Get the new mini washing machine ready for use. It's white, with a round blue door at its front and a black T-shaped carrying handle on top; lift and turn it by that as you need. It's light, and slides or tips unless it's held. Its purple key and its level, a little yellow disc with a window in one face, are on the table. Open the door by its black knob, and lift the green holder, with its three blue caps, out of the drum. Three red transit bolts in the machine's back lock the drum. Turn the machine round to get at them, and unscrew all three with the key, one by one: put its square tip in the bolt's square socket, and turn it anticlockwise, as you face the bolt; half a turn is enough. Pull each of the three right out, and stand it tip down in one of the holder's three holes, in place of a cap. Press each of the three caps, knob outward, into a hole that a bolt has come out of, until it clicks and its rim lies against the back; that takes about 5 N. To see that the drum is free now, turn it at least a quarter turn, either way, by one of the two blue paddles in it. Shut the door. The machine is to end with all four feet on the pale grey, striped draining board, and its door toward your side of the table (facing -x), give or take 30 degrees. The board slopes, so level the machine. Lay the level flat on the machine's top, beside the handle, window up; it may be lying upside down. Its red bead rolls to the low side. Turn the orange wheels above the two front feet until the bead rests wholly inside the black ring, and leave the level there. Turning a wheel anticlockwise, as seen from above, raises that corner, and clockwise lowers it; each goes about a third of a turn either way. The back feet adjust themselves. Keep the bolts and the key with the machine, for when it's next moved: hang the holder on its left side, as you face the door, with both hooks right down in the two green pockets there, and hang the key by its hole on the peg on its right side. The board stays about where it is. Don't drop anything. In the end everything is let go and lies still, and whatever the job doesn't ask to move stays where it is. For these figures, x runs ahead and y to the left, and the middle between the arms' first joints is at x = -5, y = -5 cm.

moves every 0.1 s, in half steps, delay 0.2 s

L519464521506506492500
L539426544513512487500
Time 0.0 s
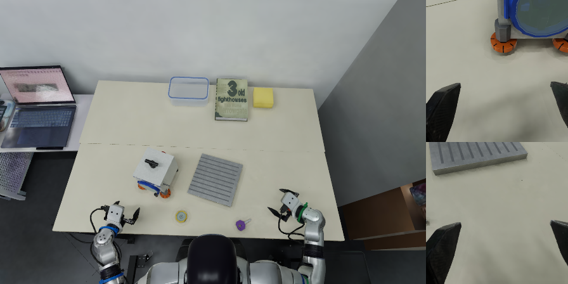C564 R557748307439559553561492579081e574721237 L411750301521555581595507470081e423722224

L553398556513510484500
L557394554510506488500
L561406555506502489500
L566416559504502488500
L556444548503502490500
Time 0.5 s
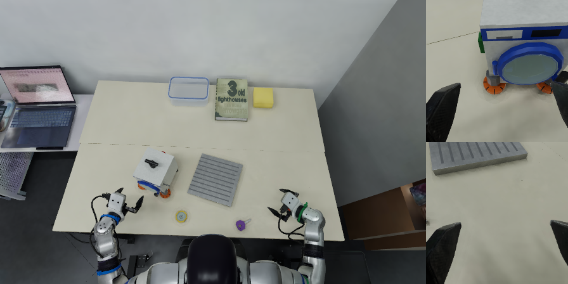C564 R557748307439559553561492579081e574721237 L420730313529546584594504465081e419720232

L543476530499504489500
L529492521499504492500
L523492519499504494500
L517492517501502496500
L516492513
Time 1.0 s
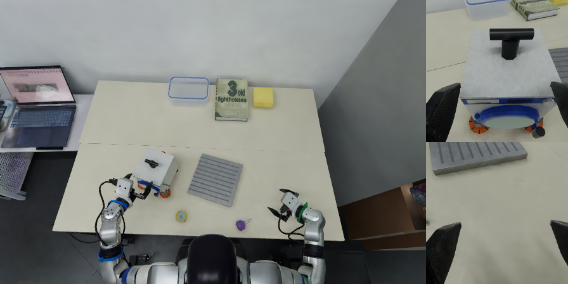C564 R557748307439559553561492579081e574721237 L429722321533542585593500463081e418718242

L514492511
L514494511501502496500
L514492511
L511492512501502496500
L509496508
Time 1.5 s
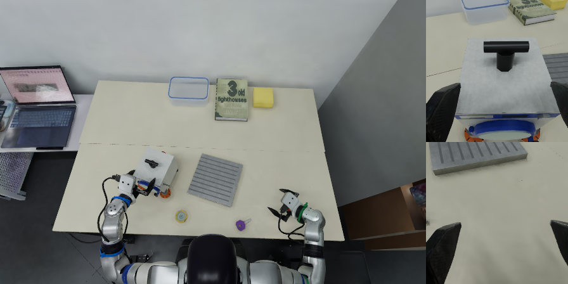C564 R557748307439559553561492579081e574721237 L432721324534540585593499463081e418718246

L506498502
L504498501
L504496501
L504496501
L504496501
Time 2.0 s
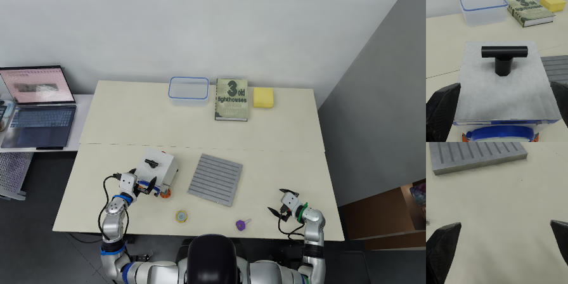C564 R557748307439559553561492579081e574721237 L432720325535540584593498462081e418718247

L503496503
hold
hold
hold
hold
hold
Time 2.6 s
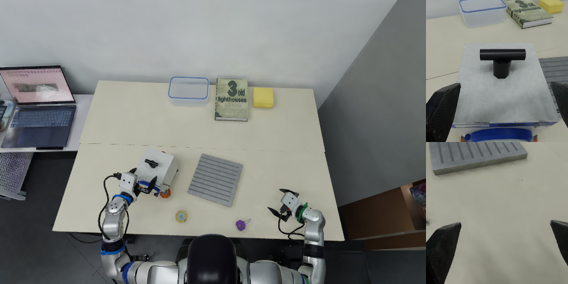C564 R557748307439559553561492579081e574721237 L433720325536540584592498462081e418718247

L508510519503500500500
L513516534
L509516533503498503500
L506518528502496504500
L505516525
L505512525505498504500
L504510521
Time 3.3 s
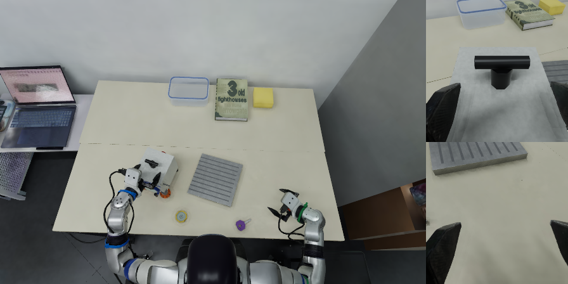C564 R557748307439559553561492579081e574721237 L436723331536539585592497462081e420720251

L503508518
L503506515502500504474
L503506515503498503474
L505504517502498501485
L505502517
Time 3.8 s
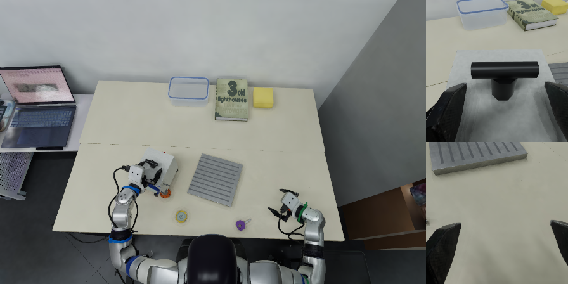C564 R557748307439559553561492579081e574721237 L437725335535538585593499462064e421721254

L501500511502500504460
L499502504502500504460
L500498503503500503460
L502496501502502501478
L502496501502502501479
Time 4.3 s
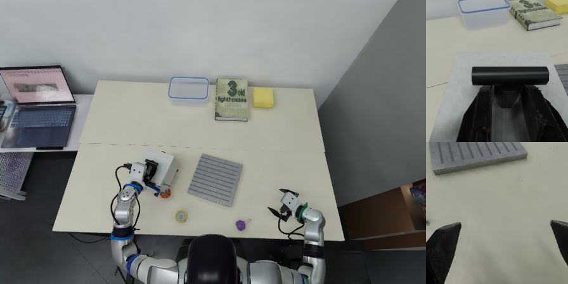C564 R557748307439559553561492579081e574721237 L437726337534539586593499463022e422721255

L502496501502502501479
L502496501
L502496501
hold
hold
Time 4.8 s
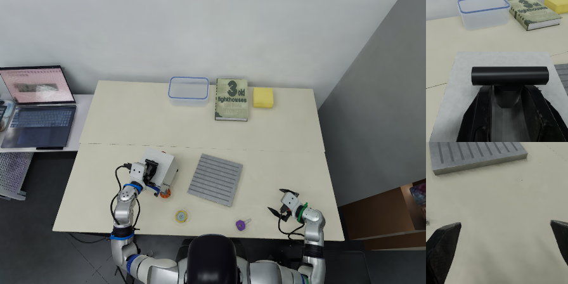C564 R557748307439559553561492579081e574721238 L437726337534539586593499463022e422721256

hold
R466472511502498507500 L500466500
R433442523506498512500 L500434500
R419430524506498515500 L528438500503502497490
R427438520504498514500 L557444503509506495490
R436446518504498514500 L577454503512510494490
R436448518504498514500 L578464502509510495490
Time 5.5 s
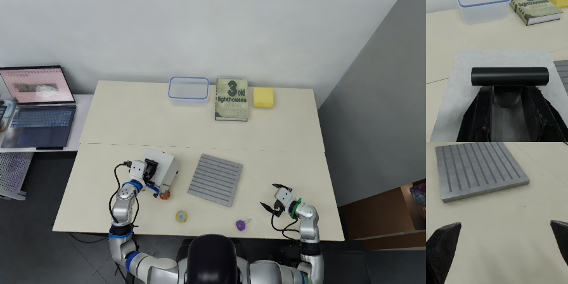C564 R547740310435553555561493579081e574721240 L439723336534544583593498463022e422719259

R436450515501496514500 L576470502508508496490
R435450514501496514500 L578470502508510496490
R436452515500498513500 L578468502510510498490
R433454515500498513500 L580470503510510498490
R436456515500498513500 L578472502508510496490
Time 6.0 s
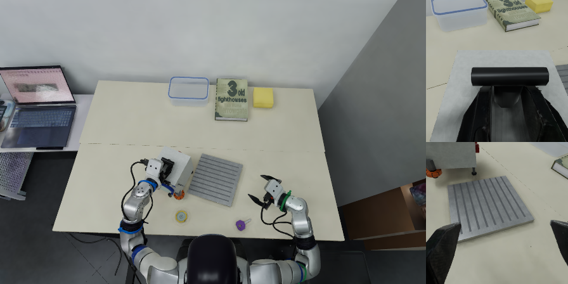C564 R534727315430544556560495580081e573721249 L456721336540544580590496457022e428722266

R436458515500496513500 L580474500507510495490
R436458515501496511500 L580476500508510494490
R436456515501498511500 L581476502509510495490e528498526
R460476508498498506500 L586476503509510495490e527494524
R482496500 L594476502508510494490
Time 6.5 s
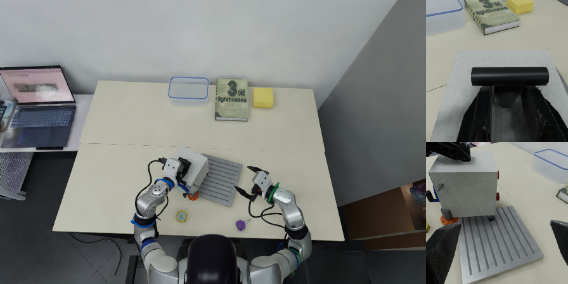C564 R520714320425534556559497580081e569721261 L472722335546544577587495451022e437724273

R496506499 L588474502506510489490
L582474500506510489490
L570476503506508492490e526494519
L564476503508506494490e520492516
L560474502509508492490
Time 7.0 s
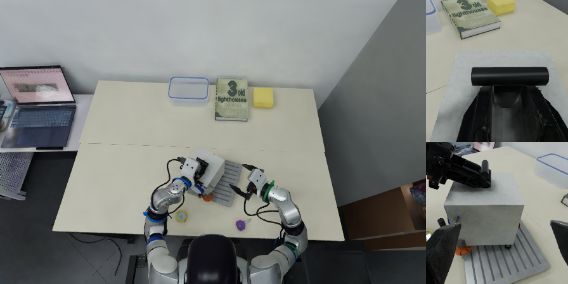C564 R516713320424534556559499581081e566721265 L488723335551545574584494446022e444725277

L546472501509506489490
L530474501508504491490
L519480502509502492490
L515486504509502492490
L513492503508502494490
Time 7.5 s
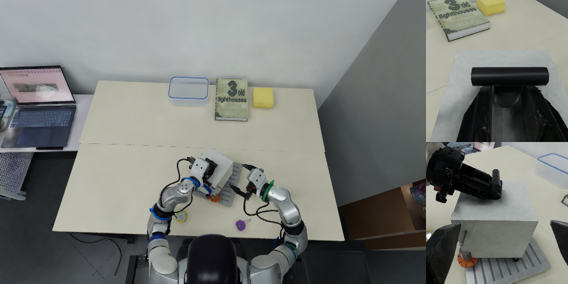C564 R516713320424534555559500581081e566720265 L495724335553545572582494443022e446724278

L512496502507502495490
L510496500504500495490
L510500500
L510506498
L510510498
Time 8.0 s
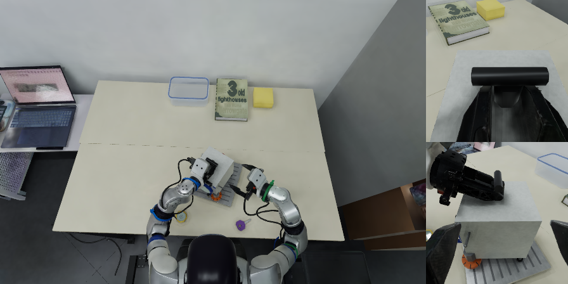C564 R516713320424534555559500581081e566720265 L496724336554541573582493443022e446725277

L510508498
L508506496
L508506496
L507506495
L507508495
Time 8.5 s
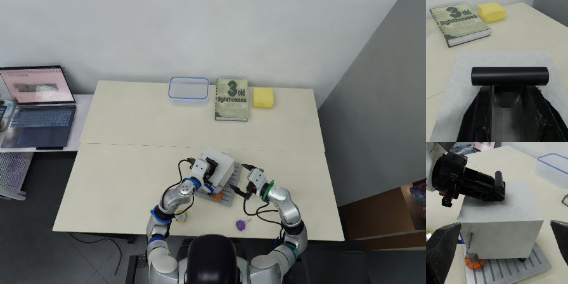C564 R516713320424534555559500581081e566720265 L496724336554539574582493444022e446726276

L508506496
L507506495
L507506495
L505506497
L503506497
L503506497
L503506497
L503504497
L503504497
L501504498
L501504498
L501504498
L501504498
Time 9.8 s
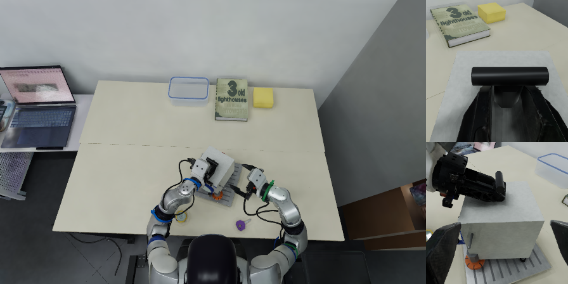C564 R516713320424534555559500581081e566720265 L496724336554539575583493444022e446726276

L501504498
L501504498
L501504498
L501504498500502500535
L501504498500502500535
L497498500502500501528
L489496507502496501508
L491496505
L493496505
L495496503
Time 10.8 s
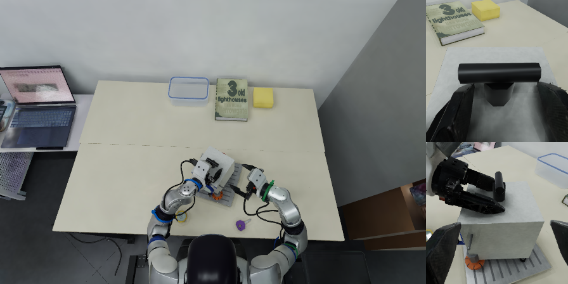C564 R516713320424534555559500581081e566720265 L498725335556540572581492442055e446727276

L481482482503500500516
L467468458503500500516
L473468454501502498509
R477506515500500500478 L470476448502510501500
R456512529500498500478 L457484445503514505500
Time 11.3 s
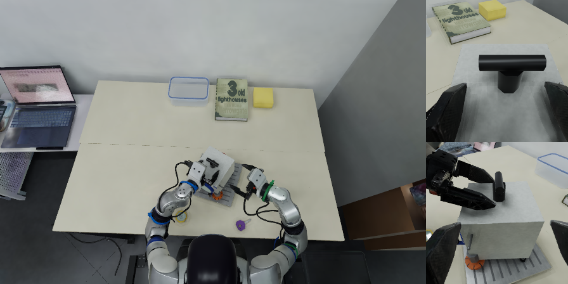C564 R516713320424534555559500581081e566721266 L493723332554540574582494444070e443727275

R459516528498498499488 L465488451505514504500e437484469
R459518531498500499490 L476504447503516503478e436488455
R454514535501500498492 L480522442500520503478
R456512531 L487524446500520503488
R478508521 L491528454503514500480
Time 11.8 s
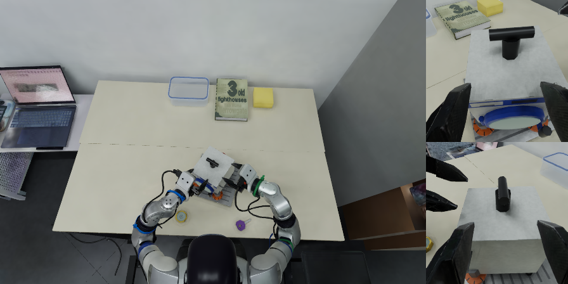C564 R507715325423534553557501582054e561721270 L484722321557542571578499438056e433725268

R492502509 L496536458501510498481
R499496504 L497542459501508498489
R499494502 L501520477503506500500
R499494502 L508516481503506497495
R499494502 L514520480499508494495
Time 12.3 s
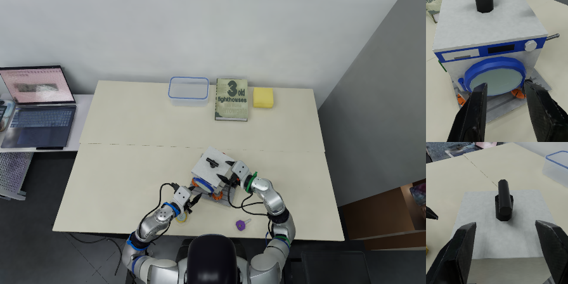C564 R503717328423536553557501582052e558721273 L482732311563544564572497431031e427728254

R499494502 L514524480498508493500
L514518483499508494500e492498478
L513514484499506494500e491496482
L511514486498506496500
L510512488498504496500
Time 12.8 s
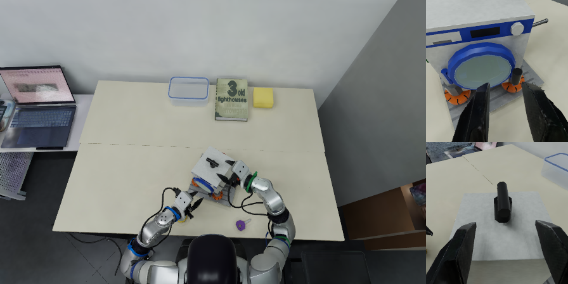C564 R503717329423535554557500582052e558721273 L483736307567543561569495427026e426730248

L507514488497504497500
L509514486
L507510488500504497500
L506506492
L505502494
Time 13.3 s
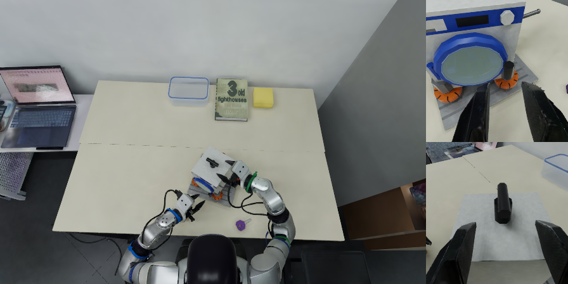C564 R503716329423535554557500582052e558721273 L485738305569542558567493426026e426729246

L503502497
L503502497
L501504496
L501502496
hold
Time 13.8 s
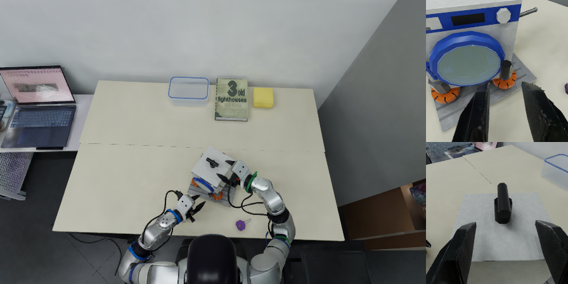C564 R503716329423535554557500582052e558721274 L485739305570541558566493425026e426730245

hold
hold
R483510512
R470516522
R474518520
R480518518
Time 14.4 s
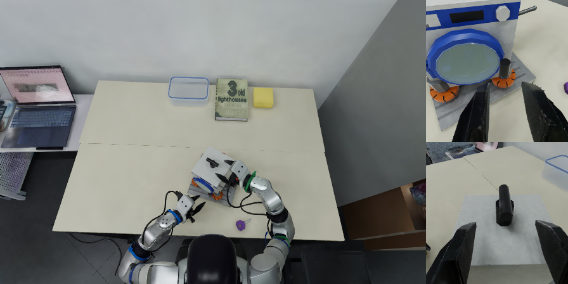C564 R501717329423534553557500582052e557722274 L485739304570542558566493425026e426730245

R480514518
R480512518502500501500
R486512514
R488510511
R490510510
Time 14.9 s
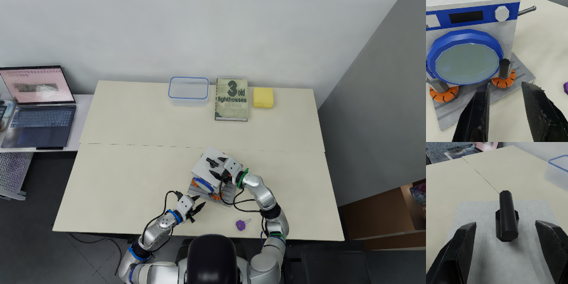C564 R496720333423534554557500582052e552722276 L485739304570541558566493425026e426730245

R488506508
R487506510
R488506508
R494504508500502500460
R497502503500502500460
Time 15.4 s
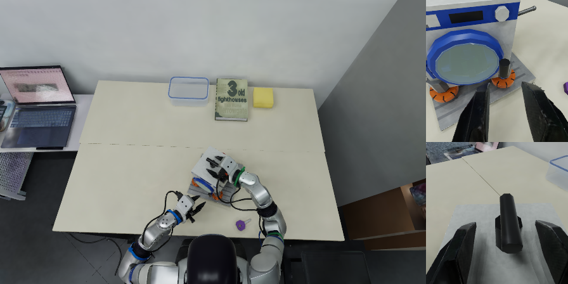C564 R493721335422533554557500582052e550723277 L485739304570541558566493425026e426730245

R499500502500500500462
R498500499500498500479
R498500499500498500479
R498500499500500500479
hold
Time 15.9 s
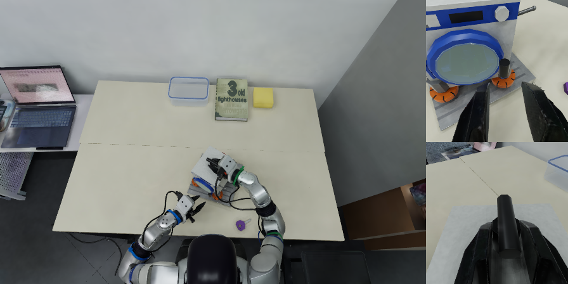C564 R493722336423533555558499582022e550723277 L485739304570541558566493425026e426730245

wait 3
L512506510503502500500
L522510518506502499500
L520512516
L518512512
L518510512
L517510514
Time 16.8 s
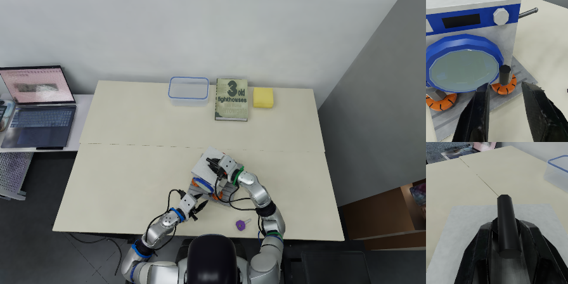C564 R493722336423533555558499582022e550723277 L488740306571540558565494424026e427731247

L511508509
L509508508
L512506510
L514506511
L512504510
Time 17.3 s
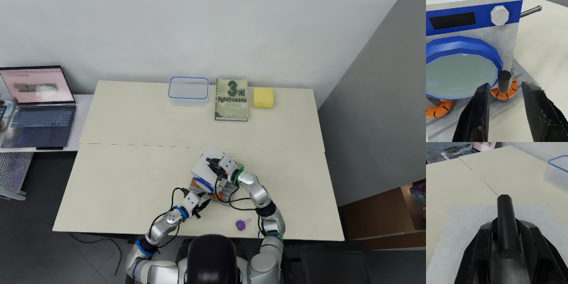C564 R493722336423533555558499581022e550723277 L491742308571540558565494424026e429732249

L508504506503500500482
L505502504503500500482
L503498503503500500491
L504498501
L504498501
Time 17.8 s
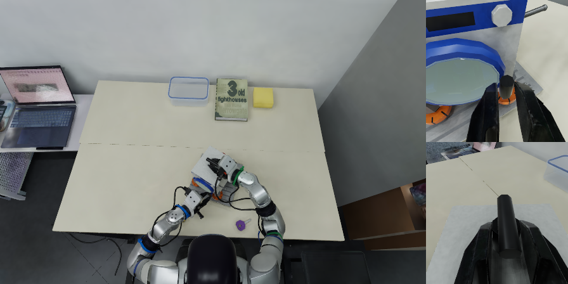C564 R493722336423533555558499581022e550723277 L492743310571540558565495424013e431733251

L504498501
L504498501500502500504
hold
L503498500
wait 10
L492500494
L483500486500504500500
L465500477501508498500
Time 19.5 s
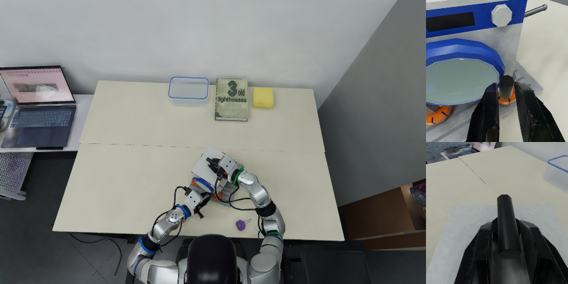C564 R493722336424534555558499581022e550723277 L492743310571540558565495424013e430733250

L453502472502510501500
L441500478503512500500
L434502483502512501500
L430502494502512501500
L425502503502510501500
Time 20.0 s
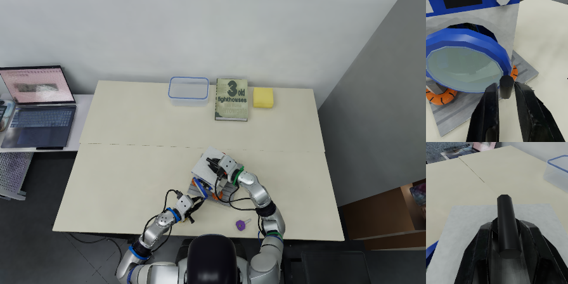C564 R493722336424534555558499581022e550723277 L482743304576539553559495419013e424728243

L425502516502510501500
L423502525502508501500
L424504536502508501500
L425502545503506503500
L434502552503504503500
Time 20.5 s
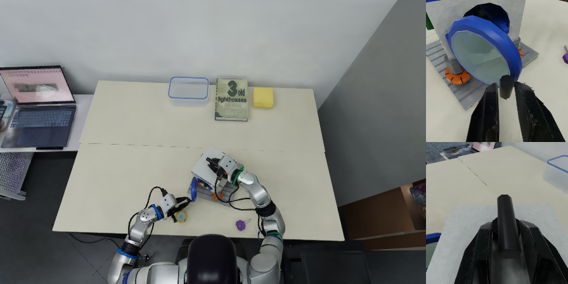C564 R493722336424533556559499581022e550723277 L470744305582538544549494413013e420723240

R498500496 L448502548503502503500
R497500495 L460502542502502501500
R495500496 L477502525
R495500496 L484500520
R495500496 L489500520503502500500
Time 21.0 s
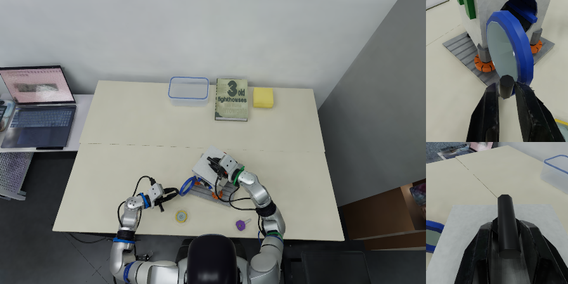C564 R493722337425534557560498580022e550723277 L459745315583539540545495411013e421722249

R497500497 L489498522
R497500497 L492500519500502500500
R497500497 L493500515500504500500
L493500515
L494498513
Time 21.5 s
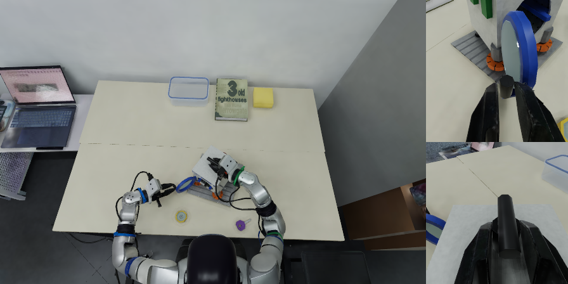C564 R493722337424534556559498581022e550723277 L456745319583539539544496410013e422722254

L496498512501502498500
L498498506
hold
hold
hold
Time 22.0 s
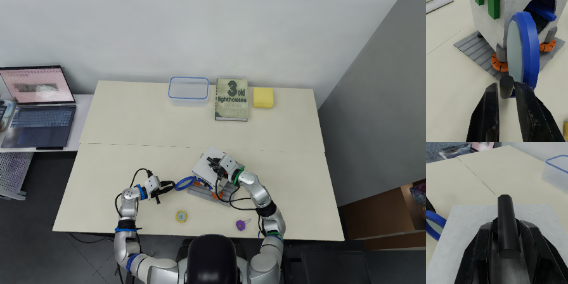C564 R493722337424534556559498581022e550723277 L456745321584538538542496409013e423722257

L500498500500500500514
L500498500500500500509
hold
R505500504 L499496502
R505500504 L499496502
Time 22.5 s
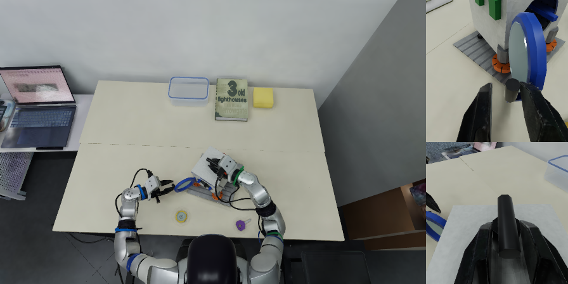C564 R493722336423534555558499582022e550723277 L456745321584539537542496409022e423722257

R503500503 L499496502
R503500503 L482490490
R503500503 L462482480
R505500504 L474492459503496500500
R511500509 L496504445506492499500
R511500509 L528516427508488499500
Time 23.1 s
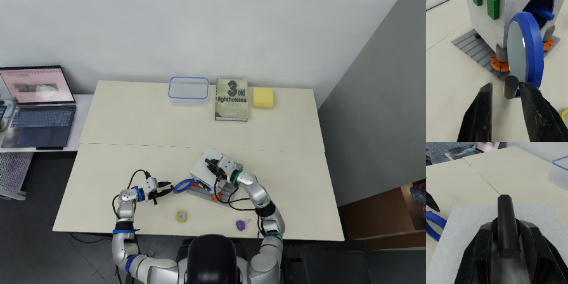C564 R491722335422533553556500583022e549723277 L453745318584540537542496409021e422722254

R509500508 L539512426513484500500
R509500508 L562506452514466496500
R508500506 L581500483516452490500
R506500505 L593490525508446491505
R506500505 L596486553495448496505
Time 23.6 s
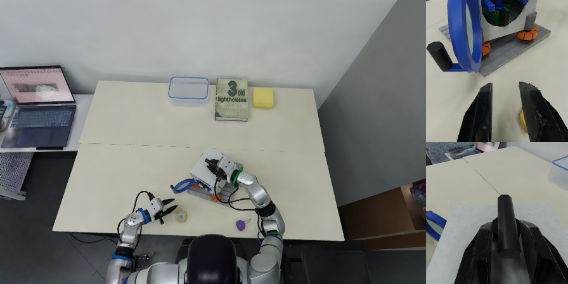C564 R492722335422533553556500583022e549723277 L460750304577536552556498417021e421724236

R506500505 L601488556485456503500
R505500504 L604496541475462505500
R503502503 L566514510477480507500
L529526490482494506500
L500526487491498505500
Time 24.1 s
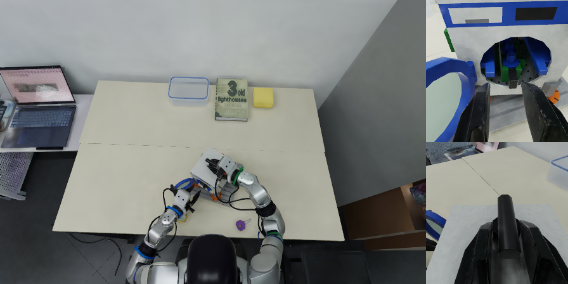C564 R492722335422533553557500582022e550723277 L482743316556534575581496442026e431734243

L502514491
L504510493
L504510493
L504506495
L503504497
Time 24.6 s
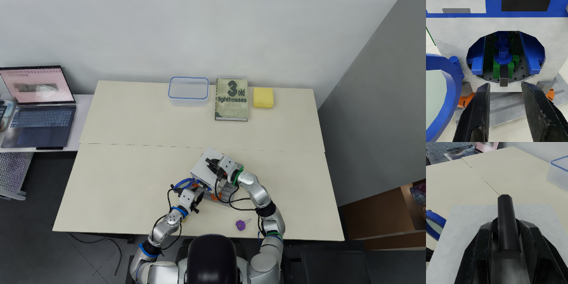C564 R492722335422533554557500582022e550723277 L483745315553540575582495444026e433736246

hold
hold
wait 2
L506508512502500501500
L510516519504502501500
L508518525506502502500
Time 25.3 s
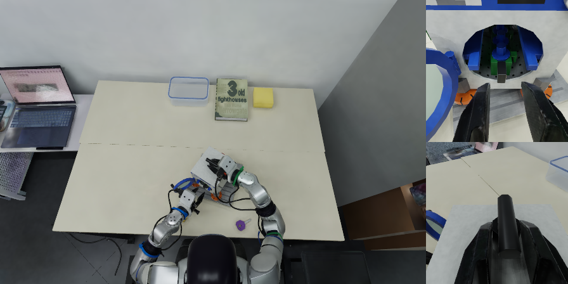C564 R492722335423533554557500582022e550723277 L484746314554540574582494443026e433736246

L508514522
L508508519
L507506516
L506504512
L507504513
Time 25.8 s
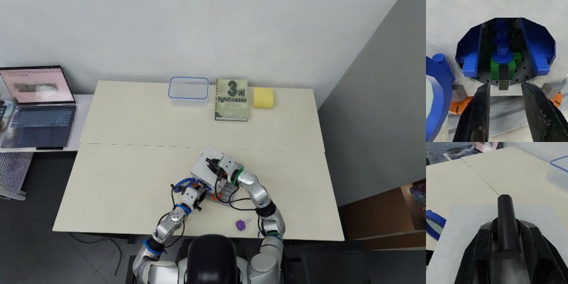C564 R492722335423533554557500582022e550723277 L486750318554540574582496443026e435737248

L507502516
L507502516
L504502511504500501474
L502500507504500501474
L501496506503500500488
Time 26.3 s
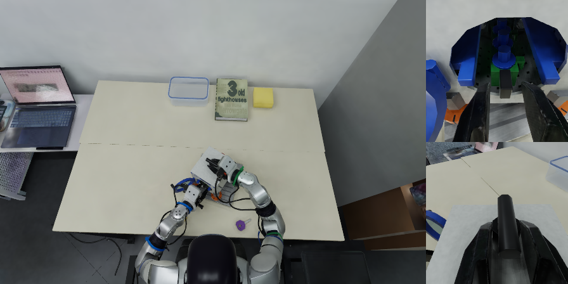C564 R492722335423533554557499582022e550723277 L488751321554540574582496443019e436737250

L500496503503500500491
L500496503503500500491
L500496503503500500491
L500496503
hold
hold
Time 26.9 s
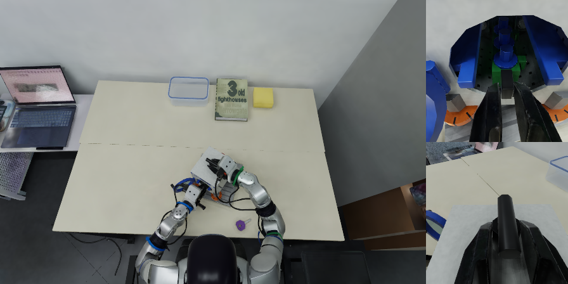C564 R492722335423533554557499582022e550723277 L488751321554539575582497443010e437738250

hold
L500490500498502499491
L500484500
L500478500497504497491
L498478499497504497491
L490486487
L482494475
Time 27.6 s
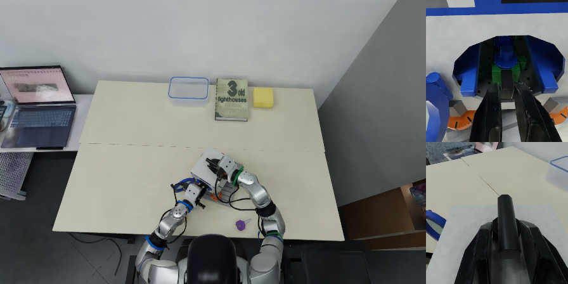C564 R492722335423533554557499582022e550723277 L488748321555538574581496441010e436737250

L477498468
L477498468
L473494463
L467494455
L464494450
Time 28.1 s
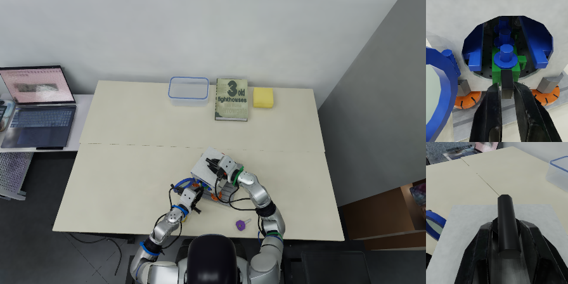C564 R492722335423533554557499582022e550723277 L483749315555540573581495441010e432735243

L462494448
L462494448
L461492450
L453496469501502498491
L446502484497502497491
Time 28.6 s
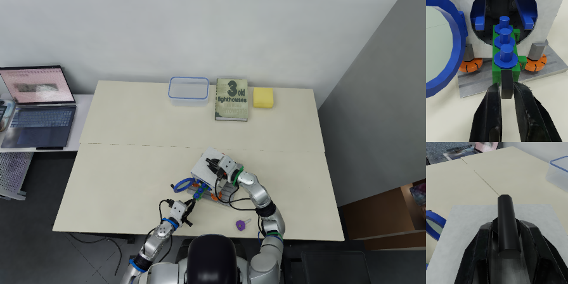C564 R492722335423533554557499582022e550723277 L475749304556540573581493441010e427730231

L434506493494500498491
L430512484490500497491
L426514473490504500491
L424514467493506502491
L431512467495506503491
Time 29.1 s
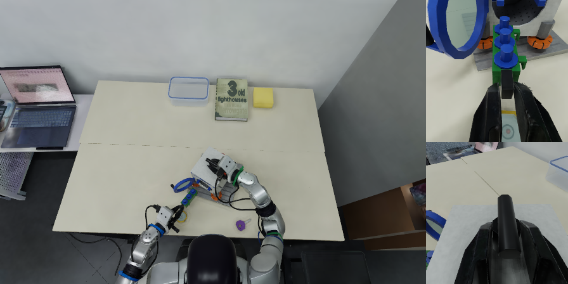C564 R492722335423533554557499582022e550723277 L463751298558542570580491440010e424723222

L427514479499506507491
L420518487503506513491
L425520491501504514491
L430518513502502510491
L434516537502500507491
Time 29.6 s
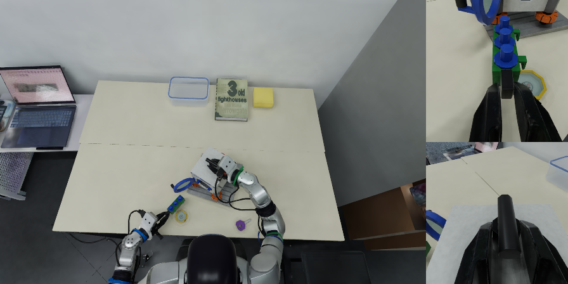C564 R492722335423533554557499582022e550723277 L448755293560545566576492436010e423719219

L436516543503498505491
L447520537500496503491
L453518532
L460514530
L465514523497494500491
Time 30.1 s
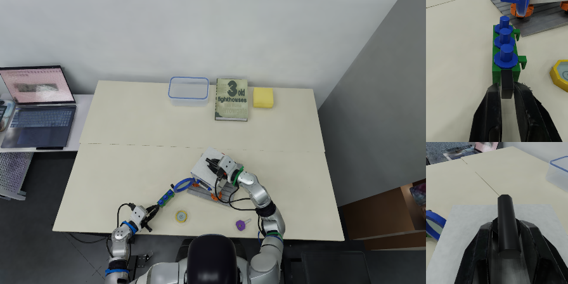C564 R492722335423533554557499582022e550723277 L437757302560544567575498434010e422722227

L471512520
L475508515
L480510509
L482514506
L485514506500496500491
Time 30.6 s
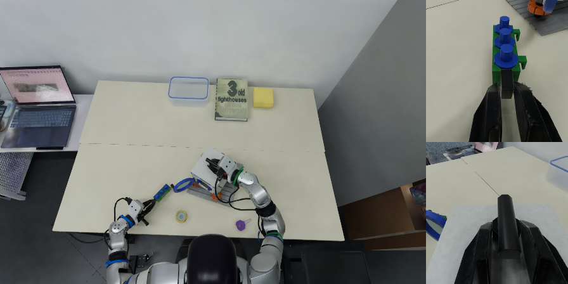C564 R492722335423533554557499582022e550723277 L433759307559544568576498435010e422725233

L485514506
L485514503
L486508501
L488504498
L490498500
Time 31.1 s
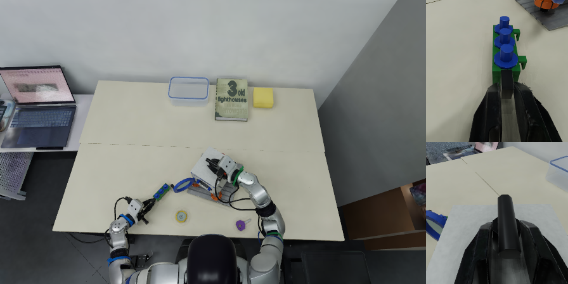C564 R492722335423533554557499582022e550723277 L432763308559544568576498436010e423726236

L490498500
L490498500
L490498500
L492498501
L492498501
L494498501
L497498500
hold
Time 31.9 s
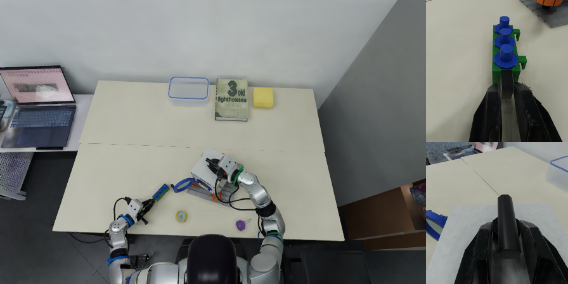C564 R492722335423533554557499582022e550723277 L431763308558544568577498436010e423726236

hold
hold
L500502500
L498504499
L498506499501500498491
L498508499
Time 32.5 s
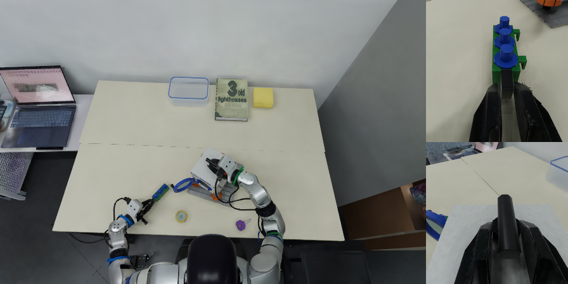C564 R492722335423533554557499582022e550723277 L431763308558544569577498436010e423726236

L500510497
L501512496500500497491
L503512497500500497517
L503510497497500497517
L504508498497502500512
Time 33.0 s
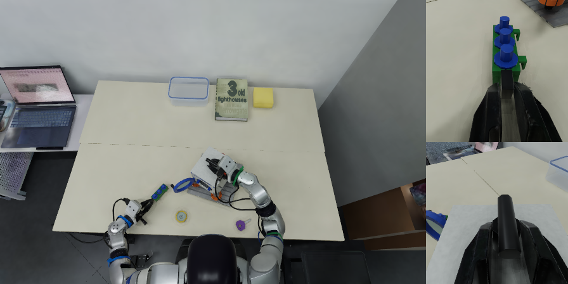C564 R492722335423533554557499582022e550723277 L430764308558542570578497437013e423727237

L504506498
L504506498
L504508495
L504506498
L504504498
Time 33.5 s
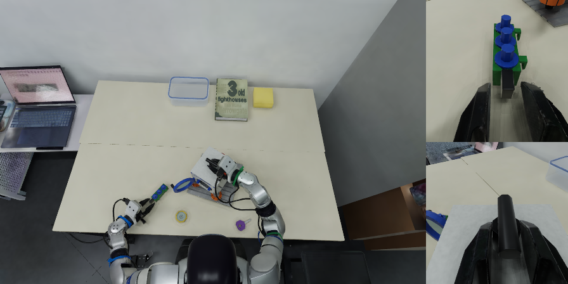C564 R492722335423533554557499582022e550723277 L430764308558542570578497437025e423727237

hold
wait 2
L490484487
L479468475
L491442485502502494505
L511422506508502491505
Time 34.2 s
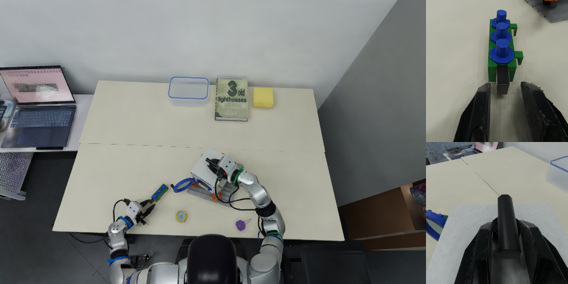C564 R492722335423533554557499582022e550723277 L429764306559544568577497436025e423727236

L544408523510506488511
L562400532510508488509
L577396535509508489515
L580398532506508489511
L587400527508506491517
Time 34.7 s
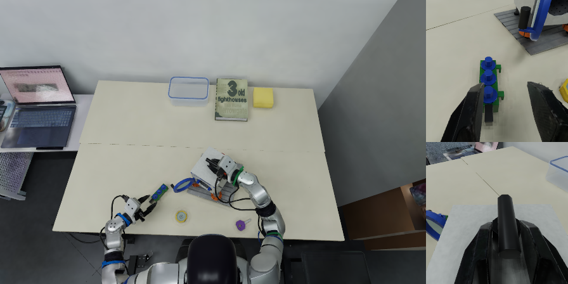C564 R492722335423533554557499582022e550723277 L438746309565537566573495432042e419720233

L589404524506506492512
L594410517505504494519
L594418515504504495514
R500474500 L598430513501506496513
R500448500 L601440512499506494507
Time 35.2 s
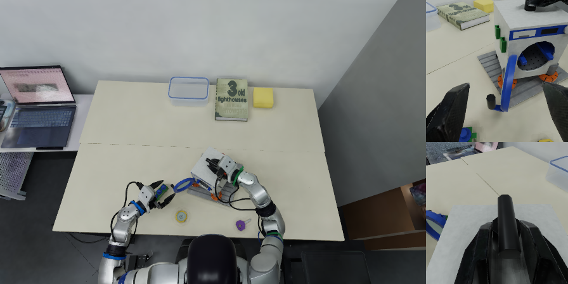C564 R492722335423533554557499582022e549723278 L456727314569531565569496428068e417716239

R503452500502526501490 L588460512496508492500
R497456497509548505490 L574476514495508491500
R492456494515564504490 L540494512495504493500
R498458496517568501490 L513502506
R507460501518572500490 L497504503
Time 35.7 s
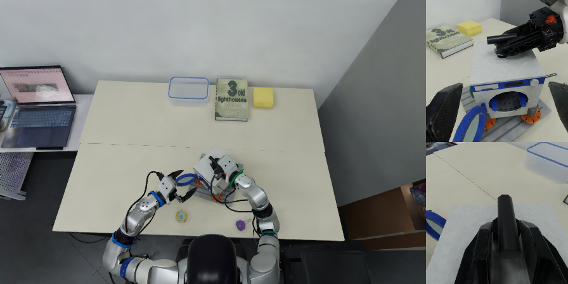C564 R495721337440540569575500566022e543724278 L476714318575526561564495423077e418715253

R513462506520576498490 L497498503
R507462504518548500490e437500485 L497496503e502502504
R493462499517518501490e481496498 L497496503e502502504
R481464498515498504490e505494507 L497496503e502502504
R473466496512494507490e502494507 L497494503e500500503
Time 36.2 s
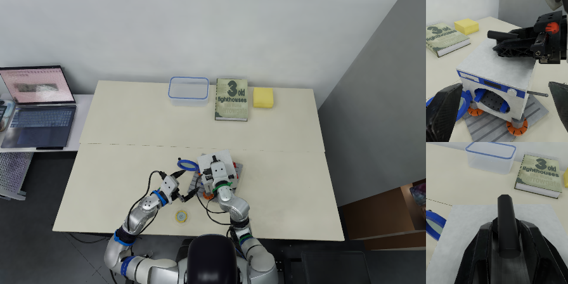C564 R498720337482538591597492522022e522729274 L477715318575527560564494423077e418715254

R465466495511490509490e502494507 L499496502e500500503
R465466495511490509490e502494507 Le500500503
R475470495512518507490
R487476497509522505490e472498493 Le500500503
R502488501504518501490e488498498 Le500500503
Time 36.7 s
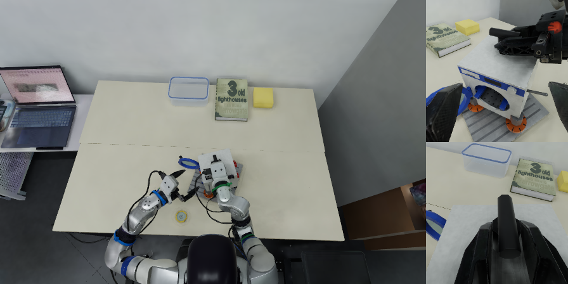C564 R497717337485534593598492519022e523729275 L477715318575526561564493423077e419715254

R509496502503508497490e509498505 Le500500503
R504496501e512498504 Le500498503
R496496499e511498506 Le500498503
R494496498e511498506 Le500498503
R498496499e512498507 Le500498503
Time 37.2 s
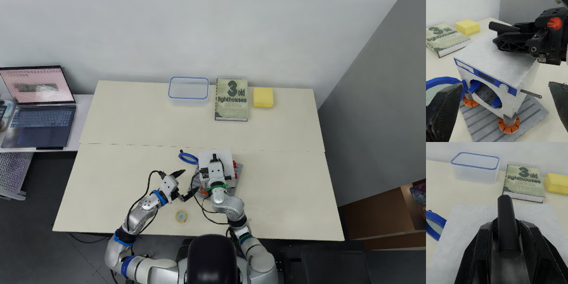C564 R497716337493532594599492510022e521729275 L477715318575526561564493423077e419715254

R507498501503528500490
R506506499501528498490
R504512501501518498490
R509520502500508497490
R512530502
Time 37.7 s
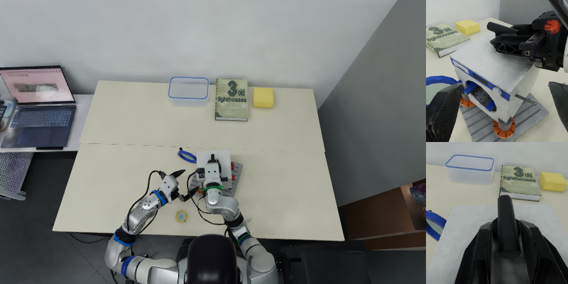C564 R496716337500531595600493502022e520729274 L477715318575526561564494423077e419715254

R507530501
R503528500
R503516500
R503508500
R506508499
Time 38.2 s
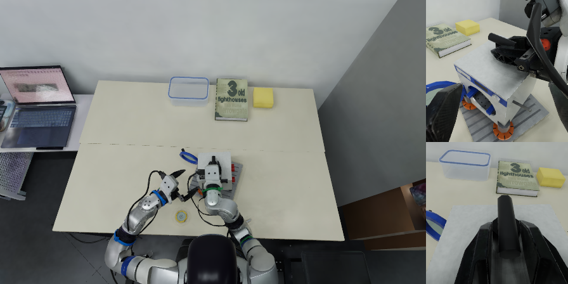C564 R496721337503531595600492499022e522731273 L477715318575526561564494423077e419715254

R507508501
R507508501
R507508501
R506508499
R506508499
R504506501
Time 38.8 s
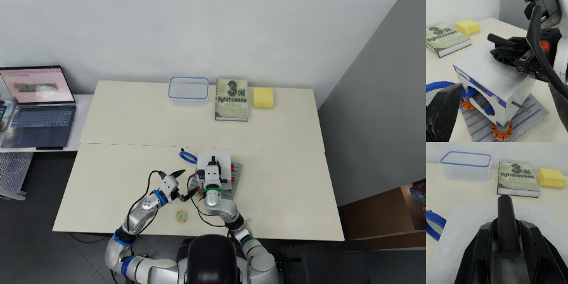C564 R496721337503530595600492499022e522731272 L477715318575526561564494423077e419715254

R503506500
R503506500
R503506500
R503506500
R503504500
R503504500
R503504500
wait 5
R500502500500498500535
R500502500500498500535
R496500499502498501527
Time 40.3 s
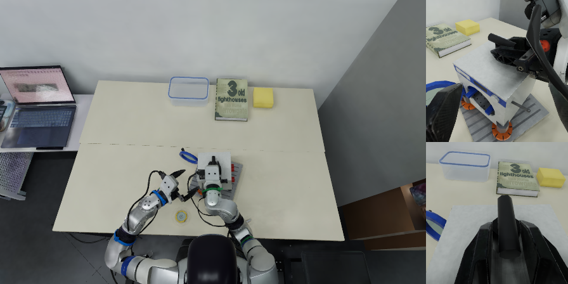C564 R497722337504531595600491498028e522731272 L477715318575526561564494423077e419715254

R491496498502498504508
R493496499
R496496499
R497496500
R495496496499464502515
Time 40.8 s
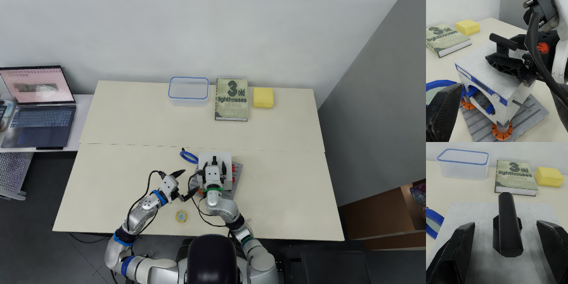C564 R497722337504531595600491499055e524732272 L477715318575526561564494423077e419715254

R495496491496428502515
R500490472494422501516
R502484453492434504509
R518476440497450497500
R542472436503460490500e589476495
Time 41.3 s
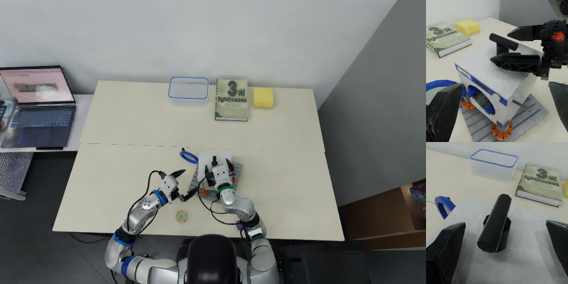C564 R498720335472532590594493532075e537730274 L477715318575526561564494423077e419715254

R552478442511464478492e612466483 L520504511497486500500
R554486449517466470492 L541508523497470500500
R546494450514464470488 L555514521496466502500
R548500451512466469491 L553524517493464502500
R547518445499460466485e596434421 L550526518493466505500
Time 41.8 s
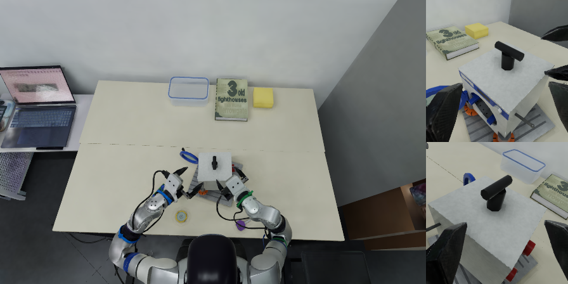C564 R508718322450535579577477559068e558724270 L481714321568525569572494431077e422718259

R543534437491456464489e582428415 L550524518493466505500
R536556431478448467483 L530518511496478505500
R527570426470442470488 L512516502496492505500
R532584436466436472484 L500510500
R538596438463432470489 L501506498
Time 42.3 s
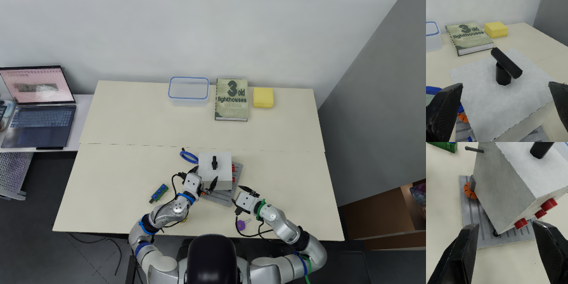C564 R517729305437558552543469585044e576712254 L491716325551527582586493449077e432723269

R553602448467428468493 L503504497
R566604451469424465500 L504502498
R587596463478422461500 L504502498
R601586468486420457500
R577554485494450469500
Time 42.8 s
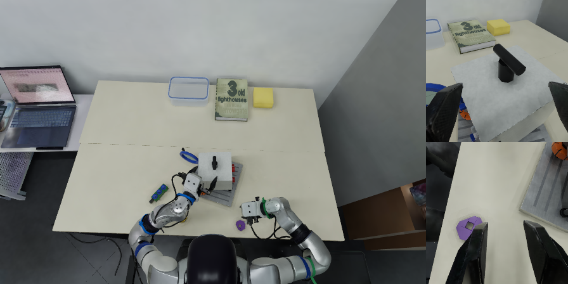C564 R525749292438579497484491598030e577709253 L490717325550529582586494450077e432723269

R545524495497478485500
R519502502
R510494510
R507494511503506500500
R507494511504506501500
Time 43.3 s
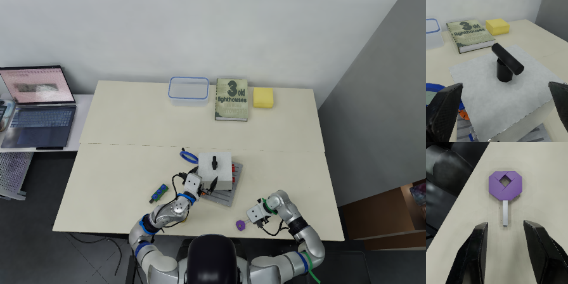C564 R535759288456586475453501588030e575712257 L491717325550529582586494450077e433723270

R505494509503506500500
R505496507
R502498504
R500498503
hold
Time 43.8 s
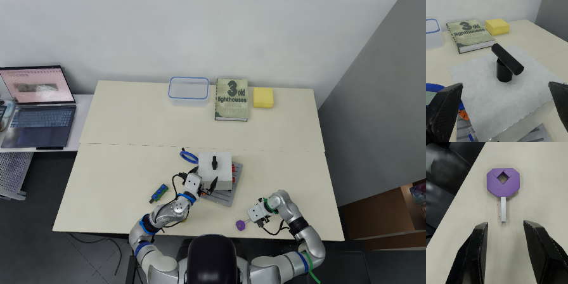C564 R536758289456587477455500589030e575712257 L491717325550529582586494450077e433723270

hold
hold
hold
L513508519501494498500
L525516539503488500500
L530520552503484500500
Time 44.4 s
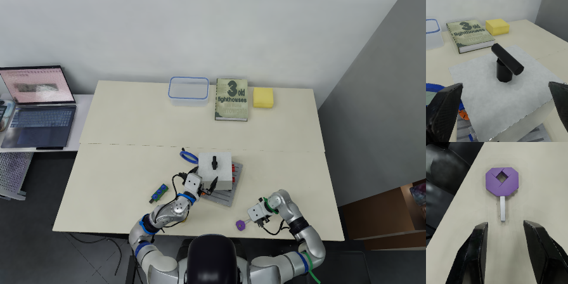C564 R536758289455587477456501590030e575711257 L491718325550529582586494449077e434724270

L524522556504482501500
L515518545502464501490
L503512534500448503490
L497506523499434502482
L486506520499426504486
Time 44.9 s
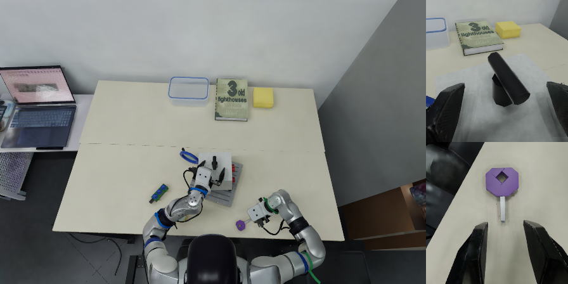C564 R536758289455587477455501590030e575711257 L499721334534528590594492467069e446727275

L487504513500448503460
L487502507502474504460
L489498504503492503460
L497496500502498501477
L500496500502500501479
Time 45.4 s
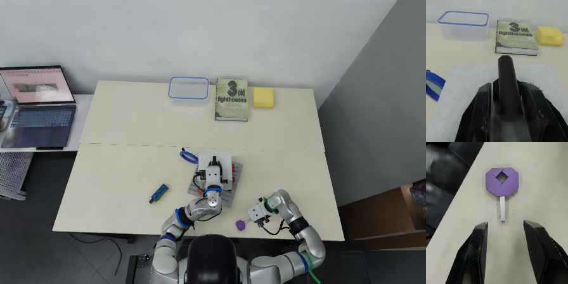C564 R536758289455587477455501590030e575711257 L498722336503530595600494499023e459729277

L500496500502500501479
L500496500502500501479
L501496498
L501496498
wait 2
L500472500
L500446500
L502452501503524497490
L507466501505552491490
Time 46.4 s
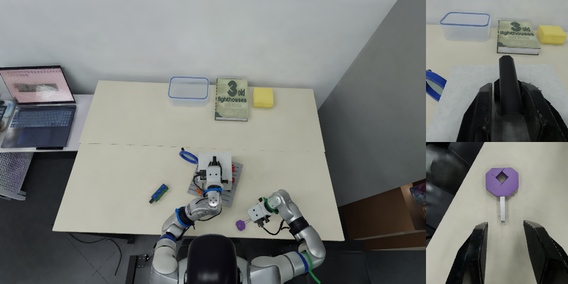C564 R536758289455587477455501590030e575711257 L497721336501530595600497499022e458728277

L513482497504572493490
L514484496502574491490
L516478493503576490490e429476489
L518474494503574487490
L508472499506572487490
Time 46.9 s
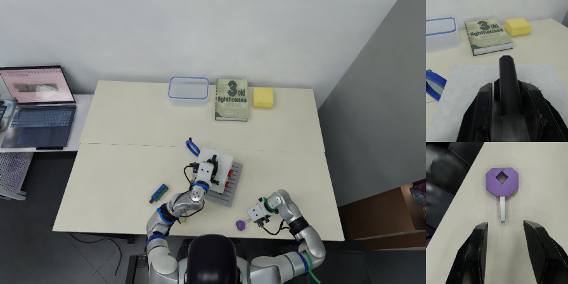C564 R536758289455587477455501590030e575711257 L497720336539532586591499459022e445723278

L499468507509568486490
L502462507510568485490
L510464500509572486490
L507468498509574486490
L503470500510572488490
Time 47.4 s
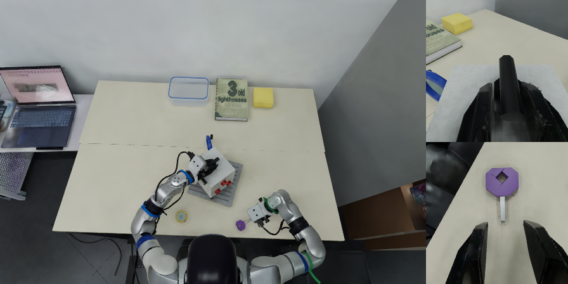C564 R536758289455587477455501590030e575711257 L498721335579533551556493418022e437716278

L496474502510572488490
L496476499509572489490
L490484500509546492490
L482496503508518494490
L482506503507502495490
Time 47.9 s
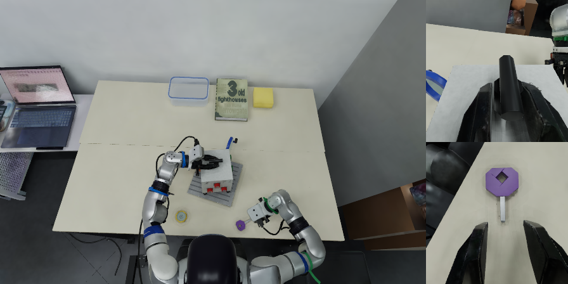C564 R536758289455587477455501590030e575711257 L502719335596528502504491400022e447707287

L496502502506502492490
L500506503505500494490
L500514503
L500510503
L500508503
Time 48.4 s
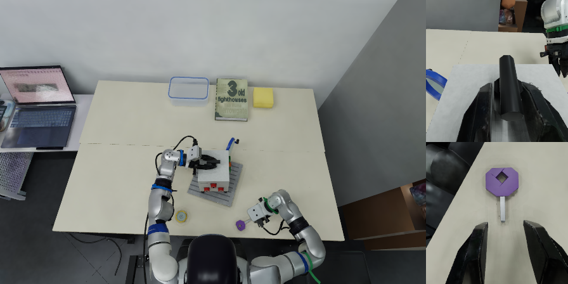C564 R536758289455587477455501590030e575711257 L499722335596526497498496400022e452706289

L499506502
L499506502
L499506502
L499506502
L499506502
L499506502
L499506502
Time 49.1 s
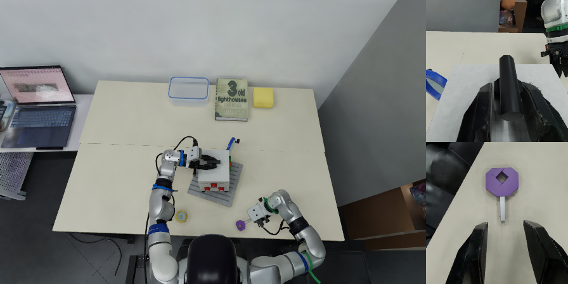C564 R536758289455587477455501590030e575711257 L500722335597526497498497400022e453706289

L500506503
L500506500
L500504500
L500504500
L500504500
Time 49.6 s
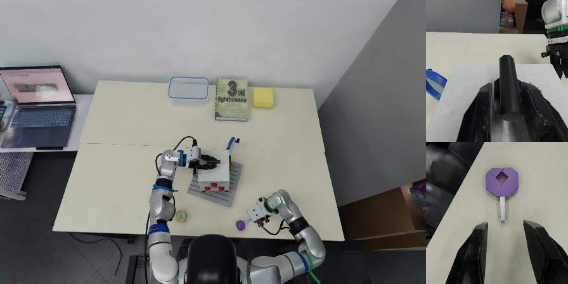C564 R536758289455587477455501590030e575711257 L499722335597525498499497400022e453706289

L500504500
hold
L500504500
L501504498
R495514496
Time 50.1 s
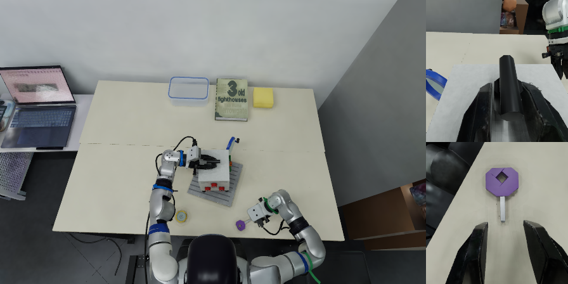C564 R536758289455587477455501590030e575712257 L499722336597524498499496400022e453706289

R489526494
R489530491 L500504497
R490528490e499498504 L500504497
R492524491500498500500e501492506 L500504497
R490522490
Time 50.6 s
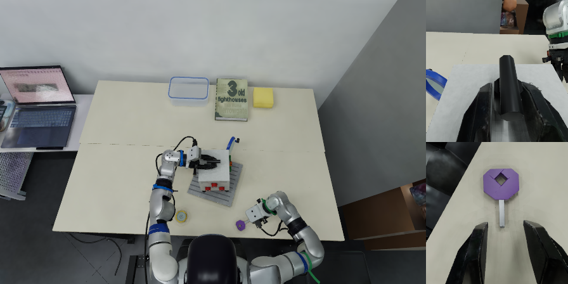C564 R534761288455587478456500590030e574713257 L500722336597524499499496400022e453706289

R490518490
R492516494
R492518494
R492518491
R495512493498498499470
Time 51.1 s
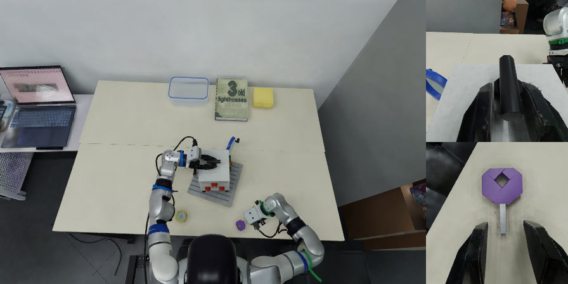C564 R533765288455587478456500590030e574712258 L500722335597525499499497400022e452706289

R497508495498498499470e499496504
R497506495498498499484
R499504494
R499504494
R499504494
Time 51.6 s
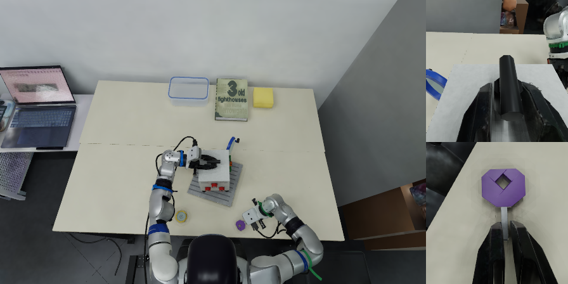C564 R532766287456587478455500589005e574713258 L500722335597525498499497400022e452707288

R498504496
R498504496
R498504496
R498504496
R500504497
R500504497
R500502497
R500502497
R498504496
R500504497
R500502497
R500502497
R500502497
R500502497 L500502500500500500535
R500502497 L500502500500500500535
R500502497 L500496500501500498527
R500502497 L499486502504500498508
R500502497 L499488502
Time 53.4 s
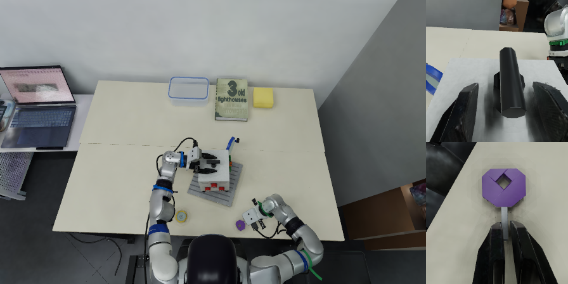C564 R532766287456587478455500589005e574712258 L500725335597526498500494400051e452707288

R500502497 L499490502e506494502
R500502497 L500492503
R498476496 L490490502501476498523
R497448497499502502496 L482488503500452500523
R476424511501506508496 L464474478501462498512
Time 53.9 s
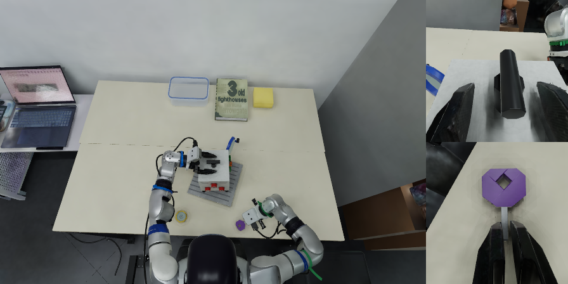C564 R532766287456587478455500589005e574712259 L498724336597526502503495400060e450708287

R456416529505512517496 L457460465503482497500
R438412535504516521496 L450466447515494494494
R433408538502520523496 L461482424523502493494
R429406540503522525496 L486492401524508496490
R429408540503524525496 L502488393523510501493
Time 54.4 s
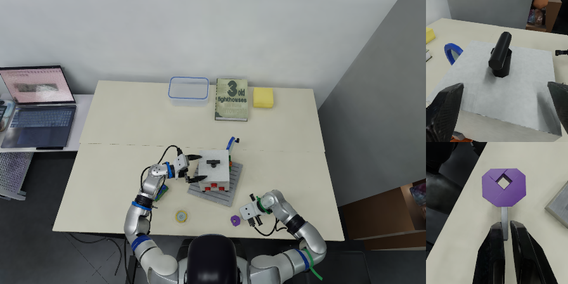C564 R524751290447583481461496592005e574708261 L487723330593527523525498403074e430713274

R430408541503524525496e484482539 L517494390515510504491
R430406541504524524496e477482544 L524498391509508505494
R456438526500516516496 L530506393507502501500
R481470510499508507496 L533510396507496498500e481508425
R498488506 L525502435507496495500e492514450
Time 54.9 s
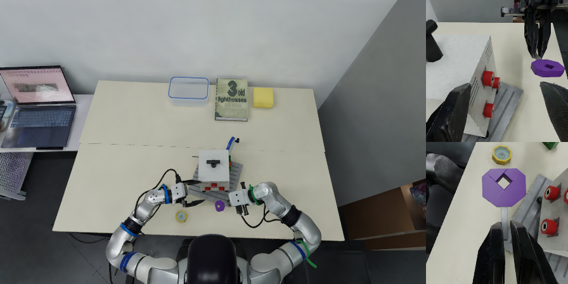C564 R509733298432572492478489597005e571705268 L487726307593529521520507402061e419714258

R498488506 L512492476510498498500
R498488506 L499496502506498502500
R498488506
R498490506 L496502502
R497494503 L496504502
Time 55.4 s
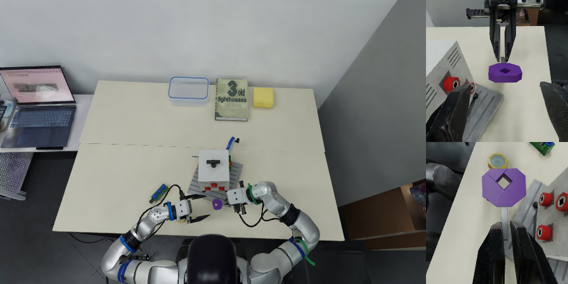C564 R508731299430571493480490598005e570705269 L491726296594525522521509403061e417715249

L497504500
L497504500
hold
hold
hold
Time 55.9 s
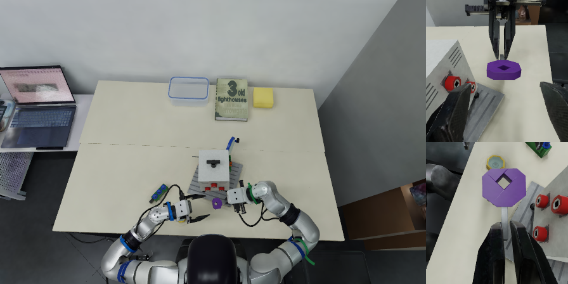C564 R507730299430571494480489597005e570705270 L491726296594526523521510403061e417715250

L516506505501502498500
L529512508504502498500
L532514508
L526516506
L525512505
L523510503
L519508502
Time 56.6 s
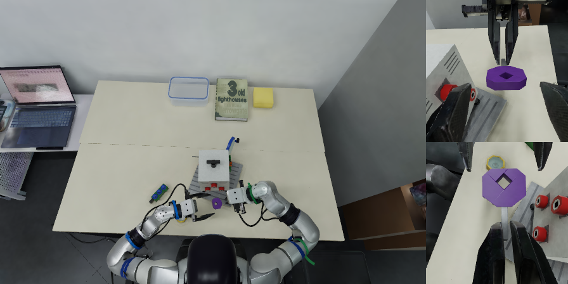C564 R507730299430571494480489597005e570705270 L496727298594525523521512403061e420718253

L512504502
L514504501
L516504503
L519504502
L514504501
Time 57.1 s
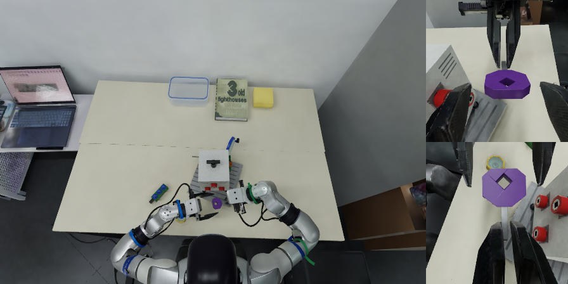C564 R507730300430571494480489597005e570705270 L499729298594525523521512403061e422720255

L510502500500502500465
L506500499500502500465
L506498499501502498479
L506498499501502498487
L504498498501502498487
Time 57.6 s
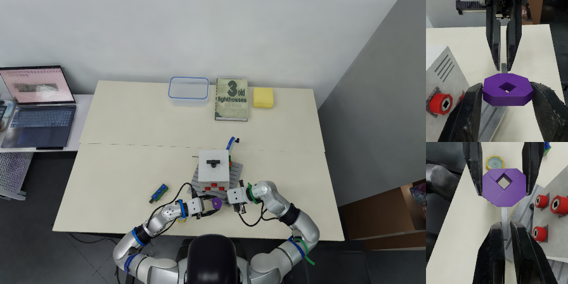C564 R507730300430571494481489597005e570705270 L500729299594526523521512403040e423721257

L504498498501502498487
L504498498
L504498498
hold
hold
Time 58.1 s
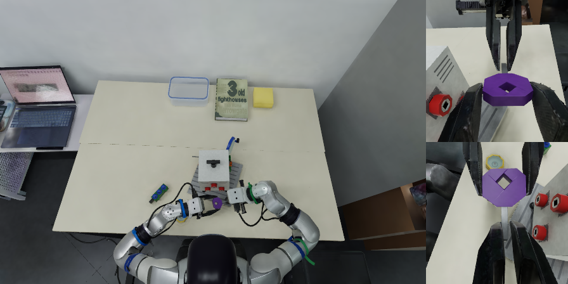C564 R508730300430571495481489598005e570705270 L501730299594526523521512403040e423722257

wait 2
R498498499502498501526
R498498499502498501526
R500500500500500500517
L496502502
L496502502
L496502502
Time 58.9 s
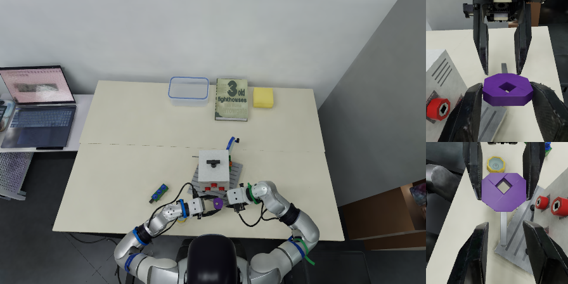C564 R507730299430571494480488597029e570705270 L502729299594525522520512403040e423722257

hold
R520484504
R537466505
R537454518498506509507
R526450529497510516507
R502456561494526529525 L486518499499474492490
R486464587491538539522 L473536499500448482490
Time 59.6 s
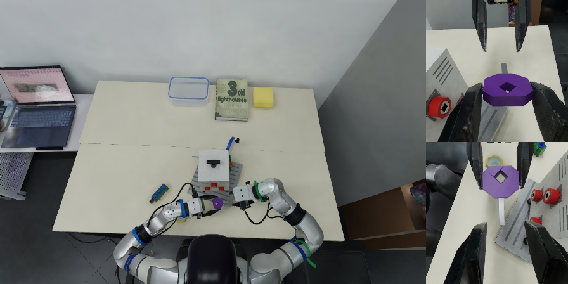C564 R512725301428570495483489598033e571703268 L501729299594525523520512403040e423722255

R475472606493544543530 L467542496503432477490
R479480612493546541521 L469530500510430475490
R480480613492544542513 L468532498510430475490
R482478614489540542500 L468538495507430475490
R491484575493526528500 L468544492506430477490
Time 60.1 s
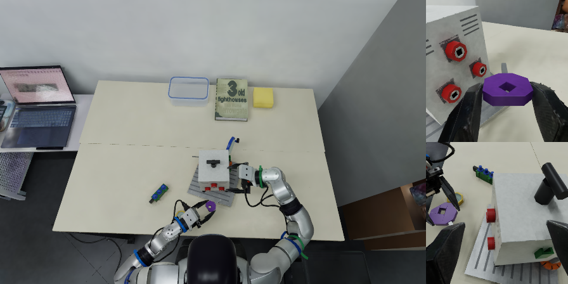C564 R508719321413547514513494599075e566707273 L494739298578514561561504421040e425729237

R499488536498512512500 L469546488505432475490
R502492507 L486528486504458485490
R497492500 L503510487504486493490
R496492499 L512498489
R496492499 L514498489
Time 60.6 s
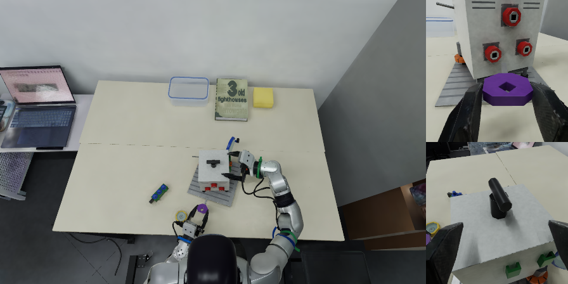C564 R507718333410535526529503596077e561710278 L485749298542502591591495459040e438736221

R496494499 L514498489
R498496499 L514498489
L512498492
L507498495
L504498498
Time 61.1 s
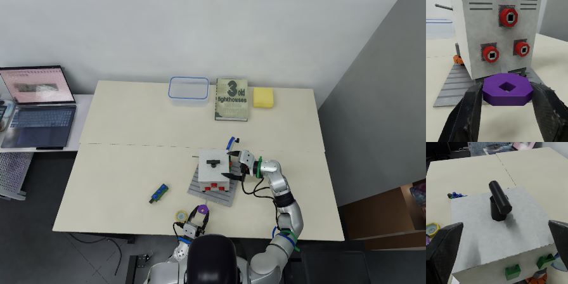C564 R506717333410534526528502596077e561710278 L486748297542501591591494458040e438736221

hold
hold
hold
hold
R476508504500496500500
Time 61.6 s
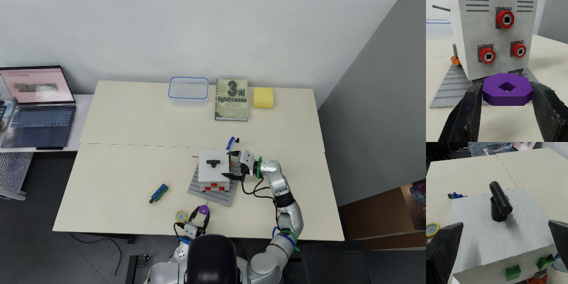C564 R506717333410534526528502596077e560710278 L487748297543501590590494457040e438736221

R455516507499494502500
R444526511500492500500
R447530511498494499500
R457526509498472499477
R468522505497452497477
R491522505498464496460
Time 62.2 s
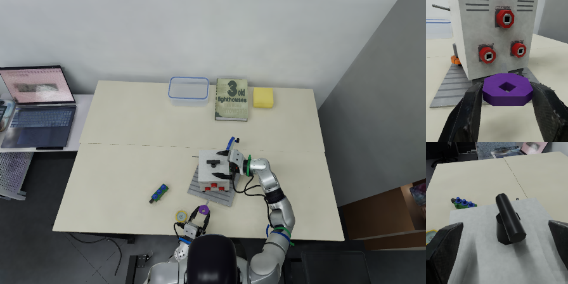C564 R494719334406531516518502598068e552710283 L487748297543501590590494457040e438736221

R510528503496488492460
R513522497498498493460
R501512496498498496475
R503512497498500496479
R501512498498500496479
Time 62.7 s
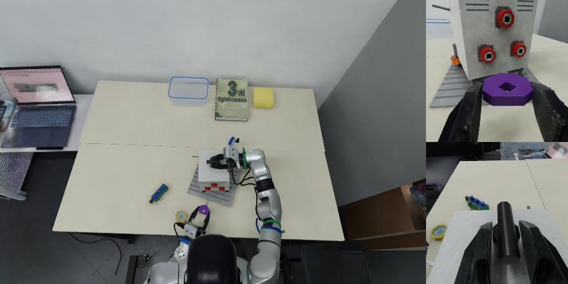C564 R493720335405531502503503600022e543706288 L487748297543501590590494457040e438736221

R500512497498500496479
R500510497
R500510497
R501510498
R501508498
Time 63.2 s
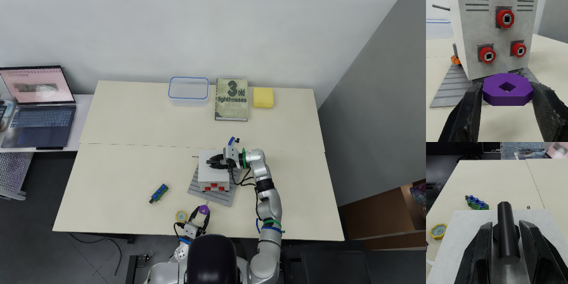C564 R492720334405531502502502600022e544706288 L487748297543501590590494457040e438736221

R503508500
R501506498
R503506500
R501506498
R503506500
R503506500
R503506500
R501506498
R501506498
R501506498
R501506498
R501478498
R503450500
R503456500500524500490
R499460502506548505490
R494462498515562507490
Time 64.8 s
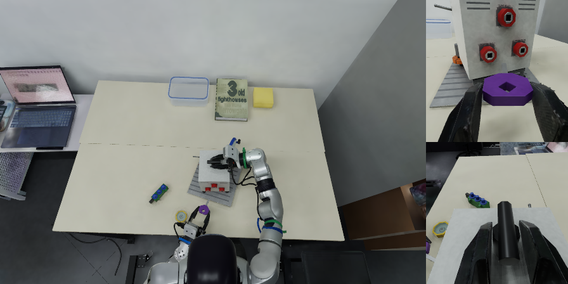C564 R494720334407535504506505600022e545706287 L487748297543501590590494457040e438736221

R493462496513566506490
R494466495511540506490
R495472496508516506490
R497482503508502506490
R497492503506500508490
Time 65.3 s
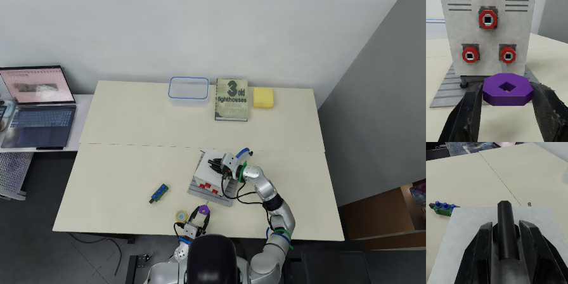C564 R494720334416537541544500590022e556715279 L487748297543501590590494457040e438736221

R496500505508500506490
R497506503506500505490
R497506503
R500506503
R502506504
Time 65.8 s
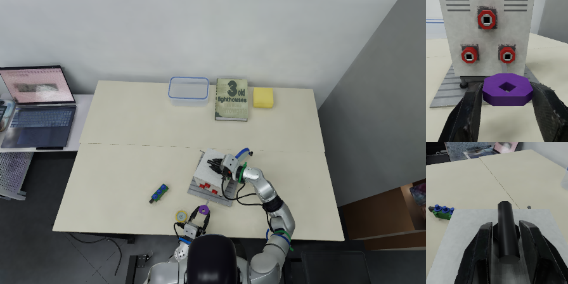C564 R493720334415532541543498590022e556716278 L487748297543501590590494457040e438736221

R503506503
R503506503
R503506503
R503506503
R503506503
R503506503
R503506503
R503506503
R503506503
R503506503
R503514503 L504502493518498538490
R503524503 L507502485539498576490
R503522503 L510500490555498607490
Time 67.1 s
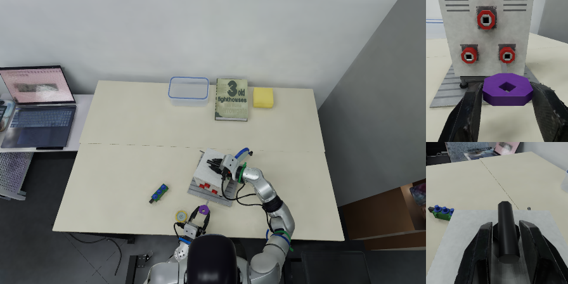C564 R493720334414531541543498590022e556717278 L487748297542501591591496458040e438736221

R505518504496504499490 L508500499559498618490
R506518505494504498490 L504498508559494620490
R507518504494504498490 L501496511558494619490
R506518502494504498490 L501496511559494618490
R506518502495504496490 L503494513557494616490
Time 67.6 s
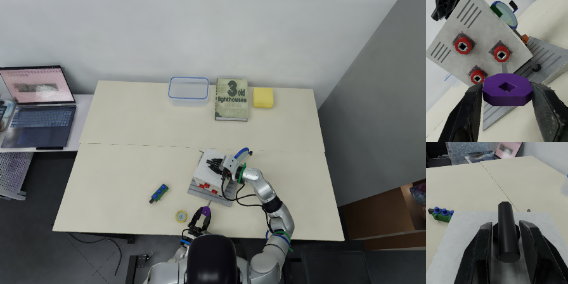C564 R493720334414529541542496591022e556717278 L488748296541499591562574473040e438736222

R507518504495506496490 L506494515539496576490e515512510
R507518504495506496490 L508498519519496536490e518512510
R507518504495504496490 L506500515505498509490
R507518504493504496490 L501502508501500506490
R507518504493504496490
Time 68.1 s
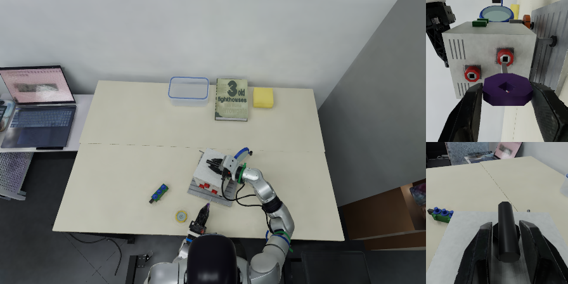C564 R493720334414528542542496590022e556717278 L490746299540496592510600500040e440738224

R506518502494504498490
R506518502494504498490 L499496502
R506516502495504496490
R507518504493504496490
R507518504493504496490
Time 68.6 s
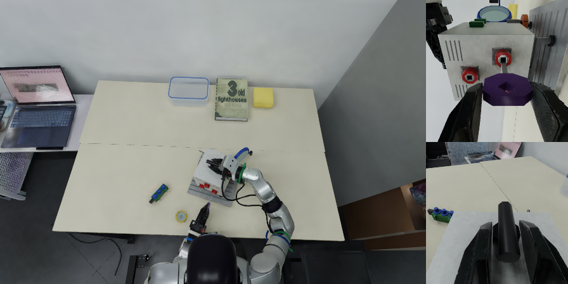C564 R493720334414528542542496590022e556717278 L490747300540497592508600500040e440738225

R507518504493504496490
R506516502495504496490
R506518502495504496490
R507518504493504496490
R507518504493504496490
R507518504493504496490 L505502507499502502490
R506516502495504496490 L508502512496504502490
R506518502495504496490 L506504508
R507518504493504496490 L503506503
R507518504493504496490 L503504503
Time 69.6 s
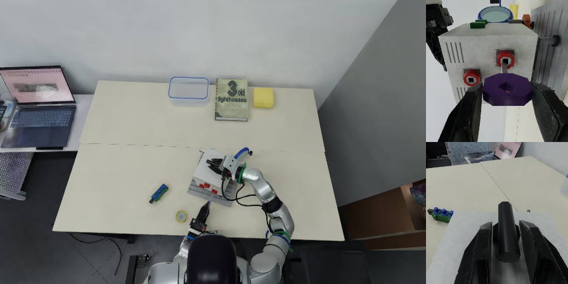C564 R493720334414528542542496590022e555717278 L490746301541498591507600500040e440739226

R507518504493504496490 L503504505
R506516502495504496490 L505504507
R506516502495504496490 L505504507
R506518502494504498490 L505504509
R507518504493504496490 L506504512
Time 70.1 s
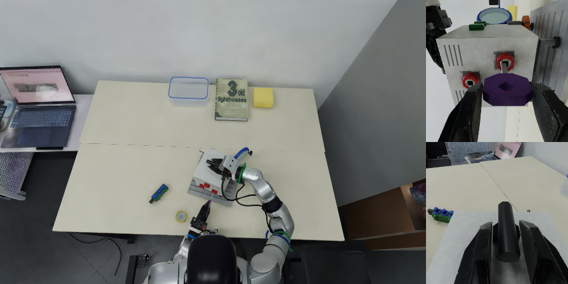C564 R493720334414528542542496590022e555717278 L491746302541498591506600499040e441739227

R507518504494504495490 L504504508479502460490
R507518504493504496490 L503504503461502422490
R506518502494504498490 L501500498448502396490
R507518504494504498490 L501500498444502388490
R507516504495504496490 L500500500443504386490
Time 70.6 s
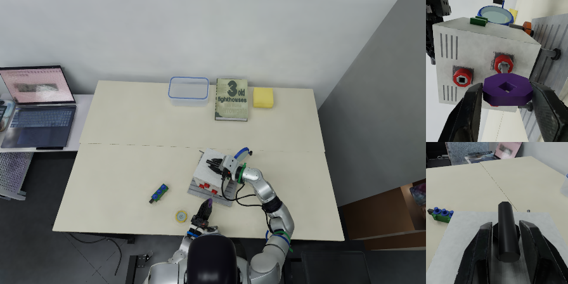C564 R493720334414528542542496591022e555717278 L492747304542499591532594486040e442740228

R507518504494504495490 L500500500443504386490
R507518504494504495490 L498500499443504386490
R507518504493504496490 L498500499443502386490
R507518504494504498490 L498500499443502386490
R507518504494504498490 L500502500444502388490
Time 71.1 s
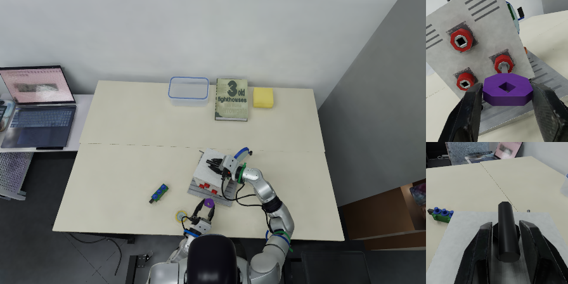C564 R493720334414528541542496591022e555717278 L492747304543502590586528458040e445740224

R506516502495504496490 L500502500444504388490
R507518504494504495490 L500502500446504386490
R507518504493506496490 L501502498443504386490
R507518504493506496490 L501502498443502386490
R506518502494504495490 L501502498443504386490
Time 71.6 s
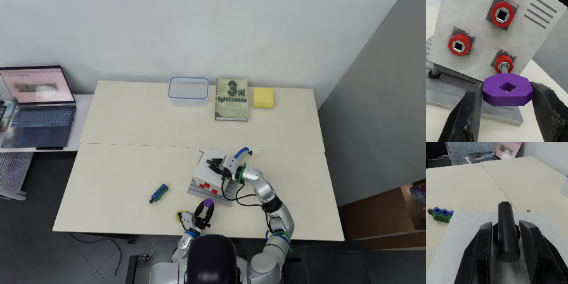C564 R493720334413528541542496591022e555717278 L492748303546501589572440464040e450740221

R507518501493504496490 L501502498443504386490
R509518502494504498490 L501500498443504386490
R506518502494504498490 L501500498443502386490
R506518502493504496490 L501500493462502423490
R506518502493504496490 L496500489482500462490e520494485
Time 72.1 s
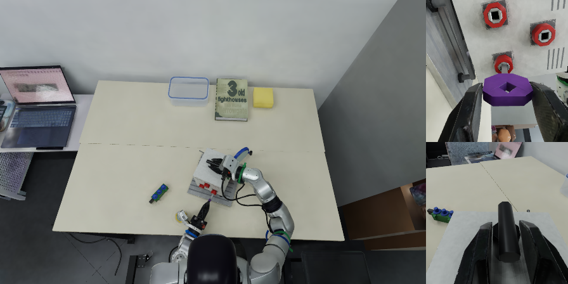C564 R493720334414528542542496591022e555717278 L493747302547500588500400500040e454740218

R506518502493504496490 L494500485494500488490e518492481
R506518502494504495490 L493500484498500493490
R506518502493504496490 L491500480511500522490
R506518502493504496490 L492496475525500546490
R507518501493504496490 L493490484541500580490
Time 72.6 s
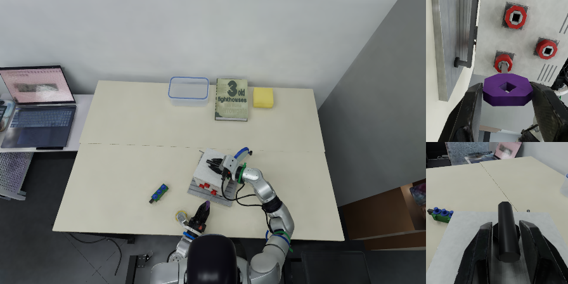C564 R493720334414528542542496591022e555717278 L491747300546499589479403510040e456739215

R507518501493504496490 L497484495550500597490
R506516502494504498490 L497480500557500608490
R506518502493504496490 L496480502557498611490
R507518504493504496490 L496478502558498612490
R509518502493504496490 L495476503558498612490
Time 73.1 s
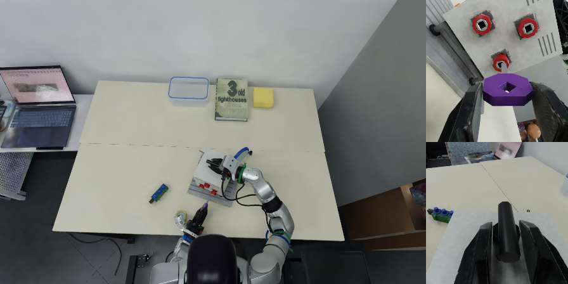C564 R493720334414528542542496591022e555717278 L488746298546502589541411480040e454737213

R507518501493504496490 L493478502557498611490
R506518502494504498490 L493478502558498609490e479498506
R506518502494504498490 L496478502558498609490e479498506
R507518504493504496490 L495480503558498612490
R509518502493504496490 L493480502558498612490
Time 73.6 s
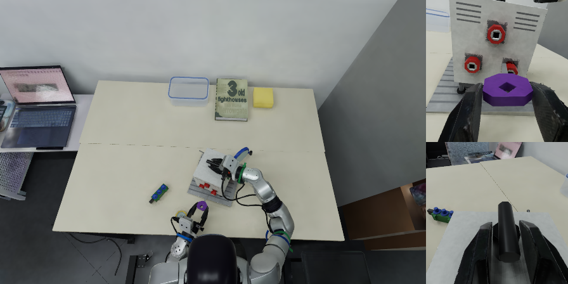C564 R493720334414528542542496591022e555717278 L485743300544503590589487457040e448737215

R509518502493504496490 L493482502557498611490
R506516502494504498490 L493482502556498612490
R506518502493504496490 L492482504556498612490
R506518502493504496490 L490482502557496611490
R507518501493504496490 L489484504557496611490
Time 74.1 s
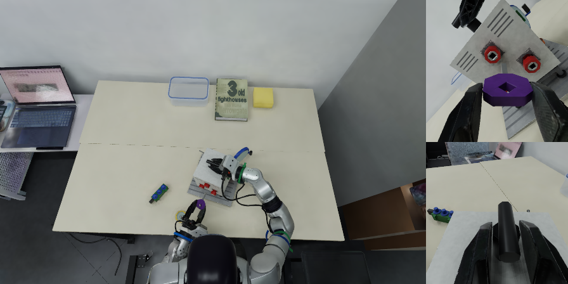C564 R493720334414528542542496591022e555717278 L483738301542501591560575471040e442736218

R509518502493504496490 L498488509537498572490
R506518502493504496490 L506494515516500534490
R506518502493504496490 L507500511502500507490
R509518502493504496490 L503506505
R509518502493504496490 L502506501
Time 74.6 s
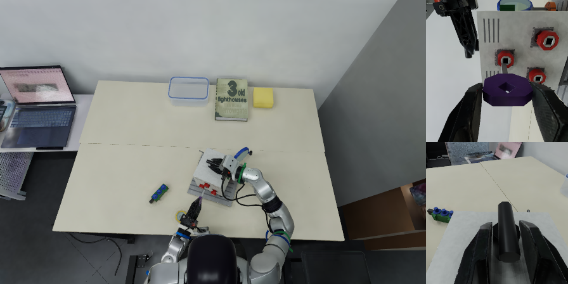C564 R493720334414528542542496591022e555717278 L483734303542498591508600499040e438736221

R506518502493504496490 L500504500
R506518502494504498490 L500504500
R509518502493504496490 L501504498
R507516504493504496490 L500504500
R506518502493504496490
R509518502493504496490
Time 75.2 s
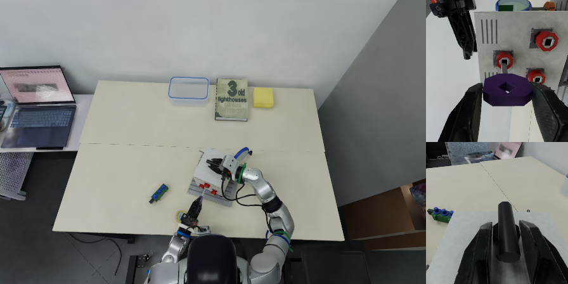C564 R493720334414528542542496591022e555717278 L483735304542498591507600498040e439736222

R507516501495504496490
R506518502493504496490
R506518502493504496490
R509518502493504496490
R509518502493504496490 L503500505
R506518502493504496490 L505500509
R506518502493504496490 L505502509
R509518502493504496490 L502502504
R509518502493504496490 L502502504
R507518504493504496490 L503500505
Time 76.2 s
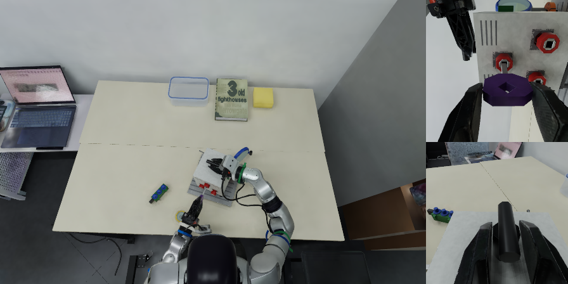C564 R493720334414528542542496590022e555717278 L484735305542498591508600498040e439737223

R507518504493504496490 L504500508
R507518501493504496490 L504500508
R507516501494504498490 L505500509
R507518501493504496490 L507500513
R506518502493504496490 L505500509481502466490
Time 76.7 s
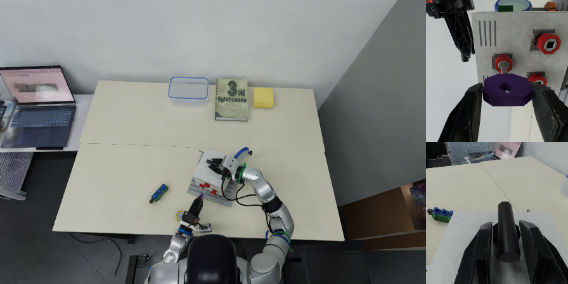C564 R493720334414528542542496590022e555717278 L484735306542498591507600498040e440738224

R507518501493504496490 L502502504465502433490
R509518502493504496490 L500500500454502408490
R506518502493504496490 L501500498452502401490
R507518501493504496490 L500500497450502400490
R509518502493504496490 L500500497450504400490
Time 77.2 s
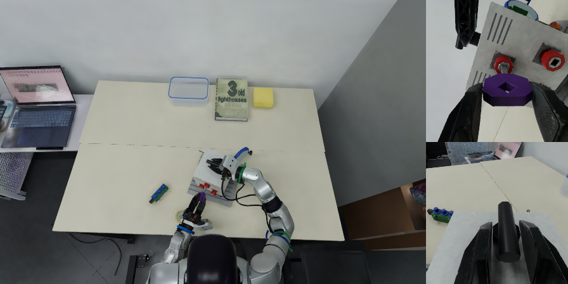C564 R493720334414528542542496590022e555717278 L485735307541500591545587480040e444739224

R507518504493504496490 L498498499452504401490
R507518501493504496490 L498500499452504401490
R509518502493504496490 L500500497450504403490
R507518501493504496490 L500500497450504403490
R507518501493504496490e500504497 L501500498468504438490e525502497
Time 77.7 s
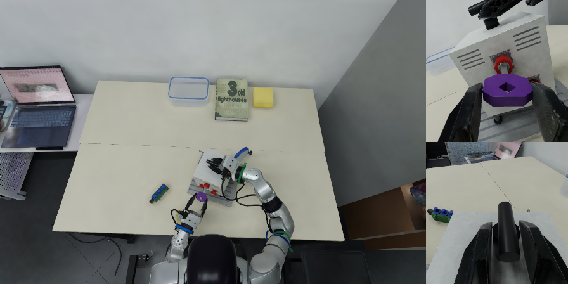C564 R493720334414528542542496590022e555717278 L485736307542502591589520458040e452741221

R509518502493504496490e500504497 L503500497486504470490e499500502
R507518501493504496490 L501500498480504458490
R507520501494504495490e500504497 L503498500482502462490e502500501
R507520501494504495490e501504498 L503500500487502474490e493500502
R507520501493504496490 L504498498482502459490
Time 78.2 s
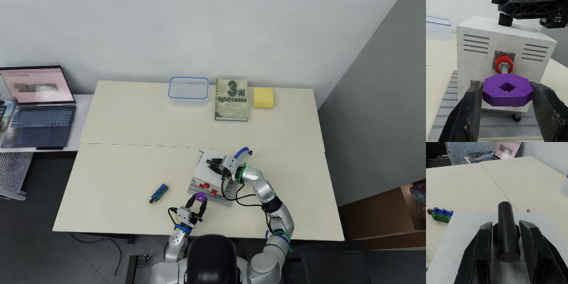C564 R493720334414528542542496590022e555717278 L485736307544502590586471458040e457741220

R507520501493504496490e501502498 L503500500482502462490e503500500
R507520501493504496490e501502498 L504500498487502474490e493500502
R507518501493504496490 L501498498480502461490
R509518502493504496490e500504497 L501498498483502463490e502500501
R507518501493504496490 L503498497471502440490
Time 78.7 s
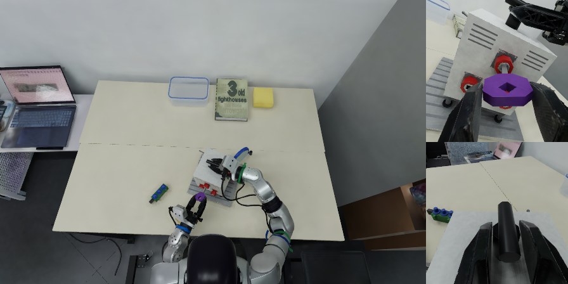C564 R493720334414529542543496590022e555717278 L485736307545502589577448463040e457741220

R506518502494504498490e500504497 L503498500480502458490e502500501
R507520501493504496490e501502498 L503498500487502474490e492500501
R507518501493504496490 L501498498480502458490
R507518501493504496490e501502498 L501498498483502460490e498500499
R507518501493504496490 L501498498472502439490
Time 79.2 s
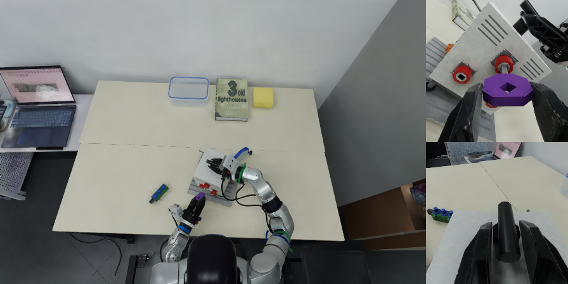C564 R493720334414529542543496590022e555717278 L485736306545502589555421474040e458741220

R506518502494504498490e500504497 L503498500482502459490e497500500
R507518501494504498490e500504497 L503498500489502473490e490500500
R507516501494504498490 L501498498481502456490
R507518501493504496490e500502497 L501496498483500460490e497500500
R507518501493504496490 L501496498472502439490
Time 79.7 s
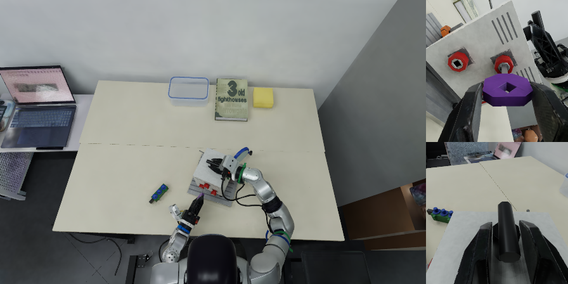C564 R493720334414528542543496590022e555717278 L485736306546501589531406485040e458741220

R507518501493504496490 L498496496480502458490
R507518501493504496490 L496498489487502471490
R506518502493504496490 L494498485496500492490
R507518501493504496490 L493496484
R509518502493504496490 L491496480514500524490
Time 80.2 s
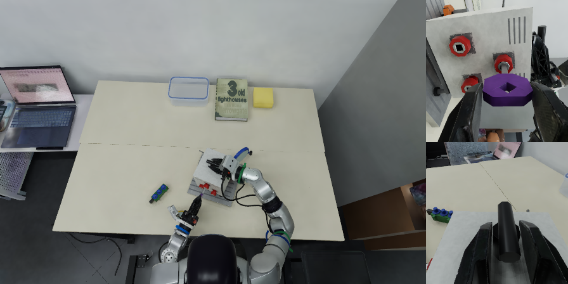C564 R493720334414528542543496590022e555718278 L485736305546501589503400499040e458741219

R507518501493504496490 L492492475528502548490
R509518502493504496490 L494500485545502583490
R509518502493504496490 L495506496553500603490
R506518502493504496490 L495514503559500615490
R507518504493504496490 L496514502559500618490
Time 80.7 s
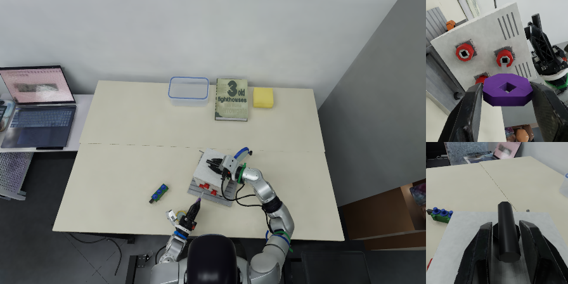C564 R493720334414528542543496590022e555718278 L482737301546502589535408484040e455738215

R509518502493504496490 L496518502560500619490
R507518501493504496490 L499518502560502619490
R507516501494504498490 L499518502560502619490
R507518501493504496490 L500514503562504617490
R507518501493504496490 L499514502562502617490
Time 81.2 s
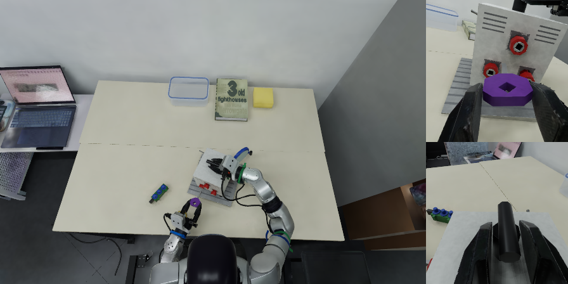C564 R493720334414528542543496590022e555718278 L479743303542504590590491458040e450737215

R507518501493504496490 L500516500559502618490
R507518501493504496490 L500518500559502618490
R506518502493504496490 L499520502559502618490
R507518501493504496490 L496520502559502620490
R509518502493504496490 L495522503558502619490
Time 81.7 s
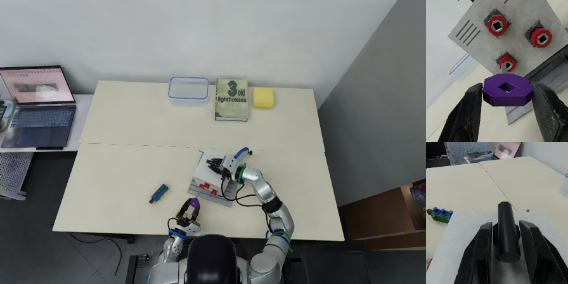C564 R493720334414528542543496590022e555718278 L476746304540501592556579475040e444737218

R507518501493504496490 L500514510538502580490
R509518502493504496490 L506506518518502538490
R507518501493504496490 L507502513505500509490
R507518501493504496490 L503504505
R509518502493504496490
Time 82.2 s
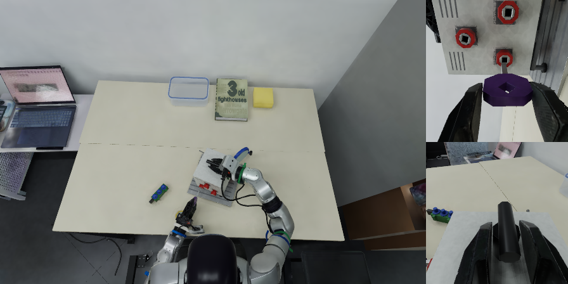C564 R493720334414528542543496590022e555718278 L477747306541498591509600498040e441737221

R506516502493504496490
R507518501493504496490
R509518502493504496490
R507516501494504498490
R507518501493504496490
R509518502493504496490
R507518501493504496490
R506516502493504496490
R507518501493504496490
R509518502493504496490
R509516502494504498490 L503500505
R507518501493504496490 L505500509502502501490
R507518501493504496490 L504500508
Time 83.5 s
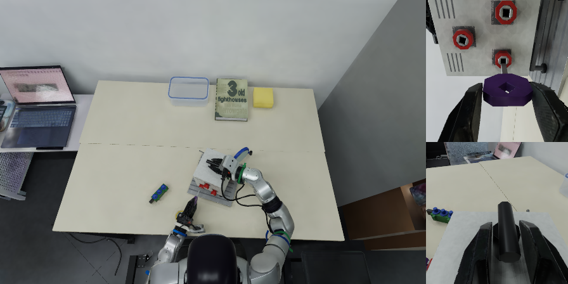C564 R493720334414528542543496590022e555718278 L477748306541499591508600497040e442738222

R507518501493504496490 L503500503
R509516502493504496490 L503500503
R507518501493502496490 L505498507
R507518501493504496490 L506498508
R507518504493504496490 L505498507
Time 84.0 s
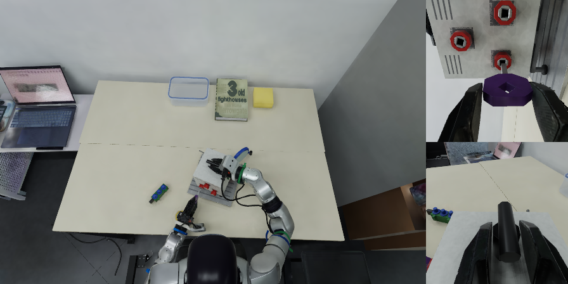C564 R493720334414528542543496590022e555718278 L478748308542499591507600498040e442738223

R507518504493504496490 L505500509
R509518502493504496490 L507498513
R507516501494504498490 L505498509482500462490
R507516501494504498490 L502498504462502423490
R507516501493504496490 L500498500448502396490
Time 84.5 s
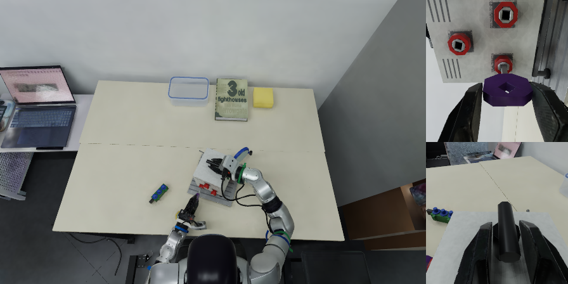C564 R493720334414528542543496590022e555717278 L479748310542499591509600497040e443739225

R507518501493502496490 L500498500446504389490
R507518501493502496490 L498498499444502388490
R509518502493504496490 L498498499443502386490
R507518504494504498490 L497498497442502388490
R507516504494504498490 L498498499444504388490
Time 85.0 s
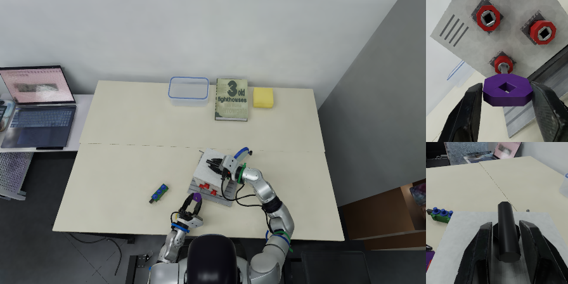C564 R493720334414528542543496590022e555717278 L479748310543501591577553464040e446740224

R507516504494504498490 L497498500444504388490
R509516502493504496490 L497498500444504388490
R507516501493504496490 L498500499443504389490
R507518501493504496490 L498500499443502389490e531504494
R509518502493504496490 L498500499444502388490e531506500
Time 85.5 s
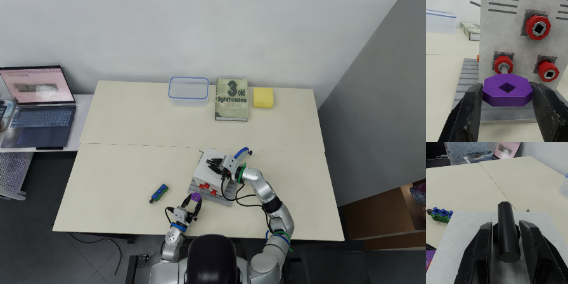C564 R493720334414528542543496590022e555717278 L479749310545502589586473457040e450741223

R507518501493504496490 L498500499444502388490
R507518501493504496490 L500500500444504388490
R507518501493504496490 L501500498444504388490
R507518501493504496490 L501500498444504388490
R509518502493504496490e501502498 L501500498463502426490e509502505
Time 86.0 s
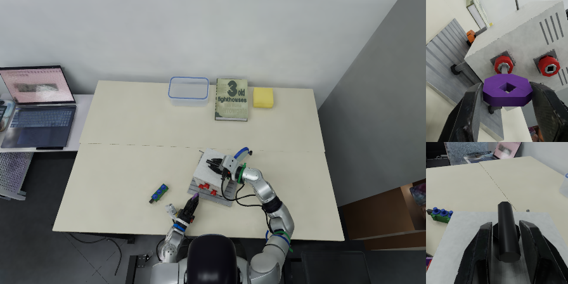C564 R493720334414528542543496590022e555717278 L479749309547500588531406484040e456742223

R509518502493504496490 L501500498463504426490
R507518501493504496490 L497500495475502451490
R507518501493504496490 L493500489486500470490
R507518501493504496490 L493498487498500490490
R507518501493504496490 L491498485
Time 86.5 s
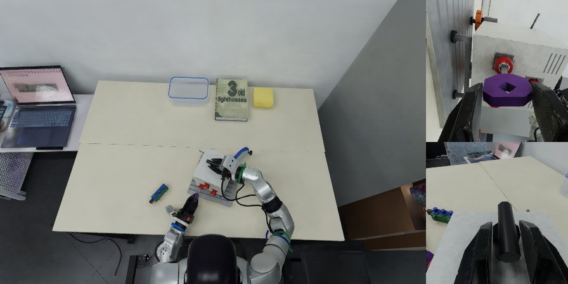C564 R493720334414528542543496590022e555717278 L479749308547499588477403512040e458742223

R509518502493504496490 L490498481510500519490
R507516501494504498490 L488498477523498542490
R507516501493504496490 L488498477528498554490e505490478
R509518502493504496490 L491492480528498551490e506492479
R507518501493504496490 L493494487516500531490
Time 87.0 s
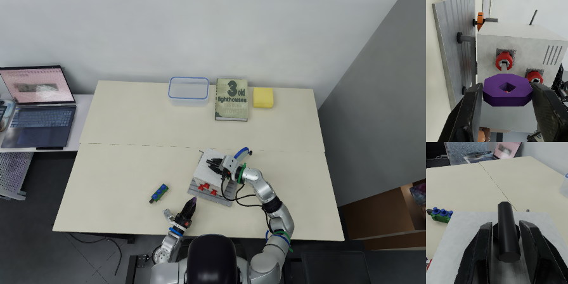C564 R493720334414528542543496590022e555717278 L477749304547500588491401505040e457741220

R509518502493504496490 L499494494509500515490
R509518502493504496490 L500494500
R509516502493504496490 L500494500
R509518502493504496490 L500494500
R507518501493504496490 L500494500
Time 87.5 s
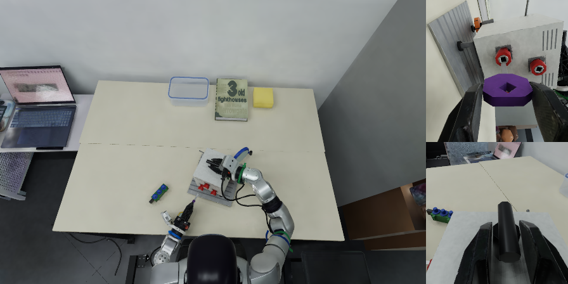C564 R493720334414528542543496590022e555717278 L476749302547501588510401496040e457740217

R507518501493504496490
R509518502493504496490
R509518502493504496490
R507516501493504496490
R507518501493504496490
R507518501493504496490
R507518501493502496490
R509518502493504496490
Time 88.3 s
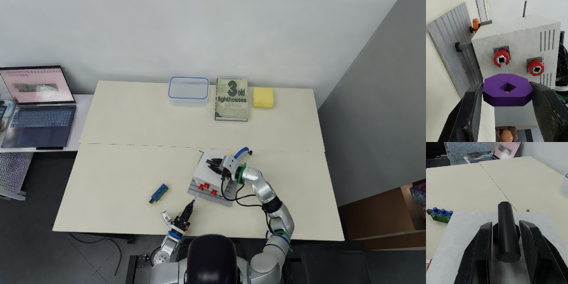C564 R493720334414528542543496590022e555717278 L476749302547500588510401495040e457740217

R507516501494504498490 L507488498515498533490
R507516504494504498490 L512476494531496566490
R509518502493504496490 L518470494542496591490
R509518502493504496490 L518466494547496598490
R509518502493504496490 L519464495547496598490
R507518501493504496490 L519464495547494600490
R507518501493504496490 L521462494548494599490
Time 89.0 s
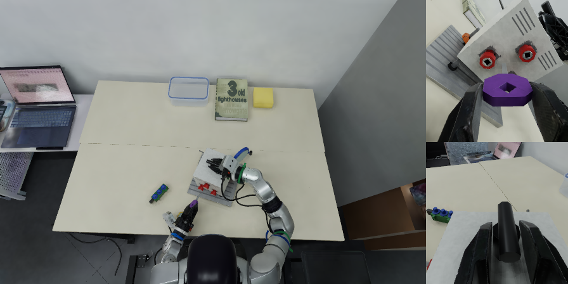C564 R493720334414528542543496590022e555717278 L479743301544501590556421474040e459738214

R509518502493504496490 L521462494548494599490
R509518502493504496490 L516474500542496588490
R509518502493504496490 L509486508536498579490
R509518502493504496490 L506496512532498572490
R509518502493504496490 L504500514531496569490
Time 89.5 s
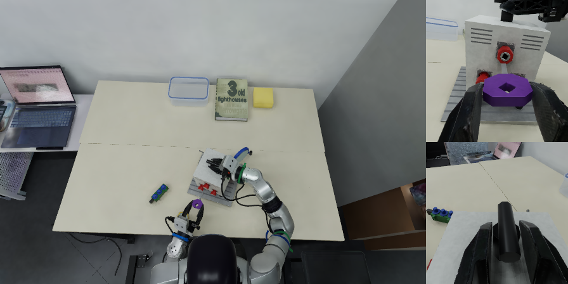C564 R493720334414528542543496590022e555717278 L482737300541501591590486460040e457737212

R509518502493504496490 L504502508519496546490
R509518502493504496490 L502502504509498523490
R509518502493504496490 L499500502504498508490
R509518502493504496490
R507518501493504496490
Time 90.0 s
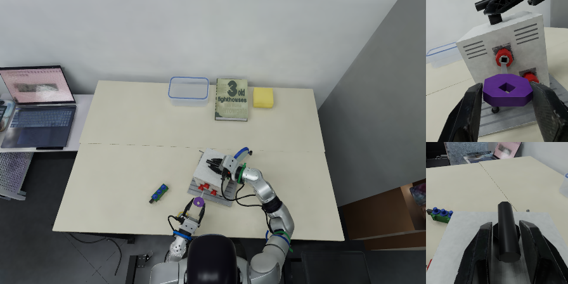C564 R493720334414528542543496590022e555717278 L482736302540501592589522461040e453738214

R507518501493504496490
R509518502493504496490
R509516502494504498490
R509518502493504496490
R507518501493504496490
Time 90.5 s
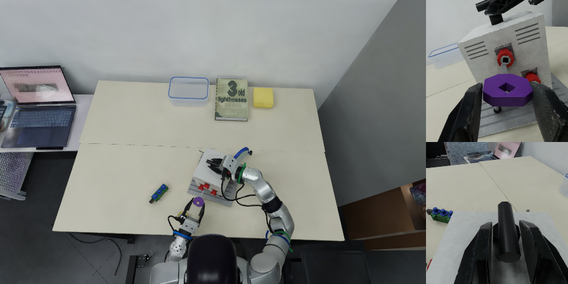C564 R493720334414528542543496590022e555717278 L482736302539501592589524462040e453738214

R509518502493504496490
R509518502493504496490
R507518501493504496490
R509518502493504496490 L506498505500504500490
R509518502493504496490 L511496509502510501490
R507516501494504498490 L509500508500508500490
R509518502493504496490 L503506503
R509518502493504496490 L499504504
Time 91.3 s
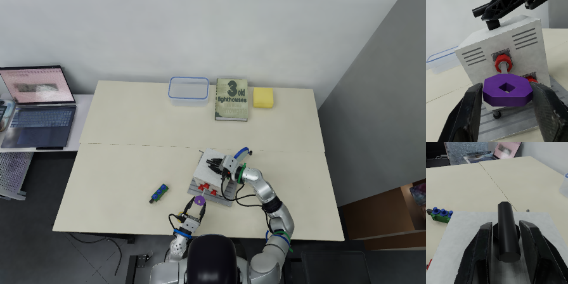C564 R493720334414528542543496590022e555717278 L483735303542500591588526459040e453739216

R509518502493504496490 L501502506
R509518502493504496490 L501502508
R509518502493504496490 L502502507
R509518502493504496490 L502502510
R509518502493504496490 L504502511
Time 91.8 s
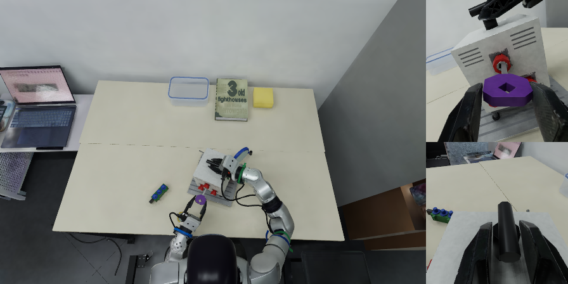C564 R493720334414528542543496590022e555717278 L484736305543500590587527459040e452739217

R509518502493504496490 L502502510481502464490
R509518502493504496490 L501502506464504430490
R509518502493504496490e501502498 L499500502471502440490e523502498
R507518501493504496490 L498500499469504436490
R507518501493504496490e501502498 L500500497480502458490e506500499
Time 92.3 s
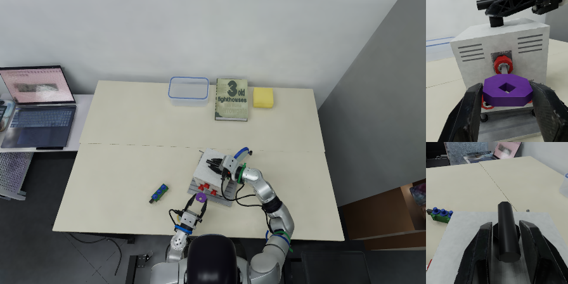C564 R493720334414528542543496590022e555717278 L485736306543501590590502457040e455741219

R509518502493504496490e501502498 L500502497486502473490e494500501
R509518502493504496490 L498500499480504458490
R509518502493504496490e501502498 L500500500480502461490e503502503
R509518502493504496490e501502498 L501502498486502473490e493500502
R507516501493504496490 L501500498480502458490
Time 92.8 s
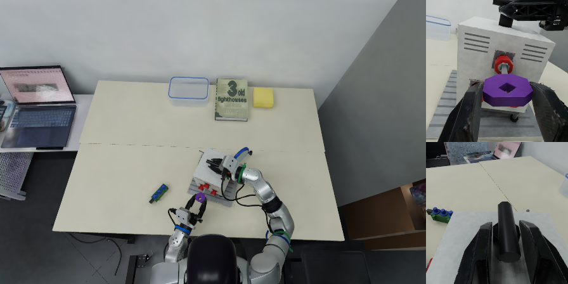C564 R493720334414528542543496590022e555717278 L485736306544500590585468458040e457741219

R507518501493504496490e501502498 L501500498482502462490e502500501
R509518502493504496490 L501502498470504439490
R507518501493502496490e501502498 L501500498480504458490e502502501
R509518502493504496490e501502498 L501500498486502473490e493500502
R509516502494504498490 L501500498480504458490
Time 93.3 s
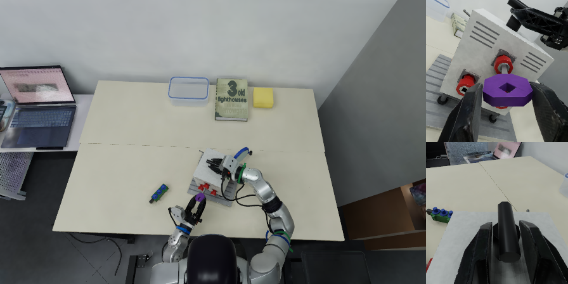C564 R493720334414529542543496590022e555717278 L485736306545500589571439464040e457741219

R509516502494504498490e501502498 L500500500482502462490e499500502
R509518502493504496490 L501500498472504439490
R507518501493504496490e501502498 L503500500479504457490e502500501
R509518502493504496490 L501500498471504438490
R509518502493502496490e501502498 L501500498480504458490e499500502
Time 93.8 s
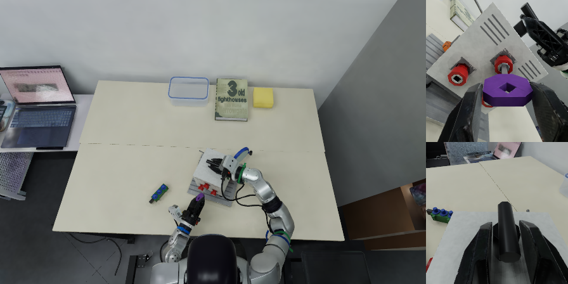C564 R493720334414528542543496590022e556717278 L485736306546499589549417474040e457741219

R507518501493502496490 L501500498471504438490
R507516504494504498490 L498500493481504456490
R507516504494504498490 L494500485487502471490
R507516504494504498490 L492498478498502490490
R509518502494504498490 L492496478
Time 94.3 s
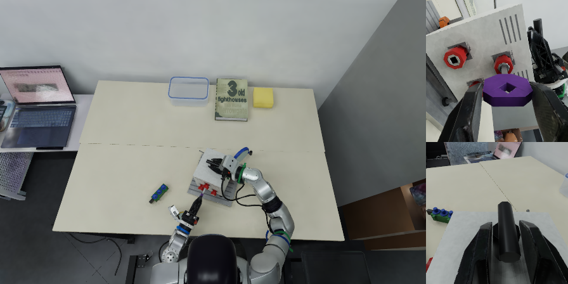C564 R493720334414528542543496590022e556717278 L485736305546498589517402489040e459741219

R509518502493504496490 L490496474
R509518502493504496490 L488492470
R507518504493504496490 L492490478
R507518504493504496490 L498490490
R507518504493504496490 L500490497
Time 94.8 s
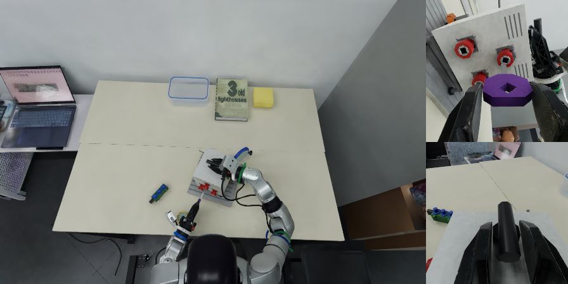C564 R493720334414528542543496590022e556717278 L482737300546499589515402491040e458738214

R507516501495504496490 L500492497
R509516502495504496490 L500492497
R509518502493504496490 L501492498
R507518501493504496490 L501494498
R507518501493504496490
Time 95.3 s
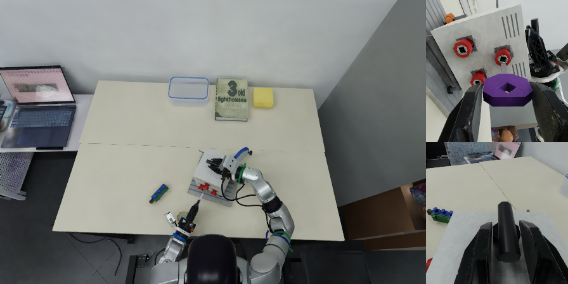C564 R493720334414528542543496590022e556717278 L482736299546498589514402490040e457738213

R507518501493504496490
R507518501493504496490
R507518501493504496490
R507518501493504496490
R507518501493504496490
R507518501493504496490 L473502514500496503490
R507518501493504496490 L448504530500492503490
R507518501493504496490 L429510540500488503490
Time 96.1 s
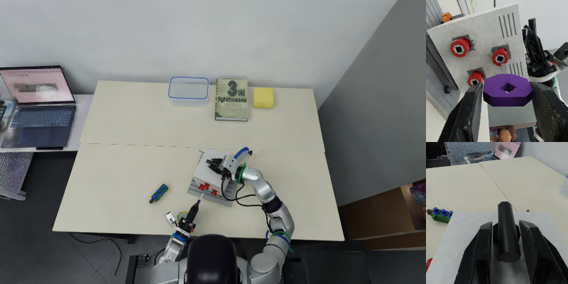C564 R493720334414528542543496590022e556717278 L482736300546497588514402489040e457738213

R507518501493504496490 L446512528499490502490
R507518501493504496490 L451510538499492504490
R507518501493504496490 L451506553503494505490
R507518501493504496490 L445508564505494507490
R507518501493504496490 L453510570504494508490
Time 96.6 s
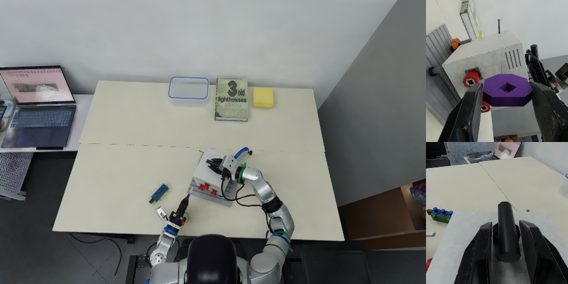C564 R493720334414528542543496590022e556717278 L470736308543495590517402487040e450740221

R507518501493502496490 L464508576505498509490
R507518501493502496490 L473506581507500511490
R507518501493504496490 L484508583505502509490
R507516504494504498490 L494508583504504511490
R507518504493504496490 L503506582504506511490
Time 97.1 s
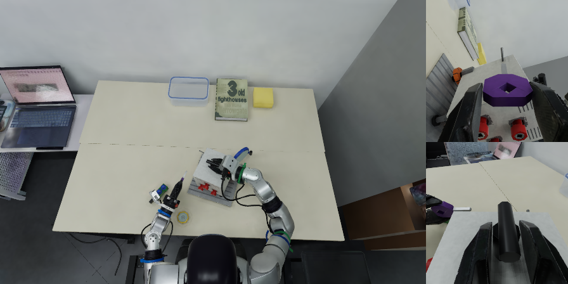C564 R493720334414528542543496590022e556717278 L465736323543492590521404482040e445742236

R509518502493504496490 L501506552501504508490
R509516502494504498490 L507504552498504506490
R507516501494504498490 L515496564498508506490
R509518502493504496490 L522490580499510507490
R507518501493504496490 L511500553498506506490
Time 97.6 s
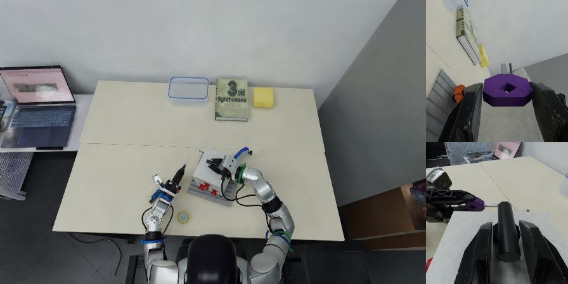C564 R493720334414528542543496590022e556717278 L467736338549492587524405479040e443740251

R507518501493504496490 L513498544492506501490
R507518501493504496490 L517488545488506498490
R507518501493504496490 L521480550488506498490
R507518501493502496490 L514484543490506497490
R507518501493502496490 L512488536493504496490
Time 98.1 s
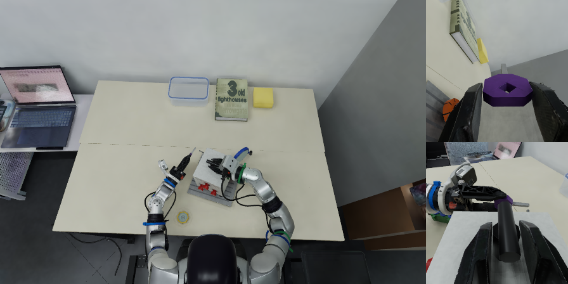C564 R493720334414528542543496590022e556717278 L473735350555498583523404482040e444735266

R509518502493504496490 L505488525494502498490
R507516504494504498490 L506484521495502496490
R507516504494504498490 L513480516495504496490
R509518502493504496490 L513478516495504496490
R509518502494504495490 L514478514495504496490
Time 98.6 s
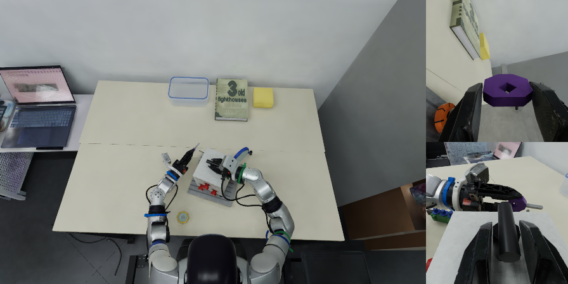C564 R493720334414528542543496590022e556717278 L476735354558502581520403488040e446731271

R509518502493504496490 L514478514497504495490
R507518504493504496490 L514478514497502495490
R507516504493504496490 L510480513
R509516502493504496490 L504478511
R509516502494504498490 L498478512
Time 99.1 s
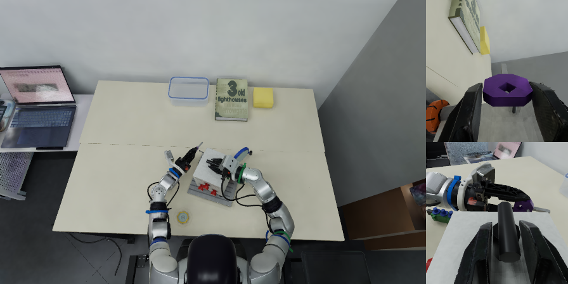C564 R493720334414528542543496590022e556717278 L479735355561505579518402493040e447729274

R509516502494504498490 L498476512
R509518502493504496490 L498476512
R509518502493504496490 L498476509
R507518501493504496490 L496482507
R509518502493504496490 L496490505
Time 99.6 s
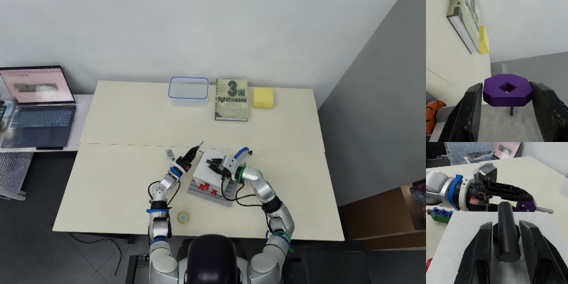C564 R493720334414528542543496590022e555717278 L480734356561505579517402493040e447729275

R507518501493504496490 L497494503
R507518501493504496490
R507518501493504496490
R507518501493504496490
R507518501493504496490
R507518501493504496490
R507518501493502496490 L506500499500502500490
R507518501493502496490 L513500497500504500490
R507518501493504496490 L517500495500506500490
R509516502494504498490 L521502494500508500490
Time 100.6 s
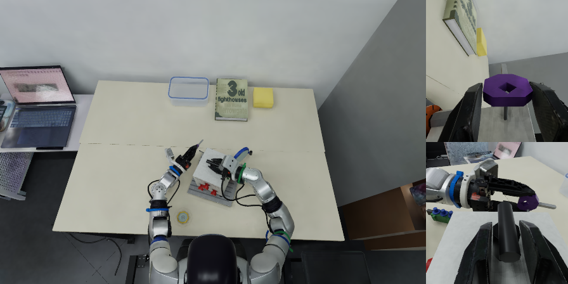C564 R493720334414528542543496590022e555717278 L480732357561504579517402492040e448728275

R509518502493504496490 L519504495500506500490
R507518501493504496490 L514504496
R509518502493504496490 L512506494
R509518502493504496490 L512506494499504502490
R507518501493504496490 L513508493499506502490
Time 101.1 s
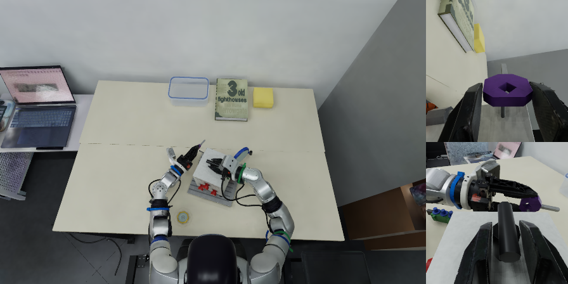C564 R493720334414528542543496590022e555717278 L482732356563503578516402491040e448728276

R509518502493504496490 L513510493497506503490
R507518501493504496490 L515508494497506503490
R507518501493504496490 L512504494
R507518501493504496490 L515506494499506502490
R507518501493504496490 L516506493499508502490
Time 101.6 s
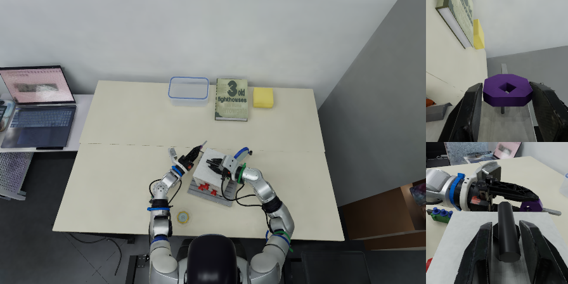C564 R493720334414528542543496590022e555717278 L483732355565504576516402491040e448728276

R507518501493504496490 L520508491499508502490
R507518501493504496490 L519508490499508502490
R507518501493504496490 L516506493499508502490
R507518501493502496490 L520506491497508503490
R507518501493502496490 L516508493499506502490
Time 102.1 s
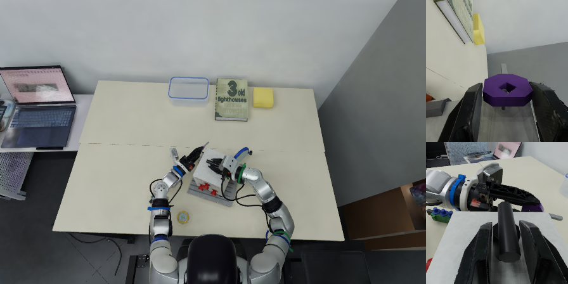C564 R493720334414528542543496590022e555717278 L485733354567505574516402492040e448728276

R509518502493504496490 L511506496
R509516502494504498490 L508506496
R509516502494504498490 L507508498
R509518502493504496490 L507506498
R509518502493504496490 L507506498
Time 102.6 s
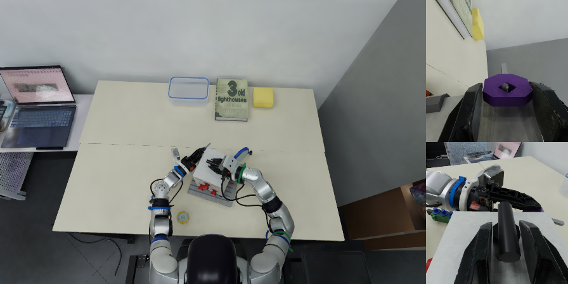C564 R493720334414528542543496590022e555717278 L487733354569505572516402491040e449727277

R509518502493504496490 L507504498
R509518502493504496490 L504504498
R509518502493504496490 L503504500
R509518502493504496490 L503502500
R509518502493504496490
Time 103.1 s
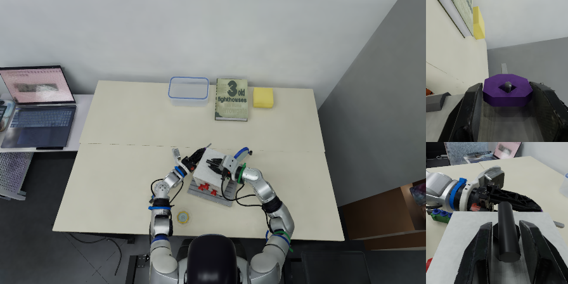C564 R493720334414528542543496590022e555717278 L487734353569505572516402492040e449727277

R509518502493504496490
R509518502493504496490
R509518502493504496490
R509518502493504496490
R509518502493504496490 L501500498
R509518502493504496490 L504500498
R509518502493504496490 L503500497500500500521
R509518502494504498490 L503502497499500502521
R509518502494504498490 L503502497500502500514
R509518502493504496490 L500504497
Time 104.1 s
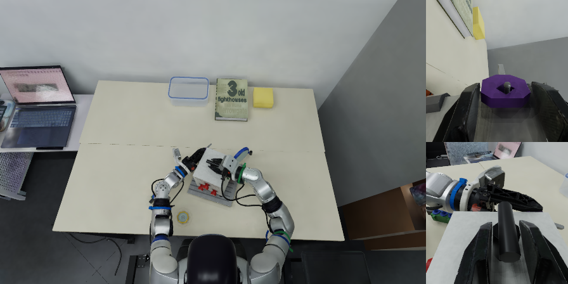C564 R493720334414528542543496590022e555717278 L488734353569505572517402491051e449728277

R507518504493504496490 L498506499
R507518504493504496490
R507516504494504495490 L497504500
R507516501495504496490
R507516501494504498490
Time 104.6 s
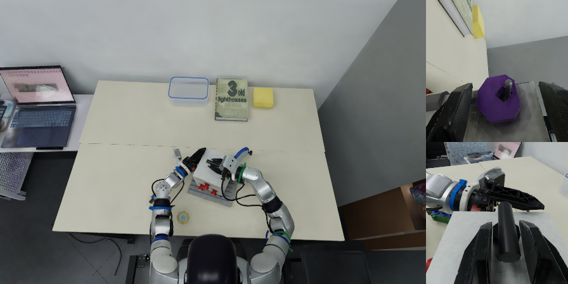C564 R493720335414528542543496590022e556717278 L488734353570505572516402491059e449728276

R507518501493504496490
R507518501493504496490
R507518501493504496490
R507518501493504496490
R507518501493502496490
R507518501493502496490
R509518502493504496490
R507516504494504498490
R507516504494504498490
R509518502493504496490
R507518501494504495490
R509518502493504496490 L486498486
R509518502493504496490 L474498471
R509518502493504496490 L453494462
R509516502493504496490 L442488463
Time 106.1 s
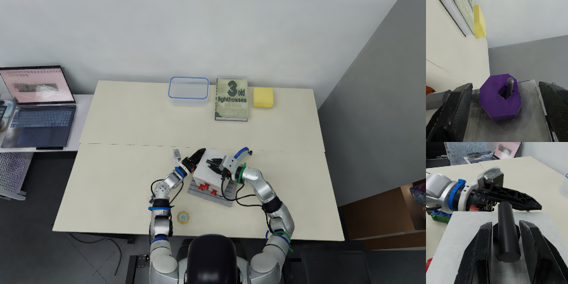C564 R493720335414528542543496590022e556717278 L487735352570506571518402491059e448728276

R509518502493504496490 L433498458497512516496
R507518501493504496490 L431508452492526535500e446464500
R507518501493504496490 L432524444489538555490e441436516
R507518501493504496490 L438536439485546565492
R507518501493504496490 L434548436483548574488
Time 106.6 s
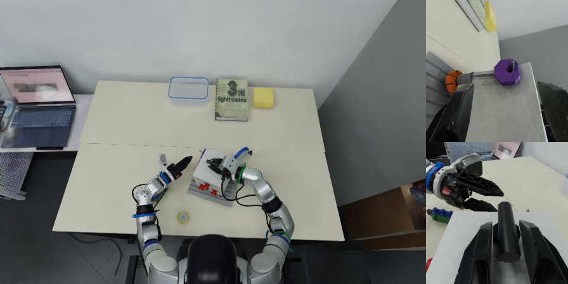C564 R493720335414528542543496590022e556717278 L472734343574518565532406490054e437725271

R507518501493504496490 L439554432479550576491
R507518501493502496490 L433558433478548578488
R507518501493502496490 L426560432478546578492
R509518502493504496490 L422556434480546579489
R509516502494504498490 L422554434481546580493
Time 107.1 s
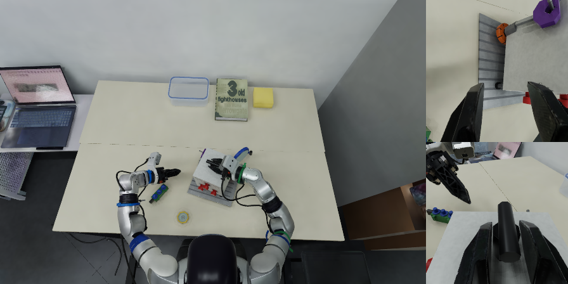C564 R493720334414528542543496590022e556717278 L458740331570564533572435475035e429706276

R509516502494504498490 L421546438486548581495
R507518504493504496490 L420542440487548580500
R509518502493504496490 L419540441487548580500
R509518502493504496490 L420536443488548578500
R509516502494504498490 L445522466494530552500
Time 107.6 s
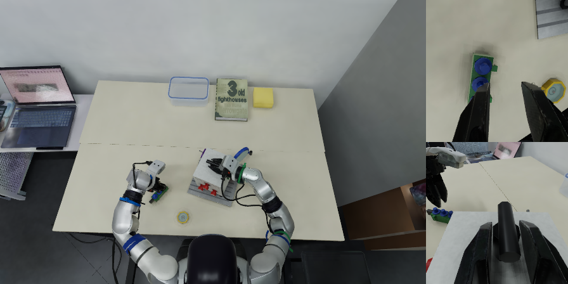C564 R493720335414528542543496590022e555717278 L442748317527596504584479450026e427697276

R509518502493504496490 L472510487498512524500
R509518502493504496490 L486502504502500507500
R507518501493504496490 L491498508
R509518502493504496490 L492498509
R507518501493504496490 L492496509
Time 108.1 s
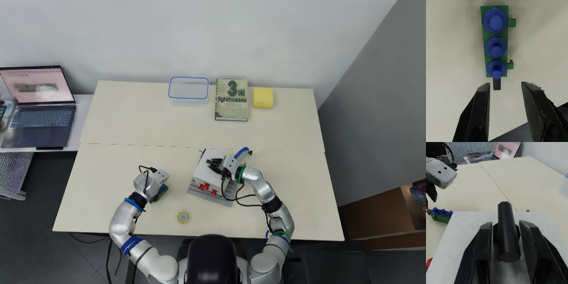C564 R493720335414528542543496590022e555717278 L434752311500600496576497435026e426696275

R507518501493504496490 L495498506
R509518502493504496490 L499498504
R507518501493504496490
R507518501493504496490
R507518501493504496490
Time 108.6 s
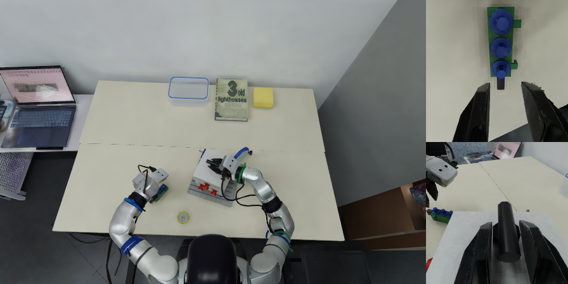C564 R493720334414528542543496590022e555717278 L434751312500600498576499436026e426696275

R507518501493502496490
R507518501493502496490
R509518502493504496490 L499514502503500500500
R509516502494504498490 L496524505506500499500
R509516502494504498490 L499526507
R507518504493504496490 L505520507
R509518502493504496490 L506518505
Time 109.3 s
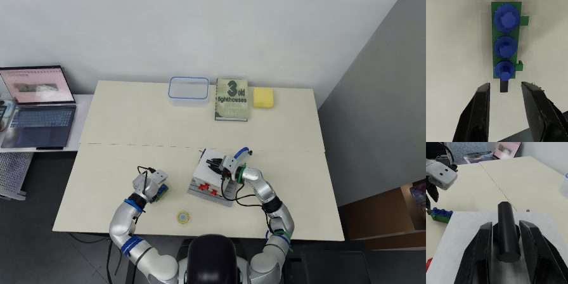C564 R493720335414528542543496590022e555717278 L432754312499600499577501436026e426698274

R509518502493504496490 L503518503
R507516501494504498490 L504512501501500498474
R509518502493504496490 L503506500501500498474
R509518502493504496490 L506500499500500497489
R507518501493504496490 L504500498500500497490
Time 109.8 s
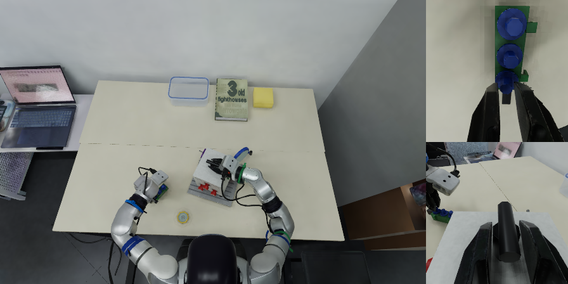C564 R493720335414528542543496590022e555717278 L432758313498600501577502436011e426700274

R509518502493504496490 L504500498498500499490
R507518501493504496490 L504500498498500499490
R507518501493504496490 L504494498
R507518501493504496490 L504488498
R507518501493502496490 L501484498
R507518501493502496490 L498482499
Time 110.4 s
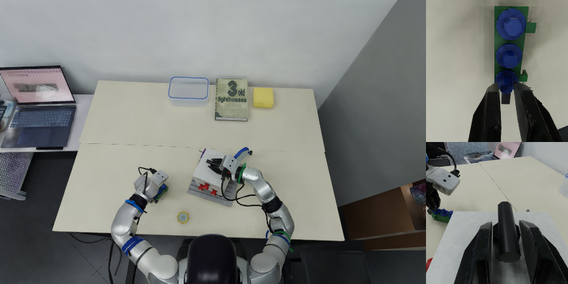C564 R493720334414528542543496590022e555717278 L433757313499600501577501436011e426700274

R509518502493504496490 L496480499
R509516502494504498490 L497480497
R509516502494504498490 L497488497
R507518504493504496490 L498494499
R509518502493504496490 L497496500
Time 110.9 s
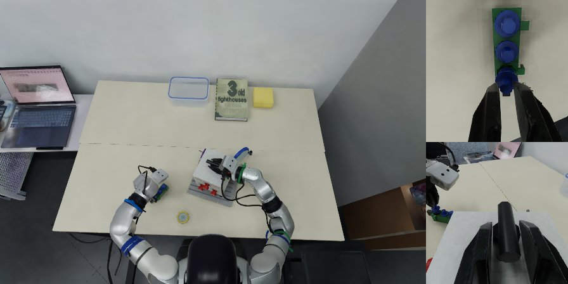C564 R493720335414528542543496590022e555717278 L433754313500600501577501436011e426698275

R509518502493504496490 L497496500
R507516501494504498490
R509518502493504496490
R507518501493504496490
R507518501493504496490
R509516502493504496490
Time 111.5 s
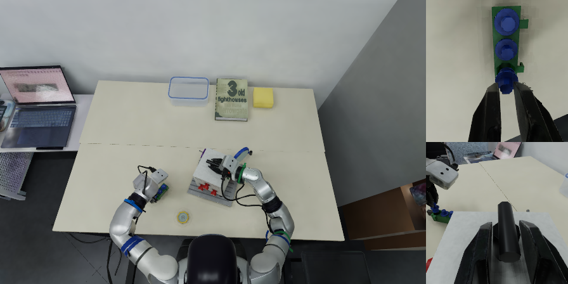C564 R493720335414528542543496590022e555717278 L433753312499600500577501436011e426697275

R507518501493504496490
R507518501493502496490
R507518501493504496490
R509518502493504496490
R509518502493504496490 L502474501
R507518501493504496490 L502448501501500498490
R509518502493504496490 L519452521504500493490
R507518501493504496490 L538470539504498488490
R507518501493504496490 L532490534504498493490
R507518501493504496490 L531500538500498500490
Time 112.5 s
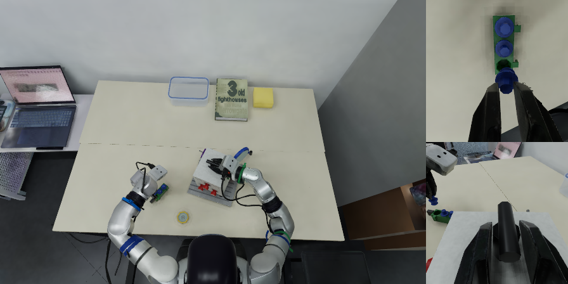C564 R493720335414528542543496590022e555717278 L435746315503600502577499436011e427693276

R507518501493504496490 L540510546496502505490
R507518501493504496490 L540510543495502506490
R507518501493502496490 L528522538496498507490
R507518501493502496490 L531532538497498510490
R509516502493504496490 L528528533498500509490
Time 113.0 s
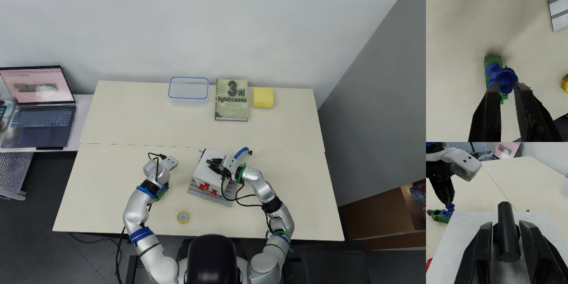C564 R493720334414528542543496590022e555717278 L446746324505600500577497436011e438694284

R509516502494504498490 L514526527502498507490
R509516502494504498490 L509528523505498507490
R509518502493504496490 L518532520503500505490
R509518502493504496490 L513528516503500505490
R509518502493504496490 L501518511503500505490
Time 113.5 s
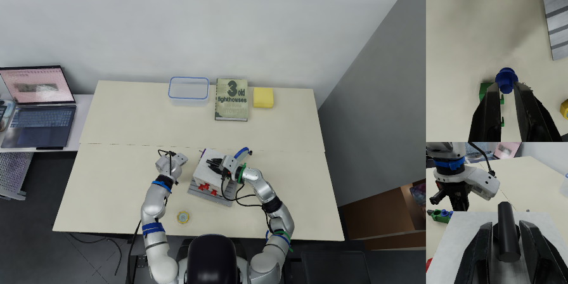C564 R493720335414528542543496590022e555717278 L454754329502600499577498436011e450698289

R509518502493504496490 L496516507
R507518501493504496490 L498518506
R509518502493504496490 L502520504
R509518502493504496490 L499518504
R507518501493504496490 L499516504501502506490
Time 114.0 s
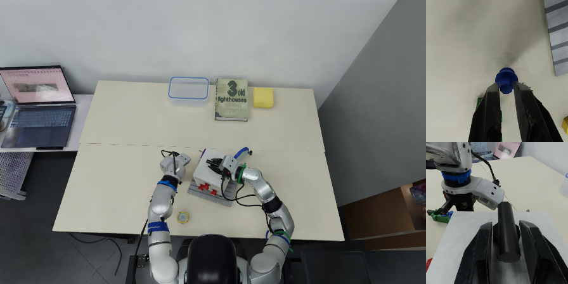C564 R493720335414528542543496590022e555717278 L456758331502600500577499437011e455701290

R509518502493504496490 L496512505501502506490
R507518501493504496490 L493510502501502506490
R507518501493504496490 L492510501501502506490
R507518501493504496490 L494510501501504506515
R507518501493502496490 L493506502501502506515
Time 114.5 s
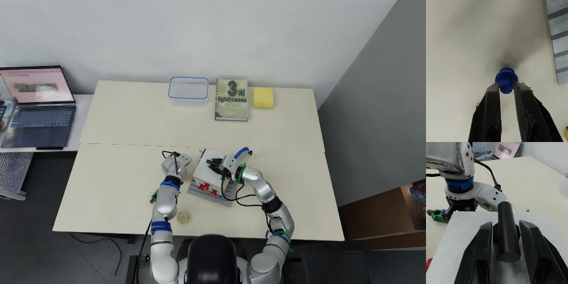C564 R493720335414528542543496590022e555717278 L456760331502600501578499437011e458703290

R507518501493504496490 L494504501501502506511
R509518502494504498490 L494502501501502506500
R509516502494504498490 L494500501501504506500
R507516501493504496490 L494502501
R507518501493504496490 L493502499
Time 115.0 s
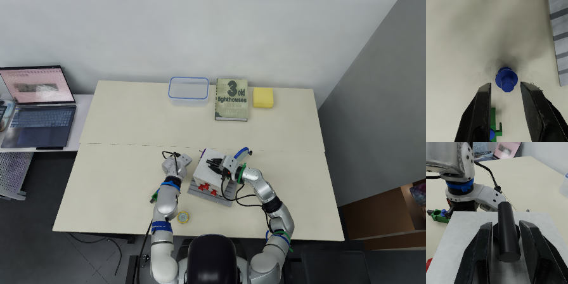C564 R493720335414528542543496590022e555717278 L456761331502600501577499437024e458703290

R507518501493502496490 L494502501
R507518501493502496490
R509518502493504496490
R507516504495504496490
R507516504495504496490
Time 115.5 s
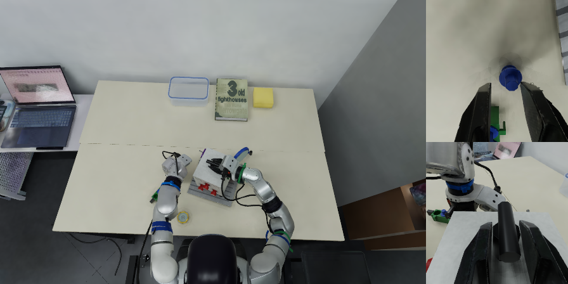C564 R493720335414528542543496590022e555717278 L455761332499600501577501436024e458703290

R509518502493504496490
R509518502493504496490
R509518502493504496490
R507516504493504496490
R509516502494504498490
R509518502493504496490
R507516501494504498490
R507518501493504496490
R507516501493504496490 L501478498
R507518501493502496490 L501458498
R507518501493504496490 L503446497
R509518502493504496490 L505444497
R507516504494504498490 L502456507516498480500
R507518501493504496490 L498466519534496461500
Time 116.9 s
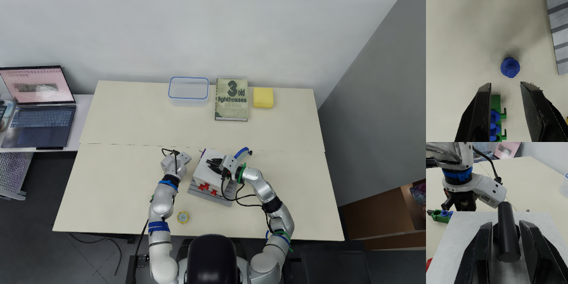C564 R493720335414528542543496590022e555717278 L455754332499600502576502435024e453700289

R509518502493504496490 L509470515550496445500
R507518501493504496490 L530462511559498440500
R507518501493504496490 L544450497569496440507
R507516501493504496490 L545438485575492440507
R507518501493504496490 L554424472581490442506
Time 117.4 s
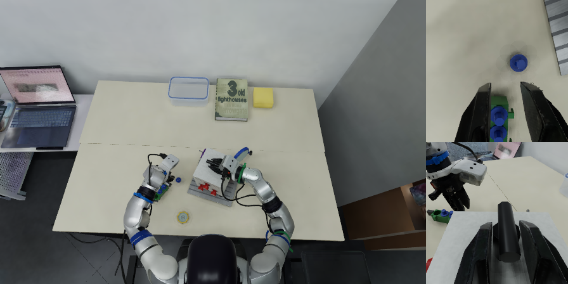C564 R493720335414528542543496590022e555717278 L450753331523594527580497441025e433705278

R507518501493502496490 L552412468587484444500
R507518501493502496490 L562408455589480448500e503592345
R509518502493504496490 L568410445589478451500e538590340
R509516502494504498490 L579408451588476461500
R507516504494504498490 L586418454582476469500
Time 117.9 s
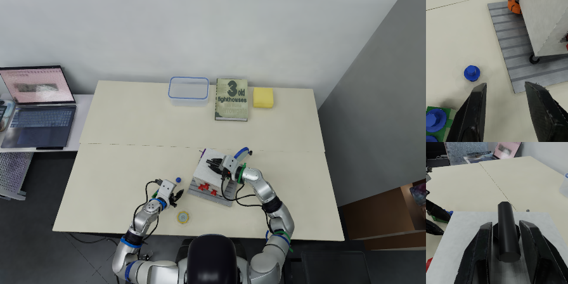C564 R493720335414528542543496590022e555717278 L463751318548555568585490448032e424726247

R507516504494504498490 L609428470567482475500
R509518502493504496490 L618444482553484476500
R507516501495504496490 L580464490531492487500
R507518501493504496490 L537486489512498494500
R509516502493504496490 L506494489
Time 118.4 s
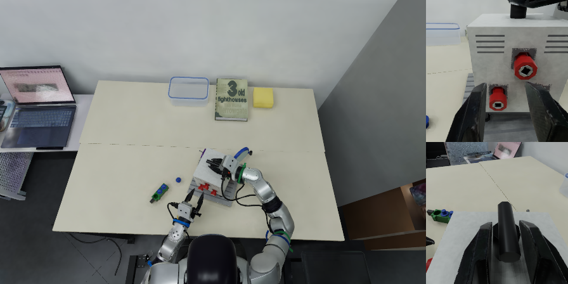C564 R493720335414528542543496590022e555717278 L486737312540501591591492460032e442740229

R509518502493504496490 L499494492
R507518501493504496490 L498494493
R507518501493504496490 L498494493
R507516501493504496490 L499494494
R507518501493502496490 L498496496
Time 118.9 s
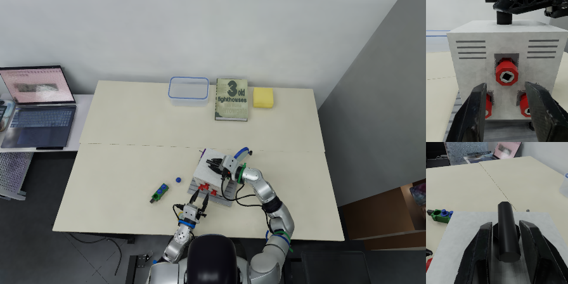C564 R493720334414528542543496590022e555717278 L487737312541500591591493459032e444741229

R507518501493502496490
R509516502494504498490
R509516502494504498490
R507516504494504498490
R509518502493504496490
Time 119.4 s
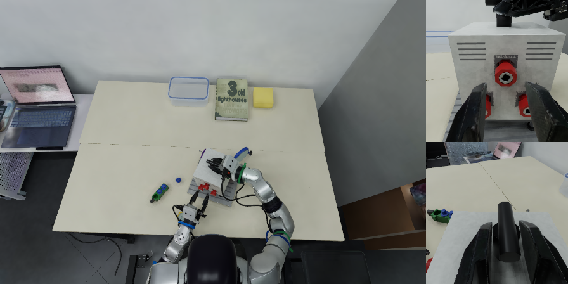C564 R493720335414528542543496590022e555717278 L487737311540500591591493460032e444741229

R509518502493504496490 L505498509503502500500
R507518501493504496490 L509494520503506500500
R509518502493504496490 L511496524
R509518502493504496490 L511502522
R507518501493504496490 L509508520
R507516501494504498490 L511506522
R507516501494504498490 L507506513497500500476
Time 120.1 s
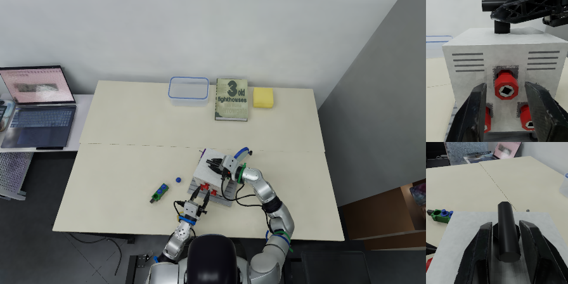C564 R493720335414528542543496590022e555717278 L488735315543498590590494457032e444742233

R507518501493502496490 L504504508497500500476
R507518501493502496490 L502504504498500499488
R509518502493504496490 L500504503498500499488
R507516504495504496490 L500504503498500499488
R507518504494504495490 L498504496
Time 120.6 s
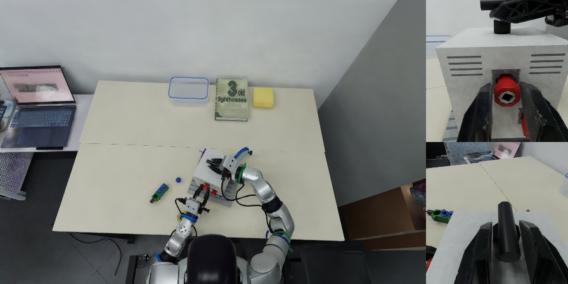C564 R493720335414528542543496590022e555717278 L489735317543498590590494457022e445742235

R509518502493504496490 L496504492
R509518502493504496490 L491504482
R509516502494504498490 L489502473
R509518502494504498490 L487502471
R509518502493504496490 L489502476
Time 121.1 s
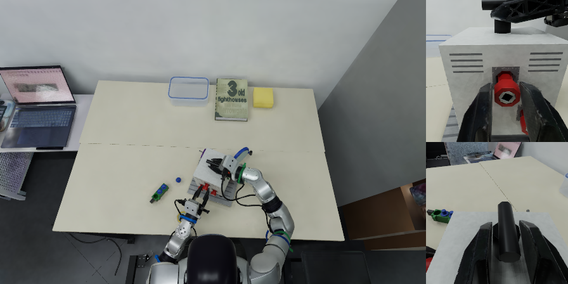C564 R493720334414528542543496590022e555717278 L488736315543498590590493457022e445742233

R509518502493504496490 L491500480
R507518501493504496490 L494498488
R509518502493504496490 L494498488
R507518501493504496490 L494500485
R507518501493504496490 L493498484
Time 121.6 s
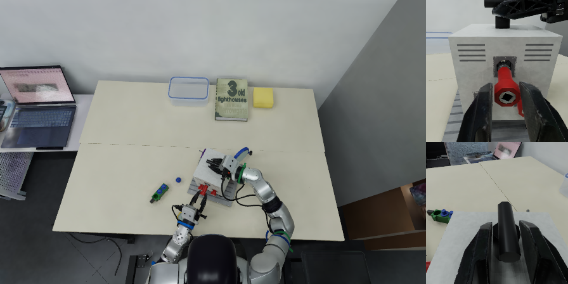C564 R493720335414528542543496590022e556717278 L486736310543498590590492457022e443740228

R507516501493504496490 L493498484
R507518501493502496490 L496492489
R507518501493502496490 L499494494
R509518502493504496490 L501494498
R509516502494504498490 L501496498
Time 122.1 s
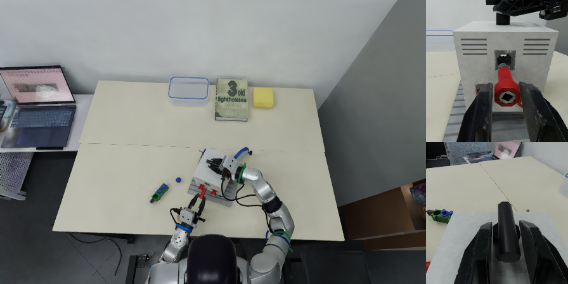C564 R493720335414528542543496590022e556717278 L485737308542499591590492458022e442739225

R509516502495504496490 L500496497
R507518504493504496490 L501496498
R509518502493504496490
R509518502493504496490
R509516502494504498490
R509516502493504496490
R509518502493504496490
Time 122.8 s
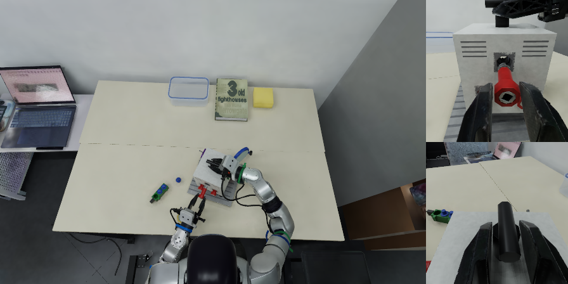C564 R493720335414528542543496590022e555717278 L485736308543498590590492457022e440738225

R507518501493504496490
R509518502493504496490
R507518501493504496490 L485504483497500503490
R507518501493502496490 L471506466496502505490
R507518501493504496490 L436510481486508520490
R509516502493504496490 L410510506478514534490
R507516504494504498490 L401506530463516545490
R507518501493502496490 L403500537456514547490
R509516502493504496490 L412488542447514550490
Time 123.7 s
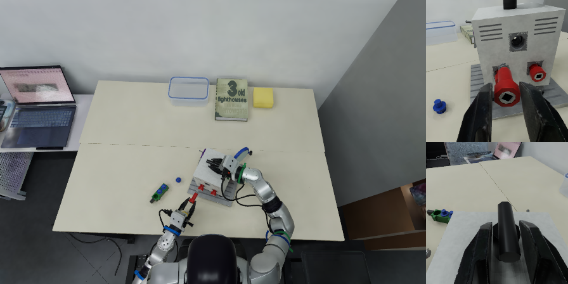C564 R493720335414528542543496590022e555717278 L471739305549519585586506449022e429728226

R509518502493504496490 L411486543441510553490
R509516502494504498490 L414486539440506552490
R509516502493504496490 L418492531439500546490
R507518504493504496490 L425500522442496540490
R509518502493504496490 L426508515440492539490
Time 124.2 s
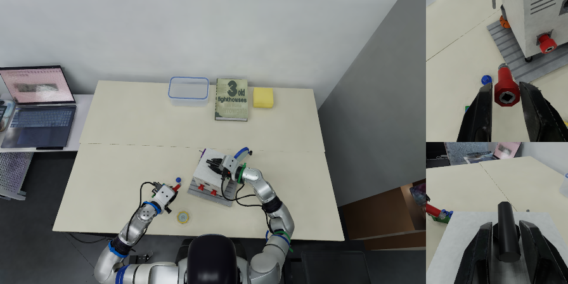C564 R493720335414528542543496590022e555717278 L457734314543563565573518434022e415708247

R509516502494504498490 L424522505439488540490
R507516501495504496490 L414522505442482543490
R509518502493504496490 L411534489439476540490
R507518501493504496490 L409536482438472538490
R507518501493504496490 L421542477449470528490
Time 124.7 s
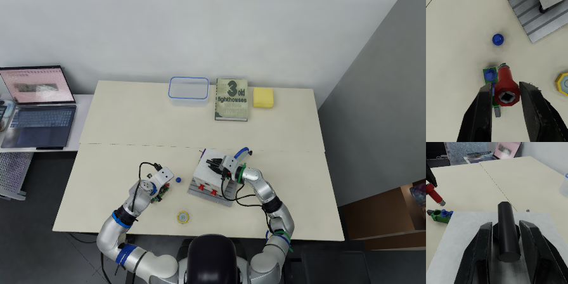C564 R493720335414528542543496590022e555717278 L446734317519593531566511426022e420694266

R507518501493504496490 L432544478461472520490
R507518501493502496490 L459540490481480510490
R507518501493502496490 L479530506496488505490
R509518502493504496490 L493512515506492499490
R509516502495504496490 L496492520510494498490
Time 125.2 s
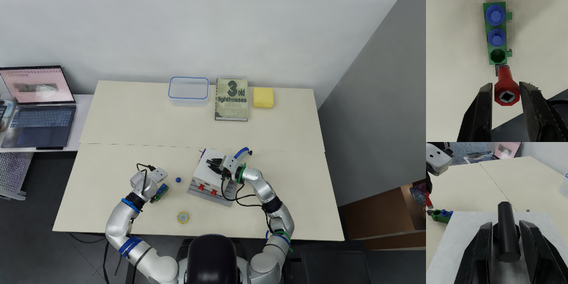C564 R493720335414528542543496590022e555717278 L434746310499600497575499433022e425691274

R509516502494504498490 L498482522510494498490
R509516502493504496490 L498484519508494499490
R509518502493504496490 L499484517508494499490
R507518501493504496490 L499484517508494499490
R509518502493504496490 L500486516507496498490
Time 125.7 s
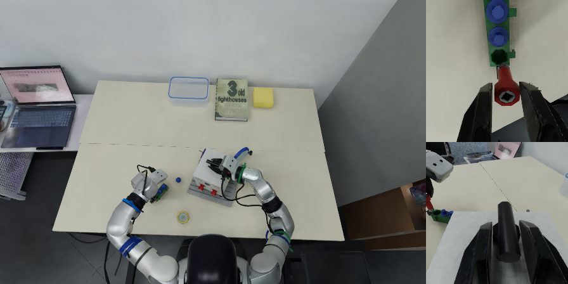C564 R493720335414528542543496590022e555717278 L433748310499600498575499434022e425693274

R509518502493504496490 L500490510
R507518501493502496490 L501494506
R507518501493504496490 L502498501
R507518504493504496490
R509516502493504496490
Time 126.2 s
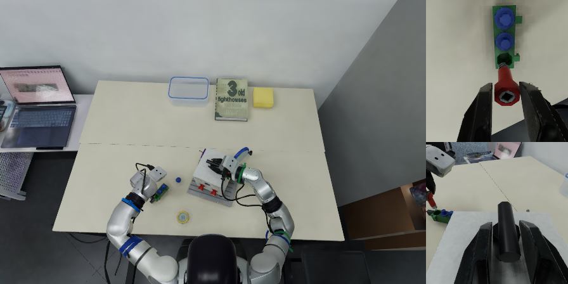C564 R493720335414528542543496590022e555717278 L433746312499600501576501435022e425693274

R509518502493504496490
R507516501494504498490
R509516502494504498490 L501506498497498500490
R507516501493504496490 L504512501496496502490
R507518501493502496490 L504514501495494503490
R507518501493502496490 L500516500493494505490
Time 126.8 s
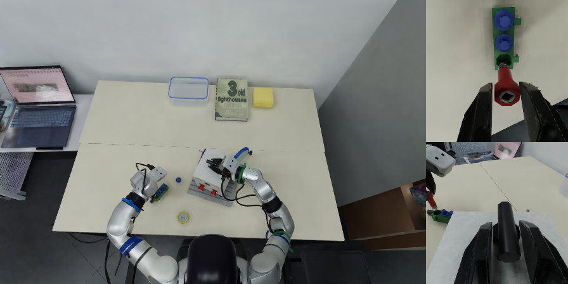C564 R493720335414528542543496590022e555717278 L434746313500600500576500436022e426693274

R509518502493504496490 L494512498496496505490
R507516501494504498490 L493506499
R509516502495504496490 L494508498
R509518502493504496490 L494510498
R507518501493504496490 L496514499
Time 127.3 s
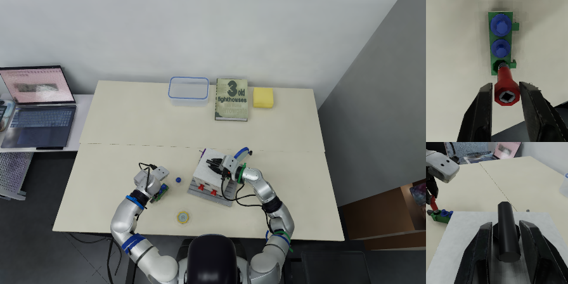C564 R493720335414528542543496590022e555717278 L435748313499600498578499437022e428694276

R509518502493504496490 L499512502
R507518501493504496490 L499516502
R507518501493504496490 L497520500
R507518501493504496490 L497516500
R507518501493502496490 L499514502e503496503
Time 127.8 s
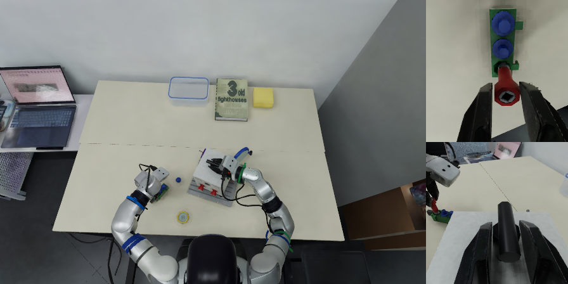C564 R493720335414528542543496590022e555717278 L434751313498600497578500438022e428696277

R507518501493502496490 L500514503e505496504
R509518502493504496490 L503516497
R509516502495504496490 L498518496
R509516502494504498490 L500518497
R509516502493504496490 L501512498498500499515
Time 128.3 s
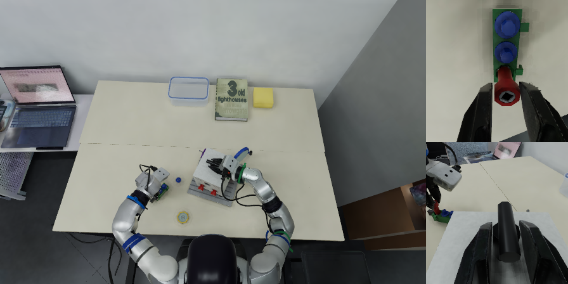C564 R493720335414528542543496590022e555717278 L434754313497600498578501437022e428696277

R509518502493504496490 L501506498498498499515
R507518501493504496490 L501504498498498499511
R509518502493504496490
R507518501493504496490
R507518501493504496490
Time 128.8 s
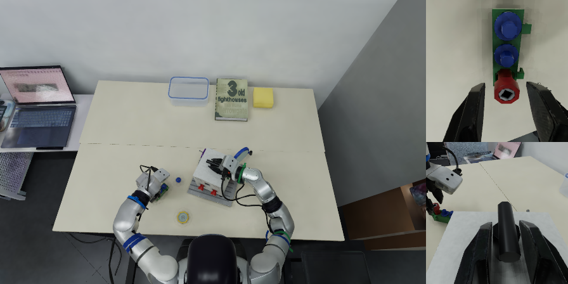C564 R493720335414528542543496590022e555717278 L434756313497600498578501438035e428697277

R507518501493504496490
R507518501493502496490
R507518501493502496490
R509518502493504496490
R509516502494504498490
R509516502495504496490
R509516502493504496490
R509518502493504496490
R509518502493504496490
R509518502493504496490
R509518502493504496490
R509518502493504496490
R509516502494504498490
R509516502494504498490
R509518502493504496490 L500476500
R507518501493504496490 L500452500
R507518501493504496490 L505460507503500500489
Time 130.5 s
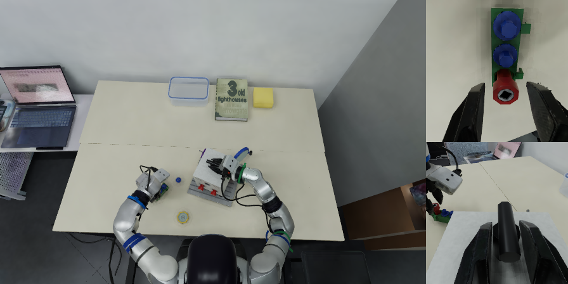C564 R493720335414528542543496590022e555717278 L434756313498600497578500438035e428697277

R507518501493504496490 L507486511503500500489
R507518501493502496490 L508500512503500500494
R507518501493502496490 L509500518
R509518502493504496490 L506500518506500499500
R509516502495504496490 L506500518507500498500
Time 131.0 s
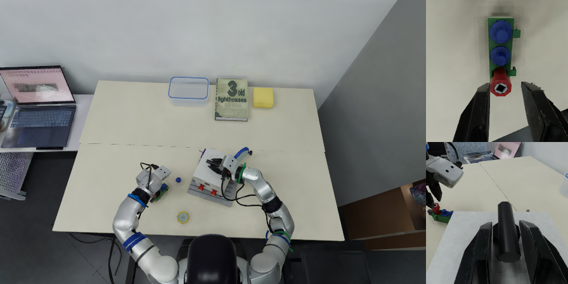C564 R493720335414528542543496590022e555717278 L436751314499600498578499438025e429695278

R509516502495504496490 L506498518508500499500
R509516502493504496490 L506498515
R509516502493504496490 L502496510
R509518502493504496490 L499496504
R509518502493504496490 L499496504
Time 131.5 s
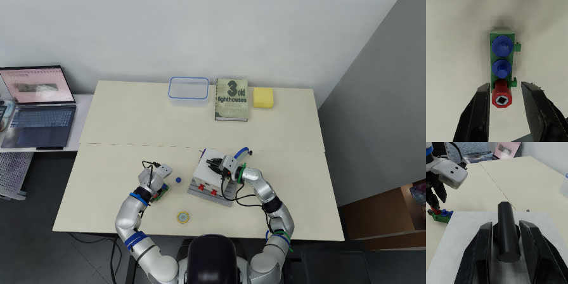C564 R493720335414528542543496590022e555717278 L438752317500600501578500437025e430696279

R507518501493504496490 L499496504
R509518502493504496490 L499496504
R507516501494504498490 L497496503
R507518501493504496490 L497496503
R507518501493504496490
R507518501493502496490
R507518501493502496490
R509518502493504496490
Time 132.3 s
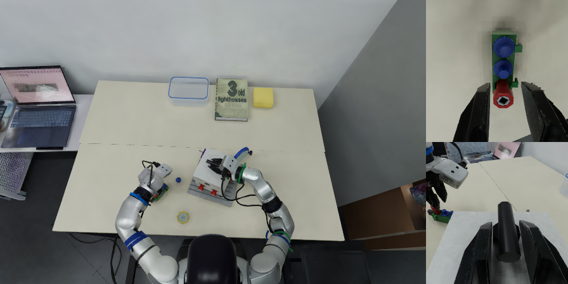C564 R493720335414528542543496590022e555717278 L438752317500600501578501438025e430696279

R509516502495504496490
R509516502495504496490
R509516502493504496490
R509516502493504496490 L500512503
R509518502493504496490 L499524504500504500500
R507518501493504496490 L500530503
R509518502493504496490 L502528501
R507516501493504496490 L502526501
R507518501493502496490 L500524500
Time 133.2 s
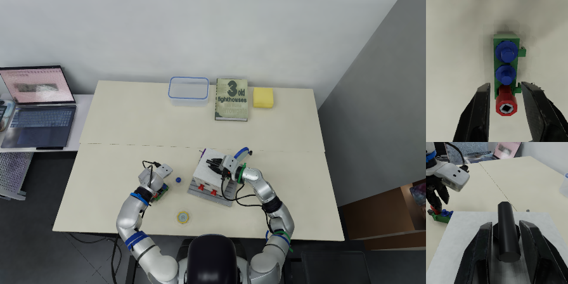C564 R493720335414528542543496590022e555717278 L438755318500600502577501436025e431697279

R507518501493502496490 L501516498499500502475
R509516502494504498490 L501508498499500502475
R509516502495504496490 L501506498497500500489
R507516504495504496490 L501506498497500500491
R507518501493504496490 L501506498499502502491
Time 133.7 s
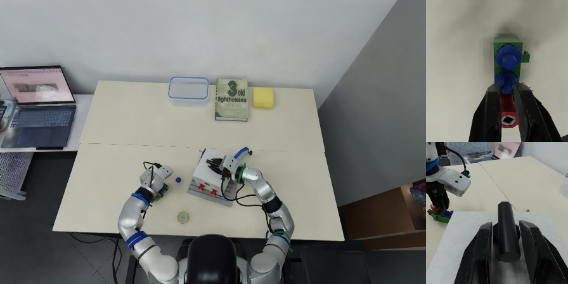C564 R493720335414528542543496590022e555717278 L438757318500600502577501437010e431699280

R509518502493504496490 L503506497499502502491
R507516501493504496490 L501500496
R507516501493504496490 L501492496
R507518501493504496490 L501486496
R507518501493502496490 L498482496
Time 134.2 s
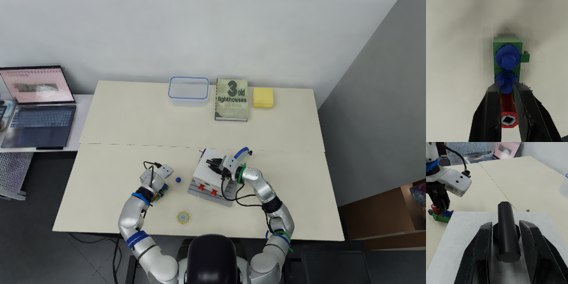C564 R493720335414528542543496590022e555717278 L438757319499600502577502436010e431699280

R507518501493502496490 L497480497
R509516502494504498490 L497480497
R509516502495504496490 L498486499
R509516502495504496490 L498492499
R509518502493504496490 L498496499
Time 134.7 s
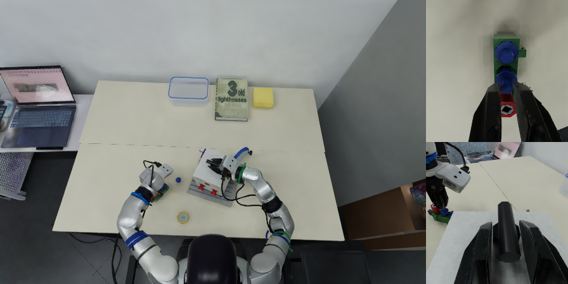C564 R493720335414528542543496590022e555717278 L438754318500600501577501436010e431697280

R509518502493504496490 L497496500
R509518502493504496490 L497496500
R509516502494504498490 L497496500
R509516502494504498490 L497496500
R509516502493504496490
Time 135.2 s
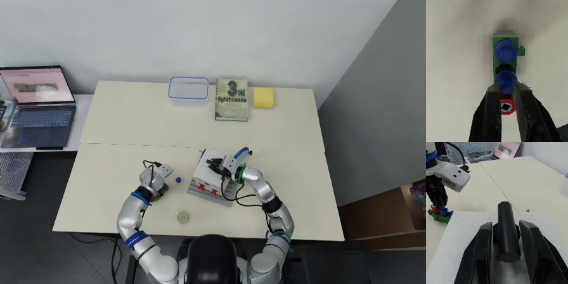C564 R493720335414528542543496590022e555717278 L438754318499600501577501436010e431696280

R507518501493504496490
R507518501493504496490
R507518501493502496490
R507518501493502496490
R509518502493504496490
R509516502495504496490 L501472498
R509516502494504498490 L501444498
R509518502493504496490 L506438508508502494491
R509518502493504496490 L514448514513502490491
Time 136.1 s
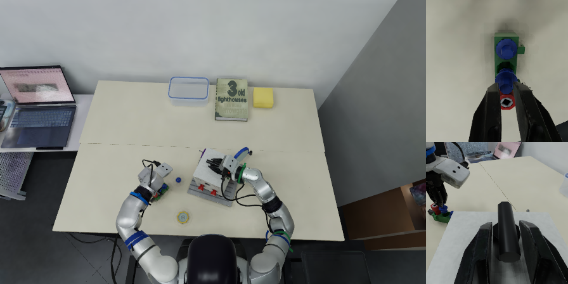C564 R493720335414528542543496590022e555717278 L438750319500600502577501436010e430695279

R509518502493504496490 L536468532533504475491
R509516502494504498490 L559478548551506459491
R509518502494504498490 L575484538566508448491
R509518502493504496490 L584472527574508444491
R507518501493504496490 L588458502578506442491
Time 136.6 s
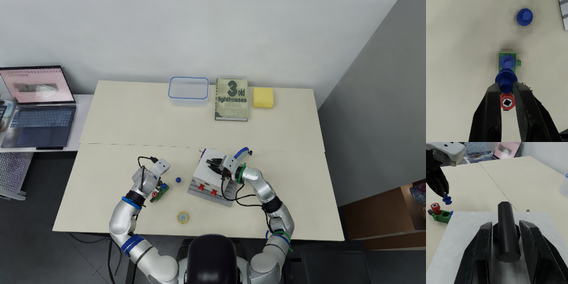C564 R493720335414528542543496590022e555717278 L441744323513597522577504437010e426695273

R507518501493504496490 L594446492582504440491
R507516501493504496490 L598440472581500439491
R507518501493502496490 L603434465582496438491e486544388
R507518501493502496490 L608426462582488438491e510570402
R509516502493504496490 L612432454579482438491
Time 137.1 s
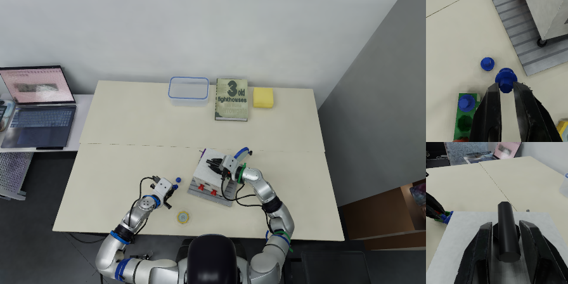C564 R493720335414528542543496590022e555717278 L456747317545565562579503439010e417710250

R509516502495504496490 L611444459567478446491
R509516502495504496490 L607460461554476456491
R509516502493504496490 L589474480534482471491
R507518501493504496490 L568486493520488482491
R507518501493504496490 L535496498508496491491
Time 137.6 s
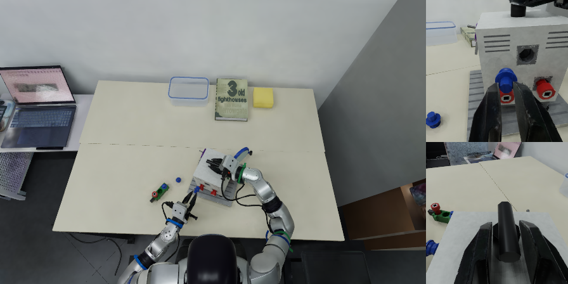C564 R493720335414528542543496590022e555717278 L480737311546506589589496454010e427731234

R507516501494502498490 L518502491501500493491
R507516501493502496490 L506502489
R509516502494504495490 L506498489
R507518504494504495490 L506498489
R507516504494504498490 L506498489
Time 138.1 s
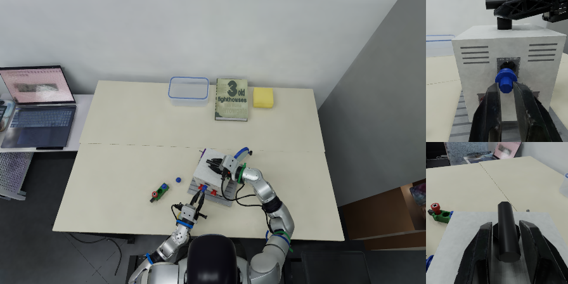C564 R493720335414528542543496590022e555717278 L485736311542498591590496458010e434737235

R509516502494504498490 L506498489
R509516502493504496490 L504498493
R509518502493504496490 L503498497
R507518501493504496490
R509518502493504496490
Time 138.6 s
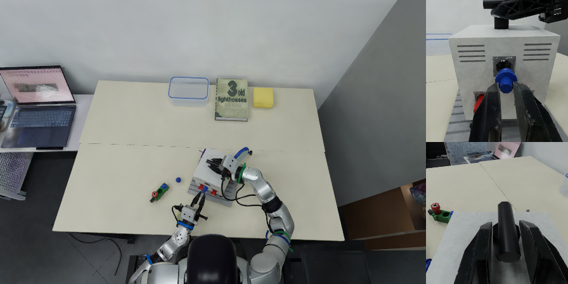C564 R493720335414528542543496590022e555717278 L486736310543498590590494457010e434737235

R507518501493504496490
R507516501494504498490
R507516501494504498490 L502500507
R507518501493502496490 L501498514
R507518501493502496490 L503500513
R509518502493504496490 L498504509
R509516502495504496490 L498504509
R509516502495504496490 L500502510
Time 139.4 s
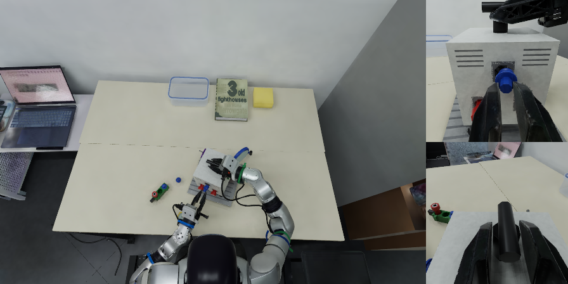C564 R493720335414528542543496590022e555717278 L487735311543497590590493457010e434737236

R509516502493504496490 L500502513
R509518502493504496490 L501502514
R505518497493504496490 L505502519
R504518493494504498490 L507502523
R502518488493502496490 L509502523
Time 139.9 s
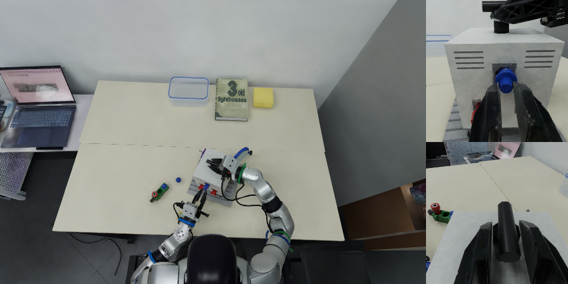C564 R493720335414528542543496590022e556718278 L487735313543498590590493457010e435738238

R500518487493502496490 L509500520
R499518486493500496490 L506500515
R497516485491498498490 L504500511
R494518482491494498490 L504500508
R496516486491494498490 L503500505
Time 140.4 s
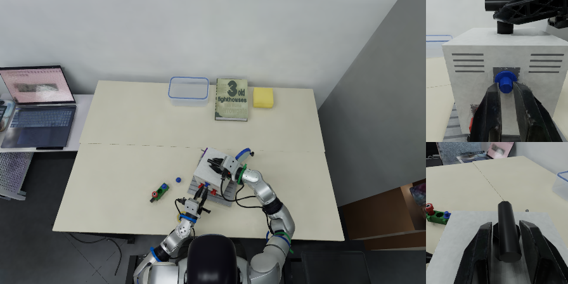C564 R494720335416528547548494588022e556718277 L489735316543498590590493457010e436739241

R498516493491494498490 L502500504
R500516497490494500490 L500500503
R501516498491494498490 L500500503
R501516498491496498490 L500500503
R500516497491498498490
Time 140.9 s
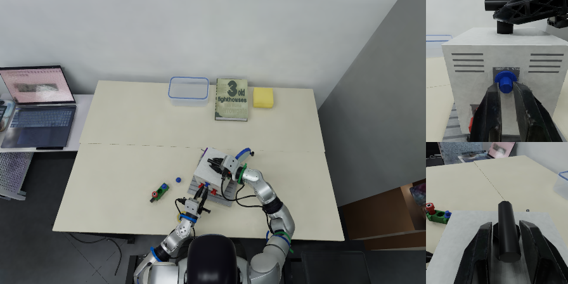C564 R494720335416529545546495589022e556718277 L489735316543498590590493457010e437739241

R501516496493500499490
R503516497494500498490
R503516497494500498490
R503516497494500498490
R501516496494500498490
R503516497493500496490
R503516497493500496490
R501516496494500498490
R501516496494500498490
R501516496494500498490
R503516497494500498490
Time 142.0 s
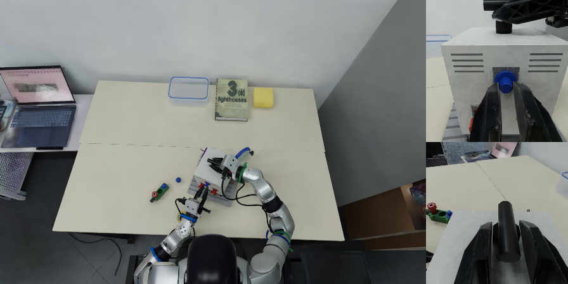C564 R493720335415529544545496589022e556717278 L489735316543498590590493457010e437739241

R503516497494500498490 L500500500499500502515
R501516496494500498490 L500500500499500502515
R501516496494500498490 L499500502500498500511
R501516496494500498490 L497498500
R501516496494500498490
R501516496494500498490
R501516496494500498490
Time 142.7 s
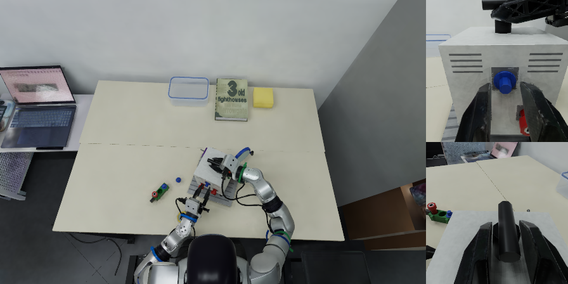C564 R493720335415529544545496589022e556717278 L489735317543498590590493457023e437739241

R503516497494500498490 L489502476
R503516497494500498490 L478502451
R501516496494500498490 L495518455502502501509
R501516496494500498490 L517526475504504501509
R503516497493500496490 L529536490503504500505
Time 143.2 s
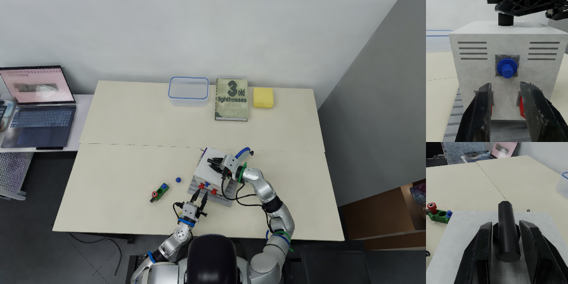C564 R493720335415529544545496589022e556717278 L486737311542500591591493458027e435738237

R501516496494500498490 L523532491
R501516496494500498490 L520528491
R503516497494500498490 L518526491
R503516497494500498490 L518526491499504502500
R503516497493500496490 L518520491
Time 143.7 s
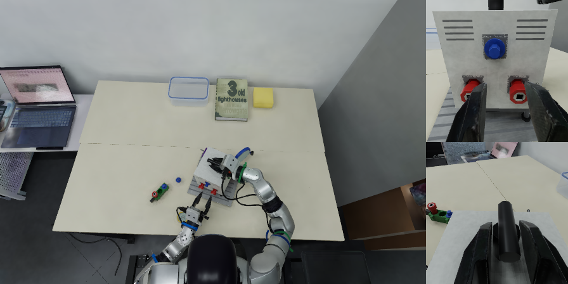C564 R493720335415529544544496589022e556717278 L490743310542498591590493457032e438739235

R501516496494500498490 L515518491
R503516497494500498490 L515516491
R503516497494500498490 L516518493502504501500
R503516497494500498490 L516518493
R503516497494500498490 L513512493
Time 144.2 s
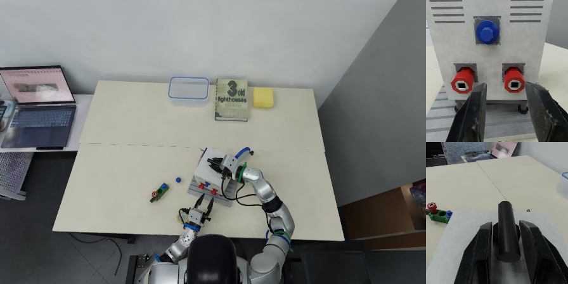C564 R493720335415529544544496589022e556717278 L492746309543499590590493457032e440740234

R503516497494500498490 L511504493
R503516497494500498490 L509502495
R503516497494502498490 L508502494
R503516497494502498490 L508500494
R503516497493500496490 L509500495
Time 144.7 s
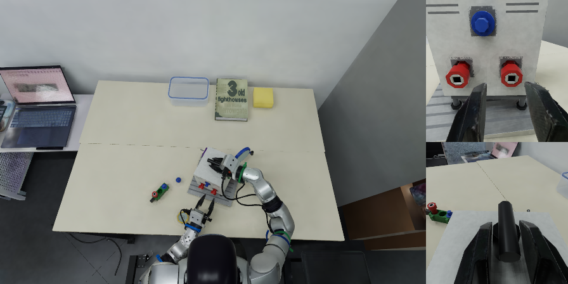C564 R493720335415529544544496590022e556717278 L493748309543499590590493457032e441741234

R503516497493500496490 L507500495
R503516497491500498490 L504500498
R504516495494500498490
R504516495494500498490
R503516497494500498490
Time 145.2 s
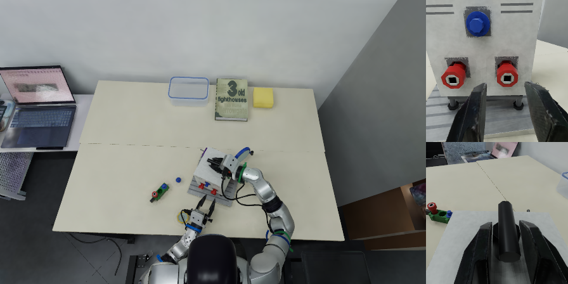C564 R493720335415529544544495590022e556717278 L494748309544498590589494456032e441741235

R503516497494500498490
R504516495493502496490
R504516495493502496490 L507498511
R503516497494500498490 L514496521
R503516497493500499490 L514498524
R503516497493500499490 L509506523
R504516495493500499490 L505506522
R504516495494500498490 L505506522
R503516497494500498490 L500504516497498497477
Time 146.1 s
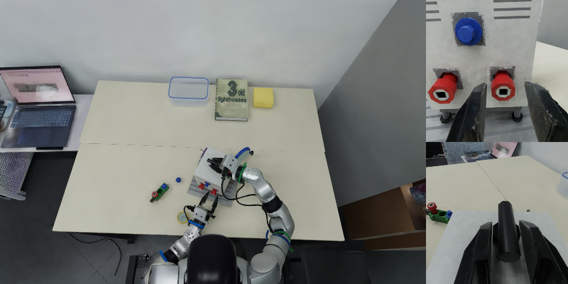C564 R493720335415529544544495589022e556717278 L497747312545497589589495455032e443742238

R503516497493500496490 L498504509497498497477
R503516497493500496490 L499504504498500499487
R503516497493500496490 L499504504498500499488
R503516497494502498490 L499502504498500499488
R504516495493502499490 L499502504
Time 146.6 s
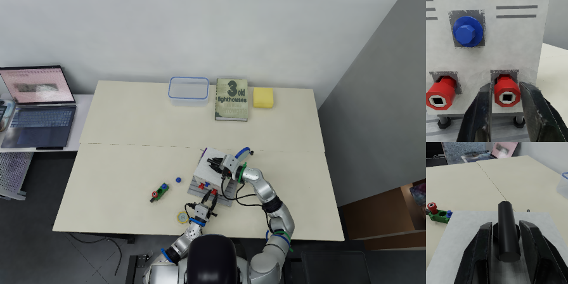C564 R493720335415529544544495590022e556717278 L497747314545498589589494455022e444742240

R504516495494500498490 L497504497
R503516497493500496490 L494504492
R503516497493500496490 L488502483
R503516497491500498490 L484502472
R503516497493500499490 L484502469
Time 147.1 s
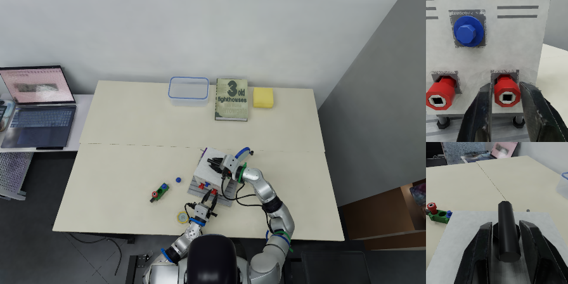C564 R493720335415529544544495589022e556717278 L497747314545498589589493455022e444742239

R504516495494500498490 L486502473
R503516497493500496490 L489500478
R503516497493502496490 L493498487
R504516495493502496490 L493498487
R504516495494500498490 L493498484
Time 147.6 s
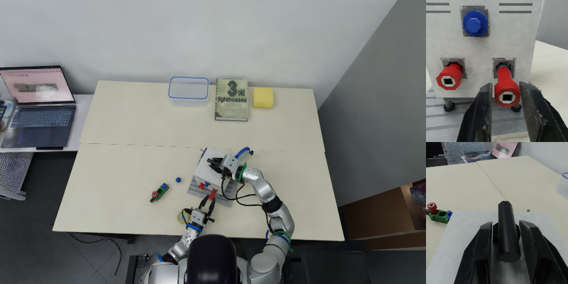C564 R493720335415529544544495590022e556717278 L494748309545498589589492455022e441741235

R504516495493500499490 L491498482
R503516497493500499490 L491498482
R503516497491500498490 L493494487
R503516497493500496490 L496492492
R504516495493500496490 L499494494
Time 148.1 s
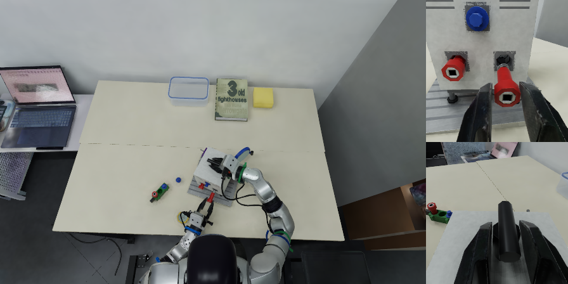C564 R493720335415529544544495589022e556717278 L493749306545499589589492455022e440740232

R504516495494500498490 L498496496
R503516497493500499490 L498496496
R503516497493500499490 L498496496
R504516495493500496490 L500498497
R504516495493502496490
R504516495493502496490
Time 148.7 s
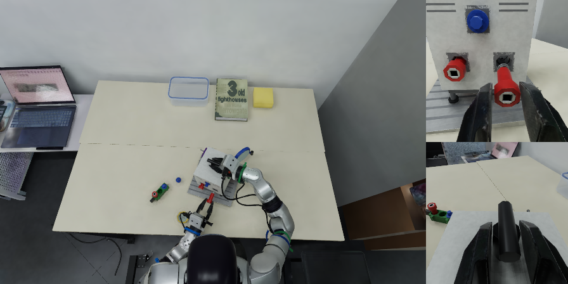C564 R493720335415529544544495590022e556717278 L493748306545498589589492455022e440740232

R504516495493500496490
R504516495493500499490
R504516498493500499490
R503516497493500499490
R504516495491500498490
R503516497493500496490
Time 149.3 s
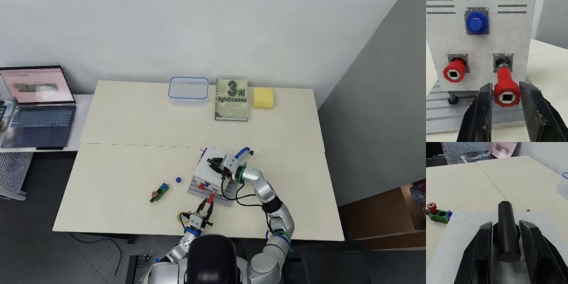C564 R493720335415529544544495589022e556717278 L493748305545498589589492455022e439739231

R503516497493500496490
R503516497493500496490 L488500483496502502490
R504516495494502498490 L475502467495504503490
R504516495493502499490 L460500473477516509490
R504516495494500498490 L452496489463526514490
R503516497491500498490 L448494501452532518490
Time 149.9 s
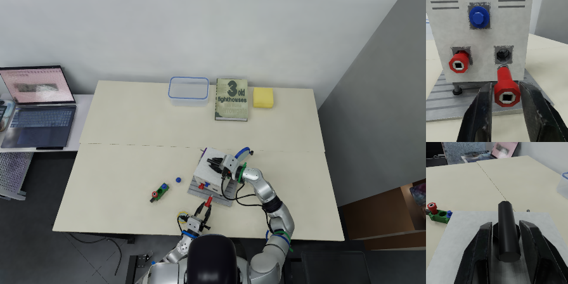C564 R493720335415529544544495589022e556717278 L490749301547503588588494453022e435736230

R503516497491500498490 L452494505449530518490
R503516497493500496490 L451490512447530521490
R503516497493500496490 L452490515443530523490
R503516497493500496490 L446490518440530526490
R504516495493500496490 L442488520438528529490
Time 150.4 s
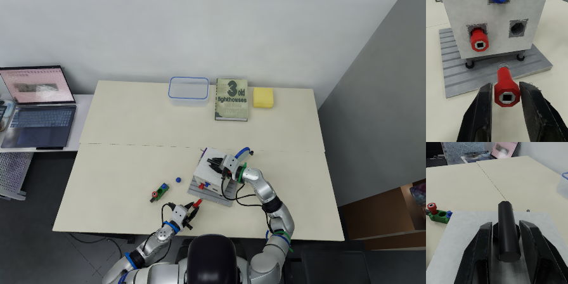C564 R493720335415529544544495589022e556717278 L478749301562541567576490435022e418718238

R504516495493500496490 L434490527441522534490
R504516495493500496490 L430492526441518537490
R504516495491500498490 L417496526441510547490
R504516495491500498490 L405494531445506555490
R504516495493500496490 L385488540453492565490
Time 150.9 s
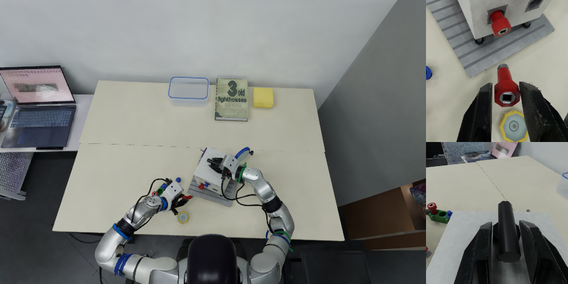C564 R493720335415529544544495589022e556717278 L467744307558576528562481424022e417702258

R504516495493500496490 L370482549462480572490
R504516495493500496490 L377482544474472567490
R503516497493500499490 L384486537484468561490
R504516495491500498490 L419504524494474539490
R504516495493500496490 L446514518501482524490
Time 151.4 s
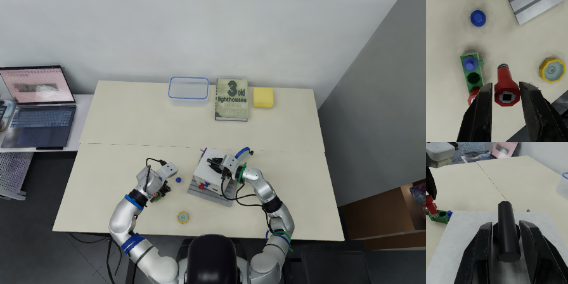C564 R493720335415529544544495590022e556717278 L446741316514599502570491429022e428691277

R504516495493500496490 L474522513505488507490
R504516495493500496490 L489522514506492502490
R504516495493500496490 L499506514508494496490
R504516495493500496490 L506490518509496495490
R504516495493500496490 L505482517509496495490
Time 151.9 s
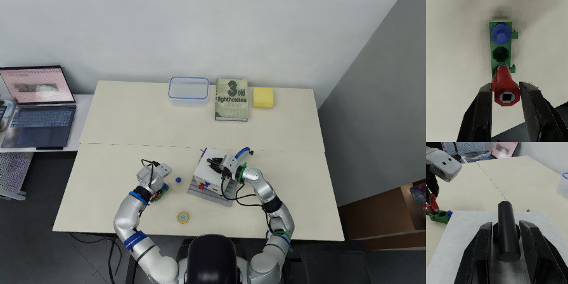C564 R493720335415529544544495590022e556717278 L437748316498600497576500435022e430692279

R504516495493500496490 L503482515507494495490
R504516495494500498490 L504484514507494495490
R504516495493500496490 L504484514507494495490
R504516495493500496490 L504486511505496497490
R504516495493500496490 L501490508
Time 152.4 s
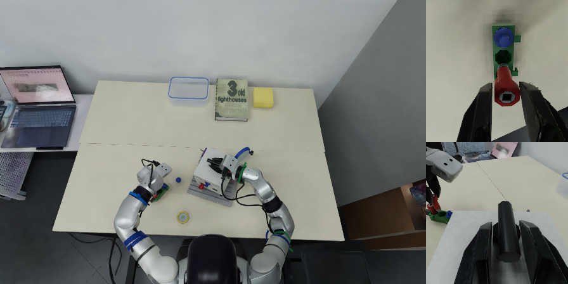C564 R493720335415529544544495590022e556717278 L437747317499600500576501435022e430693279

R504516495493500496490 L499494504
R504516495493500496490
R504516495493500496490
R504516495493502496490
R504516495491500498490
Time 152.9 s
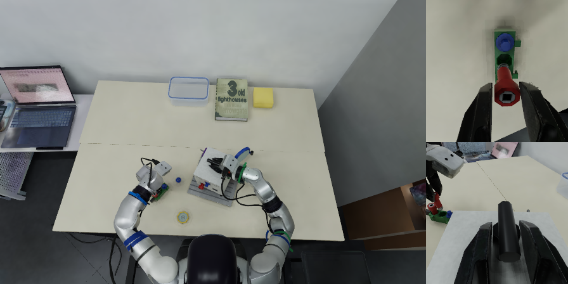C564 R493720335415529544544495590022e556717278 L437746318500600501577501436022e431692279

R504516495491500498490 L503504500497500500490
R505516497493500499490 L506510502495500503490
R505516497493500499490 L506514502492500504490
R504516495494500498490 L503516503491500505490
R503516497493500496490 L495510503495500506490
R503516497493500496490 L494506501498502506490
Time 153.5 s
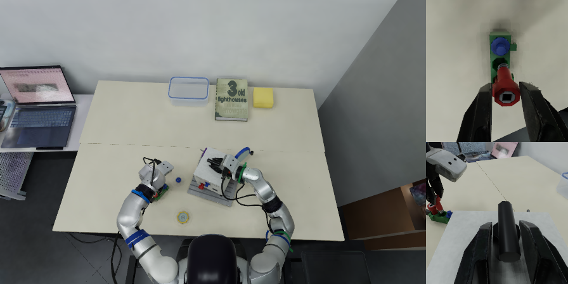C564 R493720335415529544544495589022e556717278 L439748318500600498577499436022e432693281

R504516495493500496490 L494506501
R504516495493502496490 L496510502
R504516495493500496490 L496514502
R504516495493500496490 L494516501
R504516498493500499490 L497520500
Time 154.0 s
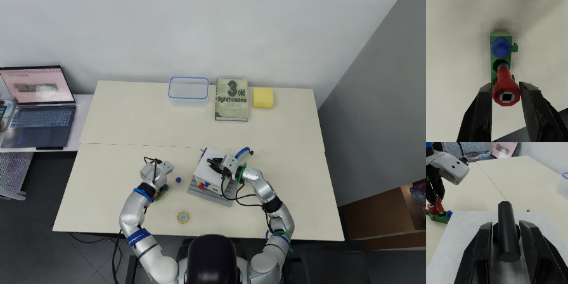C564 R493720335415529544544495589022e556717278 L439749318498600496577499436022e434694282

R505516497491500498490 L499522502
R505516497493500496490 L499518502
R504516495493502496490 L499516502
R504516495493502496490 L497518500
R503516497494500498490 L497518500
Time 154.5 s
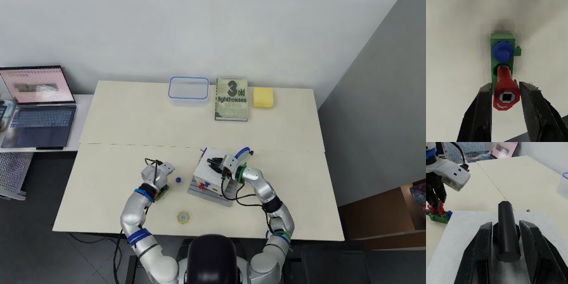C564 R493720335415529544544495590022e556717278 L439752319498600496577499436022e434696282

R505516497493500499490 L499516502
R505516497493500499490 L500518500
R505516497493500496490 L500514500499500502515
R503516497493500496490 L498508499499500502515e503496503
R503516497493500496490 L498506499499502502511
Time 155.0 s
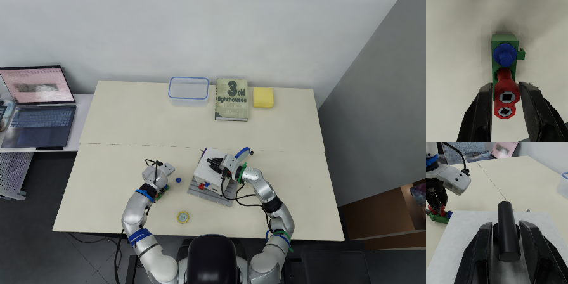C564 R493720335415529544544495589022e556717278 L439755319498600496577500436023e434697282

R505516497493500496490 L500506497
R505516497494502498490 L495506496
R503516497493500499490 L496502499
R504516498493500496490
R505516497493500496490
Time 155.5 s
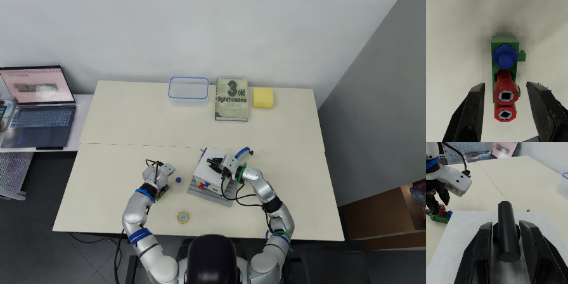C564 R493720335415529544544495590022e556717278 L439756319497600496577499436036e435697282

R504516495493502496490
R504516495494502498490
R505516497493502496490
R504516498491500498490
R504516498491500498490
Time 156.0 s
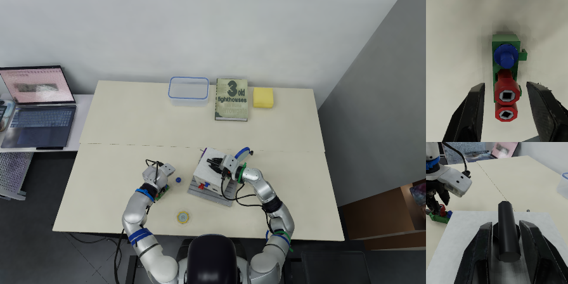C564 R493720335415529544544495590022e556717278 L438756319497600496577500436036e435697283

R504516498491500498490
R504516495494502498490
R504516495494502498490
R503516497494502498490
R504516498491500498490
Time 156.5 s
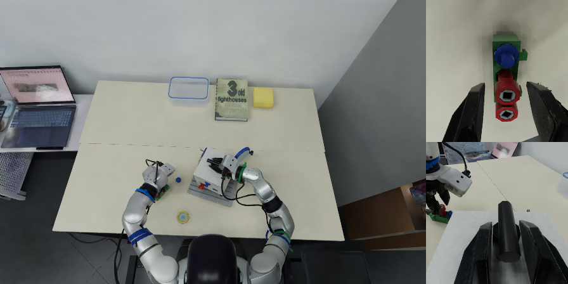C564 R493720335415529544544495590022e556717278 L438756319497600496577500436036e435697283

R504516498491500498490
R504516498491500498490
R504516495494502498490
R503516497494502498490
R504516498494502498490 L500476500
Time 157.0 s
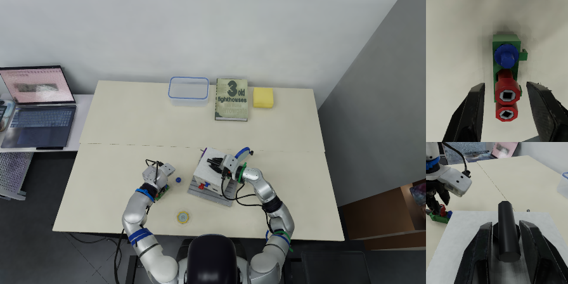C564 R493720335415529543544496590022e556717278 L438756319497600496577500436036e435697283

R504516498493500496490 L502452501
R504516498493500496490 L506464505501500498489
R504516498493500496490 L508492506503498500489
R504516495494502498490 L508506509503498500494
R505516497494502498490 L510508513504500498500
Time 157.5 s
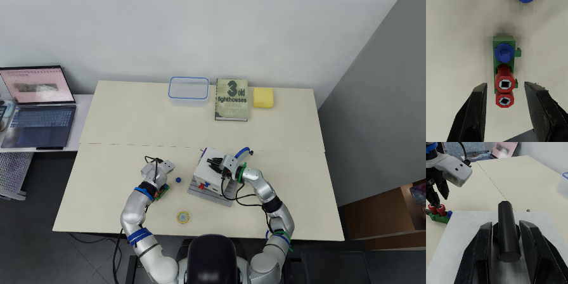C564 R493720335415529544544496590022e556717278 L440750320498600498576500435026e435693283

R505516497494502498490 L508508512504500498500
R504516498491500498490 L508508512
R504516498491500498490 L511506512504500498500
R504516498491500498490 L506504508
R503516497494502498490 L502504504
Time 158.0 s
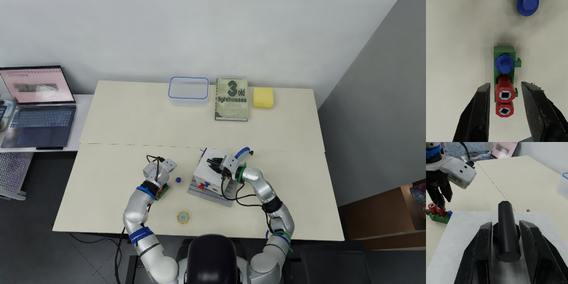C564 R493720335415529544544495590022e556717278 L441751322499600500577501436026e436694284

R503516497494502498490 L502504501
R503516497494502498490
R504516498494500498490
R504516498493500496490 L501504498
R504516498493500496490
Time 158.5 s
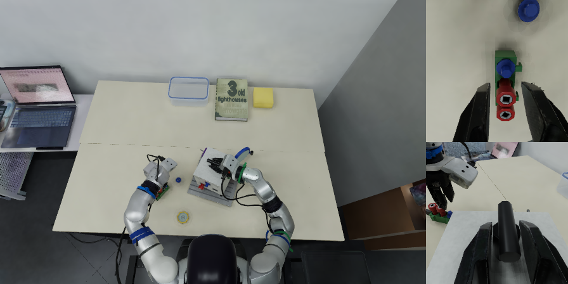C564 R493720335415529544544496590022e556717278 L442751323499600501577501436026e437695284

R504516495494502498490
R505516497494502498490
R505516497494502498490
R504516498493500496490
R503516497493500496490
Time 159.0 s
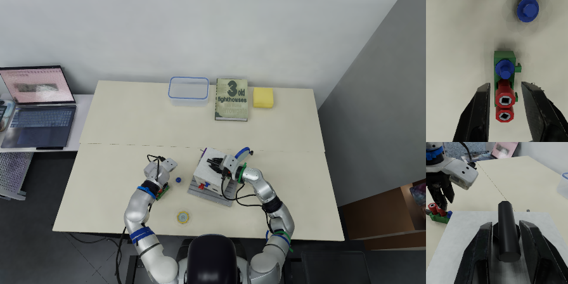C564 R493720335415529544544495590022e556717278 L442751323500600501577501436026e437695284

R504516498493502496490
R504516498494502498490
R505516497493502496490
R503516497494500498490 L502512501
R503516497493500496490 L503524503498502499500
R505516497493502496490 L502526504
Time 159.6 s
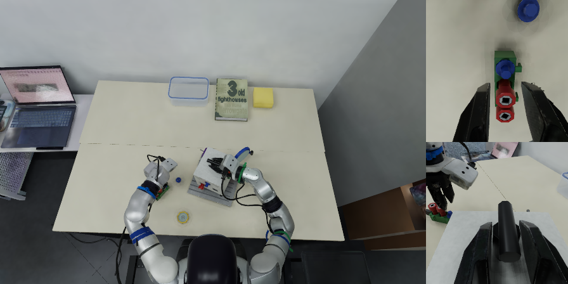C564 R493720335415529544544495590022e556717278 L442752323499600501577501436026e437695284

R505516497493502496490 L499522504
R505516497494500498490 L497520503
R505516497493500499490 L499518502
R504516498493500499490 L500510503502500501474
R504516498494502498490 L500504503502500501474
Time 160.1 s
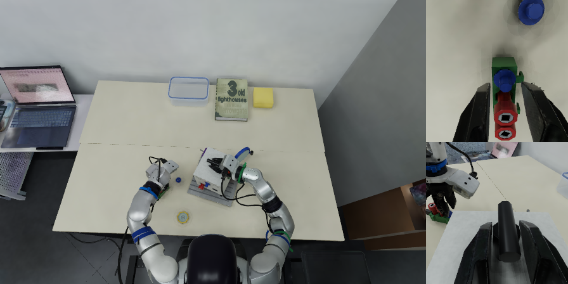C564 R493720335415529544544495590022e556717278 L442757323500600500576500435026e438698284

R504516498493502496490 L502500501500500500488
R504516498493502496490 L500500500500500500491
R504516495493502496490 L500500500500500500491
R503516497494502498490 L500500500500500500491
R504516498494500498490 L500494500
R504516498493500499490 L500488500
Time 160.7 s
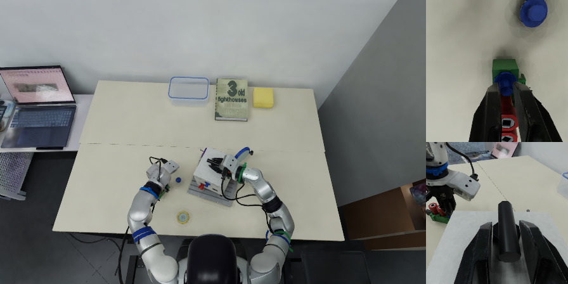C564 R493720335415529544544495590022e556717278 L443758323499600501576501435010e438699284

R505516497491502498490 L498482499
R505516497493502496490 L497478500
R503516497493502496490 L497478500
R503516497493500496490 L497480497
R504516498494502498490 L496486499
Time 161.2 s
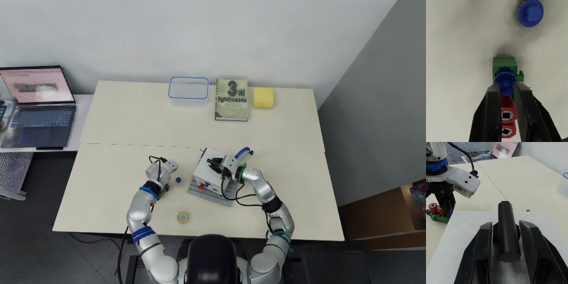C564 R493720335415529544544495590022e556717278 L443756324500600501576501435010e438698284

R504516498494502498490 L496492499
R505516497494500498490 L497496500
R505516497493500496490 L499496502
R504516498491502498490 L497496500
R505516497491502498490 L497496500
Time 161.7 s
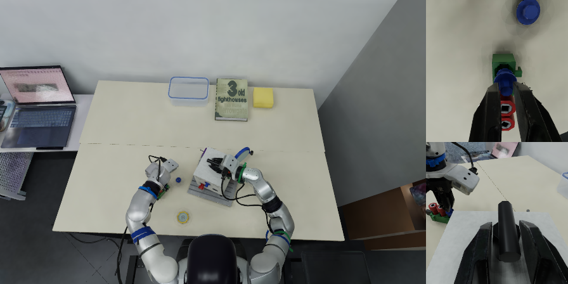C564 R493720335415529544544495590022e556717278 L442754323500600500576501435010e438697284

R505516497494502498490 L499496502
R504516495494500498490
R504516498493500496490
R504516498491500498490
R504516498493502496490
R505516497494502498490
R505516497494502498490
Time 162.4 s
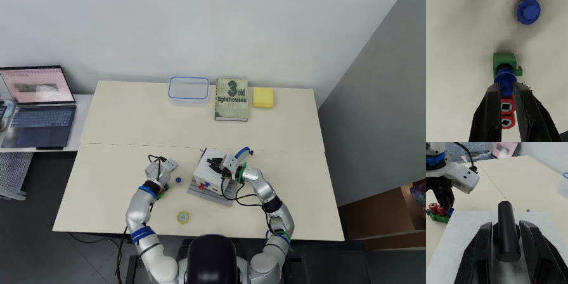C564 R493720335415529543544496590022e555717278 L442754323499600501576501435010e438696284

R504516498494502498490 L500472500
R504516498491502498490 L500446497
R504516498491502498490 L505440497504502495491
R504516498493500496490 L509454495506502492491
R504516498493500496490 L528480500522508476491
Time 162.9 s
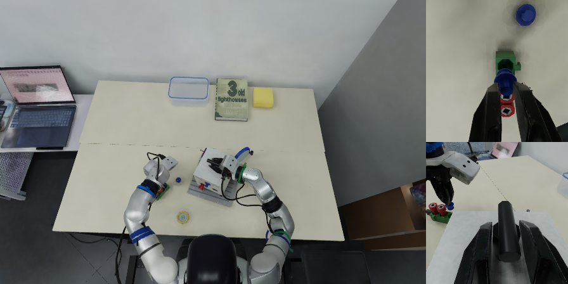C564 R493720335415529544544495590022e556717278 L442747324500600502576502435010e436693283

R504516498494502498490 L549498504536512462491
R505516497494502498490 L568508502549514452491
R505516497494502498490 L584500501556516450491
R504516498494502498490 L592490492560512448491
R504516498491502498490 L591484484563508448491
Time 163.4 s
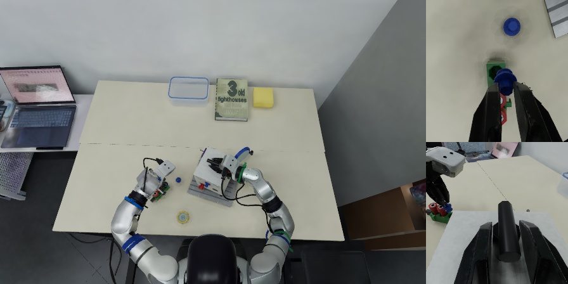C564 R493720335415529544544495590022e556717278 L447750321521595524573500432010e425699272

R504516498491502498490 L592482466563502451491
R504516498491500498490 L594476461565498452491
R504516498494500498490 L602468454567494449491
R504516498494500498490 L601468448567488449491
R504516498494502498490 L602462457569480450491
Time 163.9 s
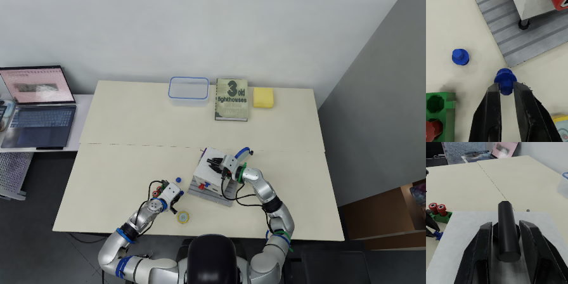C564 R493720335415529543544496590022e556717278 L464755310548567557575502434010e418713250

R504516498494502498490 L603460462566476451491
R504516498494502498490 L600462476560474448491
R504516498494502498490 L595468487553474448491
R504516498494502498490 L574478504537482461491
R504516498493502496490 L555488509523490475491
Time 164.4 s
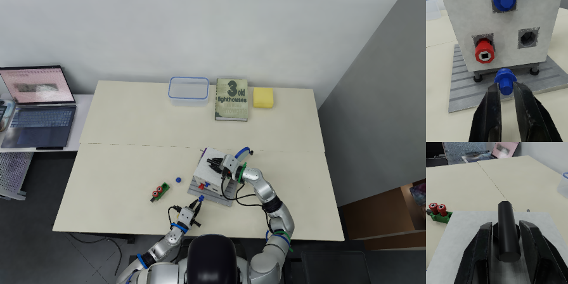C564 R493720335415529543544496590022e556717278 L484750306549518585587500450010e427731235

R504516498493502496490 L527494504510498488491
R505516497494502498490 L515498494501500493491
R504516498494502498490 L506498487
R504516498494502498490 L506496487497500495491
R504516498493502496490 L507496488498500493491
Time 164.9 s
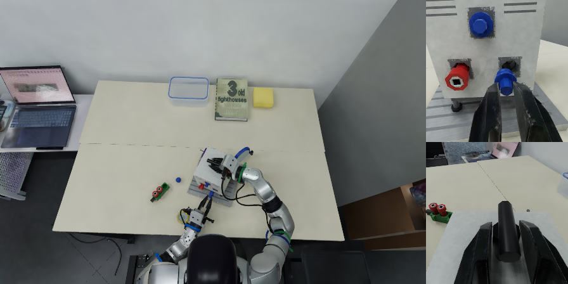C564 R493720335415529543544496590022e556717278 L493748309545498589589496455010e439740236

R504516498493502496490 L507498488497502495491
R504516498493502496490 L505498491
R504516498494502498490 L502496494
R504516498494502498490
R504516498494502498490
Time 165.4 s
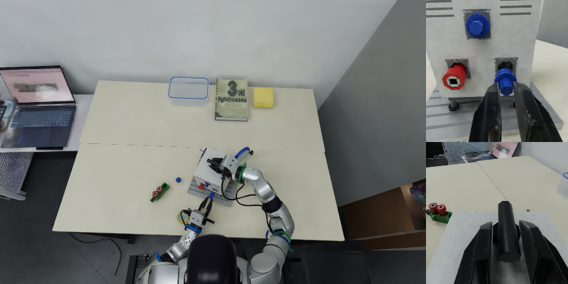C564 R493720335415529543544495590022e556717278 L493747308545498589589494455010e439740235

R504516498493502496490
R504516498493502496490
R504516498493502496490
R504516498494502498490 L506500505
R504516498494502498490 L511498512
R504516498494500498490 L510498510
R504516498493502496490 L503500505
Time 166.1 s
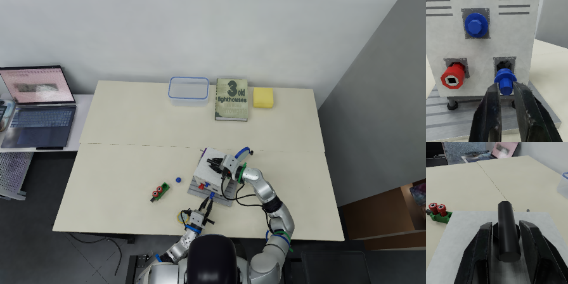C564 R493720335415529544544495590022e556717278 L494747308546498589589494454010e439740235

R504516498493502496490 L501502506
R504516498493502496490 L502500510
R503516497494502498490 L504500514
R504516498494502498490 L504500514
R502516491494502498490 L506500518
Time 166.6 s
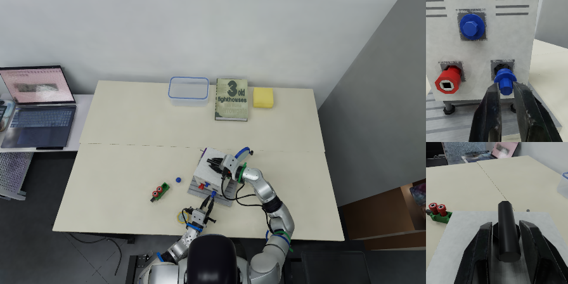C564 R493720335415529543544496590022e556717278 L495747309546499589589494454010e440740237

R500516487493500496490 L508500522
R497516485491500498490 L508500525
R497518485491500498490 L511500522
R497518485491500498490 L507500516
R497518485491498498490 L504500511
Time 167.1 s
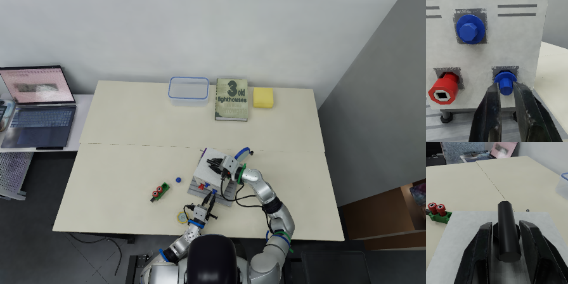C564 R493720335415529545545494589022e556718277 L496747313545498589589494455010e442741240

R496518486490496500490 L505500509
R499518492490496500490 L504500508
R503518497490496500490 L502500507
R504518501490496500490 L502500504
R503516500491496498490 L502500504
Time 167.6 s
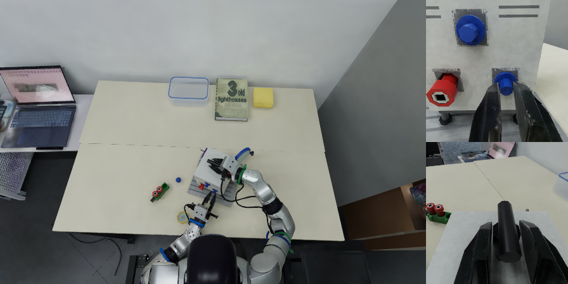C564 R493720335416528546546494588022e556718277 L497747313545498589589493455010e442741240

R501516498493498496490
R503516497493500496490
R503516497493500496490
R503516497493500496490
R501516496494500498490
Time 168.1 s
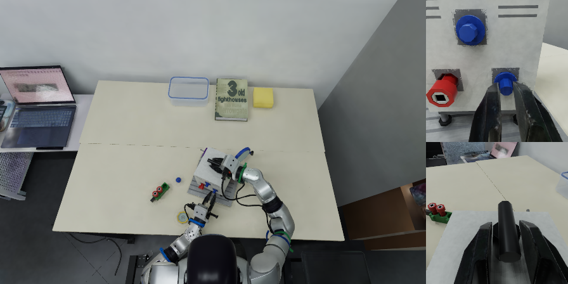C564 R493720335415529544545496589022e556717278 L497747313545498589589493455010e442742240

R503516497494500498490
R503516497494500498490
R503516497493500496490
R503516497493500496490
R503516497494500498490
R501516496494500498490
R501516496494500498490
R503516497494500498490
R503516497494500498490 L500500503500500500515
R503516497494500498490 L500500503500500500515
R503516497493500496490 L499500502500498500511
R503516497493500496490 L497496500
R501516496494500498490
R503516497494500498490
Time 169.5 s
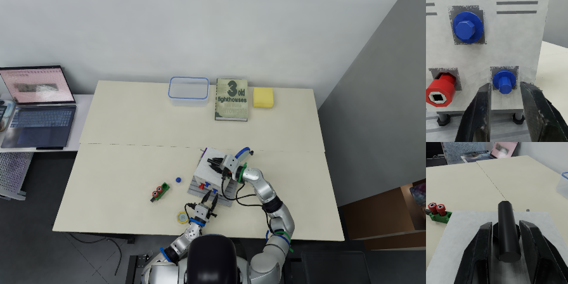C564 R493720335415529544544495589022e556717278 L497748314545499589589494455024e443742241

R503516497494500498490
R503516497494500498490 L488500477
R503516497493500496490 L477502453
R503516497493500496490 L460500467501500496508
R503516497494500498490 L456496490499500494508
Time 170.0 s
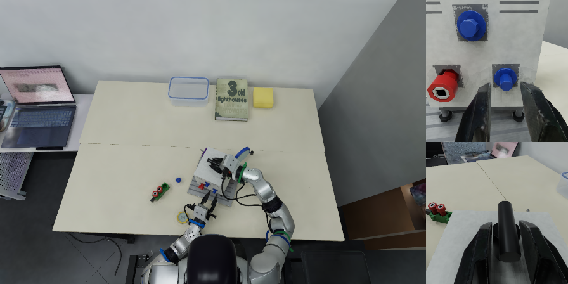C564 R493720335415529544544495589022e556717278 L496748312544500590589492456024e442741239

R503516497493502499490 L452498508498500493505
R503516497493502499490 L467502506497498495500
R503516497494500498490 L476500511500500497500
R501516496493500496490 L479504514
R503516497493500496490 L477506515502500504500
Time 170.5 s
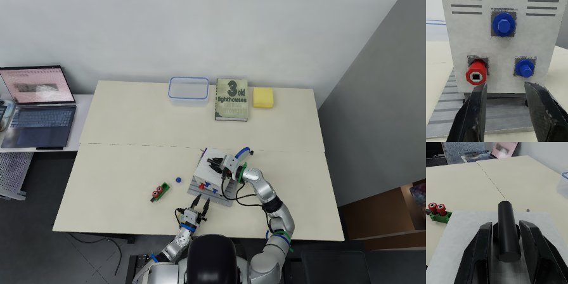C564 R493720335415529544544495590022e556717278 L487748310544499590589489456032e436738235

R503516497494500498490 L480504515
R503516497493500499490 L481504513
R503516497494500498490 L481502513502502504500
R503516497493502496490 L481502513
R503516497493502496490 L483502515
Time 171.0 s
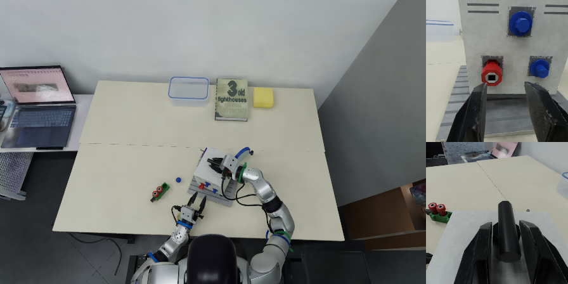C564 R493720335415529544544495590022e556717278 L484749312544499590589491456032e435738236

R503516497493502496490 L487502510
R503516497493500499490 L491502505
R503516497493500499490 L493500502
R503516497493500499490 L495500503
R503516497493500496490 L495500503
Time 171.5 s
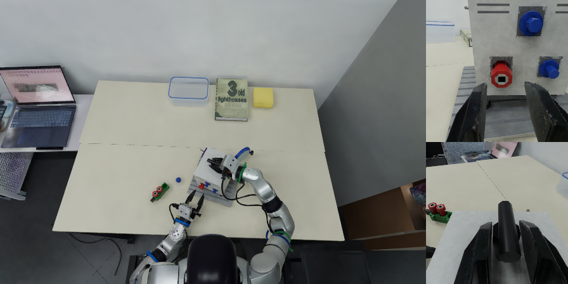C564 R493720335415529544544495590022e556717278 L482749314545499589589492455032e434737237

R503516497493502496490 L495500503
R503516497493502496490 L496502502
R503516497494502498490
R503516497493500499490
R503516497493500499490
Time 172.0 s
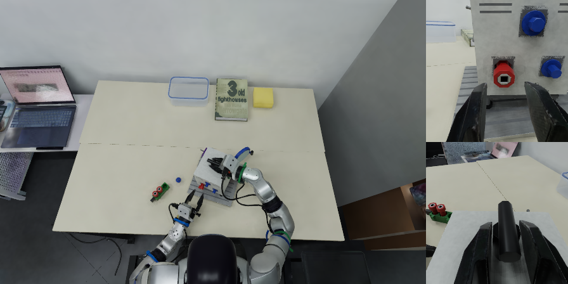C564 R493720335415529544544495590022e556717278 L482749314545499589589492455032e434737237

R503516497493500499490
R504516495493500496490
R504516495493502496490
R503516497493502496490
R503516497494500498490 L506498512
R505516497493500499490 L509498523
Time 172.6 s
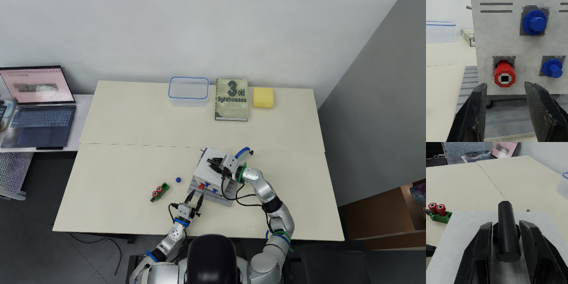C564 R493720335415529544544495589022e556717278 L481749314545499589589492455032e434737238

R503516497493500499490 L513500526
R503516497491500498490 L511506522
R503516497493502496490 L510506519
R504516495493502496490 L510504519
R504516495494500498490 L508504512500500500477
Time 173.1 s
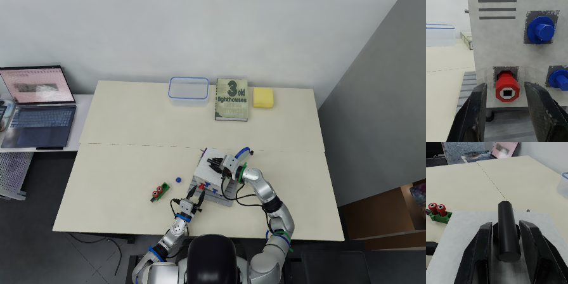C564 R493720335415529544544495590022e556717278 L483748319545498589589493455032e435738241

R503516497493500499490 L505504504500500500477
R504516498493500499490 L502504501500500500488
R505516497491500498490 L502504501499500502488
R504516495493500496490 L502504501499498502488
R504516495493502496490 L498504496
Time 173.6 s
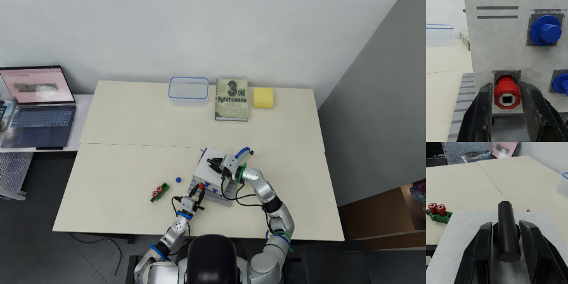C564 R493720335415529544544495590022e556717278 L484748321545498589589492455022e437739243

R504516495493502496490 L496504489
R504516495494500498490 L491504480
R505516497493500499490 L487504471
R504516498493500499490 L487504471
R505516497491500498490 L487502474
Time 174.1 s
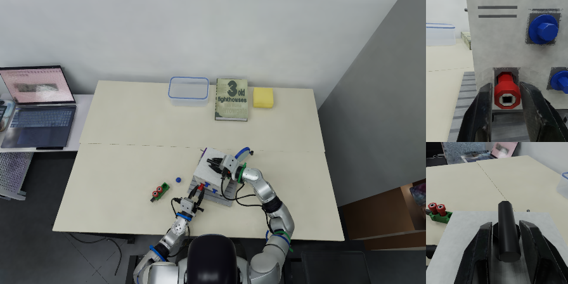C564 R493720335415529544544495589022e556717278 L483748319544498590589492456022e436738241

R505516497493502496490 L489502478
R503516497493502496490 L494500485
R503516497493500496490 L494500488
R504516498494500498490 L494500485
R505516497494500498490 L493500484
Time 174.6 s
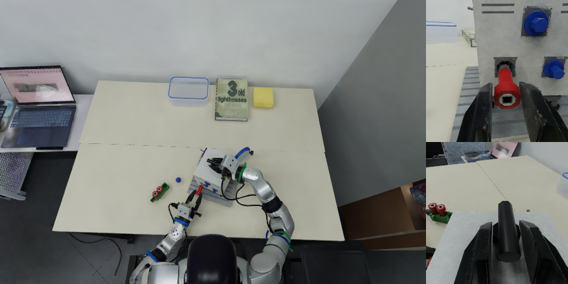C564 R493720335415529544544495590022e556717278 L481749315544498590589492456022e434737237

R505516497494502498490 L494496482
R505516497493502496490 L496492489
R504516498493502496490 L498494493
R504516498491500498490 L500494497
R504516498491500498490 L501496496
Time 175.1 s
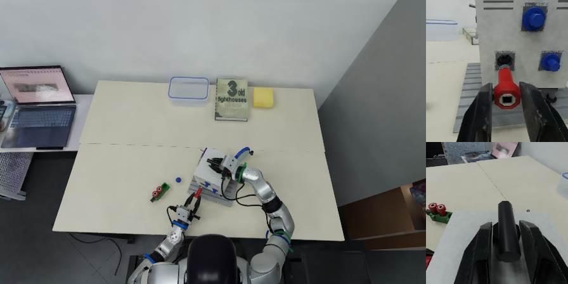C564 R493720335415529544544495590022e556717278 L480750312544499590590492456022e433736235

R505516497494500498490 L501496496
R504516495494502498490 L500496497
R503516497494502498490
R503516497493502496490
R504516498493502496490
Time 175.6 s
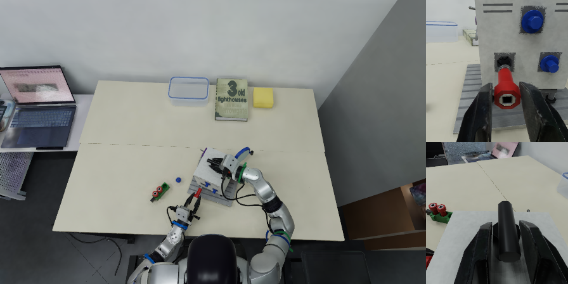C564 R493720335415529544544495590022e556717278 L480749312544499590589492456022e433736235

R504516498491500498490
R504516498493500499490
R504516498493500496490
R503516497493502496490
R504516495493502496490
R504516495494502498490 L487504484496502502490
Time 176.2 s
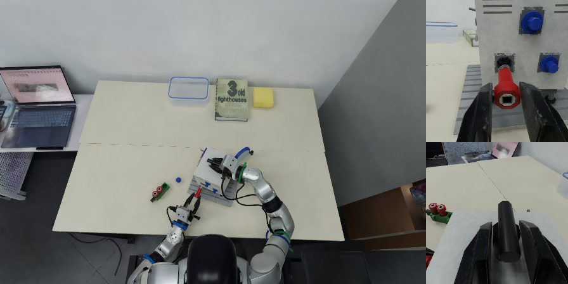C564 R493720335415529543544496590022e556717278 L480749312544498590589493456022e432735235

R505516497494500498490 L471504469493504505490
R504516498493500499490 L449506487476516517490
R504516498491500498490 L432504517461526525490
R504516498493502496490 L424500536447532534490
R503516497493502496490 L425492542441530537490
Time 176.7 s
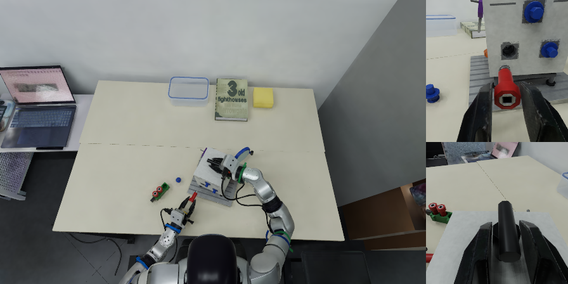C564 R493720335415529544544496590022e556717278 L473750308550510586587498450022e426728234

R503516497494502498490 L429474543440526539490
R505516497494502498490 L432462540440522542490
R504516498494500498490 L438454535443514541490
R504516498493500496490 L440454529443508544490
R504516498493500496490 L442462520441502547490
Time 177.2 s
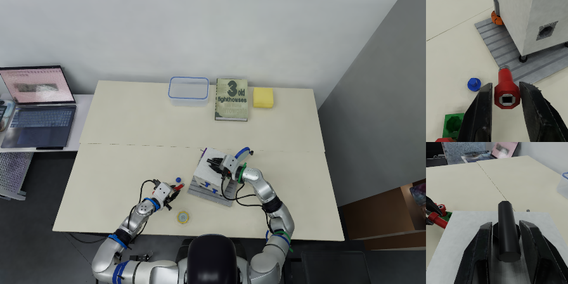C564 R493720335415529544544495590022e556717278 L458743318557557559571502429022e415704251

R504516495493502496490 L438460522444496553490
R505516497494502498490 L435480517439484559490
R505516497494502498490 L431498511436474566490
R504516498491500498490 L432528504442468561490
R504516498491500498490 L429550499451462553490
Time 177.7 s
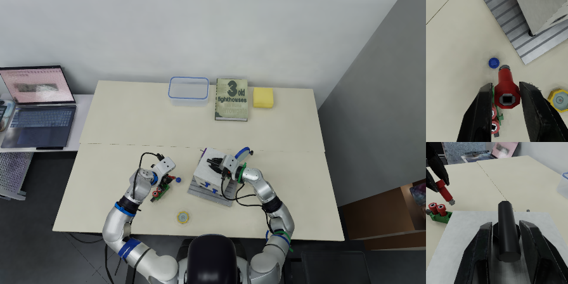C564 R493720335415529544544495590022e556717278 L452732324532591525564499423022e424692272

R504516498491502498490 L446556497472470534490
R505516497494502498490 L460546501489480520490
R505516497494502498490 L476536504499488507490
R503516497494502498490 L489530507503492503490
R504516498493500496490 L496510512506494499490
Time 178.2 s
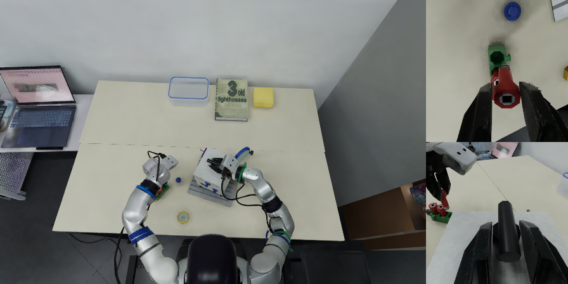C564 R493720335415529543544496590022e556717278 L443744322500600498574499433022e437691284

R504516498493500496490 L500494513507496498490
R504516498493502496490 L503486513507496498490
R505516497494502498490 L501486511504496498490
R505516497494502498490 L500488510504494498490
R505516497494502498490 L500488510504494498490
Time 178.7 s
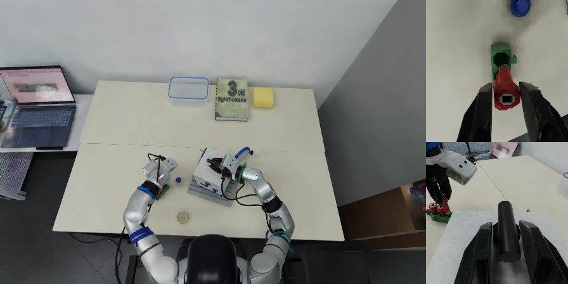C564 R493720335415529543544495590022e555717278 L442748322499600499575500433022e436694284

R504516498493502496490 L502488507
R504516498491502498490 L503490505
R504516498491502498490 L502494504
R504516498493500499490
R504516498493500496490
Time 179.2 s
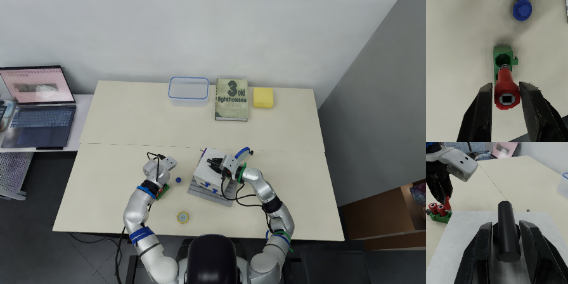C564 R493720335415529544544495590022e556717278 L442747323499600501576501435022e437693284

R504516498493500496490
R503516497493502496490
R505516497494502498490
R505516497494502498490
R504516498494502498490
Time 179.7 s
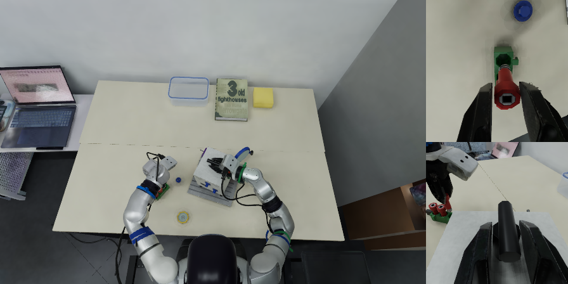C564 R493720335415529543544496590022e556717278 L442746323500600501576501435022e437693284

R504516498493502496490
R504516498493500496490 L502508501497500503490
R504516498493502496490 L505514504496498505490
R504516498494502498490 L502516504495498506490
R505516497494502498490 L496516505494498508490
R505516497494500498490 L492510504496498507490
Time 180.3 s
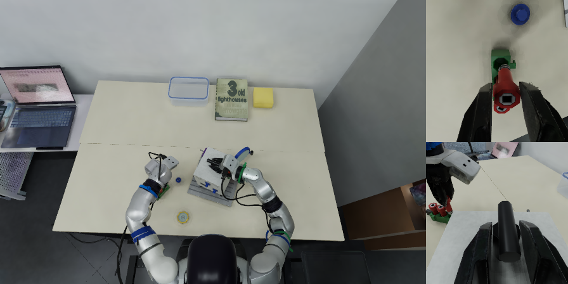C564 R493720335415529543544496590022e556717278 L444748324499600499576500436022e439694285

R504516498493500496490 L489504504
R504516498493502496490 L490504502
R504516498493502496490 L492508501
R505516497494502498490 L494512501
R505516497494502498490 L494516501
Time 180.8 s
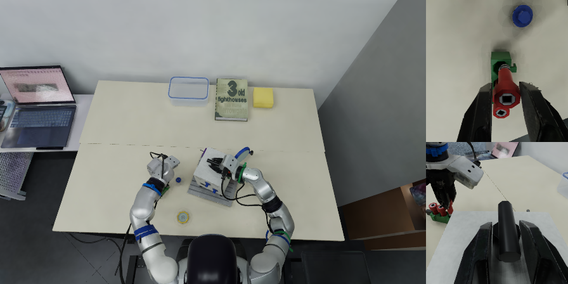C564 R493720335415529543544496590022e556717278 L444749324497600497577500436022e441695286

R504516498494502498490 L494520501
R504516498493502496490 L494522501
R504516498491502498490 L494518501
R504516498491502498490 L494522498
R504516498493500496490 L495528496
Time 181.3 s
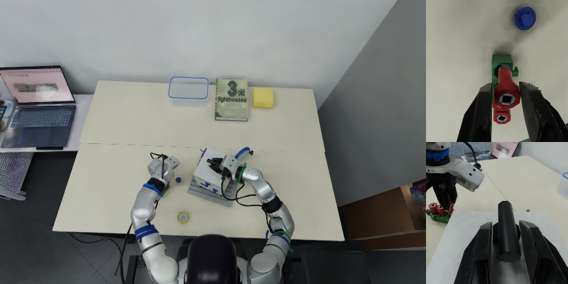C564 R493720335415529544544495590022e556717278 L444751325498600498578500437022e441696286

R504516498493500496490 L495532496497504503490
R504516498494502498490 L492536494496504505490
R505516497494502498490 L492540491495506506490
R505516497494502498490 L490540490495506506515
R504516498493502496490 L490538487494506508515
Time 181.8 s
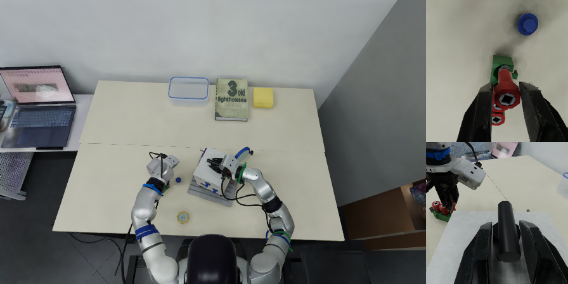C564 R493720335415529543544495590022e556717278 L444751326499600500579500439022e442697286

R504516498493502496490 L491528482492500504510
R504516498493500496490 L491506495
R504516498493500499490 L493504496
R504516498493502499490 L494504495
R504516498494502498490 L494504498
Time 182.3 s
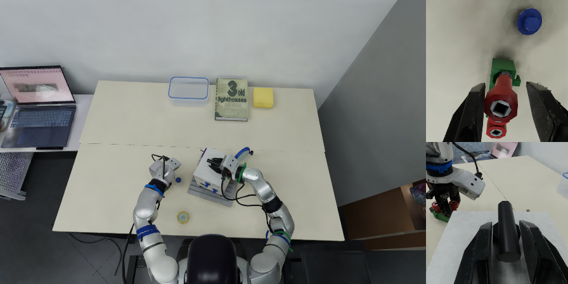C564 R493720335415529544544495590022e556717278 L444756325497600497577500436035e442699287

R504516498493502496490 L494504498
R504516498493502496490 L496500499
R504516498493502496490
R504516498494502498490
R504516498494502498490
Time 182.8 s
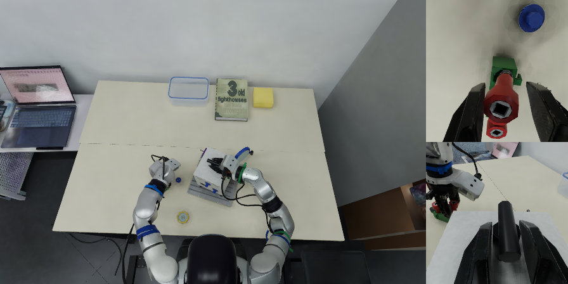C564 R493720335415529543544496590022e556717278 L444757324497600497577500436035e442700286

R504516498494502498490
R504516498493502496490
R504516498493502496490
R504516498493502496490
R504516498493502496490
R504516498494502498490
R504516498494502498490
R504516498494502498490
R504516498493502496490 L500500500500500500493
R504516498493502496490 L499500502500500500493
R505516497493502496490
R504516498494502498490
R504516498494502498490
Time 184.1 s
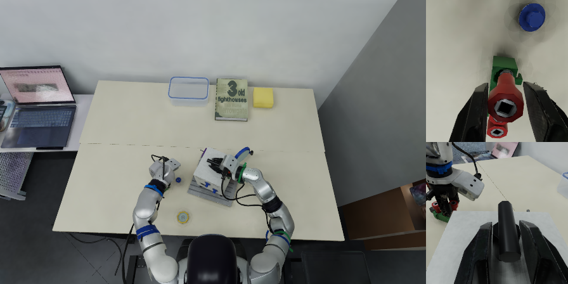C564 R493720335415529543544496590022e556717278 L443757324496600497577501436029e442700286

R504516498494500498490
R504516498493500496490 L503500500500502500480
R504516498493502496490 L503500500500502500480
R505516497493502496490 L503500500500502500488
R505516497494502498490 L500500500500500500488
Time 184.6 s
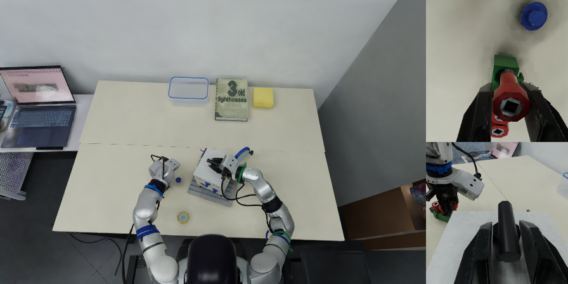C564 R493720335415529543544496590022e556717278 L443757324496600497577501436022e442700286

R505516497493502499490 L500500500500500500488
R504516498493502499490 L500496500
R504516498493500496490 L500490500
R504516498493500496490 L500490500
R504516498493500496490 L499494502
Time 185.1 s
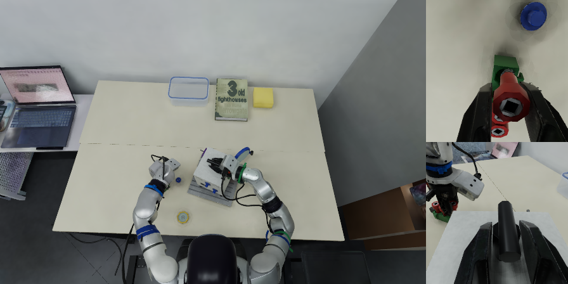C564 R493720335415529544544495590022e556717278 L443757324496600497577501436022e442700286

R505516497494502498490
R505516497494502498490
R504516498494502498490
R504516498493502496490
R504516498493502496490
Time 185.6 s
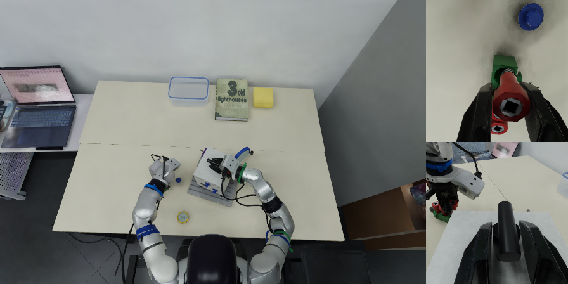C564 R493720335415529544544495590022e556717278 L443756324496600497576501436022e442699286

R504516498493502496490
R504516498493502499490
R504516498493502499490
R504516498494500498490
R504516498493500496490
R504516498493502496490
R504516498493502496490
R504516498494502498490
R505516497494502498490 L497500497504508501490
R504514498494502498490 L494502498506516502490
R504516498493502496490 L495502496507522501490
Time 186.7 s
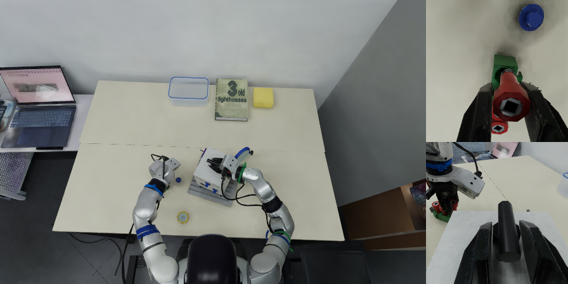C564 R493720335415529543544496590022e556717278 L443755325496600497576501435022e442699286

R504516498493502496490 L497504495507524501490
R504516498493502496490 L500504497506516499490
R504516498493502499490 L503504500503508500490
R504516498493502499490 L503506500
R504516498494502498490 L501508498
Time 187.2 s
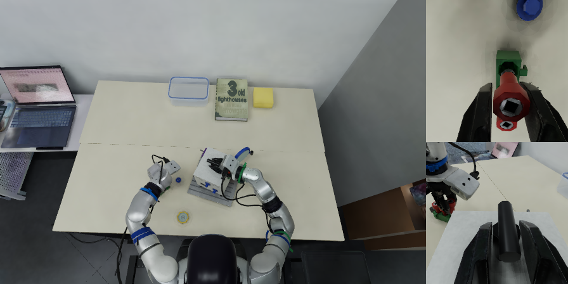C564 R493720335415529544544495590022e556717278 L442755324494600502568506426022e437698284

R504516498493500496490 L501512498
R504516498493500496490 L503512500
R504516498493502496490 L503512500
R505516497494502498490 L500510500
R505516497494502498490 L501512498
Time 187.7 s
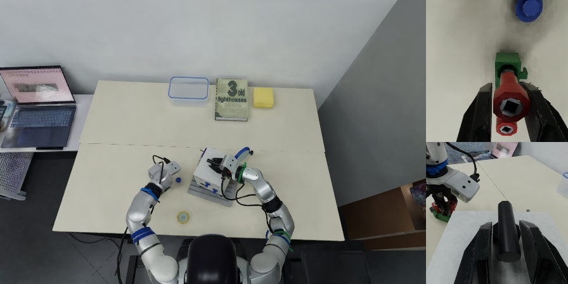C564 R493720335415529543544496590022e556717278 L442757324494600502567506426022e437699284

R504514498494502498490 L501512498
R504516498493502496490 L501510498
R504516498491502498490 L501506498
R504516498491502498490 L503504500
R504516498494502498490 L503504500
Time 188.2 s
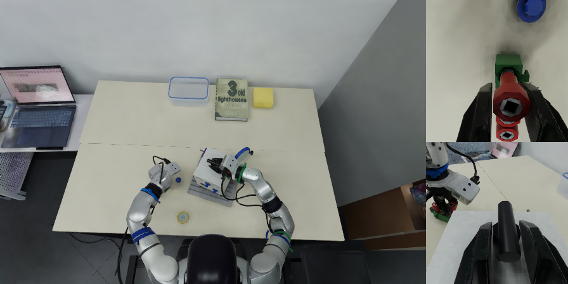C564 R493720335415529544544495590022e556717278 L442758324494600503567506426022e437700284

R504516498493502496490 L501504498
R504516498494500498490
R504516498491500498490
R504516498494502498490
R504516498493502496490
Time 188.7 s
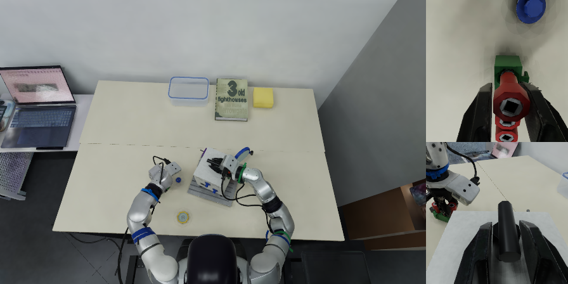C564 R493720335415529544544495590022e556717278 L442759324494600503567506426022e437701284

R504514498494502498490
R504516498494502498490
R504516498494502498490
R504516498493502496490
R504516498493502496490 L501502498
R504516498493502496490 L500504500
R504516498494502498490 L500504500500500500514
R504516498494502498490 L502502501500500500513
R504516498494502498490 L502500501500500500509
R504516498493502496490
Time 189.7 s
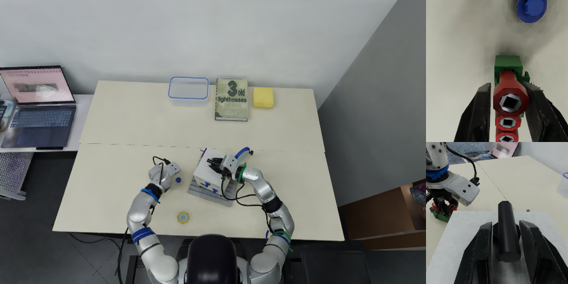C564 R493720335415529543544496590022e556717278 L442759324494600503567506426029e437701284

R504516498493502496490
R504516498493502496490
R504516498494502498490
R504516498494502498490
R504514498494502498490
R504514498494502498490
R504516498493502496490
R504516498493502496490
R504516498493502496490
R504516498494502498490
R504516498494502498490
R504514498494502498490
R504516498493502496490
R504516498493502496490
R504516498494502498490
R504516498494502498490 L504492501493500505500
R504514498494502498490 L507486504485500509500
R504516498493502496490 L506482505481500513500
R504516498493502496490 L493484505480498518500
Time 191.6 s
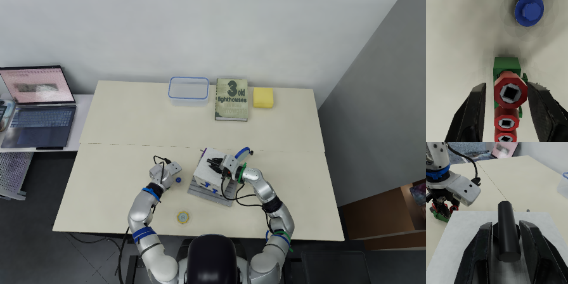C564 R493720335415529543544496590022e556717278 L444758324494600500566504425033e440700285

R504516498494500498490 L492486504479496519500
R504516498494502498490 L491486505478496521500
R504516498494502498490 L482488503486496517500
R504516498493502496490 L471486504497494513500
R504516498493502496490 L470490502501496508500
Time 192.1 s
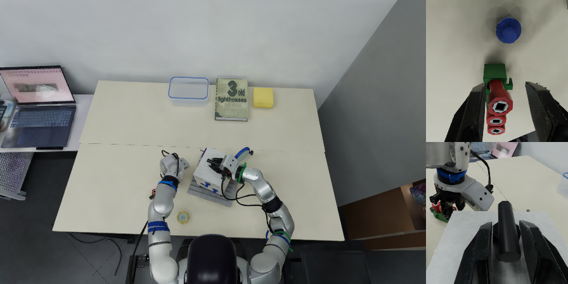C564 R493720335415529543544496590022e556717278 L449756326486598484565497424033e455701290

R504516498494502498490 L480494502501498508500
R504516498494502498490 L483494502502500507500
R504516498494502498490 L483494502502498507500
R504516498493502496490 L494498501e502500501
R504516498493502496490
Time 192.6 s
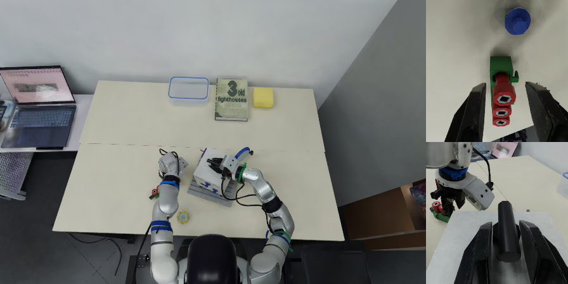C564 R493720335415529543544496590022e556717278 L446755326483597483566499425033e458702290

R504516498494502498490
R504516498494502498490
R504516498494500498490
R504516498493502496490
R504516498493502496490
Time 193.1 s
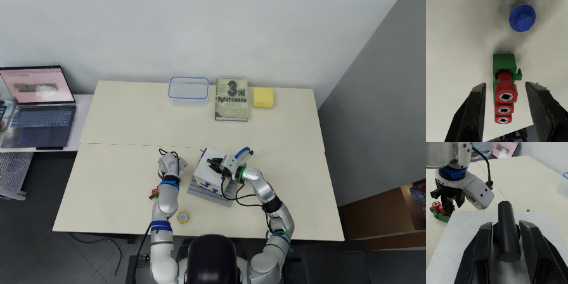C564 R493720335415529543544496590022e556717278 L445755326482597484566500425033e457701290

R504516498493502496490
R504516498494502498490
R504516498494502498490 L502492501506498492500
R504514498494502498490 L503484505513496484500
R504516498493502496490 L511478506518494478500
R504516498493502496490 L526482506519498474500
R504516498494502498490 L539492509513494477492
R504516498494502498490 L553502515507490482492
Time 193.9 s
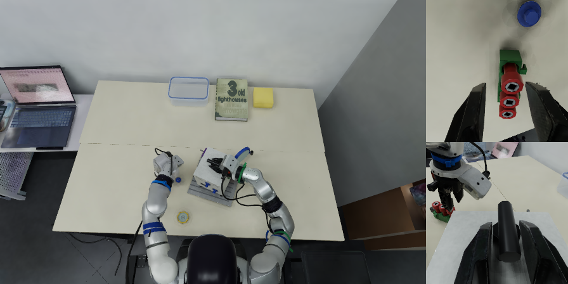C564 R493720335415529543544496590022e556717278 L444751327489599491569501427033e450697289

R504516498494502498490 L550508515503488487495
R504516498493502496490 L531506512503486490500
R504516498493502496490 L522508511504490493500
R504516498493502496490 L521510509503494497500
R504516498494502498490 L519512508503496497500
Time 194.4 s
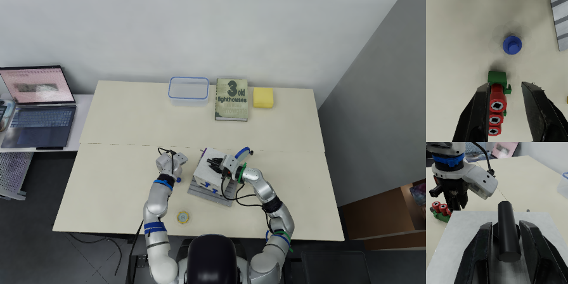C564 R493720335415529543544496590022e556717278 L451752329498600496573499432026e452697290

R504516498494502498490 L514512509501496498500
R504514498494502498490 L514514509501496498500
R504516498493502496490 L512516507501496498500
R504516498493500496490 L500512503
R504516498493502496490 L497508500
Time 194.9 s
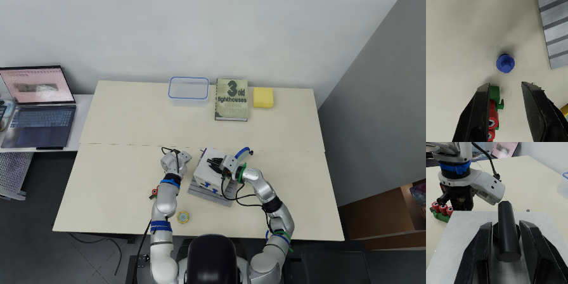C564 R493720335415529544544496590022e556717278 L456754331500600498576499435026e459699291

R504516498494502498490 L500506497
R505514497494502498490 L497504497
R505516497494502498490 L500506497
R504516498493502496490 L498506496
R504516498491502498490 L498504499
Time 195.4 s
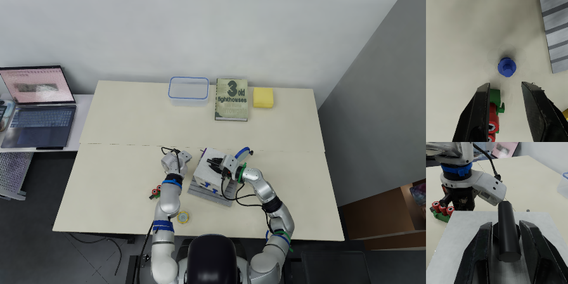C564 R493720335415529544544495590022e556717278 L456754332500600498576499436026e461700291

R504516498491502498490 L503502497
R504516498491502498490
R504516498493500496490
R504516498493500496490
R504516498493502496490
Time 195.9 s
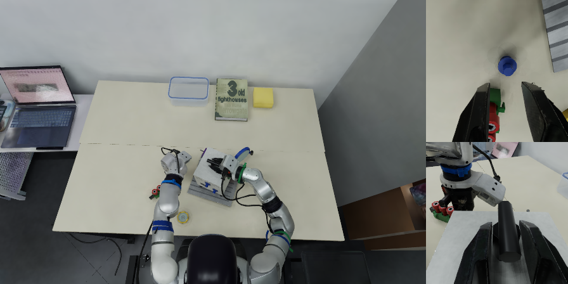C564 R493720335415529544544495590022e556717278 L456755332499600498576499435026e460700290

R505516497494502498490
R505516497494502498490
R504516498494502498490
R504516498491500498490
R504516498491502498490
R504516498493502496490 L504512501
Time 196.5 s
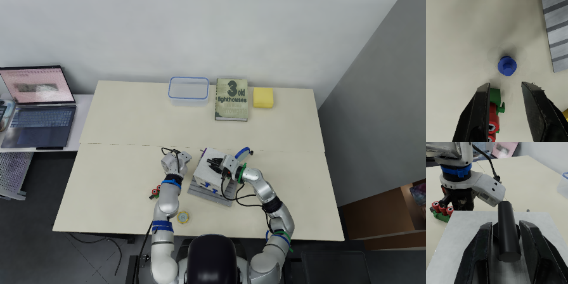C564 R493720335415529544544495590022e556717278 L455755332499600498576499435026e460700290

R504516498494502498490 L509524502
R504516498494500498490 L506520502
R504516498494502498490 L500516503
R504516498494502498490 L499516502
R504516498494502498490 L499514502
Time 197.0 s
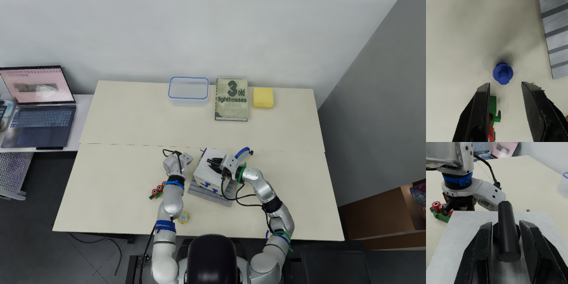C564 R493720335415529543544496590022e556717278 L457758331500600498577499436026e463702290

R504516498494502498490 L500512503
R504516498494502498490 L502514504
R504516498493502496490 L503512503
R504516498493502496490 L503508503499500502474
R504516498494502498490 L503504503499500502474
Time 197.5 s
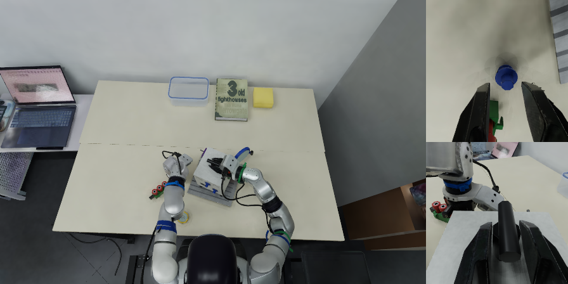C564 R493720335415529543544496590022e556717278 L456761331499600499577500436026e464704290

R504516498494502498490 L503502503497500500488
R504514498494502498490 L503502503497502500491
R504516498494502498490 L503502503497502500491
R504516498493502496490 L503502503497502500491
R504516498493502496490 L503498503
R504516498493502496490 L502494501
R504516498494502498490 L502490501
R504516498494502498490 L503488503
R504514498494500498490 L499488504
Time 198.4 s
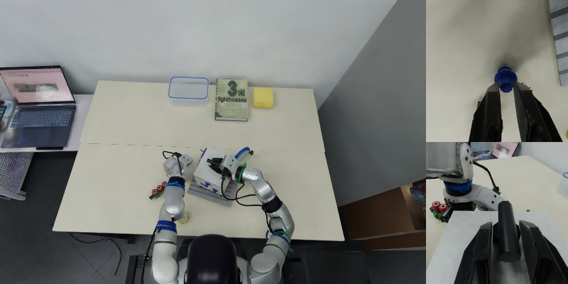C564 R493720335415529543544496590022e556717278 L457761331500600499577499436010e464704290

R504516498494502498490 L495488506
R504516498493502496490 L495490506
R504516498494502498490 L495490506
R505516497493502496490 L495490506
R504516498494502498490 L495490506
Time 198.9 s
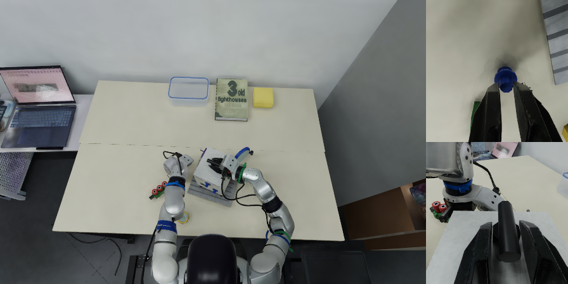C564 R493720335415529543544496590022e556717278 L457761331501600498576498436010e464704290

R504516498493502496490 L496494505
R504516498494502498490 L497498503
R504516498493500499490
R504514498494500498490
R504516498494502498490
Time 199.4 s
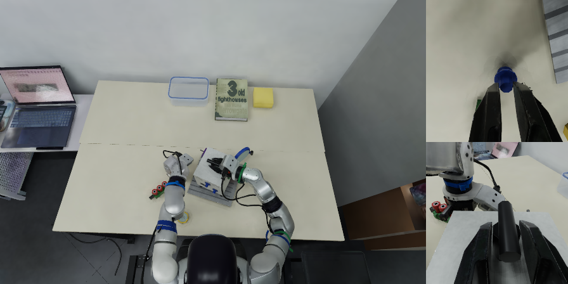C564 R493720335415529544544495590022e556717278 L457760331500600499576499435010e464703290

R504516498493502496490
R504516498493502496490
R504516498493502496490 L499472502501500498491
R504516498494502498490 L499446504504500495491
R504516498494502498490 L492438519520498475491
R504516498494502498490 L497448529532500454491e366472478
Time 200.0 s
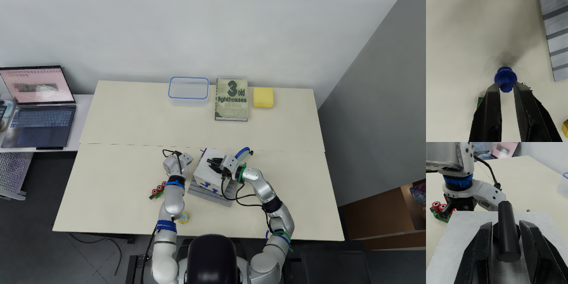C564 R493720335415529543544496590022e556717278 L456755333500600500577500436010e459702289

R504516498493502496490 L520456519546502440491
R504516498493502496490 L549464509552508436491
R504516498493502496490 L550460486561504438491
R504516498494502498490 L560450477569502438491
R504516498494502498490 L566440466576500441491
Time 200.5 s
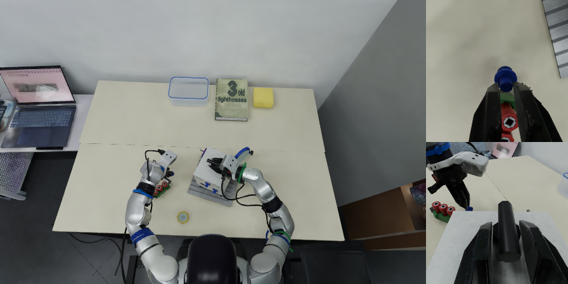C564 R493720335415529543544496590022e556717278 L450751333526593525579494439010e434701280

R504514498494502498490 L570430464581498445491
R504516498493502496490 L570428459580494449491
R504516498493502496490 L561430457580490452491
R504516498493502496490 L564436457579486454491e524578375
R504516498494502498490 L565450452579482456491e556590381
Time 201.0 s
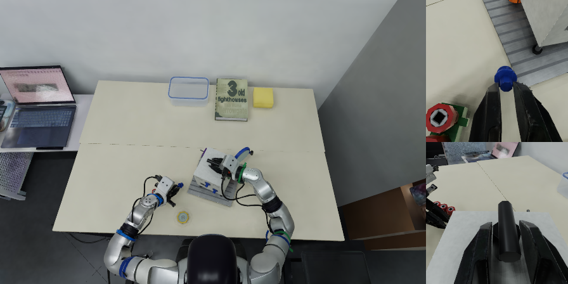C564 R493720335415529543544496590022e556717278 L460753319553560560579491439010e420717251

R504516498494502498490 L566466466572472463491
R504516498494502498490 L570480474565468468491
R504516498493502496490 L561494495542474477491
R504516498493502496490 L545500508524482486491
R505516497493502496490 L519500508509492495491
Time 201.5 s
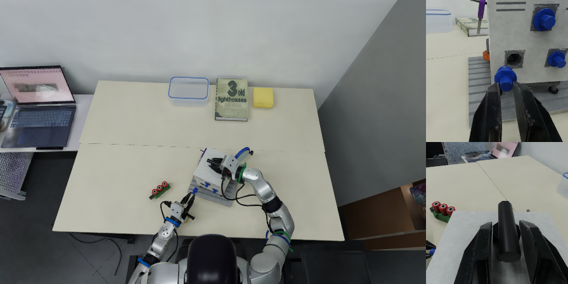C564 R493720335415529543544496590022e556717278 L477749312550506587587492451010e433736231

R504516498494502498490 L503500500504496495491
R504516498494500498490 L492498494
R504516498494500498490 L494494495
R504516498493502496490 L495492493
R504516498493502496490 L495494493
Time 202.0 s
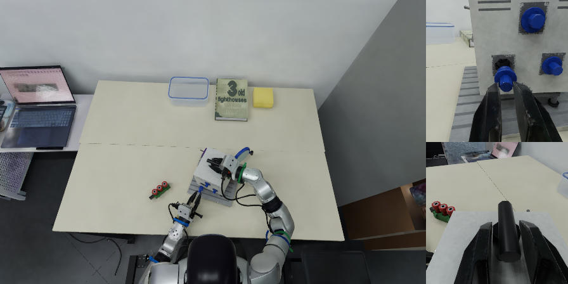C564 R493720335415529543544496590022e556717278 L481750314546498589589494454010e440740232

R504516498493502496490 L495494496
R505516497494502498490 L496494499
R504516498494502498490 L497496500
R504514498494502498490
R504516498493502496490
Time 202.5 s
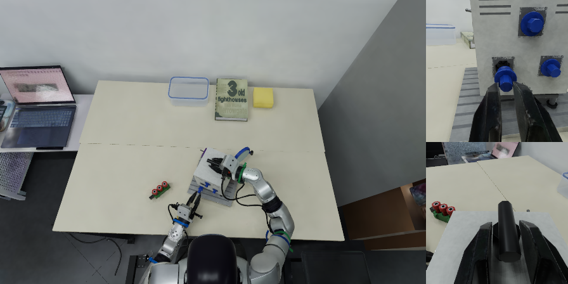C564 R493720335415529543544495590022e556717278 L481749314545497589589493455010e441740232

R504516498493502496490
R504516498493502496490
R504516498493502496490 L500504500520496488491
R504516498493502496490 L501506498542494477491
R504516498494500498490 L503508503535496485491
R504516498494500498490 L503506503520500498491
R504516498494502498490 L503506503
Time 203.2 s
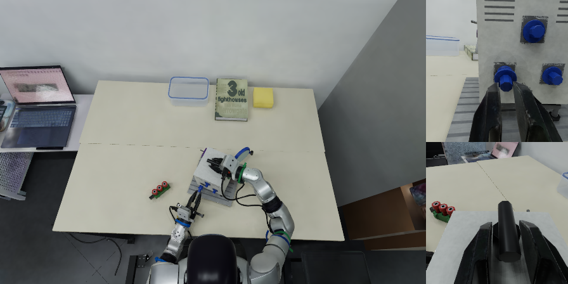C564 R493720335415529544544495590022e556717278 L481748315541480589590489457010e446743233

R504516498493502496490 L503514503
R504516498493502496490 L506514499495502503491
R504516498493502496490 L504514501495502503491
R504516498493502496490 L506516499495502503491
R504516498493502496490 L506514499495502503491
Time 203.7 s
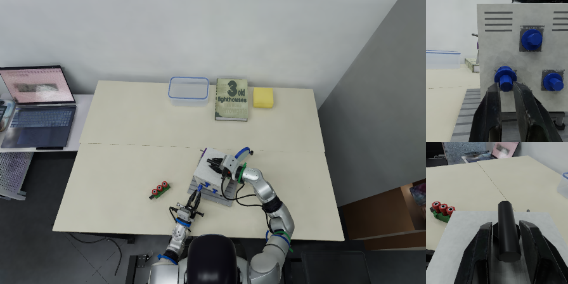C564 R493720335415529543544496590022e556717278 L481747315540473587590492456010e449744236

R504516498494502498490 L506514499
R504514498494502498490 L504514501
R504514498493502496490 L506512499
R504516498493502496490 L506512499
R504516498494502498490 L504512498
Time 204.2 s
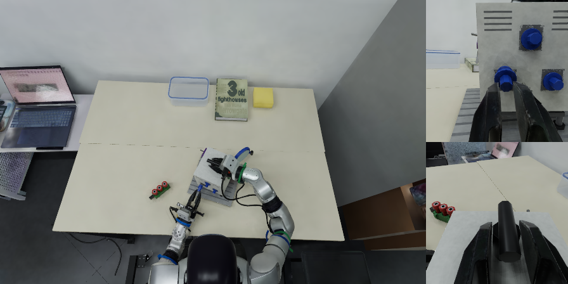C564 R493720335415529543544496590022e556717278 L481747315540473587590492456010e449744236

R504514498494500498490 L504512498
R504514498494502498490 L503512500
R504516498493502496490 L503512500
R504516498493502496490 L503512500
R505516497493502496490 L503512500
R504516498494502498490 L503512500
R504516498494500498490 L506520499
R504514498494500498490 L507526501
R504516498493502499490 L507528501493500502491
R504516498493502496490 L506530499492502504491
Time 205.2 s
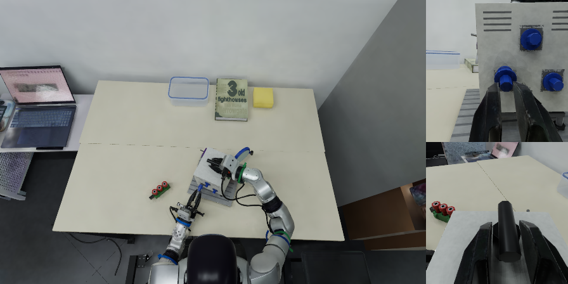C564 R493720335415529544544495590022e556717278 L481747315540472587590493456010e449744236

R500500500500500500490 L500500500500500500491
L500500500
L501508498
L501506498
R500504500 L501506498
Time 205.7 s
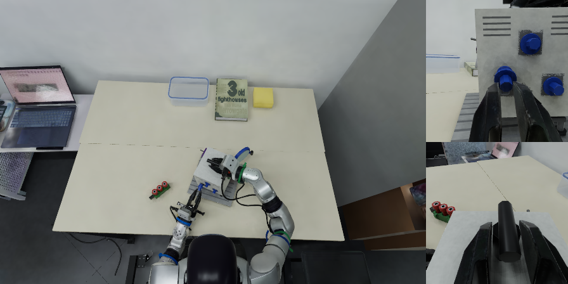C564 R493720335415529543544496590022e556717278 L482746316540470587589493456010e449744237

R503514497494500498490 L504526501489500504491
R504524495488502496490 L509542502483500505491
R505522497488502496490 L510542503483502505491
R505520497490502497490 L509536505486502504491
R500500500500500500490 L500500500500500500491
L500500500500500500491
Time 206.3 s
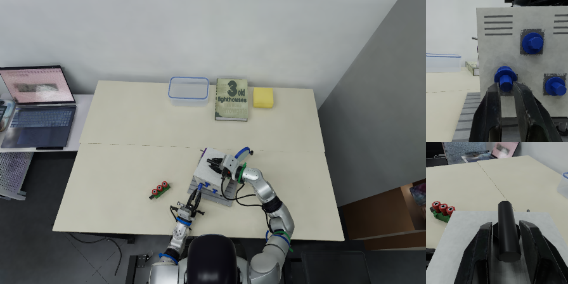C564 R493720335415529543544496590022e555717278 L481746316540471587590493457010e450744237

L499504489
L498504490
R501506498 L499504492
R501506498 L499504494
R501506498 L499504494
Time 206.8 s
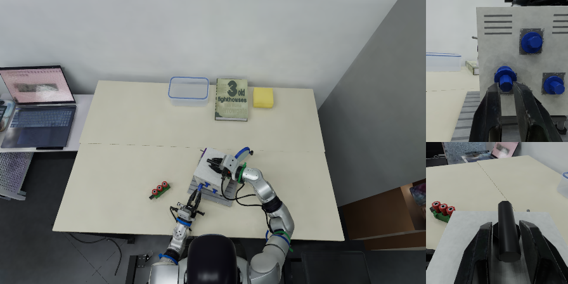C564 R493720335415529543544496590022e555718278 L481746316539471587590492457010e449744236

R501514498 L496504486
R500524497 L491504477
R501522498 L487502471
R503520500 L487504469
R503518500494502498490 L487502469
R503520500493502496490 L487498471
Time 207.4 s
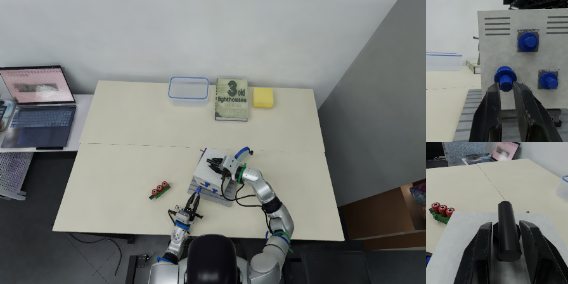C564 R493720335414527544544494590022e555718277 L480747312540472587590493457010e448743233

R503518500493502496490 L494494488492502504491
R503520500493502496490 L504494501481504508491
R503518500494502498490 L511500512470504514491
R503518500494502498490 L516502513467504515491
R503518500494502498490 L511500509477502509491
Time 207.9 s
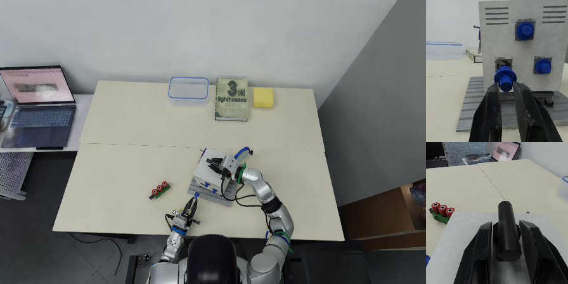C564 R493720335414527544544494590022e555718278 L478749308542483589590493456010e444741228

R504518498493502496490 L510498510487500503491
R504518498493502496490 L507496513
R504518498493502496490 L507494516497500500491
R504518498494502498490 L507490516
R504518498494502498490 L506490512
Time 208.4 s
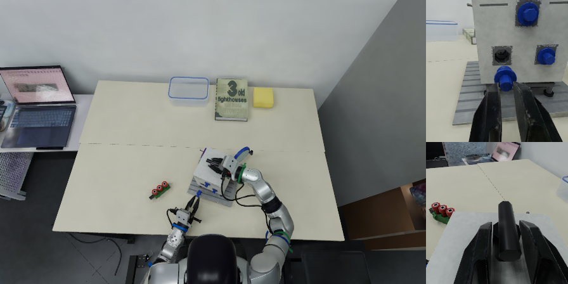C564 R493720335414527544543494590022e555718278 L480751310544499590590493456010e440739228

R504518498493502496490 L502490507
R504518498493502496490 L500490503
R504520498493502496490 L500488503
R504518498493502496490 L500488503
R504518498493502496490 L500488503
R504518498493502496490 L502490501
R504518498493502496490 L502494501
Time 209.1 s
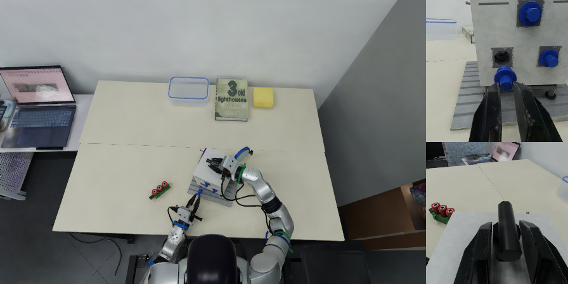C564 R493720335414527544544494590022e555718278 L480751312544500590590493456010e440740229

R504518498493502496490
R504518498493502496490
R504518498493502496490
R504518498493502496490
R504518498493502496490
R504518498493502496490
R504518498493502496490 L502498507
R504518498493502496490 L504496514
R504518498493502496490 L505496517
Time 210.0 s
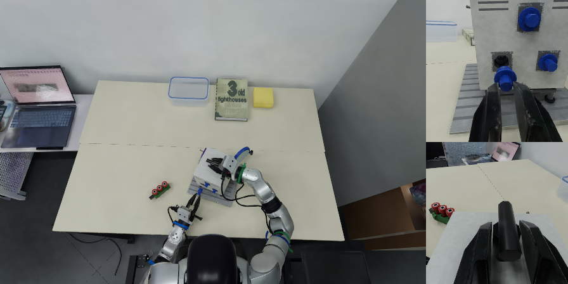C564 R493720335414527544544494590022e555718278 L481750312544498590590493456010e440740230

R504518498493502496490 L503500518
R504518498493502496490 L501502511
R504518498493502496490 L499502507
R504518498493502496490 L498504506
R504518498493502496490 L501502508
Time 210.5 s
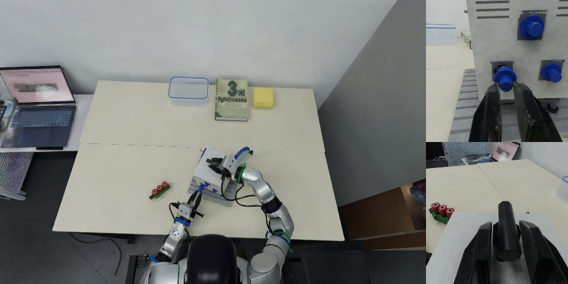C564 R493720335414527544544494590022e555718278 L482748315544498590589493456010e441740233

R504518498493502496490 L502502510
R504518498494502498490 L502502510
R501520493493502496490 L505504517
R499520489493502496490 L509504523
R495520483493500496490 L510504526
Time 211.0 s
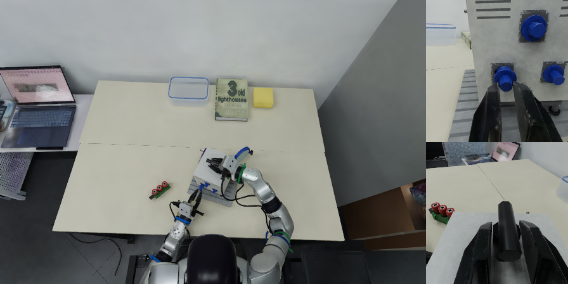C564 R493720335414526544544493589022e555718277 L482748316544498590589493456010e441741234

R492518475491494498490 L511504522
R492520478488494498490 L507500513
R492520481488494498490 L504498508
R494522482488494498490 L502498504
R497520487488494498490 L503498503
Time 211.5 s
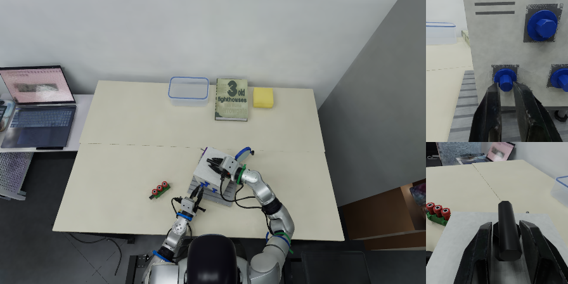C564 R493720336416526547547491588022e556719277 L484749320544499590590493456010e443742237

R498520493488494498490 L502498501
R501520498488494498490 L500498500
R503520497490494500490
R501520496491496498490
R501518493491498498490
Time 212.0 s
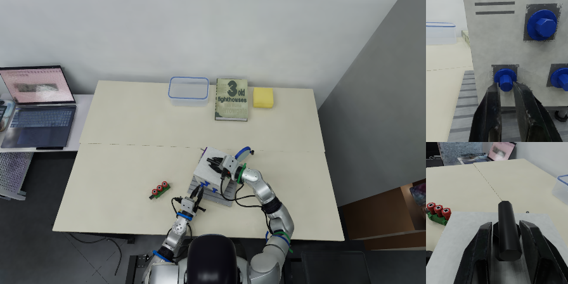C564 R493720336415527546546493589022e555718277 L484749320544499590590493456010e443742237

R501518493493498496490
R501518493493498496490
R499518492493498496490
R501518493493498496490
R501518493493498496490
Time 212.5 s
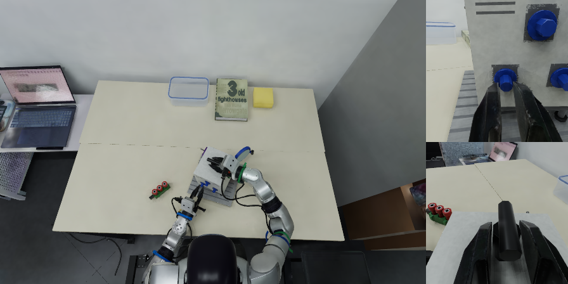C564 R493720336415526545545493589022e555718278 L484749320544499590590493456010e443742237

R499518492493498496490
R499518492493498496490
R501518493493498496490
R501518493493498496490
R499518492493498496490
R501518493493498496490
R501518493493498496490 L500500500500500500515
R499518492493498496490 L500500500500500500515
R499518492493498496490 L498500499500500500511
R501518493493498496490
R501518493493498496490
R501518493493498496490
R501518493493498496490
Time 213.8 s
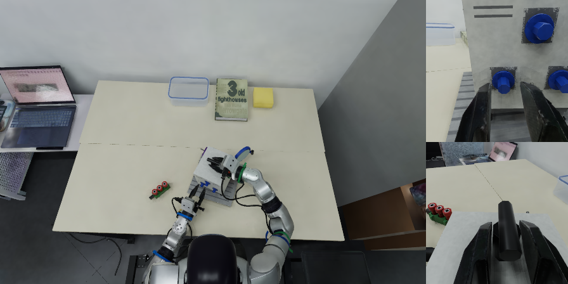C564 R493720336415526545545493589022e555718278 L484749320544499590589492456024e442741236

R501518493493498496490 L488504480
R499518492493498496490 L481502464
R501518493493498496490 L482498462
R501518493493498496490 L488486470
R501518493493498496490 L489482476503504497500
R501518493493498496490 L489482478
R501518493493498496490 L490484484
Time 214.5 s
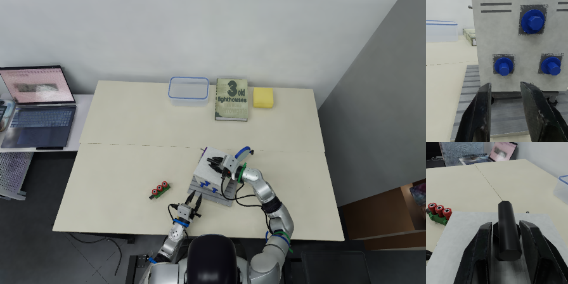C564 R493720336415526545545493589022e555718278 L481749313544499590590492456024e440740231

R501518493493498496490 L493488487503502497500
R501518493493498496490 L495492491
R501512493493498496490 L497496495
R501506493493498496490
R501502493491498498490
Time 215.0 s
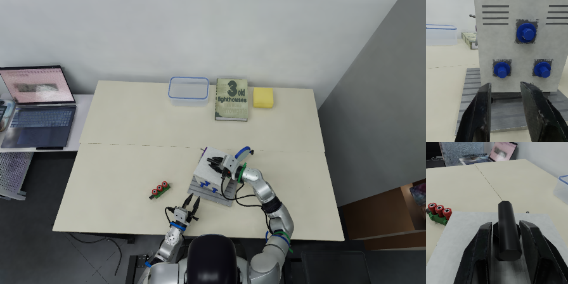C564 R493720336415526545545493589022e555718278 L479746310545497589589491455024e438738228

R501502493493498499490
R501504493493498499490
R501504493493498499490
R499504492493498499490
R499504492
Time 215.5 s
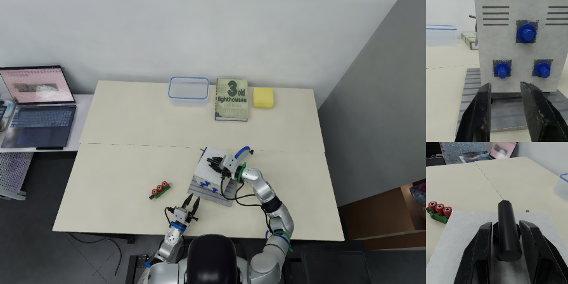C564 R493720336415528545545494589022e555718278 L479746310545497589589491455024e438738228

R499504492
R499504492
R498504493
R499504494
R499504494
R499504494
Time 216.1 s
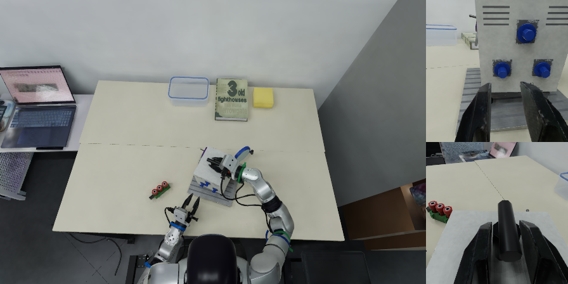C564 R493720336415529545545494589022e555717278 L479746310545497589589491455024e438738228

R499504494
R499504494
R498480496 L498468499491522505526
R498454496 L497438497481544510526
R500458497502524501490 L496410502476556519534
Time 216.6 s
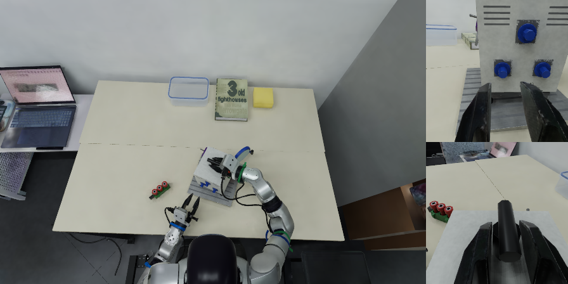C564 R493720336415530544545495589022e555718278 L478746310547498588588491453029e436736229

R502460504512550504490 L496398507477554522522
R503460505517568504490 L492400516481540523519
R508458509519574502490 L488404524481528520510
R516460513520576501490 L491420534484512510505
R523460516520578501490 L488432540485498503500
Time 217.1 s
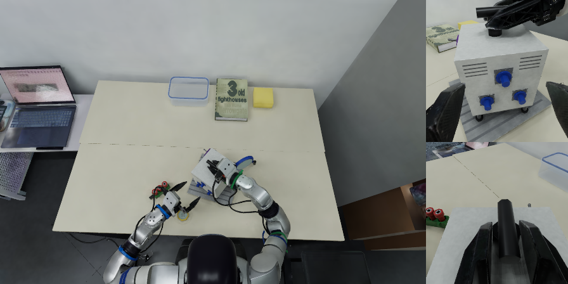C564 R492721334431535563567497574022e551721277 L477726312574520564565497424075e418719242

R526462519520580501490 L489464530488492498500
R527464517520582501490 L486486520494492501500
R529466516520584501490 L487496513497494500500
R528468510520584501490 L487492513
R519474508516556503490 L487490513
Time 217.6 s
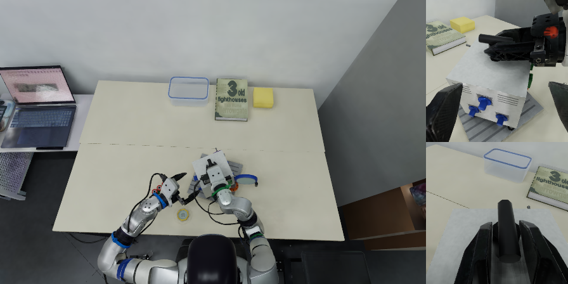C564 R493720334475532591595489530022e532730275 L478716315577527558562493422077e416710251

R516482505513530503490 L487490513504494501500
R510490503512512504490 L491490511
R507500504510510503490 L495492506
R506506502509506502490 L496496505
R503514503506504502490 L497498503
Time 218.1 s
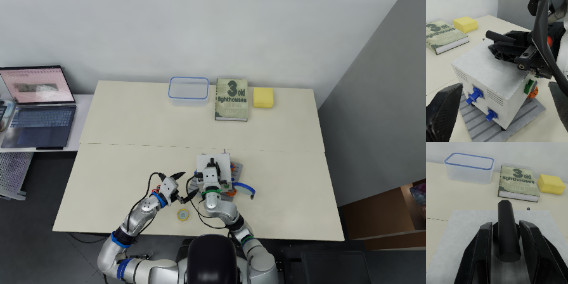C564 R495720335501527596599488502022e523731272 L476716316575527560564493423077e416710252

R502512501
R501510498
R501508498
R501508498
R501510498
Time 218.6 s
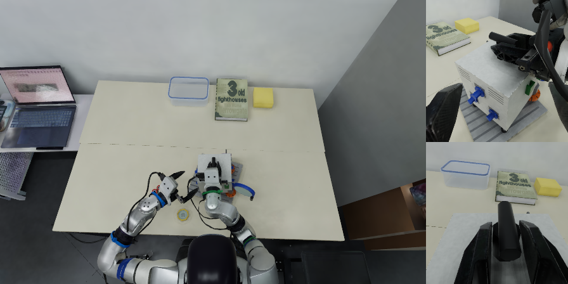C564 R497720336503523597600491499022e525733271 L476715317575527560564493423077e416710252

R501510498
R501510498
R501510498
R501510498
R501510498
R501510498
R501510498
R501510498
R501510498497502497535
R501510498497502497535
R501502498500502500527
R502494501503504503508
R500494500
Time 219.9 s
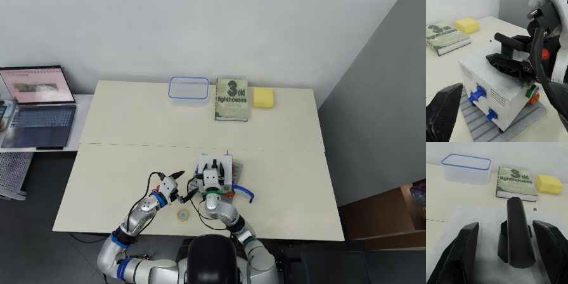C564 R496722336503525597599488500051e525733271 L476715317575527560564493423077e416710252

R502494501
R500494500
R497494497497468500514
R496494492494436498514
R499488476493424496516
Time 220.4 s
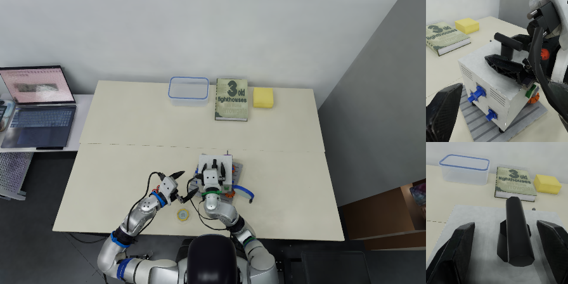C564 R496722336502525597599488501058e526733271 L476715317575527560564493423077e416710252

R496484461492432501510
R510474444492446504505
R529468436495456503500
R541470446495456503500e594468486 L521504509498486499500
R547476464492456504500e613454476 L542508521497470500500
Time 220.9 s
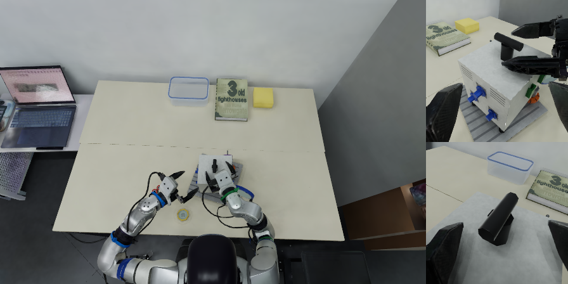C564 R499720330461530587589489544077e544730273 L476715317575527560564493423077e416710253

R547474474491454508500 L557516518496466499500
R540470476490452512500 L556524517492466501500
R556466481493452512500 L550528515490466502500
R564464485493450512500 L550526515490468502500
R545470493498470509500 L531524507492480504500
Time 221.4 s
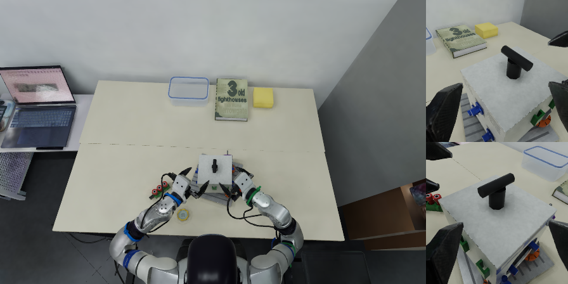C564 R510717321433537564568496573077e564721266 L485715322559525576580494440077e422716262

R523474501503488505500 L513518500495492503500
R507482501 L500512497
R509486505 L505506497
R509486505 L505504497
R511486506 L507504495
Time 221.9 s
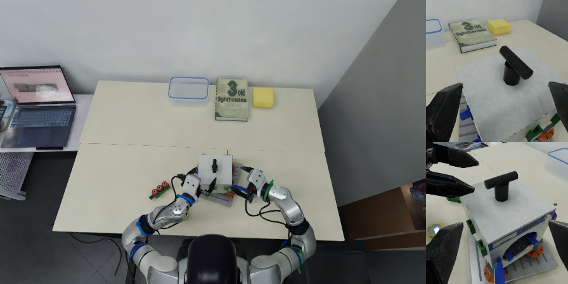C564 R515715319421536549553501585077e571716262 L490717324549528582587494450077e428719269

R507490504 L505502497
R503494503 L503502497
R502496501
hold
hold
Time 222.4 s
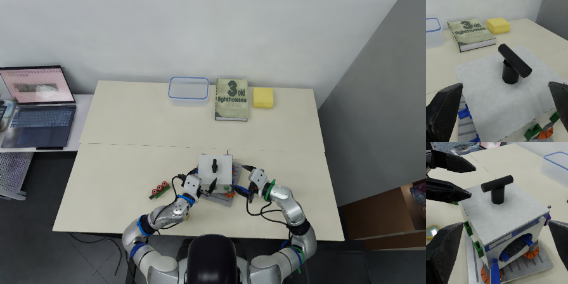C564 R517713320421535551555500584077e571716262 L490718323550529582586494450077e429720269

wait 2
L518506512503502500500
L537514525507504501500
L538516542509494502500
L528516551506484502500
L516512544502462504490
L502508535500444503490
L497504523499432504482
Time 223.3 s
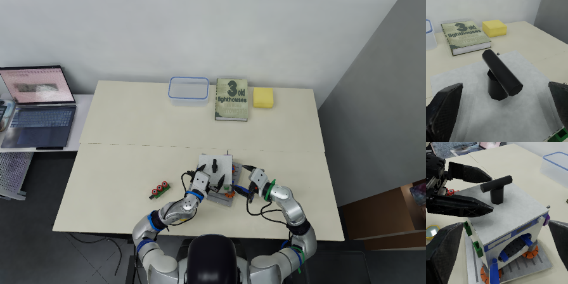C564 R517713320422535551555500584077e571715262 L498721329547527584588494453075e438724273

L486502520499426504486
L487500513501450506460
L487500507503474505460
L489496504505492504460
L499492502504498501477
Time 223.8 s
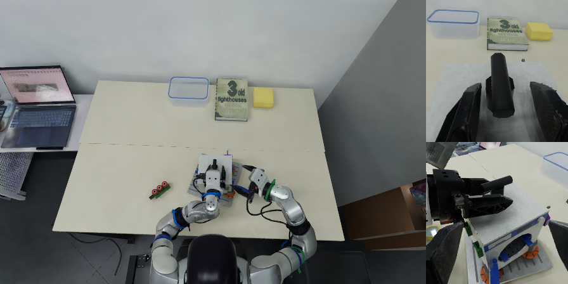C564 R517713320421535551555500584077e571715262 L499723333509530595600494492033e455728278

L502492501504500501479
L502492501504500501479
L502492501503500500479
L502494501
L500494500
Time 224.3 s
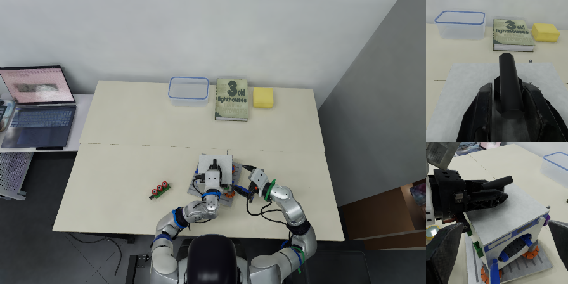C564 R517713320421535551555500584077e571715262 L498723333507529595600495495022e455728278

L499494502
L500494500
L500494500
L500494500
L500496500
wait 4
L500472500
L500448500
L503456503500526497490
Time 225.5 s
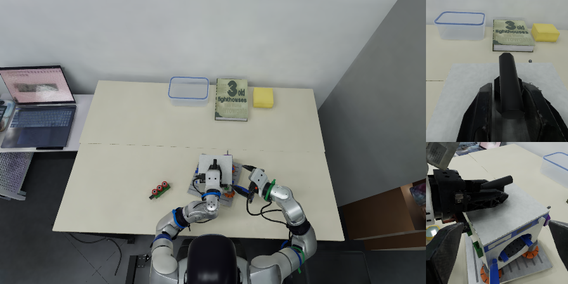C564 R517713320421535551555500584077e571715262 L497722333506529596600497495022e453727278

L512480502498554496490
L510498500498570499490
L510498500498572496490
L517494498498574493490
L516490500498572490490e450474485
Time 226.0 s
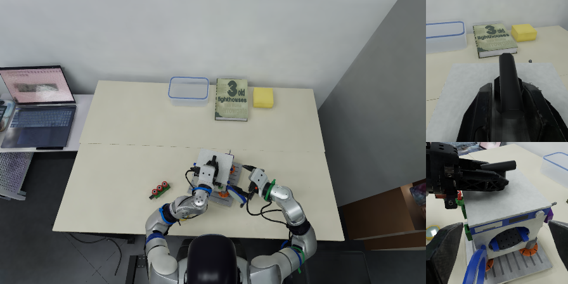C564 R517713320421535551555500584077e571715262 L497718335532529590594499467022e445722279

L508490506499570492490
L500486510500566490490
L497482510503566490490
L500478510504568488490
L501478508504570488490
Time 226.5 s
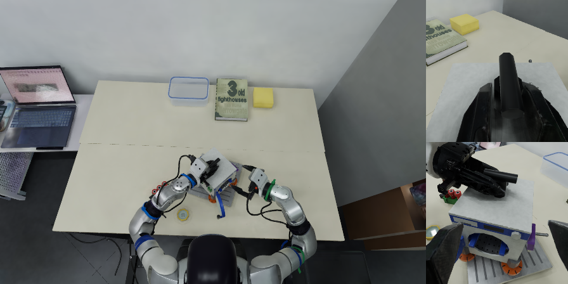C564 R517713320421535551555500584077e571715262 L499721334574533558563495422022e435715277

L494484511503568490490
L495488506503570490490
L491490505504570493490
L485500506502542494490
L471514507501512498490
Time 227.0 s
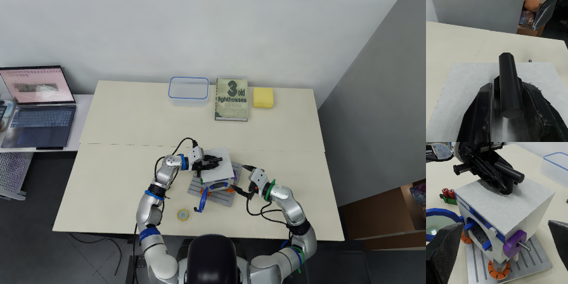C564 R517713320421535551555500584077e571715262 L502718336596527503505494400022e445707286

L469524503
L487514503
L497508503501500493490
L496508505501498493490
L496508505499498494490
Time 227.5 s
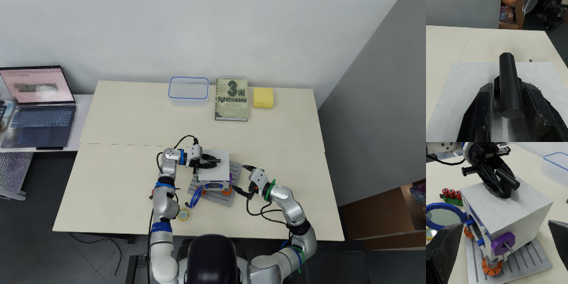C564 R517713320421535551555500584077e571715262 L499723336596528497498495400022e457703290

L498506506
L496506505
L498506506
L498506506
L498504506
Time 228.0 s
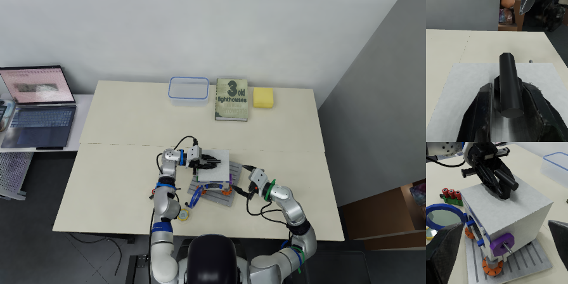C564 R517713320421535551555500584077e571715262 L499723336596527497498496400022e458703290

L498504506
L499504504
L497504503
L497504503
L497504503
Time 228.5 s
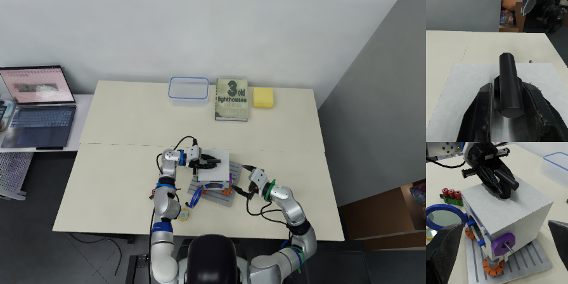C564 R517713320421535551555500584077e571715262 L499723336597525498499496400022e458703290

L497504503
L499504502
L499504502
L499504502
L499504502
L499504502
L499504502
L500502500499500502535
L500502500499500502535
L500500497500502500527
L501492496504504498508
L503492497
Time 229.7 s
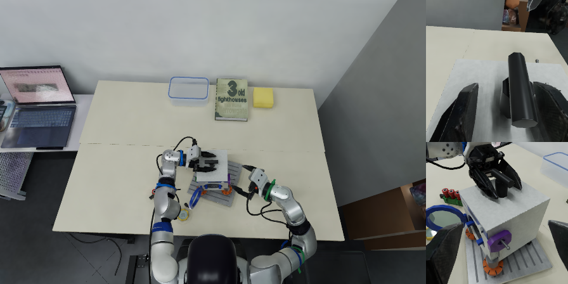C564 R517713320421535551555500584077e571715262 L499724337597526500501494400051e458704290

L501492498
L501494498
L490492502500478500522
L489494504500478500522
L492494501500480500512e556418507
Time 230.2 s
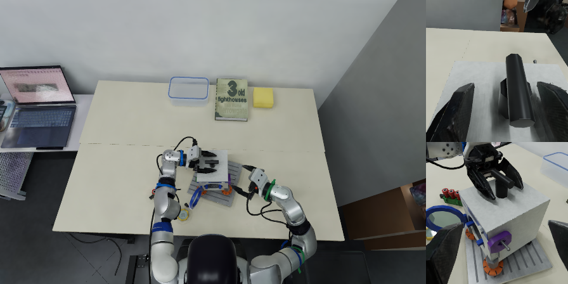C564 R517713320421535551555500584077e571715262 L499724336597526499500495400060e458703290

L507522472490496502500e537452502
L500530482492500504500
L495510496
hold
hold
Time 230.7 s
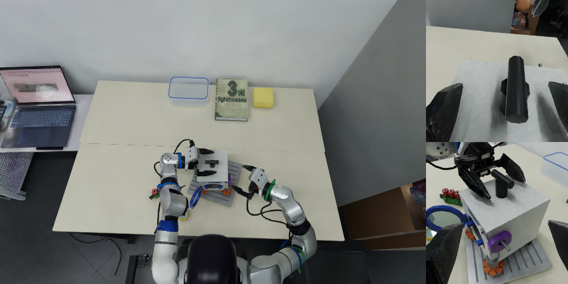C564 R517713320421535551555500584077e571715262 L498723337596525508510495401077e464693291

L459492503497494500500
L459492503497494500500
L476494501
L503498497e490494500
Le490494500
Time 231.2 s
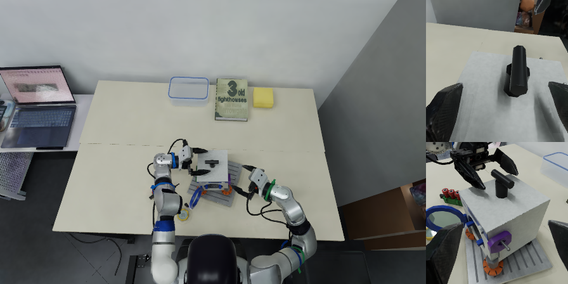C564 R517713320421535551555500584077e571715262 L492722337596525511513494401077e460692291

hold
hold
hold
Le471492497
hold
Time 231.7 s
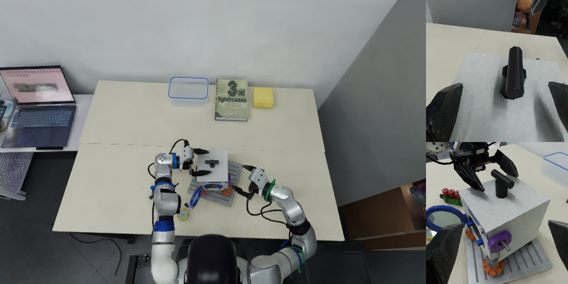C564 R517713320421535551555500584077e571715262 L493722337596525509512493401077e459691291

L503500497
L510500498
hold
L499498502
hold
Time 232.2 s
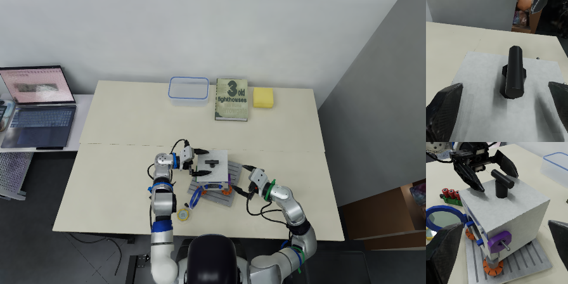C564 R517713320421535551555500584077e571715262 L493722337596526510512493401077e456690291

hold
hold
hold
hold
L491466511511498499500
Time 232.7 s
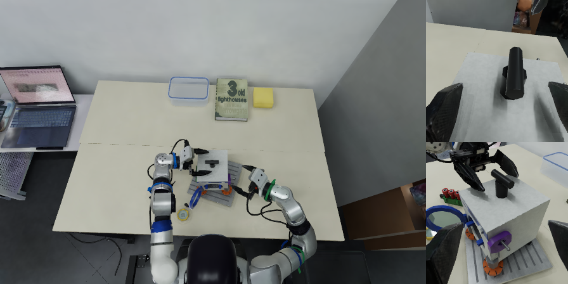C564 R517713320421535551555500584077e571715262 L493722337596526510512493401077e456690290

L481434520521496499500
L476412527528494500500
L477410525531494500500
L486444514518496500500
L495478506507498501500
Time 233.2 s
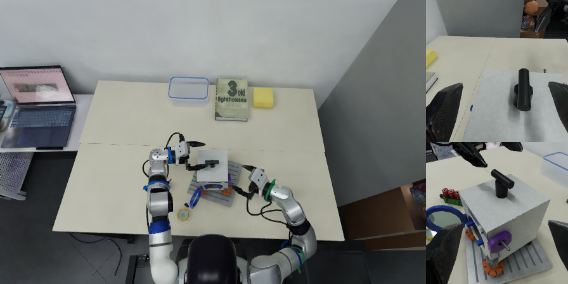C564 R517713320421535551555500584077e571715262 L490710341596524516515506401077e454686290

hold
hold
hold
L499496502e500502500
L496494507501496496500e497504500
L490492515501492493500e494510501
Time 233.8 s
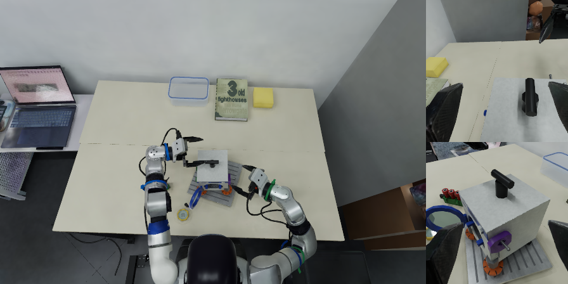C564 R517713320421535551555500584077e571715262 L488706342595523519516512402077e453684289

L480492525502486488500e490516502
L472490531501482486500e486522501
L466486539504478483500e483526502
L457480543504474480500e482530500
L451476545505470478500e478532498
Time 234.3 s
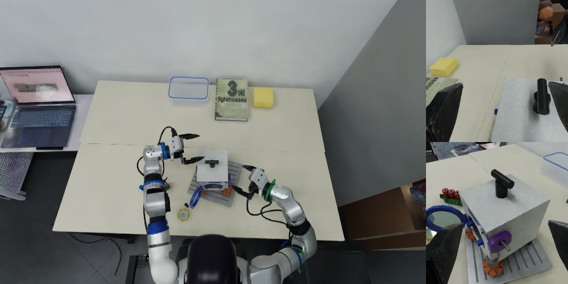C564 R517713320421535551555500584077e571715262 L485704346595518527525512404077e452686289

L441474544505468475500e477532497
L432474542506466474500e474540494
L424472539507466472500e474544491
L418468534507466472500e472546490
L414468526507466472500e470548486
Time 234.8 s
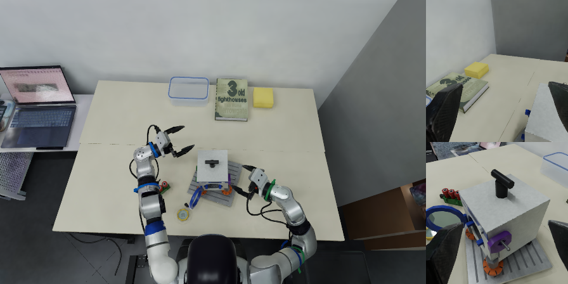C564 R517713320421535551555500584077e571715262 L472701356587502549549509413077e447693289

L409466516507466472500e468550482
L408472508506468474500e466560475
L408480499503468474500e461580468
L416482489503472477500e456606459
L438484478504480483500e464636455
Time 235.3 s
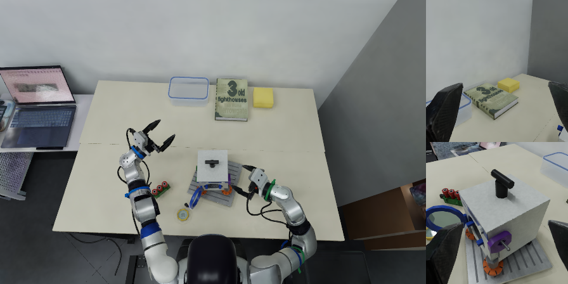C564 R517713320421535551555500584077e571715262 L449694361566482573574499433077e439697284

L454474468507486485500e486652460
L456464459507486488500e502654466
L461452450509486492500e516642471
L463446441508486496500e520624472
L478456435503486500500e518606468
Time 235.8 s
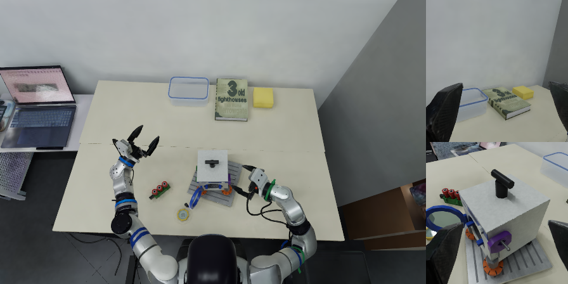C564 R517713320421535551555500584077e571715262 L439695356556477579580489441077e426701275

L508476427494492501500e513602459
L523490408488494506500e504606441
L534502391481494508500e495610424
L548512371474496513500e488612407
L563524353468498520500e482614392
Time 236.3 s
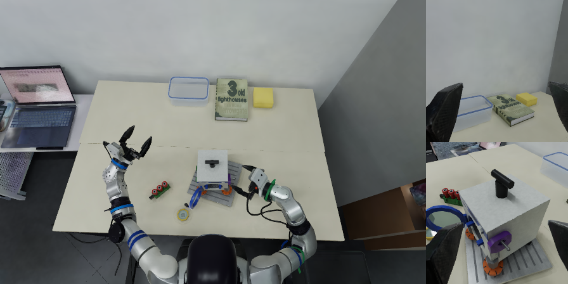C564 R517713320421535551555500584077e571715262 L435690354554473580581492442077e425706272

L582536340463498524500e478616379
L605552330458496530500e478620369
L617564319454492535500e475622356
L613558329458484530500e477624360
L611556332459482531500e477624360
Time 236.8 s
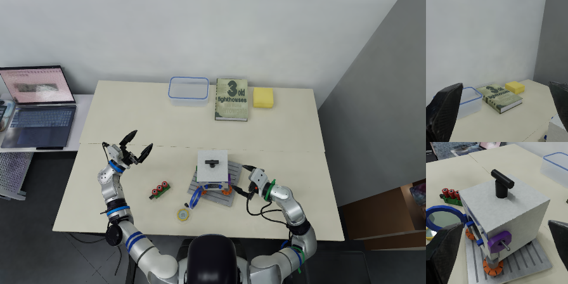C564 R517713320421535551555500584077e571715262 L436692349564481574575494434077e423705270

L610556334460482530500e477624360
L608556333460480530500e477624360
L608556333459480531500e477624360
L608556333459480531500e477624360
L608556333459480531500e477624360
L608556333459480531500e477624360
L610556334459480531500e477624360
L610556334459480531500e477624360
L610556334459480531500e477624360
L610556334459480531500e477624360
L610556334459480531500e477624360
L610556334459480531500e477624360
L610556334459480531500e477624360
L610556334459480531500e477624360
L610556334459480531500e477624360
L608556333459480531500e477624360
L608556333459480531500e478626359
L608556333459480531500e477626360
L610556334459480531500e477626360
L610556334459480531500e477626360
L608556333459480531500e477626360
L608556333459480531500e477626360
L610556334459480531500e477626360
L610558334459480531500e477626360
L610558334459480531500e477626360
L610558334459480531500e478626359
L610558334459480531500e477626360
L610558334459480531500e477624360
L610558334459480531500e477626360
L610558334459480531500e478626359
L610558334459480531500e477626360
L610558334459480531500e477624360
L610558334459480531500e478626359
L610558334459480531500e477624360
L610558334459480531500e477626360
L610558334459480531500e477626360
L608558333459480531500e477626360
L629576313453484539500e473624346
L646594296445488548500e469622335
L653610287440484554500e467620326
L660618282438478560500e466618320
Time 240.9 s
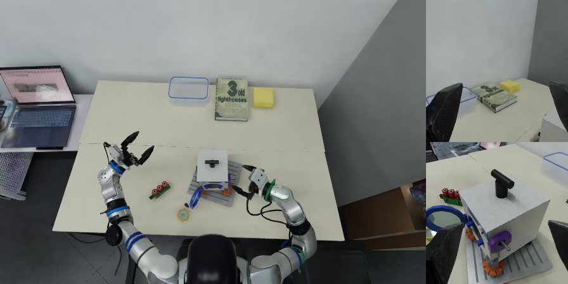C564 R517713320421535551555500584077e571715262 L438692347569481570570496429077e423705270

L667632270433478567500e464614313
L674640258432480571500e462612306
L676634259432474574500e463608305
L674622265435468573500e463604305
L672624266435466573500e463602305
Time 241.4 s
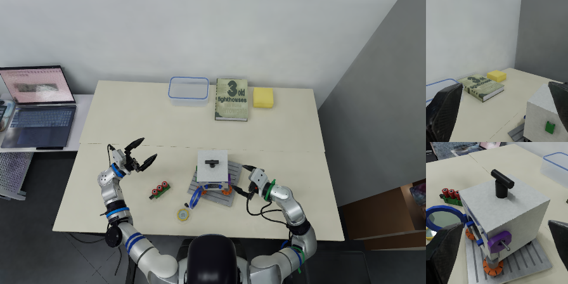C564 R517713320421535551555500584077e571715262 L440697343577487563563496422077e423706269

L671622265435466573500e463602305
L670622267435466573500e463602305
L670622267435466573500e461602303
L670622267435466573500e461602303
L668620265435466573500e461602303
L668620265435466573500e461602303
L668620265435466573500e461602303
L668620265435466573500e461602303
L668620265435466573500e461602303
L668620265435466573500e461602303
L668620265435466573500e461602303
L668620265435466573500e461602303
L668620265435466573500e461602303
L668620265435466573500e461602303
L480506528495482493500
L460516558490462487500
L443526573485450483500
L438526573485446483500
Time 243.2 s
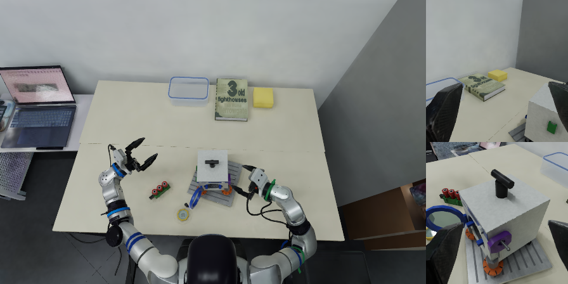C564 R517713320421535551555500584077e571715262 L439700347571487570569492428077e424707271

L434528568484446485500
L434532565483446483500e517490524
L454518540489464488500e509486515
L483526517487484503500
L513552506480502522500
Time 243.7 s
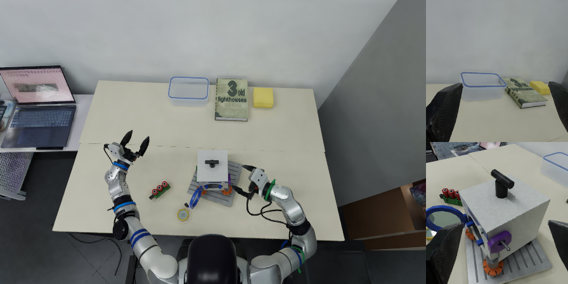C564 R517713320421535551555500584077e571715262 L426703360538484591587474459077e427708274

L520554504479506526500
L520556504479506526500
L525554505479508526500
L523550503481508526500
L519548502482506522500
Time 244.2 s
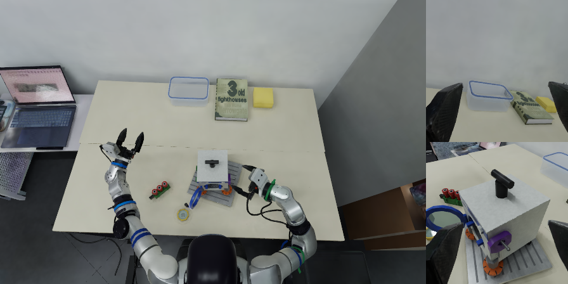C564 R517713320421535551555500584077e571715262 L423702361532482593588470464077e428707275

L516544503485506519500
L514536501487504516500
L509532502489502514500
L510522500492502509500
L502518501493500505500
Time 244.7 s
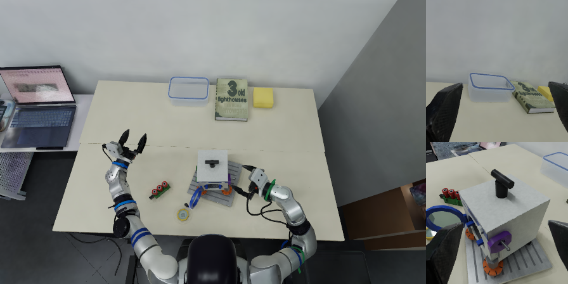C564 R517713320421535551555500584077e571715262 L425705361535488593589474463077e428707275

L500510500
L498506499
hold
hold
hold
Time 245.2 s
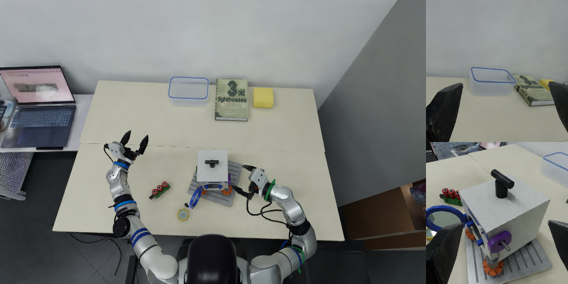C564 R517713320421535551555500584077e571715262 L425707361536492593590476463077e427706275

Le496476502
Le498452509
Le509436520
L494500501e526438531
L484500500e544450541
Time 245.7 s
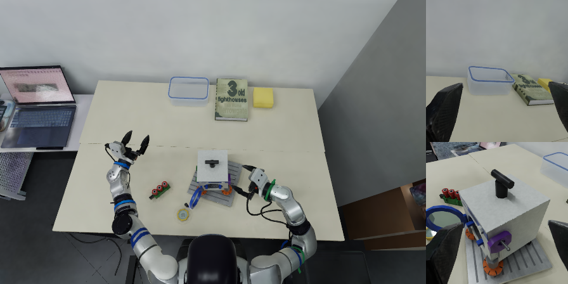C564 R517713320421535551555500584077e571715262 L427708361538492592589475462077e427703276

L483484502506494505500e557466547
L482468500512494507500
L489458501515496507500
L500456503515502507500
L507470504509504505500
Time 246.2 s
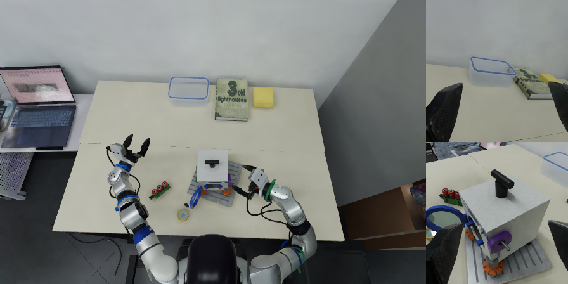C564 R517713320421535551555500584077e571715262 L424711361535495594590472465077e433695282

L506484502505502504500
L504498501
hold
L496502499
hold
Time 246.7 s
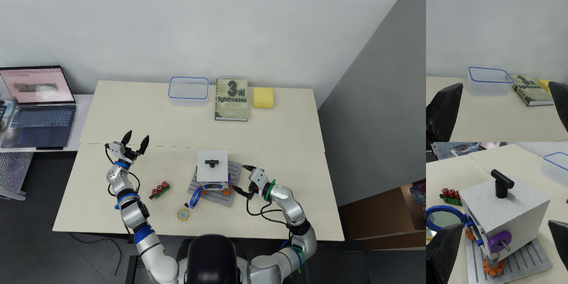C564 R517713320421535551555500584077e571715262 L426708361536491593589475463077e434694282

hold
hold
hold
hold
L494498501501502506500
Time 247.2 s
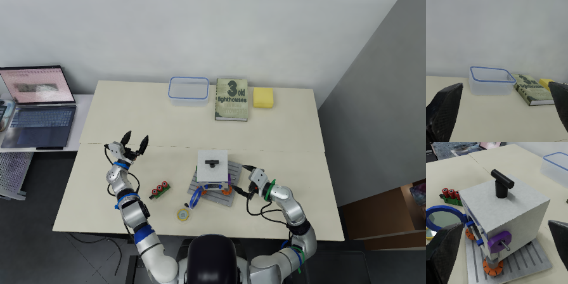C564 R517713320421535551555500584077e571715262 L425708361536492593590476463077e434694282

L489494501502502510500
L489492501501504514500
L491490498503504515500
L503448500518506520500
L513408500529508524500
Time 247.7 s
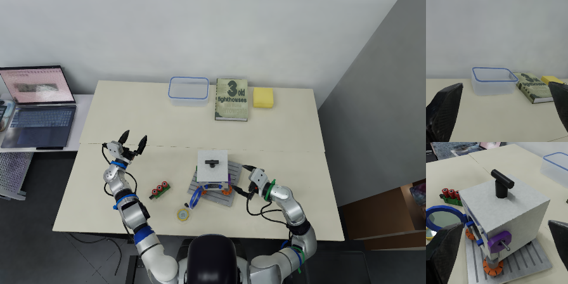C564 R517713320421535551555500584077e571715262 L424707361538493592590482462077e434697282

L521390494535508526500
L524390489537506528500
L525392482537504528500
L529396474537504528500
L530426473527504524500e513410500
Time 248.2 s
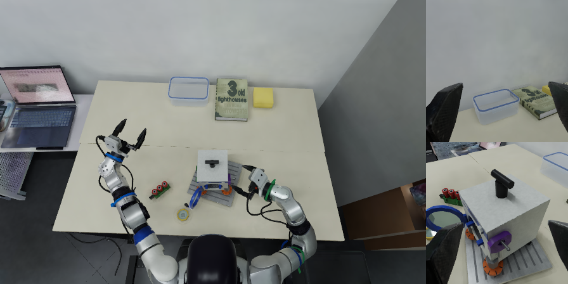C564 R517713320421535551555500584077e571715262 L428687361546479587589506455077e433697281

L530450473518506520500e518384500
L534512484494510513500e535362508
L531566494475510508500e556370523
L495614493458502504500e557396528
L472608500462494500500e564418539
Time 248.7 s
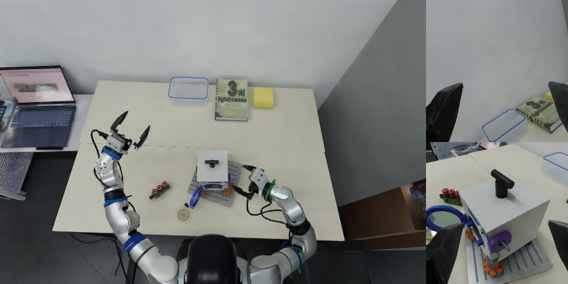C564 R517713320421535551555500584077e571715262 L437672355557475578581532451077e428693277

L467568502476492498500e572436551
L480506502498494496500e579438559
L483488502504494495500e580436560
L483484502505494497500e579436559
L483484502505494497500e580436560
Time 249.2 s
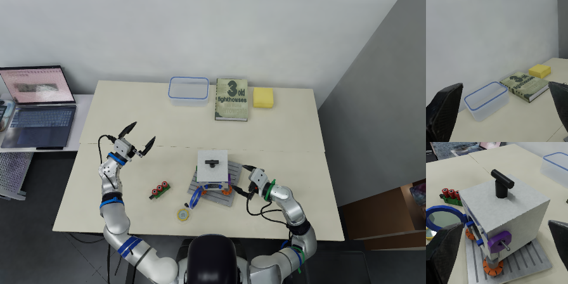C564 R517713320421535551555500584077e571715262 L437687354559492580579524444077e425689273

L486486501505494497500e580436560
L492488501504496495500e580436560
L494494501e580436560
L496496499e580436560
L496498499e580436560
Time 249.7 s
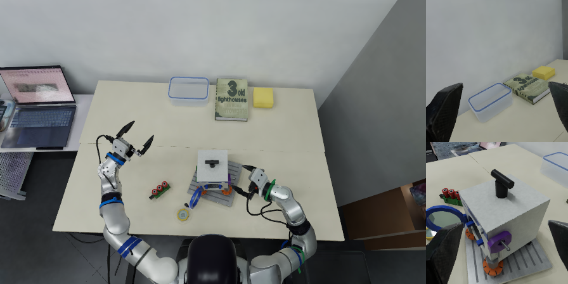C564 R517713320421535551555500584077e571715262 L436686355557491581580525446077e425689273

Le580436560
Le582436561
Le582436561
Le582436561
Le494526498
Le493552496
L504504501498500509500e500568503
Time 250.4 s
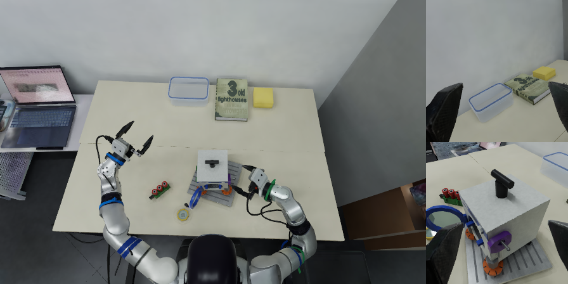C564 R517713320421535551555500584077e571715262 L435686355557489582582523447077e425690273

L504488501501500511500e514568514
L488490498503494513500e516552515
L473518501494490511500
L475554508482490509500
L491572514478494508500
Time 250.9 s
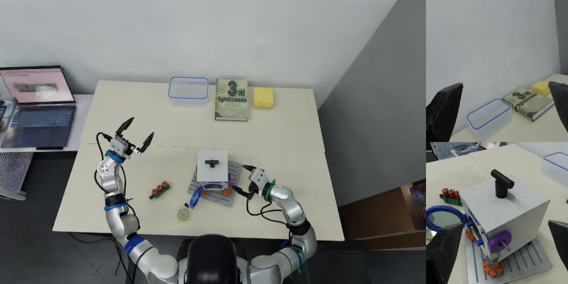C564 R517713320421535551555500584077e571715262 L437678354559480579581525446077e426700275

L496560512482496506500
L498536506489498507500
L495516503495496506500
L492512504498496506500
L495508503499496504500
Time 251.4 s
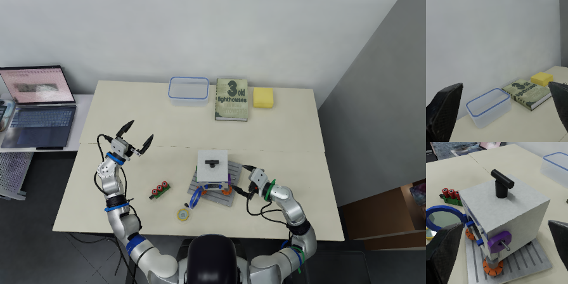C564 R517713320421535551555500584077e571715262 L436685355558487581581522445077e426702275

L496504502
hold
hold
hold
hold
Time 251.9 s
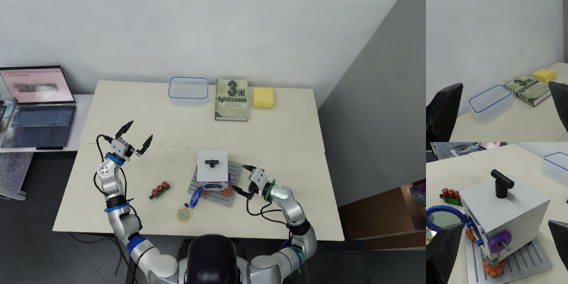C564 R517713320421535551555500584077e571715263 L435686355557489582581523447077e426703274

R471508526499482502500 L530520473487504500490
R444516550499464502500 L560540443476506498490
R433526567498458499500 L590542421471510494478
R438540563495458496500 L601526417472510490483
R466534539497474495500 L595526418472506490466
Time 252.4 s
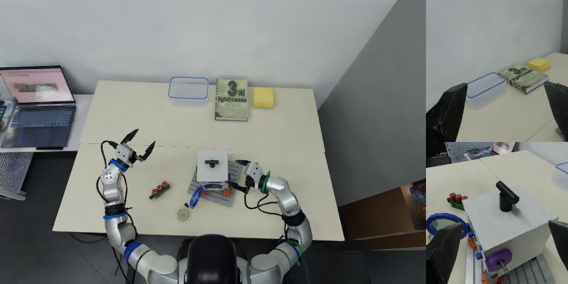C564 R510712325414532540542500591077e567714269 L439694349556499583581518445065e422707267

R490524518498490496500 L588530417472502490473
R502510501 L582532415472500493466
L581532414474498497478
R497498497 L578534414475498503485
R497498497 L578540414477498507500
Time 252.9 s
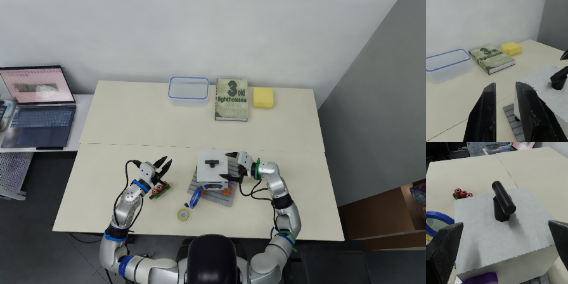C564 R505717332410534527529502596077e560712278 L459703331558515580581500441010e417710254

R496498499 L577544415475498508500
R496498499 L577550415474500510500
L577556415471502510500
L578562414470502512500
L548544444477500507500
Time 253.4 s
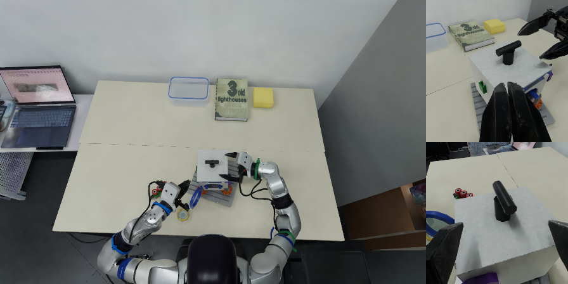C564 R504717331410534527529502596077e560712278 L477711312556531577581496442000e416709252

L514534473482496500500
L498522496485494496500e500502497
L497508503494496498500e502512501
L497506503e502512501
L497506503
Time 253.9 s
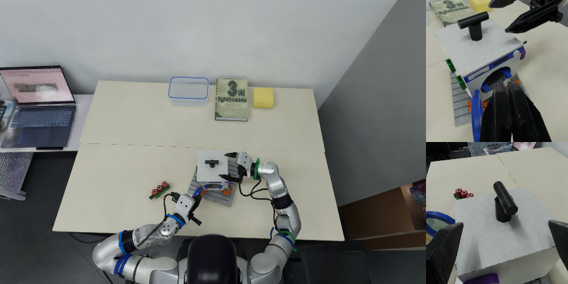C564 R504717331410534526529502596077e560712278 L485716303556541572581494441000e416701256

L495504503
L496500505
L497500503
Le500510500
Le500510500
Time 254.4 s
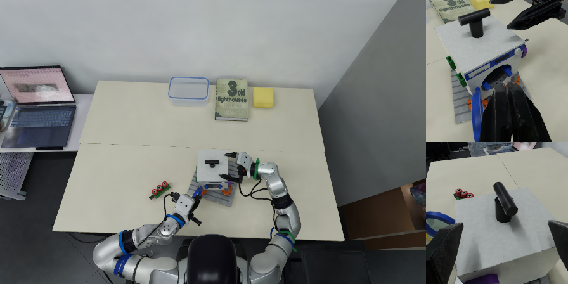C564 R504717331410534526529502596077e560712278 L485717303555542572581494442000e416701256

hold
hold
hold
R481510505500498500500
R460518511500494500500
R449524515500492500500
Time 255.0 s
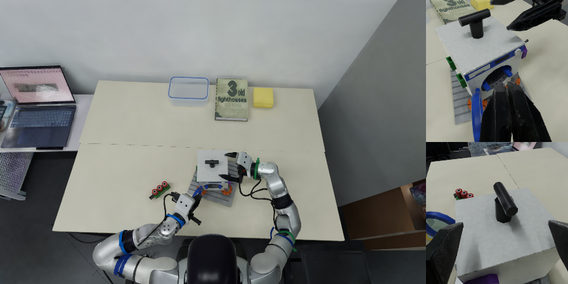C564 R503717331410534526528502596077e559712278 L485717303555542572581493442000e416701256

R454530519500494497500
R463526514500474497477
R471520507497452497477
R491518505497464497460
R510524503495486496460
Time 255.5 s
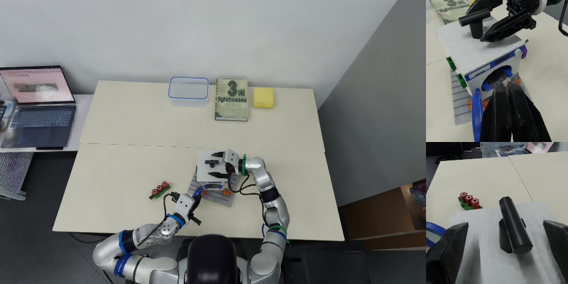C564 R492720333406533513514501599062e550712283 L485717303555542572581493442000e416701256

R514518499497498497460
R504508498498500499475
R503506497497500497479
R503506497497500497479
R503506497497500497479
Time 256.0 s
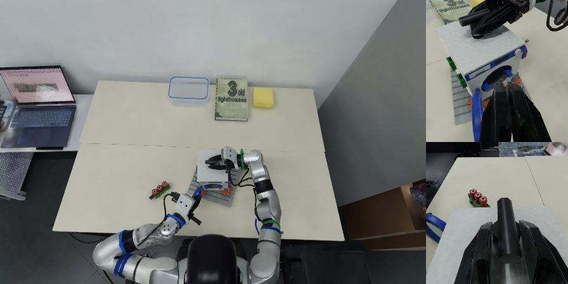C564 R491722334406533503504501600022e543708287 L485717303555542572581493442000e416701256

R503506497
R503506497
R501504498
R501504498
R501504498
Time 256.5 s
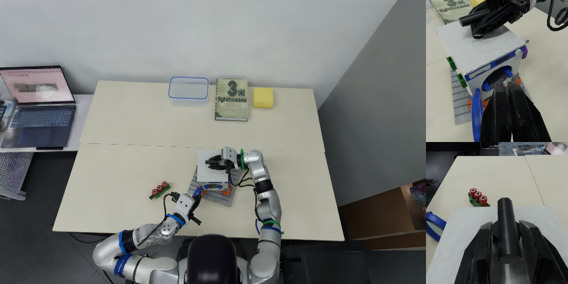C564 R491722334406534503504501600022e544708287 L485717303555542572581493442000e416702256

R501504498
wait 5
R500478500 L516516513501506496500
R500452500 L530532527499512492500
R503456503500520500490 L518540520503504500500
R504460508507540504490 L496540507504492511500
R501464508513552506490 L493522496505492509500
R500466510512556504490 L500506497505496507500
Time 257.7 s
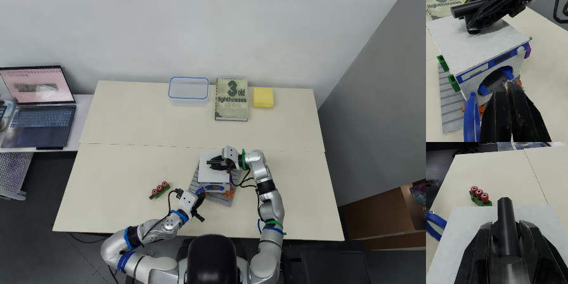C564 R493721334408537507510506599022e546708286 L488722305559541570579489440000e418708259

R498470512512538504490
R500476510510520503490
R501486514509508505490
R503496513509506505490 L503496497
R503504513509504505490
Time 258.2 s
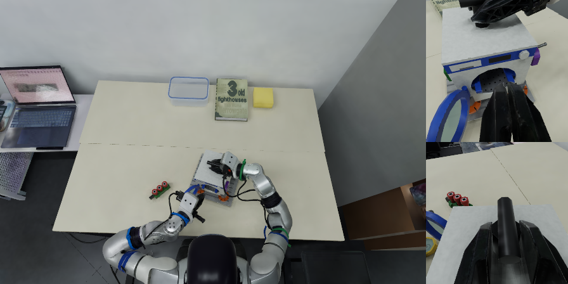C564 R493721333413538531535503594022e553715281 L487725305554543572582492443000e419710259

R503510513507506504490
R503510513504506501490
R504508514502508501490
R507508513500508500490
R507506513501508498490
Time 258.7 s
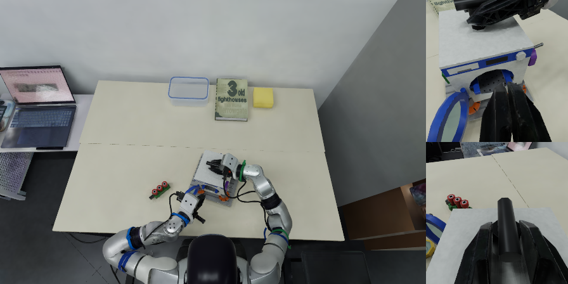C564 R492721333411534532534501594022e554716280 L488724305555542572581493442000e419710259

R507506513500508497490
R507508513500508497490
R507506513500508497490
R506506512501508498490
R506506512501508498490
R507506513501508498490
R507506513500508497490
R507506513500508497490
R507506513500508497490
R507506513501508498490 L509518508500496497500
R507506513501508498490 L517532514501492496500
R507506513501508498490 L520540516501490496500
R507506513500508497490 L510530513500492500500
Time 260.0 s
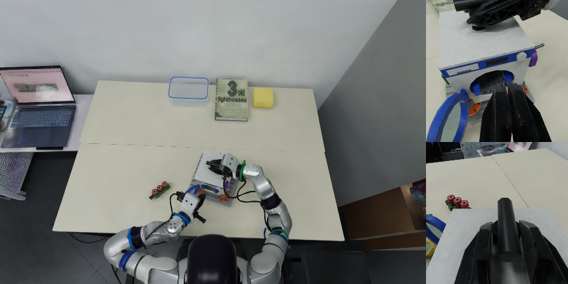C564 R492721333411533532534500594022e554716280 L489725305555541573582492443000e419711260

R507508513500508497490 L508524509499492502500
R507506513500508497490 L509522508498494499500
R507506513501508498490 L513520506
R507506513501508498490 L508518506500496500500
R507506513501508498490 L509516505500496497500
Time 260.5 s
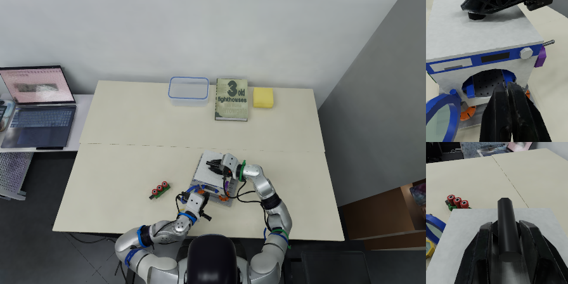C564 R492721333411533532534500594022e554716280 L492731308551541576585491448000e424720262

R507506513500508497490 L510516503500496497500
R507508513500508497490 L510516503500496497500
R507506513500508497490 L510512503
R507506513501508498490 L506506502
R507506513501508498490 L504502498
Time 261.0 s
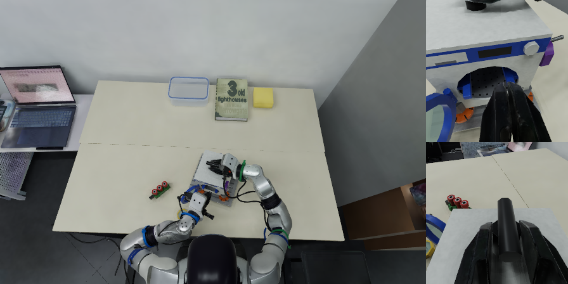C564 R492721333411533532534500594022e554716280 L493735310549540578586491450000e427723262

R506506512501508498490 L504500495
R507508513500508497490 L505500497
R507506513500508497490 L505498497
R507506513501508498490 L503498497
R507506513501508498490 L503500497
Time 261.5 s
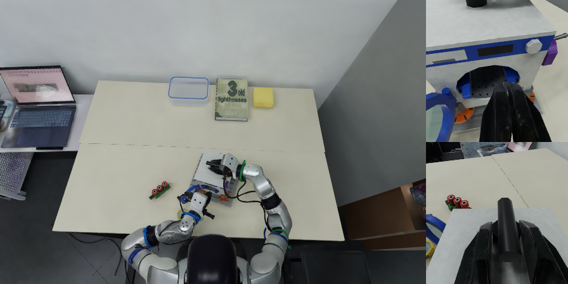C564 R492721333411533532534500594022e554716280 L494735310548540578587491451000e428724262

R507506513501508498490
R507508513500508497490
R507508513500508497490
R507506513500508497490
R506506512501508498490
R506506512501508498490
R507506513501508498490 L507504511
R507506513501508498490 L514510521
R507506513500508497490 L517516530
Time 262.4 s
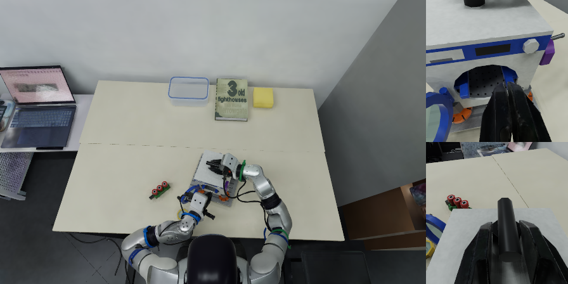C564 R492721333411533532534501594022e554716280 L494735310549540578586490451000e428725262

R507508513500508497490 L516518531
R507506513501508498490 L513522519
R507506513501508498490 L512526507502504501500
R507506513501508498490 L509528502
R507508513500508497490 L506530502
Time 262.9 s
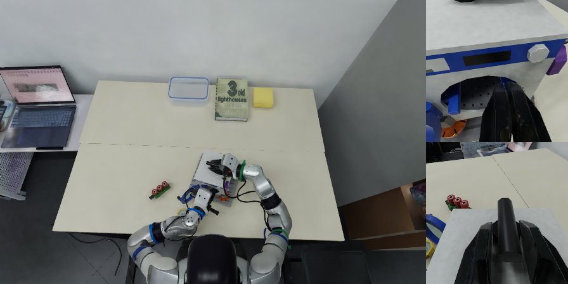C564 R492721333411533532534501594022e554716280 L498739314549540577586490450000e432727265

R507508513500508497490 L502530504500498500500
R507506513500508497490 L496532505499494502500
R507506513501508498490 L489530507499490502500
R507506513501508498490 L485528509499488502500
R507506513501508498490 L480524509499486502500
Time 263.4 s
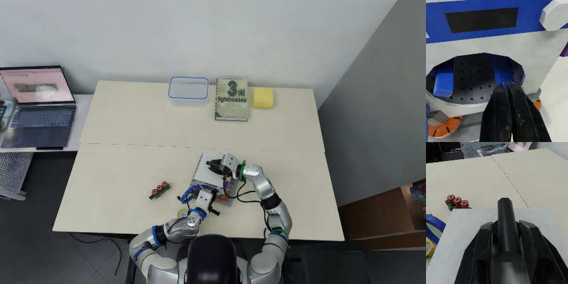C564 R492721333411533532534501594022e554716280 L499746314548540578587490452000e433730262

R507506513500508497490 L475520508499484502500
R507508513500508497490 L471514510499488502500
R507506513501508498490 L470512509497490503500
R507506513501508498490 L474512507496494505500
R507506513501508498490 L482512503496496505500
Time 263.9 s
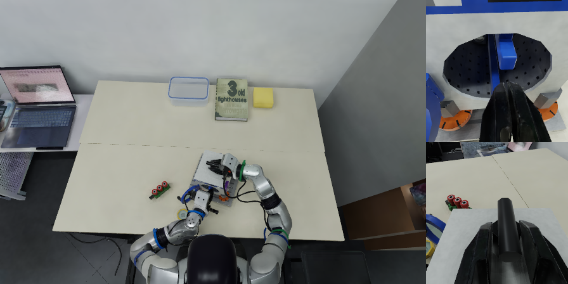C564 R492721333411533532534501594022e554716280 L495748316541539582591488460000e433731259

R507506513500508497490 L480508489496498505500
R507508513500508497490 L480502474
R507508513500508497490 L478494464
R507506513501508498490 L485488465
R507506513501508498490 L491488477
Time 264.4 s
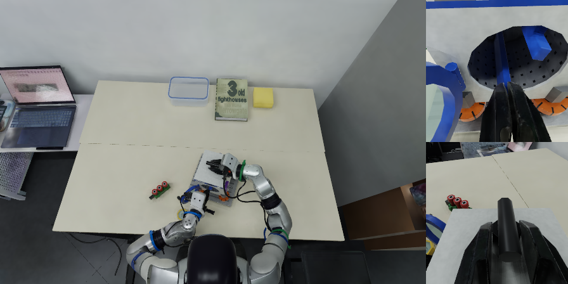C564 R492721333411533532534501594022e554716280 L490748315539540583592490462000e430730257

R506506512501508498490 L494468479
R507506513500508497490 L491450480
R507506513500508497490 L495460483
R507506513501508498490 L500480490
R507506513501508498490 L500498497
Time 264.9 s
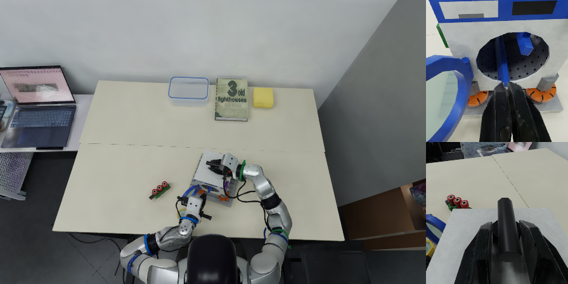C564 R492721333411533532534501594022e554716280 L488742309538540583592490462000e427727255

R507506513501508498490
R507508513500508497490
R507508513500508497490
R507508513500508497490
R507506513501508498490
R507506513501508498490
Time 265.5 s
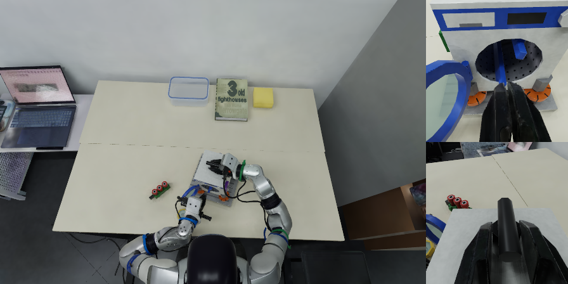C564 R492721333411533532534501594022e554716280 L488741309539540583592490462000e425726256

R507506513501508498490
R507506513500508497490
R507508513500508497490
R507506513501508498490
R507506513501508498490 L481498469491526514500
R507506513501508498490 L461496440484552529500
R507508513500508497490 L475490436475564515500
R507508513500508497490 L507486444469562490500
R507508513500508497490 L489488494478538482500
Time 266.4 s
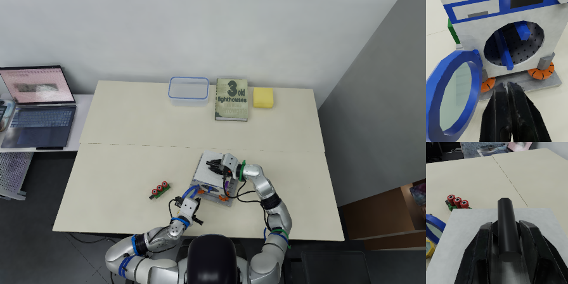C564 R492721333411533532534501594022e554716280 L482741303547550573584499446000e418715253

R507506513501508498490 L456494539493516487500
R507506513501508498490 L435498563502502494500
R507506513501508498490 L427498567509498502500
R507506513500508497490 L431500560509496505500
R507508513500508497490 L437500552508496506500
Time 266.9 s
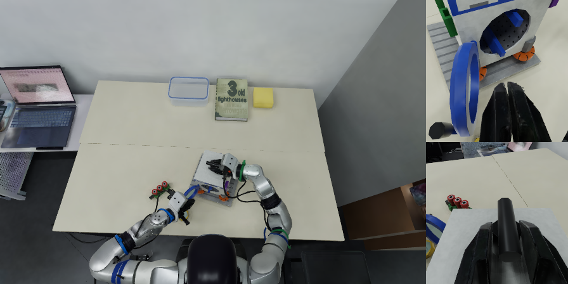C564 R492721333411533532534501594022e554716280 L476740304566554553569486429000e414701249

R507506513501508498490 L455500533506496505500
R507506513501508498490 L470498517506496505500
R507506513501508498490 L497494495506494502500
R507508513500508497490 L514492480506494502500
R507508513500508497490 L530490473504494501500
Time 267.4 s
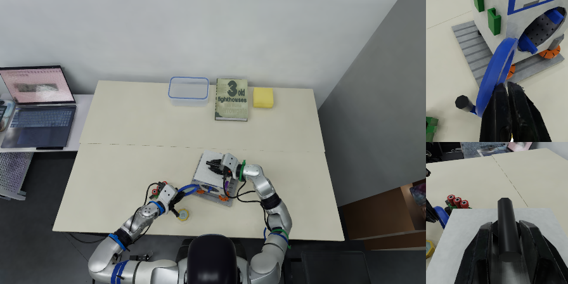C564 R492721333411533532534501594022e554716280 L467741311563554555570490430000e414699249

R507508513500508497490 L534488474503492500500
R507506513501508498490 L539490478501492498500
R507506513501508498490 L542494480498492499500
R506506512501508498490 L546498488497490500500
R507506513500508497490 L546502491496490502500
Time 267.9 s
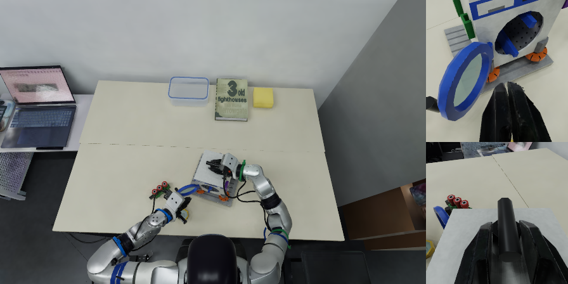C564 R492721333411533532534501594022e554716280 L475738305561552559573493432000e414699248

R507506513500508497490 L545506498495492503500
R507506513501508498490 L543508504493492502500
R507506513501508498490 L538510513493492502500
R507506513501508498490 L533510517493490502500
R507508513500508497490 L525510526495490503500
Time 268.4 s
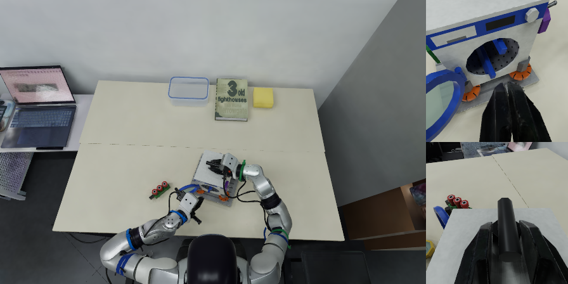C564 R492721333411533531534501594022e553716280 L488736305559551562576492435000e419710258

R507508513500508497490 L521510528495492503500
R507508513500508497490 L513510526496494505500
R507506513501508498490 L507510523496494502500
R507506513501508498490 L505506522496496502500
R507506513501508498490 L507504523
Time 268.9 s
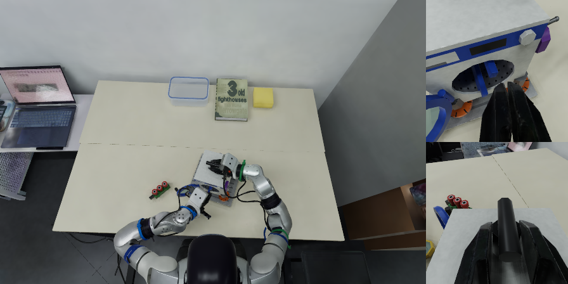C564 R492721333411533531534501594022e553716280 L494736309556553564578492438000e424715267

R507506513500508497490 L505502517
R508508512500508497490 L501504508
R507506513501508498490 L489498491
R507506513501508498490 L482492475
R507506513501508498490 L478486464
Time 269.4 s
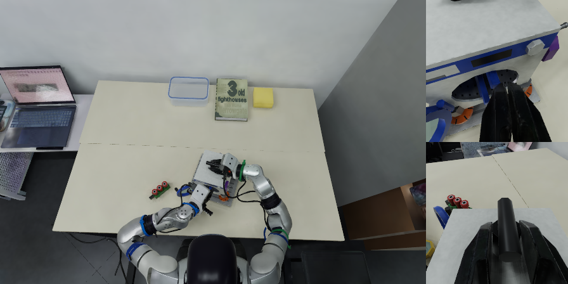C564 R492721333411533531534501594022e553716280 L495737311555554563579492439000e426715269

R507508513500508497490 L479480462
R507508513500508497490 L488484477
R507508513500508497490 L496488492
R507506513501508498490 L500494503
R507506513501508498490 L498498506
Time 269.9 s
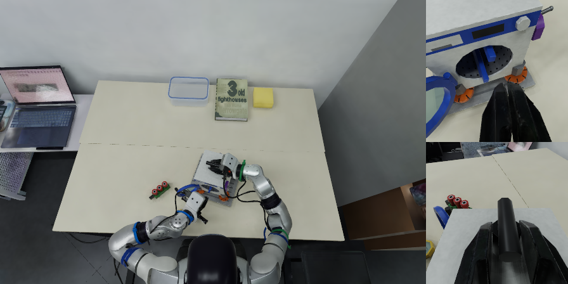C564 R492721333411533531534501594022e553716280 L491735304555555563578492438000e421712264

R507506513501508498490 L498498506
R508508512500508497490 L498500506
R508508512500508497490 L496500505
R507508513501508498490 L497500503
R507506513501508498490
R507506513501508498490
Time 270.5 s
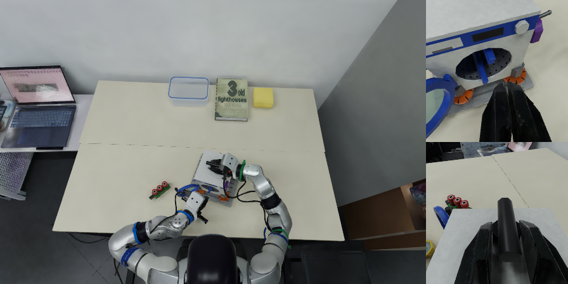C564 R492721333411533531534501594022e553716280 L490734305555554564579492439000e421711263

R507508513500508497490
R508508512500508497490
R508508512500508497490
R507506513501508498490
R507506513501508498490 L481468513499506502500
R507506513501508498490 L463436524496514505500
R507508513500508497490 L447436534494522508500
R507508513500508497490 L445456533489526507500
R508508512500508497490 L454478527492518506500
R507506513501508498490 L447494534495518509500
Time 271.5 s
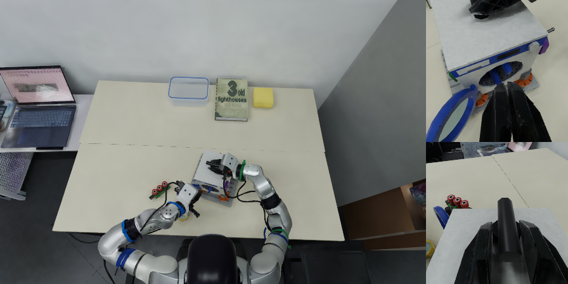C564 R492721333411533531534501594022e553716280 L484726309559557557573493432000e418701262

R507506513501508498490 L443506539495520509500
R507506513501508498490 L433510544497518510500
R507508513500508497490 L453506532498512509500
R507508513500508497490 L461508522498510509500
R507508513500508497490 L467506522498510506500
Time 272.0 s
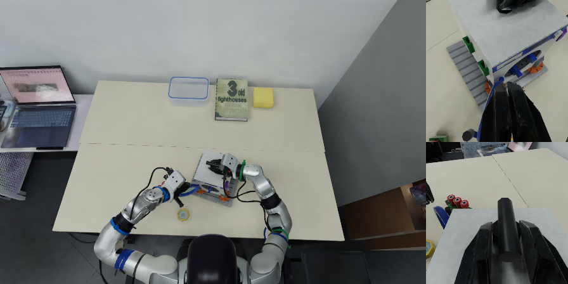C564 R492721333411533531534501594022e553716280 L473725316564563544562491422000e417697261

R507506513501508498490 L465506523498510506500
R507506513501508498490 L471502523501508506500
R507506513501508498490 L475502518501506506500
R508506512500508497490 L480500515502506504500
R508508512500508497490 L481498513500504503500
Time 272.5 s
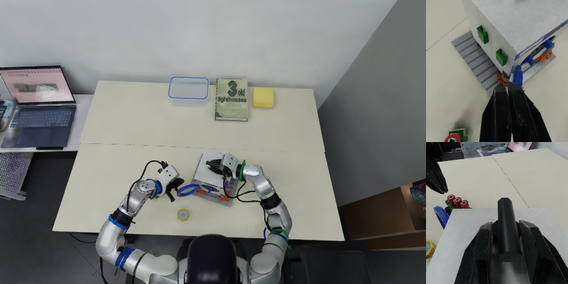C564 R492721333411533531534501594022e553716280 L466727320565566537556491418000e418697263

R507508513501508498490 L484498513500504503500
R507506513501508498490 L484498513500504503500
R507506513501508498490 L486498511
R508508512500508497490 L490496510
R508508512500508497490 L495494506
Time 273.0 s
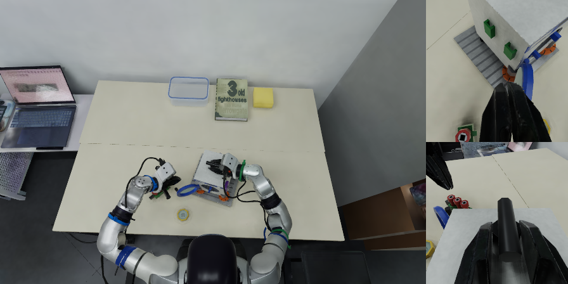C564 R492721333411533531534501594022e553716280 L464728321565568534553491416000e419697264

R507508513500508497490 L499494504
R507506513501508498490 L499494504
R507506513501508498490 L499494504
R507506513501508498490 L499494504
R508508512500508497490 L499494504
R508508512500508497490 L500496503
R507508513500508497490
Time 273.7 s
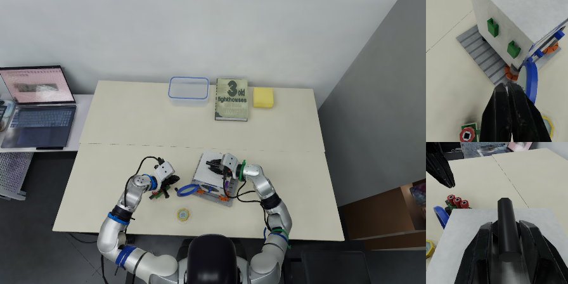C564 R492721333411533531534501594022e553716280 L463728322565568534553492416000e419697264

R507506513501508498490
R507506513501508498490
R507506513501508498490
R507508513500508497490
R507508513500508497490 L500518500
R508508512500508497490 L500534500
R507506513501508498490 L499546502500502500500
R507506513501508498490 L499548502
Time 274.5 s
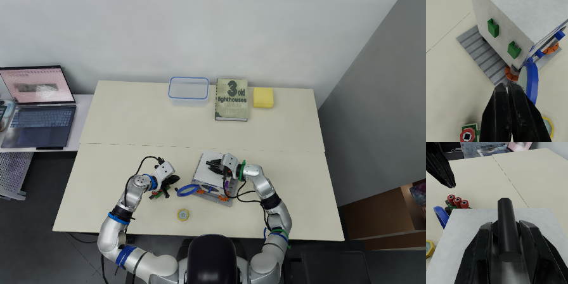C564 R492721333411533531534501594022e553716280 L463729322565568534553491416000e419697264

R507506513501508498490 L497550503
R507508513500508497490 L499550502
R508508512500508497490 L504530483503500500500
R508508512500508497490 L509512464506498499500
R507506513501508498490 L520496450507498498500
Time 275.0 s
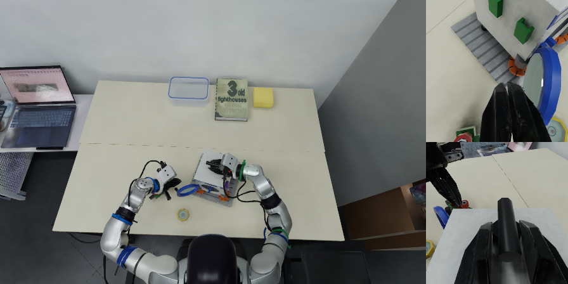C564 R492721333411533531534501594022e553716280 L463740322565568534553491415000e419702263

R507506513501508498490 L529486449511498493500
R507506513501508498490 L535486451512496494500
R508508512500508497490 L539486452515496494500
R507508513500508497490 L547486455516496493500
R507508513500508497490 L548488460515494494500
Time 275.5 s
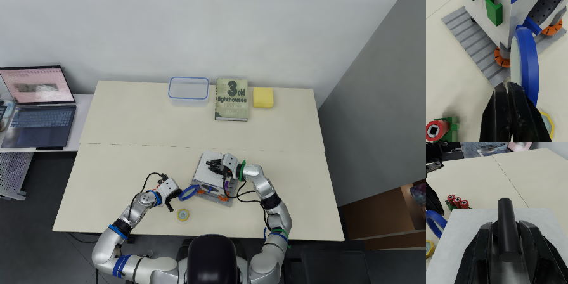C564 R492721333411533531534501594022e553716280 L466741311563566541556498418000e415699254

R507506513501508498490 L555486467515494494500
R507506513501508498490 L554488472515492494500
R507506513501508498490 L556492479511490493500
R508508512500508497490 L558494483507490495500
R508508512500508497490 L556500489501492498500
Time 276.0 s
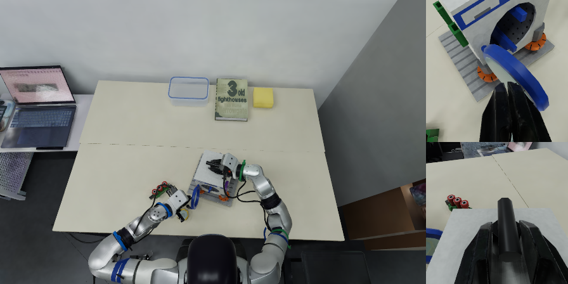C564 R492721333411533531534501594022e553716280 L475738306562559552561507421000e415699252

R507508513500508497490 L550508492499492502500
R507506513501508498490 L546512501497492503500
R507506513501508498490 L541512507496490505500
R507506513501508498490 L533514514496490505500
R508508512500508497490 L526516516496492505500
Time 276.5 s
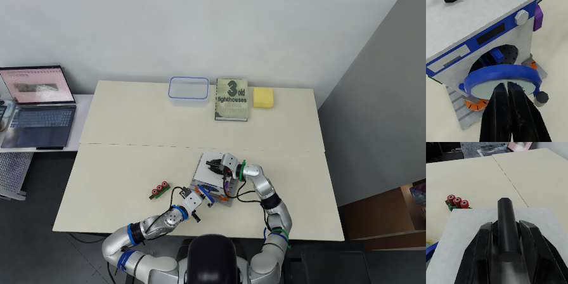C564 R492721333411533531534501594022e553716280 L488735307560553560566511425000e419708261

R508508512500508497490 L516516515496494505500
R507508513500508497490 L509514515496496505500
R507506513501508498490 L506512512
R507506513501508498490 L507508513
R507506513501508498490 L506502512
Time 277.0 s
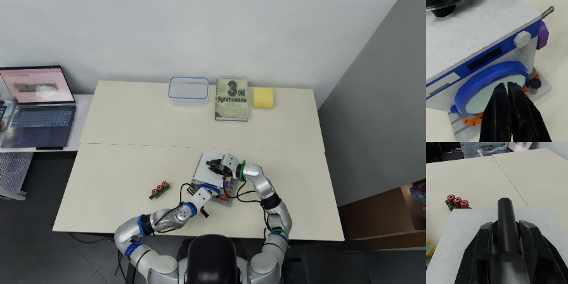C564 R492721333411533532534501594022e553716280 L494736311556555562568512428000e425712269

R507506511498508499490 L501500511
R504506508498506499490 L493494496
R503506505 L487490484
R503506505 L484486479
R503506505 L496494476
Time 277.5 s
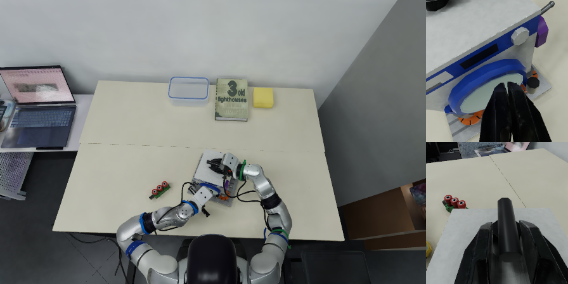C564 R493721334412533533535500594022e554716280 L493737312555556562568512428000e426712270

R503506505 L498496480
R505506507 L495498481
R503506505 L494500479
R503506505 L495500478
R503506505 L495498478
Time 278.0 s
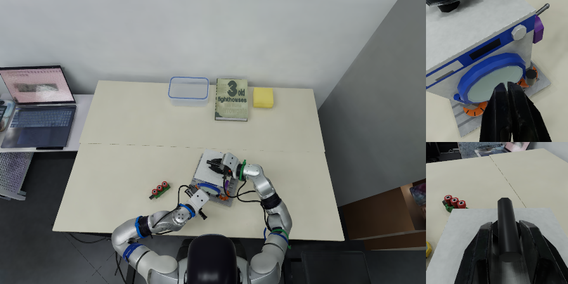C564 R493721334412533533535500594022e554716280 L491734308555555563569513429000e423710268

R503506505 L494498479
R503506505 L497500485
R503506505 L500504490
R503506505 L501506493
R503506505 L499506494
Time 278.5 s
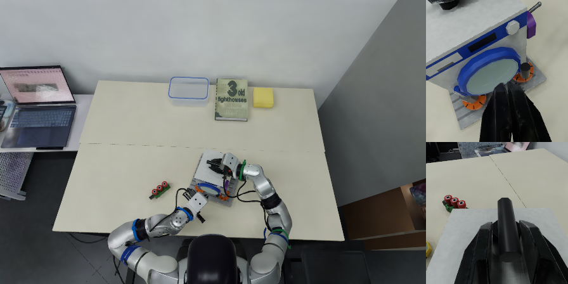C564 R493721334412533533535500594022e554716280 L490733306555555563569513429000e422709266

R503506505 L499506494
R503506505 L501506493
R503506505 L501504496
R505506507 L500504497
R503506505 L500504497
R503506505
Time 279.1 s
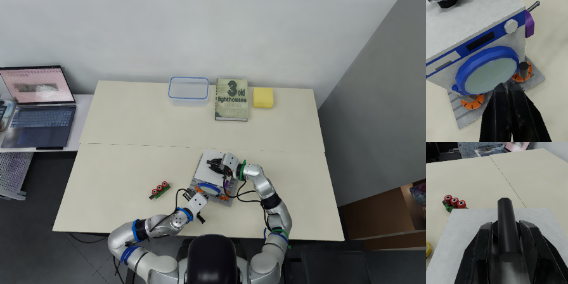C564 R493721334412533533535500594022e554716280 L490734306555555563569512428000e421710265

R503506505
R505506507
R505506507
R503506505
R505506507 L473520496502496491514
R505506507 L445542491505494481506
R503506505 L420540494516494474500
R503506505 L422522498528498469500
R505506507 L408512499532498467509
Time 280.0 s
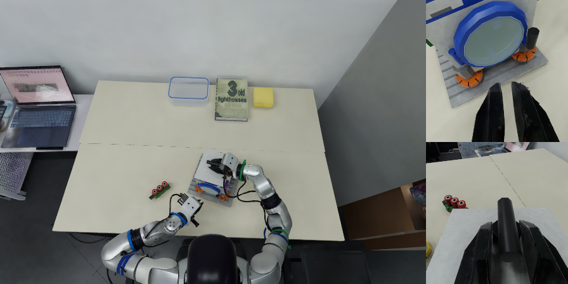C564 R493721334412533533535500594022e554716280 L482743302555556562573503432005e417710254

R503506505 L396506498532496464509
R503506505 L380496495529496467512
R503506505 L371488493528494469507
R505506507 L366484497520496478512
R505506507 L359480502514498486509
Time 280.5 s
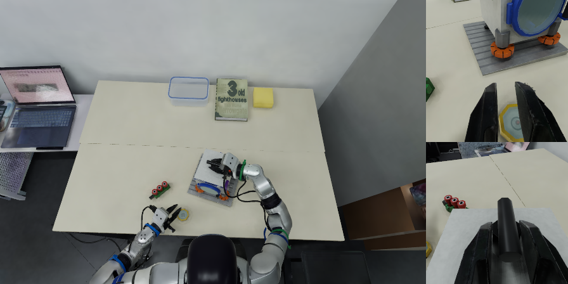C564 R493721334412533533535500594022e554716280 L459750299562531572577493436015e414707235

R503506505 L361496516501508506507
R503506505 L363512525489516520500
R503506505 L387540534479520532500
R505506507 L408564528471520536500
R503506505 L455578515472514528500
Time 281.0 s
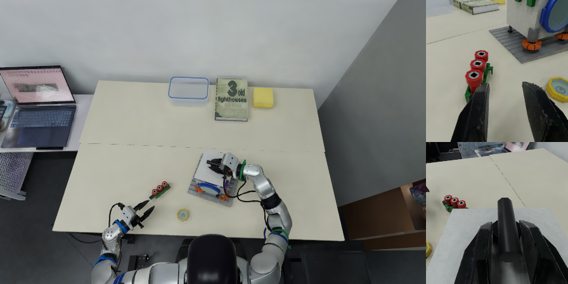C564 R493721334412533533535500594022e554716280 L431748304568526569571497430028e415710237

R503506505 L481578505478504518500
R503506505 L495552493485500509500
R503506505 L497526495493500505500
R503506505 L494508495
R503506505 L495504496
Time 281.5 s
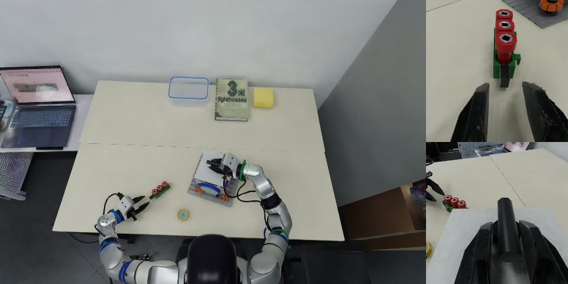C564 R493721334412533533535500594022e554716280 L425760309569542559566498425028e419718249

R503506505 L497502497
R505506507 L497502497
R503506505 L497502497
R503506505
R503506505
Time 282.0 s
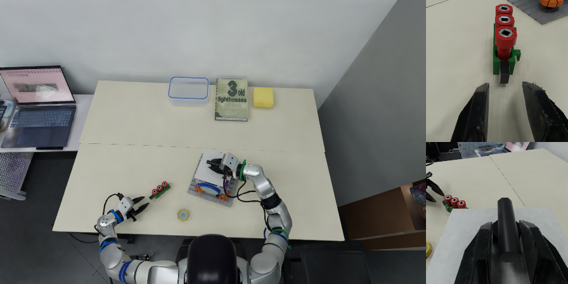C564 R493721334412533533535500594022e554716280 L425760308568544558566498425028e419718249

R503506505
R503506505
R505506507
R505506507
R503506505 L509504508
R503506505 L517508514503502500500
R503506505 L522510518
R503506505 L519512515504500498500
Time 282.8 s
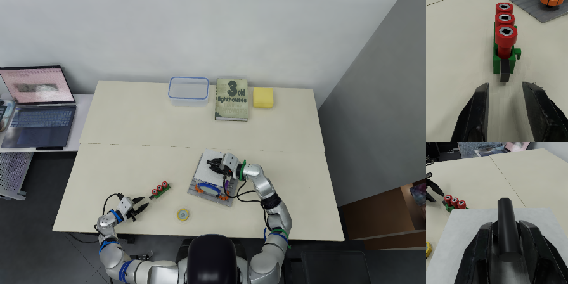C564 R493721334412533533535500594022e554716280 L426760309569544558565498424028e419719250

R503506505 L512508510
R505506507 L512508510
R503506505 L512506510
R503506505 L517508511
R503506505 L515508510
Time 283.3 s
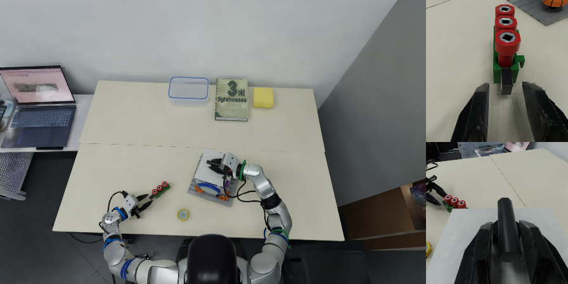C564 R493721334412533533535500594022e554716280 L428762312569543559565500424028e420720251

R505506507 L512506507
R503506505 L507504504500500500472
R503506505 L504504501500500500472
R503506505 L504502501501500498486
R503506505 L504502501501500498491
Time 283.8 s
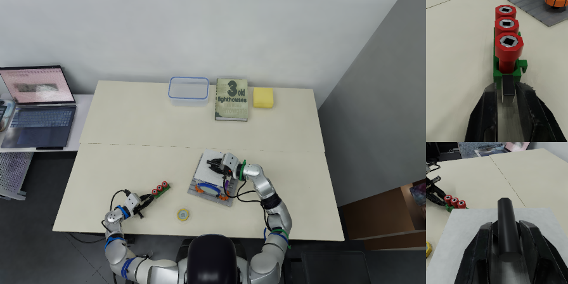C564 R493721334412533533535500594022e554716280 L430763313569543559565500424012e421721252

R505506507 L504502501498500499491
R503506505 L503502500498500499491
R503506505
R503506505
R503506505
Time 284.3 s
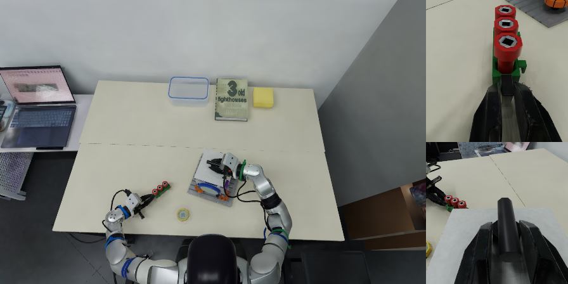C564 R493721334412533533535500594022e554716280 L430763313569542559565500424010e421721252

R503506505
R505506507
R505506507
R503506505
R503506505
R503506505
R503506505
R505506507
R505506507
R505506507
R503506505 L500488500
R503506505 L500476500
R503506505 L504454501
R503506505 L506434508504496498491
R505506507 L534424522505486494491
R505506507 L560424531505478491491
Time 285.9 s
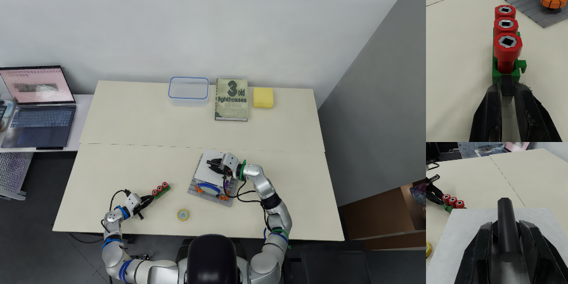C564 R493721334412533533535500594022e554716280 L430760312568545557565498424010e418717249

R503506505 L583420537503472490491
R503506505 L594418540503468490491
R505506507 L599416540503466490491
R505506507 L600418535502466488491
R503506505 L597420533500466490491
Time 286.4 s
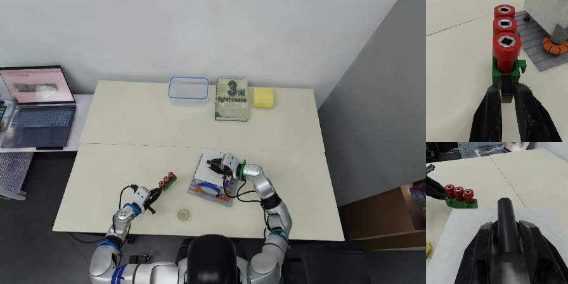C564 R493721334412533533535500594022e554716280 L443747317557544569579496438010e414704245

R503506505 L593422532502468491491
R505506507 L584432527501470493491
R503506505 L576444521498474493491
R503506505 L548472508497482497491
R505506507 L525494497497492500491
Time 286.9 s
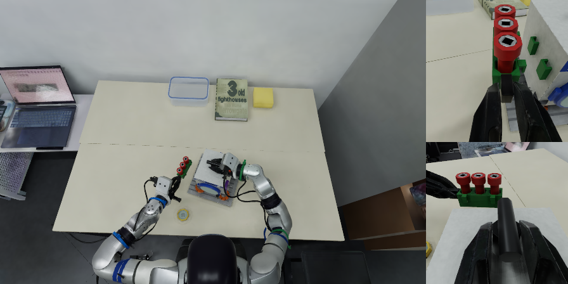C564 R493721334412533533535500594022e554716280 L464732325541541582591490460010e415704251

R505506507 L511500499
R503506505 L516492503506498499491
R503506505 L516488503507498498491
R505506507 L510484503508498499491
R503506505 L503480505508500499491
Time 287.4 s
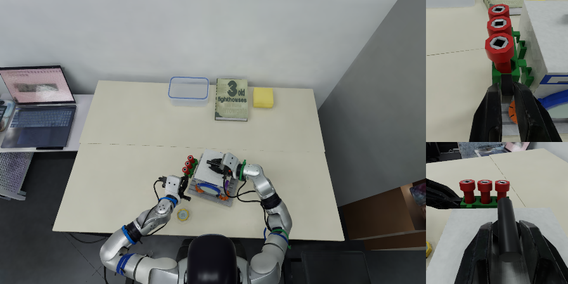C564 R493721334412533533535500594022e554716280 L470733324536545582593488466010e417709257

R503506505 L502478507508500499491
R505506507 L502478507508500499491
R503506505 L502478507508500499491
R503506505 L502478507508500499491
R503506505 L501482506508500499491
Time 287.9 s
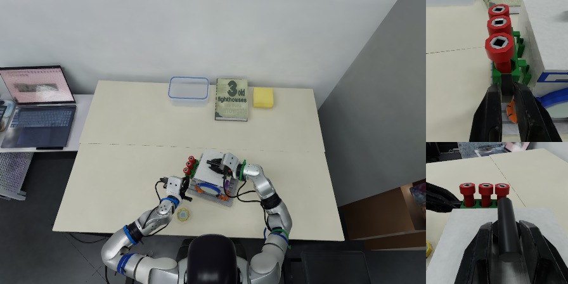C564 R493721334412533533535500594022e554716280 L470733324535545582593488466010e418710257

R505506507 L501486506506500499491
R503506505 L500490503
R505506507
R503506505
R503506505
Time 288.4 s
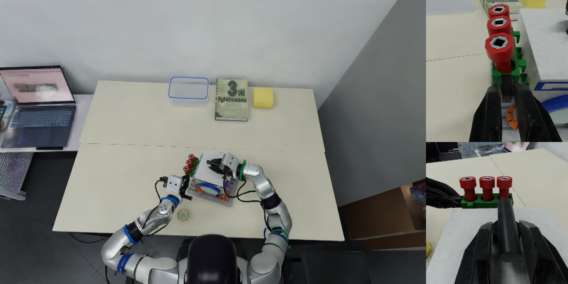C564 R493721334412533533535500594022e554716280 L471731325536542584593489466010e418710258

R503506505
R505506507 L503502497500500503491
R503506505 L506502492501500506491
R503506505 L509504492
R503506505 L513508493
R505506507 L510508498
R505506507 L506506499
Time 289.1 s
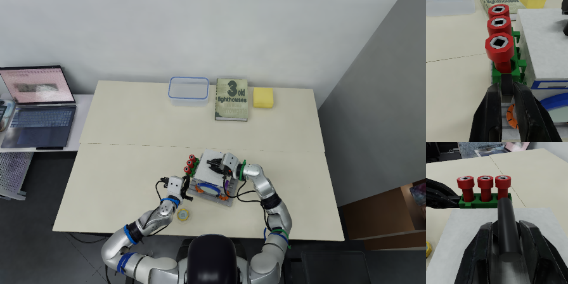C564 R493721334412533533535500594022e554716280 L471731324535542584594491466010e418710258

R503506505 L503508500
R503506505 L503512500
R505506507 L501516498
R505506507 L501518498
R503506505 L502518501
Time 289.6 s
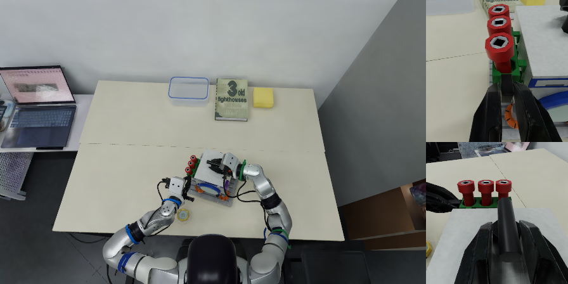C564 R493721334412533533535500594022e554716280 L472732324534542584594492466010e418711258

R503506505 L502518501
R505506507 L502518501
R503506505 L503518500
R503506505 L503514500
R503506505 L501510498
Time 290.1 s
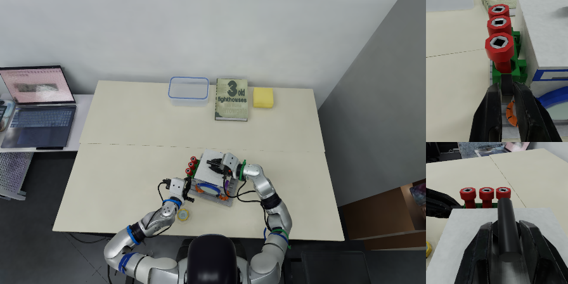C564 R493721334412533533535500594022e554716280 L472735324534543584594492466010e419712258

R505506507 L501506498
R503506505 L501504498
R503506505 L501504498
R505506507 L501504498
R503506505 L501504498
R503506505
R505506507
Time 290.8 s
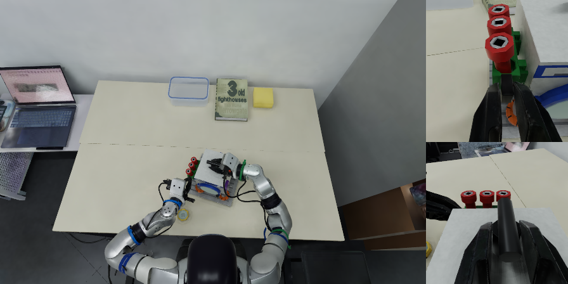C564 R493721334412533533535500594022e554716280 L472736324534543584594492466010e419713258

R503506505
R505506507
R503506505
R503506505
R503506505
R503506505 L499502502
R505506507 L500502500500500500514
R505506507 L500502500500500500513
R503506505 L500502500499500502509
R503506505
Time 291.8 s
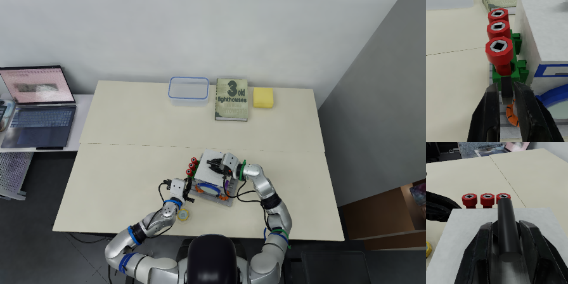C564 R493721334412533533535500594022e554716280 L472736324534542584594492466016e419714258

R503506505
R503506505
R503506505 L496496486
R505506507 L492490478
R503506505 L490484474
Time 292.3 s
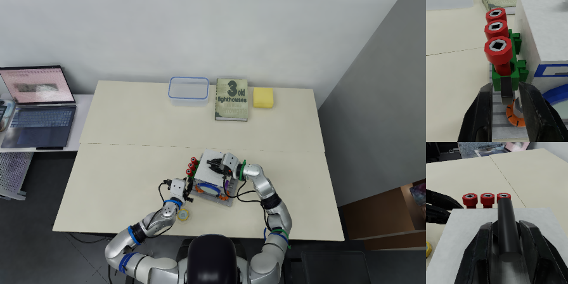C564 R493721334412533533535500594022e554716280 L472736324534543584594493466021e419713257

R503506505 L496484486
R505506507 L496486489
R503506505 L494488488
R503506505 L493490484
R503506505 L494488485
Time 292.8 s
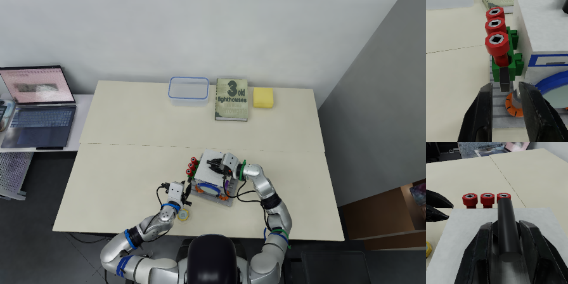C564 R493721334412533533535500594022e554716280 L471735320534543584594493465021e417710255

R505506507 L494488488
R503506505 L493490489
R503506505 L495494493
R503506505 L498496496
R503506505
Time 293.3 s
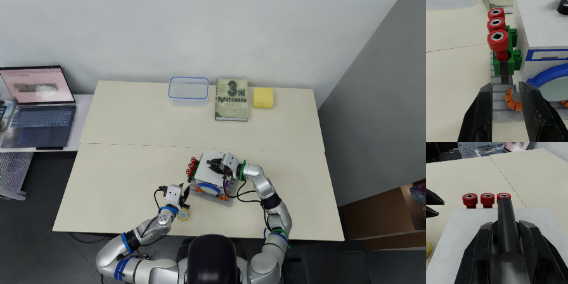C564 R493721334412533533535500594022e554716280 L469733317534543584594493466021e416707252

R503506505
R503506505
R503506505
R503506505
R505506507
R505506507
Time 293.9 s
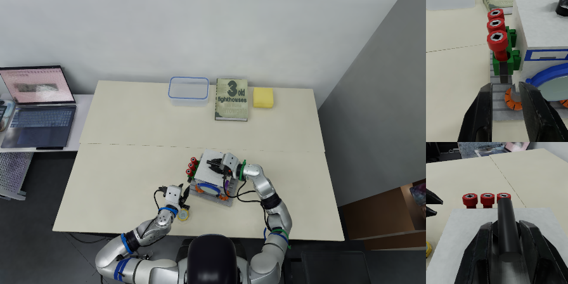C564 R493721334412533533535500594022e554716280 L469732316534543584594492466021e415707252

R505506507
R503506505
R503506505
R505506507
R503506505498504499531
R505506507498504499531
R504498508503504500524
R502490510504504501506
R502490510504504501500
R502490507
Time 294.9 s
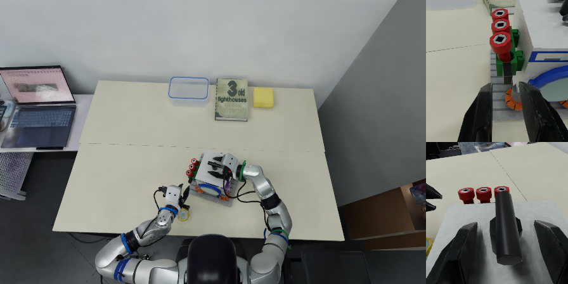C564 R493724334412536533536502593050e554716280 L469732316534543584594492466021e415707251

R501490506
R530476488 L502530488504518495509
R561460475 L503560474508536494509
R568452445502508517500 L490570474514550496520
R555448423500516531500 L486564479517558495516
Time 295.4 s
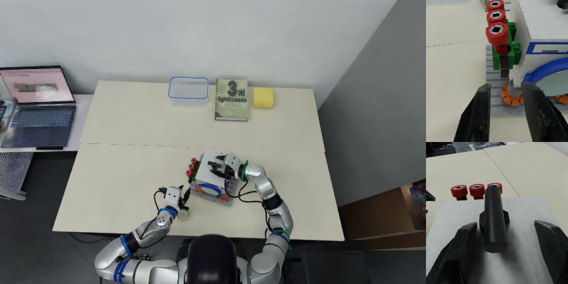C564 R498723334414537536539501592051e556717277 L469737314540543581591489461027e415708250

R547456404501528540500 L466562472512568502525
R544456399504534542500 L447562464508576506518
R539488398503538534508 L439560442502580517513
R539510405505540525508 L441558426499580523506
R523546428509538508507 L452558404499580527500
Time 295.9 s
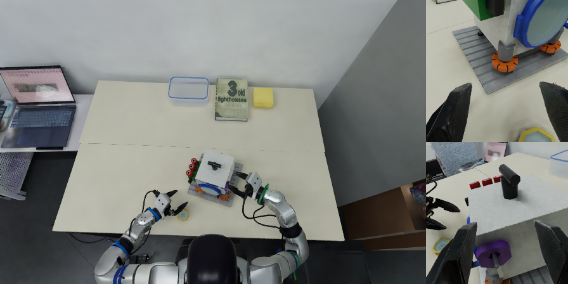C564 R514722315420521556559518578054e566726252 L461752307577537552558493419063e415711244

R512568450512536492500 L458560391497582529500
R493592474512532476500 L472542423498554519500
R479608485508528468500 L486522463498524509500
R460610501509532461500 L497508487497506503500
R450616508508536455500 L499506494
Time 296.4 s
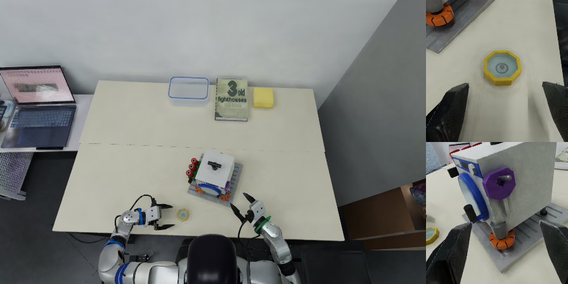C564 R518739304440523576580514559061e559734227 L454760292586549513515499401066e416713246

R455570502507522469500 L499504494
R468528492506504487500 L497504497
R480498489
R482492490502496504500
R485492490501496506500
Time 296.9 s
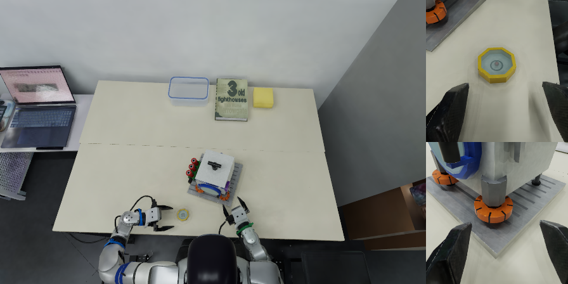C564 R513757306463533587590491542061e550738224 L454761291586550511514499401066e416713246

R485492490501496506500
R486494491
R491494495
R494494498
hold
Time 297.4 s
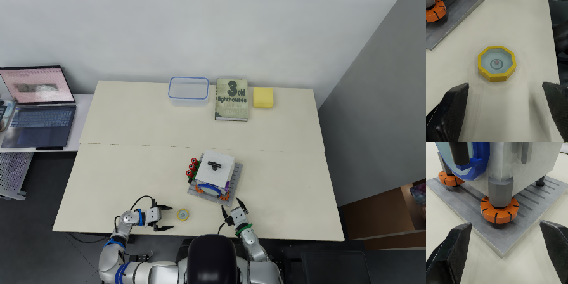C564 R512756305461532586590492543061e550738224 L454761291586550511513498401066e416713246

hold
hold
hold
L521504509501494498500
L536508516503490497500
L541508516503490497500
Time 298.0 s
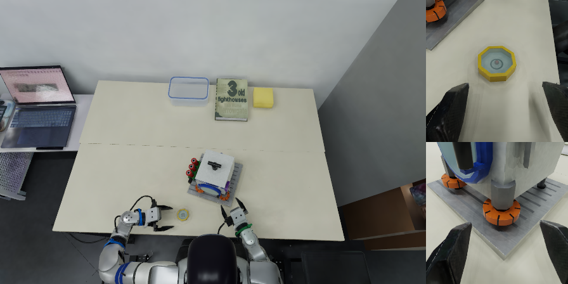C564 R511756305461531586590493543061e550738224 L454761291586550511514498401066e416714246

L535512511
L531512507
L526512506
L522510502
L516508500
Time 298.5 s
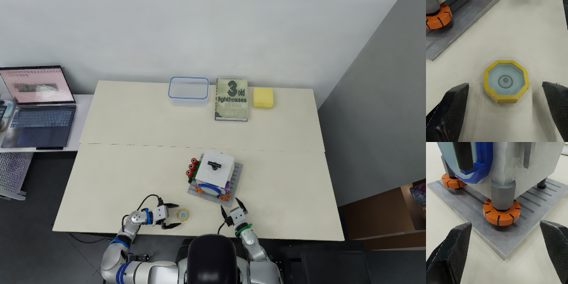C564 R511756305461531586590493543061e550738224 L461763294586549516519499402066e417715247

L516508500
L517508501
L519508502
L516506500
L510504500502500501467
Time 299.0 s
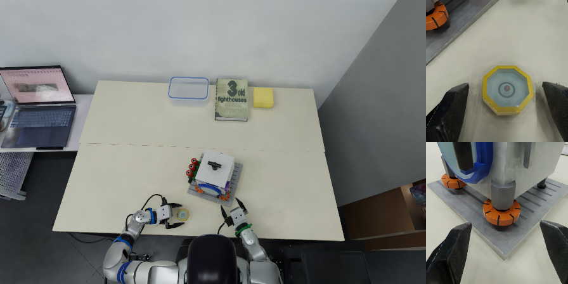C564 R511756305461531586590493543061e550738224 L464765294586549516520499402066e418717248

L508502499502500501467
L506500499500500500481
L504500498500502500488
L504500498500502500488
L504500498501502498488
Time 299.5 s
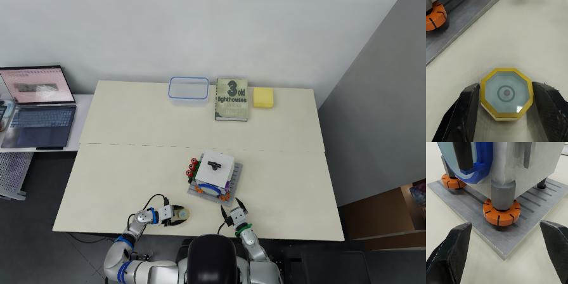C564 R511756305461531586590493543061e550738224 L465765295585550517520499402046e418717248

hold
hold
hold
hold
hold
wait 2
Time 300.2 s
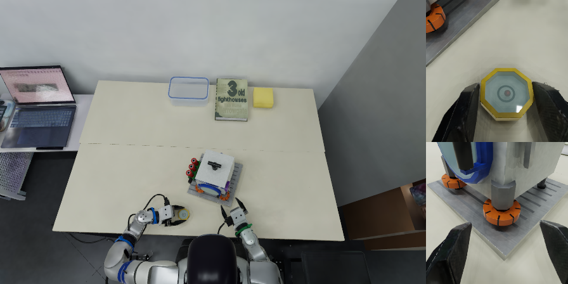C564 R511756305461531586590493543061e550738224 L466765295586549517519499402046e418717248

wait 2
L500468503
L502436504
L514402521495498491490
L527388540494498482490
L535380549492500478490
L533376548491500477490
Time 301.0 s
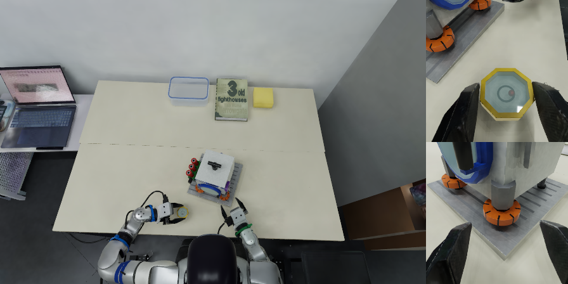C564 R511756305461531586590493543061e550738224 L466755296586549515518498402046e416711249

L537374543491498480490
L541374541490498481490
L550384549493494487490
L557396557495488493490
L550438562496482502490
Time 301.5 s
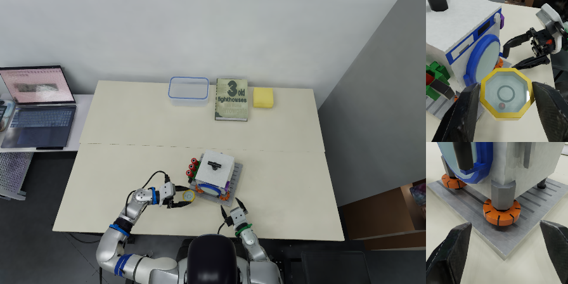C564 R511756305461531586590493543061e550738224 L475728307592537513517492402046e417704257

L536474557496480507490
L522500552498480509490
L516500547501482508490
L509498530502490504490
L504498527502492504490
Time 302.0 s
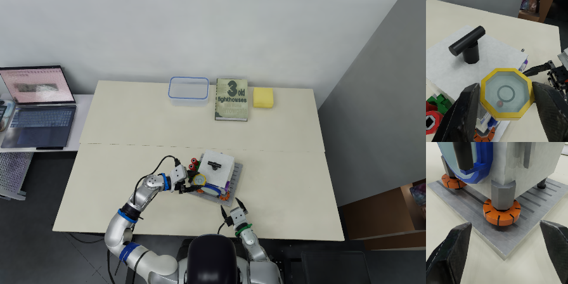C564 R511756305461531586590493543061e550738224 L485718319590539522527491404046e422703268

L504498527503492505490
L506496528503492505490
L504496524505492504490
L504496524505492504490
L505494522505492504490
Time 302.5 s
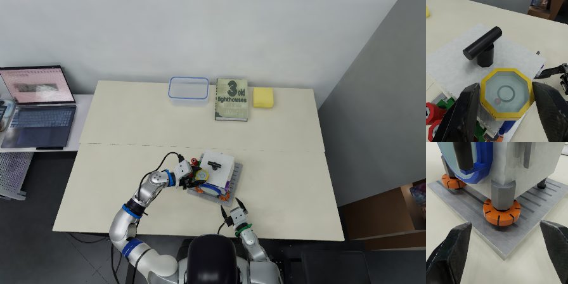C564 R511756305461531586590493543061e550738224 L487720323587542526532491406046e424703272

L505494522505494504490
L503494518503494503490
L501492514
L500488510
L501486508
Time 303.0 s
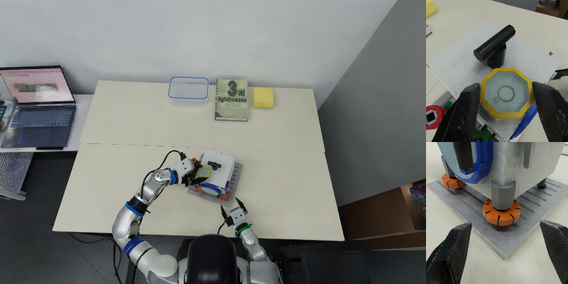C564 R511756305461531586590493543061e550738224 L488722326585545529536492407046e426703274

L502486507
L502486507
L501490506
L500492503
L500494503
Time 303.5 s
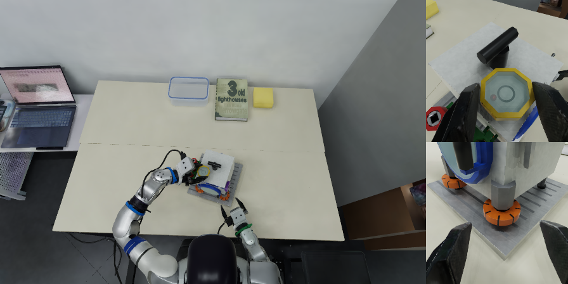C564 R511756305461531586590493543061e550738224 L488721327584545530537493407046e426703274

L500494500
hold
hold
hold
hold
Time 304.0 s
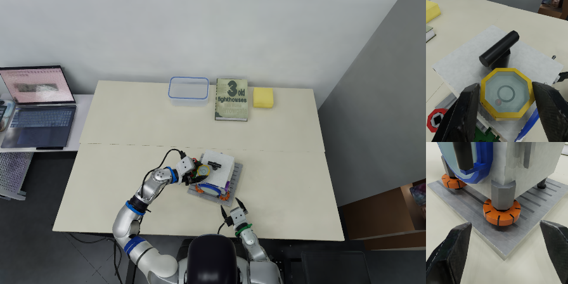C564 R511756305461531586590493543061e550738224 L488720327584544531537494407046e426703274

L500506500503500500490
L503512500504498498490
L504516498505498497490
L506514499
L506508499
L503504500
L501510498
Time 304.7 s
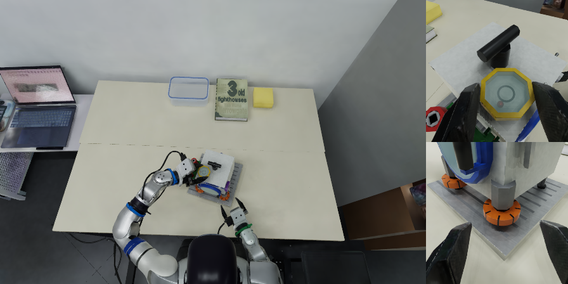C564 R511756305461531586590493543061e550738224 L489722327584543533538495408046e426705273

L501514498
L501512498500500500515
L501510498500500500515
L501508498500500500511
L503508497
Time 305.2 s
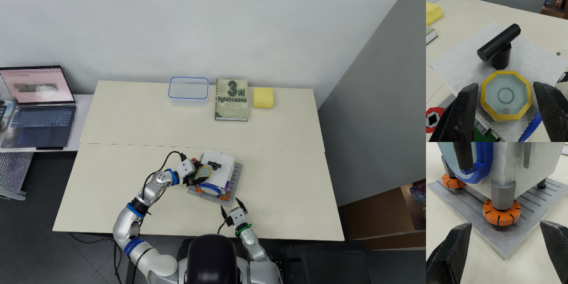C564 R511756305461531586590493543061e550738224 L489723328584542533538496408053e426705273

L503508497
L503508497
L501506498
L501504498
hold
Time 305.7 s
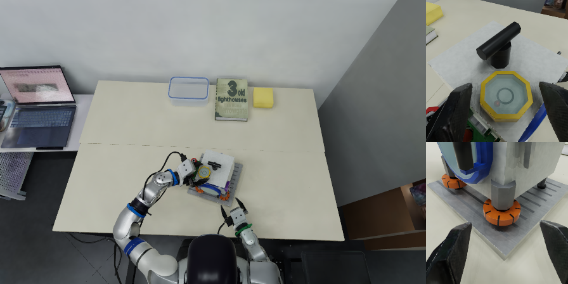C564 R511756305461531586590493543061e550738224 L489723327584542533538496408059e426706273

hold
hold
hold
L487492494
L475482490
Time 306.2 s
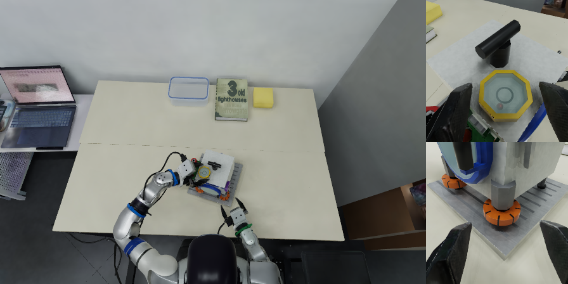C564 R511756305461531586590493543061e550738224 L489724327584542533538496408059e425706273

L466472485
L467466483
L480476489
L492486494
L500494497
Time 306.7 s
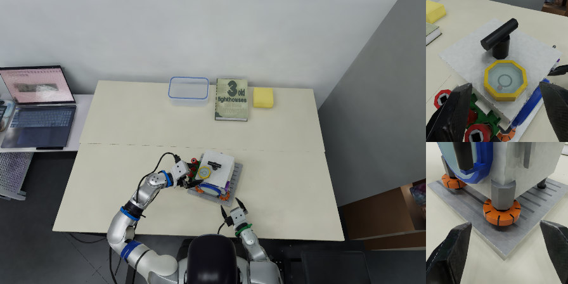C564 R511756305461531586590493543061e550738224 L483721325584543534539498408059e423703270

L498494499
L497496500
L497496500
L497496500
hold
hold
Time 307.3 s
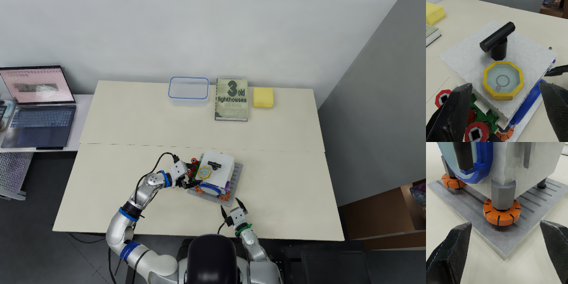C564 R511756305461531586590493543061e550738224 L483720325584542533538497408059e422703269

hold
hold
L470498489505504478500
L441494478510508456500
L424502469518506453500
L426506468527504460500
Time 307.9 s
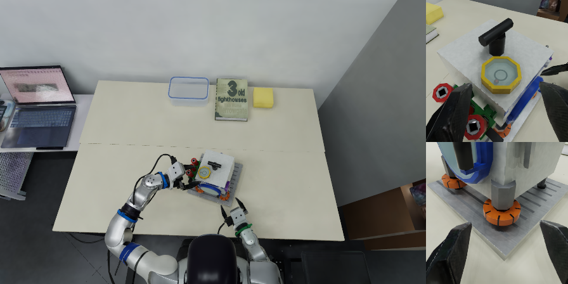C564 R511756305461531586590493543061e550738224 L479721323587537532537492408059e421704266

L445544473527500483500
L464570481526498500500
L495598491518500512500
L513616497509500518500
L527614504500504513500
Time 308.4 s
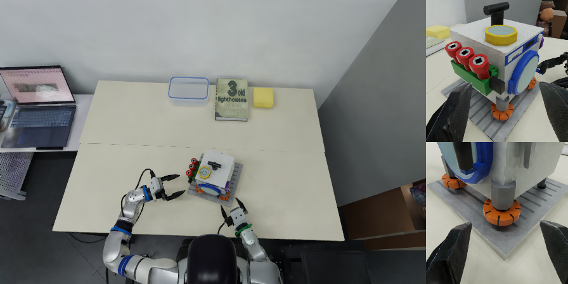C564 R511756305461531586590493543061e550738224 L466731318592515536537498407059e419714256

L535606508496506507500
L540594512494508501500
L537592512493508499500
L522562505494506501500
L508536496496506505500
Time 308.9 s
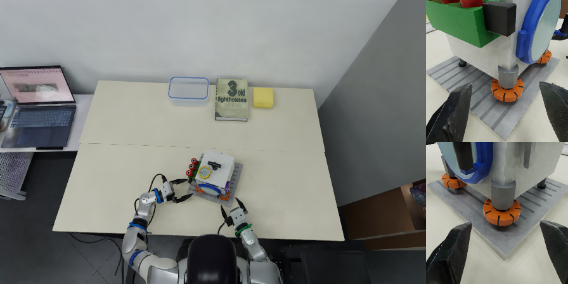C564 R511756305461531586590493543061e550738224 L473753321592516535535498406059e428726261

L503514490499506504500
L510508490500506503500
L513506490500506503500
L513506490499506502500
L511504493
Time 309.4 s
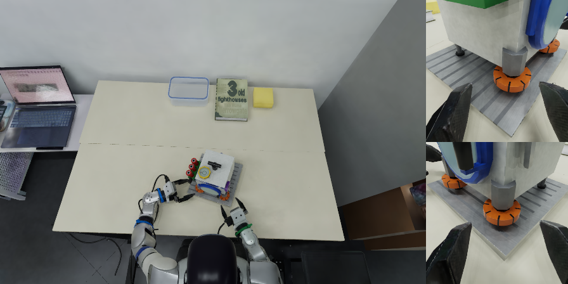C564 R511756305461531586590493543061e550738224 L474758322592517534535497406059e434729265

L505502497
hold
hold
hold
hold
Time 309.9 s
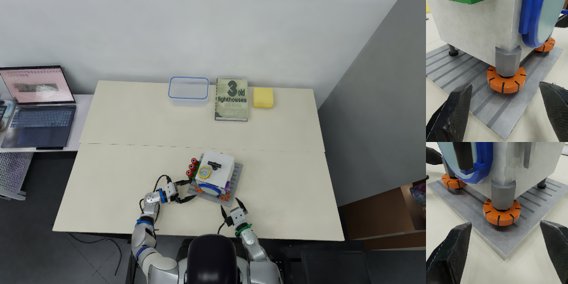C564 R511756305461531586590493543061e550738224 L475759321593518532533497406059e435729265

R496510512499478504500 L513508503
R493520525498456509500 L525514505
R489522535498462509500 L532514508
R487518535496478507500 L532510511
R483514530497488503500 L530508511
R487512525499490502500 L524506509
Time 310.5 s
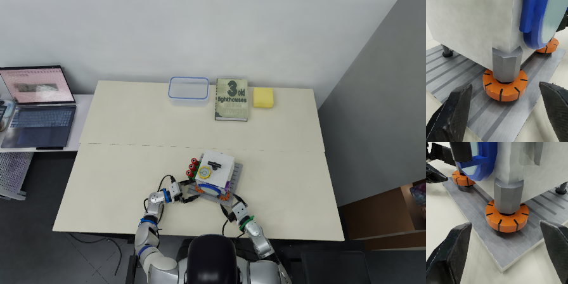C564 R509759310442531576579497562061e554739232 L481761322593518532533496406059e437730266

R491508514499494502472 L511504506502500501474
R498502509502498501472 L505502504502500501474
R499496504502500501485 L502500501502500501486
R497496503502500501489 L502500501502500501489
R497496503502500501489 L502500501500500500489
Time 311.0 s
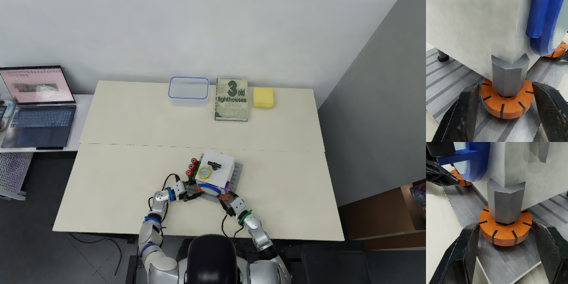C564 R507761313439531573576497564045e553740237 L483761323593518531533496406046e440731268

R497496503502500501489 L502500501500500500489
R500498503502514501490 L502498501500486500490
R500498503502528501490 L502498501498470499490
R502498501503538500490 L503496500498462499490
R503500503501540498490 L503496500496460499490
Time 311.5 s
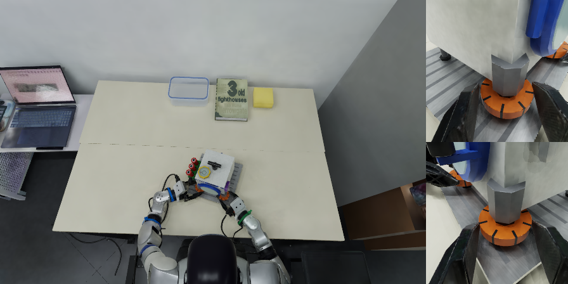C564 R507761313443531576579498561045e552740236 L483761323591518537538496408046e438731266

R503498503503538497490 L502498501496460499490
R503500503503538497490 L503498500494460498490
R503500500503538497490 L501498498496460499490
R503502500501540496490 L501498498494460501490
R503502497501526496514 L503500497496476499514
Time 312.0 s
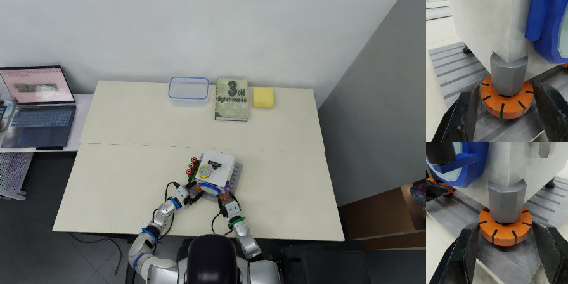C564 R507761314467529590594497535045e543742231 L483761324575519564565495425046e432732256

R503504497501512496514 L503500497497490500514
R500504497501502496510 L501500496498498499510
R500502497 L501502496
L499502494
L498502496
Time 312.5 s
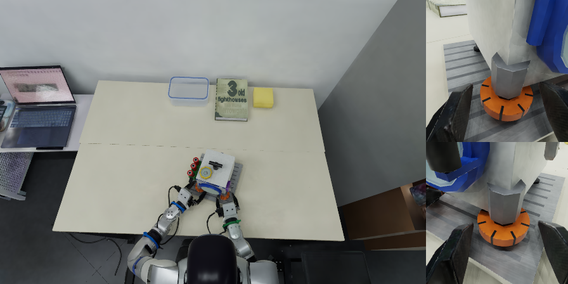C564 R508761314482529594598495520058e538743229 L483761324565520573576493435058e431733253

hold
L498500499502530501500
L500500497506560502500
L494500501509576502500
L493504496506580499500
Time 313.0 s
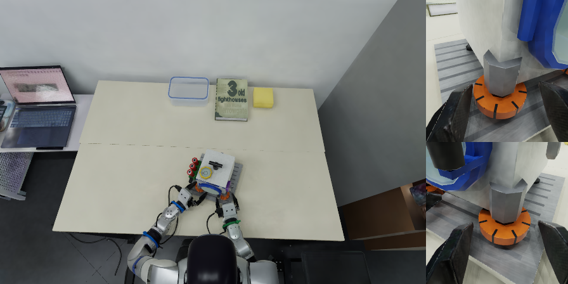C564 R508761314482529594598495521058e538743229 L484761323573520565567494426058e432733255

L491508495502550501475
L483510496497518503475
L488502496500502500487
L493502496499502502489
L493502499500500500489
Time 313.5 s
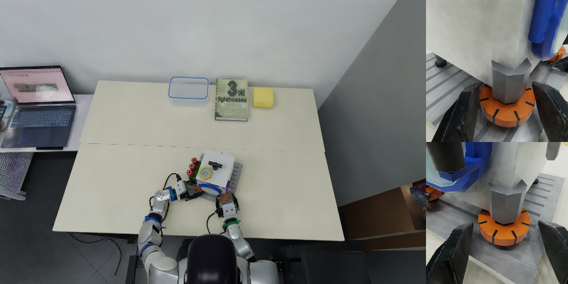C564 R508761314482529594598495521058e538743229 L484761323593518532533497406046e439731267

L494502501500500500489
L493500502497484500490
L495500503497468500490
L500498503496460499490
L506498502496460499490
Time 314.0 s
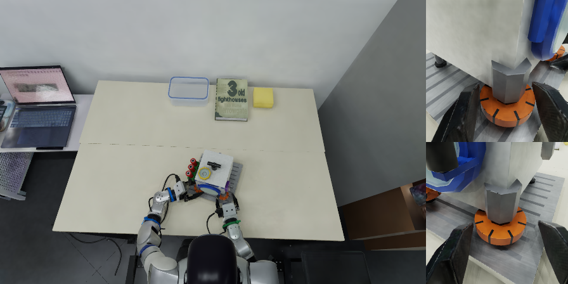C564 R507761314482529594598495521058e538743229 L483761323592518536537497407046e438731266

L506498502494460501490
L504498501494460501490
L504498501497460500490
L506498499497460500490e502516463
L506498499499474502514
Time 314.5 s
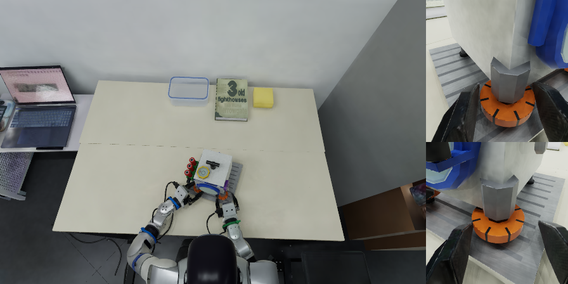C564 R507761314482529594598495521058e538743229 L482760324573519566568493427046e431732256

L503498500499488502514
L503498500502498501510
L503492503
L503494503
L504494501
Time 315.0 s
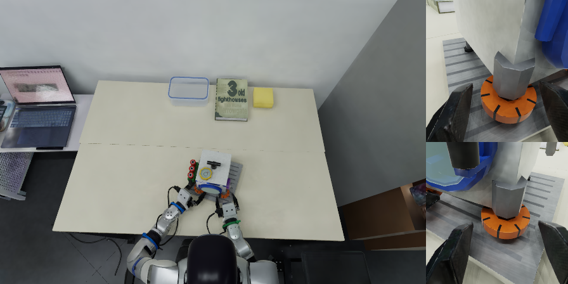C564 R507761314482529594598495521058e538743229 L482761323565522573575493435058e431733252

L503494500
L503496500
hold
hold
hold
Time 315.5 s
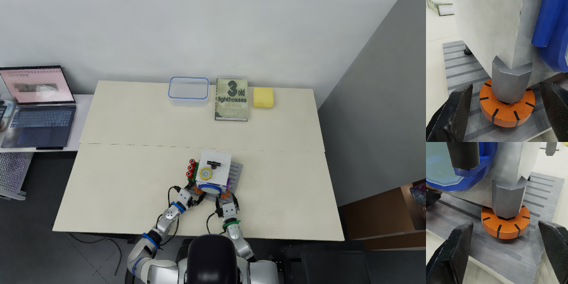C564 R507761314482529594598495521058e538743229 L483761323565521573575493435058e431733252

hold
hold
hold
R503496484 L484496487500516500500
R505490468 L469490475503530500500
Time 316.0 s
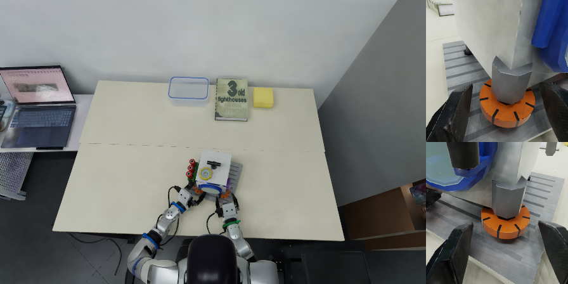C564 R507761314482529594598495521058e538743229 L483761323565521573575493435058e431733252

R503486474e514492480 L472490480503524500500e480482496
R502476468 L465476477500516497500
R502484478e517492485 L475480483498508499500e478480489
R499486489e518496497 L484484492e485486493
R496494499e518500512 L500492500e498498499
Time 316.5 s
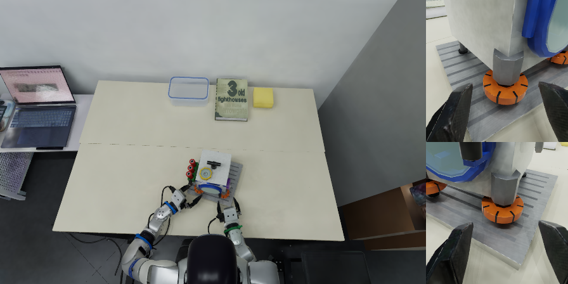C564 R509759307482529594598494520058e541741224 L477758318575521562564495424058e427729250

R501488477 L475478487500504497500
R501488477 L461438481497504500500
R500486487 L455400482496500502500
R497492500 L470378499497502503500
L476372514501506506500
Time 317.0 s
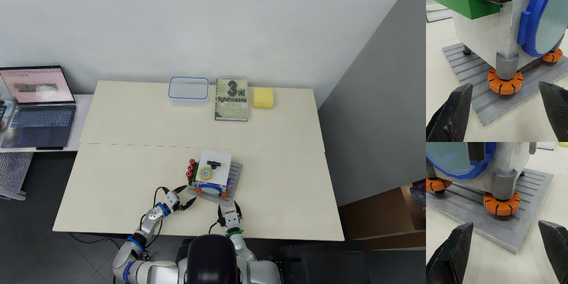C564 R510758305482529594598494521058e544740222 L472752316577522560562496422058e422723249

L485374534501510514500
L492376545502514520500
L520402545494520523500
L540430540484522526500
L568478522470522524500
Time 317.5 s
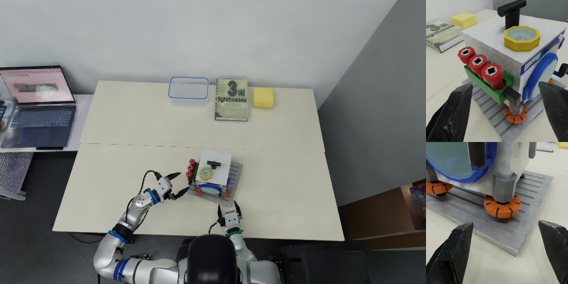C564 R509757305482528594598494521058e544740222 L470723321579529553554506416058e416705254

L580514506460522524500
L547528499468510518500
L506522502481500510500
L487510507493494502500
L491496508
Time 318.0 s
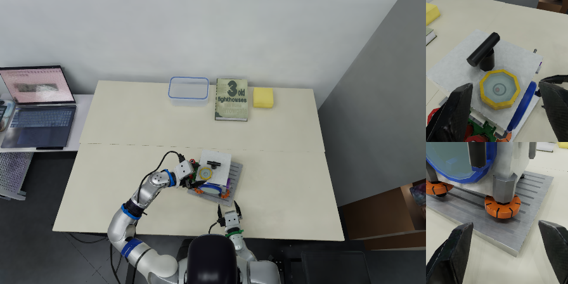C564 R509757305482528594598494521058e544740222 L486718323582548531536498407058e424701272

L492494506
L494492508
L495494506
L496494505
L499492502
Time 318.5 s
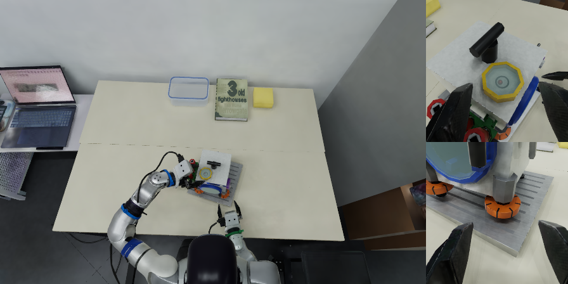C564 R509757305482528594598494521058e544740222 L485719324581550531538496408058e424701272

L499494502
hold
hold
hold
hold
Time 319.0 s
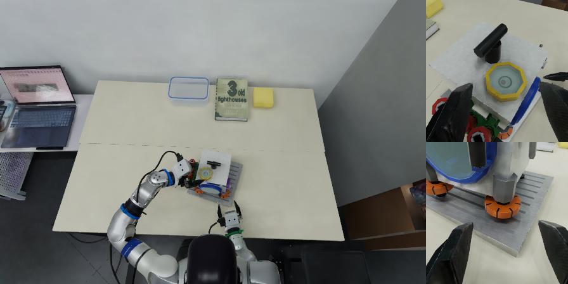C564 R509757305482528594598494521058e546739223 L484718324581549532539497408058e424701271

R517494511499470502505
R535486523497438500505
R539492532500424503500
R526496531502424510500
R518500522504454508500
R518498512503484505500
R512494507
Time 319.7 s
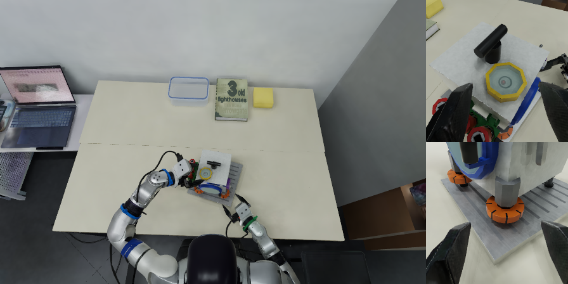C564 R513758308440530574577497563063e560735232 L484718324581549532539497408058e423701271

R514492509
R514494509
R511492509
R509496508
R506498505
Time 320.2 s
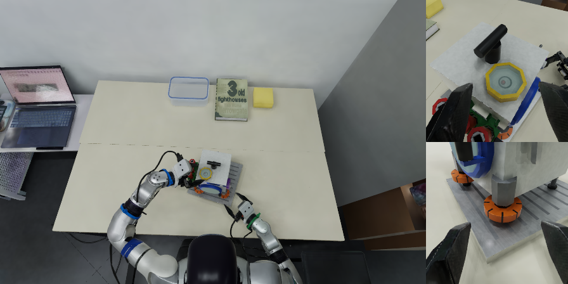C564 R514758309436528572574498567063e561734234 L484718324581549532539497408058e423701271

R503498503
hold
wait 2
R485506506497498503500
R473512511496498505500
R474518510493498505500
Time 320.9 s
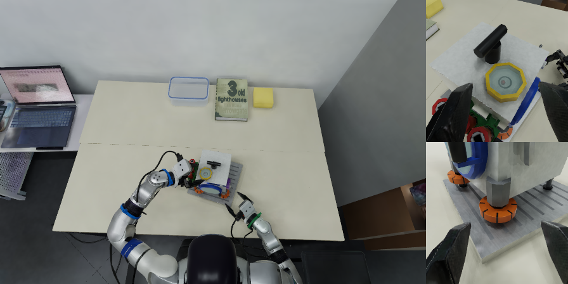C564 R514757310437527572575498566063e561735234 L484718324581549532539497408058e423701271

R478520508494500501500
R481520510
R480518512
R484518510
R485516509496498499495
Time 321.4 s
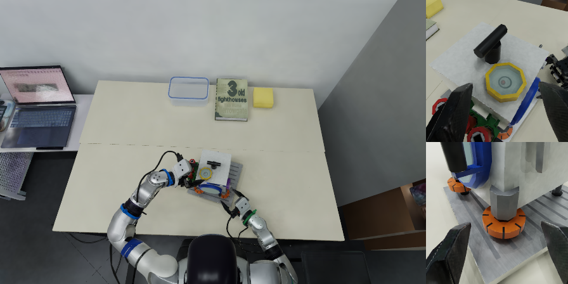C564 R509758313436525572575501566063e558737238 L484718324581549532539497408058e423701271

R488514508496498499495
R487514507
R489512504
R492510501497500497475
R496508499497500497475
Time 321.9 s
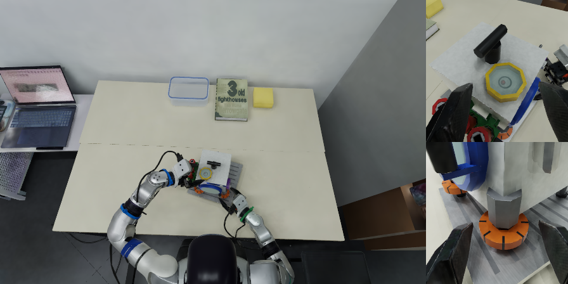C564 R507760316436526572575501566058e556738241 L484718324581549532539497408058e423701271

R494506498498498499487
R494506498498498499489
R494506498498498499489
R496506499498500499489
R498506499500514497490
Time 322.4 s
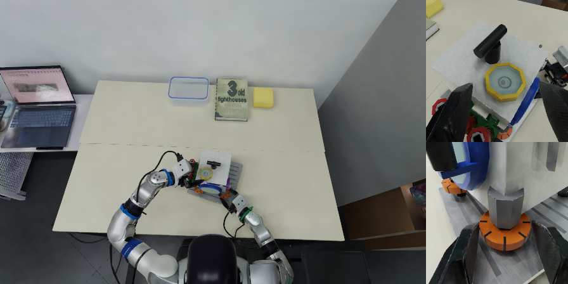C564 R507760316436526572575502566046e555739241 L484718324581549532539497408058e423701271

R498506499500530497490
R500506497498540496490
R501506498498540496490
R501506496498524496514
R501506496498510496514
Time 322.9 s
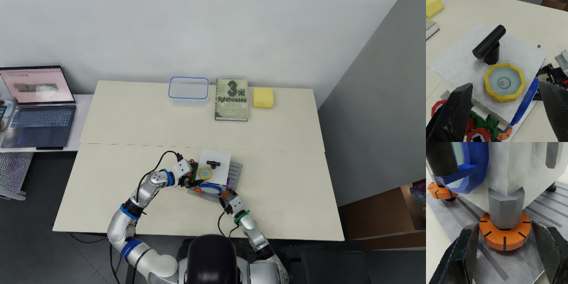C564 R507760317451526583586501551046e552740238 L484718324581549532539497408058e423701271

R498502496498502499510
R498496499
R497496497
R497496497
R498498499
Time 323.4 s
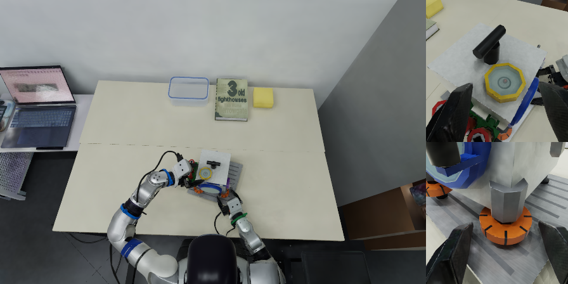C564 R507762316457529586590500545058e549741236 L484718324581549532539497408058e423701271

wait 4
R507492485
R513488475
R511486478
R511488483
R511490486
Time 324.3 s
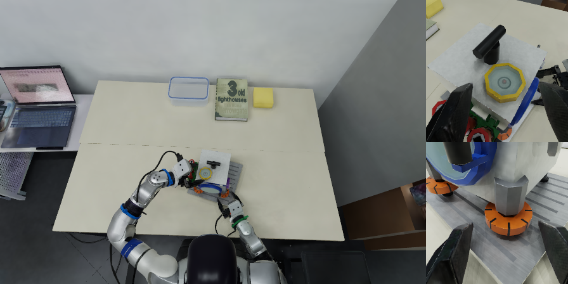C564 R507761313457528586589501545058e550740233 L484718324581549532539497408058e423701271

R513492484
R510492488
R510494488
R510494488
R510494488
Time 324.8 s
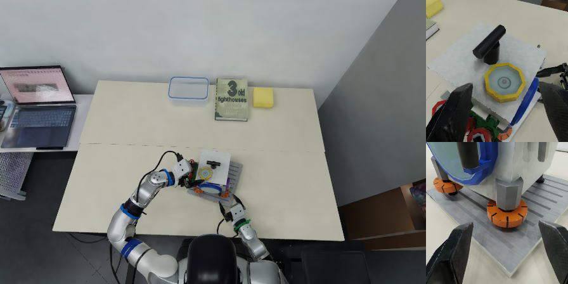C564 R509758309457528586589500545058e552739229 L484718324581549532539497408058e423701271

R509496492
R505498497
R504500498
R504502498
R503502500
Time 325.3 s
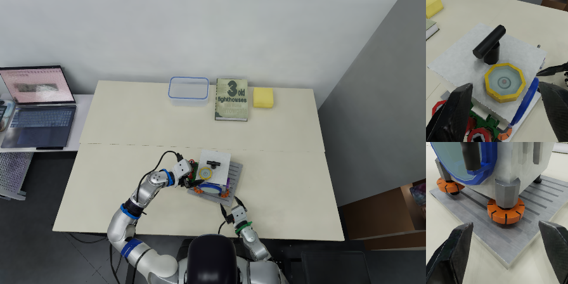C564 R510757307457527586589500545058e553738227 L484718324581549532539497408058e423701271

R504502501
R503502500
hold
hold
hold
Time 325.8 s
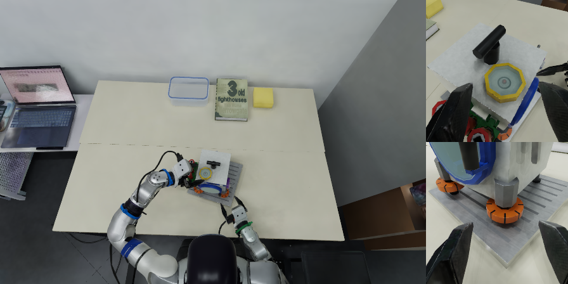C564 R511757307457528586589500545058e554737227 L484718324581549532539497408058e423700271

R518492491 L480488496
R535482479 L458476492
R540474476 L448470491
R534472481 L458474492
R527472489 L465480492
R517478495505500504500 L478490495
R514480496 L481492498
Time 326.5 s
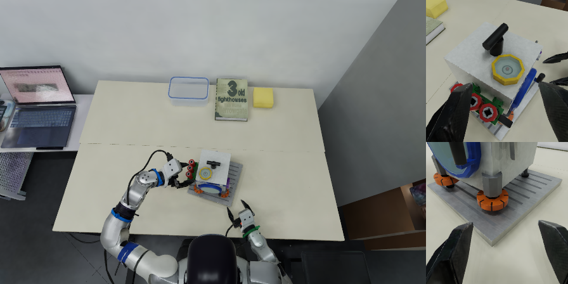C564 R518755303458530586590500544058e558733222 L476713323581549532539498408058e420697267

R515484494 L483494496
R515484494 L478494498
R514486496 L481494498
R511486496 L483496499
R512488494 L483496499
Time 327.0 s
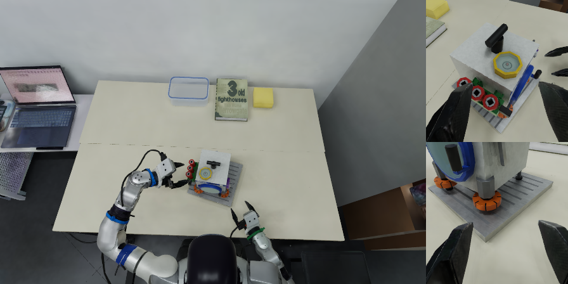C564 R521752301457529586590501544058e560731219 L472710322581549532538497408058e419695265

R512486494 L483496499
R510488498 L487498500
R506492499 L492502501
R503494503 L494504501
R502496501 L496504502
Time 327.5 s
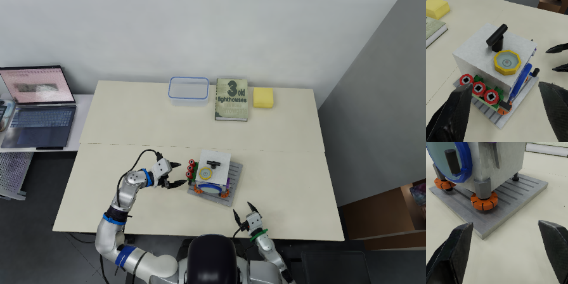C564 R523751300457528586590501544058e561729218 L469708321582548531538496407058e419694264

L496504502
L496506502
L496504502
L497504500
hold
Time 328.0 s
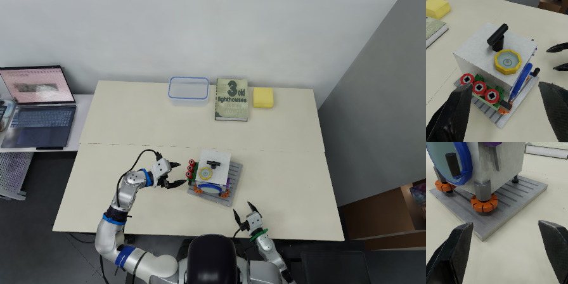C564 R523750300457527586590501544058e561729218 L469708321581548532538497408058e419694264

hold
hold
hold
hold
hold
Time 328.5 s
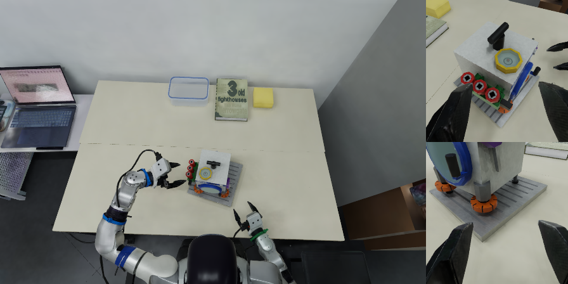C564 R523750300457527586590501544058e561729218 L469709321581549532538496408058e419694264

hold
hold
hold
hold
hold
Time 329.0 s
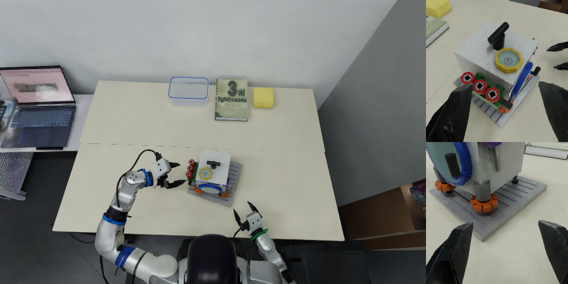C564 R523750300457527586590501544058e561729218 L469709321581549532538496408058e419694264

hold
hold
hold
hold
hold
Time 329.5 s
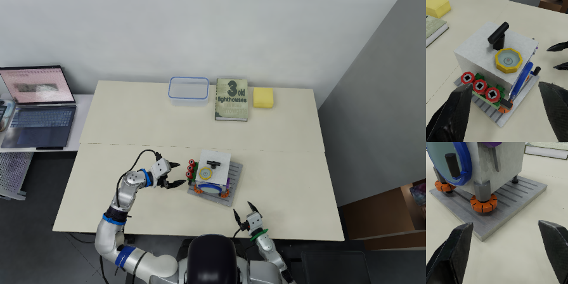C564 R523750300457527586590501544058e561729218 L469709321581549532538496408058e419694264

done
